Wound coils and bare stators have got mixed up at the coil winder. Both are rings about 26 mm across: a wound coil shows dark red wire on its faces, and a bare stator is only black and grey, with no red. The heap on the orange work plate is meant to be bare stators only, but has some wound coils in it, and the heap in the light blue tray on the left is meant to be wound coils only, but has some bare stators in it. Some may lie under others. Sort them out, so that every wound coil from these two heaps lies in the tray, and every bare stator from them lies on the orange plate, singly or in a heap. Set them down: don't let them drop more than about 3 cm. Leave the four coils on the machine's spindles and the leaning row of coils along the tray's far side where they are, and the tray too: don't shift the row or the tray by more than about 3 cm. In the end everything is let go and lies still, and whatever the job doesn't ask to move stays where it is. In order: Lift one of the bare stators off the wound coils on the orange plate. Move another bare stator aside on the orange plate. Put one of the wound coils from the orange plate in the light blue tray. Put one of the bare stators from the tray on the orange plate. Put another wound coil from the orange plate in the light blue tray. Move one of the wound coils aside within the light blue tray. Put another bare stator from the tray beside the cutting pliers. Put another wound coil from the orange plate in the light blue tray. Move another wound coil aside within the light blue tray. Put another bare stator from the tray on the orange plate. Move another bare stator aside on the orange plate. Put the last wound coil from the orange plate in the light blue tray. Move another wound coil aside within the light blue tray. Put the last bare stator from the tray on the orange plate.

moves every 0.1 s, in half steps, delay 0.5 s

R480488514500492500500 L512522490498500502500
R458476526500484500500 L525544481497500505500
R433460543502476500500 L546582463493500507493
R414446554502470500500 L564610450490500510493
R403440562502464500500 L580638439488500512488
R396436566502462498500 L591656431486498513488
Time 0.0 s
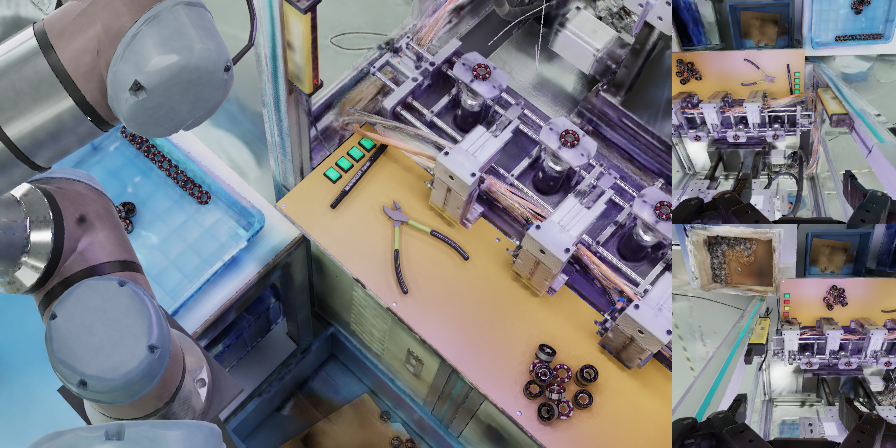C565 R607651280533589532430500571088 L499651389534588534430500571087

R392434568502460498500 L596668426486498515488
R390434569502460498500 L600674421484498515490
R390432569504460499500 L599676419484500515489
R390432569504460499500 L599678419484500515491
R390432569504460499500 L599678419484500515489
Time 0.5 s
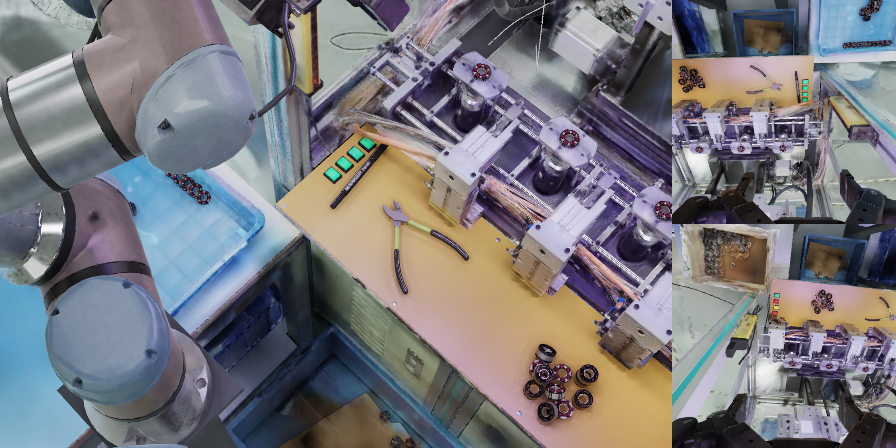C565 R596645287528589537420499561088 L507666383530591529430500571080

R390434569502460500500 L599678419485500517490
R390434569502460500500 L599678419485498517489
R390434569502460500500 L601678417485498517490
R390434567502462500500 L601678417485498517489
R390434567502462500500 L601678417484500515491
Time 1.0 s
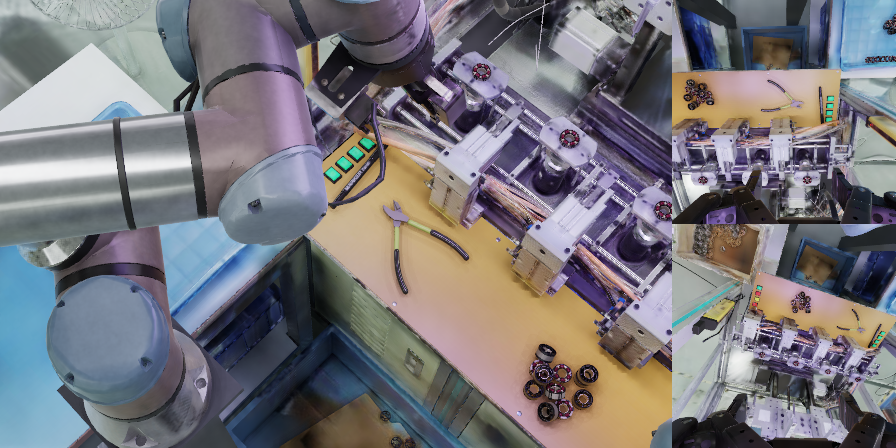C565 R580635297520588544410499543088 L523692371523595522429500571067

R390434567502462500500 L599678419484500515489
R390434567502460498500 L599678419484500515490
R400440563502464498500 L599678419484500515488
R409446557502466498500 L601678419484498515490
R434460540502476500500 L598672421484498515489
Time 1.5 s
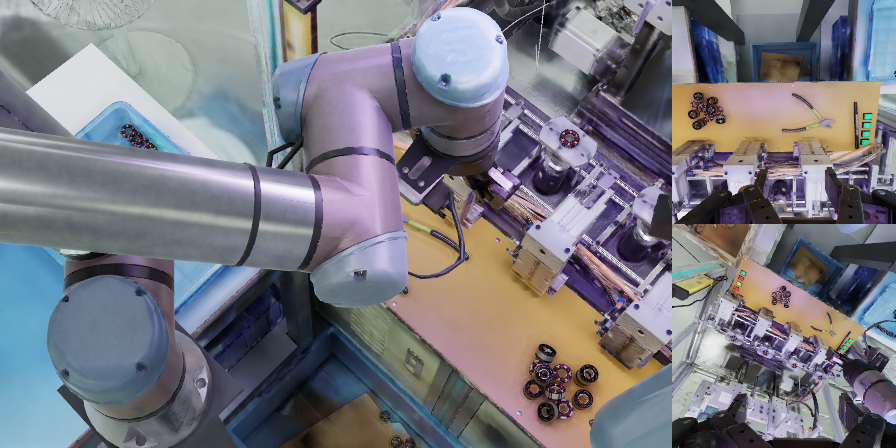C565 R564625308511587548403499523088 L538719359514598514429500570056

R456474526500484500500 L594664424484498515491
R476484514500492500500 L580642435488500512493
R487492506 L567620445490500510494
R494496503 L548584461493500507500
L530552476495500505500
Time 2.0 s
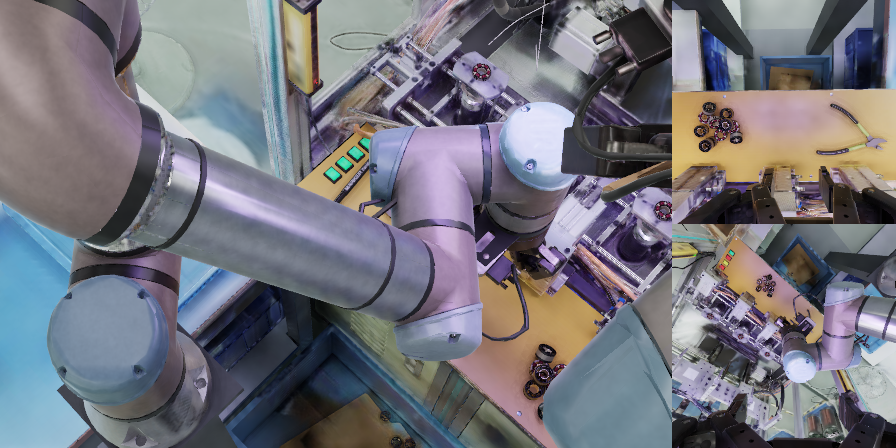C565 R549616317502587550400500504088 L553745347506600506429500570043

L518528487
L509514492
L506506497
L504502497
hold
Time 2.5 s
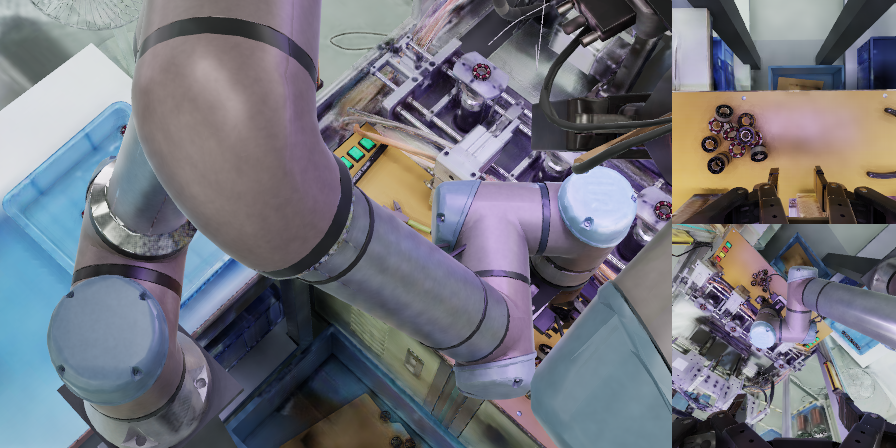C565 R545614319500587550400500501088 L563764339500600501428500570036

hold
hold
hold
hold
L505508483500466500500
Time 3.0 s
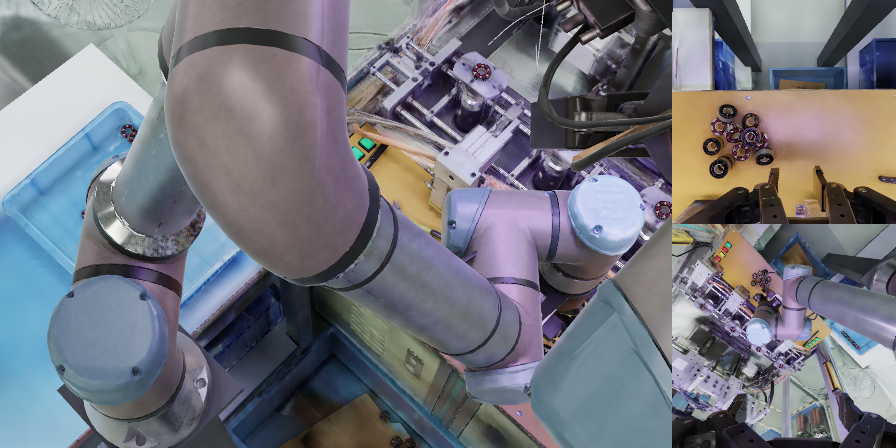C565 R545614319500587550400500501088 L565766338499600500428500570036

L510516464500432500500
L516526440500402500500
L521536425500382500500
L520542421500370500500
L520544421500364500500
L519546434500376500500
L515548447500390500500
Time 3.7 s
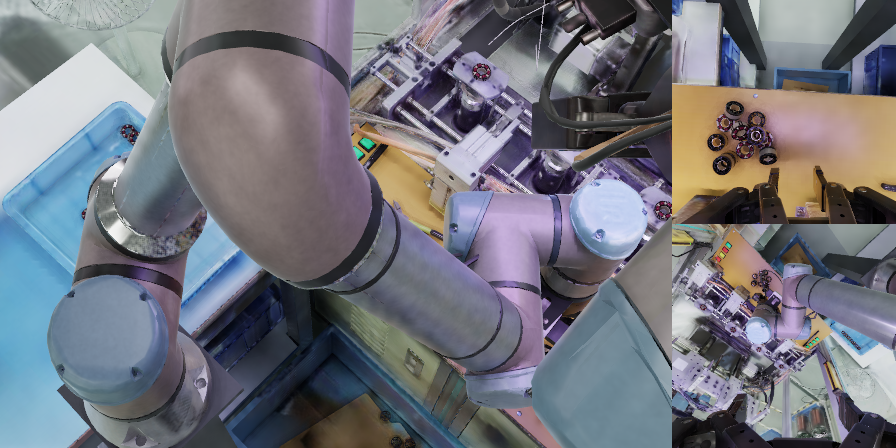C565 R546614319500587550400500501088 L566767335500600500418500557036

L510538464500422500500
L506526479500450500500
L502516487500472500500
L501508494500486500500
L500504498
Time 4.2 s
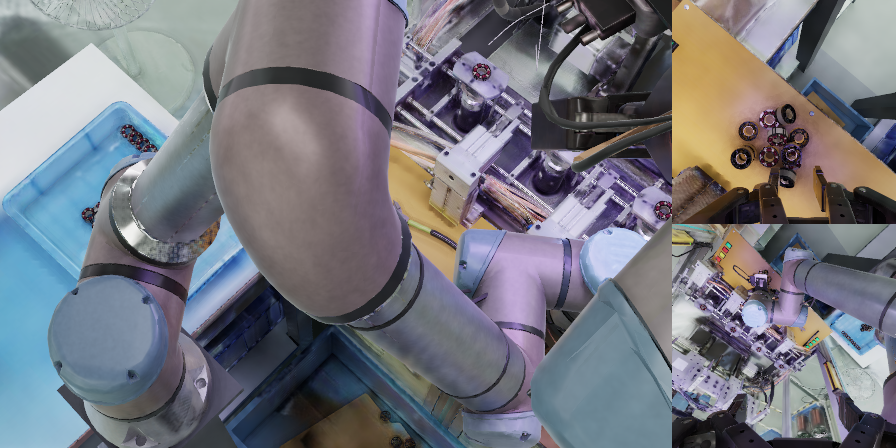C565 R546614319500587550400500501088 L569773324500600500400500494036

hold
hold
hold
hold
L498506500
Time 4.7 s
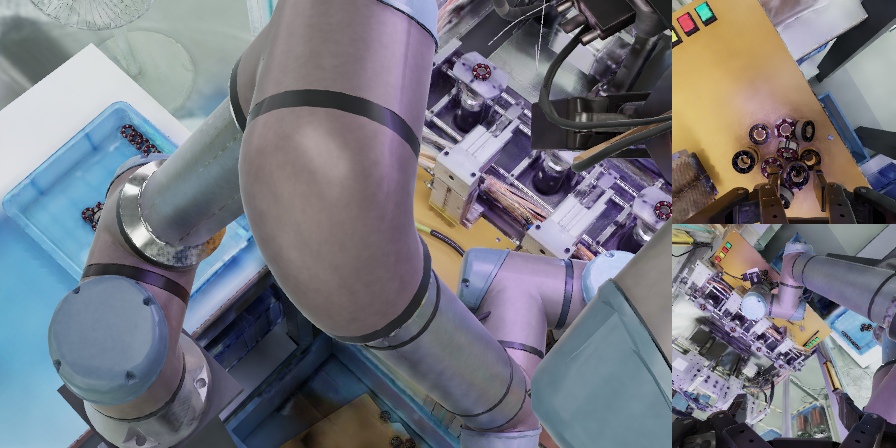C565 R546614319500587550400500501088 L569776322500600500404500473036

L496512501
L496516501
L496518501
L496518501
L498518500
L498518500
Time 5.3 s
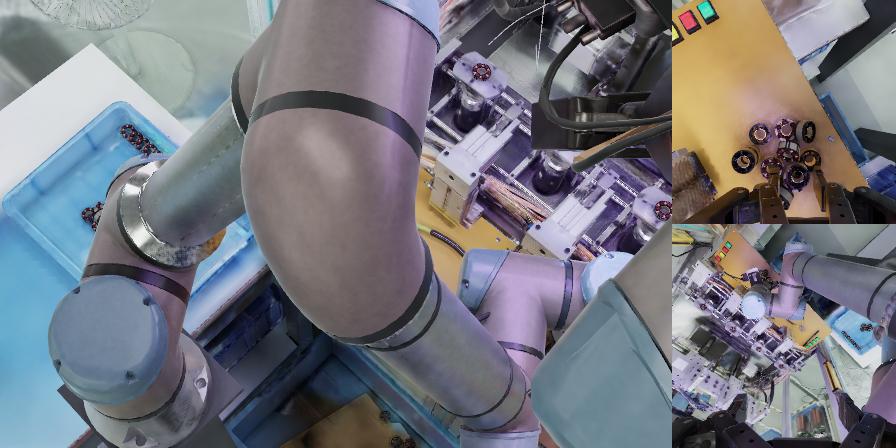C565 R546614319500587550400500501088 L569776322500600500404500472036

L500518500
L500514500500502500495
L500510500500502500495
L500506500500502500464
L500502500500502500464
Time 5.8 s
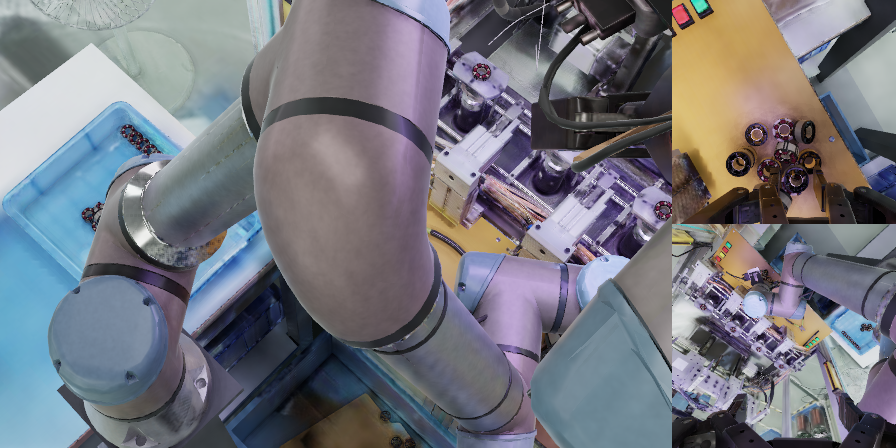C565 R545614319500587550400500501088 L569779322500600500404500472036

L500500500500500500467
L500498500500500500469
L500492500500500500474
L500484500500500500474
L500478500500500500474
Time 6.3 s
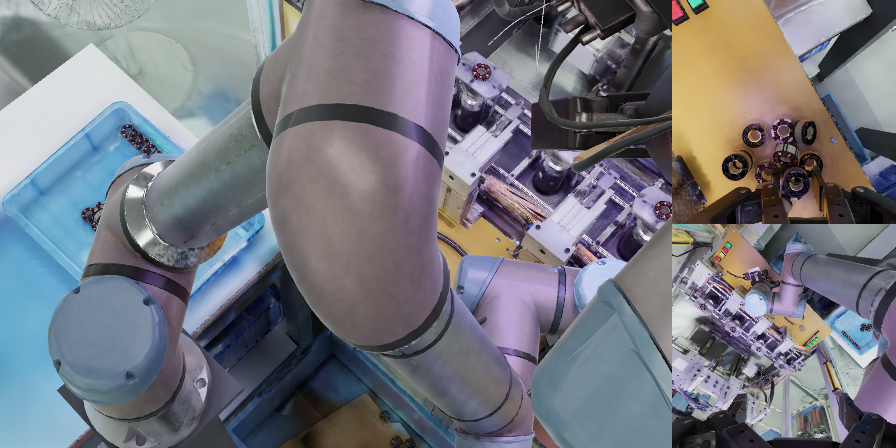C565 R545614319500587550400500501088 L569781322500600500404500473031

L500472500
L500470500
L500468500
L500468500
L500468500
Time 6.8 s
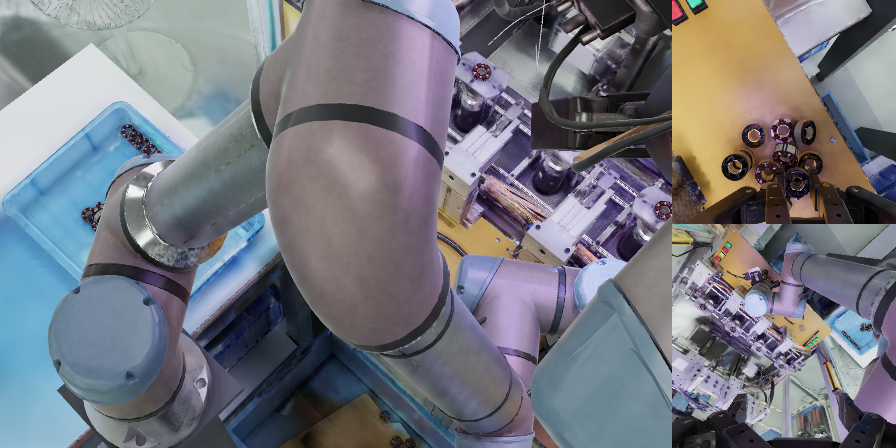C565 R545614319500587550400500501088 L569780322500600500404500473025

L502474500
L502482500
L502488500
L502492500
L502494500
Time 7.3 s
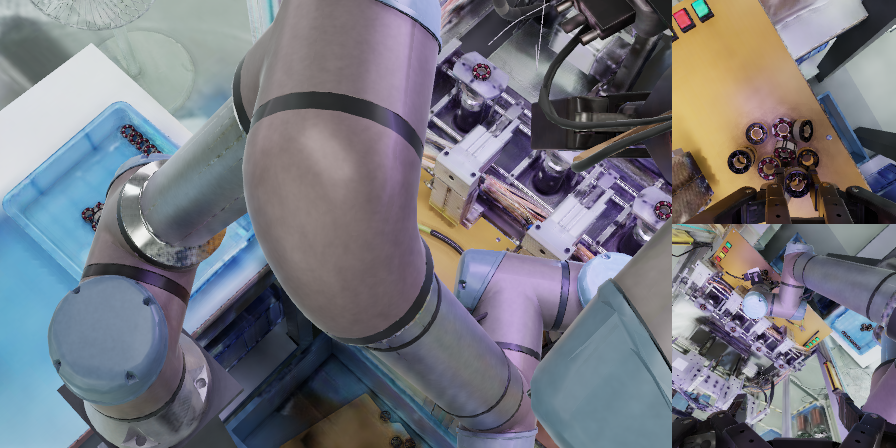C565 R545614319500587550400500501088 L568776322500600500404500473025

L502496500
L502496500
hold
hold
hold
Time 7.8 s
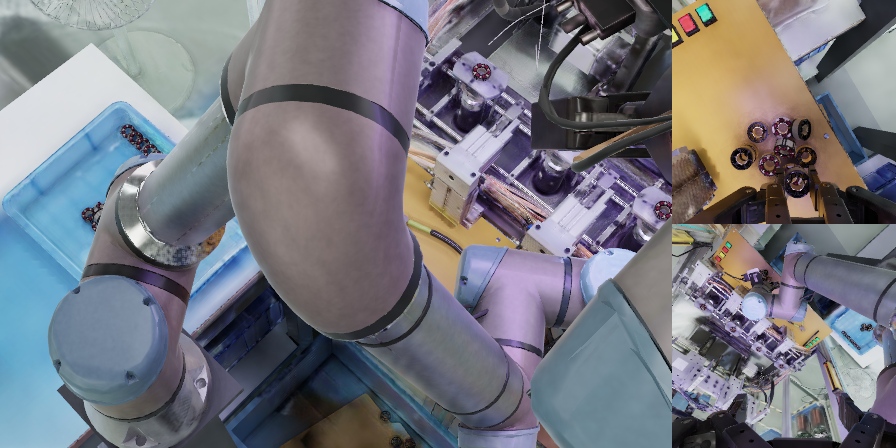C565 R545614319500587550400500501088 L568774322500600500404500473025

hold
hold
L488490514
L477478531
L455484557
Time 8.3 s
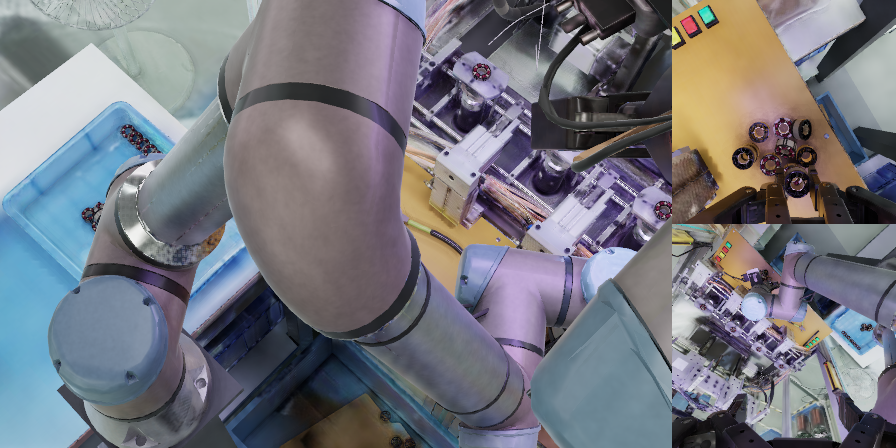C565 R545614319500587550400500501088 L569773322500600500404500473025

L435494579
L437524576
L445550567
L461560546
L474566527
L484558515
L491552508
L495538505
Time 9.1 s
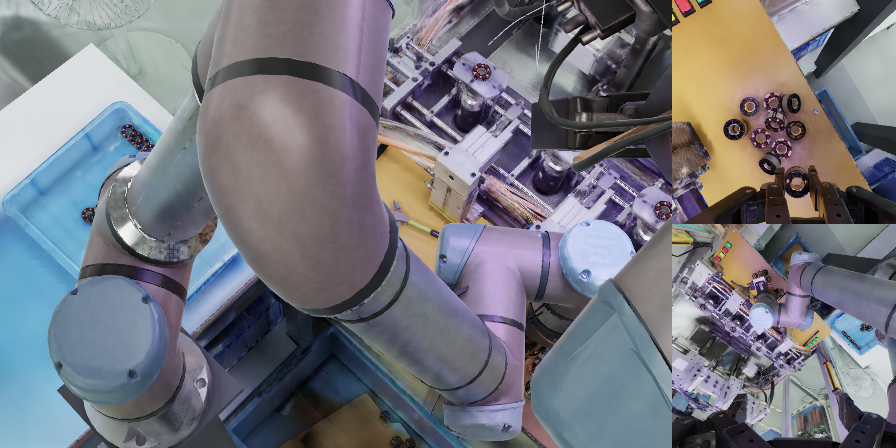C565 R545614319500587550400500501088 L562773331500600500404500473025

L496526503
L496514503502500502514
L496508501502500502511
L498504500502500500511
L498500500500500500511
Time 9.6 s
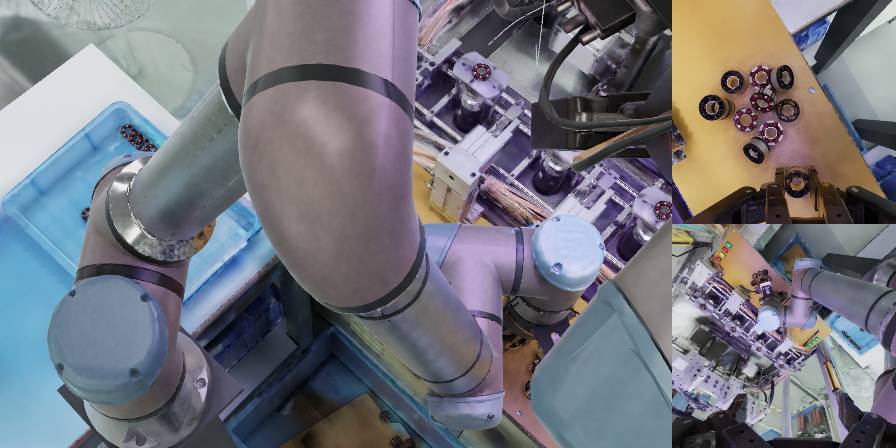C565 R546614319500587550400500501088 L559781334500600500404500473025

L500500500500500500510
hold
hold
hold
L503474495500506500500
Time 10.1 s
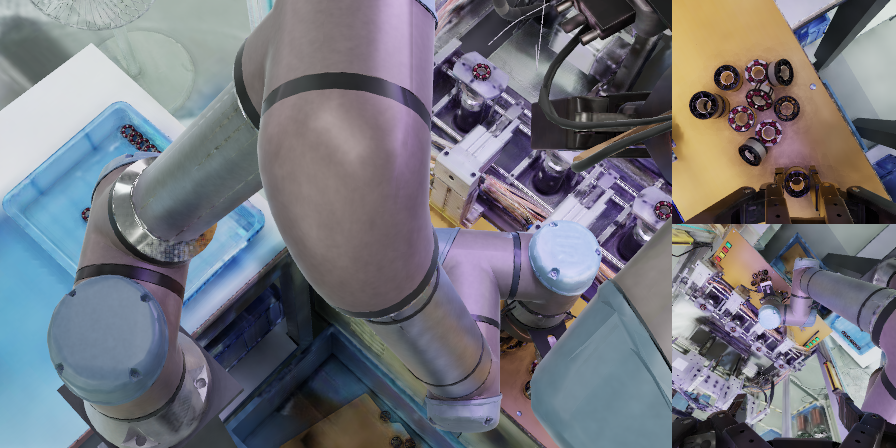C565 R546614319500587550400500501088 L559783334500600500404500473038

L507450493500512500500
L527432469500524500500
L545422445500532500500
L565440419500536500500
L579458398500536498500
L576486403500532498500
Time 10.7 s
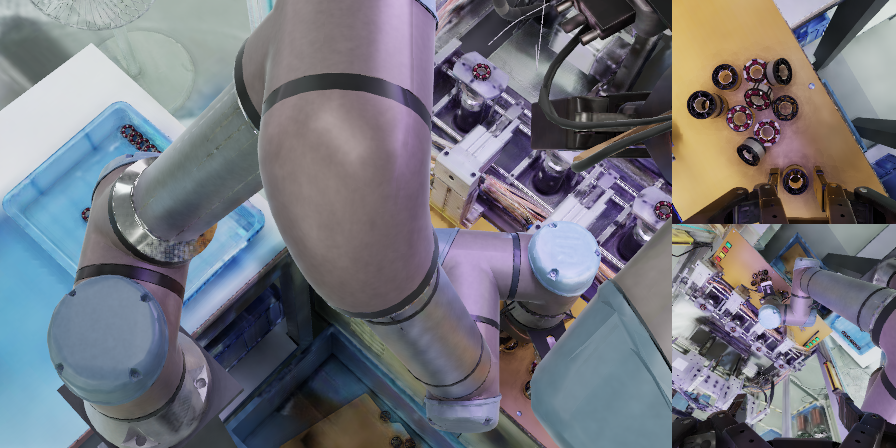C565 R545614319500587550400500501088 L558782334499600500403500474036

L570508412500528498500
L548516439500520500500
L529514460500512500500
L516510479500508500500
L508504488
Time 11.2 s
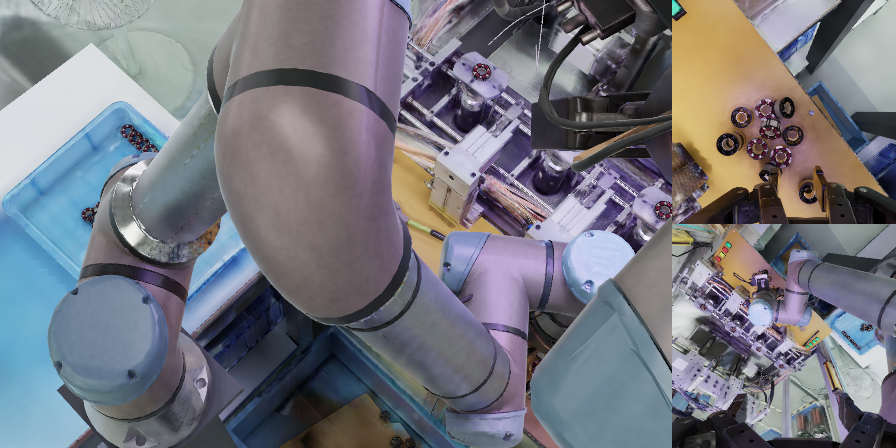C565 R545614319500587550400500501088 L567773324500600500400500490036

L505502495
L504502497
L502500498
hold
hold
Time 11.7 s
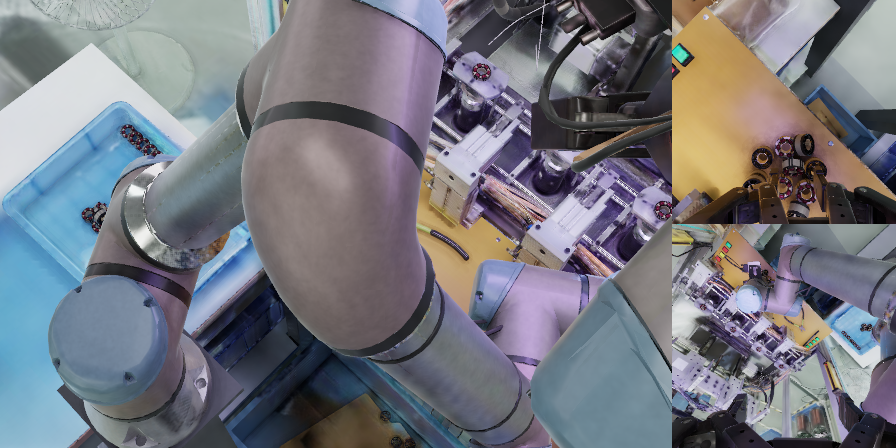C565 R545614319500587550400500501087 L572775317500600500400500498036

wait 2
L498494498501530504500
L497486496503560508500
L494484491506590509500
L491480485508610511500
L488484476508620513500
L484488468508626513500
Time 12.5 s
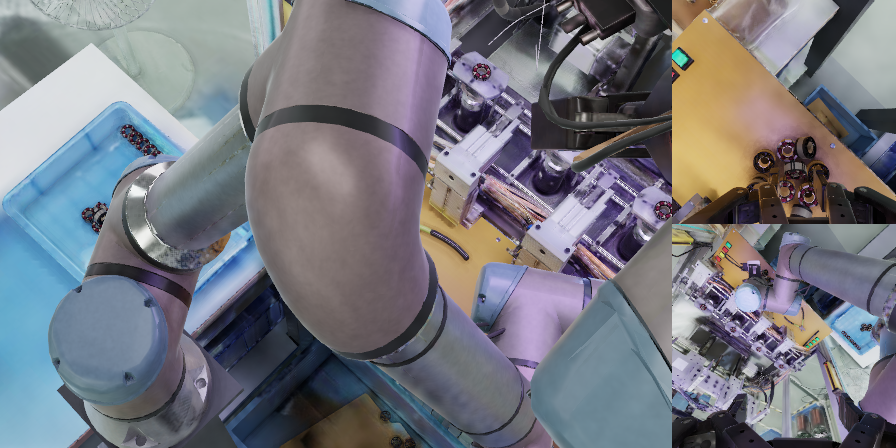C565 R545614319500587550400500501087 L573775316500600500400500500036

L483494464508628513500
L483498462508628513500
L484506466508612511500
L485514472508598511500
L489514482505568507500
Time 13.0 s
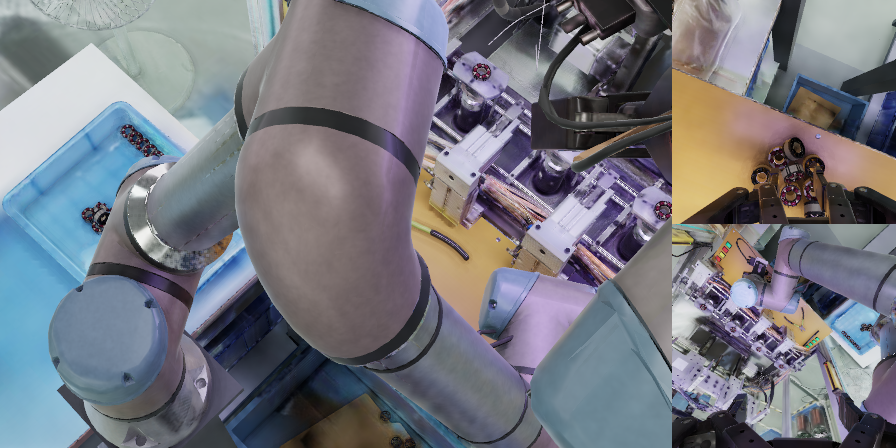C565 R545614319500587550400500501087 L571773314496600505413494549036

L492510489503542506500
L495508495503522504500
L498504498500510502500
hold
hold
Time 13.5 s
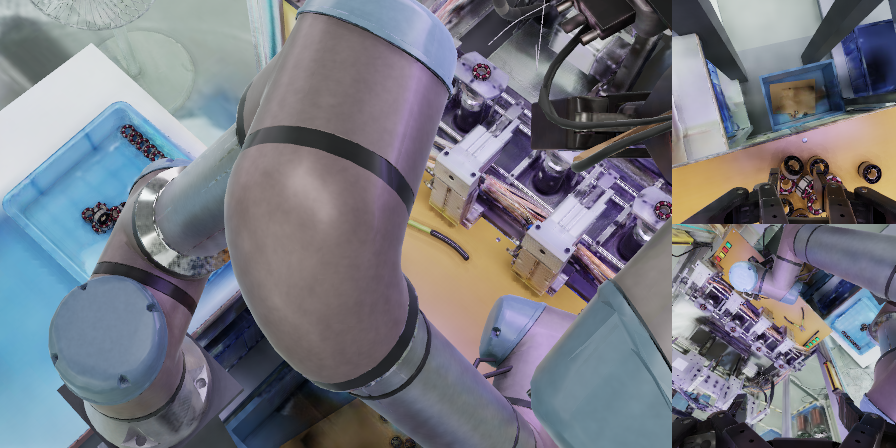C565 R545614319500587550400500501087 L569774309495599512456487589036

hold
hold
L498508502
L496514503
L497520505
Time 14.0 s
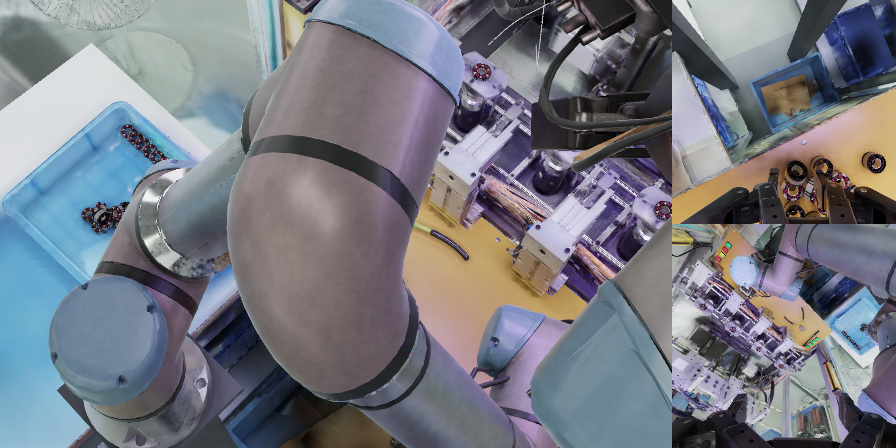C565 R545614319500587550400500501087 L569775308495599513465486592036

L497524505
L499524504
L498524502
L498522502
L500520502
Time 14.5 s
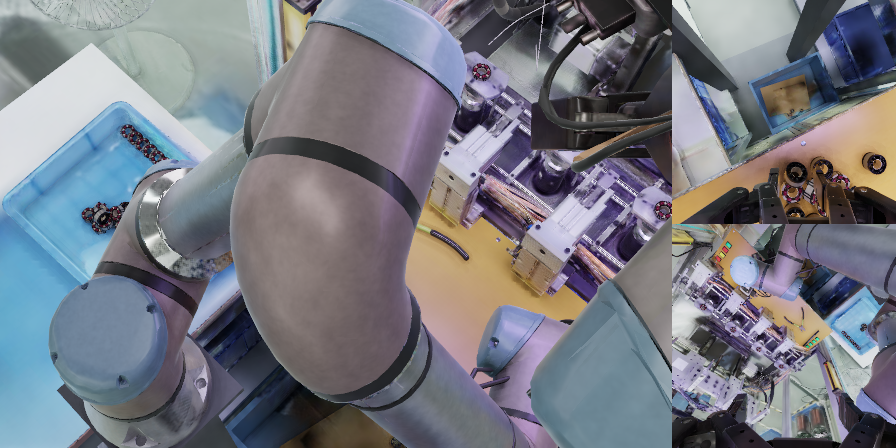C565 R545614319500587550400500501087 L568776308495599513465486593036

L500520502
L500520502
L500516502
L500510502
L500506502500502500463
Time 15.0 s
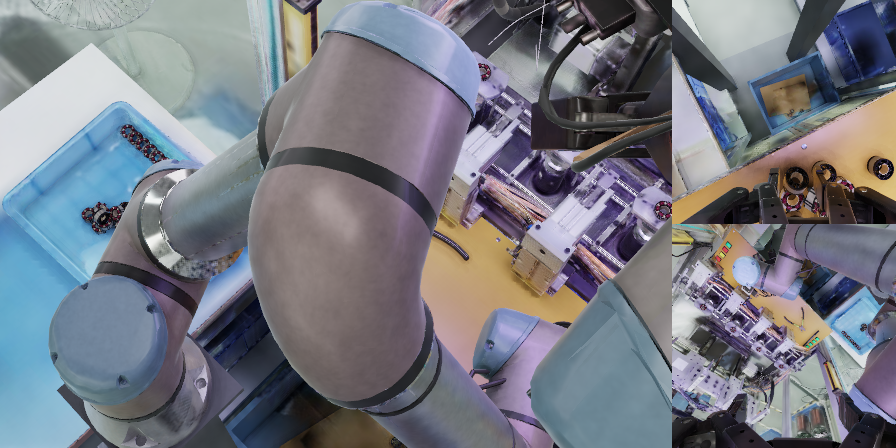C565 R545614319500587550400500501087 L568779309495599513465486593036

L500502500500502500463
L500500500500500500463
hold
L500492500500500500473
L500486500500500500473
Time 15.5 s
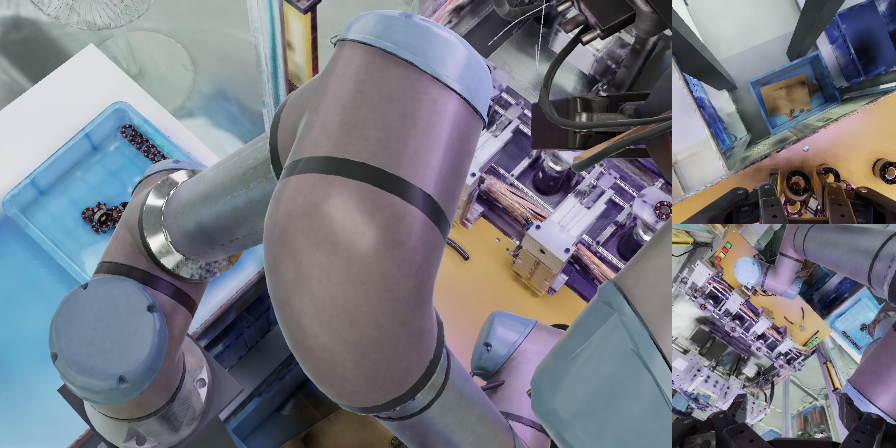C565 R545614319500587550400500501087 L568782309495599513465486593036

L500478500500500500473
L502472500
L502470500
L502468500
L502466500
L502466500
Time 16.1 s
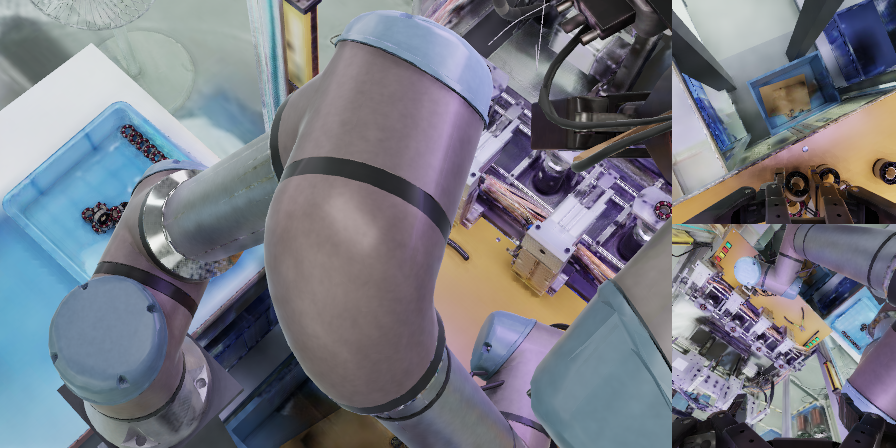C565 R545614319500587550400500501087 L568781309494599513465486593026

L502474500
L502480500
L502488500
L502492500
L502494500
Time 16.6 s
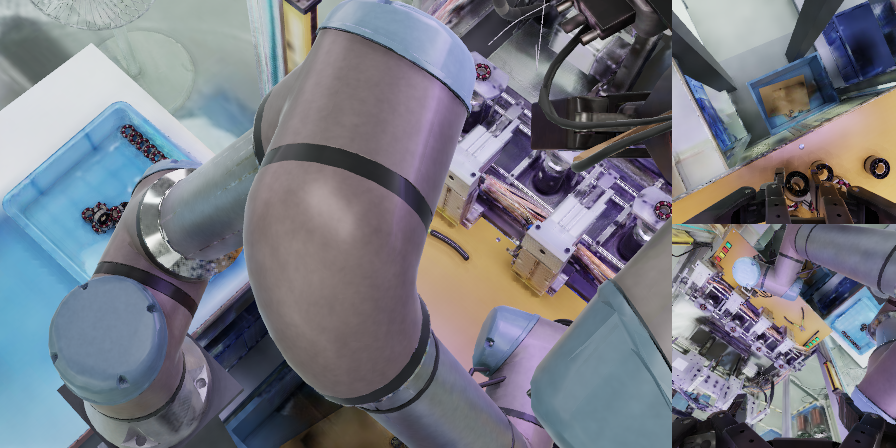C565 R545614319500587550400500501087 L568777309494599513465486593026

L502496500
L502496500
hold
hold
hold
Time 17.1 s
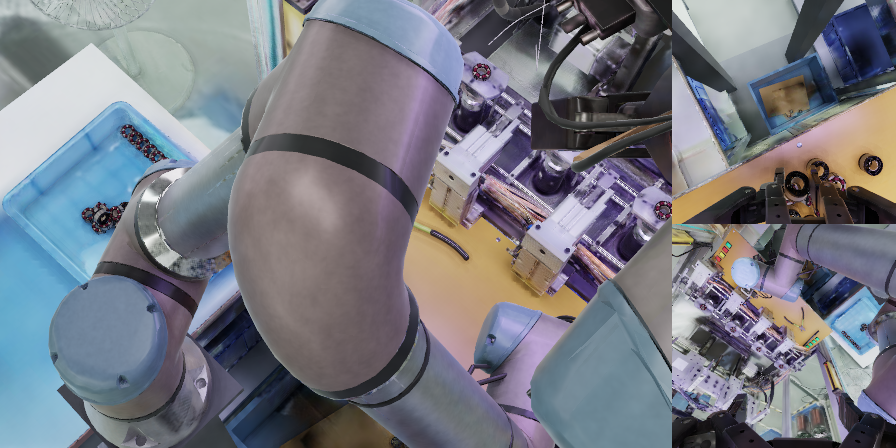C565 R546614319500587550400500501087 L568775309494599513465486593026

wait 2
L504488497492466499490
L507474495484432499490
L519466491478400500490
L530462486471378499490
L547466481470368501490
L563472476467362500490
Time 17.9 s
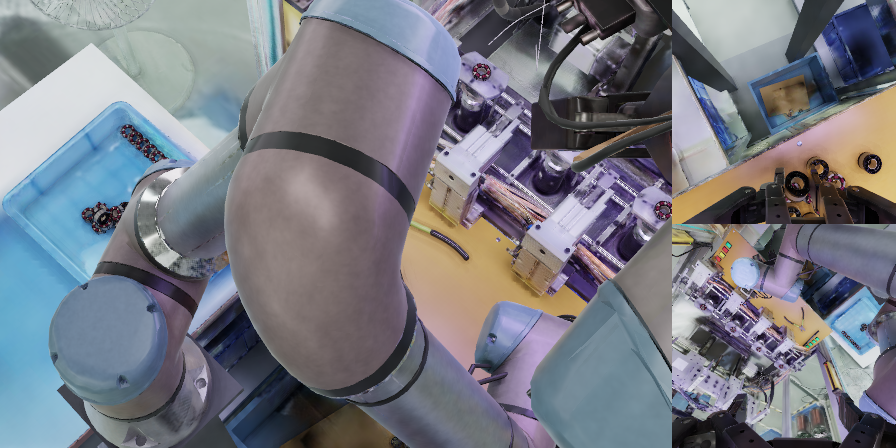C565 R546614319500587550400500501087 L568774309494599513465486593026

L574482472466360502490
L582492471466360502490
L580504471465360500490
L577512474465360500490
L567530478470382501490
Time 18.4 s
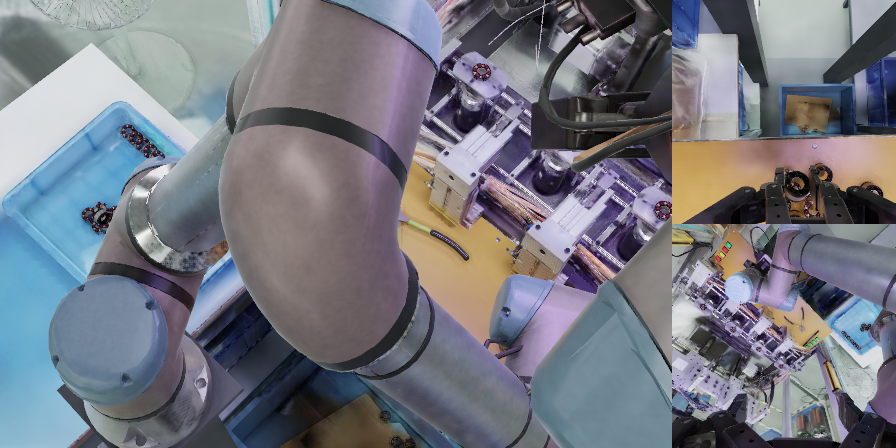C565 R546614319500587550400500501087 L572769307493600496420497560026

L559544479476406500490
L540556487482438501490
L527564491490462502490
L515562495494480501490
L508558497498490500490
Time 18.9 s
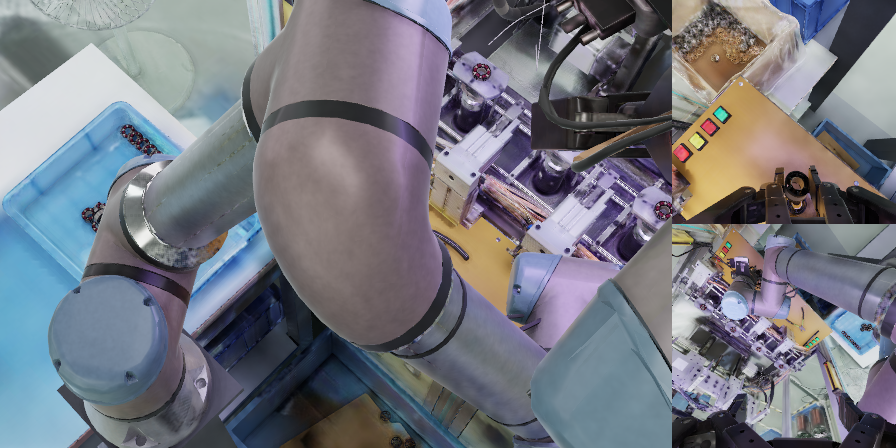C565 R546614319500587550400500501087 L584769303504597476400502491026

L504542497
L502528498
L500516498500500500514
L500510498500500500511
L500504500500500500511
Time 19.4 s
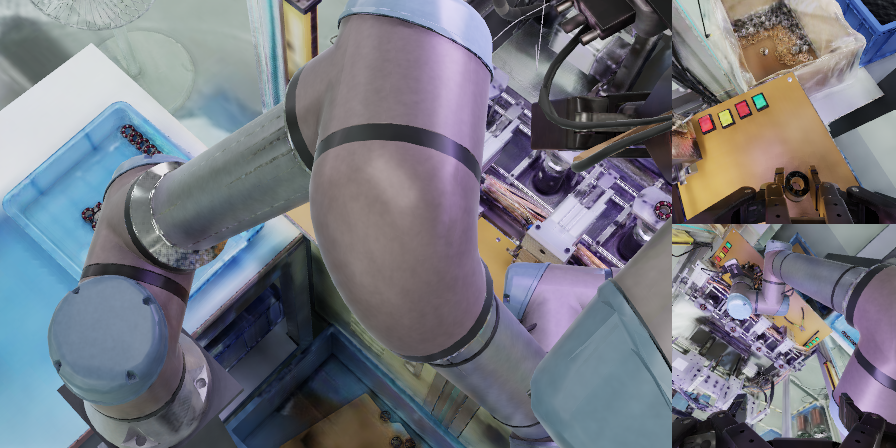C565 R546614319500587550400500501087 L589777301511595472406500465026

L500502500500500500511
L500498500500500500510
hold
hold
hold
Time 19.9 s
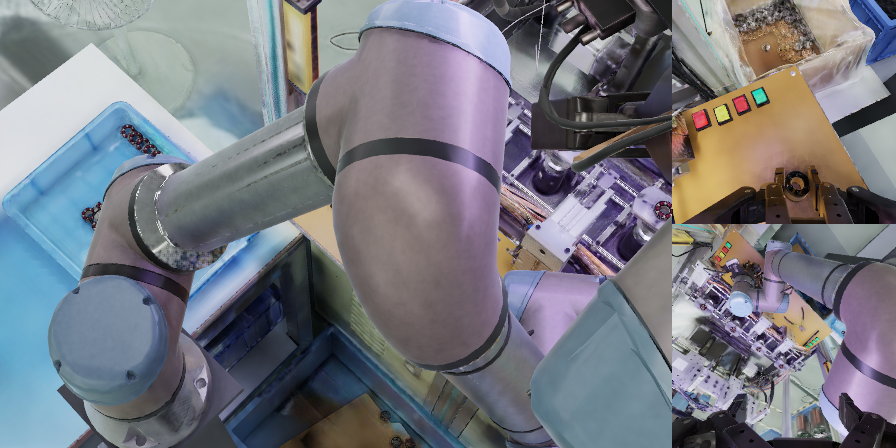C565 R546614319500587550400500501087 L590781301511595471406500465027

L500470500
L500444500
L494424503
L487414508
L482428511509526496500
L479444516519554491500
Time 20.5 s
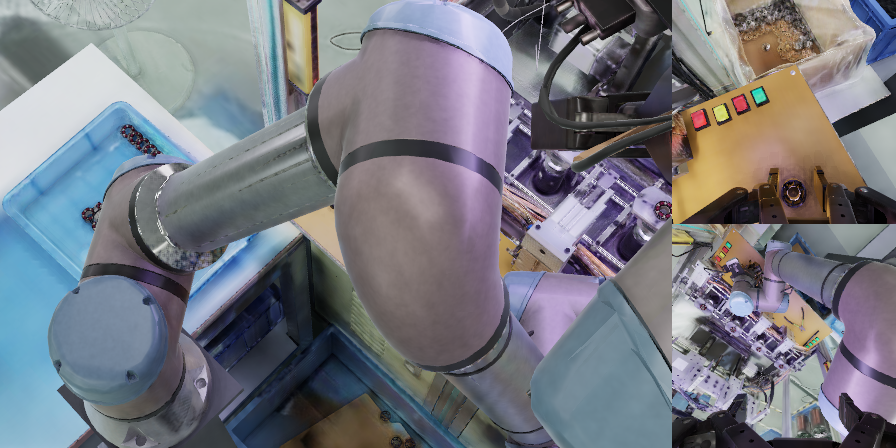C565 R546614319500587550400500501087 L590781301511595472406500465037

L475462519530584484500
L473474519537606481500
L469484522541620478500
L466490524543628478500
L464494525545630478500
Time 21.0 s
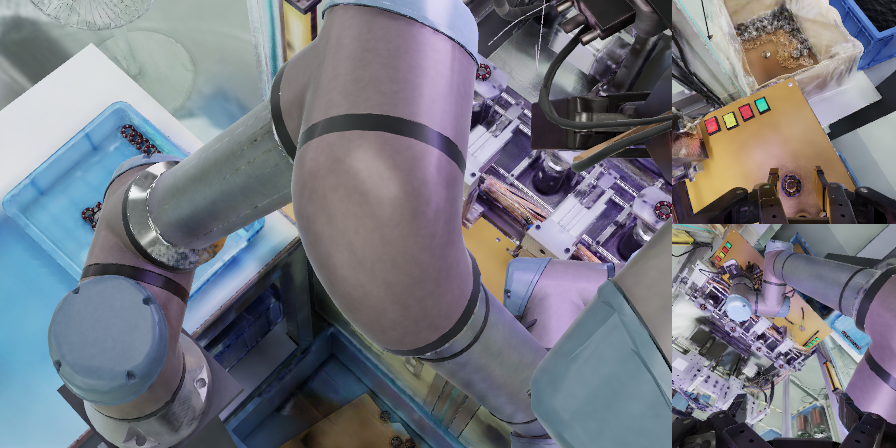C565 R546614319500587550400500501087 L588770302510596473405502469037

L462498527547632477500
L462498527546632475500
L462498527546632475500
L462498527546632475500
L462498527546632475500
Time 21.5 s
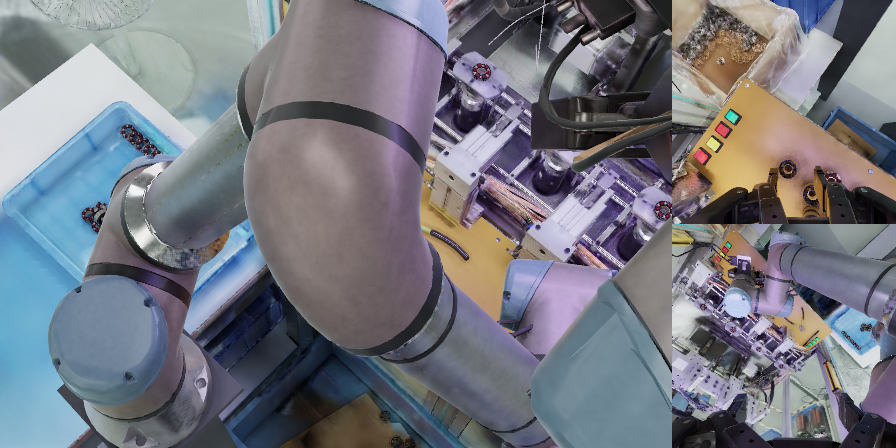C565 R546614319500587550400500501087 L584766305509599487405513528037

L462500527546632475500
L464500527546632475500
L466504524546634475500
L469506522546632475500
L471510519545624478500
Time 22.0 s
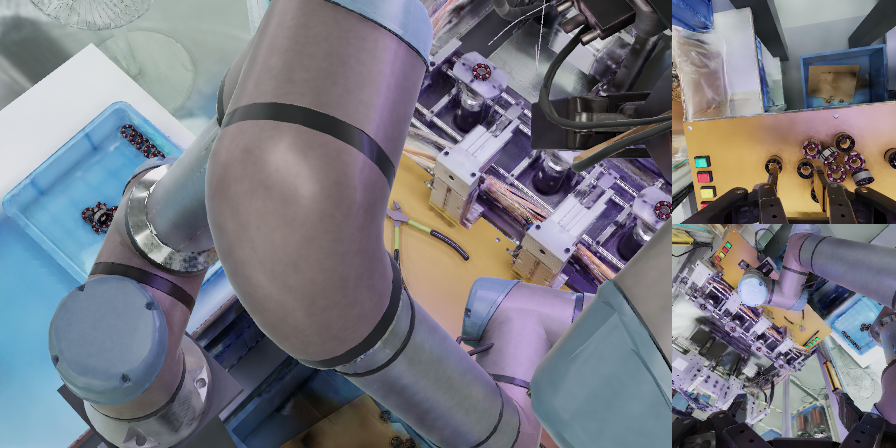C565 R546614319500587550400500501087 L578766309518598502447508585037

L473518519541614478500
L475532517530582484500
L476548514521554490500
L484542511511530494500
L487532508506514497500
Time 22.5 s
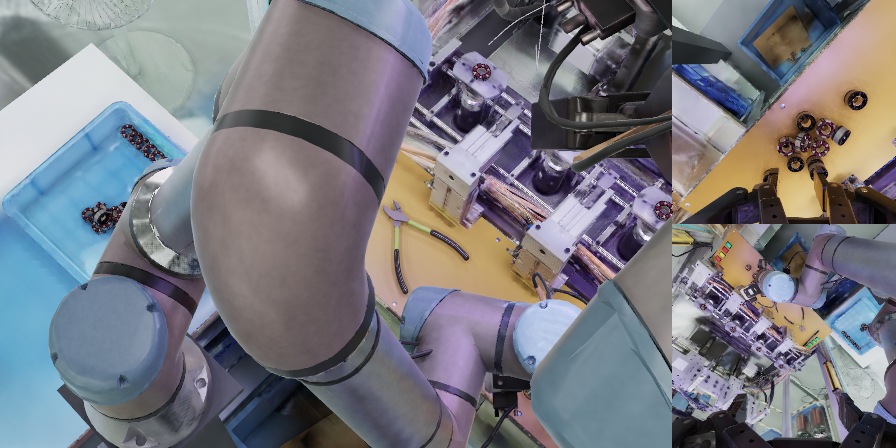C565 R546614319500587550400500501087 L574767313535594506514488598037

L493520505504506499500
L494512503
L496506503
L498504502
hold
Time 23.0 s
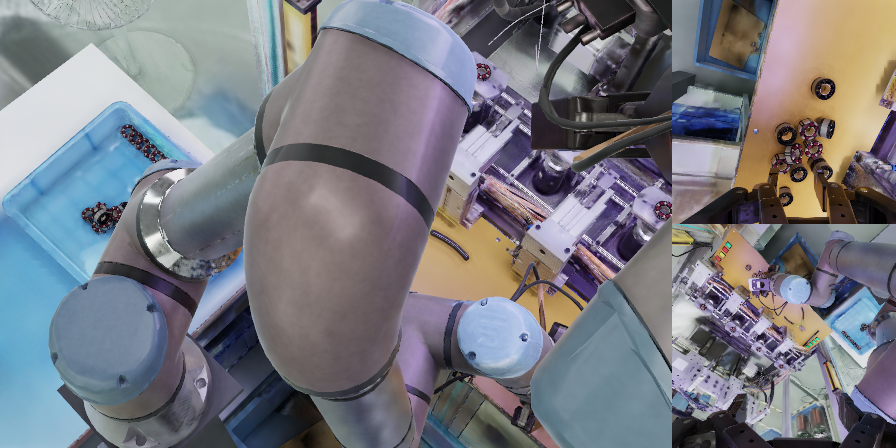C565 R546614319500587550400500501087 L571772315543590504545475586037

hold
hold
hold
hold
L502498502491468504500
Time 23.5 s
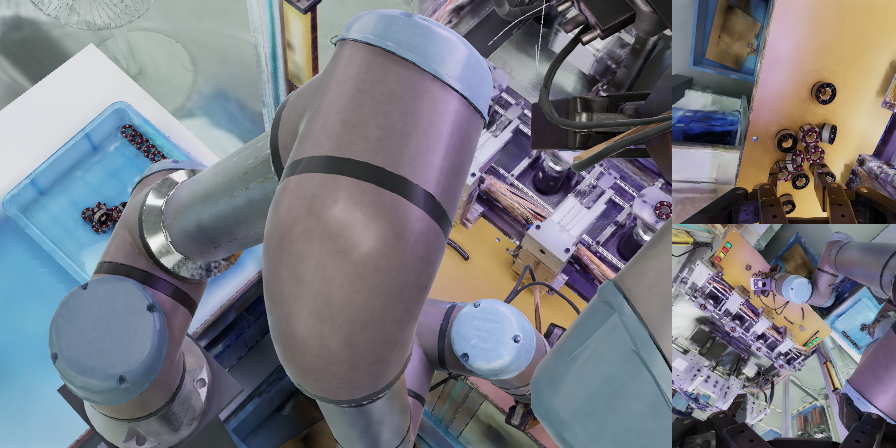C565 R546614319500587550400500501087 L570773315543590505546474585037

L504498501483436507500
L505498503477406510500
L507498503474388511500
L507498503472376513500
L507498503470372514500
L507496503470370514500
L507496503470368514500
L505498503468368514500
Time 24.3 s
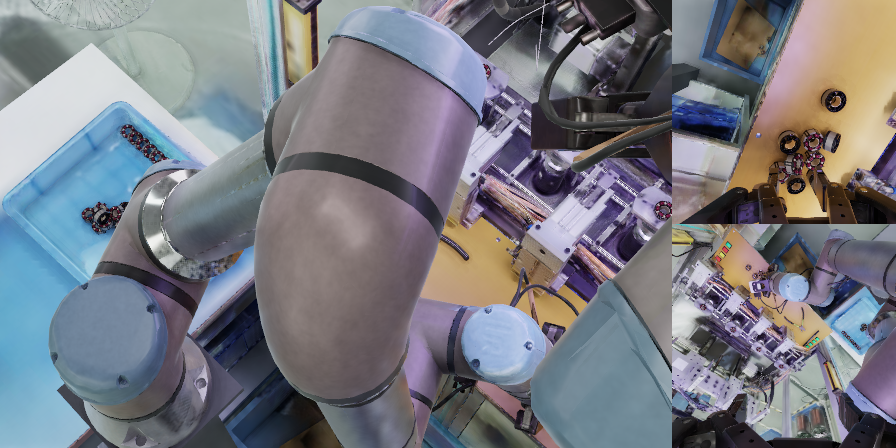C565 R546614319500587550400500501087 L570773316537592509522481596037

L504498501468366516500
L504498501468366516500
L504498501468366516500
L504498499468366516500
L504500499468368516500
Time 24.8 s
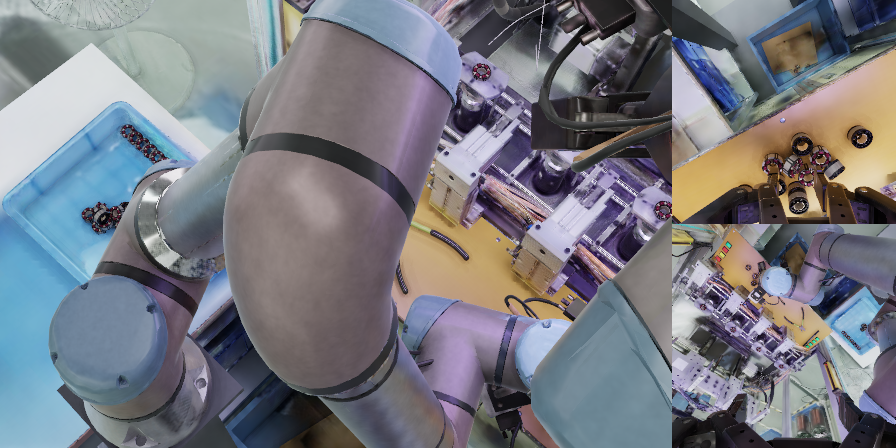C565 R546614319500587550400500501087 L571774316522597515457496590037

L504508501476394512500
L506516501481420509500
L506514501489448506500
L504512501492470503500
L504508499496484503500
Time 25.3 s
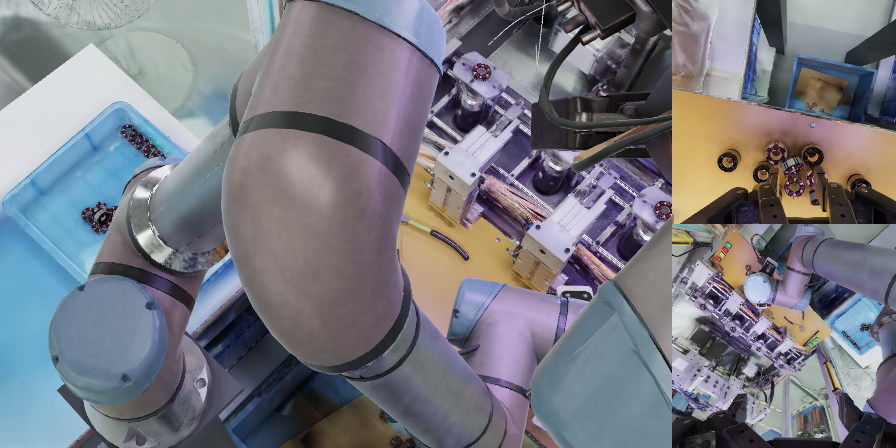C565 R546614319500587550400500501087 L572774316506600507409502542037

L502504500498492500500
hold
hold
hold
hold
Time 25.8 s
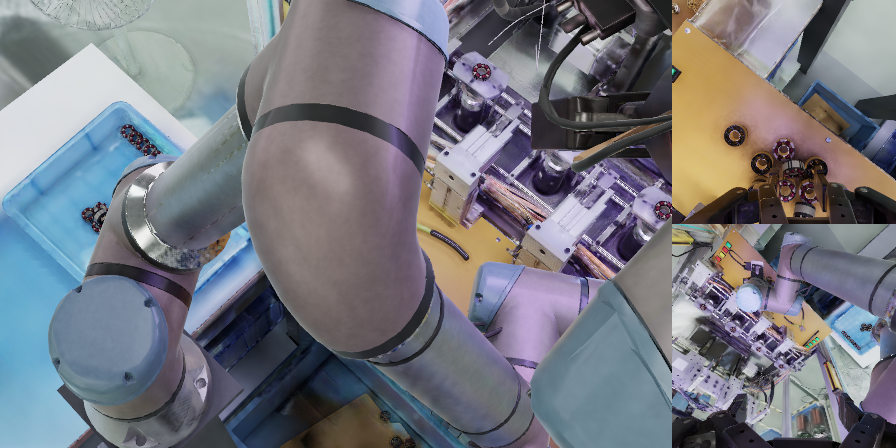C565 R546614319500587550400500501087 L572775317500600500400500509037

L498492500500532500500
L494484501500564500500
L486480501500592500500
L478478502500612500500
L470484501500622502500
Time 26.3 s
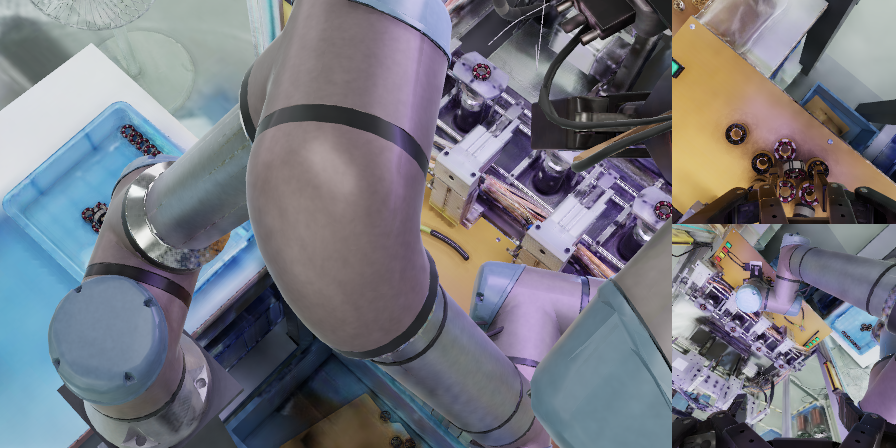C565 R546614319500587550400500501087 L573776317500600500400500507037

L464488502500626502500
L462498501500624500500
L464504502500620500500
L470520501500590500500
L474534501500560500500
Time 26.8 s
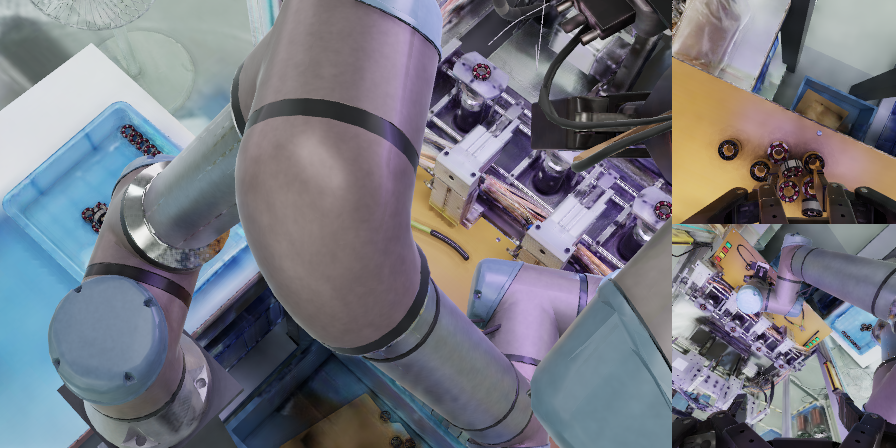C565 R546614319500587550400500501087 L571774317500600500411500545037

L482532501500534500500
L488526500502518500500
L492516501502508500500
L496508501
L498504500
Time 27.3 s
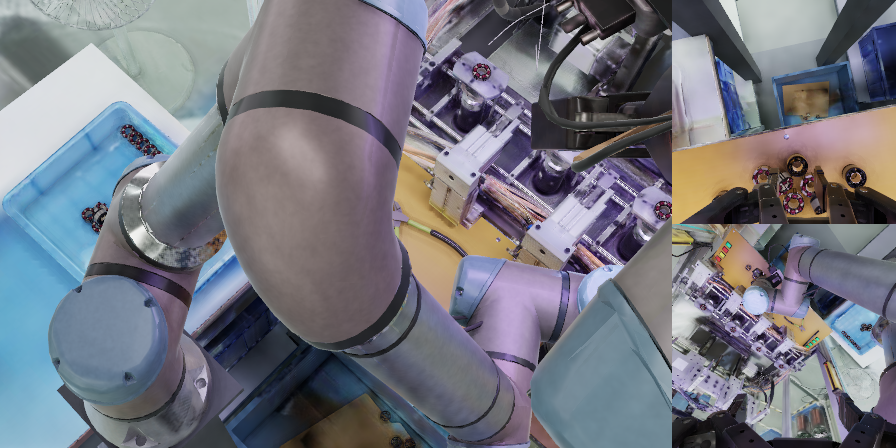C565 R546614319500587550400500501087 L566774317500600500450500586037

hold
hold
hold
hold
hold
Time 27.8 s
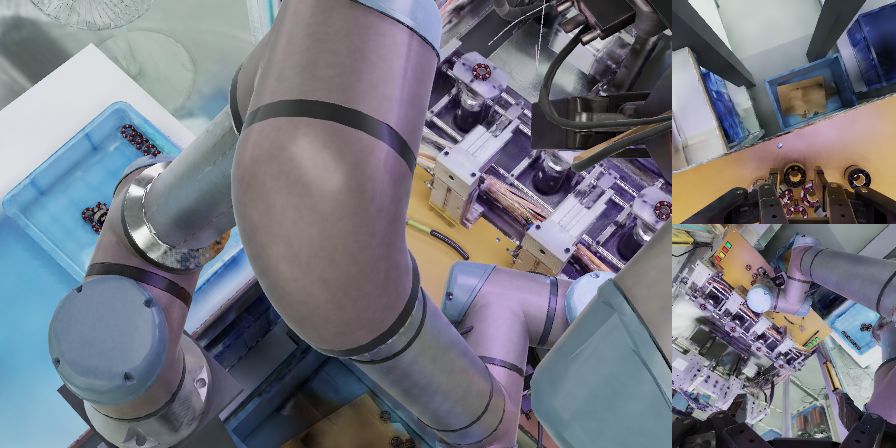C565 R546614319500587550400500501087 L565777317500600500456500590037

L498506500
L498512500
L498518500
L500522500
L500522500
L500520500
L500520500
L500520500
L500520500
L500518500
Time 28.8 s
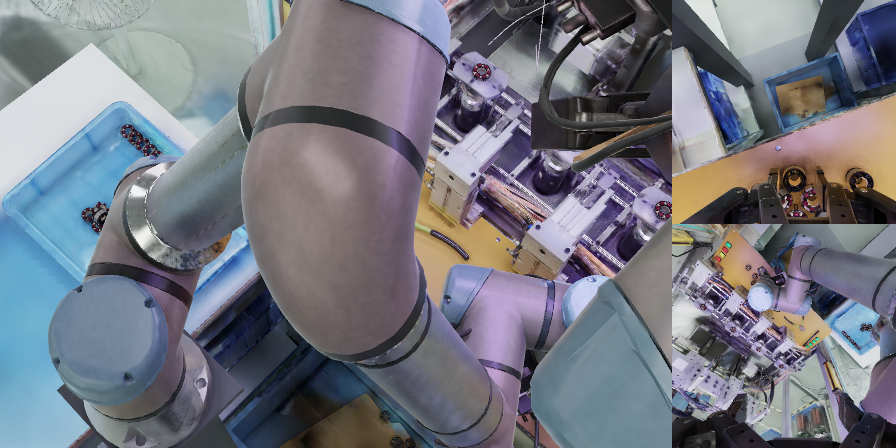C565 R546614319500587550400500501087 L564780317500600501456500590037

L500514500498502500493
L500510500498502500493
L502506500498502500462
L502502500500500500462
L502500500500500500467
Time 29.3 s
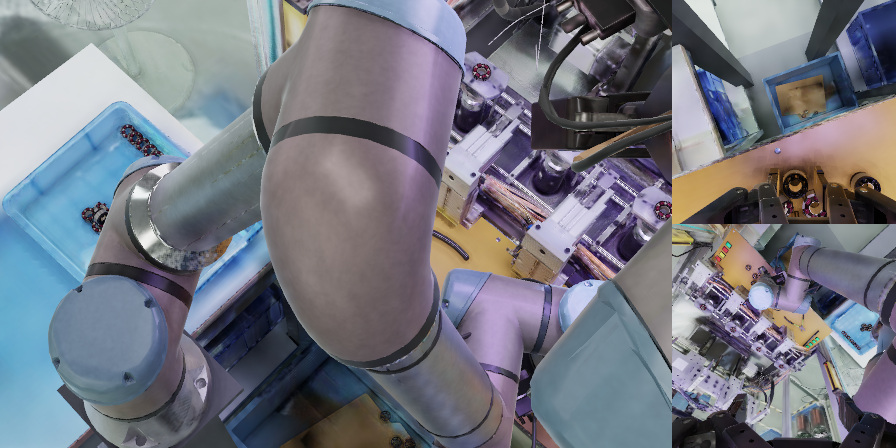C565 R546614319500587550400500501087 L564783317500600501456500590037

L502498500500500500469
L502492500500500500475
L500486500500500500475
L500478500500500500475
L500472500
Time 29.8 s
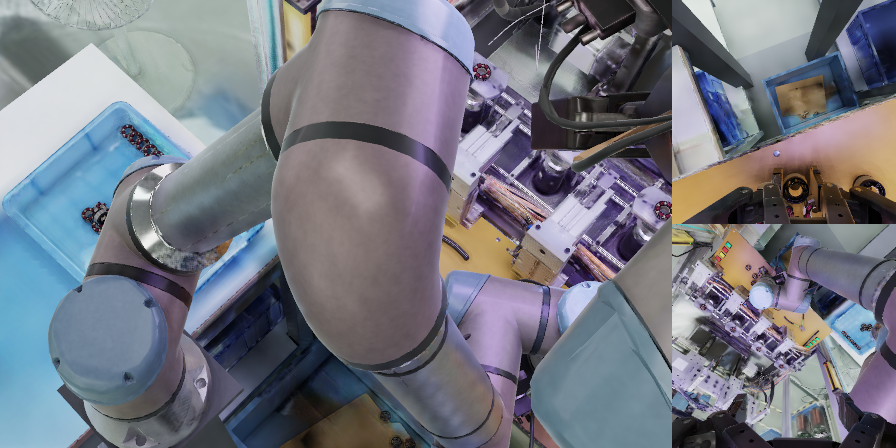C565 R546614319500587550400500501087 L564784317500600500457500590025

L500470500
L500468500
L500468500
L500468500
L500474500
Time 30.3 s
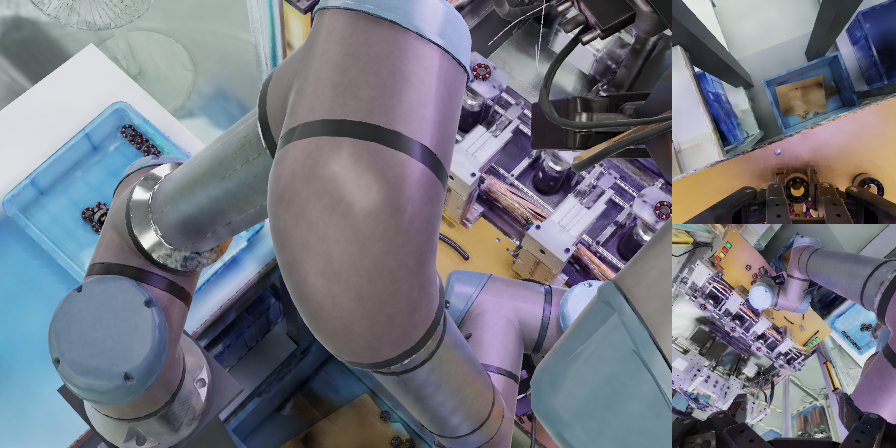C565 R546614319500587550400500501087 L564783317500600500457500590025

L500482500
L500488500
L500494500
L500496500
hold
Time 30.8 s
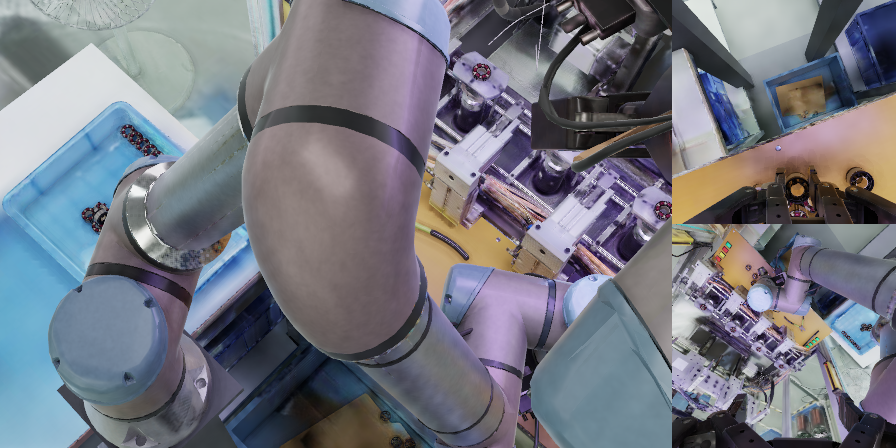C565 R546614319500587550400500501087 L564778317500600500457500590025

hold
hold
hold
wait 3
L491480506
L482460511
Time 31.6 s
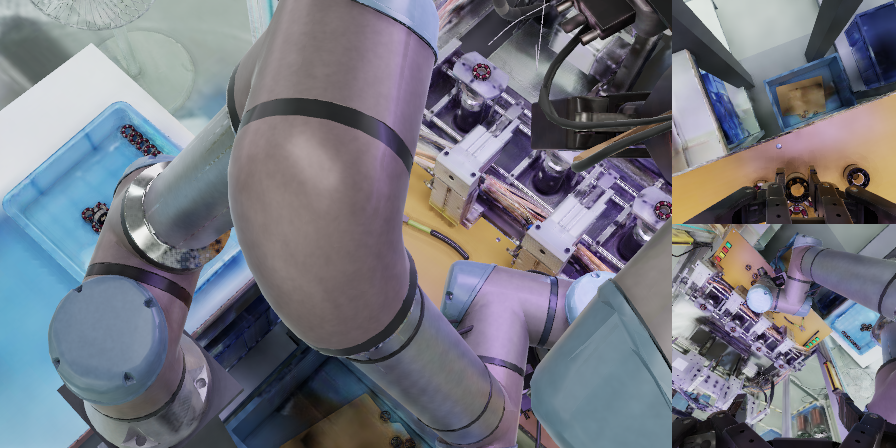C565 R546614319500587550400500501087 L564777317500600500457500590024

L455460531
L429466547
L424500552
L428530550
L450548536
L467556522
L482554513
L491548506
L494536503
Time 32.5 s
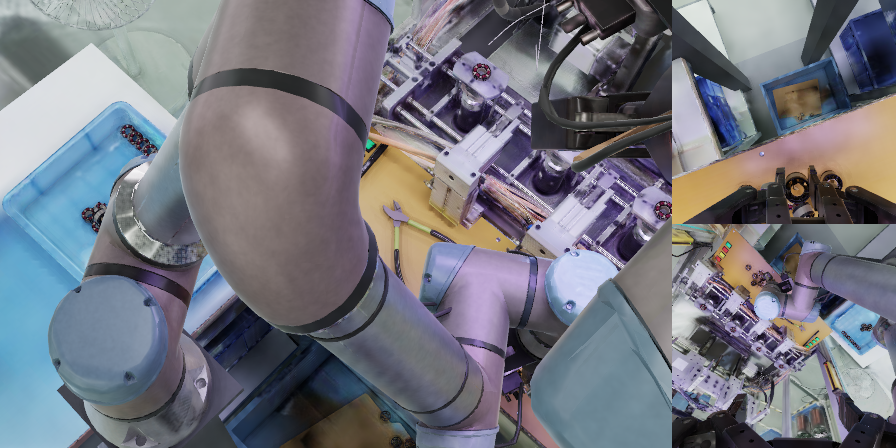C565 R546614319500587550400500501087 L556773323500600500457500590024

L496524503
L498514500500500500514
L498508500500500500511
L500504500500500500511
L500502500500500500511
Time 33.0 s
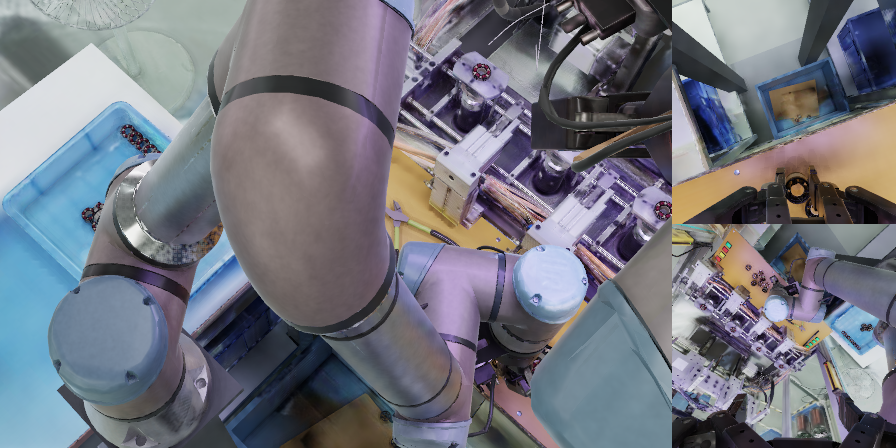C565 R546614319500587550400500501087 L552780325500600500457500590024

L500502500500500500510
hold
hold
hold
hold
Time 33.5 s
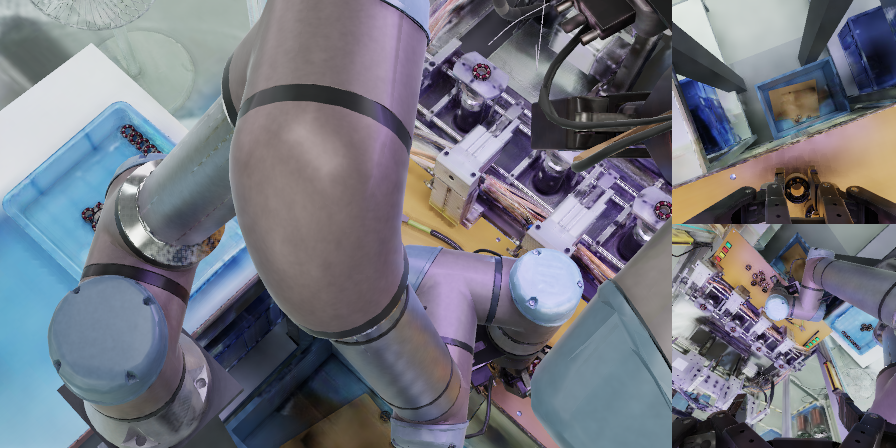C565 R546614319500587550400500501087 L552782325500600500457500590037

L506478497495472493500
L511458494489444486500
L530446486484414479500
L547442479481394475500
L571454467479382471500
L592468457476376470500
L595482454479384471500
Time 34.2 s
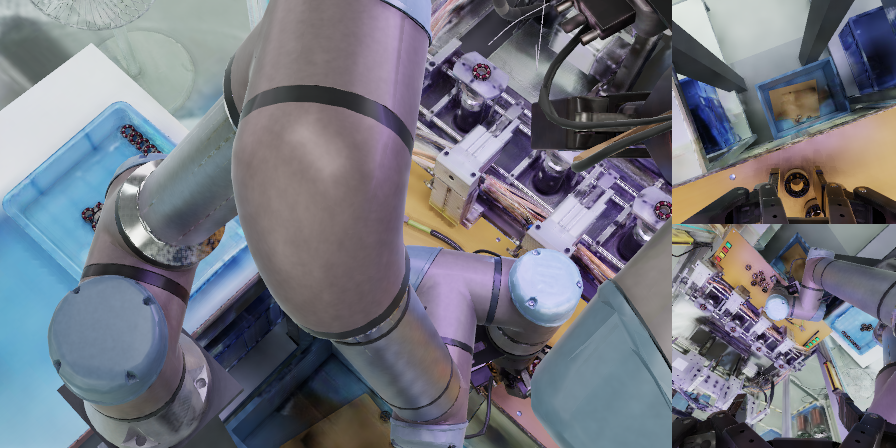C565 R546614319500587550400500501087 L552781325501600499452501588035

L595494454479394475500
L571496467485424482500
L549498477490452488500
L528498487495474493500
L515500493497486496500
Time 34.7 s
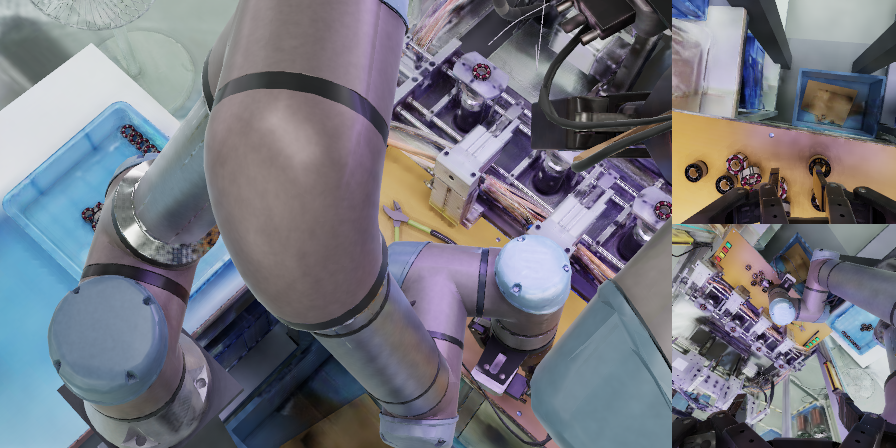C565 R546614319500587550400500501087 L562774321518598495414518547035

L508500497500494498500
L504500499
hold
hold
hold
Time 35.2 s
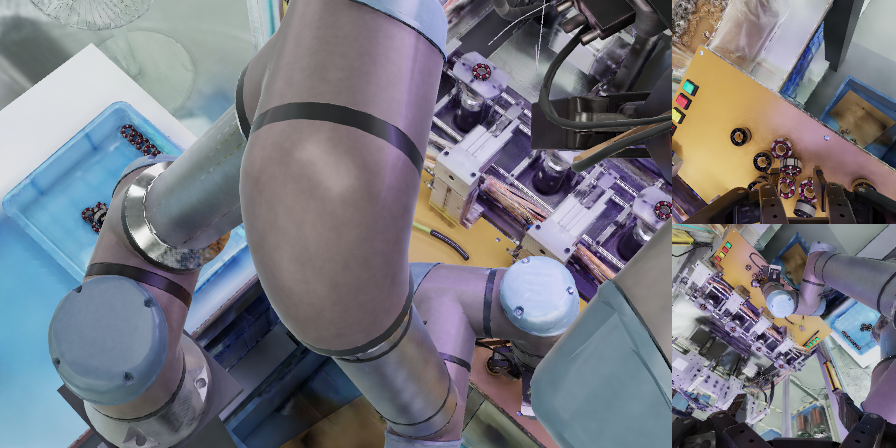C565 R546614319500587550400500501087 L570774317527596495405527517035

hold
L502506500
L504512499
L506518499
L506522499
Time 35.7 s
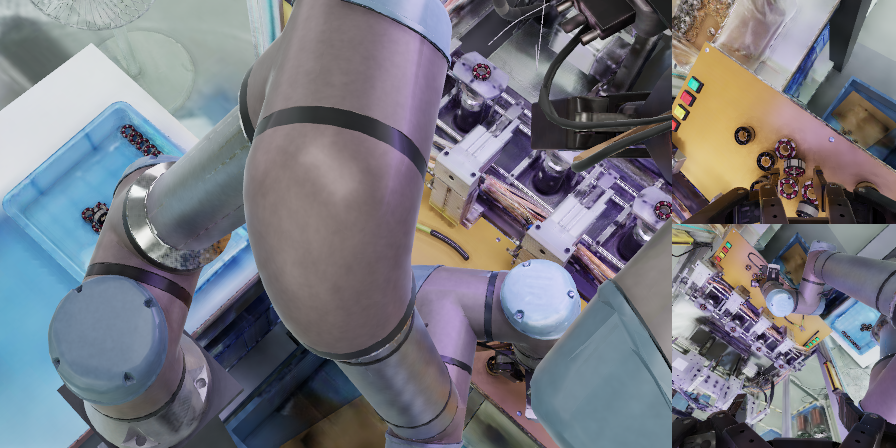C565 R546614319500587550400500501087 L571774317527596496405527515035

L506522499
L506522499
L506522499
L506520499
L506520499
L506518499
L504518499
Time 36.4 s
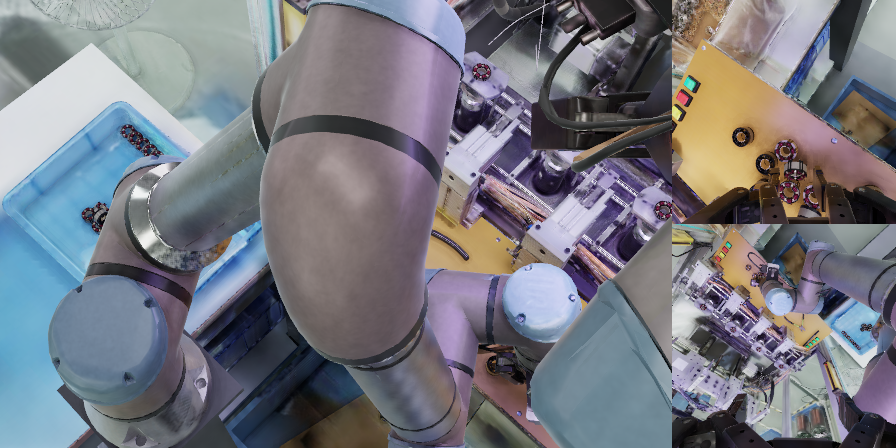C565 R546614319500587550400500501087 L572777317527596496405527516035

L504518499
L504514499500500500495
L502510500498500500495
L502506500498500500464
L500502500500500500464
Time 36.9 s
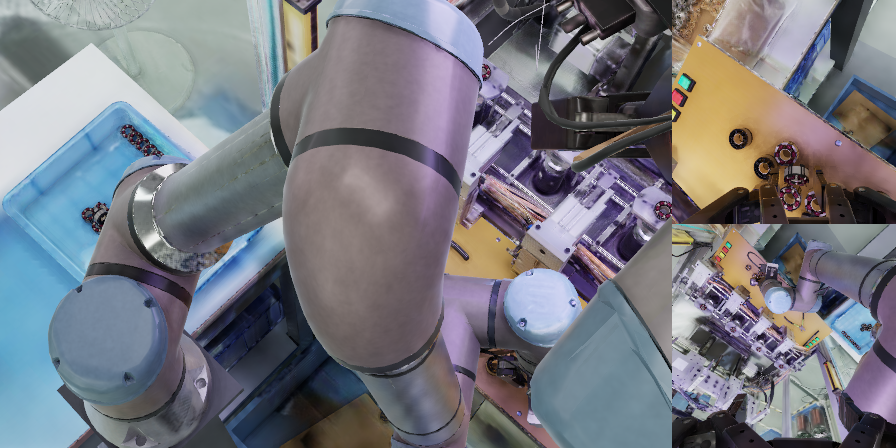C565 R546614319500587550400500501087 L572780317527596496405527516035

L500500500500500500467
L500500500500500500469
L500492500500500500474
L500486500500500500474
L500478500500500500474
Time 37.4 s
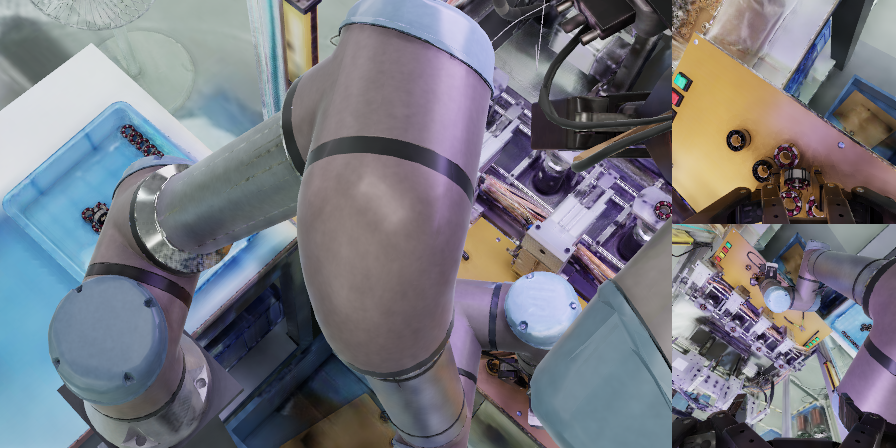C565 R546614319500587550400500501087 L573782316527596496405527515031

L500474500
L498470500
L498470500
L498468500
L498468500
L498476500
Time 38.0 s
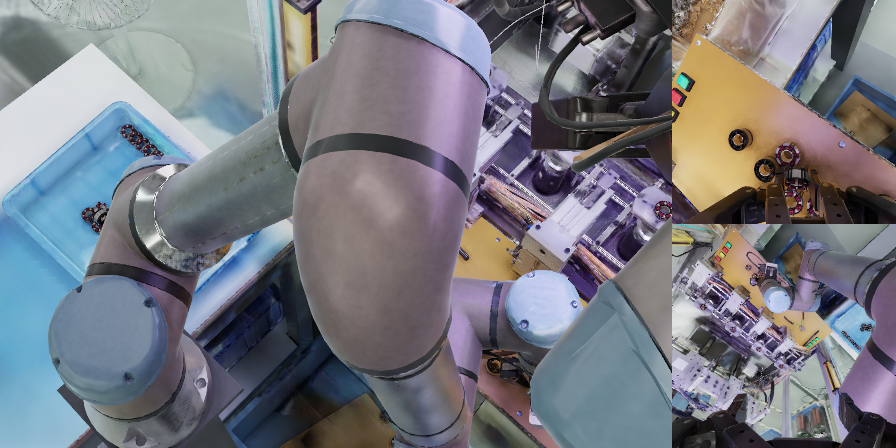C565 R546614319500587550400500501087 L573780316527596496405527515025

L498484500
L498490500
L498494500
hold
hold
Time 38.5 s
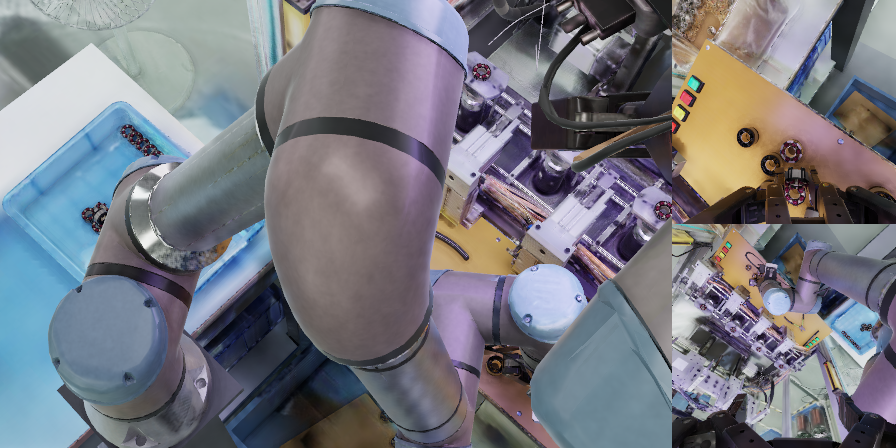C565 R546614319500587550400500501087 L573776316527596496405528515025

hold
hold
hold
L480488512501504504490
L460474526501510508490
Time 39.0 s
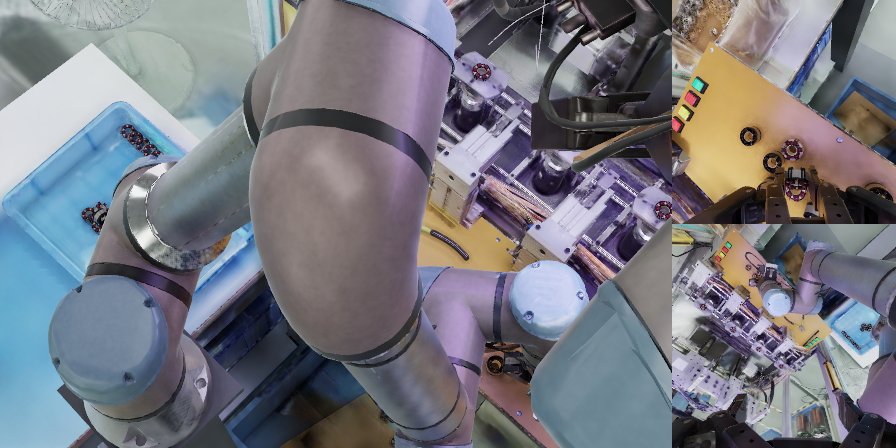C565 R546614319500587550400500501087 L573774317527596496405527515025

L416468552504512511490
L377468575504514513490
L340476596504516513490
L317486610504516513490
L300492619504518513490
L293498625505518515490
L289502625505518515490
L287506626505518515490
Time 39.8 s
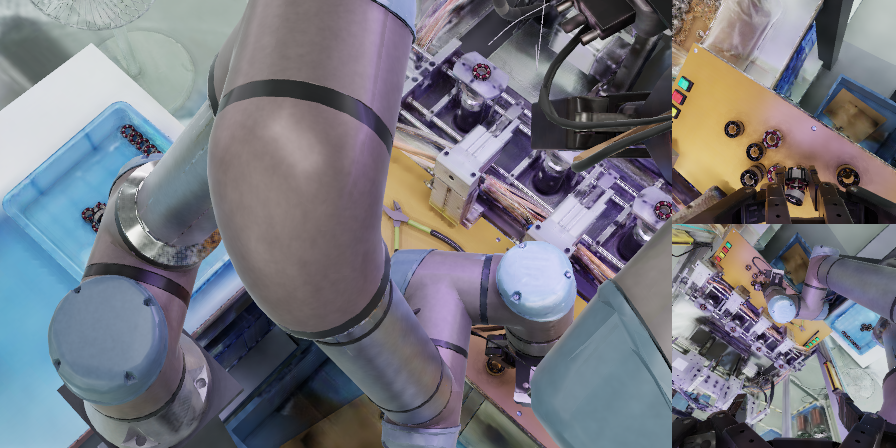C565 R546614319500587550400500501087 L562770323522597496405522521025

L285510626505518515490
L285514626505518515490
L285520626505518517490
L285524626505518517490
L287530626505518517490
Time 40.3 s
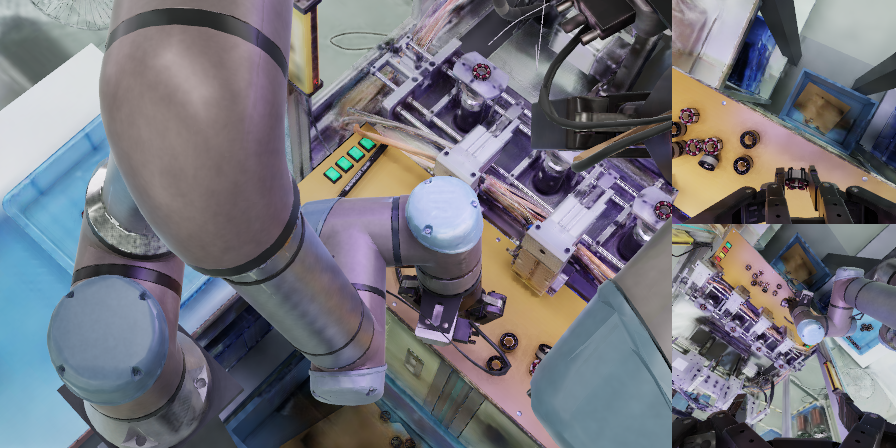C565 R546614319500587550400500501087 L532770342514599497406515530025

L287536626505520517490
L289544625502522514490
L291552623501524508490
L292562623501526504490
L294568622500528502490
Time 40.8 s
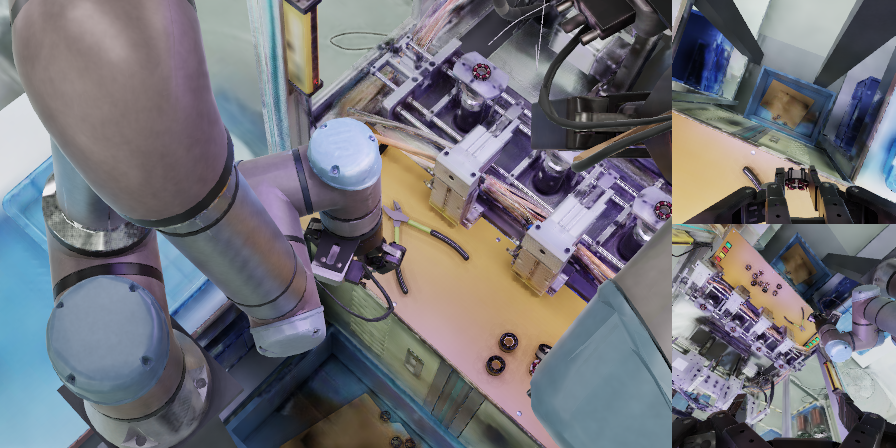C565 R546614319500587550400500501087 L500772362506600499408506539025

L298580622500528500490
L300590619500528500490
L305606614500528500490
L310622607500528500490
L326632594500526500490
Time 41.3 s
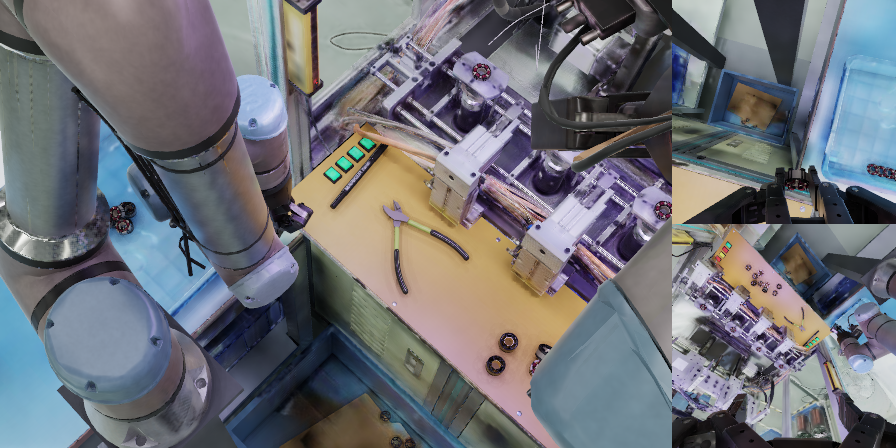C565 R546614319500587550400500501087 L469780381500600500414500550025

L340640582500524500490
L369630562500520500490
L393616548500516500490
L428584529500512500490
L455554518500506500490
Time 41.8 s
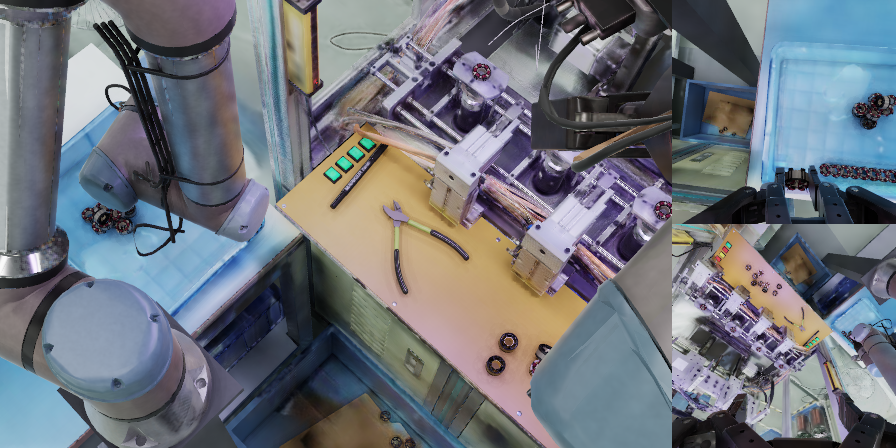C565 R546614319500587550400500501087 L440795399500600500422501562025

L475530509
L487516504
L494508503
L496504503
hold
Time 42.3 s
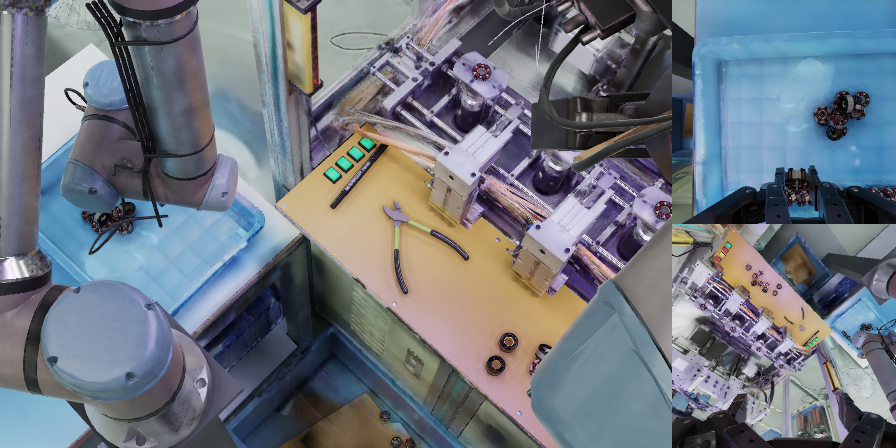C565 R546614319500587550400500501087 L423811407500600499428501569025

hold
hold
hold
hold
L498524488511500492490
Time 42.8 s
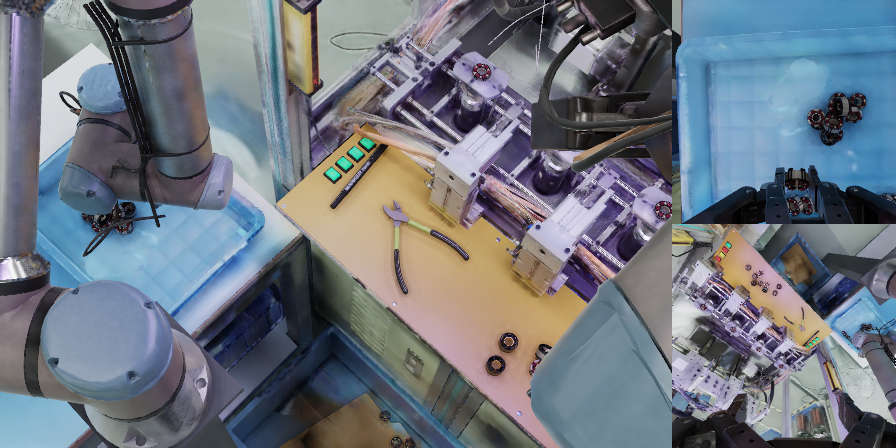C565 R546614319500587550400500501087 L422813407500600499428501569025

L494550479519500482490
L490582465533500470490
L488606457544500460490
L489604461538500463490
L492594469531502470490
L496574480521502482490
L498560488512502490490
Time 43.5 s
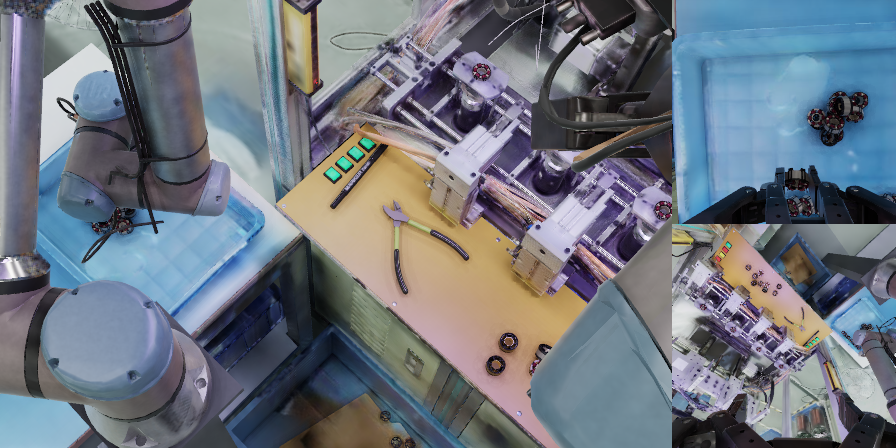C565 R546614319500587550400500501087 L421817406505600505428500569025

L499540494507500495490
L499526496
L500514498502500498514
L500506498500500500511
L502502500500500500511
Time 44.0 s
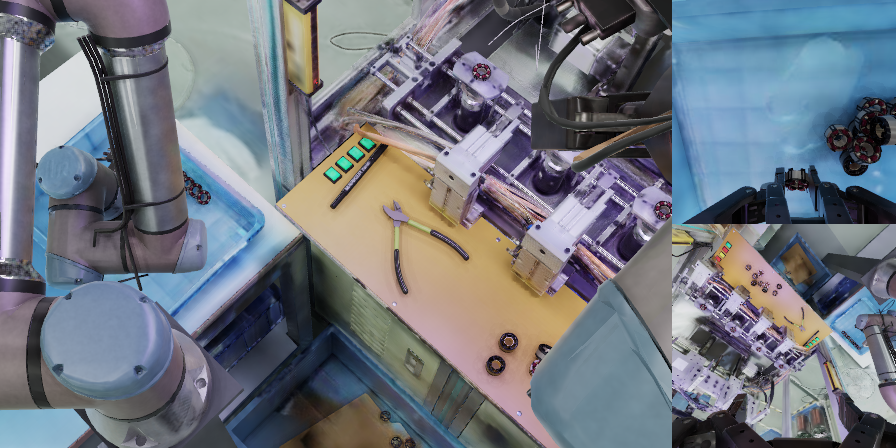C565 R546614319500587550400500501087 L420831402520596521428500570025

L502502500500500500511
L502500500500500500510
hold
hold
hold
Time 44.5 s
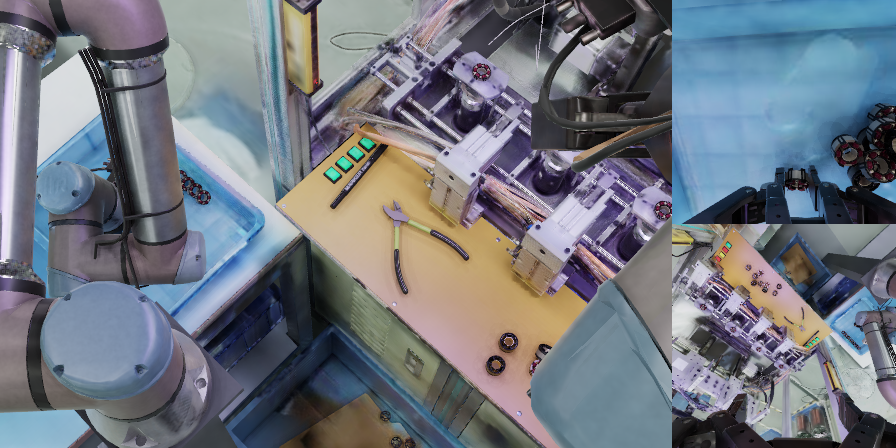C565 R546614319500587550400500501087 L420834401521595522428500570026

L498478500
L498456500
L484426503502500498500
L472406503
L438408505504500497494
L408418506503500495494
L384444509504500497491
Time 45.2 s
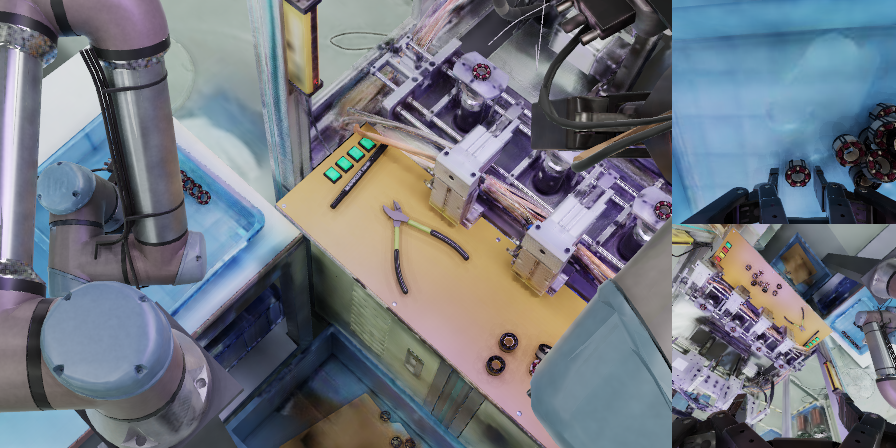C565 R546614319500587550400500501087 L420833401521595522428500570036

L368466510502500498491
L378490510502500498492
L392506509502502498494
L424510506
L452508505
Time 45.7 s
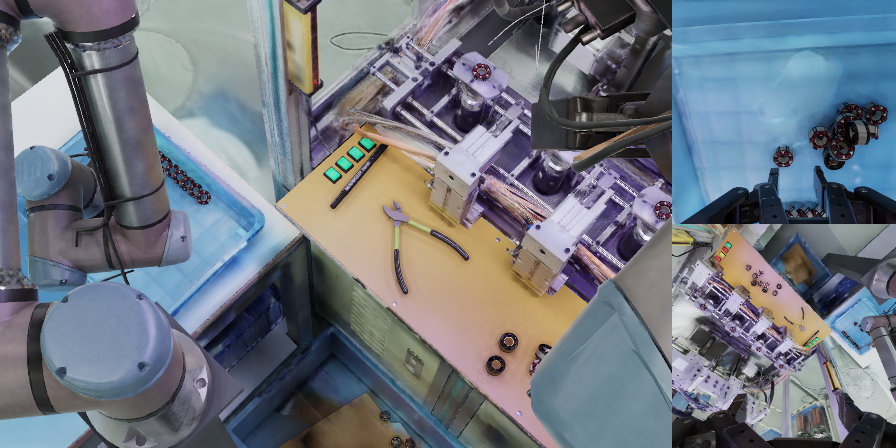C565 R546614319500587550400500501087 L412821402523595523428500570032

L474504503
L486502502
L494500501
hold
hold
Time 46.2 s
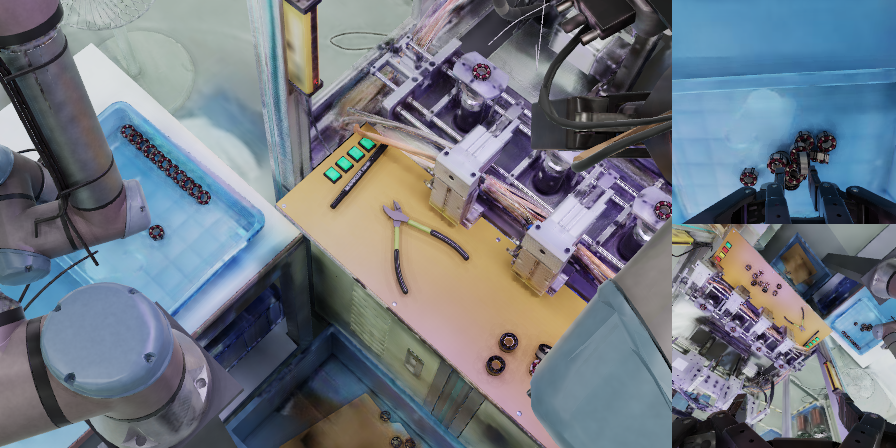C565 R546614319500587550400500501087 L396821403524594524428500570024

hold
hold
hold
L503506504
L503514506
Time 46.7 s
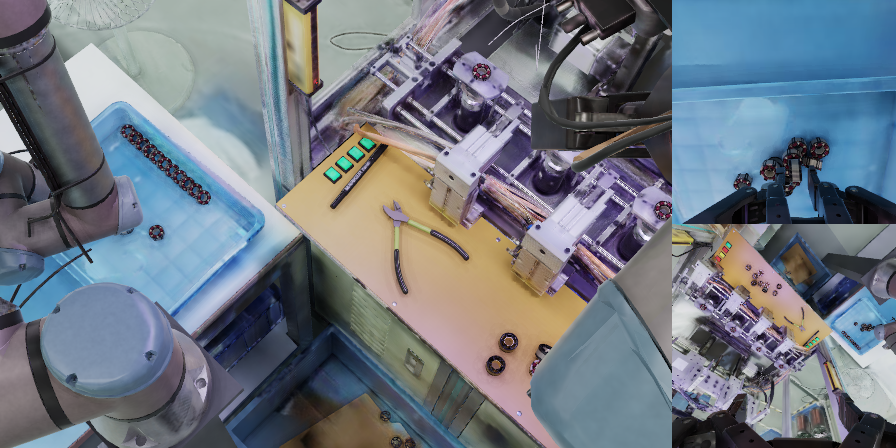C565 R546614319500587550400500501087 L395821403524594524429500570024

L505522507
L507528507
L507528505
L507526505
L507524505
L507524505
L505524503
L505524503
L504518501
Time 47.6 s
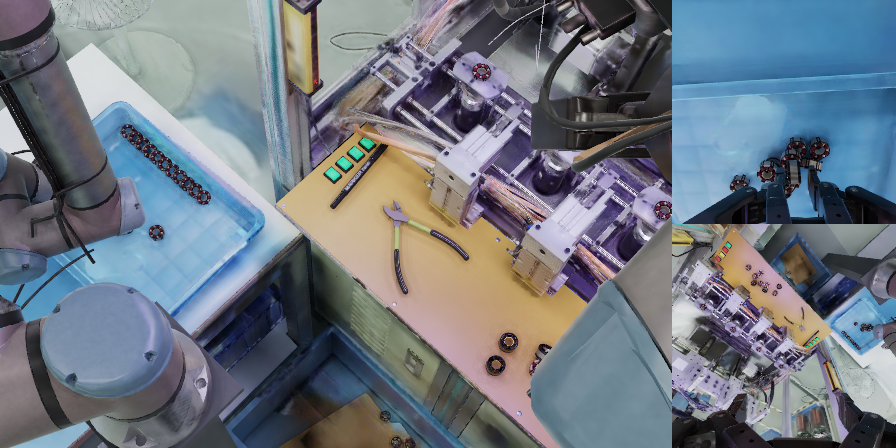C565 R546614319500587550400500501087 L395824405524594524429500570024

L502514502
L502508500500498500475
L502504500500498500475
L502502500500498500475
hold
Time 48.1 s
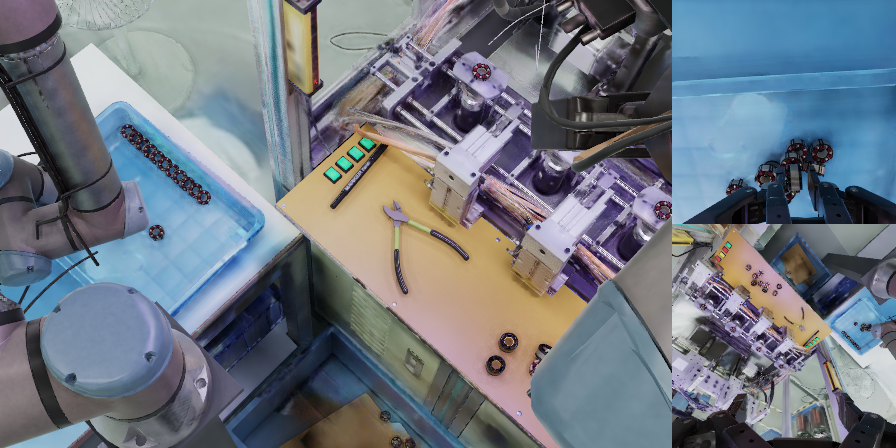C565 R546614319500587550400500501087 L396827406524594524429500570024

L502496498500500500485
L500488498500500500485
L500482498500500500485
L500474500
L500470500
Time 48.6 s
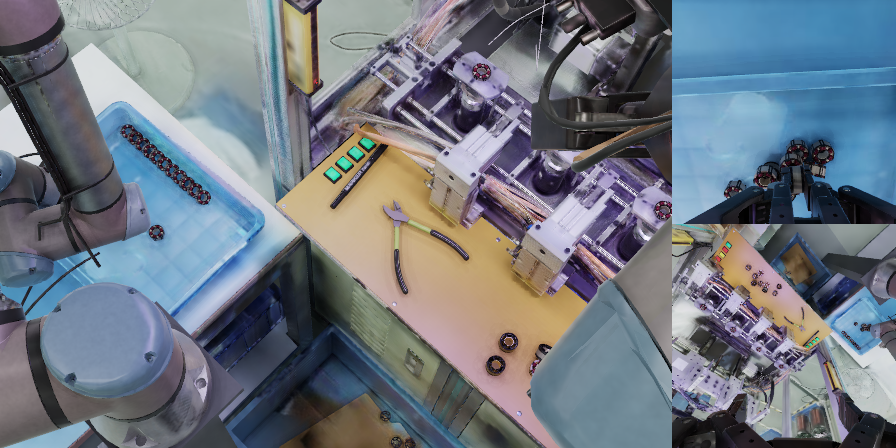C565 R546614319500587550400500501087 L396828406524594525428500570014

L500468500
L500468500
L500468500
L498476500
L498482500
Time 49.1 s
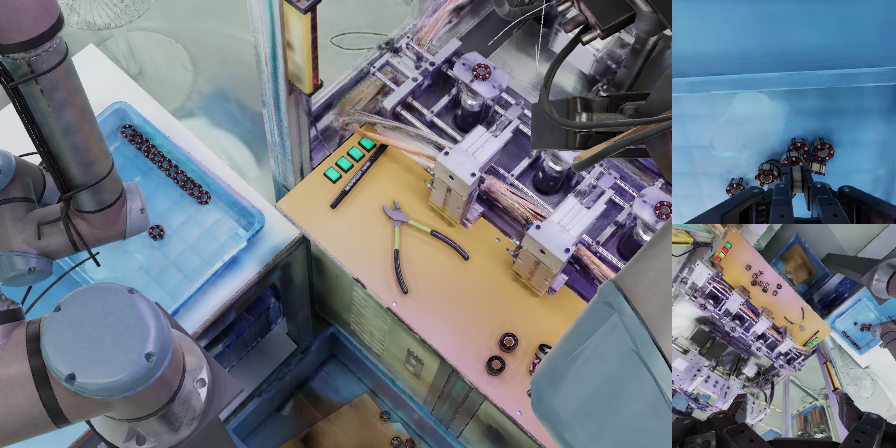C565 R546614319500587550400500501087 L396826406524594525428500570014

L498490500
L500494500
L500496500
hold
hold
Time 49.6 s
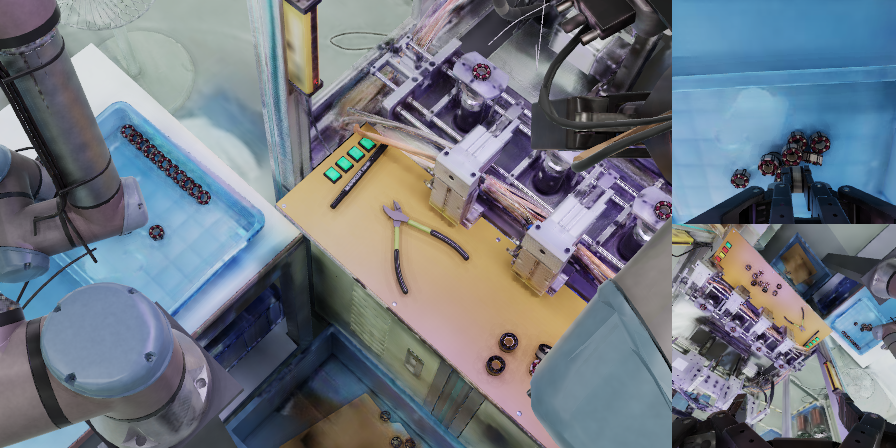C565 R546614319500587550400500501087 L396822406524594525428500570014

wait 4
L515478493496492503490
L530454488491484504490
L570428473487478506490
L604408459485474509490
L640396444485472509490
L667392433485472509490
L684390426485470509490
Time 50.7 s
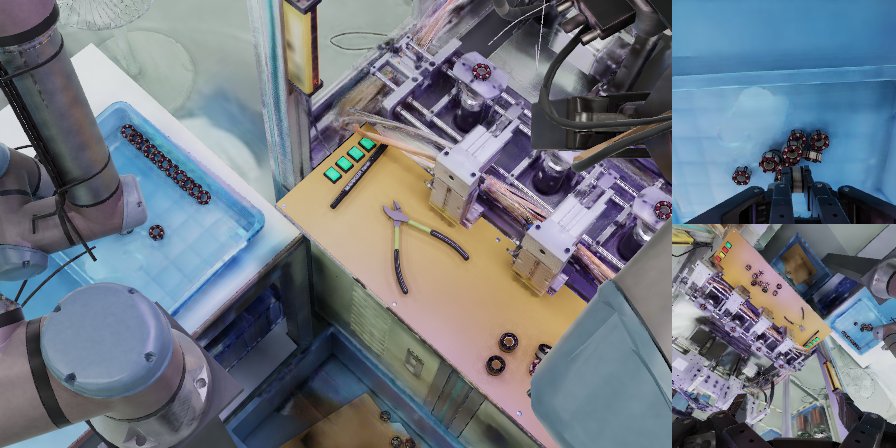C565 R546614319500587550400500501087 L397820405523594524427500569014

L693390420483468509490
L699392417483468509490
L700394417483466509490
L702400415484466511490
L704404412482466511490
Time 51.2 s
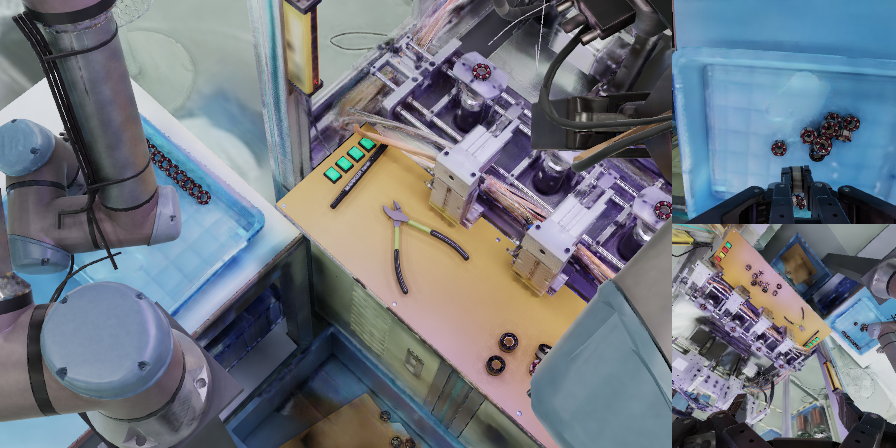C565 R546614319500587550400500501087 L416805398516597519418502558014

L705412408482466511490
L707416406482466511490
L708424404482464511490
L710430401482464511490
L714438400485458509490
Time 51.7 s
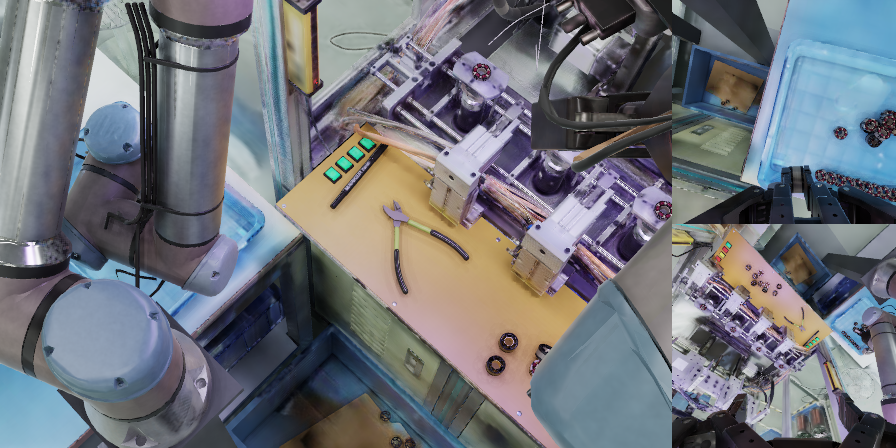C565 R546614319500587550400500501087 L447789386509599512410503543014

L717442398489454506490
L719452397492448503490
L721458395496444501490
L723470393498442500490
L724478392500440500490
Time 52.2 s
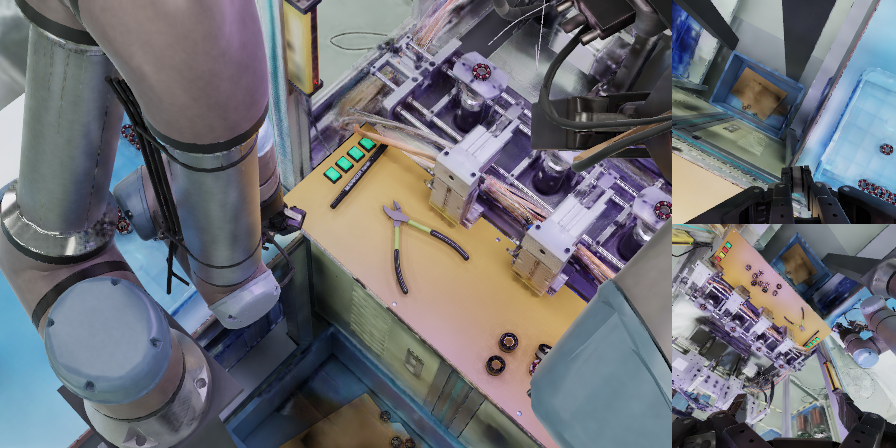C565 R546614319500587550400500501087 L479778373502600503403501525014

L722492391500444500490
L720502391500448500490
L702518401500450500490
L683532408500452500490
L636546431500462500490
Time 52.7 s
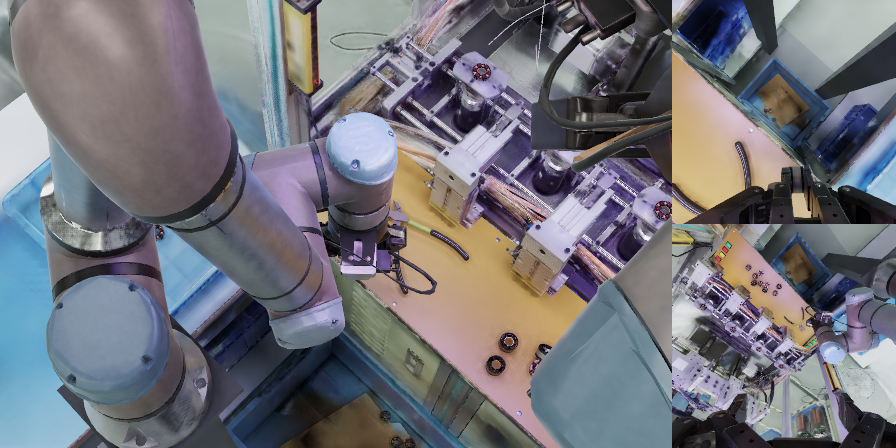C565 R546614319500587550400500501087 L512771358500600500400500498014

L595556450500474500490
L556556472500484500490
L532554484500492500490
L517540493
L509526496
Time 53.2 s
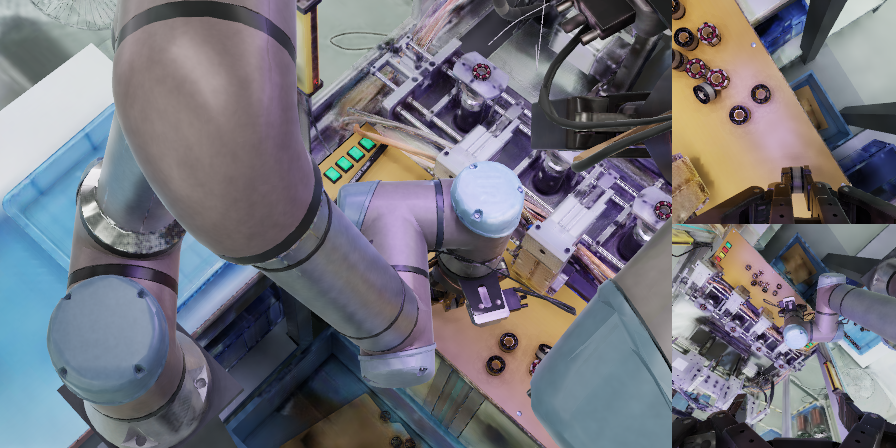C565 R546614319500587550400500501087 L543773343500600500404500471014

L506516497500498500514
L504508497500500500511
L502504500500500500511
L502502500500500500511
L502502500500500500509
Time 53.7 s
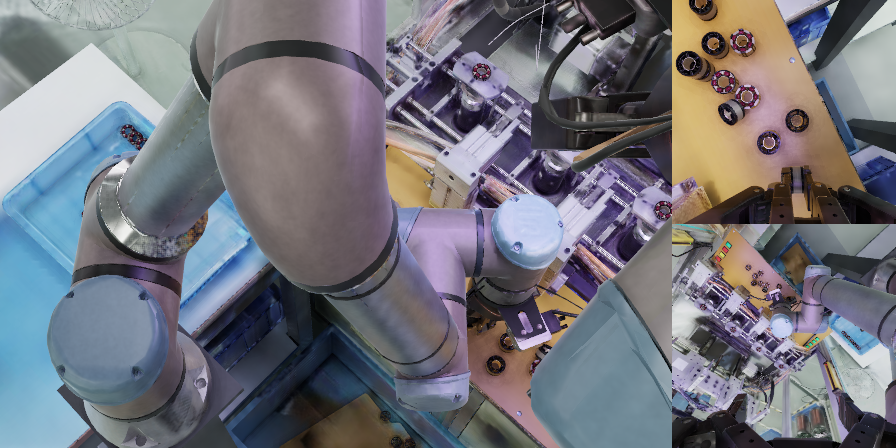C565 R546614319500587550400500501087 L549780340500600500406500465014

hold
hold
hold
hold
L507474493500526500500
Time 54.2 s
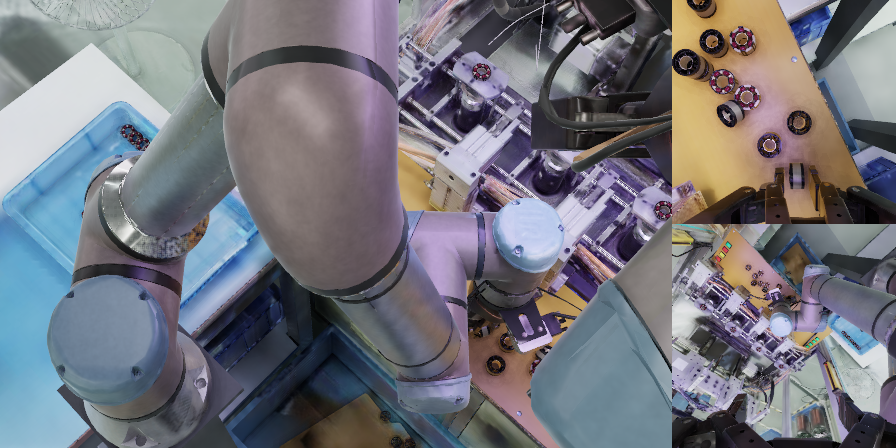C565 R546614319500587550400500501087 L549781340500600500406500465025

L513450483500552500500
L539440454500584500500
L564438427500606500500
L587454399500620500506
L606470379500626500506
L613488370500626500508
L616502365500622500508
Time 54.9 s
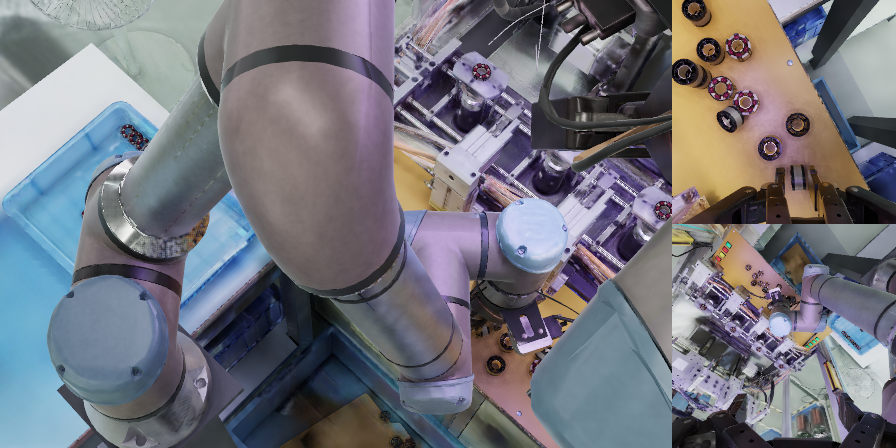C565 R546614319500587550400500501087 L551778338500600500403500477025

L597524387500604500505
L579540409500584500500
L550536440500558500500
L530528464500536502500
L517516481500520500500
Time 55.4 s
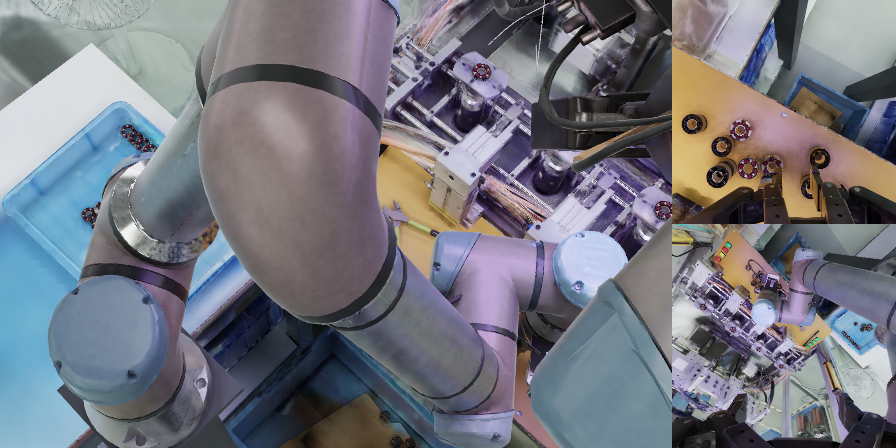C565 R546614319500587550400500501087 L565773322500600500408500539031

L506508491500510500500
L503504495
hold
hold
hold
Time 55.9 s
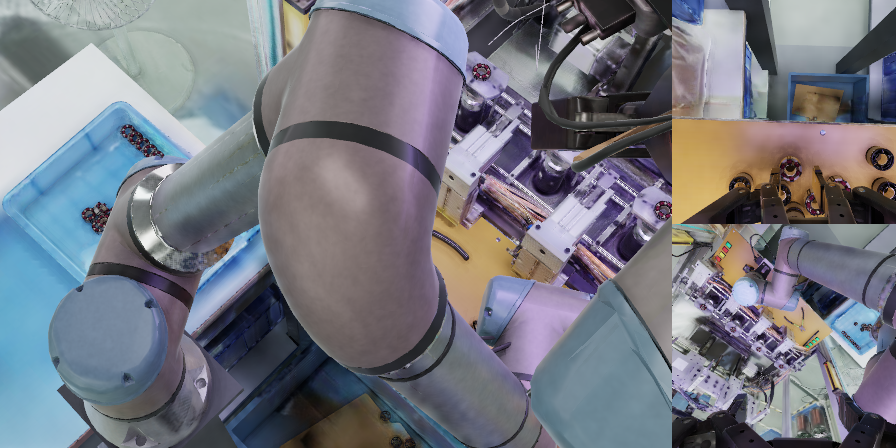C565 R546614319500587550400500501087 L575778311500600500427500568034

hold
hold
L498506502
L498512502
L498518502
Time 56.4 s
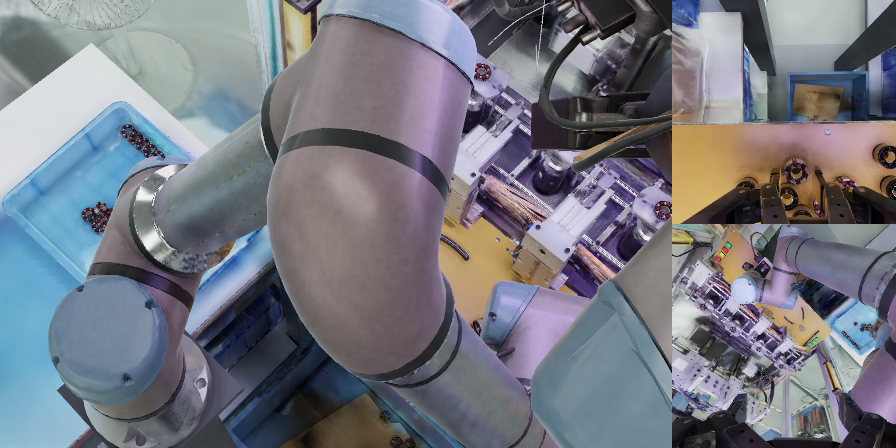C565 R546614319500587550400500501087 L575778311500600500429500570034

L498520502
L498522502
L498520500
L498520500
L498520500
L498520500
L498520500
L498516500
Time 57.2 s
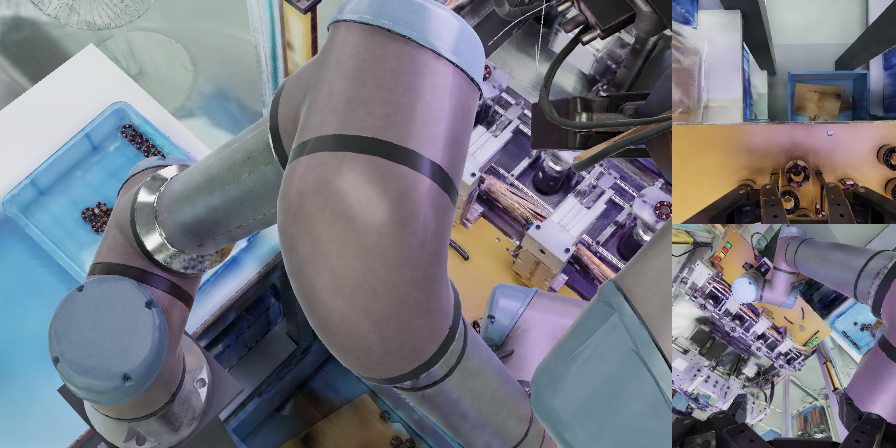C565 R546614319500587550400500501087 L575781311500600500429500570034

L498510500
L498506500500498502465
L498502500500498502465
L498502500500498502465
hold
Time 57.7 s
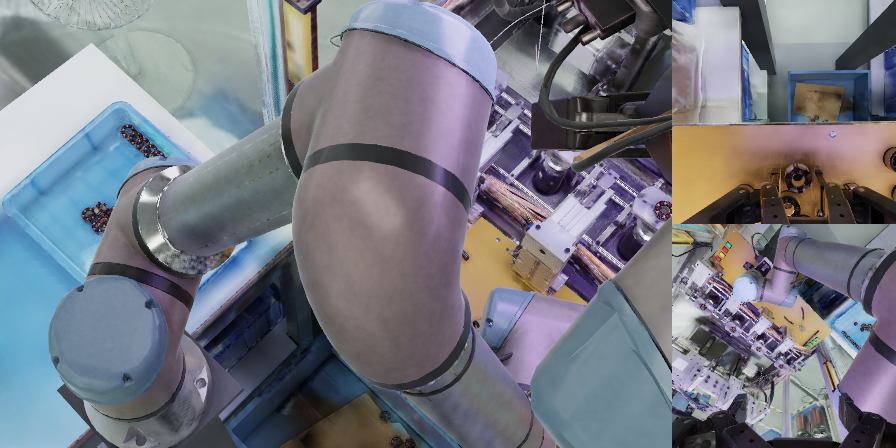C565 R546614319500587550400500501087 L575784311500600500429500570034

L498494500500500500474
L498486500500500500475
L498480500500500500475
L500472500
L500470500
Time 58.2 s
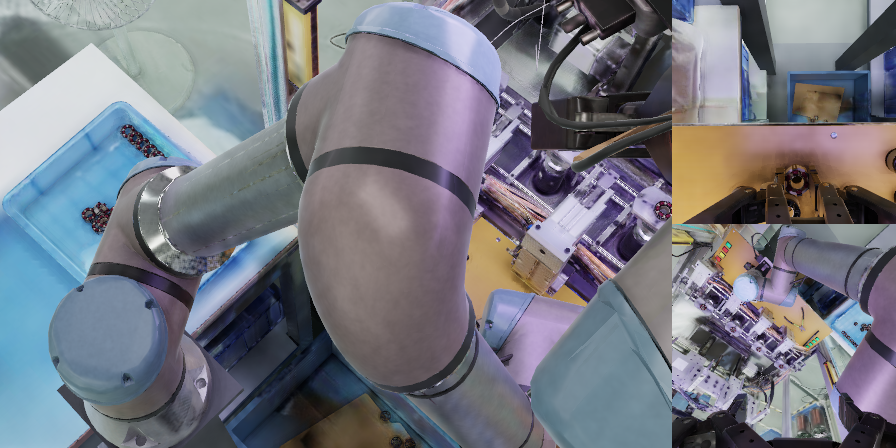C565 R546614319500587550400500501087 L575784311500600500428500570025

L500468500
L500468500
L500468500
L500474500
L500482500
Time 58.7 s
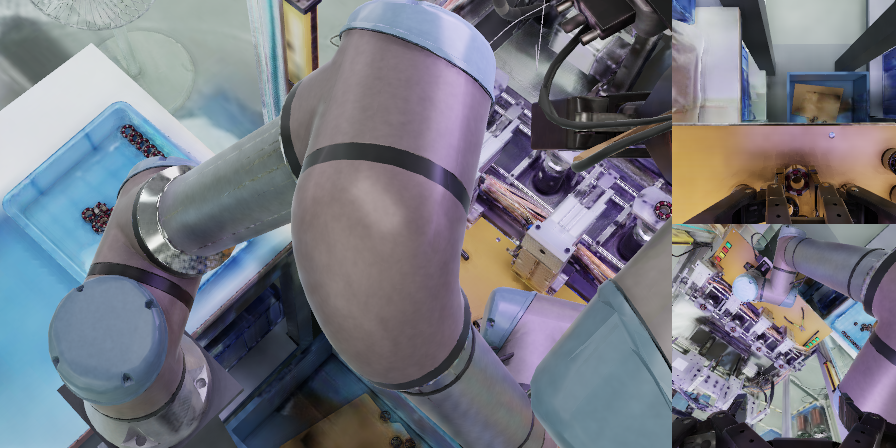C565 R546614319500587550400500501087 L575782311499600500428499570025

L500488500
L500492500
L500494500
hold
hold
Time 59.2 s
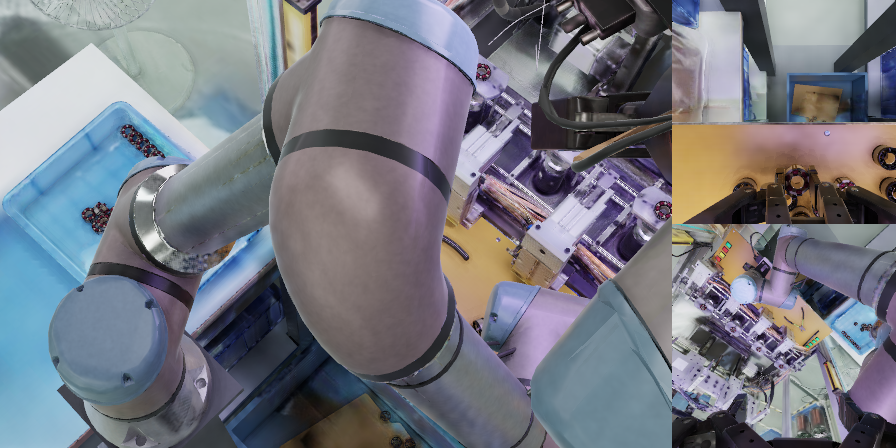C565 R546614319500587550400500501087 L575778311499600500428499570025

hold
hold
hold
hold
L486484511
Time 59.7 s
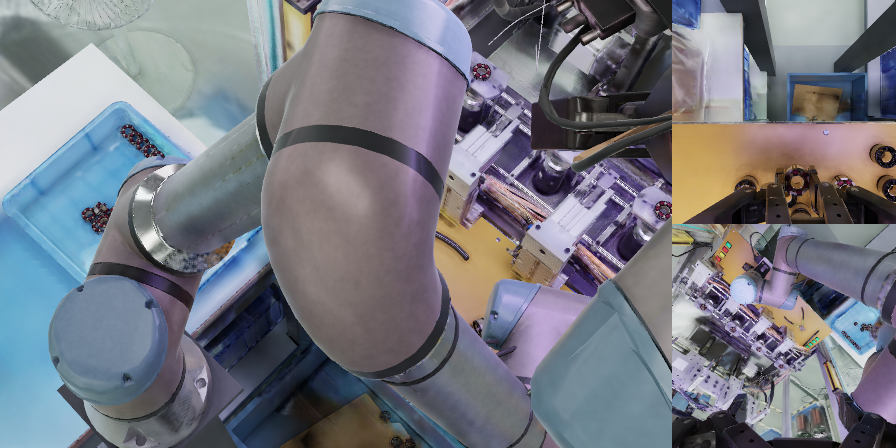C565 R546614319500587550400500501087 L575777311500600500428500570025

L471464519
L431456547
L395454570
L358466593
L335476609
L318486620
L309492626
L305498627
L301500627
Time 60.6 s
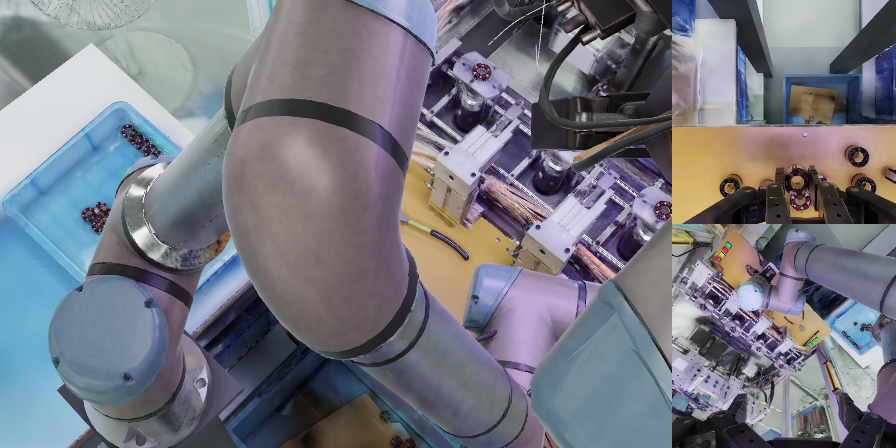C565 R546614319500587550400500501087 L566772317500600500428500570025

L301506625
L299510624
L298518620
L297524616
L295532612
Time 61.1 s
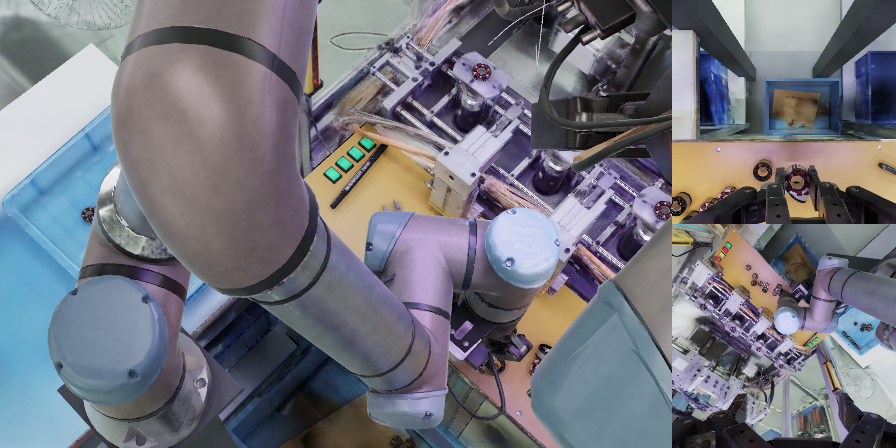C565 R546614319500587550400500501087 L538770335500600500428500570025

L294538610
L293546604
L293554600
L294564596
L295570592
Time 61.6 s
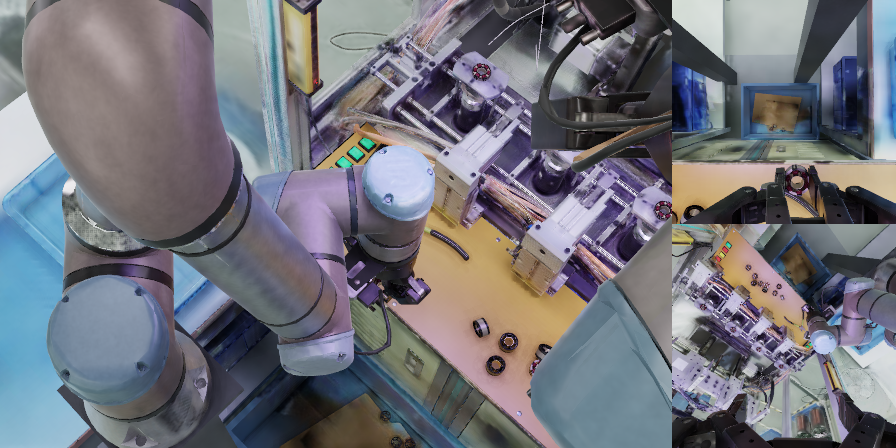C565 R546614319500587550400500501087 L508772354500600500428500570025

L294580586
L295588582
L296598575
L299604571
L302614564
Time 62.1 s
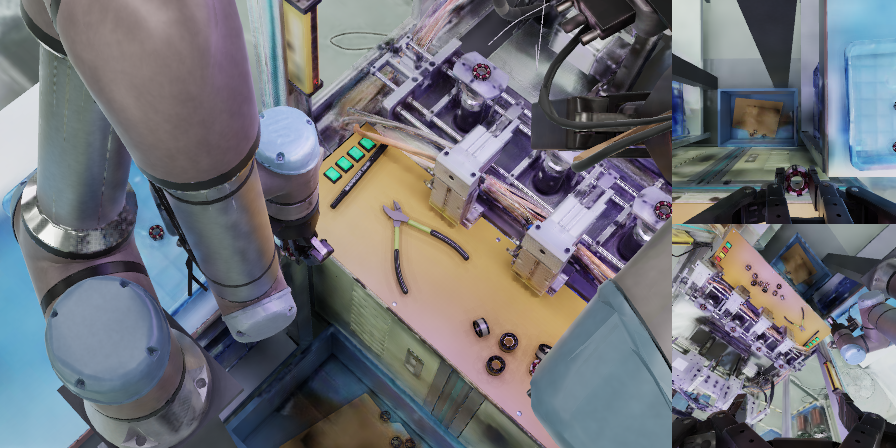C565 R546614319500587550400500501087 L478780370500600500428500570025

L303624560
L319634553
L334642548
L364640537
L391634528
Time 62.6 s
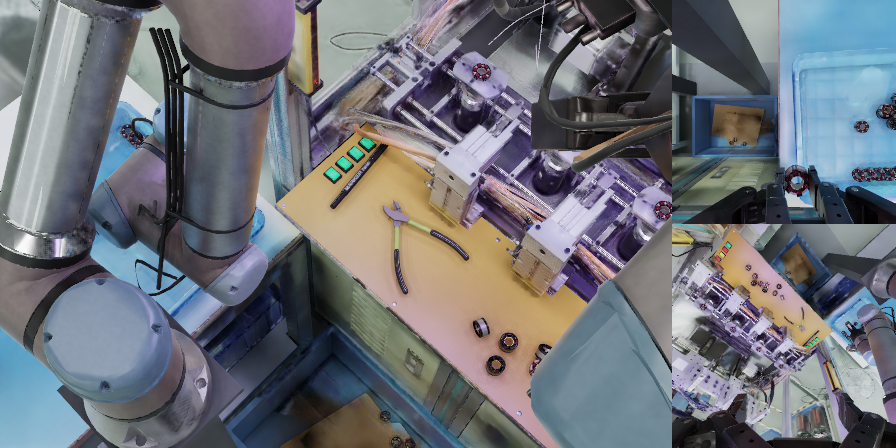C565 R546614319500587550400500501087 L447794383500600500428500570025

L420630520
L444626514
L463612509
L478598504
L488578500
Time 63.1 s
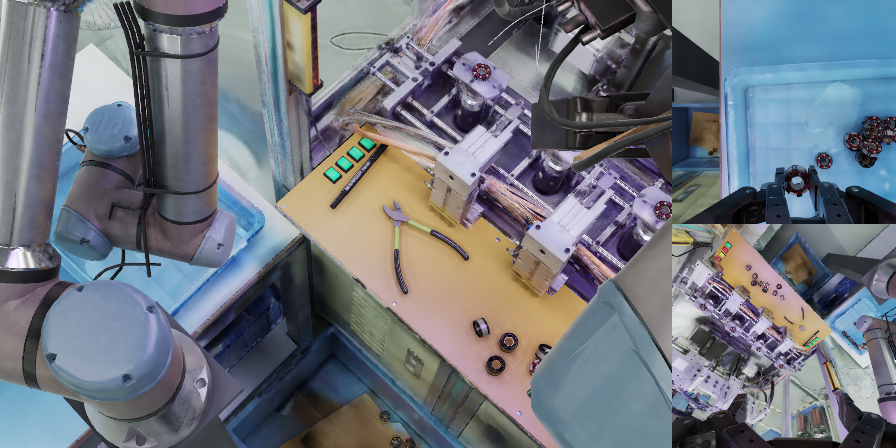C565 R546614319500587550400500501087 L423814390500600500428500570025

L494564499
L496544499
L498528500
L498516500500500500514
L498508500500500500511
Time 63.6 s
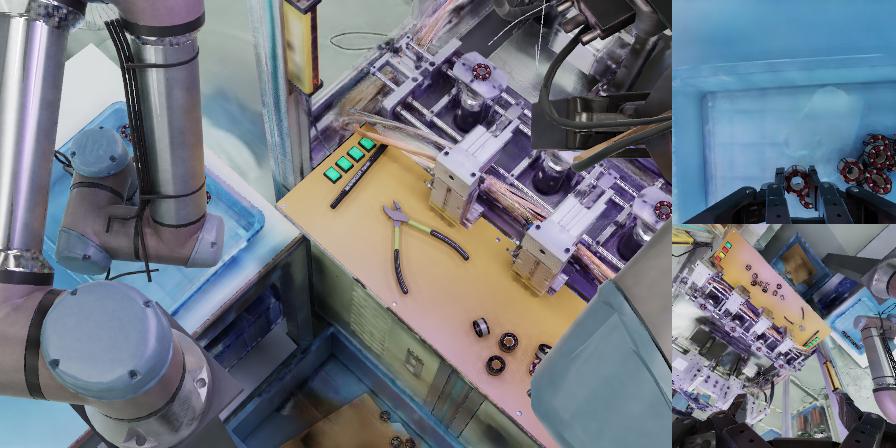C565 R546614319500587550400500501087 L416831392500600500428500570025

L498504500500500500511
L500502500500500500511
L500502500500500500509
hold
hold
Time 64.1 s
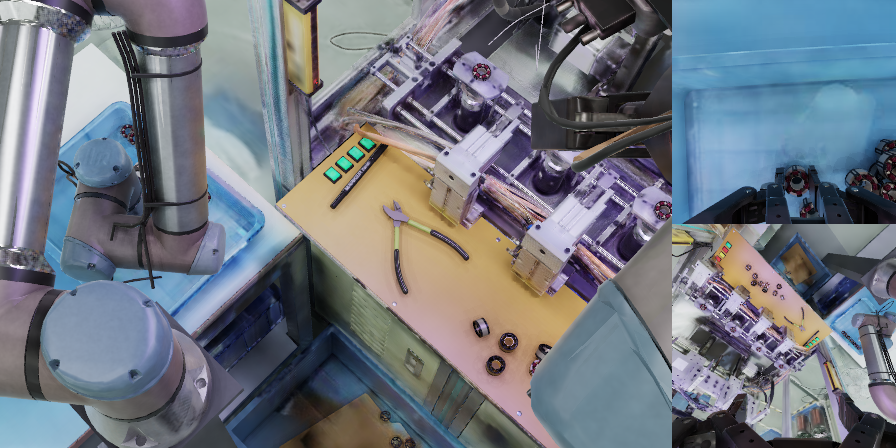C565 R546614319500587550400500501087 L416836392500600500428500570025

hold
hold
L500472500
L498446502
L485416517
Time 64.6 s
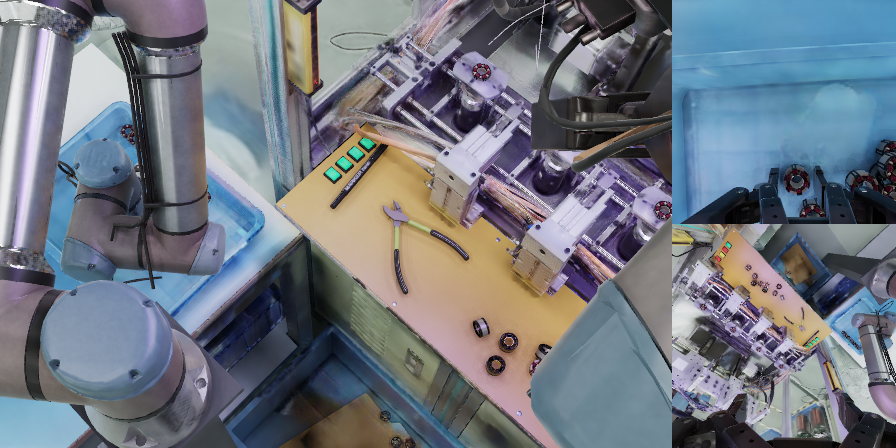C565 R546614319500587550400500501087 L416836392500600500428500570036

L472396534
L446412563
L425434589
L423468591
L427496588
L446506563
L465508541
L480504522
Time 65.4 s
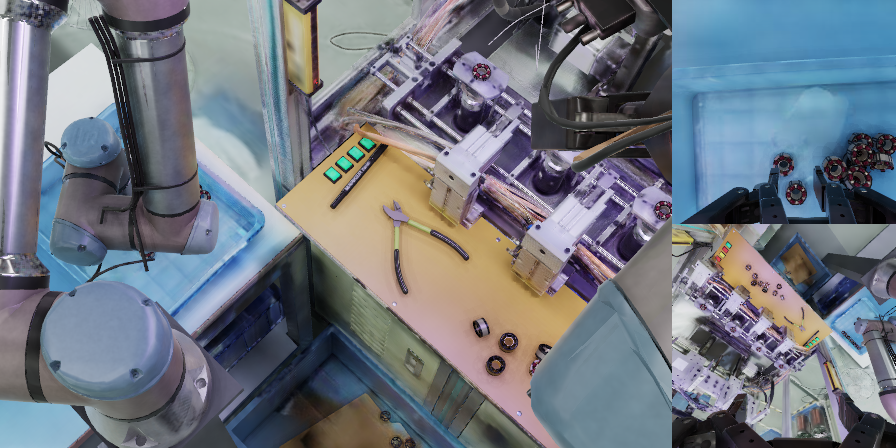C565 R546614319500587550400500501087 L412824397500600500428500570036

L490502512
L495500505
hold
hold
hold
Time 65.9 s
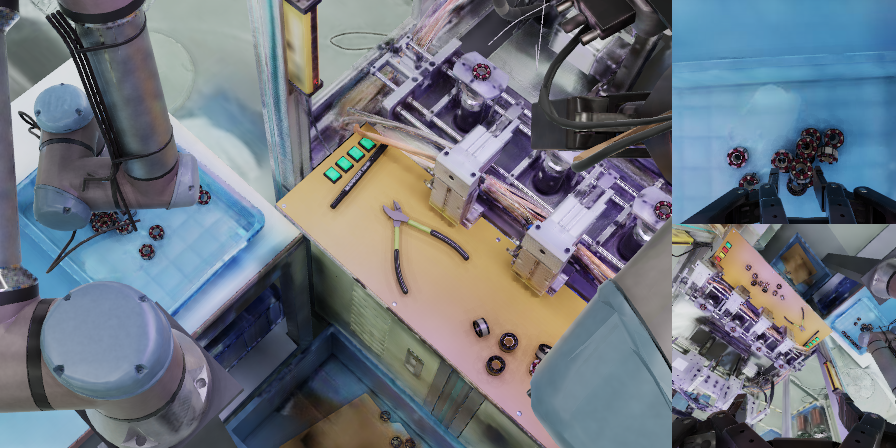C565 R546614319500587550400500501087 L403824408500600500428500570036

hold
hold
L500506500
L500514502
L500518502
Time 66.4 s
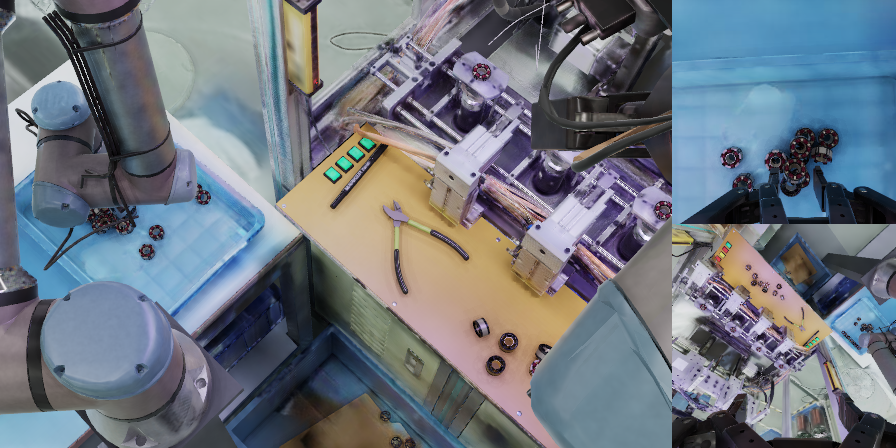C565 R546614319500587550400500501087 L402824408500600500428500570036

L500522500
L500522500
L502522498
L502522498
L502522498
L500522500
L500520500
L500516500500500500495
L500512498500500500495
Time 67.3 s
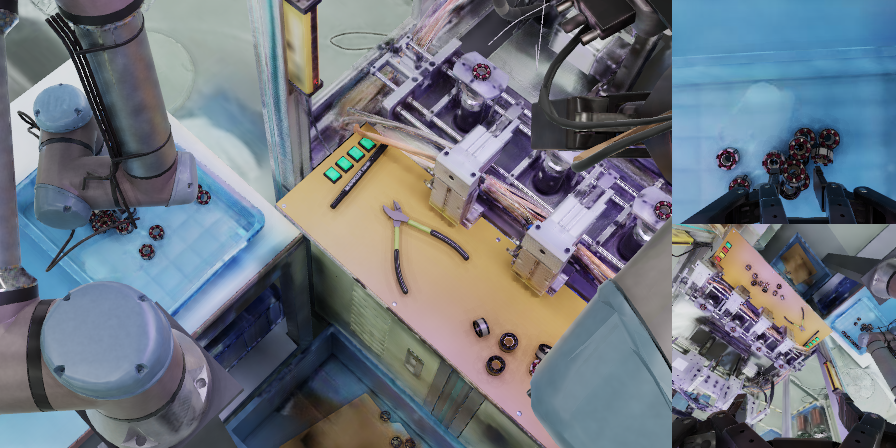C565 R546614319500587550400500501087 L402827408500600500428500570036

L502508498500500500464
L502504498500500500464
L502504498500500500467
L502502498500500500469
L500496498498500500475
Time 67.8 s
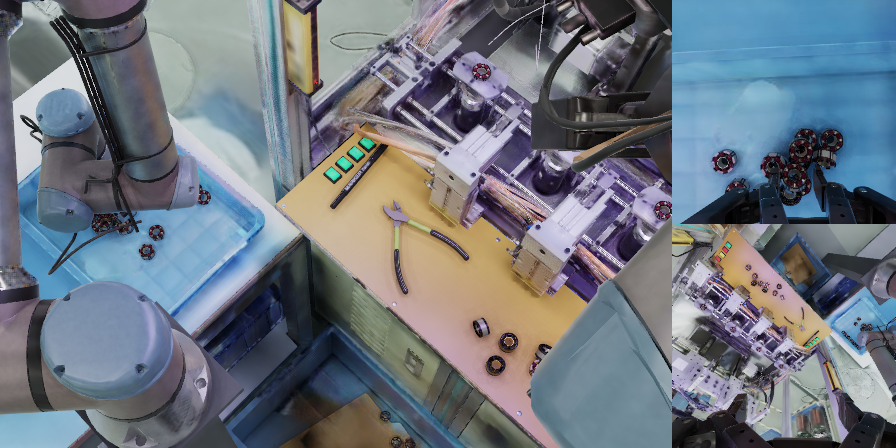C565 R546614319500587550400500501087 L402829409500600500428500570036

L500488500498500500475
L500480500498500500475
L500472500
L500470500
L500468500
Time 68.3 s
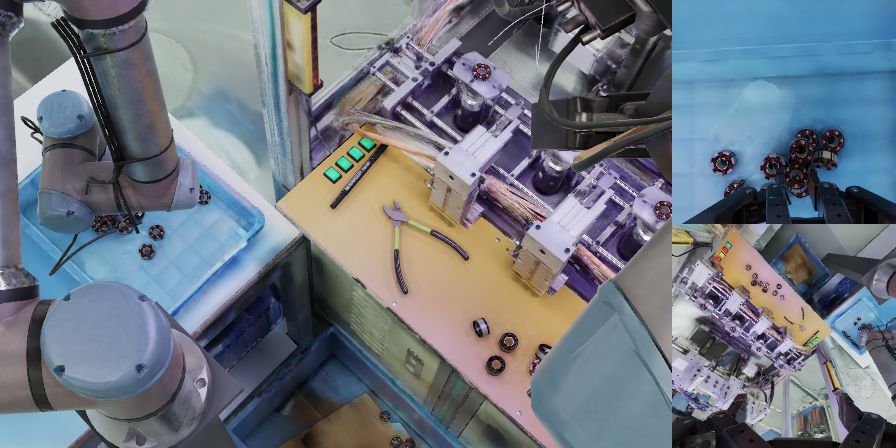C565 R546614319500587550400500501087 L402830409500600500428500570025

L500468500
L500468500
L500476500
L500482500
L500490502
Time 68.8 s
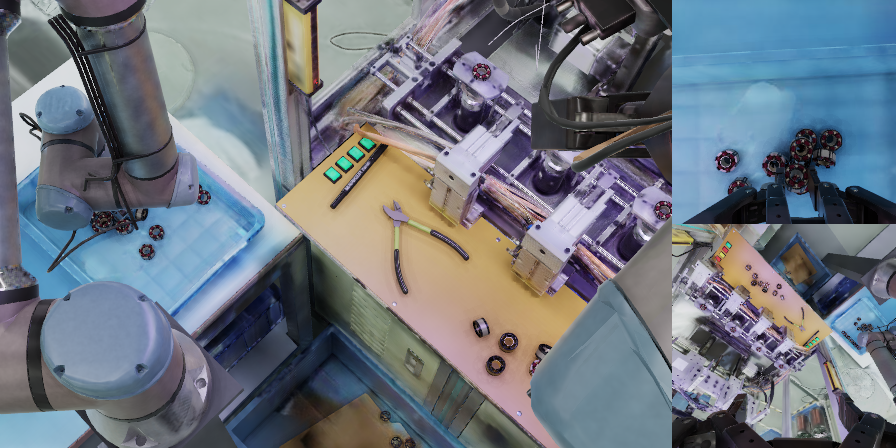C565 R546614319500587550400500501087 L402827408500600499428500570025

L500494502
L500496502
hold
hold
hold
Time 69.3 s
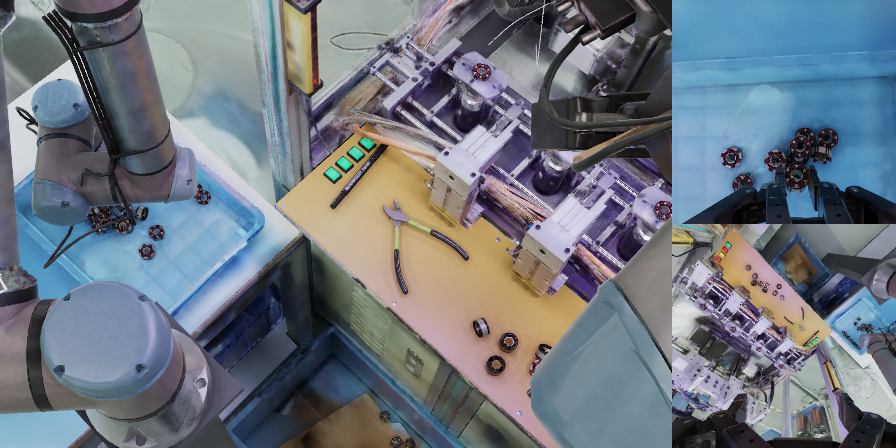C565 R546614319500587550400500501087 L402823408500600499428500570025

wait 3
L494500523493500505490
L488500547486500513490
L479502587478500522490
L473504619469500532490
L472520625466500535490
L473536623466500535490
L480546591474500527490
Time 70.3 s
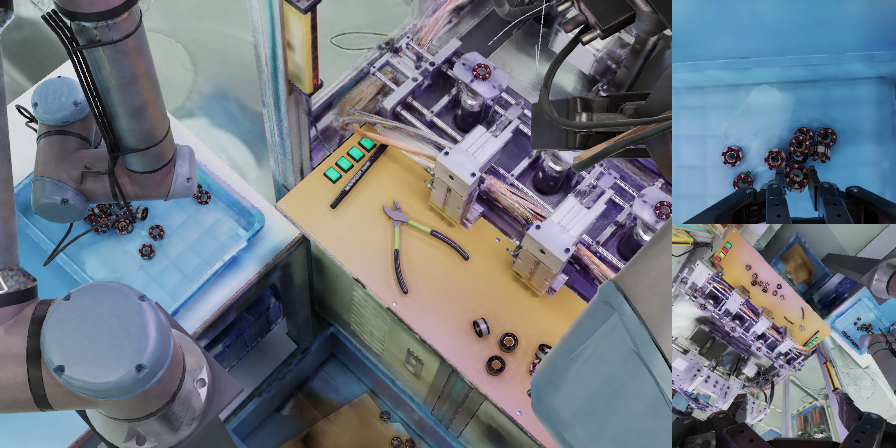C565 R546614319500587550400500501087 L402823410499600498428501570025

L488554559481500518490
L494552532490500510490
L497548515495500505490
L499536506
L498526502
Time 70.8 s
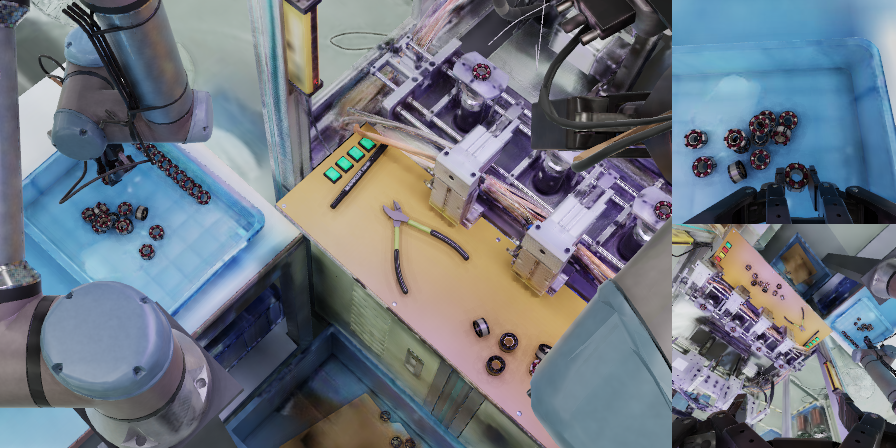C565 R546614319500587550400500501087 L398826426483597482428500570025

L500516502500500500514
L500508502500500500511
L500506500500500500511
L500504500500500500511
L500504500500500500510
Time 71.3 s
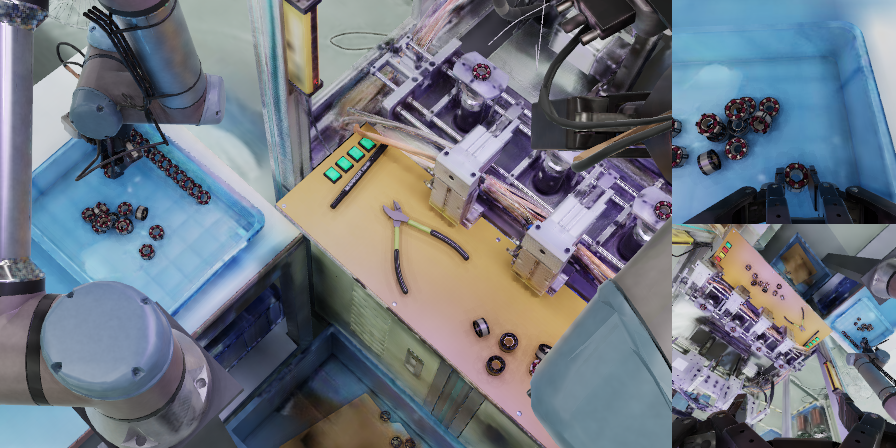C565 R546614319500587550400500501087 L397832430479595478428500570025

hold
hold
hold
hold
hold
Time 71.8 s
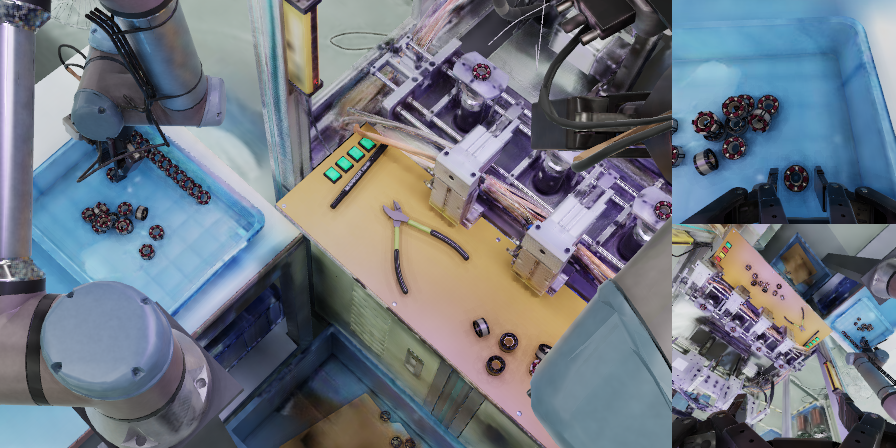C565 R546614319500587550400500501087 L397833430479595478428500570036

L505476493503528491500
L512454486507554482500
L531442460511584472500
L551438436514604463500
L571456408515612461500
L585474387515612461500
L580500394514602465500
L571518408513590469500
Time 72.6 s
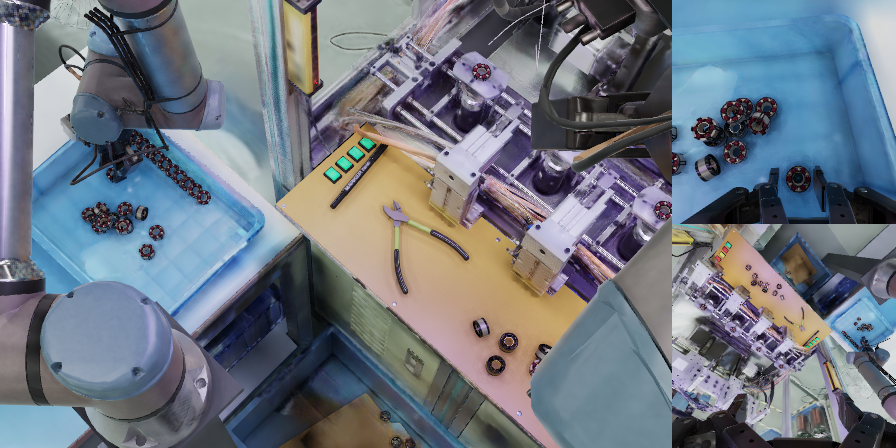C565 R546614319500587550400500501087 L398831429480596482438502579036

L549522434508564478500
L531518458506542487500
L516510477503522491500
L508506488501512496500
L503502493
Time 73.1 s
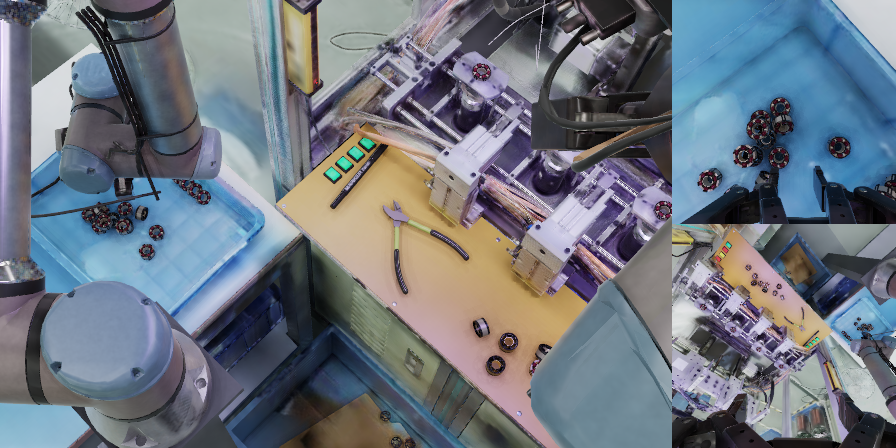C565 R546614319500587550400500501087 L409827415494600497490503599036

L501502496
hold
hold
hold
hold
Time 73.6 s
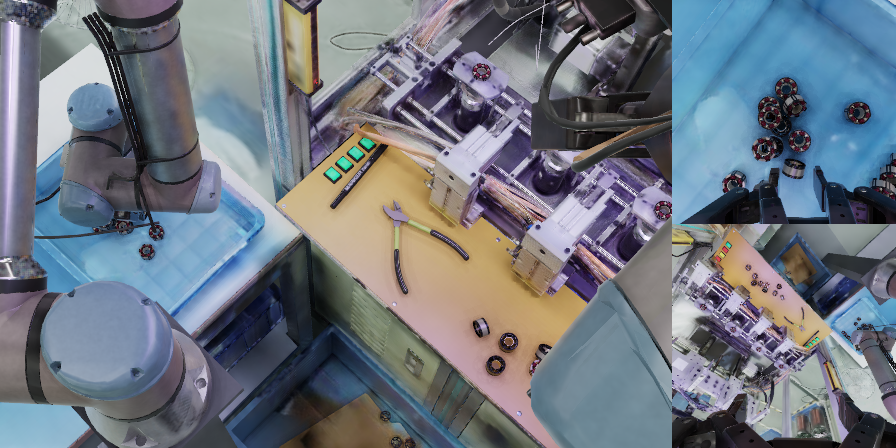C565 R546614319500587550400500501087 L413829411500600500508500600036

hold
L500506502
L500514502
L500520502
L500526502
L498526502
L498526502
L498524502
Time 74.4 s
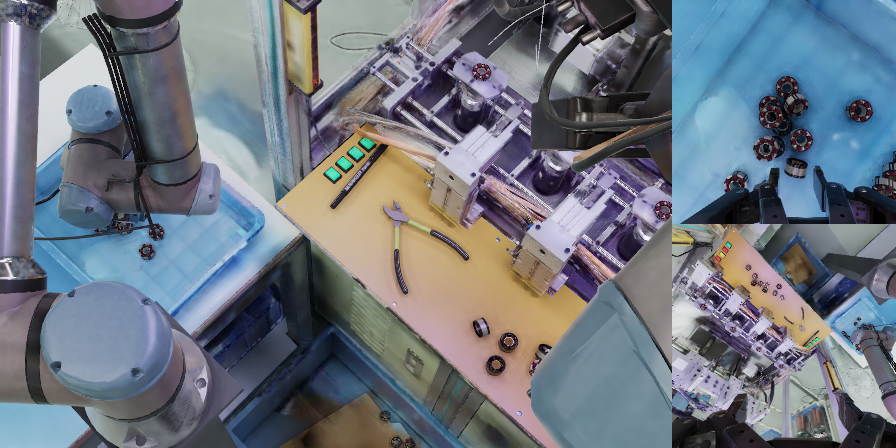C565 R546614319500587550400500501087 L413830410500600499508500600036

L500522502
L500522502
L500522502
L500516502
L500512502
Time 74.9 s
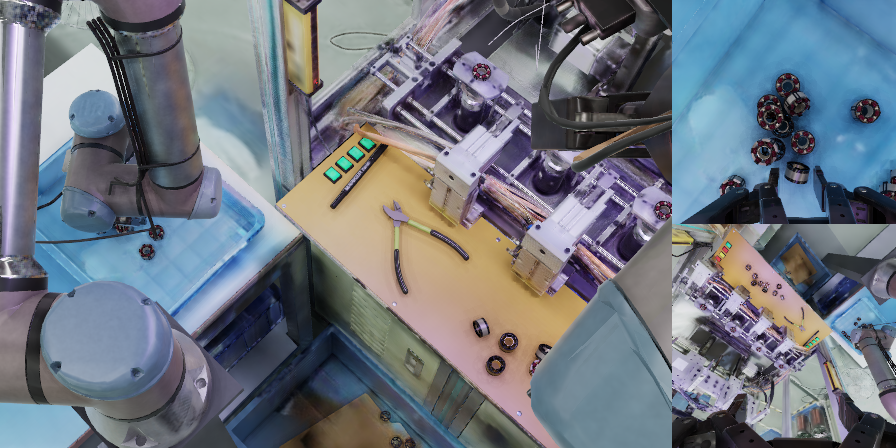C565 R546614319500587550400500501087 L413833410500600499508501600036

L500506502502498500463
L500502502500498500463
L500500502500498500463
hold
L500492502500500500473
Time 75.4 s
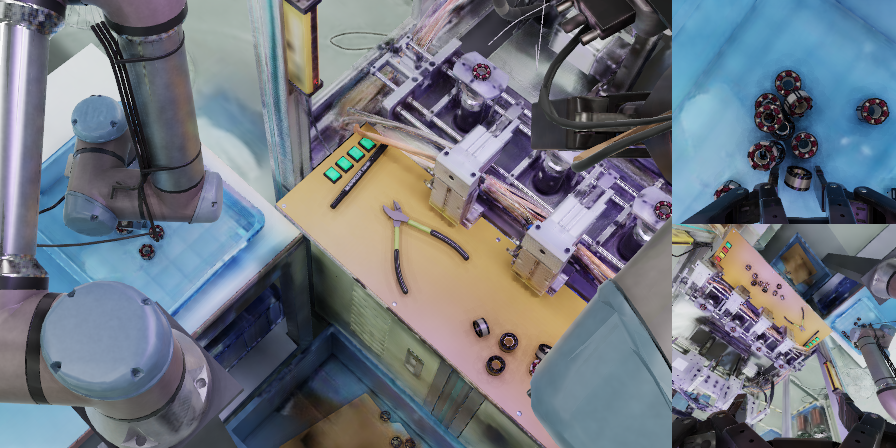C565 R546614319500587550400500501087 L413836410500600499508501600036

L500486500500500500473
L500478502500500500473
L500472500
L500470500
L500470500
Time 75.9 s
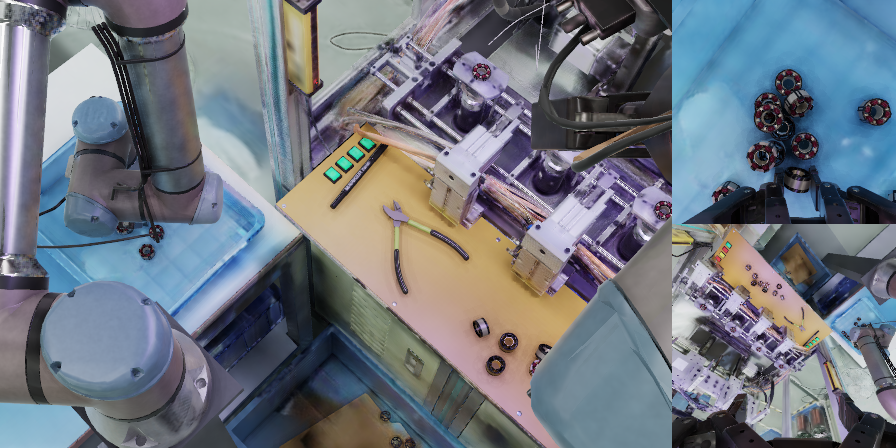C565 R546614319500587550400500501087 L413837410500600499507501600027

L500468500
L500468502
L500476502
L500482502
L500490500
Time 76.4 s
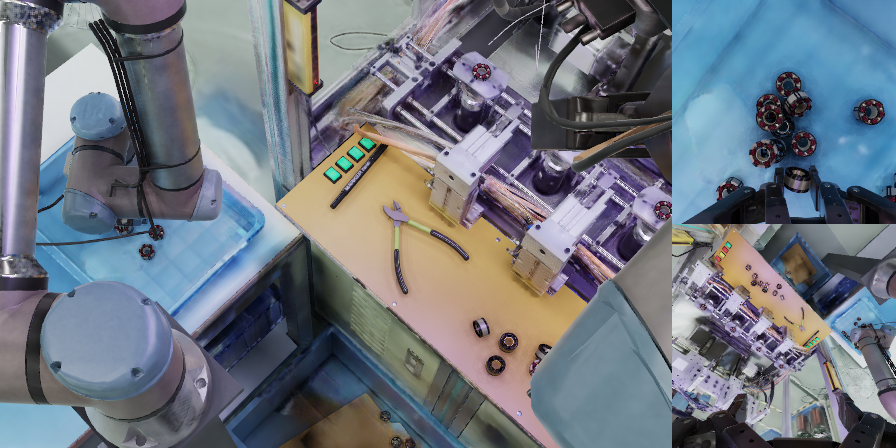C565 R546614319500587550400500501087 L413833410500600499507501600027

L500494500
L500496500
hold
hold
hold
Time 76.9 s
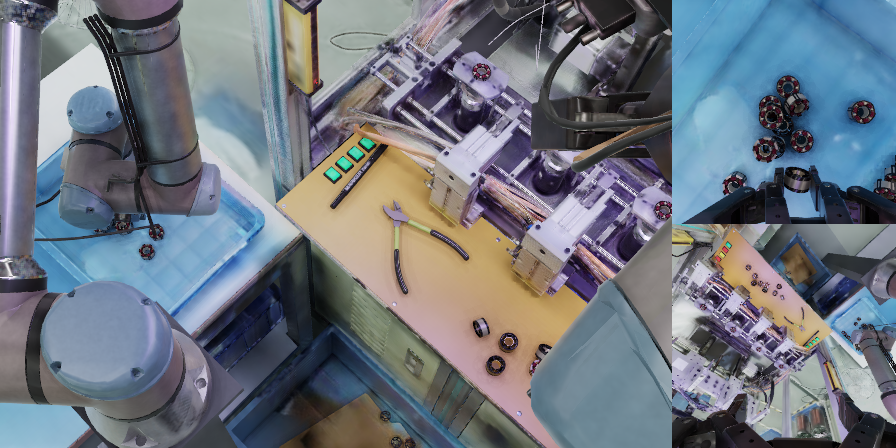C565 R546614319500587550400500501087 L413830410500600499507501600027

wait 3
L504472497500492500490
L509446494500484500490
L535406481500472502490
L559376467500462502490
L596360446500456502490
L623354429500454500490
L647360415500454500490
L664368405500454500490
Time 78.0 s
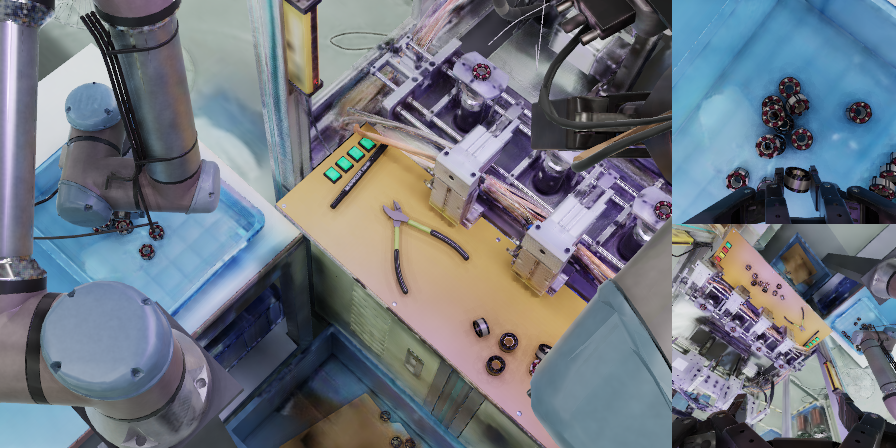C565 R546614319500587550400500501087 L414825410500600500503500600027

L675378399500456500490
L680384396500456500490
L684390396500456500490
L686394395500456500490
L690400395500454500490
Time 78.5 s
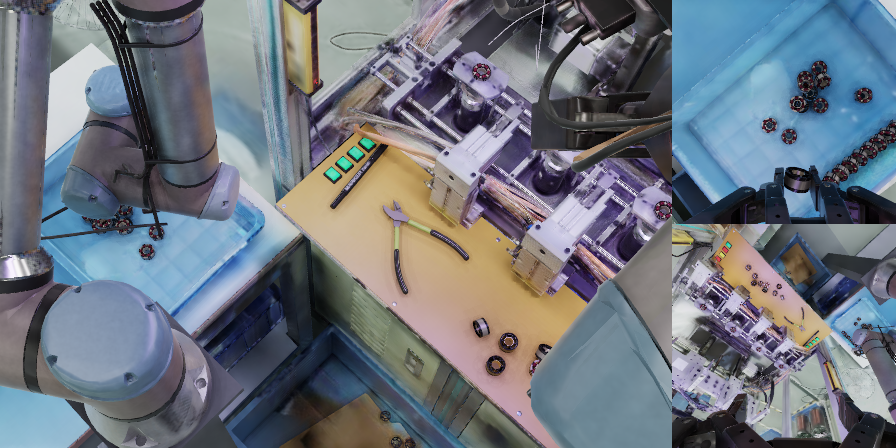C565 R546614319500587550400500501087 L431804401500600500480500598027

L692404394500454500490
L696412393500450500490
L701418395500448500490
L705430396500434500490
L709438397500420500490
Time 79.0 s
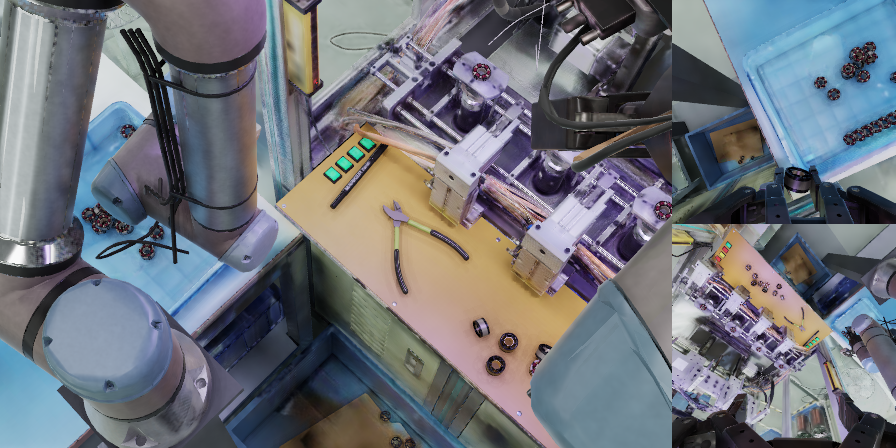C565 R546614319500587550400500501087 L459787386500600500458500591027

L716454400500406500490
L720466403500396500490
L723484407500400500490
L723500409500408500490
L701522419500414500490
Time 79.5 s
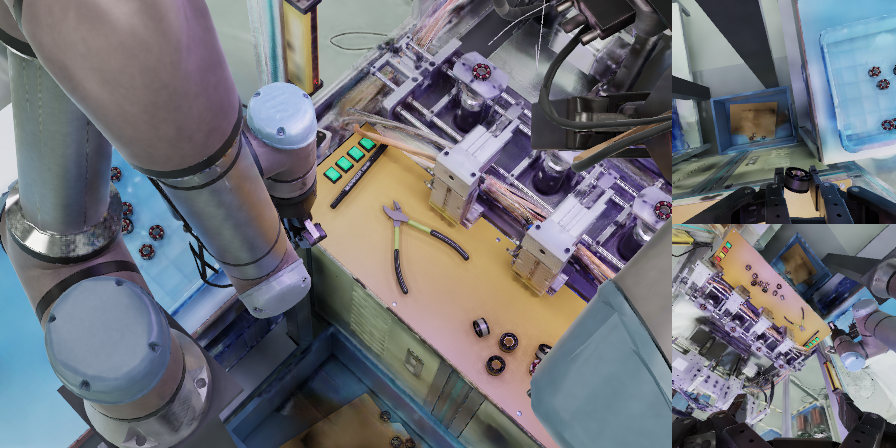C565 R546614319500587550400500501087 L489775371500600500434500575027

L680540427500418500490
L631554448500438500490
L589562464500458500490
L553560478500476500490
L528556489500488500490
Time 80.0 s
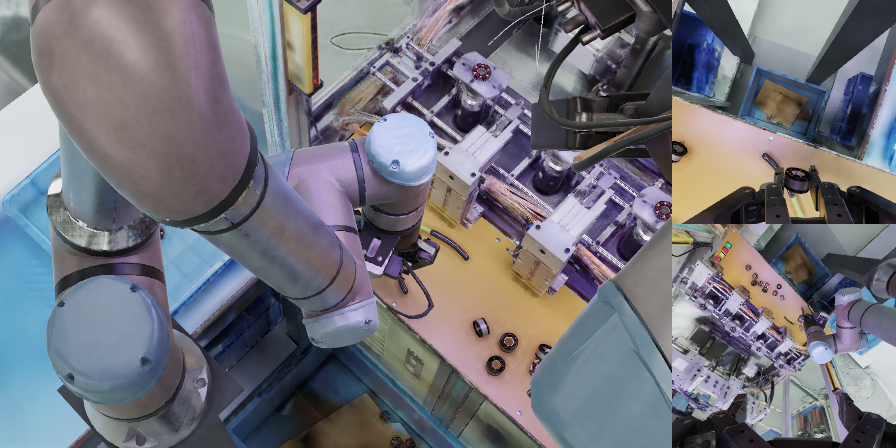C565 R546614319500587550400500501087 L522771358500600500406500534027

L515540493
L508526497
L504514497500498500514
L504508499500500500511
L502504500500500500511
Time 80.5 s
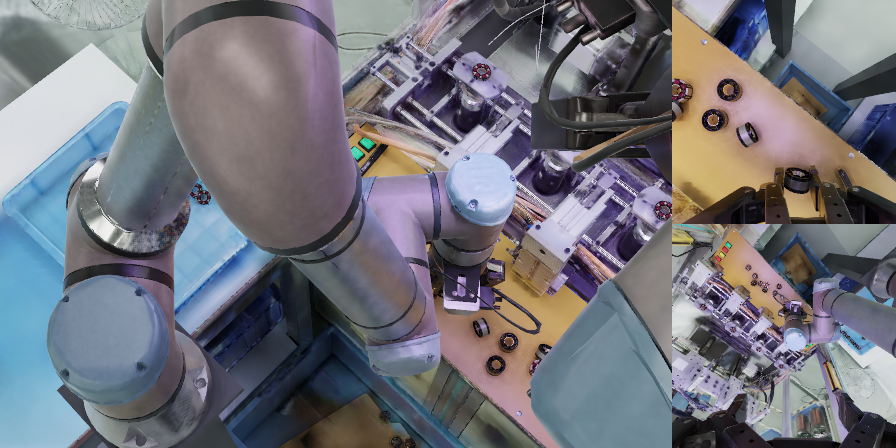C565 R546614319500587550400500501087 L538779351500600500400500509027

L502502500500500500511
L502500500500500500510
hold
hold
hold
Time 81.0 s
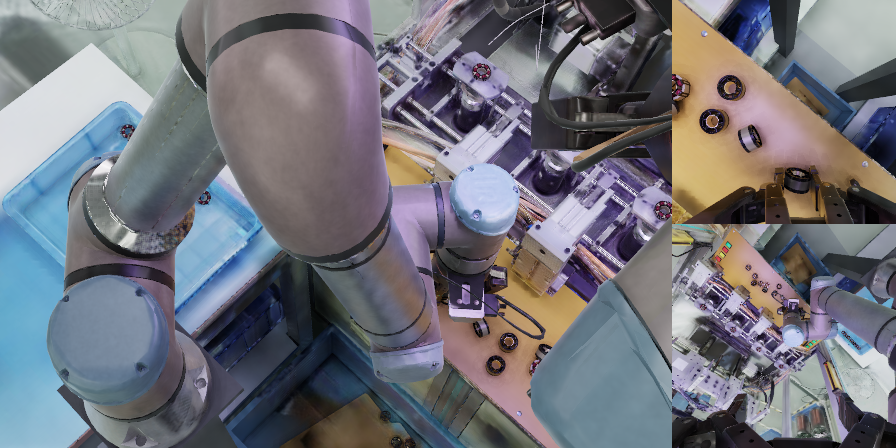C565 R546614319500587550400500501087 L539782351500600500400500508027

hold
L498472500498488498500
L500446500496476499500
L502410498491458496500
L502384498489444496500
L525386481487432494500
L548396463484424493500
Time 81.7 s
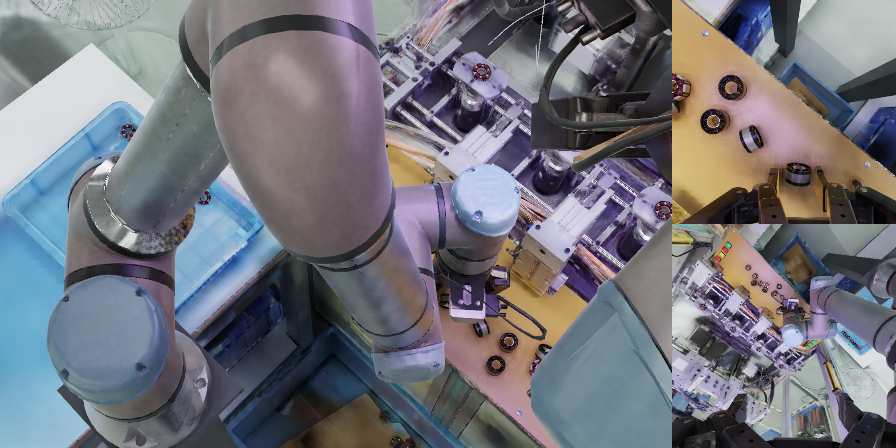C565 R546614319500587550400500501087 L539782351500600500400500507037

L582426438484418493500
L609452417484416493500
L629472404484414493500
L639486394484414493500
L643498391482414491500
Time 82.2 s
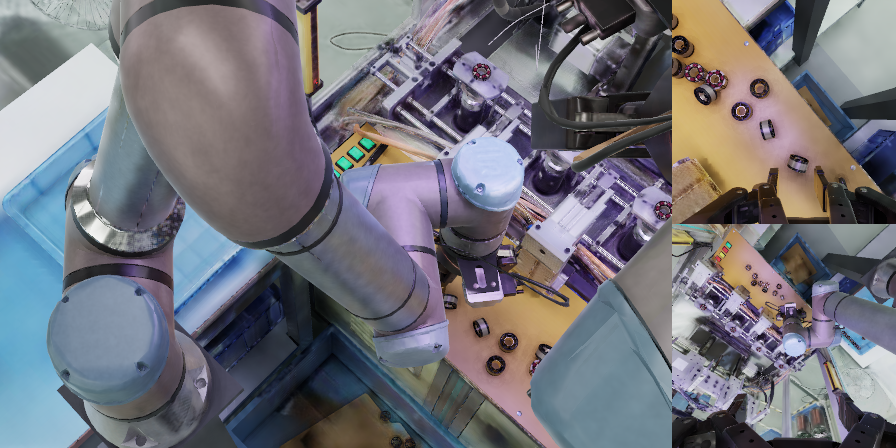C565 R546614319500587550400500501087 L541768349503600495402502481037

L643504391482414491500
L621534407486428492500
L598562425489444494500
L564582450493464497500
L539592471496480499500
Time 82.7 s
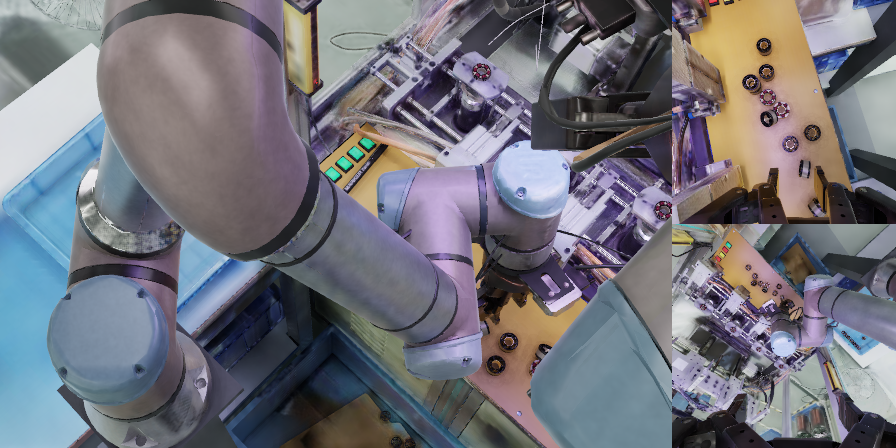C565 R546614319500587550400500501087 L558762336510599490420502440037

L520574484498490498500
L509550492
L504530497
L502514500
L500508500
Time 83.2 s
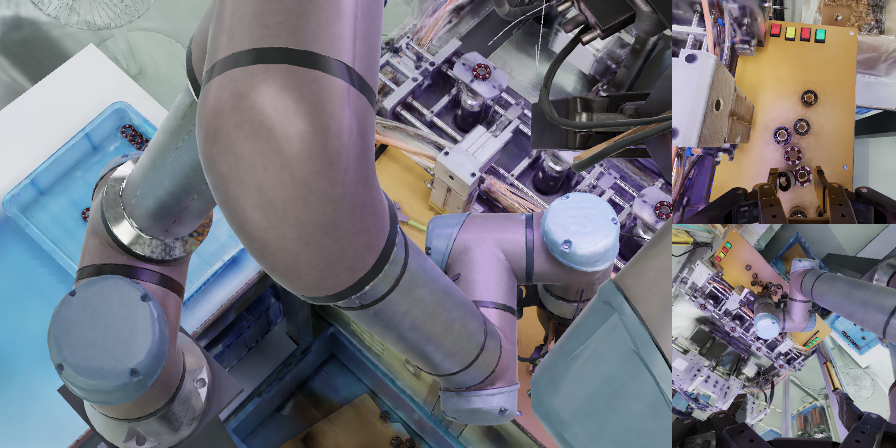C565 R546614319500587550400500501087 L574770325517598488442500419037

L500504500
hold
hold
hold
hold
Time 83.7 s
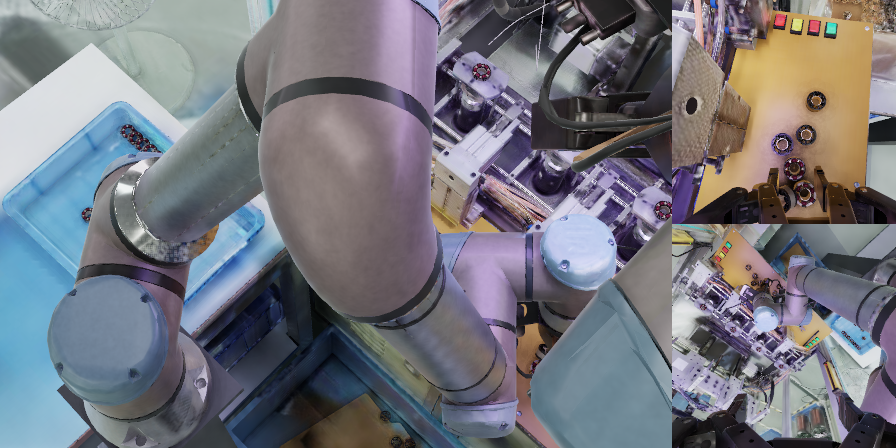C565 R546614319500587550400500501087 L575776324517598488443500418037

hold
L500506500
L502512500
L504518497
L504522497
L506522497
L506522497
L506520497
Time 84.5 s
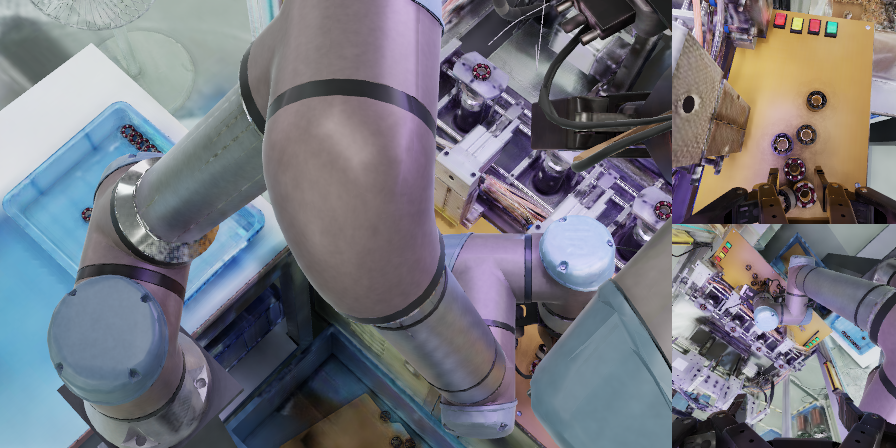C565 R546614319500587550400500501087 L575776324517598488443500418037

L506520497
L506518499
L506518499
L506518499
L506518497
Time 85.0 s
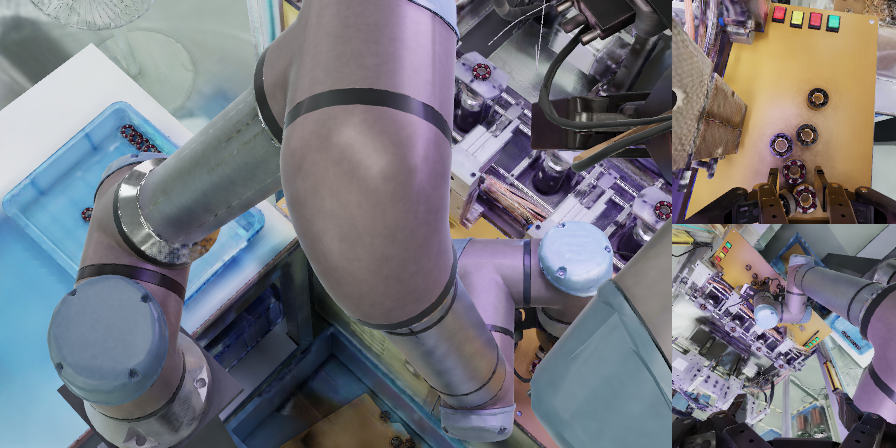C565 R546614319500587550400500501087 L575780323517598488443500418037

L506512497500498500493
L506508499500498500493
L504504499500500500462
L504502499500500500462
L502500500500500500466
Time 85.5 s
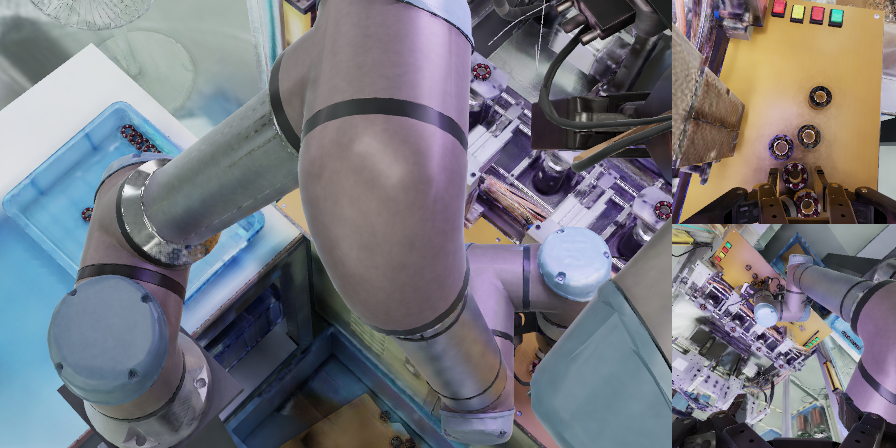C565 R546614319500587550400500501087 L575783323517598488443500418037

L502500500500500500469
L502492500500500500474
L502486500500500500474
L500478500500500500474
L502472500
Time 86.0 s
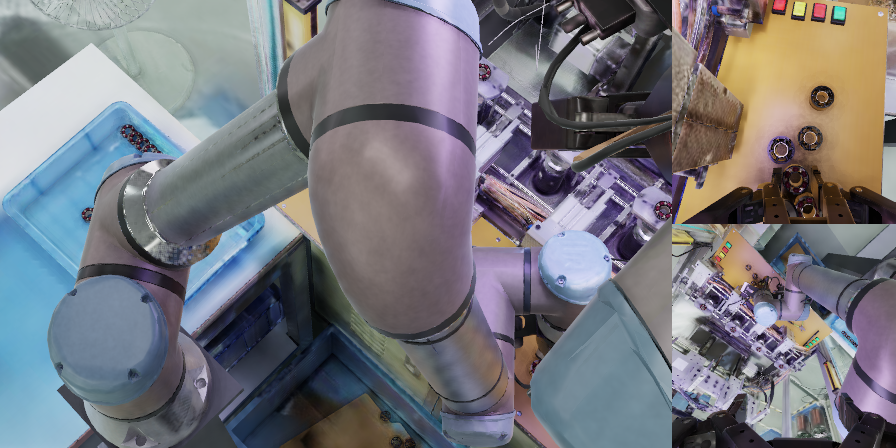C565 R546614319500587550400500501087 L576784323517598488444500417025

L500468500
L500468500
L498468500
L498468500
L498476500
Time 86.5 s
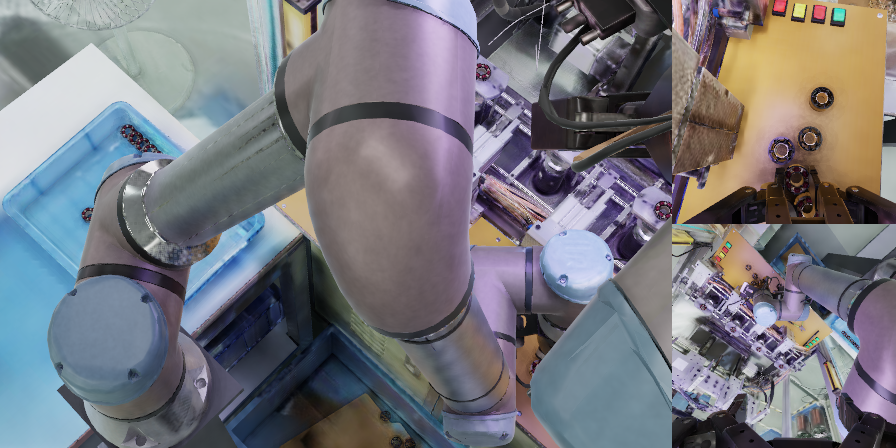C565 R546614319500587550400500501087 L576782323517598488444500417025

L500482500
L500490500
L500494500
L500496500
hold
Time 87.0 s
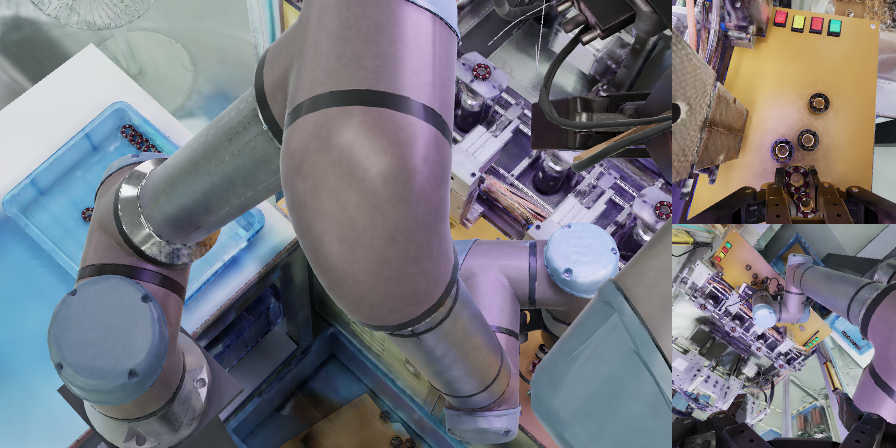C565 R546614319500587550400500501087 L576778323517598488444500417025

hold
hold
hold
hold
hold
hold
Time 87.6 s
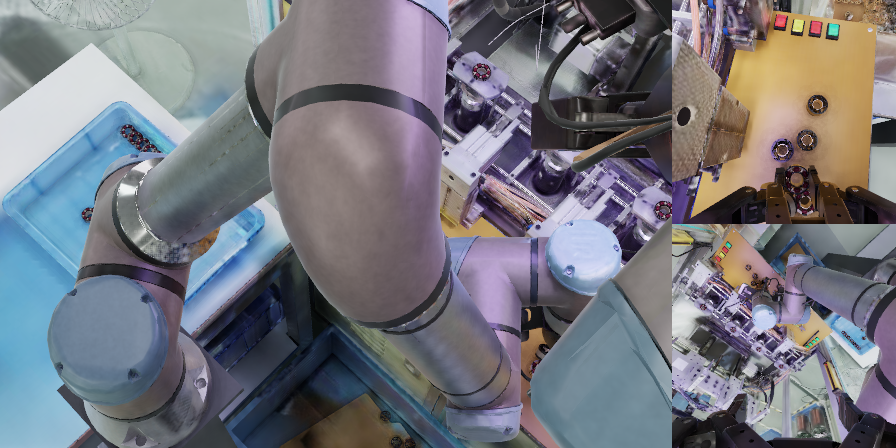C565 R546614319500587550400500501087 L576777323517598488444500417025

L494474503502508502490
L489446506504514501490
L455424522507528503490
L424410540509538504490
L378428565509544506490
L342452583509548506490
L316476596511550506490
L299492603511550506490
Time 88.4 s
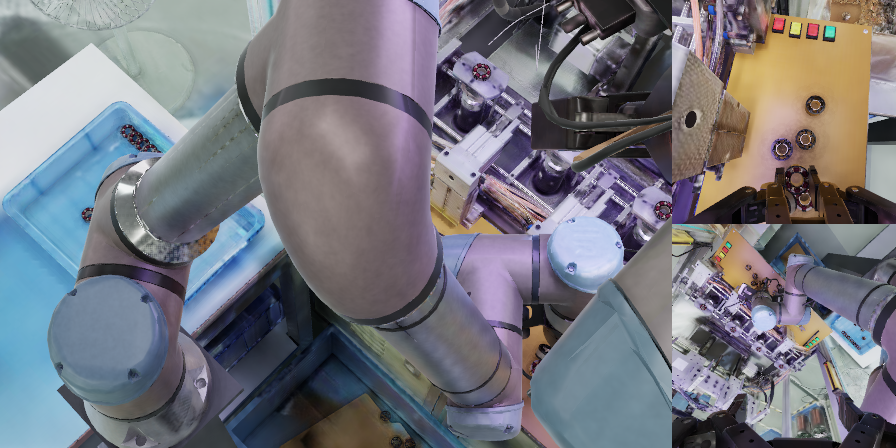C565 R546614319500587550400500501087 L575773323516598488441500419025

L292502607511552506490
L286508608511552506490
L285514606512552508490
L283518604511552506490
L282524600511552506490
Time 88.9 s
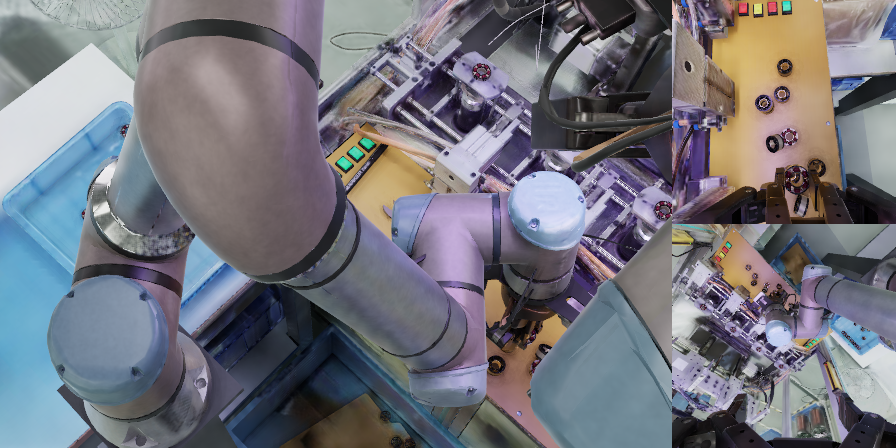C565 R546614319500587550400500501087 L554764334511599490423502436025

L282530598511552506490
L281536594511552506490
L283542590511552506490
L282548586509554506490
L281554582507558505490
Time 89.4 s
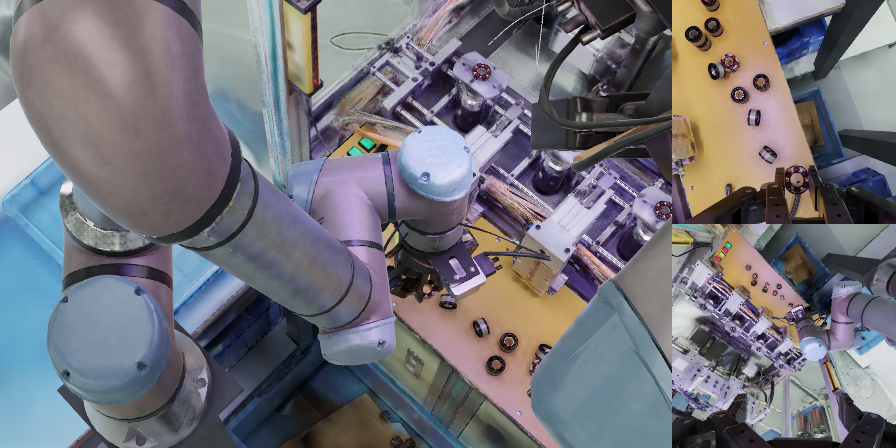C565 R546614319500587550400500501087 L522766351505600494409502459025

L280562578505562503490
L282568574502566502490
L283574570502568502490
L282580566500568502490
L283586559500568500490
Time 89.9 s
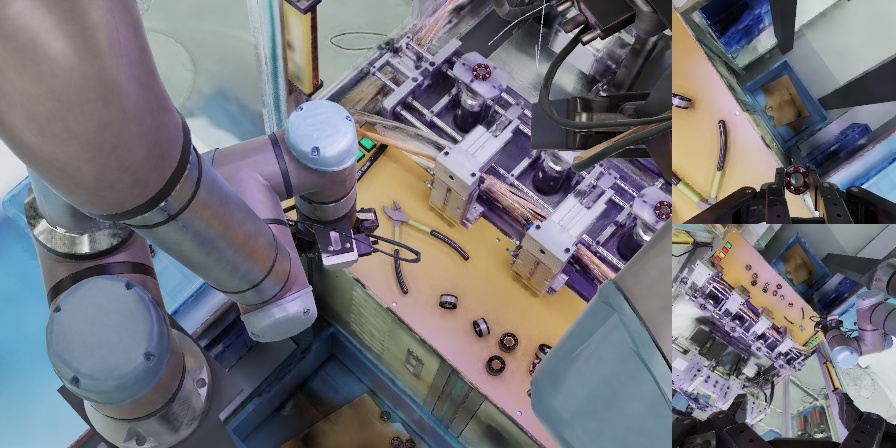C565 R546614319500587550400500501087 L489772365501600499401501486025

L284592555500568500490
L286600551500568500490
L287606549500568500490
L295612545500568500490
L302616542500568500490
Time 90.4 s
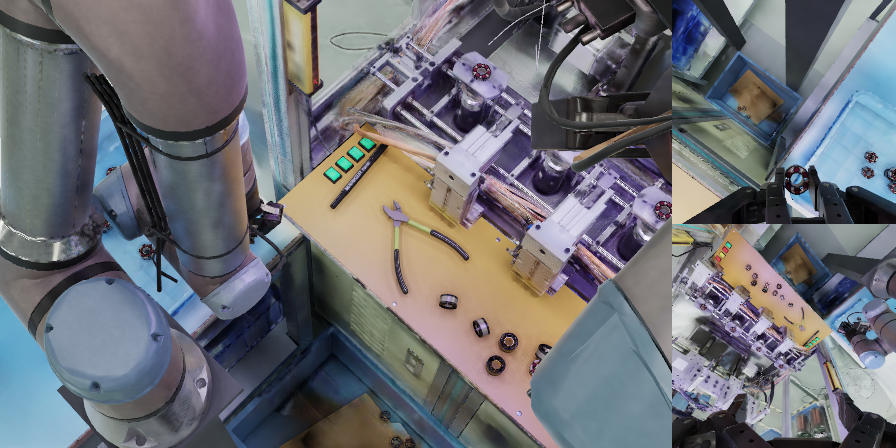C565 R546614319500587550400500501087 L457783377500600500402500520025

L333620532500558500490
L362620525500548500490
L400622518500532500490
L429624513500520500490
L457626508500510500490
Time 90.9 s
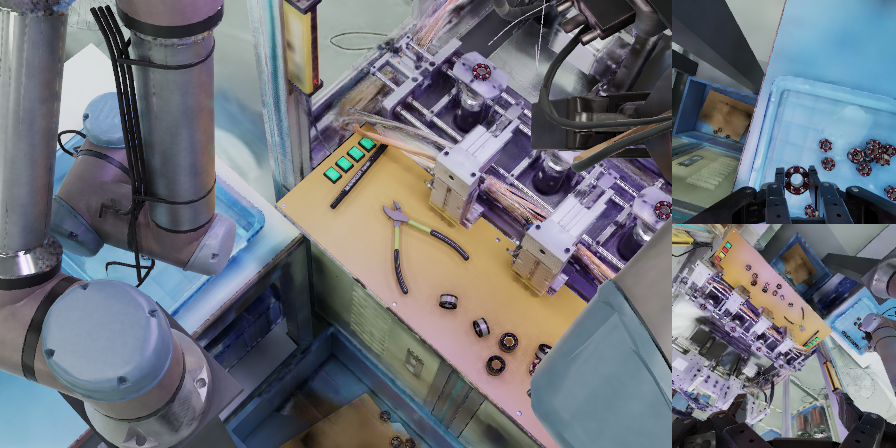C565 R546614319500587550400500501087 L426798385500600500415500553025

L474628503
L486616501
L492602499
L496582499
L498566498
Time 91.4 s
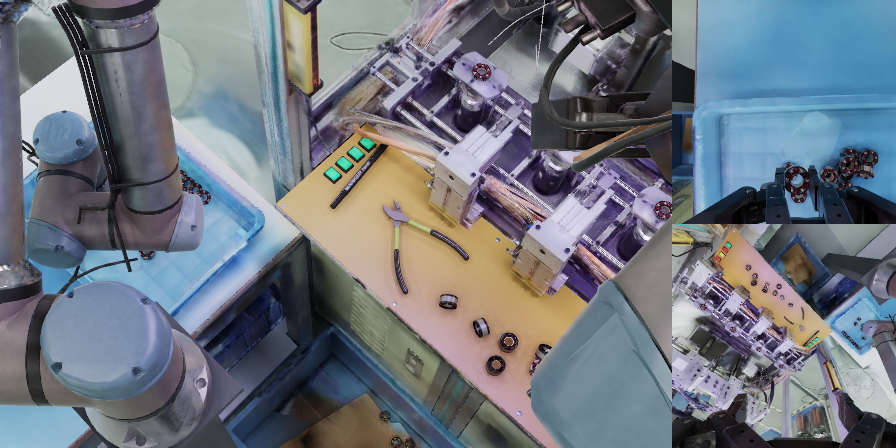C565 R546614319500587550400500501087 L409816388500600500428500569025

L498546500
L500528500
L500516500500500500514
L500508500500500500511
L500504500500500500511
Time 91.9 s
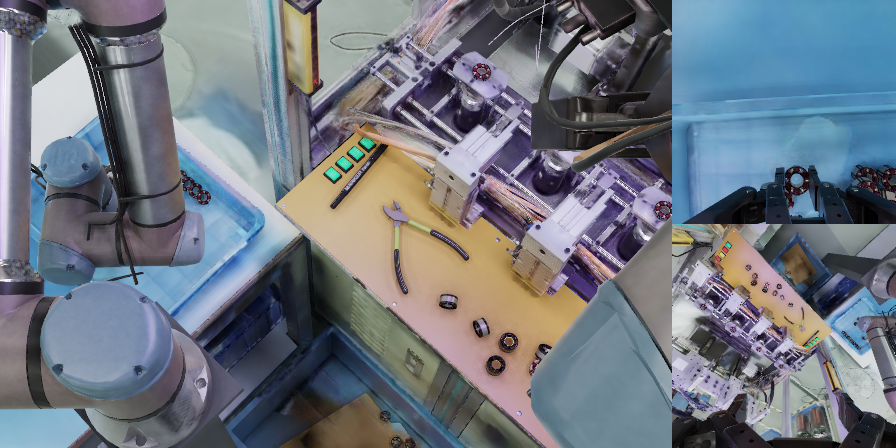C565 R546614319500587550400500501087 L407831388500600499428500570025

L500502500502500500511
L500502500502500500510
hold
hold
hold
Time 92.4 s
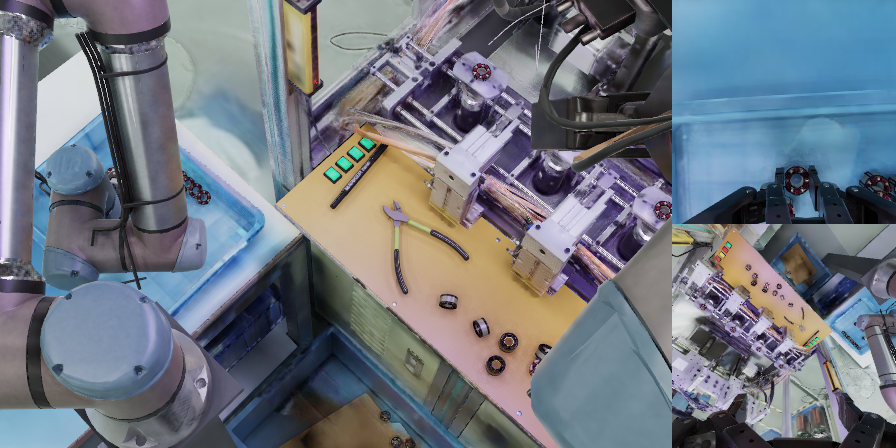C565 R546614319500587550400500501087 L407835388500600499428500570026

hold
hold
hold
L499472504498516500500
L498446511498530500500
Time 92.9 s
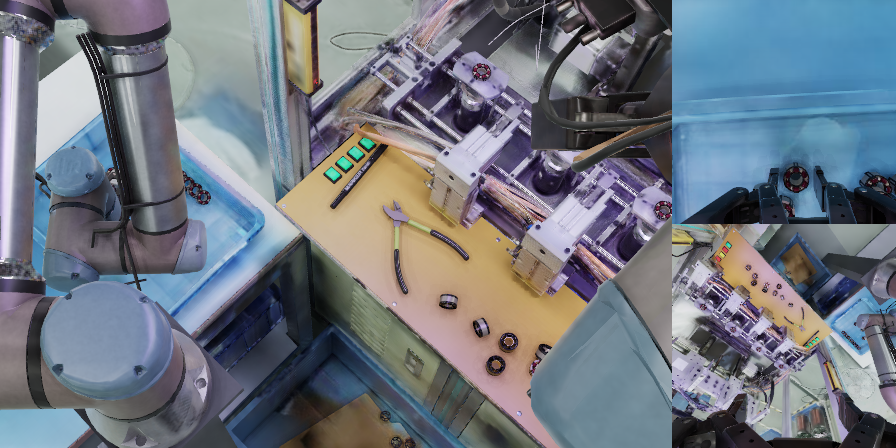C565 R546614319500587550400500501087 L407835388500600500428500570036

L493434542498552500500
L491432573500570500500
L489458587500570500500
L488484594500566500500
L491498573500548500500
L493504550500532500500
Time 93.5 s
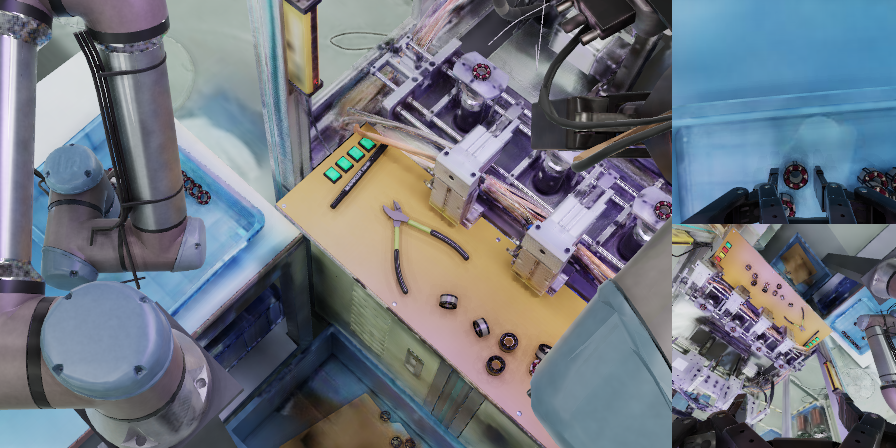C565 R546614319500587550400500501087 L407831389500600500434500575036

L495502531500518502500
L499500516500508502500
L500500510
L499498506
L501498504
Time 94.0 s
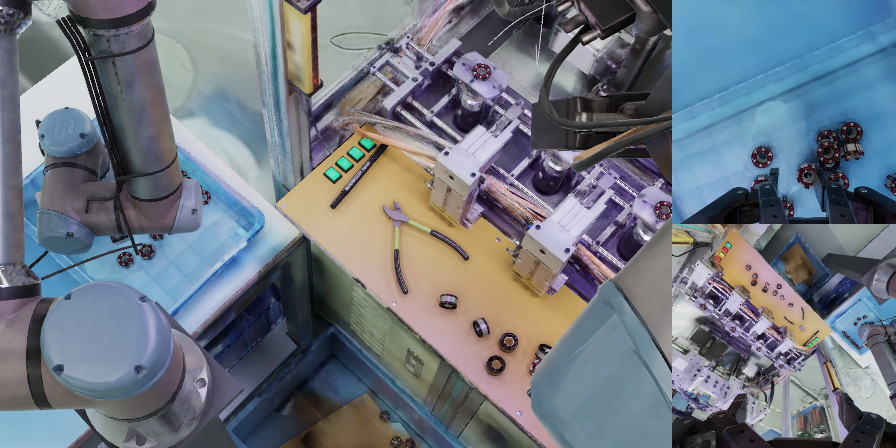C565 R546614319500587550400500501087 L405827400500600499461501592036

L500498502
hold
hold
hold
hold
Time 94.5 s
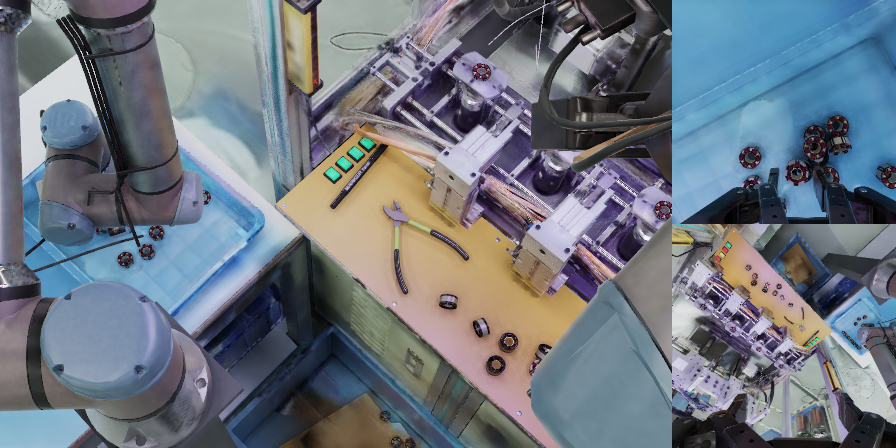C565 R546614319500587550400500501087 L405827402500600499465500593036

L500508498
L500514500
L500518500
L500522500
L500522500
L500522500
L500520500
L500520500
L500520500
L500520500
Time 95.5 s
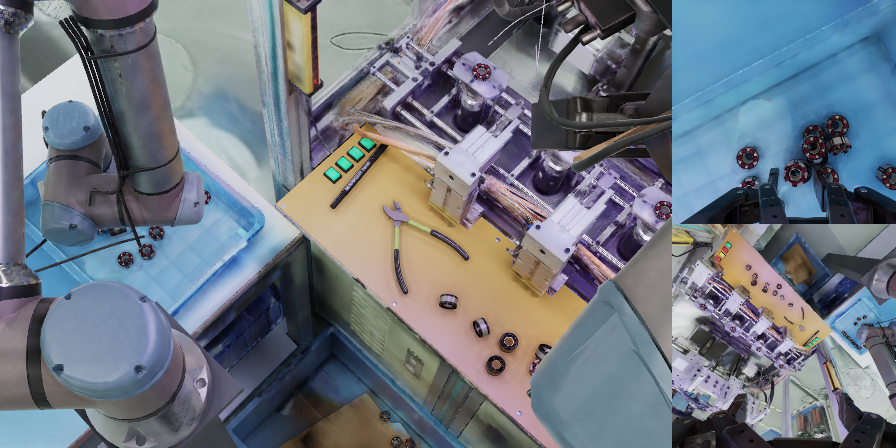C565 R546614319500587550400500501087 L405829403499600500464500593036

L500516500502500498494
L500512500502500498494
L500508500502500498463
L500506500500502498463
L500504500500502500467
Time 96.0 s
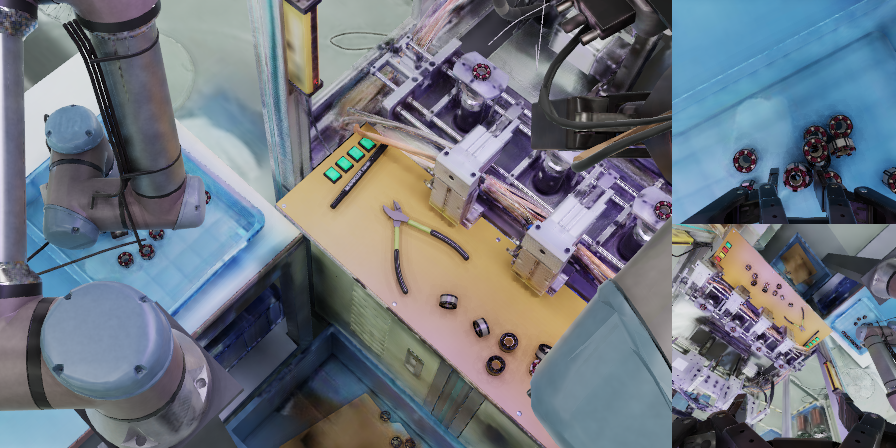C565 R546614319500587550400500501087 L405832403499600500464500593036

L500502500500502500469
L500494498500500500474
L500488498500500500474
L500480498500500500474
L500474498
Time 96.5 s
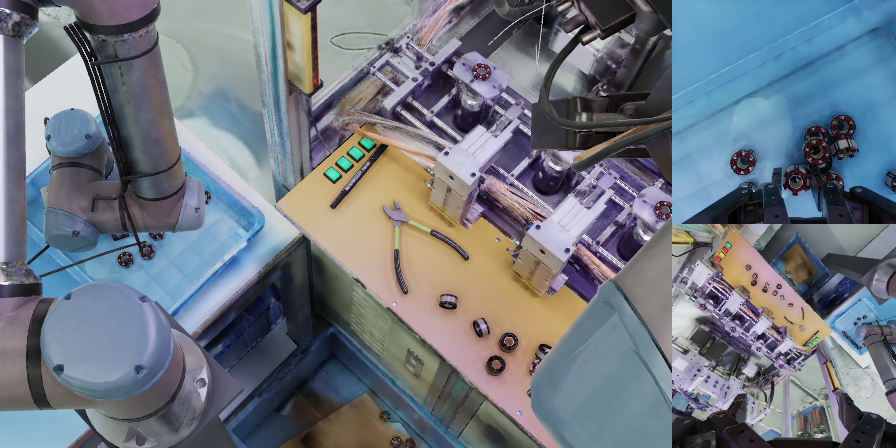C565 R546614319500587550400500501087 L405833403500600500464500593025

L500470500
L500468500
L500468500
L500468500
L500476500
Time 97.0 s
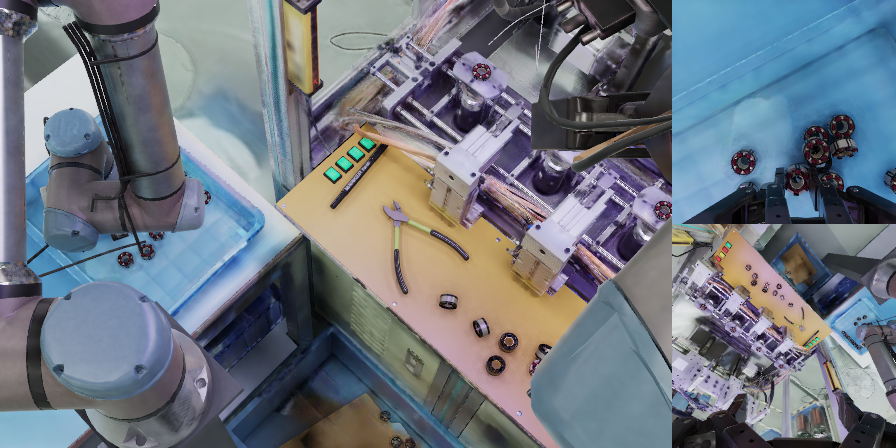C565 R546614319500587550400500501087 L405832403500600500465500594025

L500482500
L500490500
L500494500
L500496500
hold
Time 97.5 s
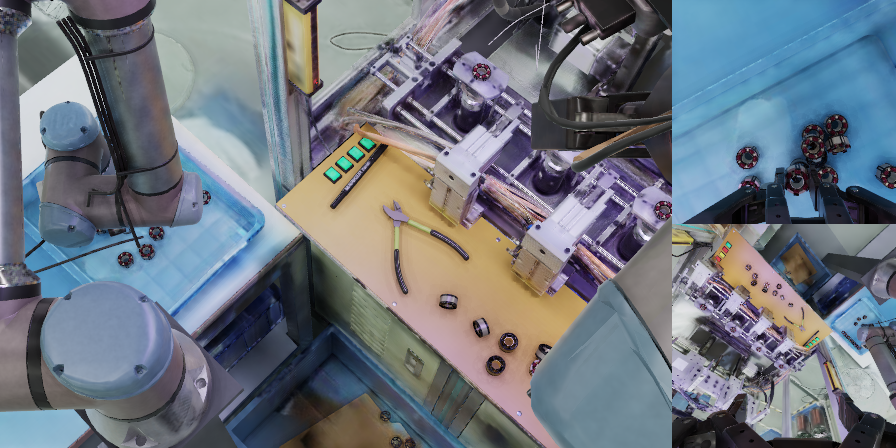C565 R546614319500587550400500501087 L405827403500600500465500594025

hold
hold
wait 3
L518488509500478500490
L538476518500456500490
L571482532500434500490
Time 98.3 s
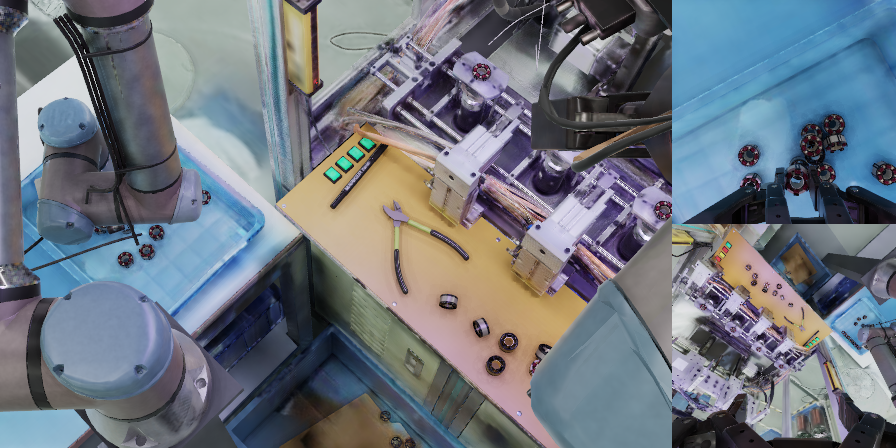C565 R546614319500587550400500501087 L405826403500600500465500594025

L600490545498420500490
L598522545498430500490
L589550541500444500490
L562564529500464500490
L539570515500478500490
L522562508500488500490
L511554504
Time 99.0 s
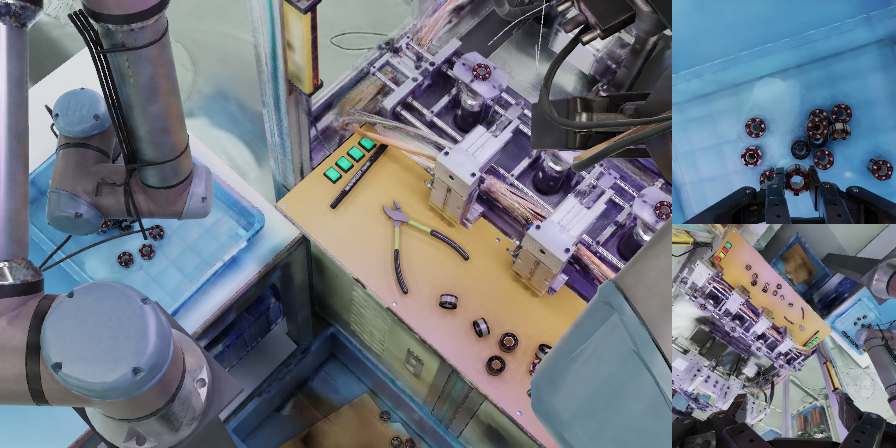C565 R546614319500587550400500501087 L414824407500600500440500580025

L505538503
L502526502
L500514502500500500514
L500508500500500500511
L500504500500500500511
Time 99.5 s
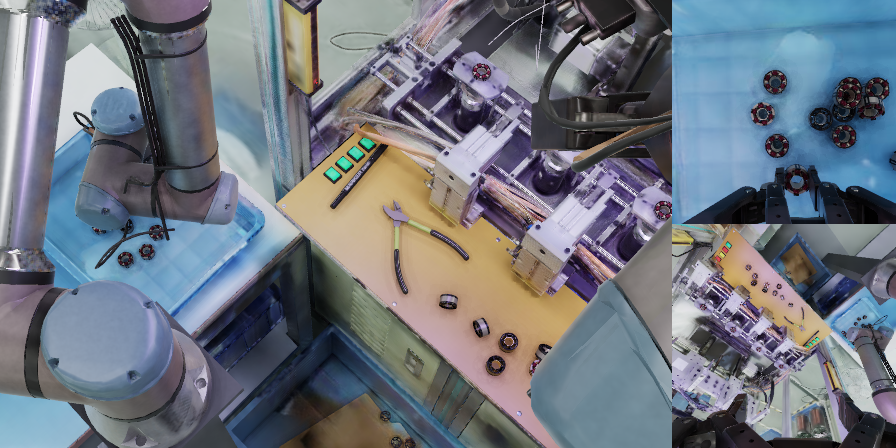C565 R546614319500587550400500501087 L421833410500600500429500570025

L500502500500500500511
L500502500500500500510
hold
hold
hold
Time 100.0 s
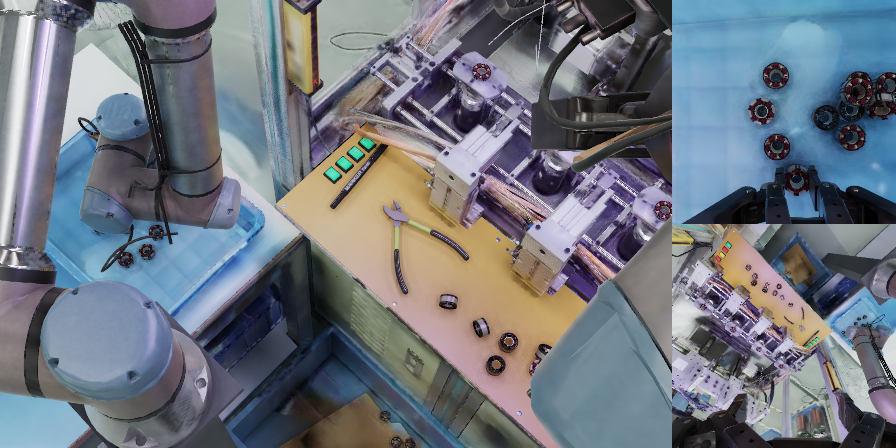C565 R546614319500587550400500501087 L422836411500600500428500570026

hold
L498480498500468500500
L496462499500438500500
L491446496500406500500
L484440493500384500500
L476444488500372500500
L467450486500366500500
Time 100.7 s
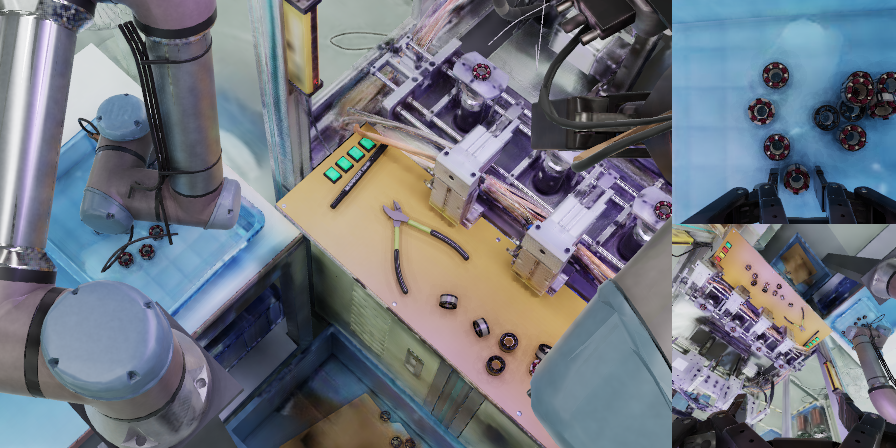C565 R546614319500587550400500501087 L422836411500600500428500569036

L456462482500366500500
L447472479500366500500
L436486473500366500500
L430496470500366500500
L436510473500380500500
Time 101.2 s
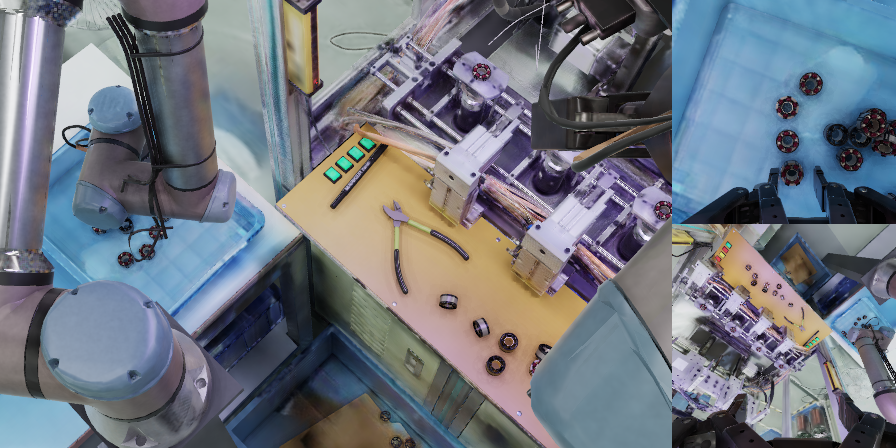C565 R546614319500587550400500501087 L419829410500600500403500522036

L445520477500394500500
L462520480500426500500
L476516488500452500500
L487508494500474500500
L493504497500488500500
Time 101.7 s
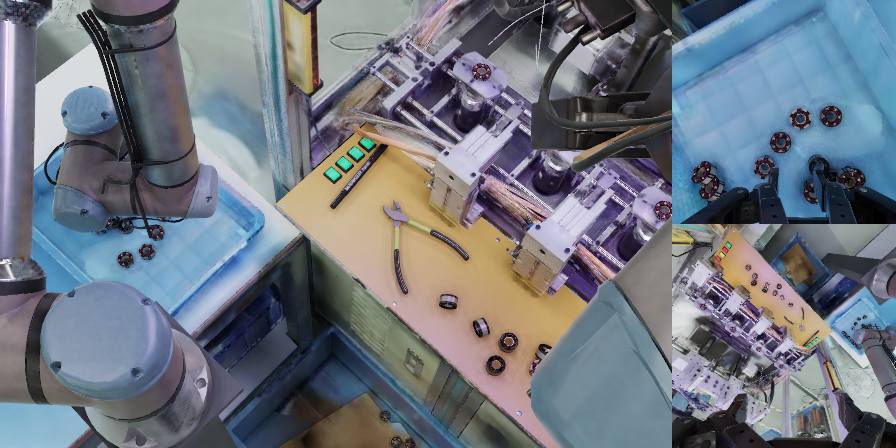C565 R546614319500587550400500501087 L411826406500600500411500454036

hold
hold
hold
hold
hold
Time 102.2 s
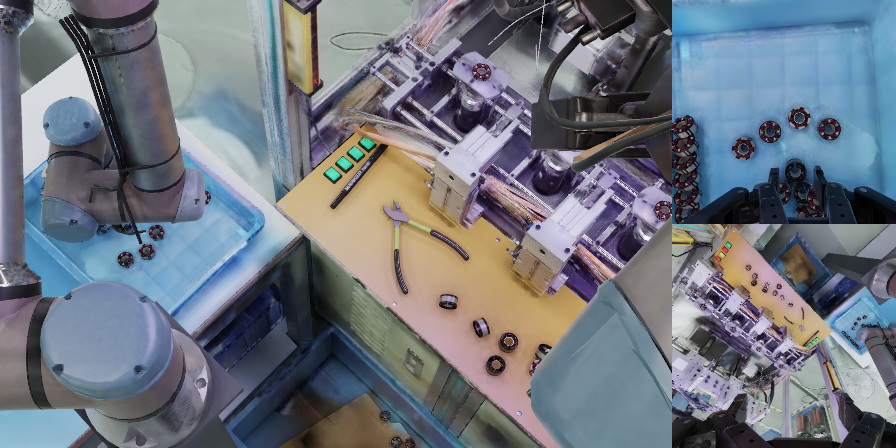C565 R546614319500587550400500501087 L406828404500600500429500429036

L500506500
L500514500
L500520500
L500526500
L500528500
L500528500
L500526500
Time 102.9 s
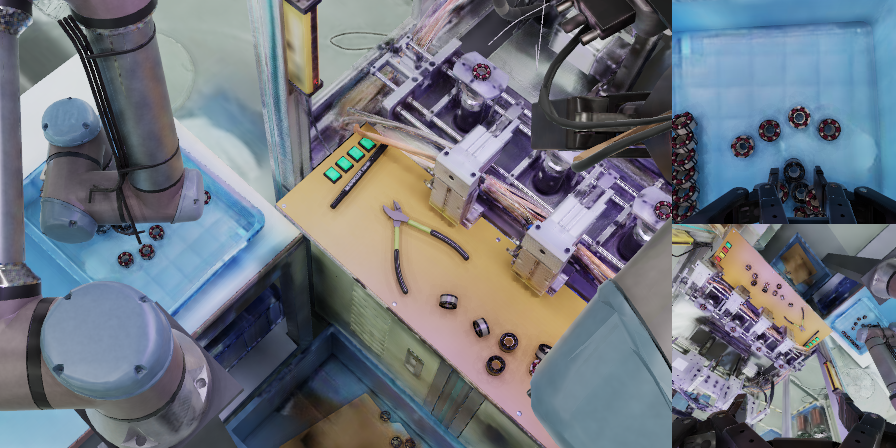C565 R546614319500587550400500501087 L406829404500600500430500428036

L500524500
L500522500
L500522500
L500520500
L500520500
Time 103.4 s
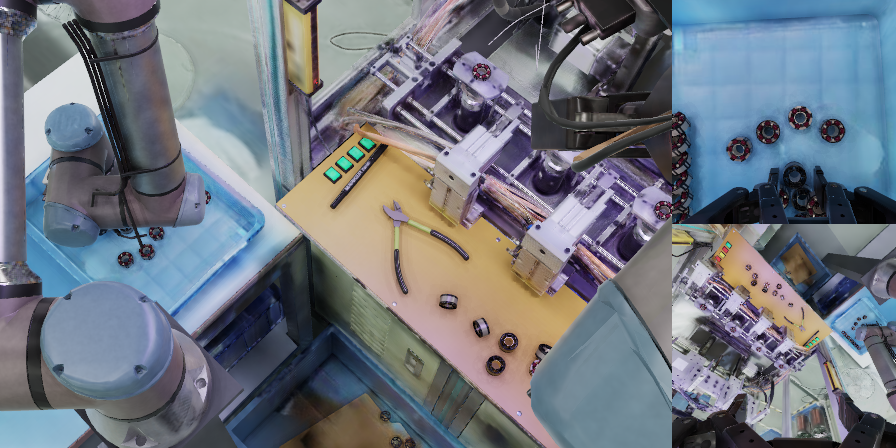C565 R546614319500587550400500501087 L406832404500600500430500428036

L500516500500500500494
L500512500500500500494
L500506500500500500463
L500502500500500500463
L500500500500500500467
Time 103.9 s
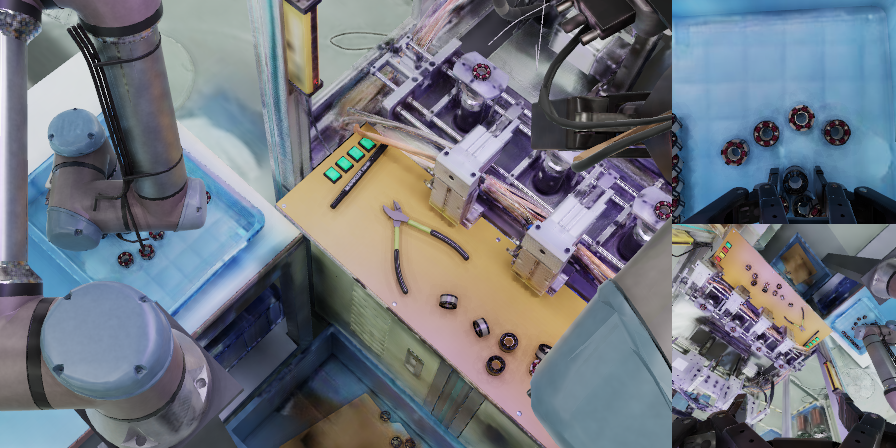C565 R546614319500587550400500501087 L406836404500600500430500428036

L500500500500500500469
L500492500500500500474
L500486500500500500474
L500478500500500500474
L500472500
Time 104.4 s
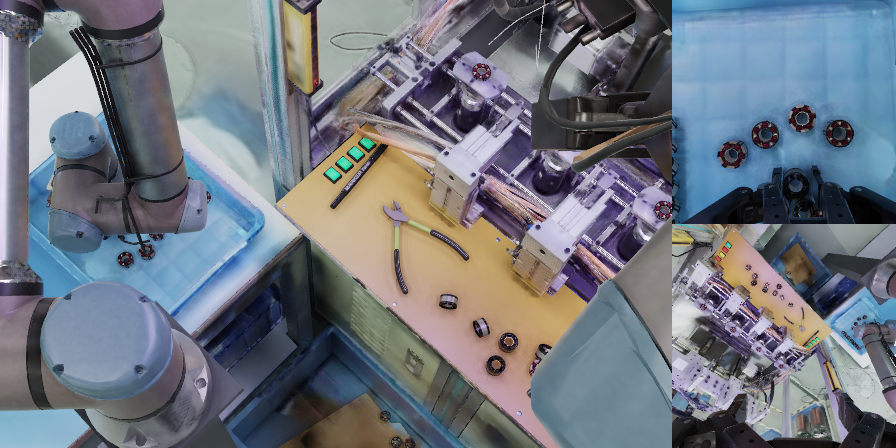C565 R546614319500587550400500501087 L406837404500600500430500428025

L500470500
L500468500
L500468500
L500468500
L500476500
L500482500
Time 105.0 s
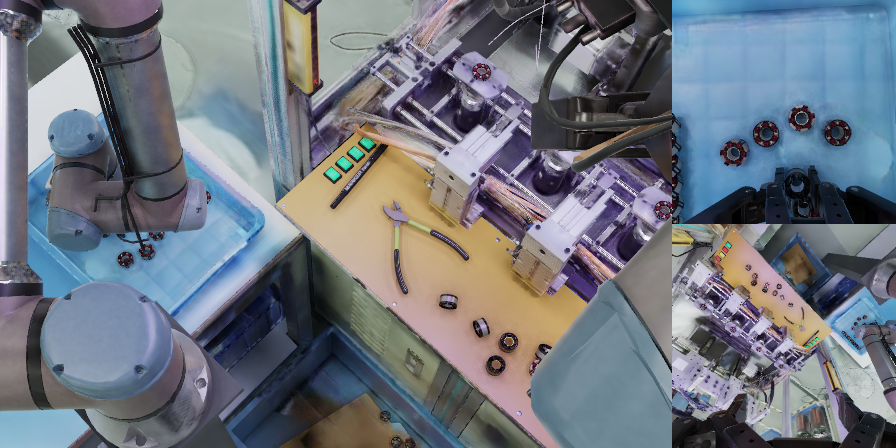C565 R546614319500587550400500501087 L406835404500600500430500428025

L500490500
L500494500
L500496500
hold
hold
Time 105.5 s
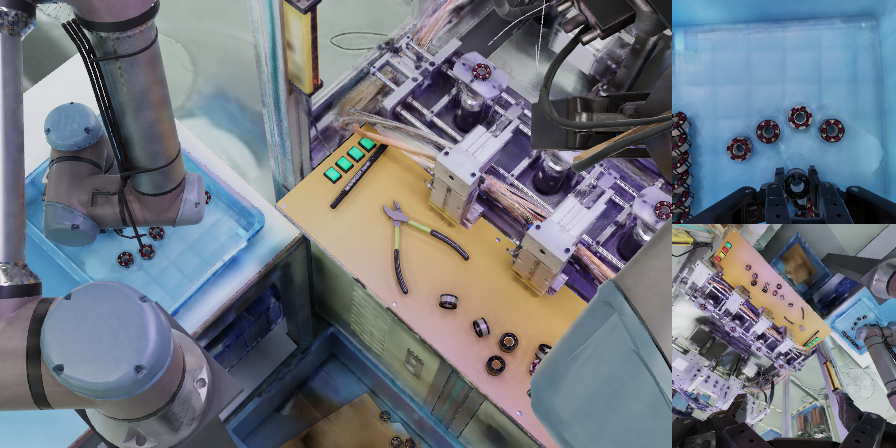C565 R546614319500587550400500501087 L406831404500600500430500428025

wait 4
L506474497500508500490
L509446496500516500490
L536408485500528500490
L559378475500536500490
L596364458500542500490
L626358445500544500490
L652364432500546500490
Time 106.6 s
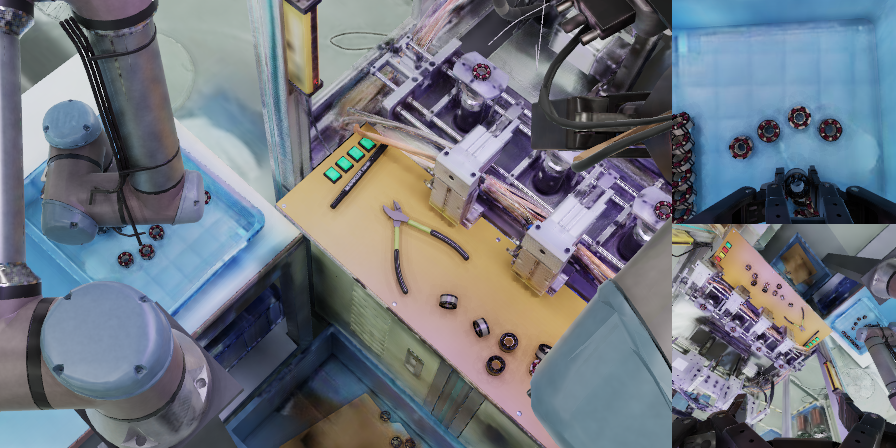C565 R546614319500587550400500501087 L406828404500600500429500429025

L669372425500546500490
L680382419500546500490
L686388416500548500490
L689396411500548500490
L690400407500548500490
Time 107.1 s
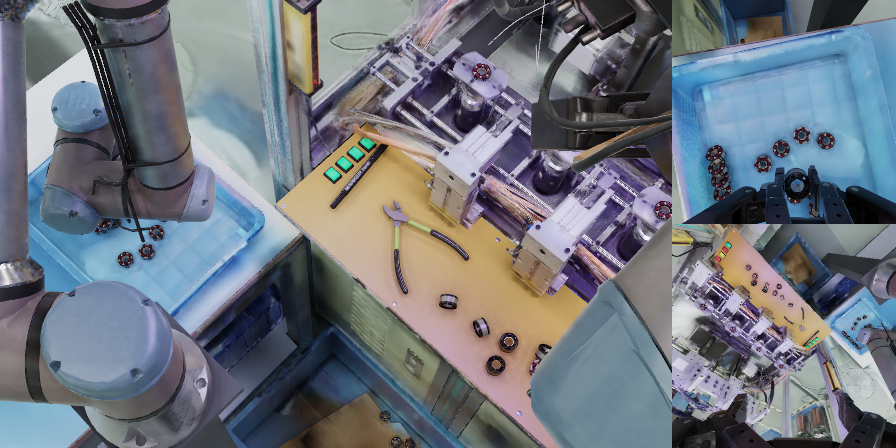C565 R546614319500587550400500501087 L419809399500600500417500445025

L691408400500550500490
L693414398500550500490
L694420394500550500490
L695426390500550500490
L695434386500550500490
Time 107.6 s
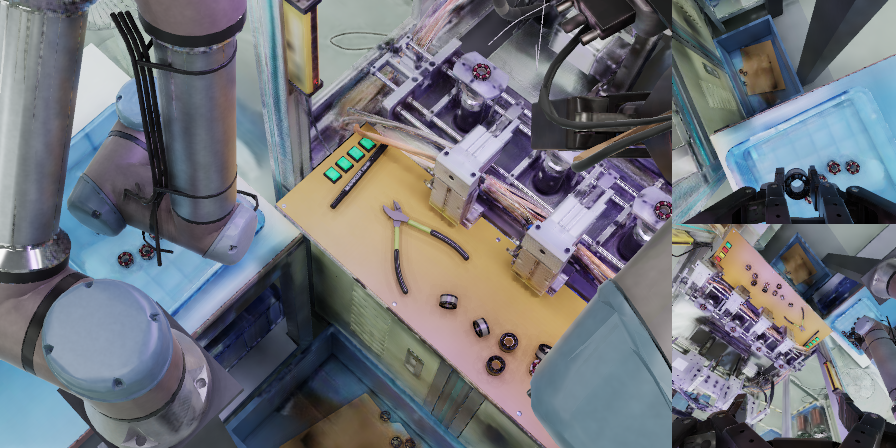C565 R546614319500587550400500501087 L447792387500600500406500467025

L696440383500550500490
L696446379500552500490
L697452377500552500490
L699460373500552500490
L698466371500552500490
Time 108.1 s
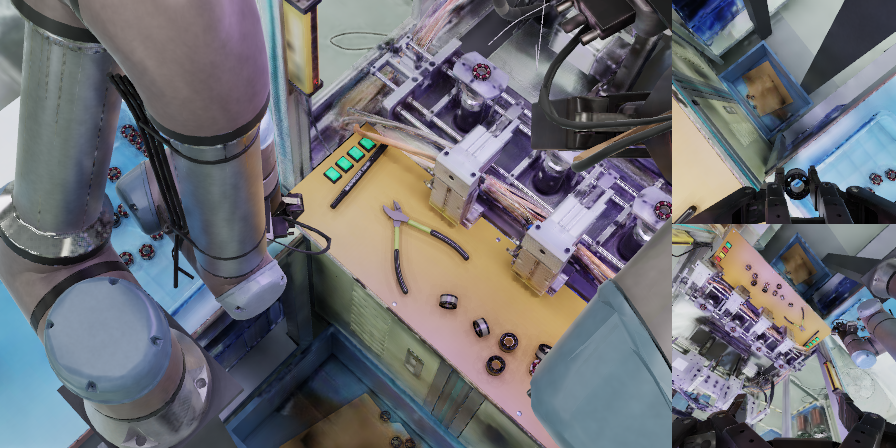C565 R546614319500587550400500501087 L476779372500600500400500492025

L697472367500552500490
L697478365500550500490
L697486363500550500490
L694492361500550500490
L694496359500550500490
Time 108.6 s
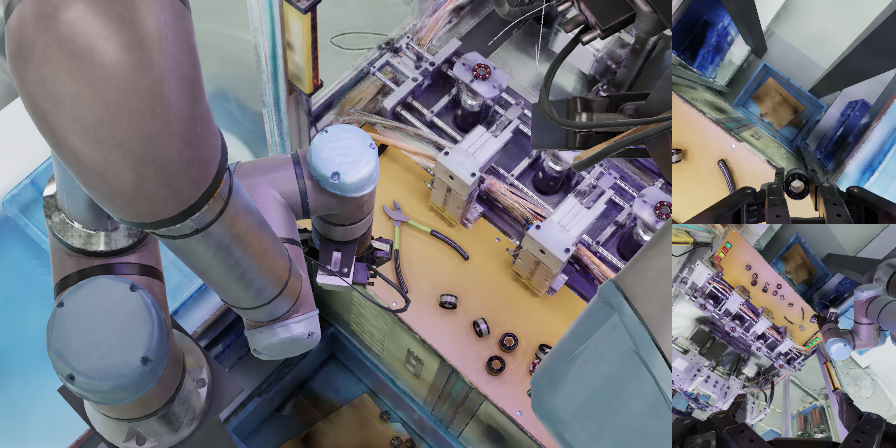C565 R546614319500587550400500501087 L506772354500600500402500519025

L694500359500548500490
L691508362500548500490
L687518365500546500490
L662538381500542500490
L638556398500538500490
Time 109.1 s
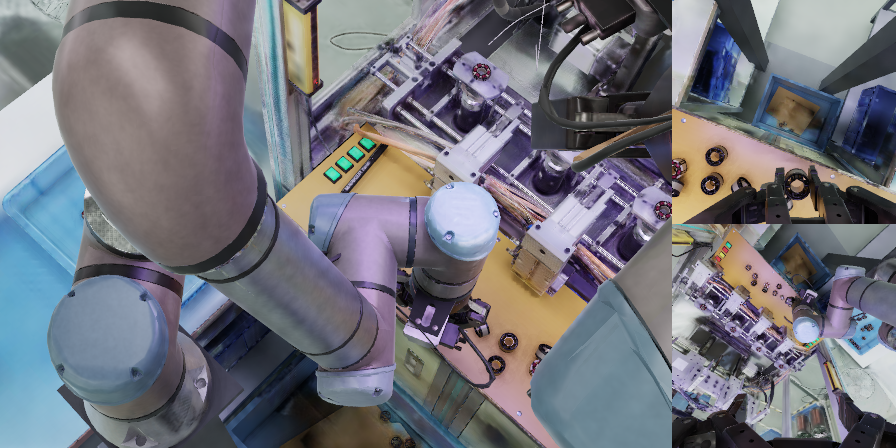C565 R546614319500587550400500501087 L536769335500600500410500544025

L597566428500528500490
L562570452500518500490
L536564473500512500490
L518556487
L509540492
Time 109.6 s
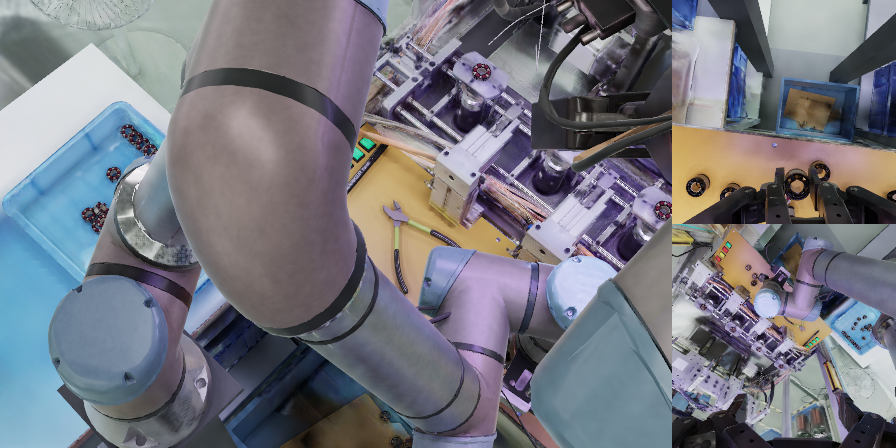C565 R546614319500587550400500501087 L563772315500600500423500564025

L505526495
L504516497500500500514
L504508497500500500511
L502504498500500500511
L502502500500500500511
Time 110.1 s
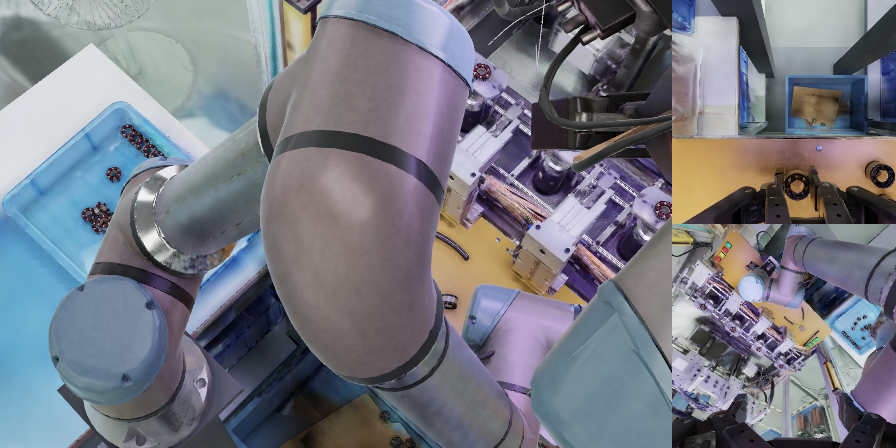C565 R546614319500587550400500501087 L570781310500600500428500569025

L502502500500500500510
hold
hold
hold
hold
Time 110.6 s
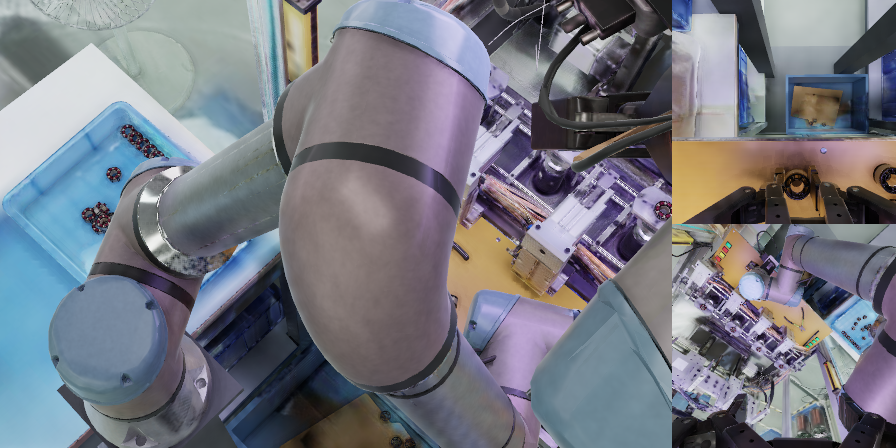C565 R546614319500587550400500501087 L571783309500600500428500570038

L499478504505492495500
L499458506513484492500
L499438529525470483500
L499426549534460476500
L496440580540454473500
L494456603540454473500
L496482600536458475500
L496502592531462478500
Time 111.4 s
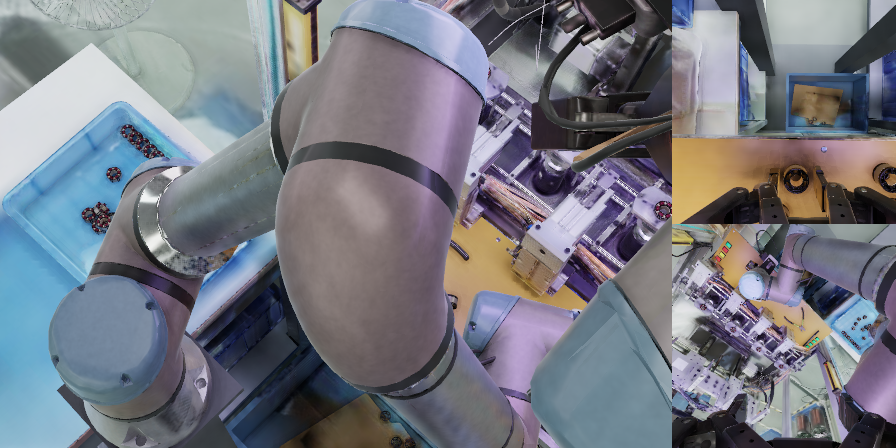C565 R546614319500587550400500501087 L571780310502600503425499567036

L498508565521474484500
L497510541514482489500
L496506523509490494500
L498504511504496497500
L497502505
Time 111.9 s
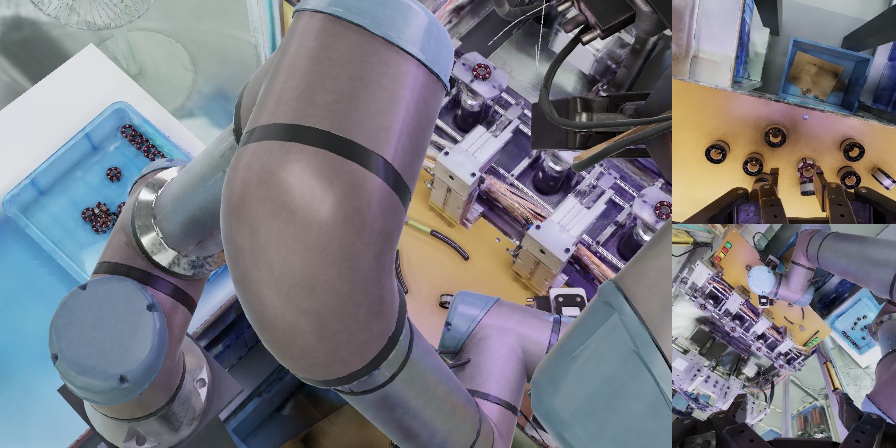C565 R546614319500587550400500501087 L571774322512596524412499548036

hold
hold
hold
hold
hold
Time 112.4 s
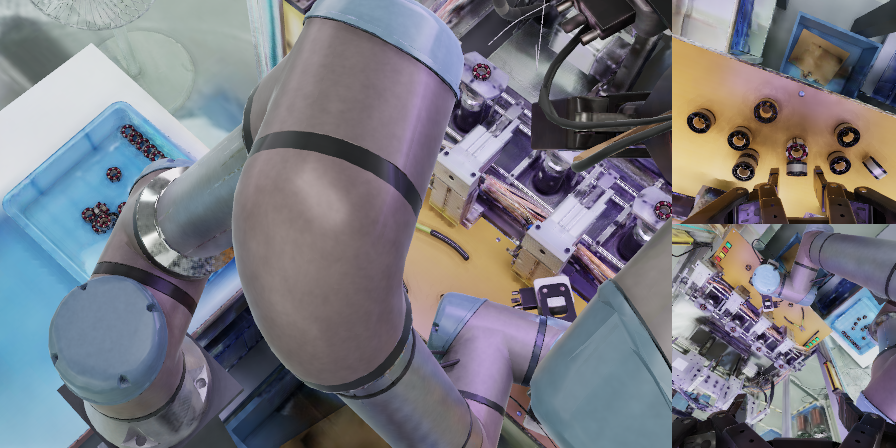C565 R546614319500587550400500501087 L570775327514594531409500541036

hold
L501506504
L499512506
L501518508
L502524510
L502526510
L504526509
L505524507
L505522507
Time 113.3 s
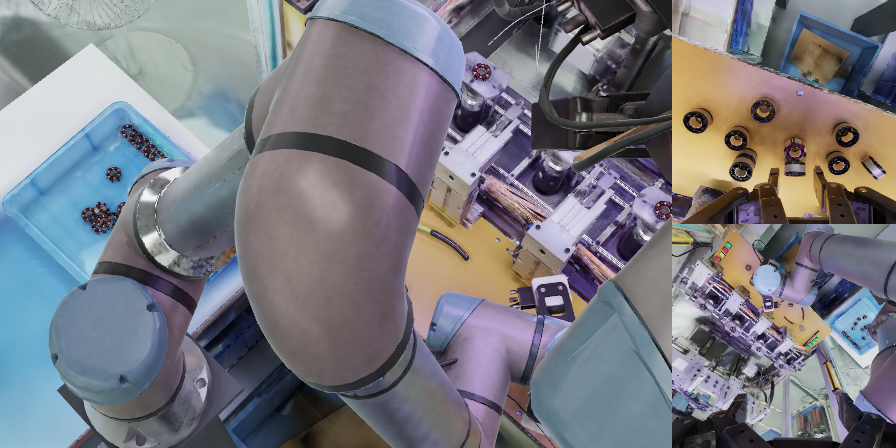C565 R546614319500587550400500501087 L570776328514594531409500541036

L505522505
L505520505
L505520505
L505520505
L505514505502500500494
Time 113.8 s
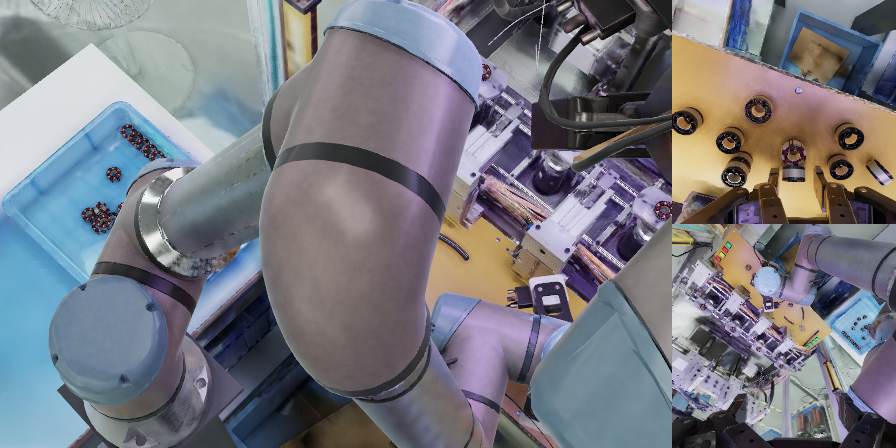C565 R546614319500587550400500501087 L570780330514594531409500541036

L503510504502500500494
L502506502500500500463
L502502502500500500463
L502500500500500500467
L502500500500500500469
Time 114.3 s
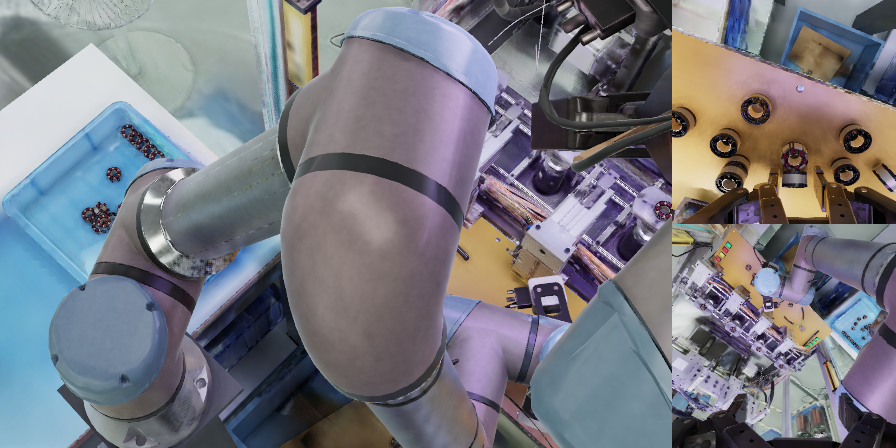C565 R546614319500587550400500501087 L571783330514594531409500541036

L502492500500500500475
L502486500500500500475
L500480500500500500475
L502472500
L500470500
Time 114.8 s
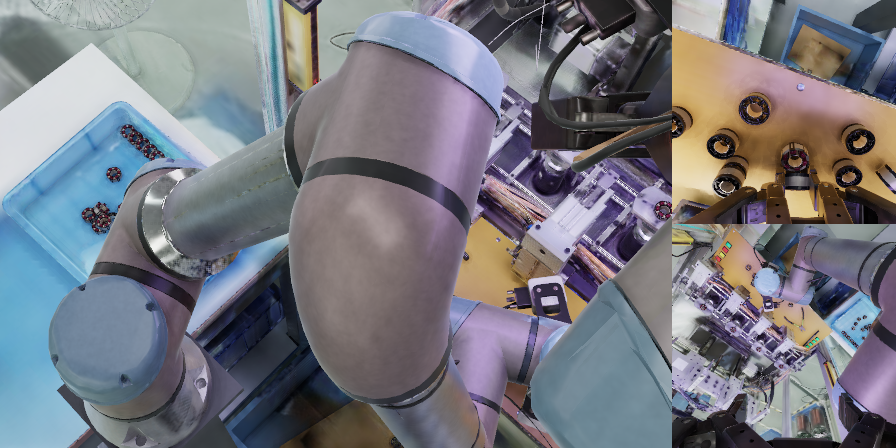C565 R546614319500587550400500501087 L571783331514594531409500541025

L500468500
L500468500
L498468500
L498476500
L498482500
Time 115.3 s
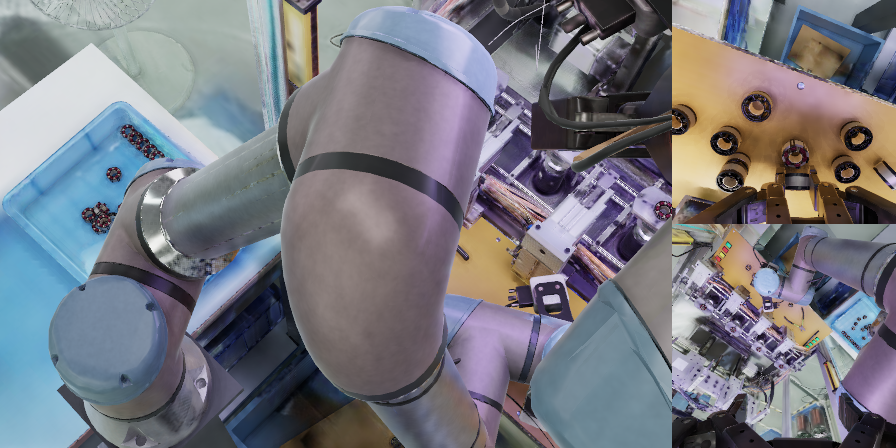C565 R546614319500587550400500501087 L571781331514594531409500541025

L498490500
L500494500
hold
hold
hold
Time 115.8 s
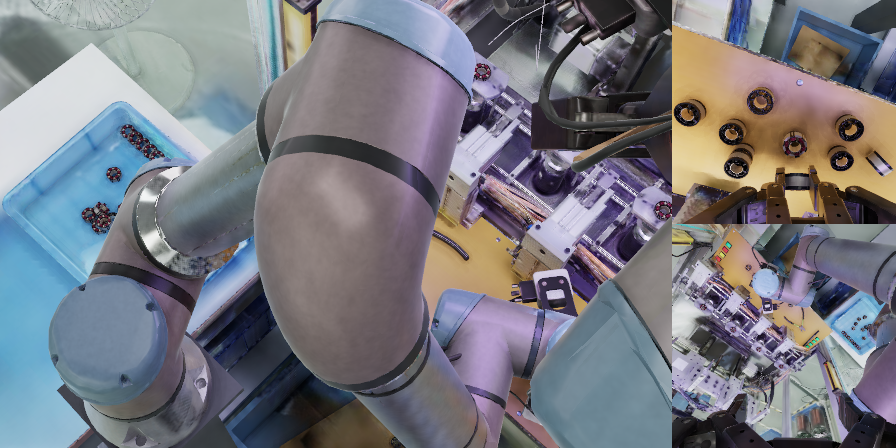C565 R546614319500587550400500501087 L571777331514594531409500541025

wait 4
L488482512504510497490
L476464527509520494490
L448462560513528492490
L423468589516534489490
L413498601516534489490
L411526603517534491490
L433546577511524494490
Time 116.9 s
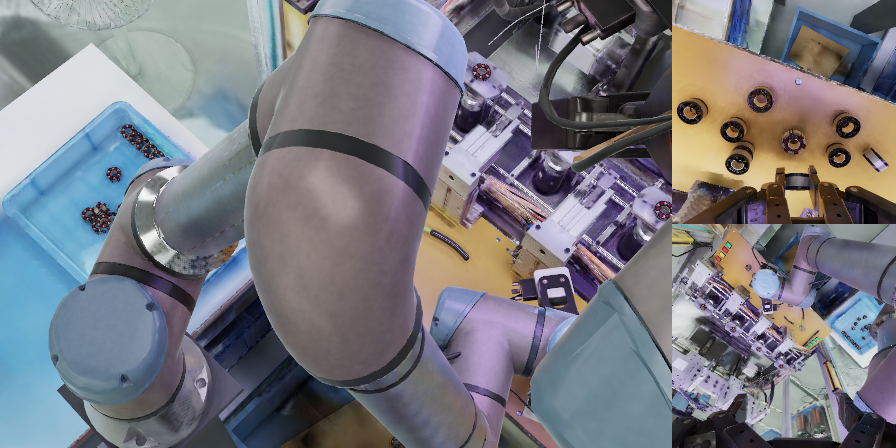C565 R546614319500587550400500501087 L570775331515594532410500543025

L453560553508516497490
L471558530504508497490
L485554517
L491538508
L495526505
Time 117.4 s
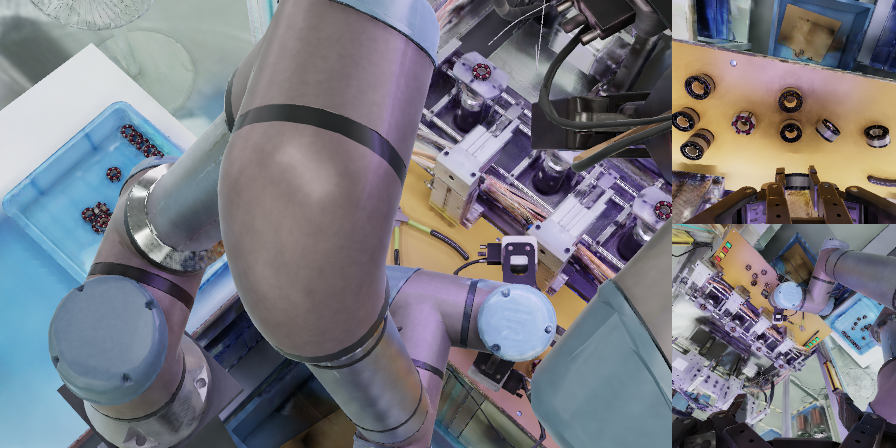C565 R546614319500587550400500501087 L559774344526590535418501558025

L496514503502500500514
L498508502502500500511
L498504500502500502511
L500502500500500502511
L500502500500500500510
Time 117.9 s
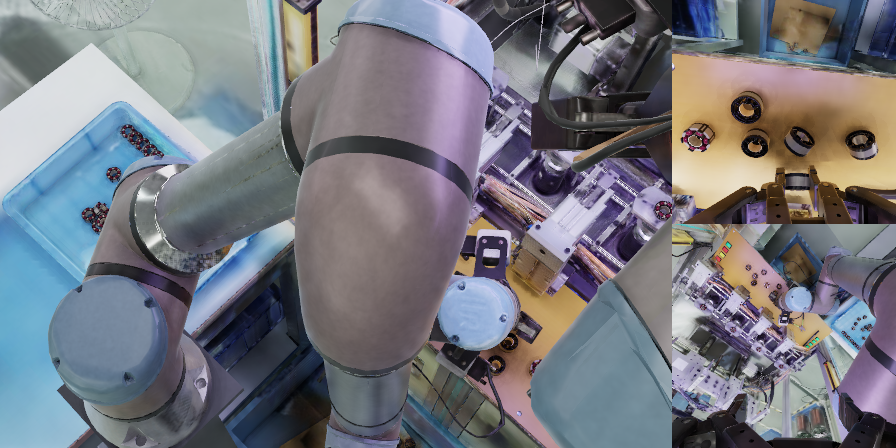C565 R546614319500587550400500501087 L556781348528589535421501561025

hold
hold
hold
hold
hold
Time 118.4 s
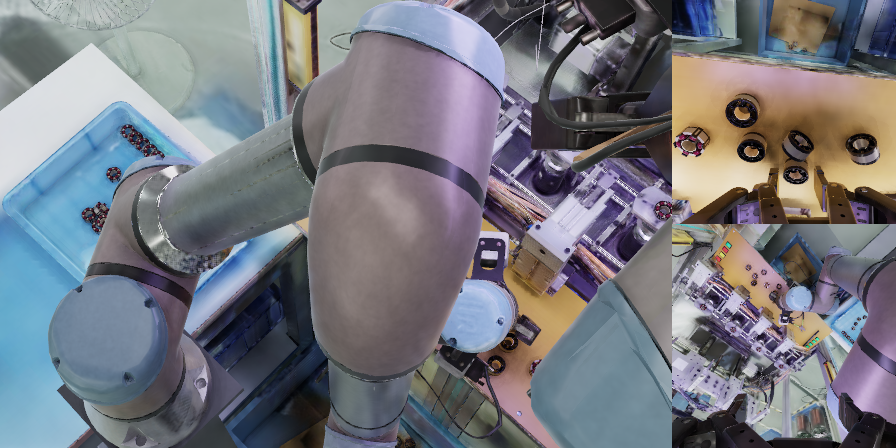C565 R546614319500587550400500501087 L556782348528589536421500561035

L503474491487486506500
L505450483474472513500
L525438449457454520500
L544434415445438524500
L561452385441434525500
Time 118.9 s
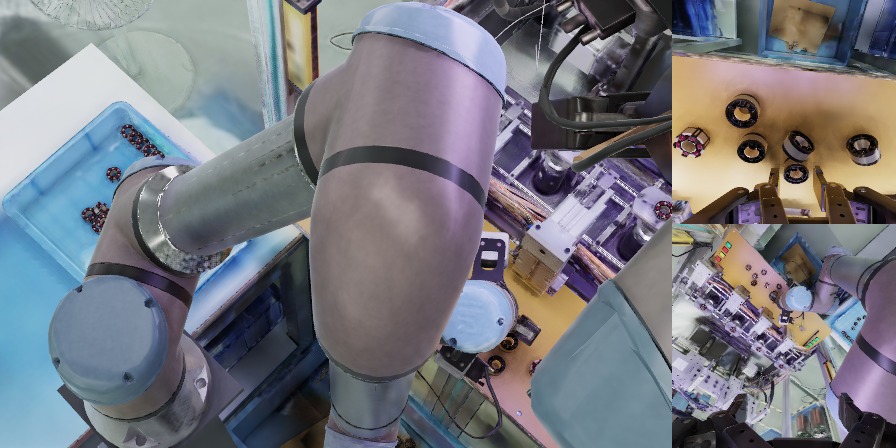C565 R546614319500587550400500501087 L556782348528589536421500561035

L572470367440432527500
L564498381449442523500
L553522399457452520500
L534526431472468513500
L521522458483480509500
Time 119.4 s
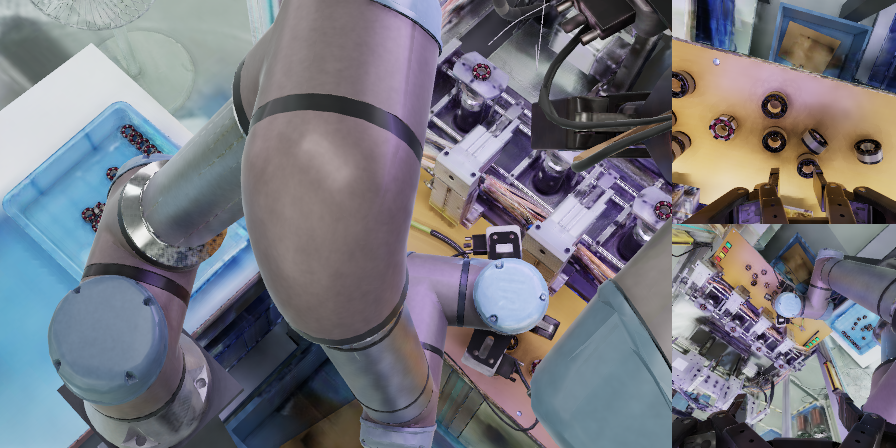C565 R546614319500587550400500501087 L560776341514596523410503543035

L510514478491488506500
L504508489496494503500
L501504496
hold
hold
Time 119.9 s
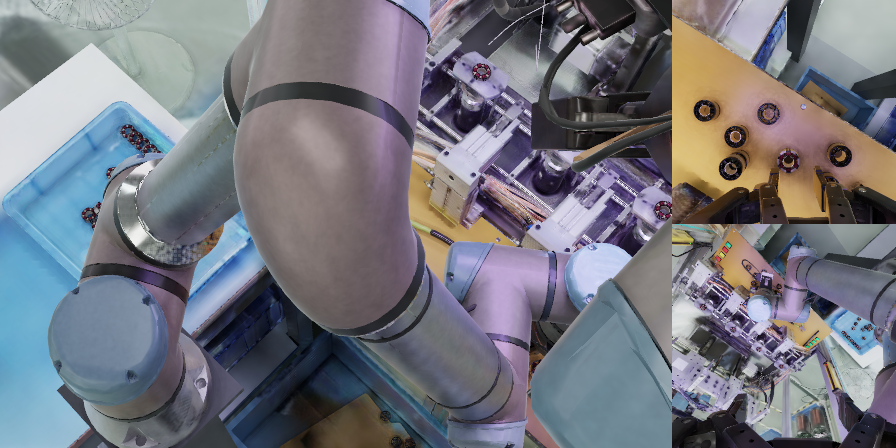C565 R546614319500587550400500501087 L568777326501600502402501519035

hold
hold
L500506500
L500512500
L502518500
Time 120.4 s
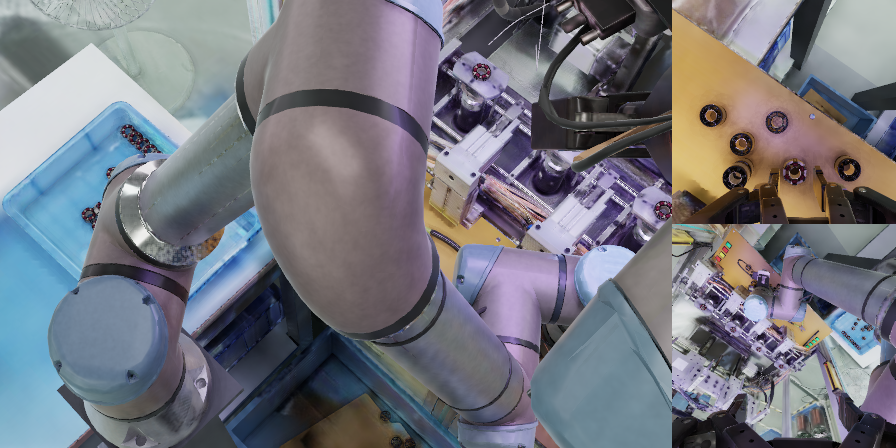C565 R546614319500587550400500501087 L568778325500600500401500516035

L502520500
L502520500
L502520502
L502518502
L502518502
L500518502
L500518502
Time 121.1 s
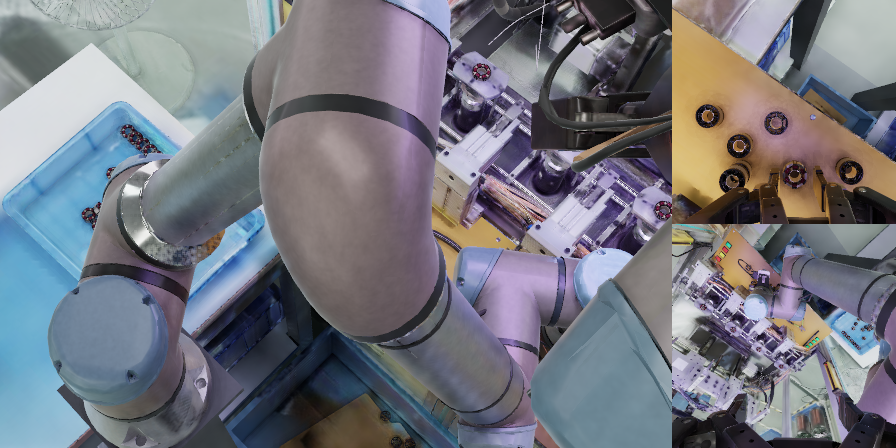C565 R546614319500587550400500501087 L568780324500600500401500516035

L500514502500500500495
L500508502500500500495
L500504502500500500464
L502500502500500500464
L502500500500500500467
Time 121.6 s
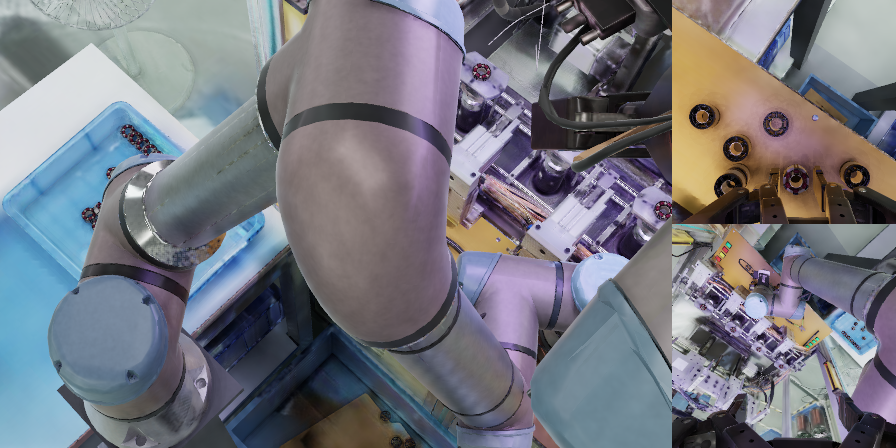C565 R546614319500587550400500501087 L568783324500600500401500516035

L502500500500500500469
L500494500500500500474
L500486500500500500474
L498480500500500500474
L500472500
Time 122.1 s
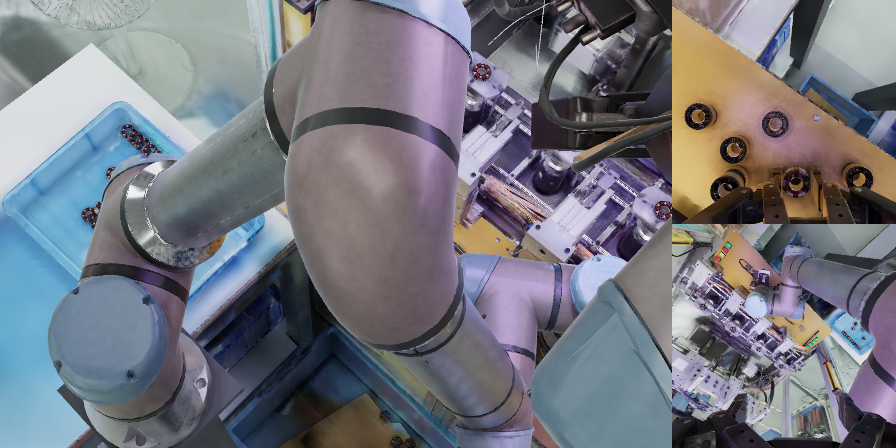C565 R546614319500587550400500501087 L568784324500600500401500516026

L500468500
L498468500
L498468500
L498468500
L498476500
L500482500
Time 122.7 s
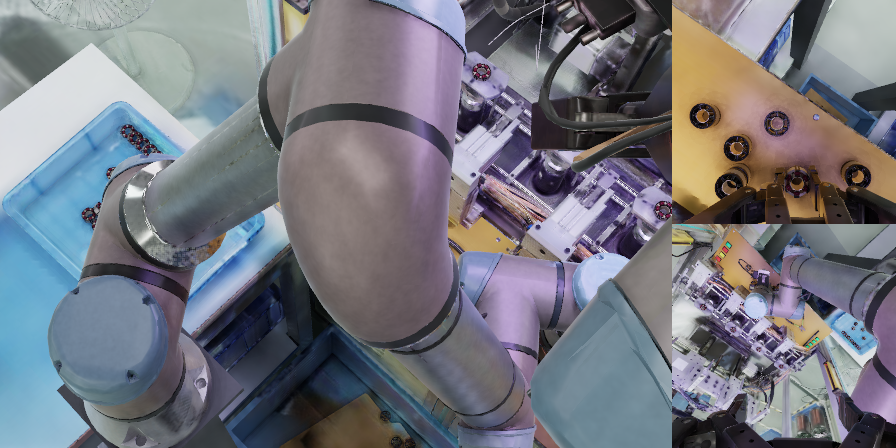C565 R546614319500587550400500501087 L569782324500600500401500516026

L500488500
L500494500
L500496500
hold
hold
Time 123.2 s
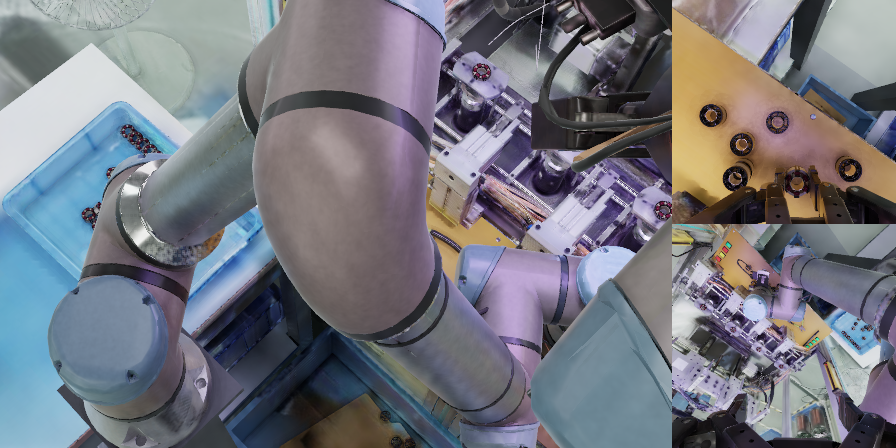C565 R546614319500587550400500501087 L569778325500600500401500516026

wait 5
L481480509500512500490
L465460519500522500490
L422452542500530500490
L383452564500534500490
L345464585500536500490
L317476600500538500490
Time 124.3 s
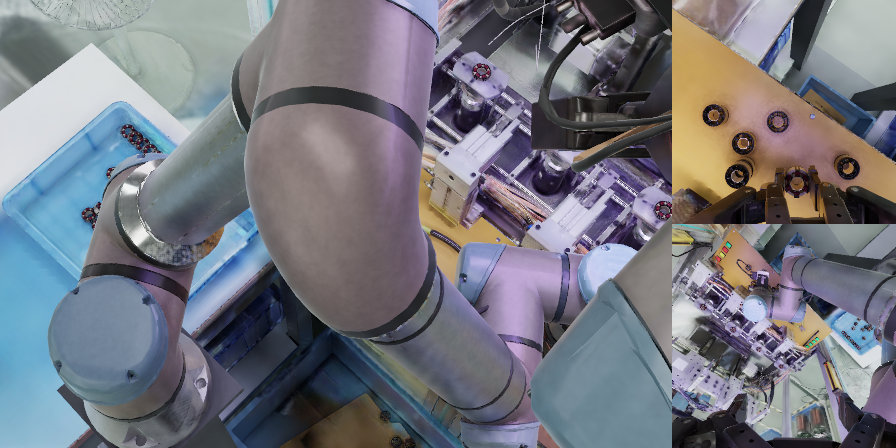C565 R546614319500587550400500501087 L568777325500600500401500516026

L302488609500538500490
L291494613500540500490
L287504614500540500490
L285510616500542498490
L285518616500542498490
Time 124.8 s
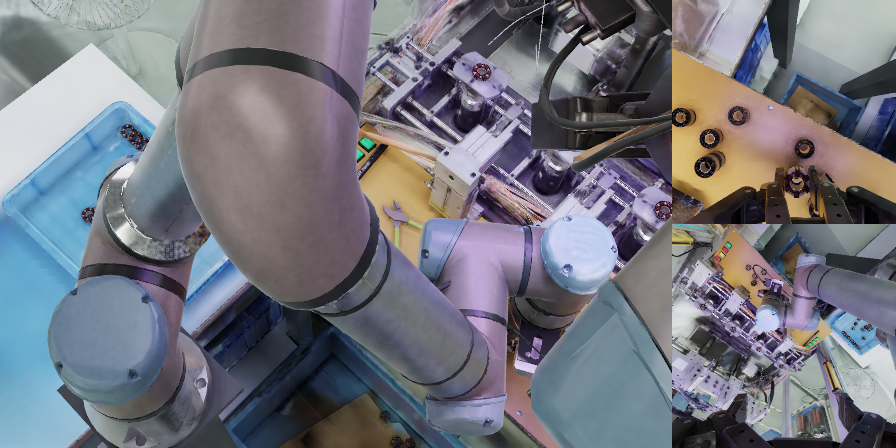C565 R546614319500587550400500501087 L553771333500600500405500532026

L285526616500544498490
L287534616500544500490
L289542613500544500490
L291554613500548500490
L293564613500552500490
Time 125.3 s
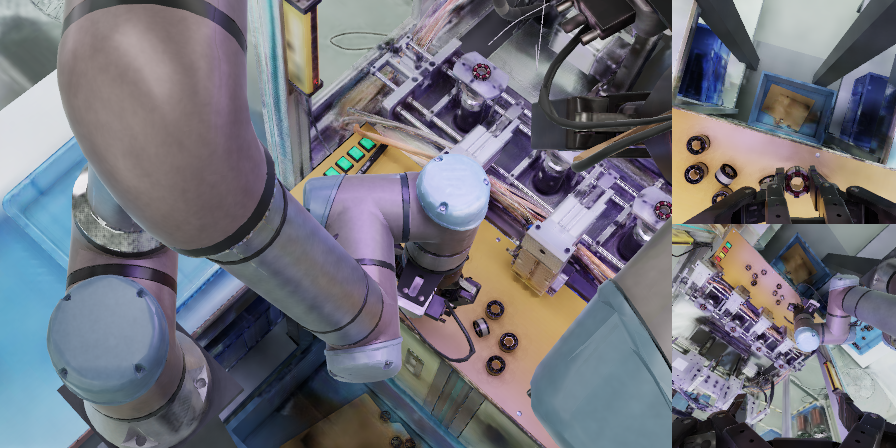C565 R546614319500587550400500501087 L521771351500600500414500551026

L295574612500556500490
L299584612500560500490
L302596609500562500490
L306606608500564500490
L312620607500564500490
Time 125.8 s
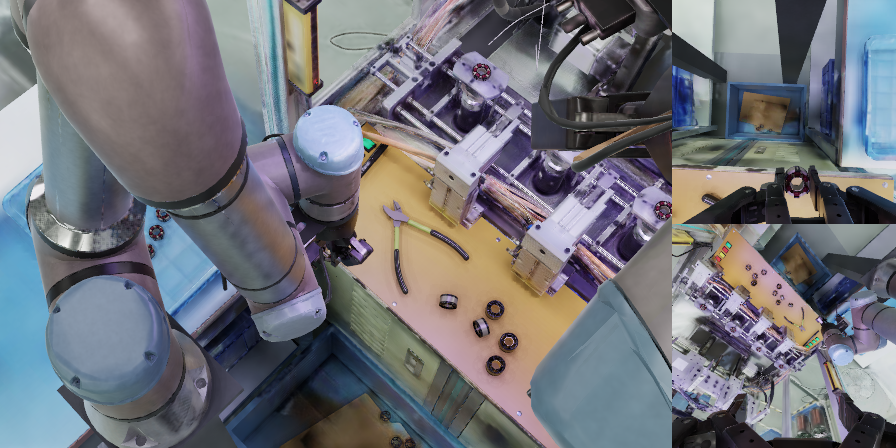C565 R546614319500587550400500501087 L490777369500600500429500570026

L318632604500564500490
L330644596500562500490
L341654590500560500490
L369652572500550500490
L395648558500540500490
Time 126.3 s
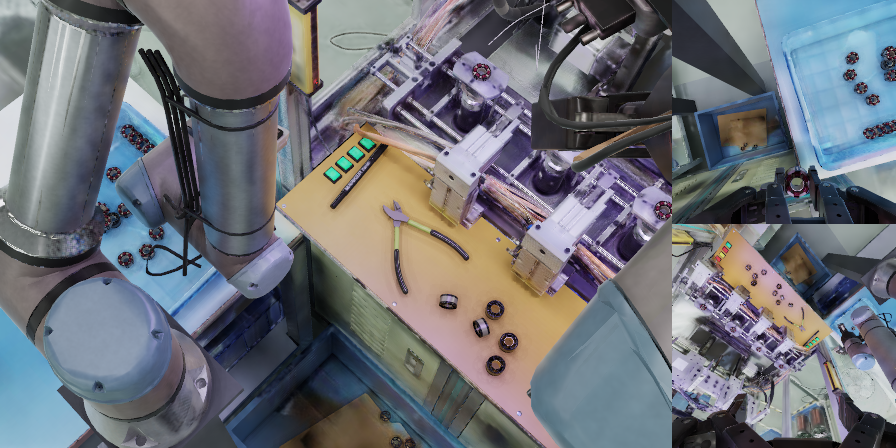C565 R546614319500587550400500501087 L461790386500600500454500589026

L422642542500528500490
L445636530500516500490
L463620519500508500490
L477606510
L487586506
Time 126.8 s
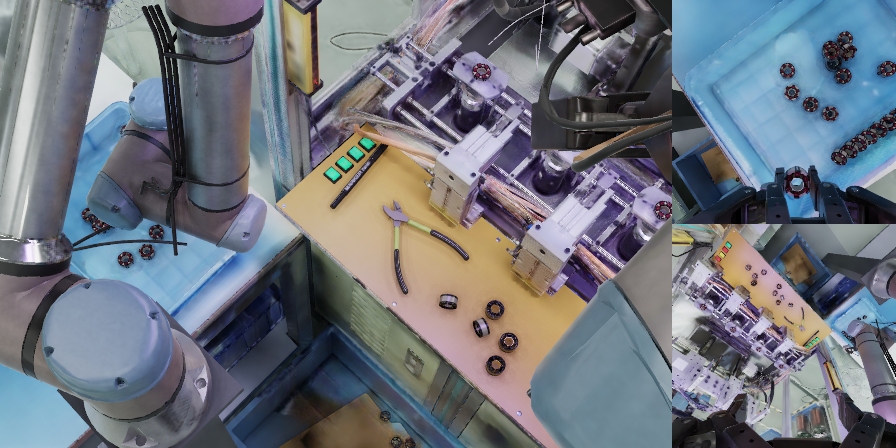C565 R546614319500587550400500501087 L437812400500600499483501599026

L494568503
L496548501
L498530500
L498516500502500500514
L500508500502500500511
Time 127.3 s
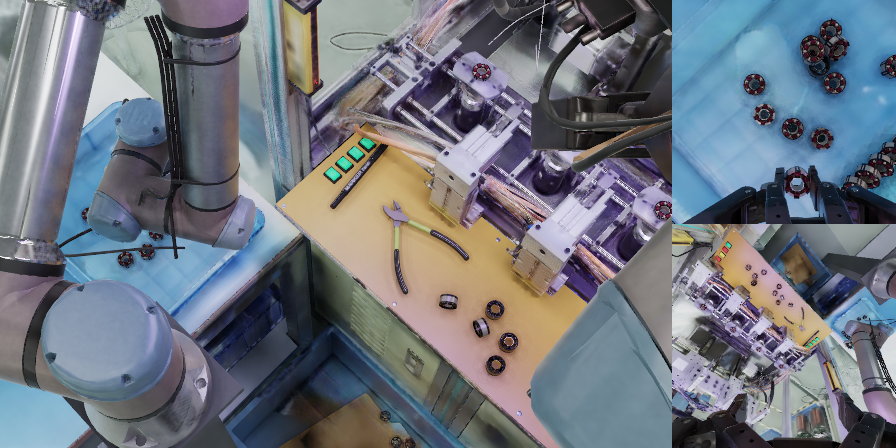C565 R546614319500587550400500501087 L431830403500600499490501599026

L500504500500500500511
L500502500500500500511
L500502500500500500509
hold
hold
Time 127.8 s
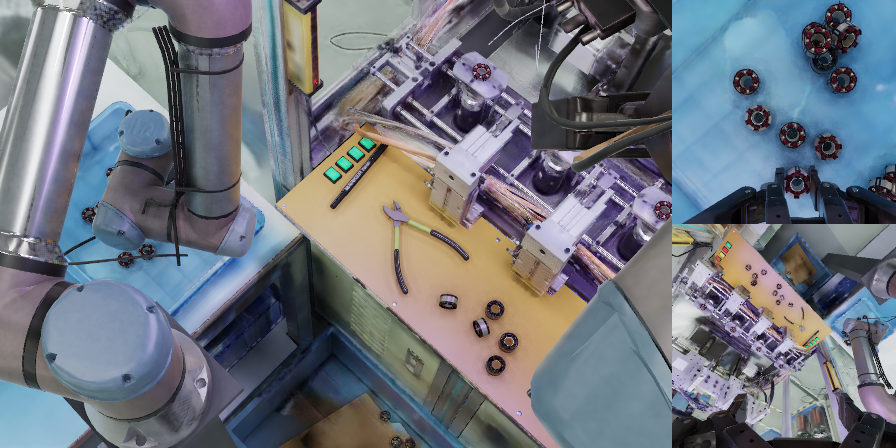C565 R546614319500587550400500501087 L430835403500600500490500599026

hold
hold
hold
L498476500500476500500
L496454501500452500500
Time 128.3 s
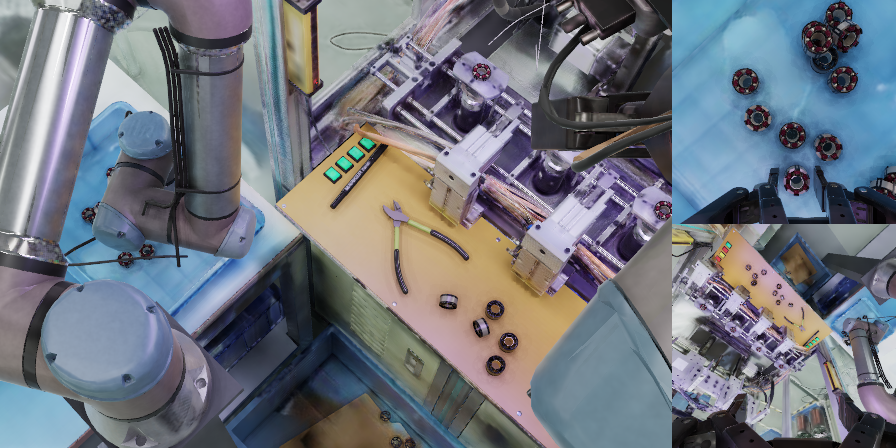C565 R546614319500587550400500501087 L430836403500600500490500599036

L478440502500422500500
L462434501500400500500
L431450502500384500500
L409466502500376500500
L391482503500372500500
L379492504500370500500
L373496507500370500500
L369500505500370500500
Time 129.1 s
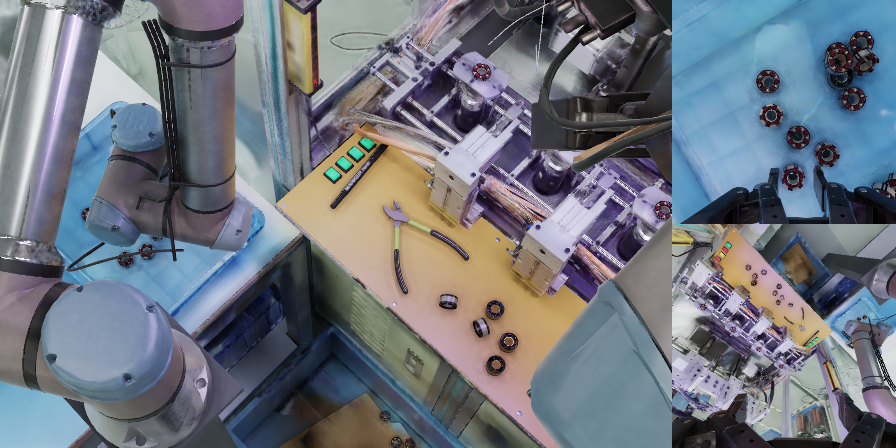C565 R546614319500587550400500501087 L427829404500600500457500590036

L379500506500382500500
L391500503500394500500
L421500504500424500500
L450500503500450500500
L472500501500472500500
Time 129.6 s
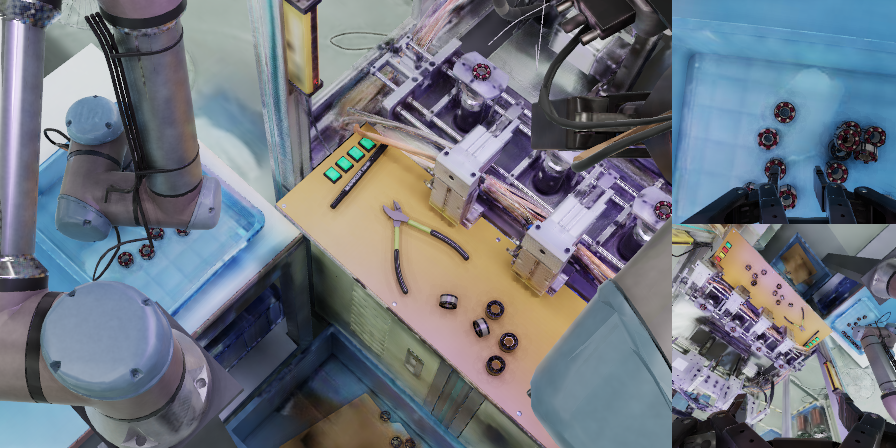C565 R546614319500587550400500501087 L410827404500600500410500544036

L486498501500486500500
L494498501500494500500
hold
hold
hold
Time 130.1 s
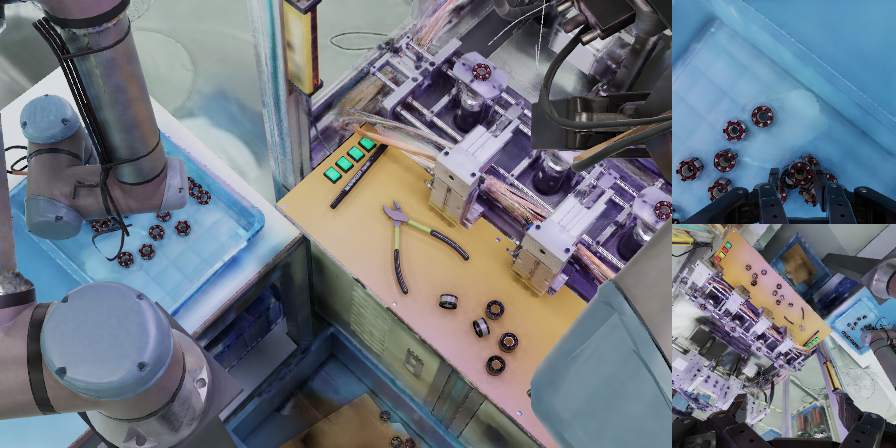C565 R546614319500587550400500501087 L397828405500600500400500502036

hold
hold
hold
L500508500
L500514500
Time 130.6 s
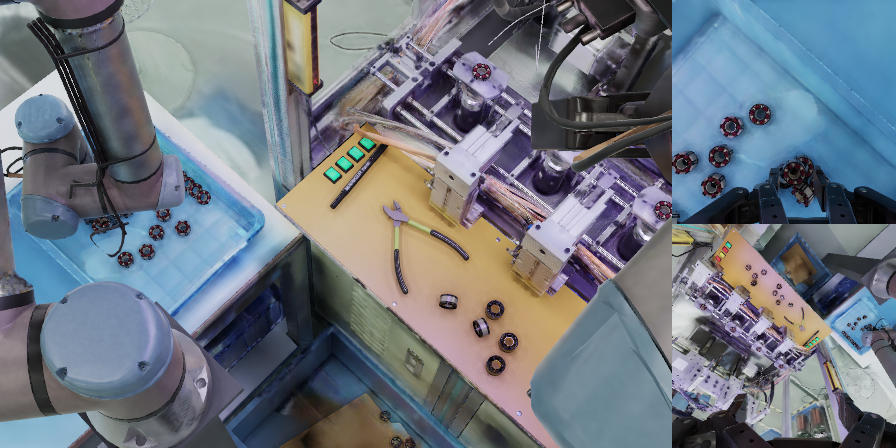C565 R546614319500587550400500501087 L396827405500600500400500499036

L500520500
L500524498
L500524498
L500524498
L500522498
L500522498
L500518498500498500494
L500514498500498500494
L500508498500498500463
L500504500500500500463
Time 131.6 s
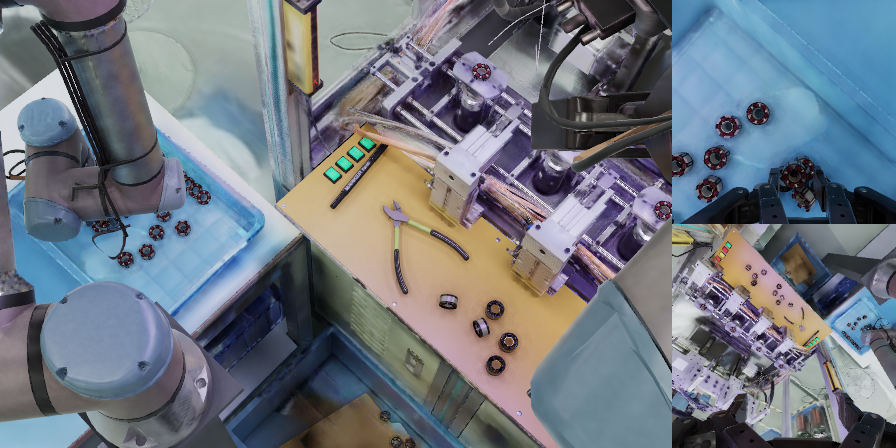C565 R546614319500587550400500501087 L396831405500600500400500499036

L500502500500500500468
L500502500500500500469
L500494498500500500475
L500488498500500500475
L500480498500500500475
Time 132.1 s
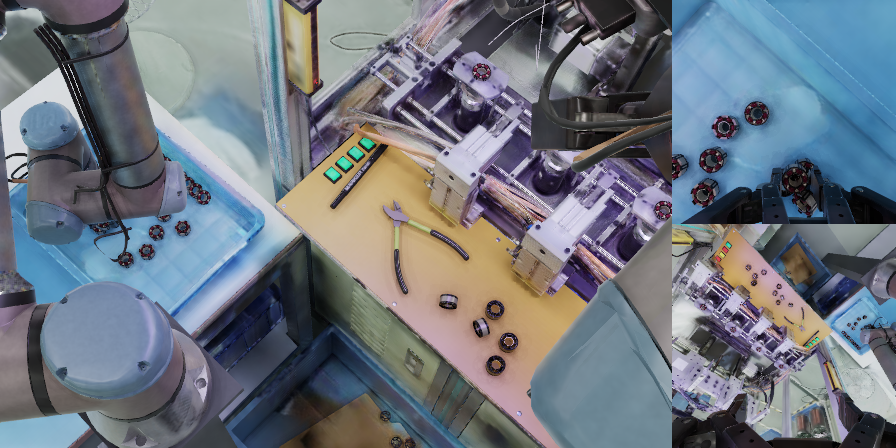C565 R546614319500587550400500501087 L396832405500600500400500499030

L500474498
L500470500
L500468500
L500468500
L500466500
L500474500
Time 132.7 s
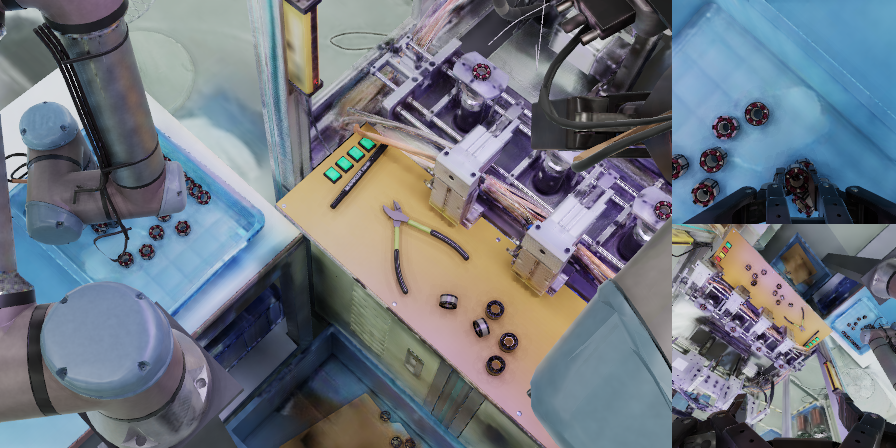C565 R546614319500587550400500501087 L396831405500600500400500499025

L500482500
L500488500
L500492500
L500496500
hold
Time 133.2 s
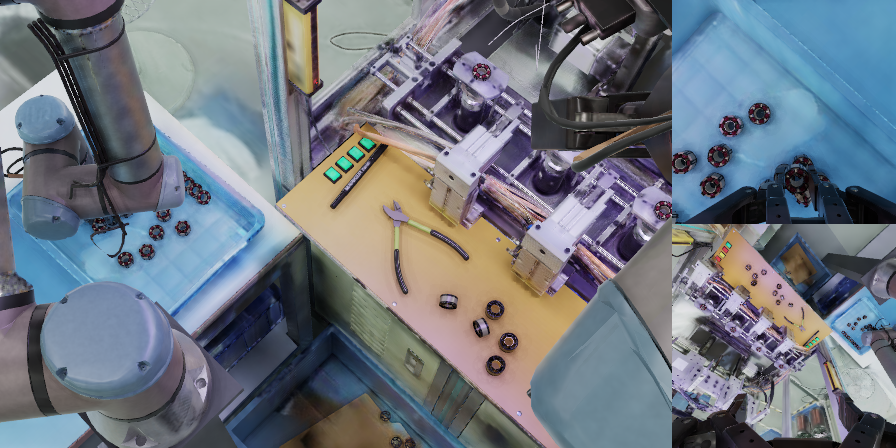C565 R546614319500587550400500501087 L396827405500600500400500499025

hold
hold
hold
L519492515500504500490
L538484532500508500490
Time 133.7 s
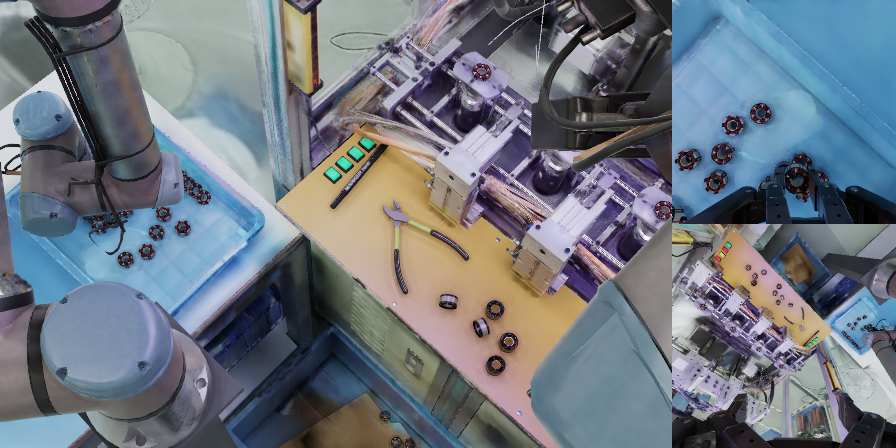C565 R546614319500587550400500501087 L396825405500600500400500499025

L571486558500512500490
L600490582500514500490
L603516585500514500490
L600540582500512500490
L574556560500508500490
L549566536
L528562519
L514556510
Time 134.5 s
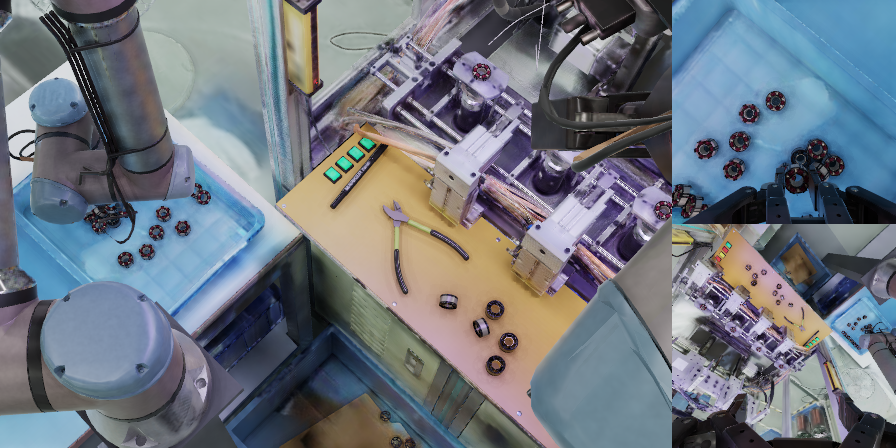C565 R546614319500587550400500501087 L405824412500600500400500504025

L507540505
L505526503
L502516502500500498514
L502508502500500498511
L502504500500500500511
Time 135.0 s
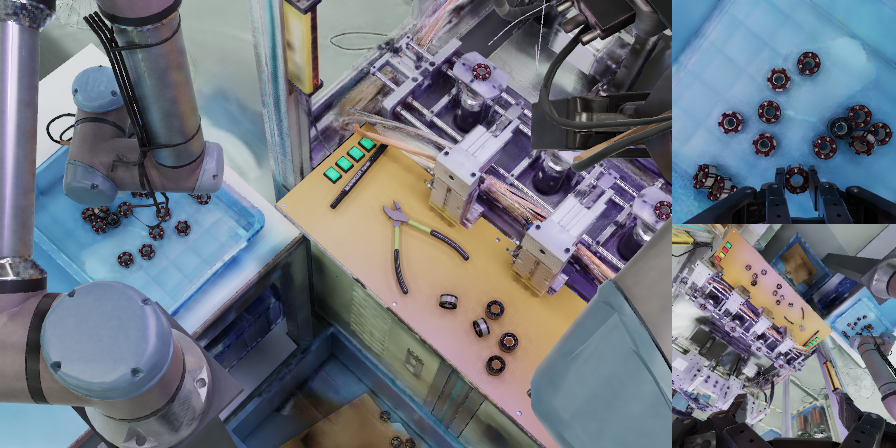C565 R546614319500587550400500501087 L414832419500600500400500507025

L500502500500500500511
L500502498500500500510
hold
hold
hold
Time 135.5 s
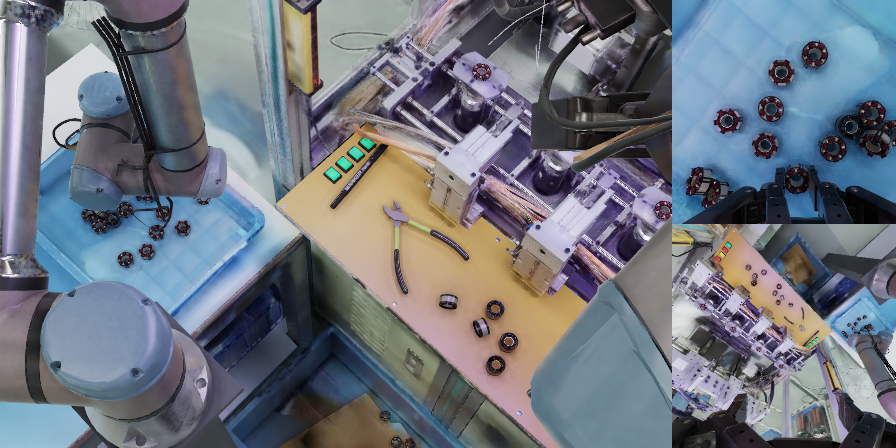C565 R546614319500587550400500501087 L414835420500600500400500507026

hold
L496480499495528495500
L493460497490556490500
L481448495487584484500
L470440493484602480500
L451448488484614479500
L434458485482620477500
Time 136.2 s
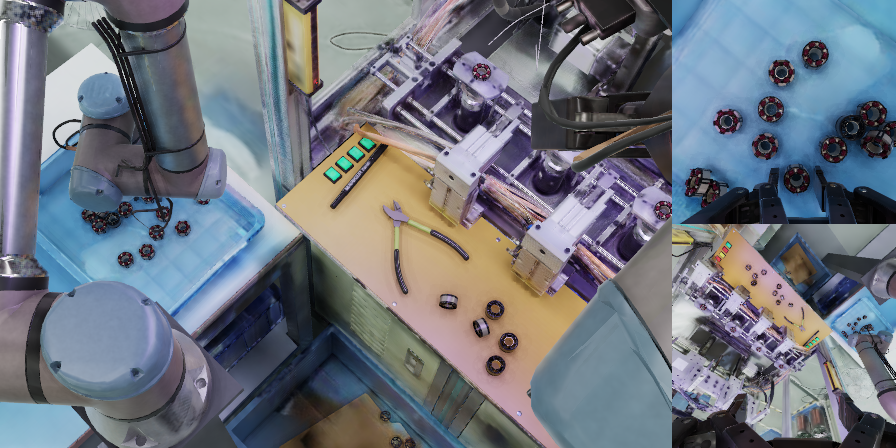C565 R546614319500587550400500501087 L414835419500600500400500508036

L417472480481622475500
L404482477481624475500
L404492477482616477500
L406496476484606479500
L430498484489578484500
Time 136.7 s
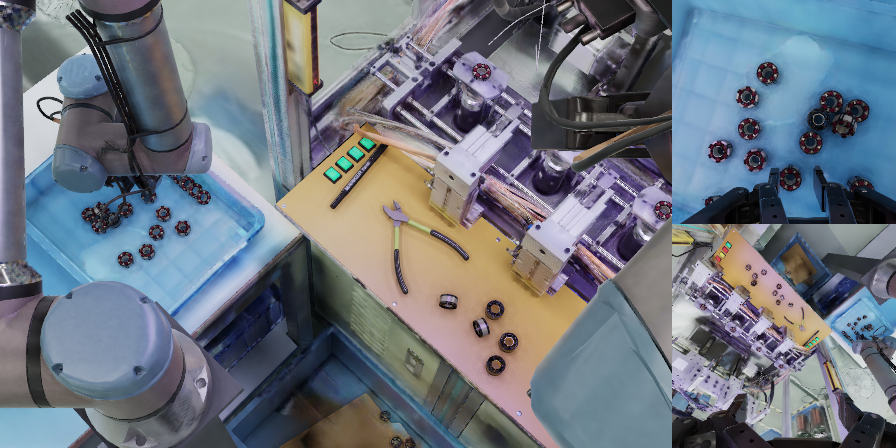C565 R546614319500587550400500501087 L410828418507599490416511553036

L454498490492550489500
L473498495495528495500
L487498498497514496500
L494498499500506498500
hold
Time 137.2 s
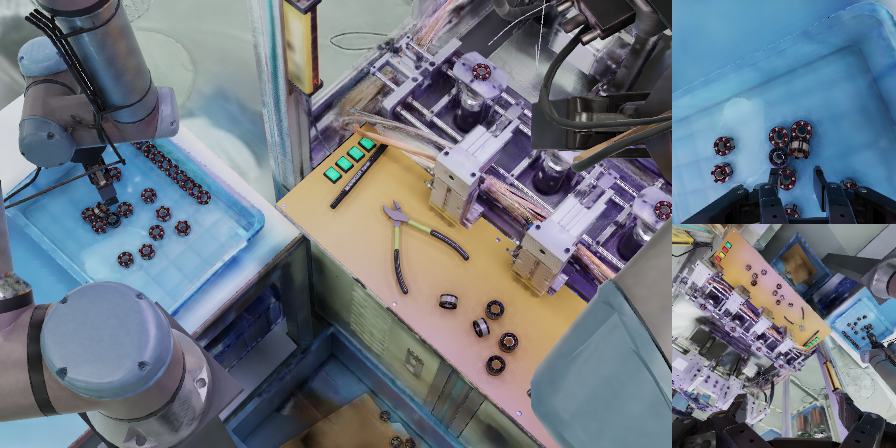C565 R546614319500587550400500501087 L396827414508597476462525589036

hold
hold
hold
hold
hold
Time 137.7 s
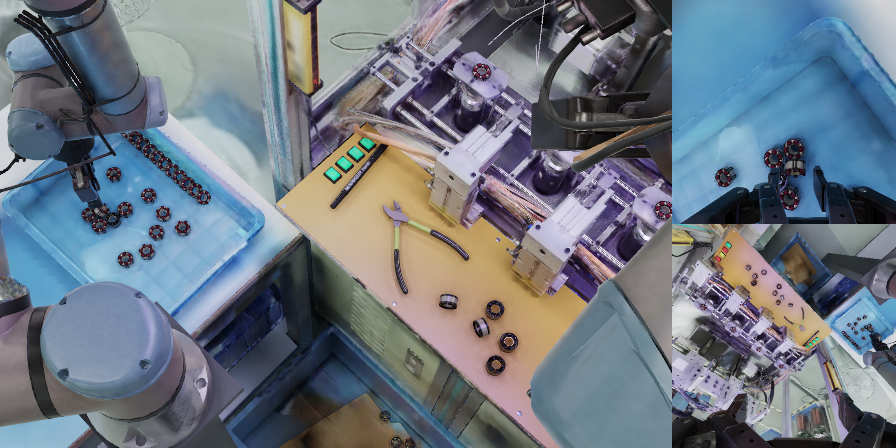C565 R546614319500587550400500501087 L393827414507596473474528593036

hold
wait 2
L502508498
L502514498
L503520495
L503526493
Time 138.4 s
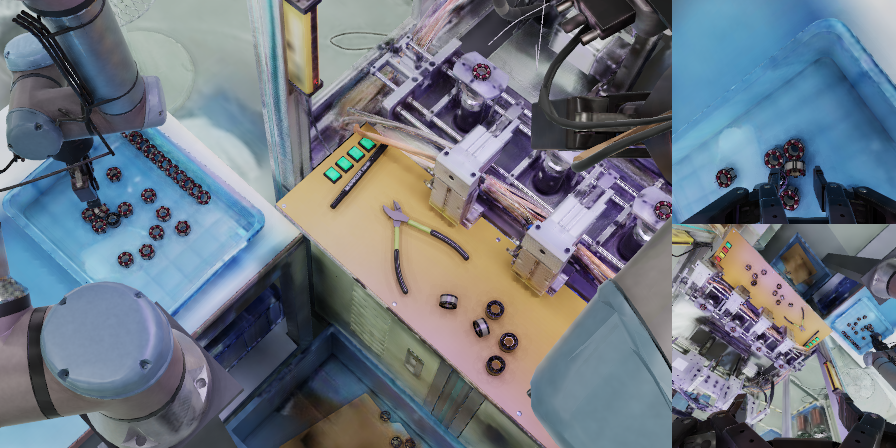C565 R546614319500587550400500501087 L393827414508596473474528593036

L503526493
L503526493
L503524493
L503524493
L501522494
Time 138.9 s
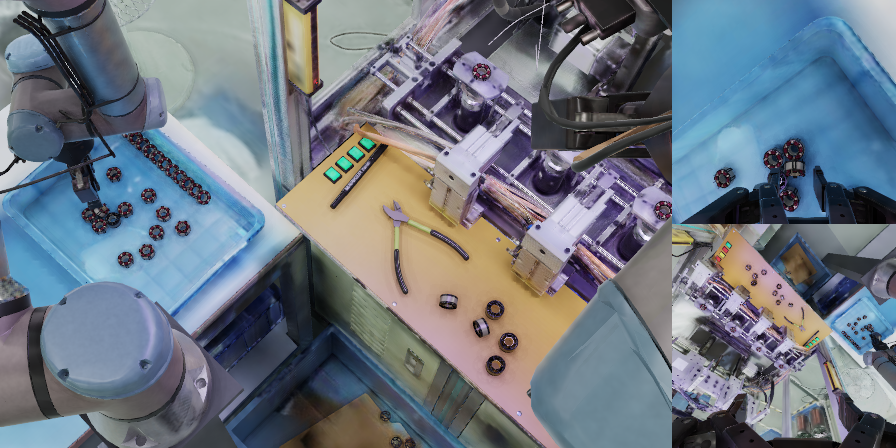C565 R546614319500587550400500501087 L393828414508596474474527593036

L501522494
L501522494
L501520494
L501516496498500500494
L501512496498500500494
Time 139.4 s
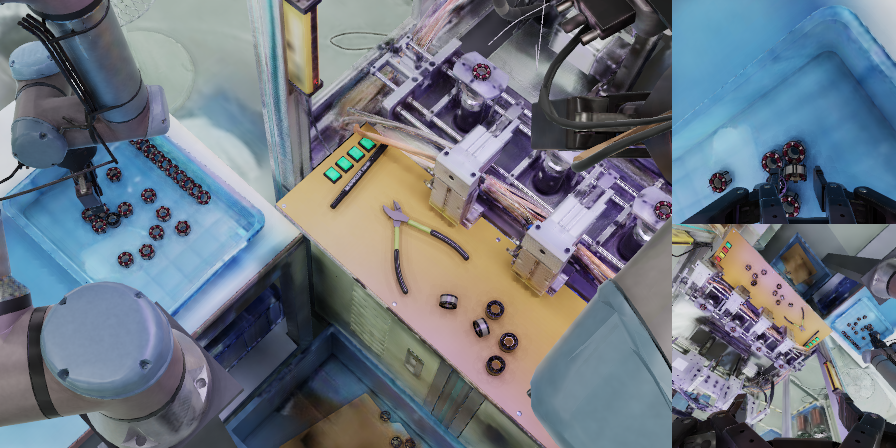C565 R546614319500587550400500501087 L394831413508596474474527593036

L502508498498500500463
L500506498498500500463
L499504496500500500468
L499502496500500500469
L499496496500502500475
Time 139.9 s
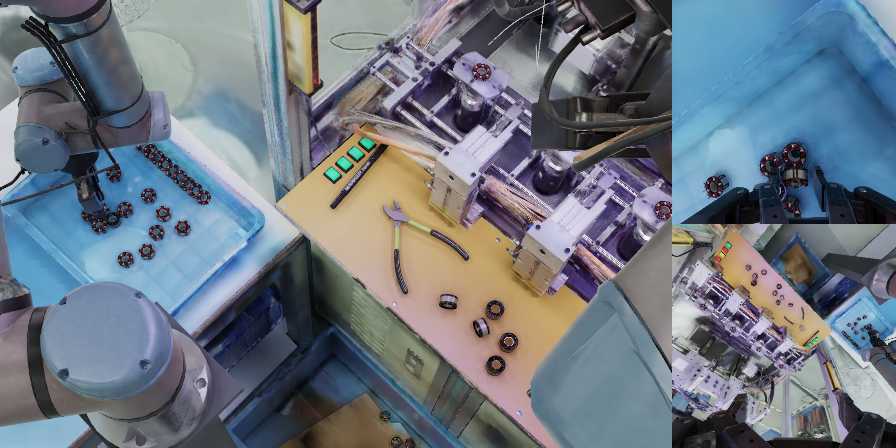C565 R546614319500587550400500501087 L394834412508596474474527592036

L500488498500502500475
L500482498500502500475
L500474498
L500470502
L500468500
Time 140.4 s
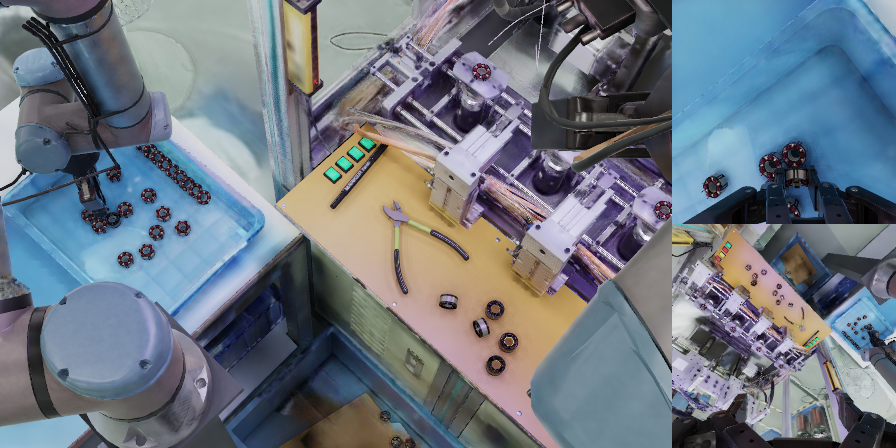C565 R546614319500587550400500501087 L394834412508596474474527592025

L500468500
L500468500
L500474500
L500482500
L498488502
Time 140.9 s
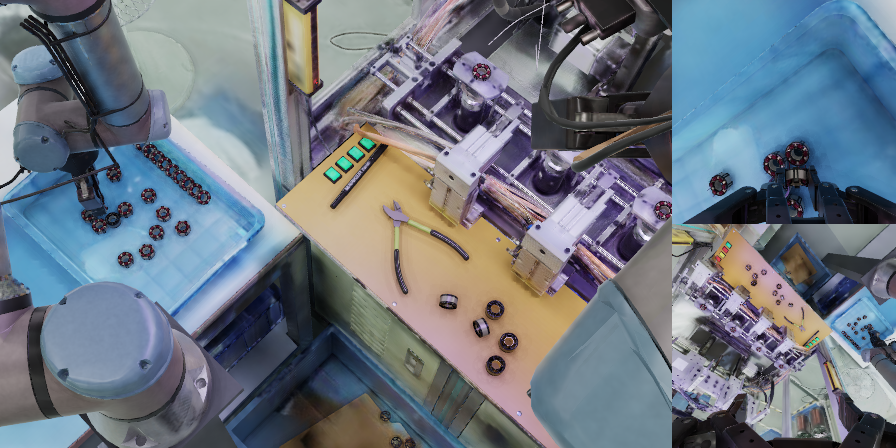C565 R546614319500587550400500501087 L394831412508596473474528593025

L498494502
L498496502
hold
hold
hold
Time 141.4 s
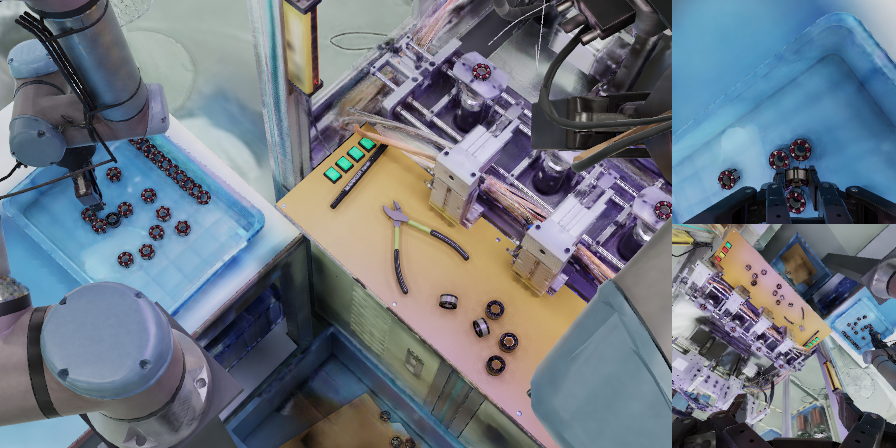C565 R546614319500587550400500501087 L394828412507596473474528593025

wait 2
L497502515512472498490
L492502532526444497490
L490502545538416495490
L486504547546400494490
L486506545550390493490
L487506543553388490490
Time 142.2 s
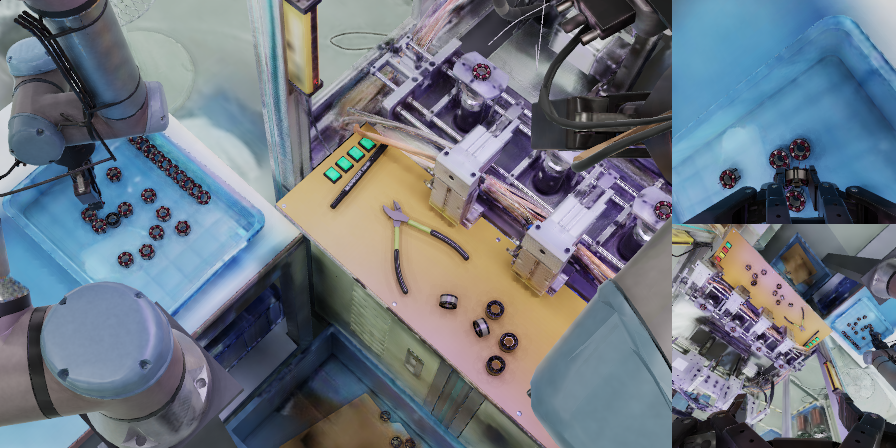C565 R546614319500587550400500501087 L394827412508596474474527593025

L488508537551394491490
L491512530547402491490
L493520519533428494490
L498528511521452494490
L499534504511474496490
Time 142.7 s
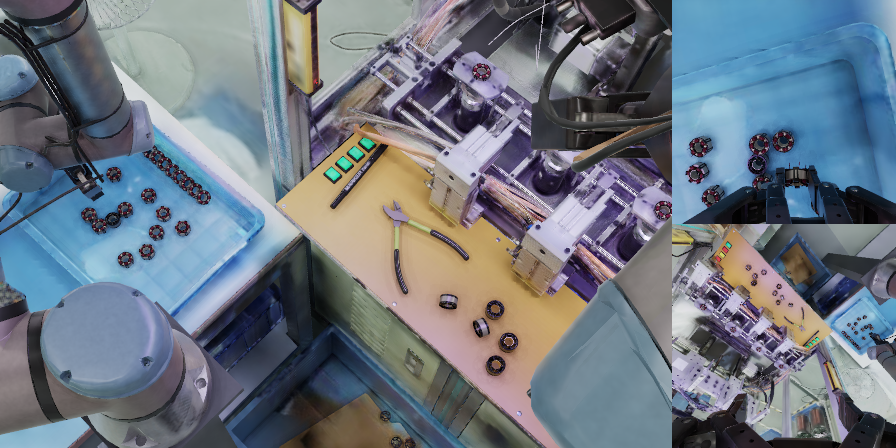C565 R546614319500587550400500501087 L392828419515599501434509575025

L500538500506486497490
L502530500504494499490
L502522500
L502512498500498500514
L502506498500500500511
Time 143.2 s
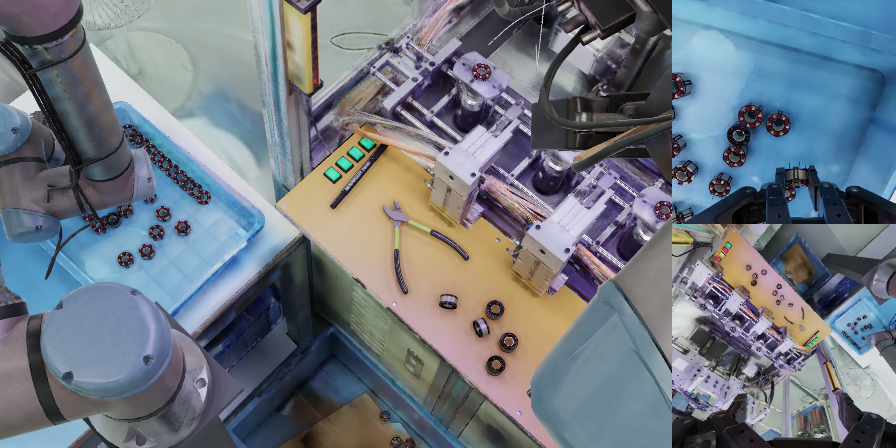C565 R546614319500587550400500501087 L390830423513596526410500544025

L502504498500500500511
L502504498500500500511
L502502498500500500510
hold
hold
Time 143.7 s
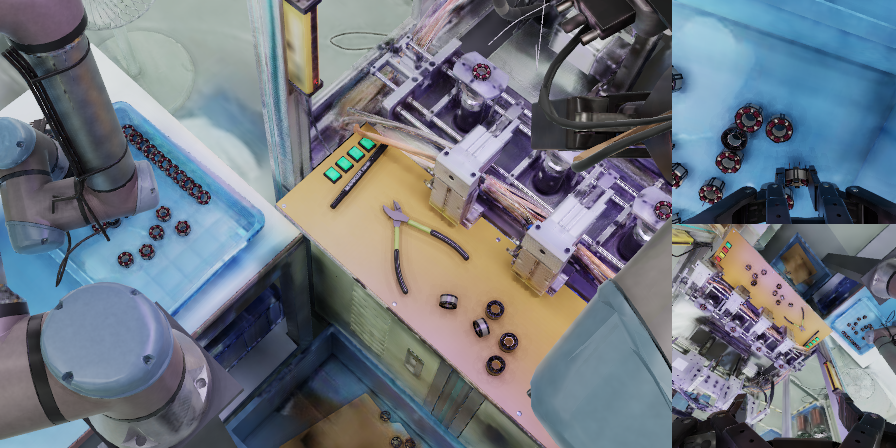C565 R546614319500587550400500501087 L390833423512595528409500541025

hold
hold
L508482486489522508500
L515464473477546516500
L534462443468566524500
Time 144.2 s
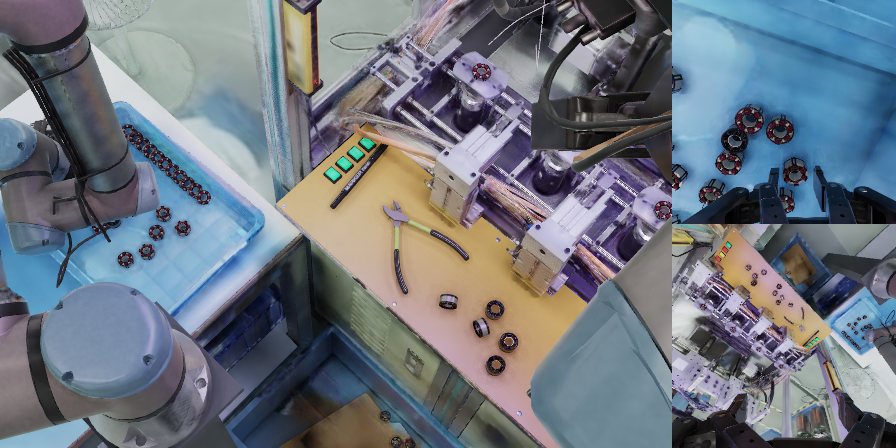C565 R546614319500587550400500501087 L390834423512595528409500541036

L550466416463578529500
L554484407463578529500
L551502410465576529500
L537508434475556521500
L523508457484538513500
L512504477491520508500
L506502489495510505500
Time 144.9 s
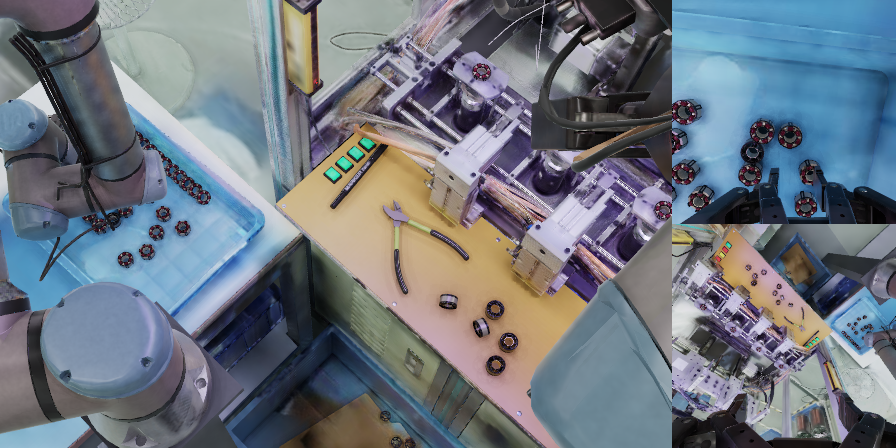C565 R546614319500587550400500501087 L395830416508599512424498564036

L503500495
hold
hold
hold
hold
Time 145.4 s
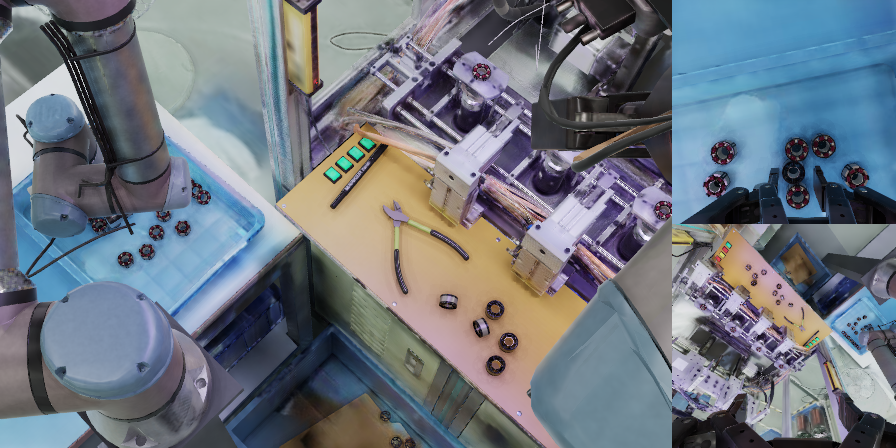C565 R546614319500587550400500501087 L399831408500600500441500580036

hold
hold
hold
hold
L498506500
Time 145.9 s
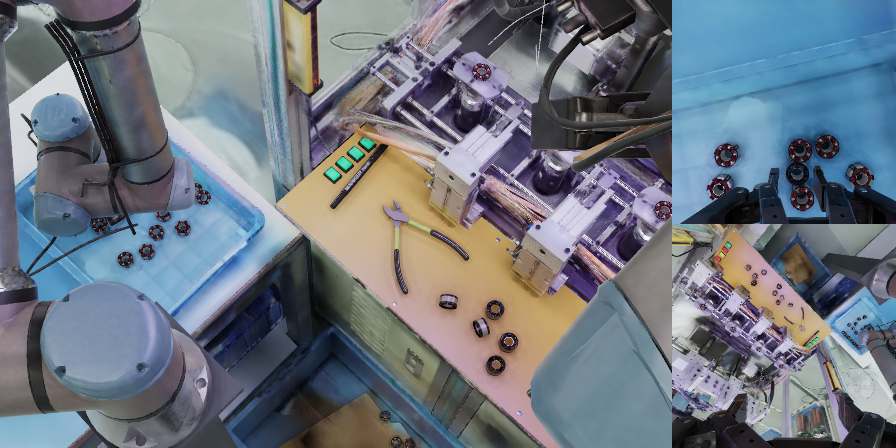C565 R546614319500587550400500501087 L400831407499600499442500581036

L498512502502500498500
L498518502
L498522500
L500522498
L500522498
L500520498
L500520498
L500520498
L500520498
L500516498500500500495
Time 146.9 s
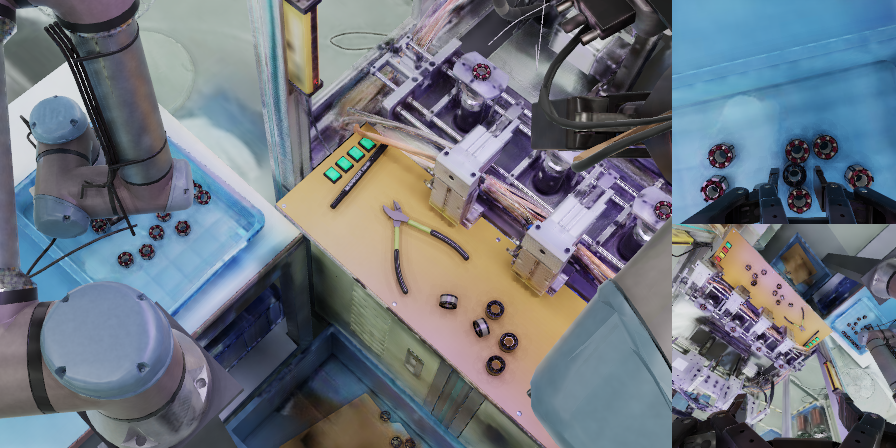C565 R546614319500587550400500501087 L399833408500600500441500581036

L502512498500500500495
L502508498500500500463
L502506498500500500463
L502504498500500500467
L502502498500500500468
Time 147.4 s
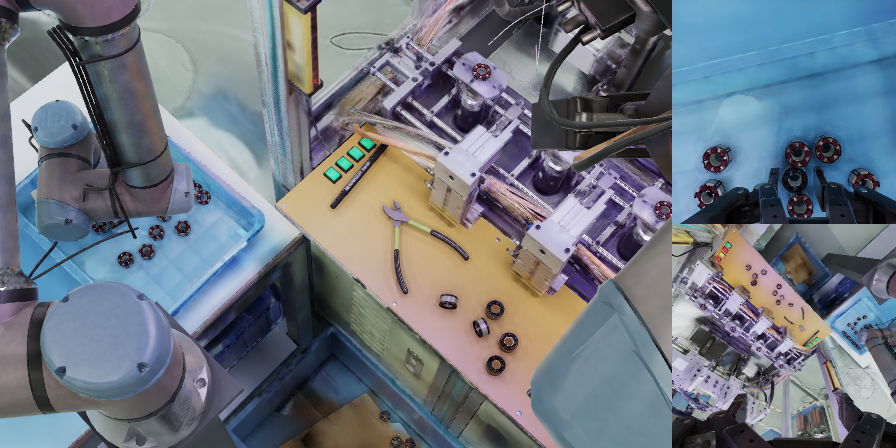C565 R546614319500587550400500501087 L399836408500600500441500581036

L500496498500500500474
L500488498498500500474
L500482498498500500474
L500474498
L500470500
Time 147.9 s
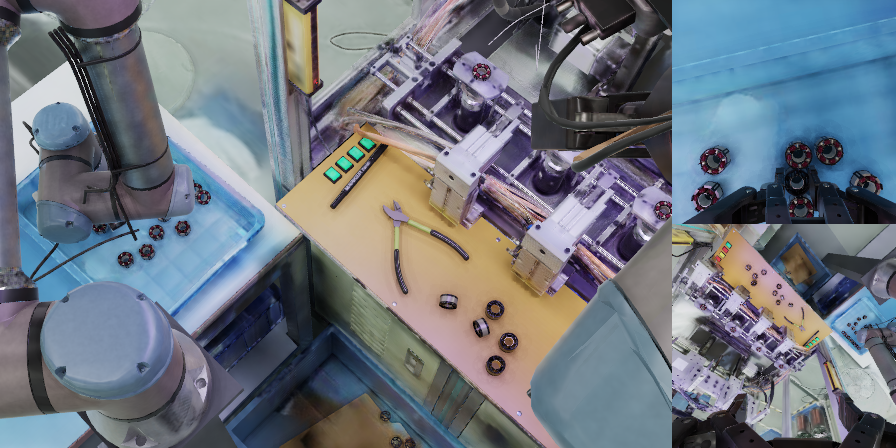C565 R546614319500587550400500501087 L399837408500600500441500581025

L500468500
L500468500
L500468500
L500476500
L500482500
L500490498
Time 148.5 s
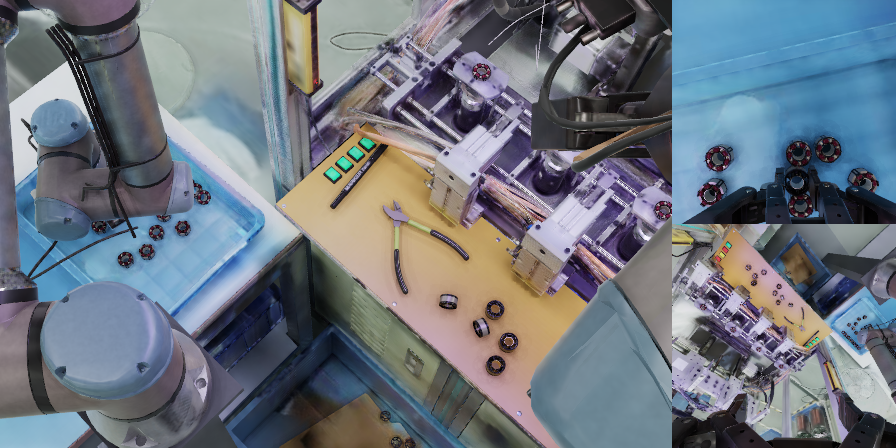C565 R546614319500587550400500501087 L399834408500600500441500581025

L500494498
hold
hold
hold
hold
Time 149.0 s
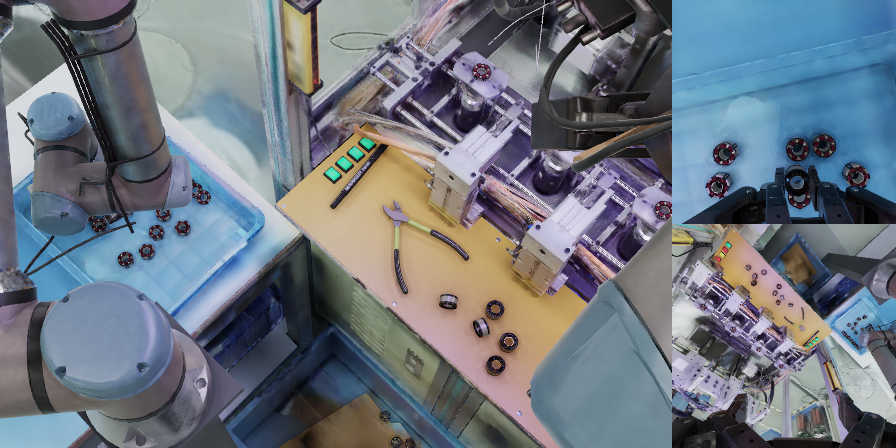C565 R546614319500587550400500501087 L399830408500600500441500581025

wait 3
L506472499500494500490
L511444496500488500490
L540404483500478500490
L566374472500470500490
L607362452500466500490
L639358438500464500490
L667368425500462500490
L682376416500462500490
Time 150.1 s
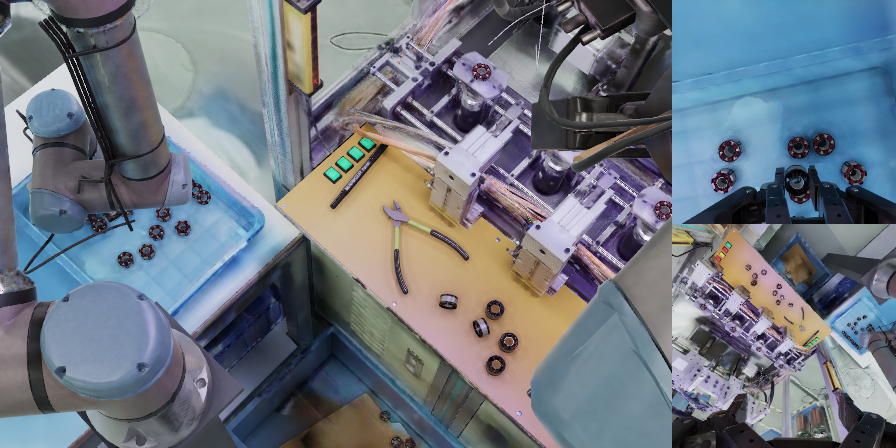C565 R546614319500587550400500501087 L400826407500600500439500579025

L693384412502462500490
L697388410502460500490
L700396405502460500490
L702400403500460500490
L703408396500460500490
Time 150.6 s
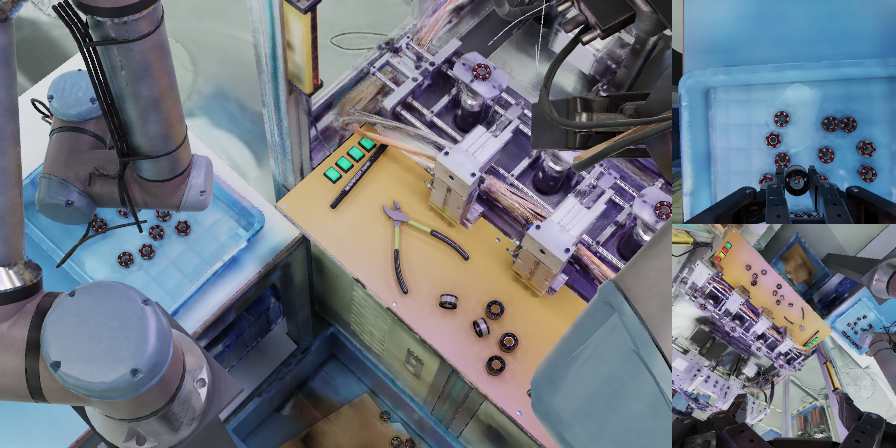C565 R546614319500587550400500501087 L419805399500600499426500567025

L702414392500460500490
L703422388500460500490
L705426386500458500490
L706434382500456500490
L706440380500454500490
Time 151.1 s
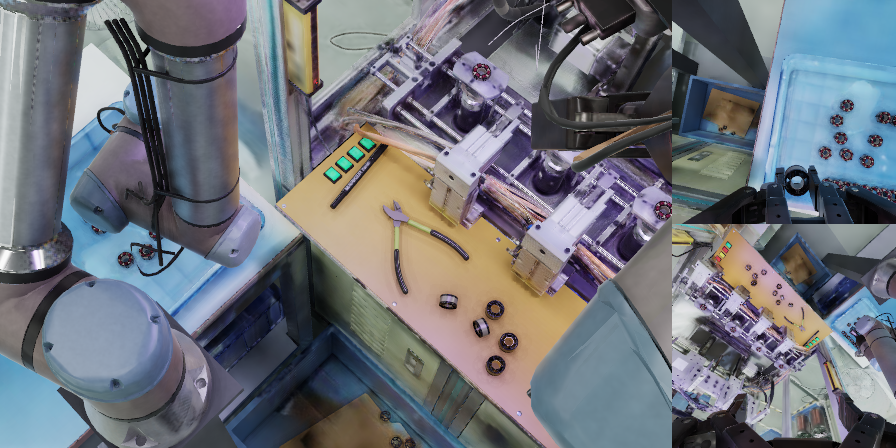C565 R546614319500587550400500501087 L450789386500600500413500550025

L707448375500454500490
L709452375500452500490
L708460371500452500490
L710466369500452498490
L709474365500452498490
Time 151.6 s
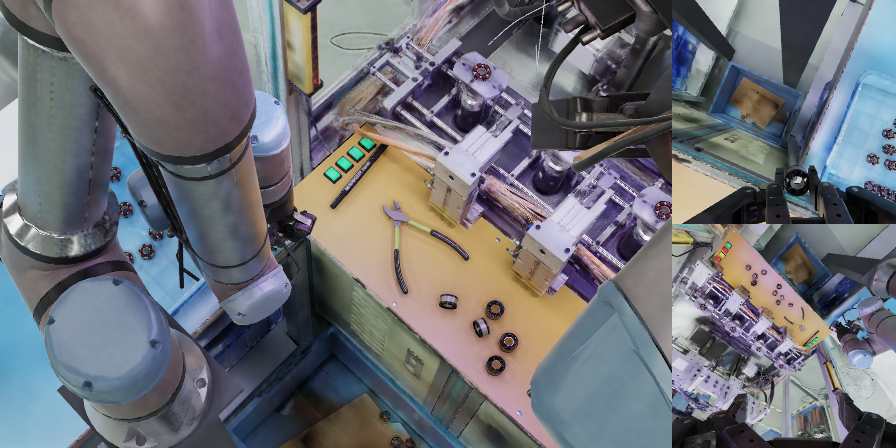C565 R546614319500587550400500501087 L481777370500600500405499530025

L709480363500452498490
L706488359500452500490
L706494357498452500490
L702504358498454500490
L700512360498456500490
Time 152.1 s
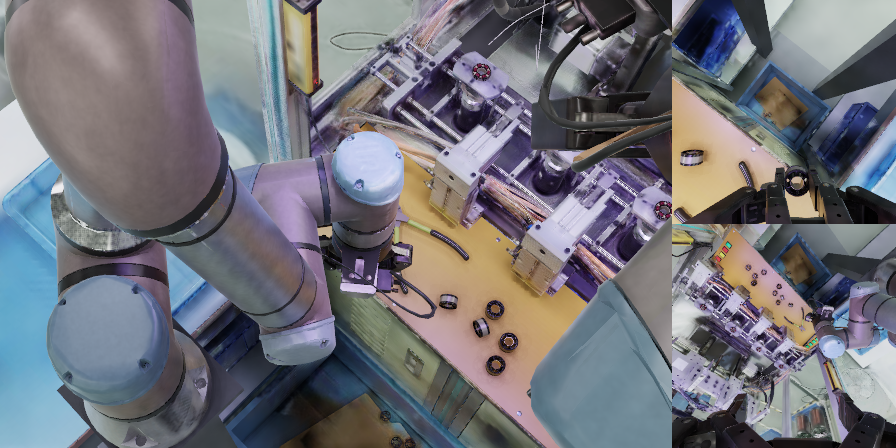C565 R546614319500587550400500501087 L513771352500600501400500505025

L677532377500458500490
L655550391500462500490
L612564421500472500490
L574572448500480500490
L543568470500490500490
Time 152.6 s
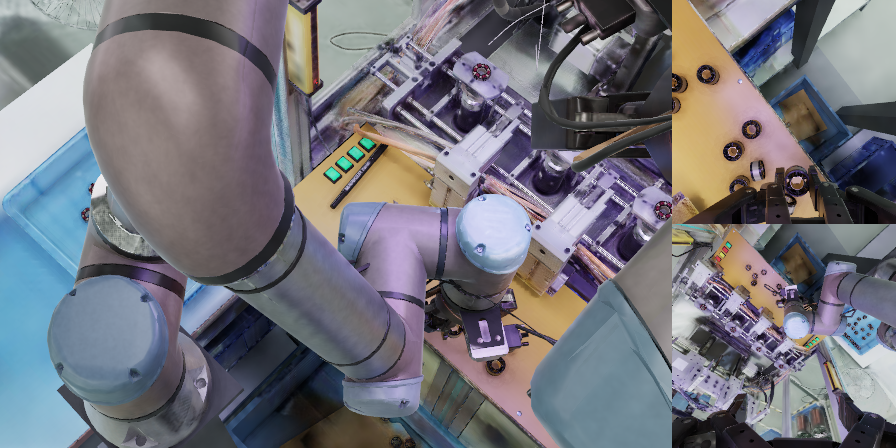C565 R546614319500587550400500501087 L544770331500600500402500481025

L523560484
L513544492
L506528497
L504516499500498500514
L502508500500498500511
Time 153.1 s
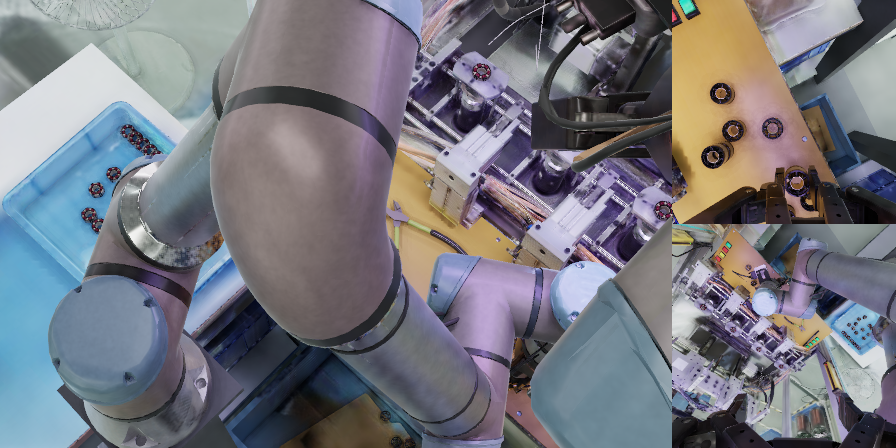C565 R546614319500587550400500501087 L562778318500600500406500466025

L502504500500498500511
L502502500500500500511
L502502500500500500510
hold
hold
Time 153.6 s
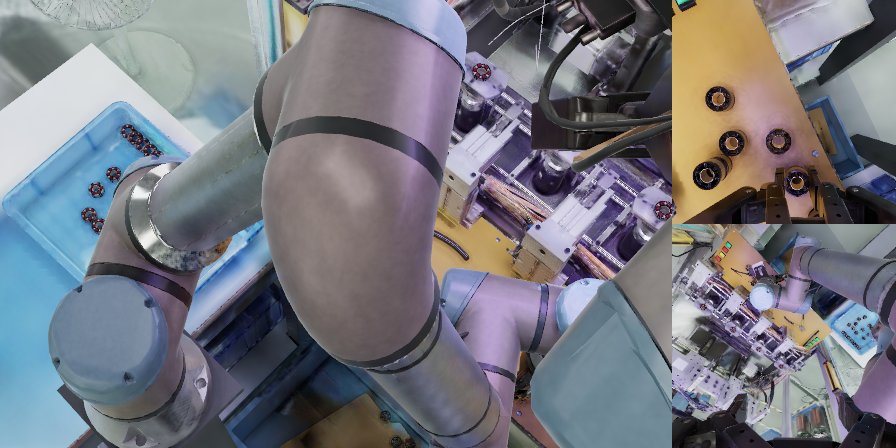C565 R546614319500587550400500501087 L564783317500600500406500465025

hold
hold
L500478500
L500458500
L500426500500500500511
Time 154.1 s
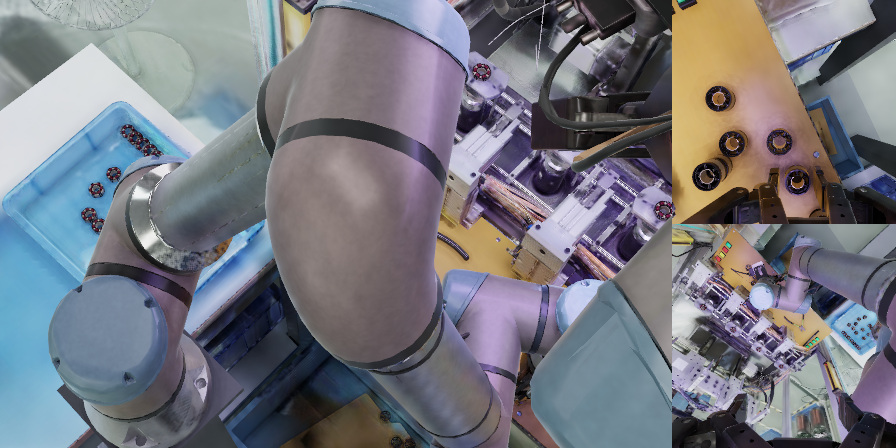C565 R546614319500587550400500501087 L564783317500600500407500465036

L500400500500500500511
L500384500500500500525
L498374500500500500525
L498384500500500500526
L498396500500500500522
L498426500500500500513
L498452500500500500508
L500474500
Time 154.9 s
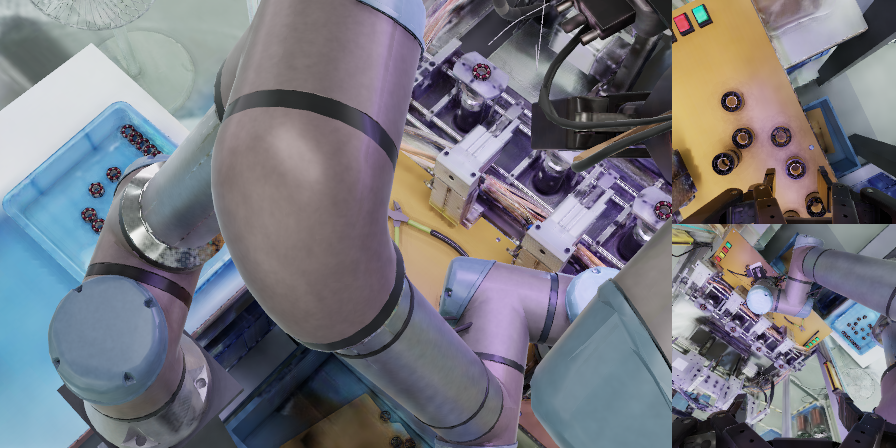C565 R546614319500587550400500501087 L564771317500600500406500465047

L500486500
L500494500
hold
hold
L500504500
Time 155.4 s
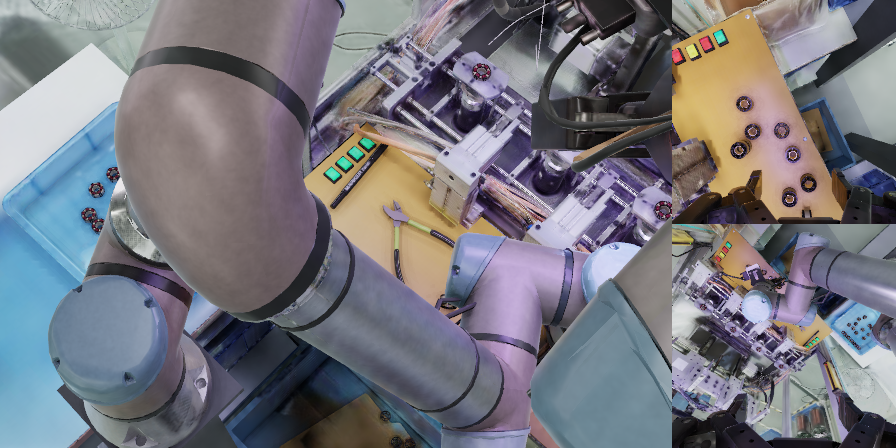C565 R546614319500587550400500501087 L564758317500600500406500465070

L500504500
L500504500
L500504500
L498504500
hold
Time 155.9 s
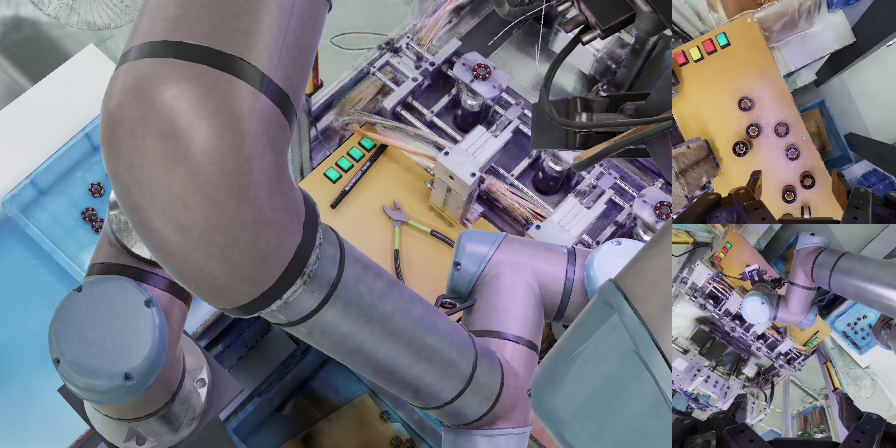C565 R546614319500587550400500501087 L564757317500600500406500465070

hold
hold
hold
hold
hold
hold
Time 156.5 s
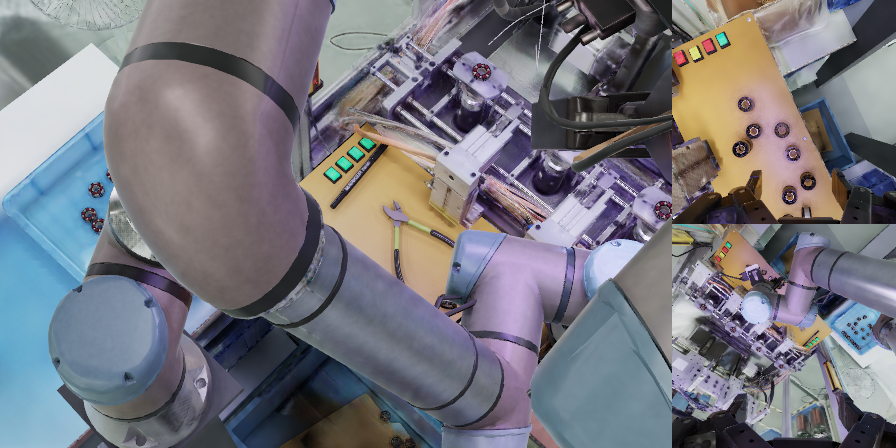C565 R546614319500587550400500501087 L564758317500600500406500465070

hold
hold
hold
hold
hold
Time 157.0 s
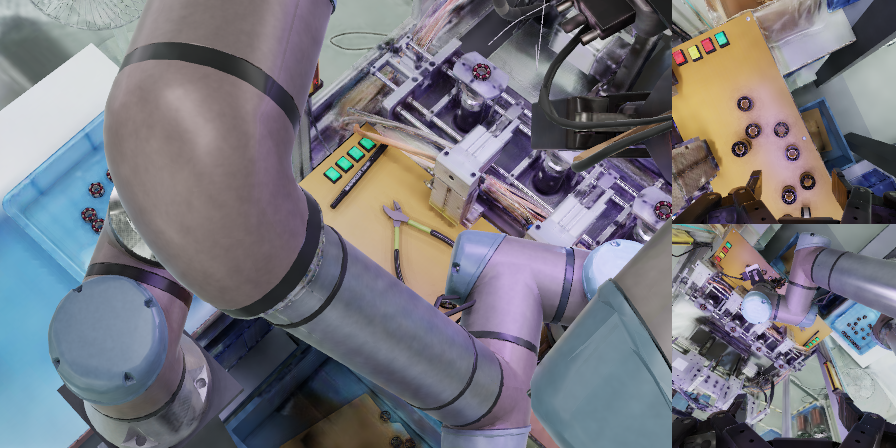C565 R546614319500587550400500501087 L564758317500600500406500465070

hold
hold
hold
hold
hold
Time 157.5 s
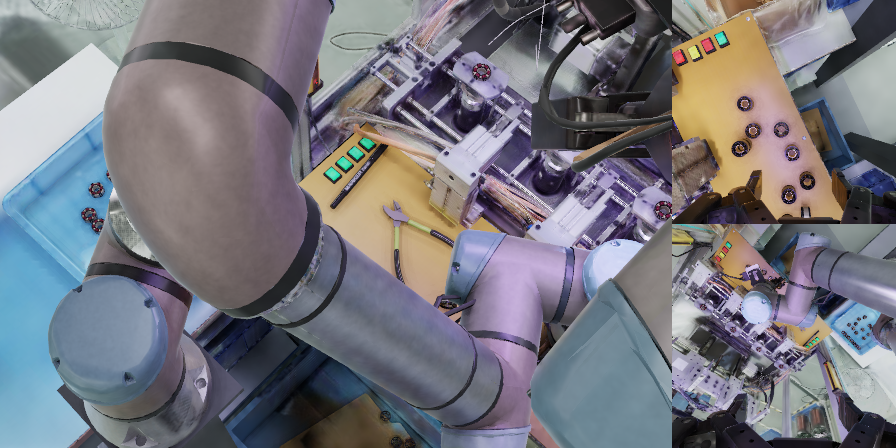C565 R546614319500587550400500501087 L564758317500600500406500465070

done
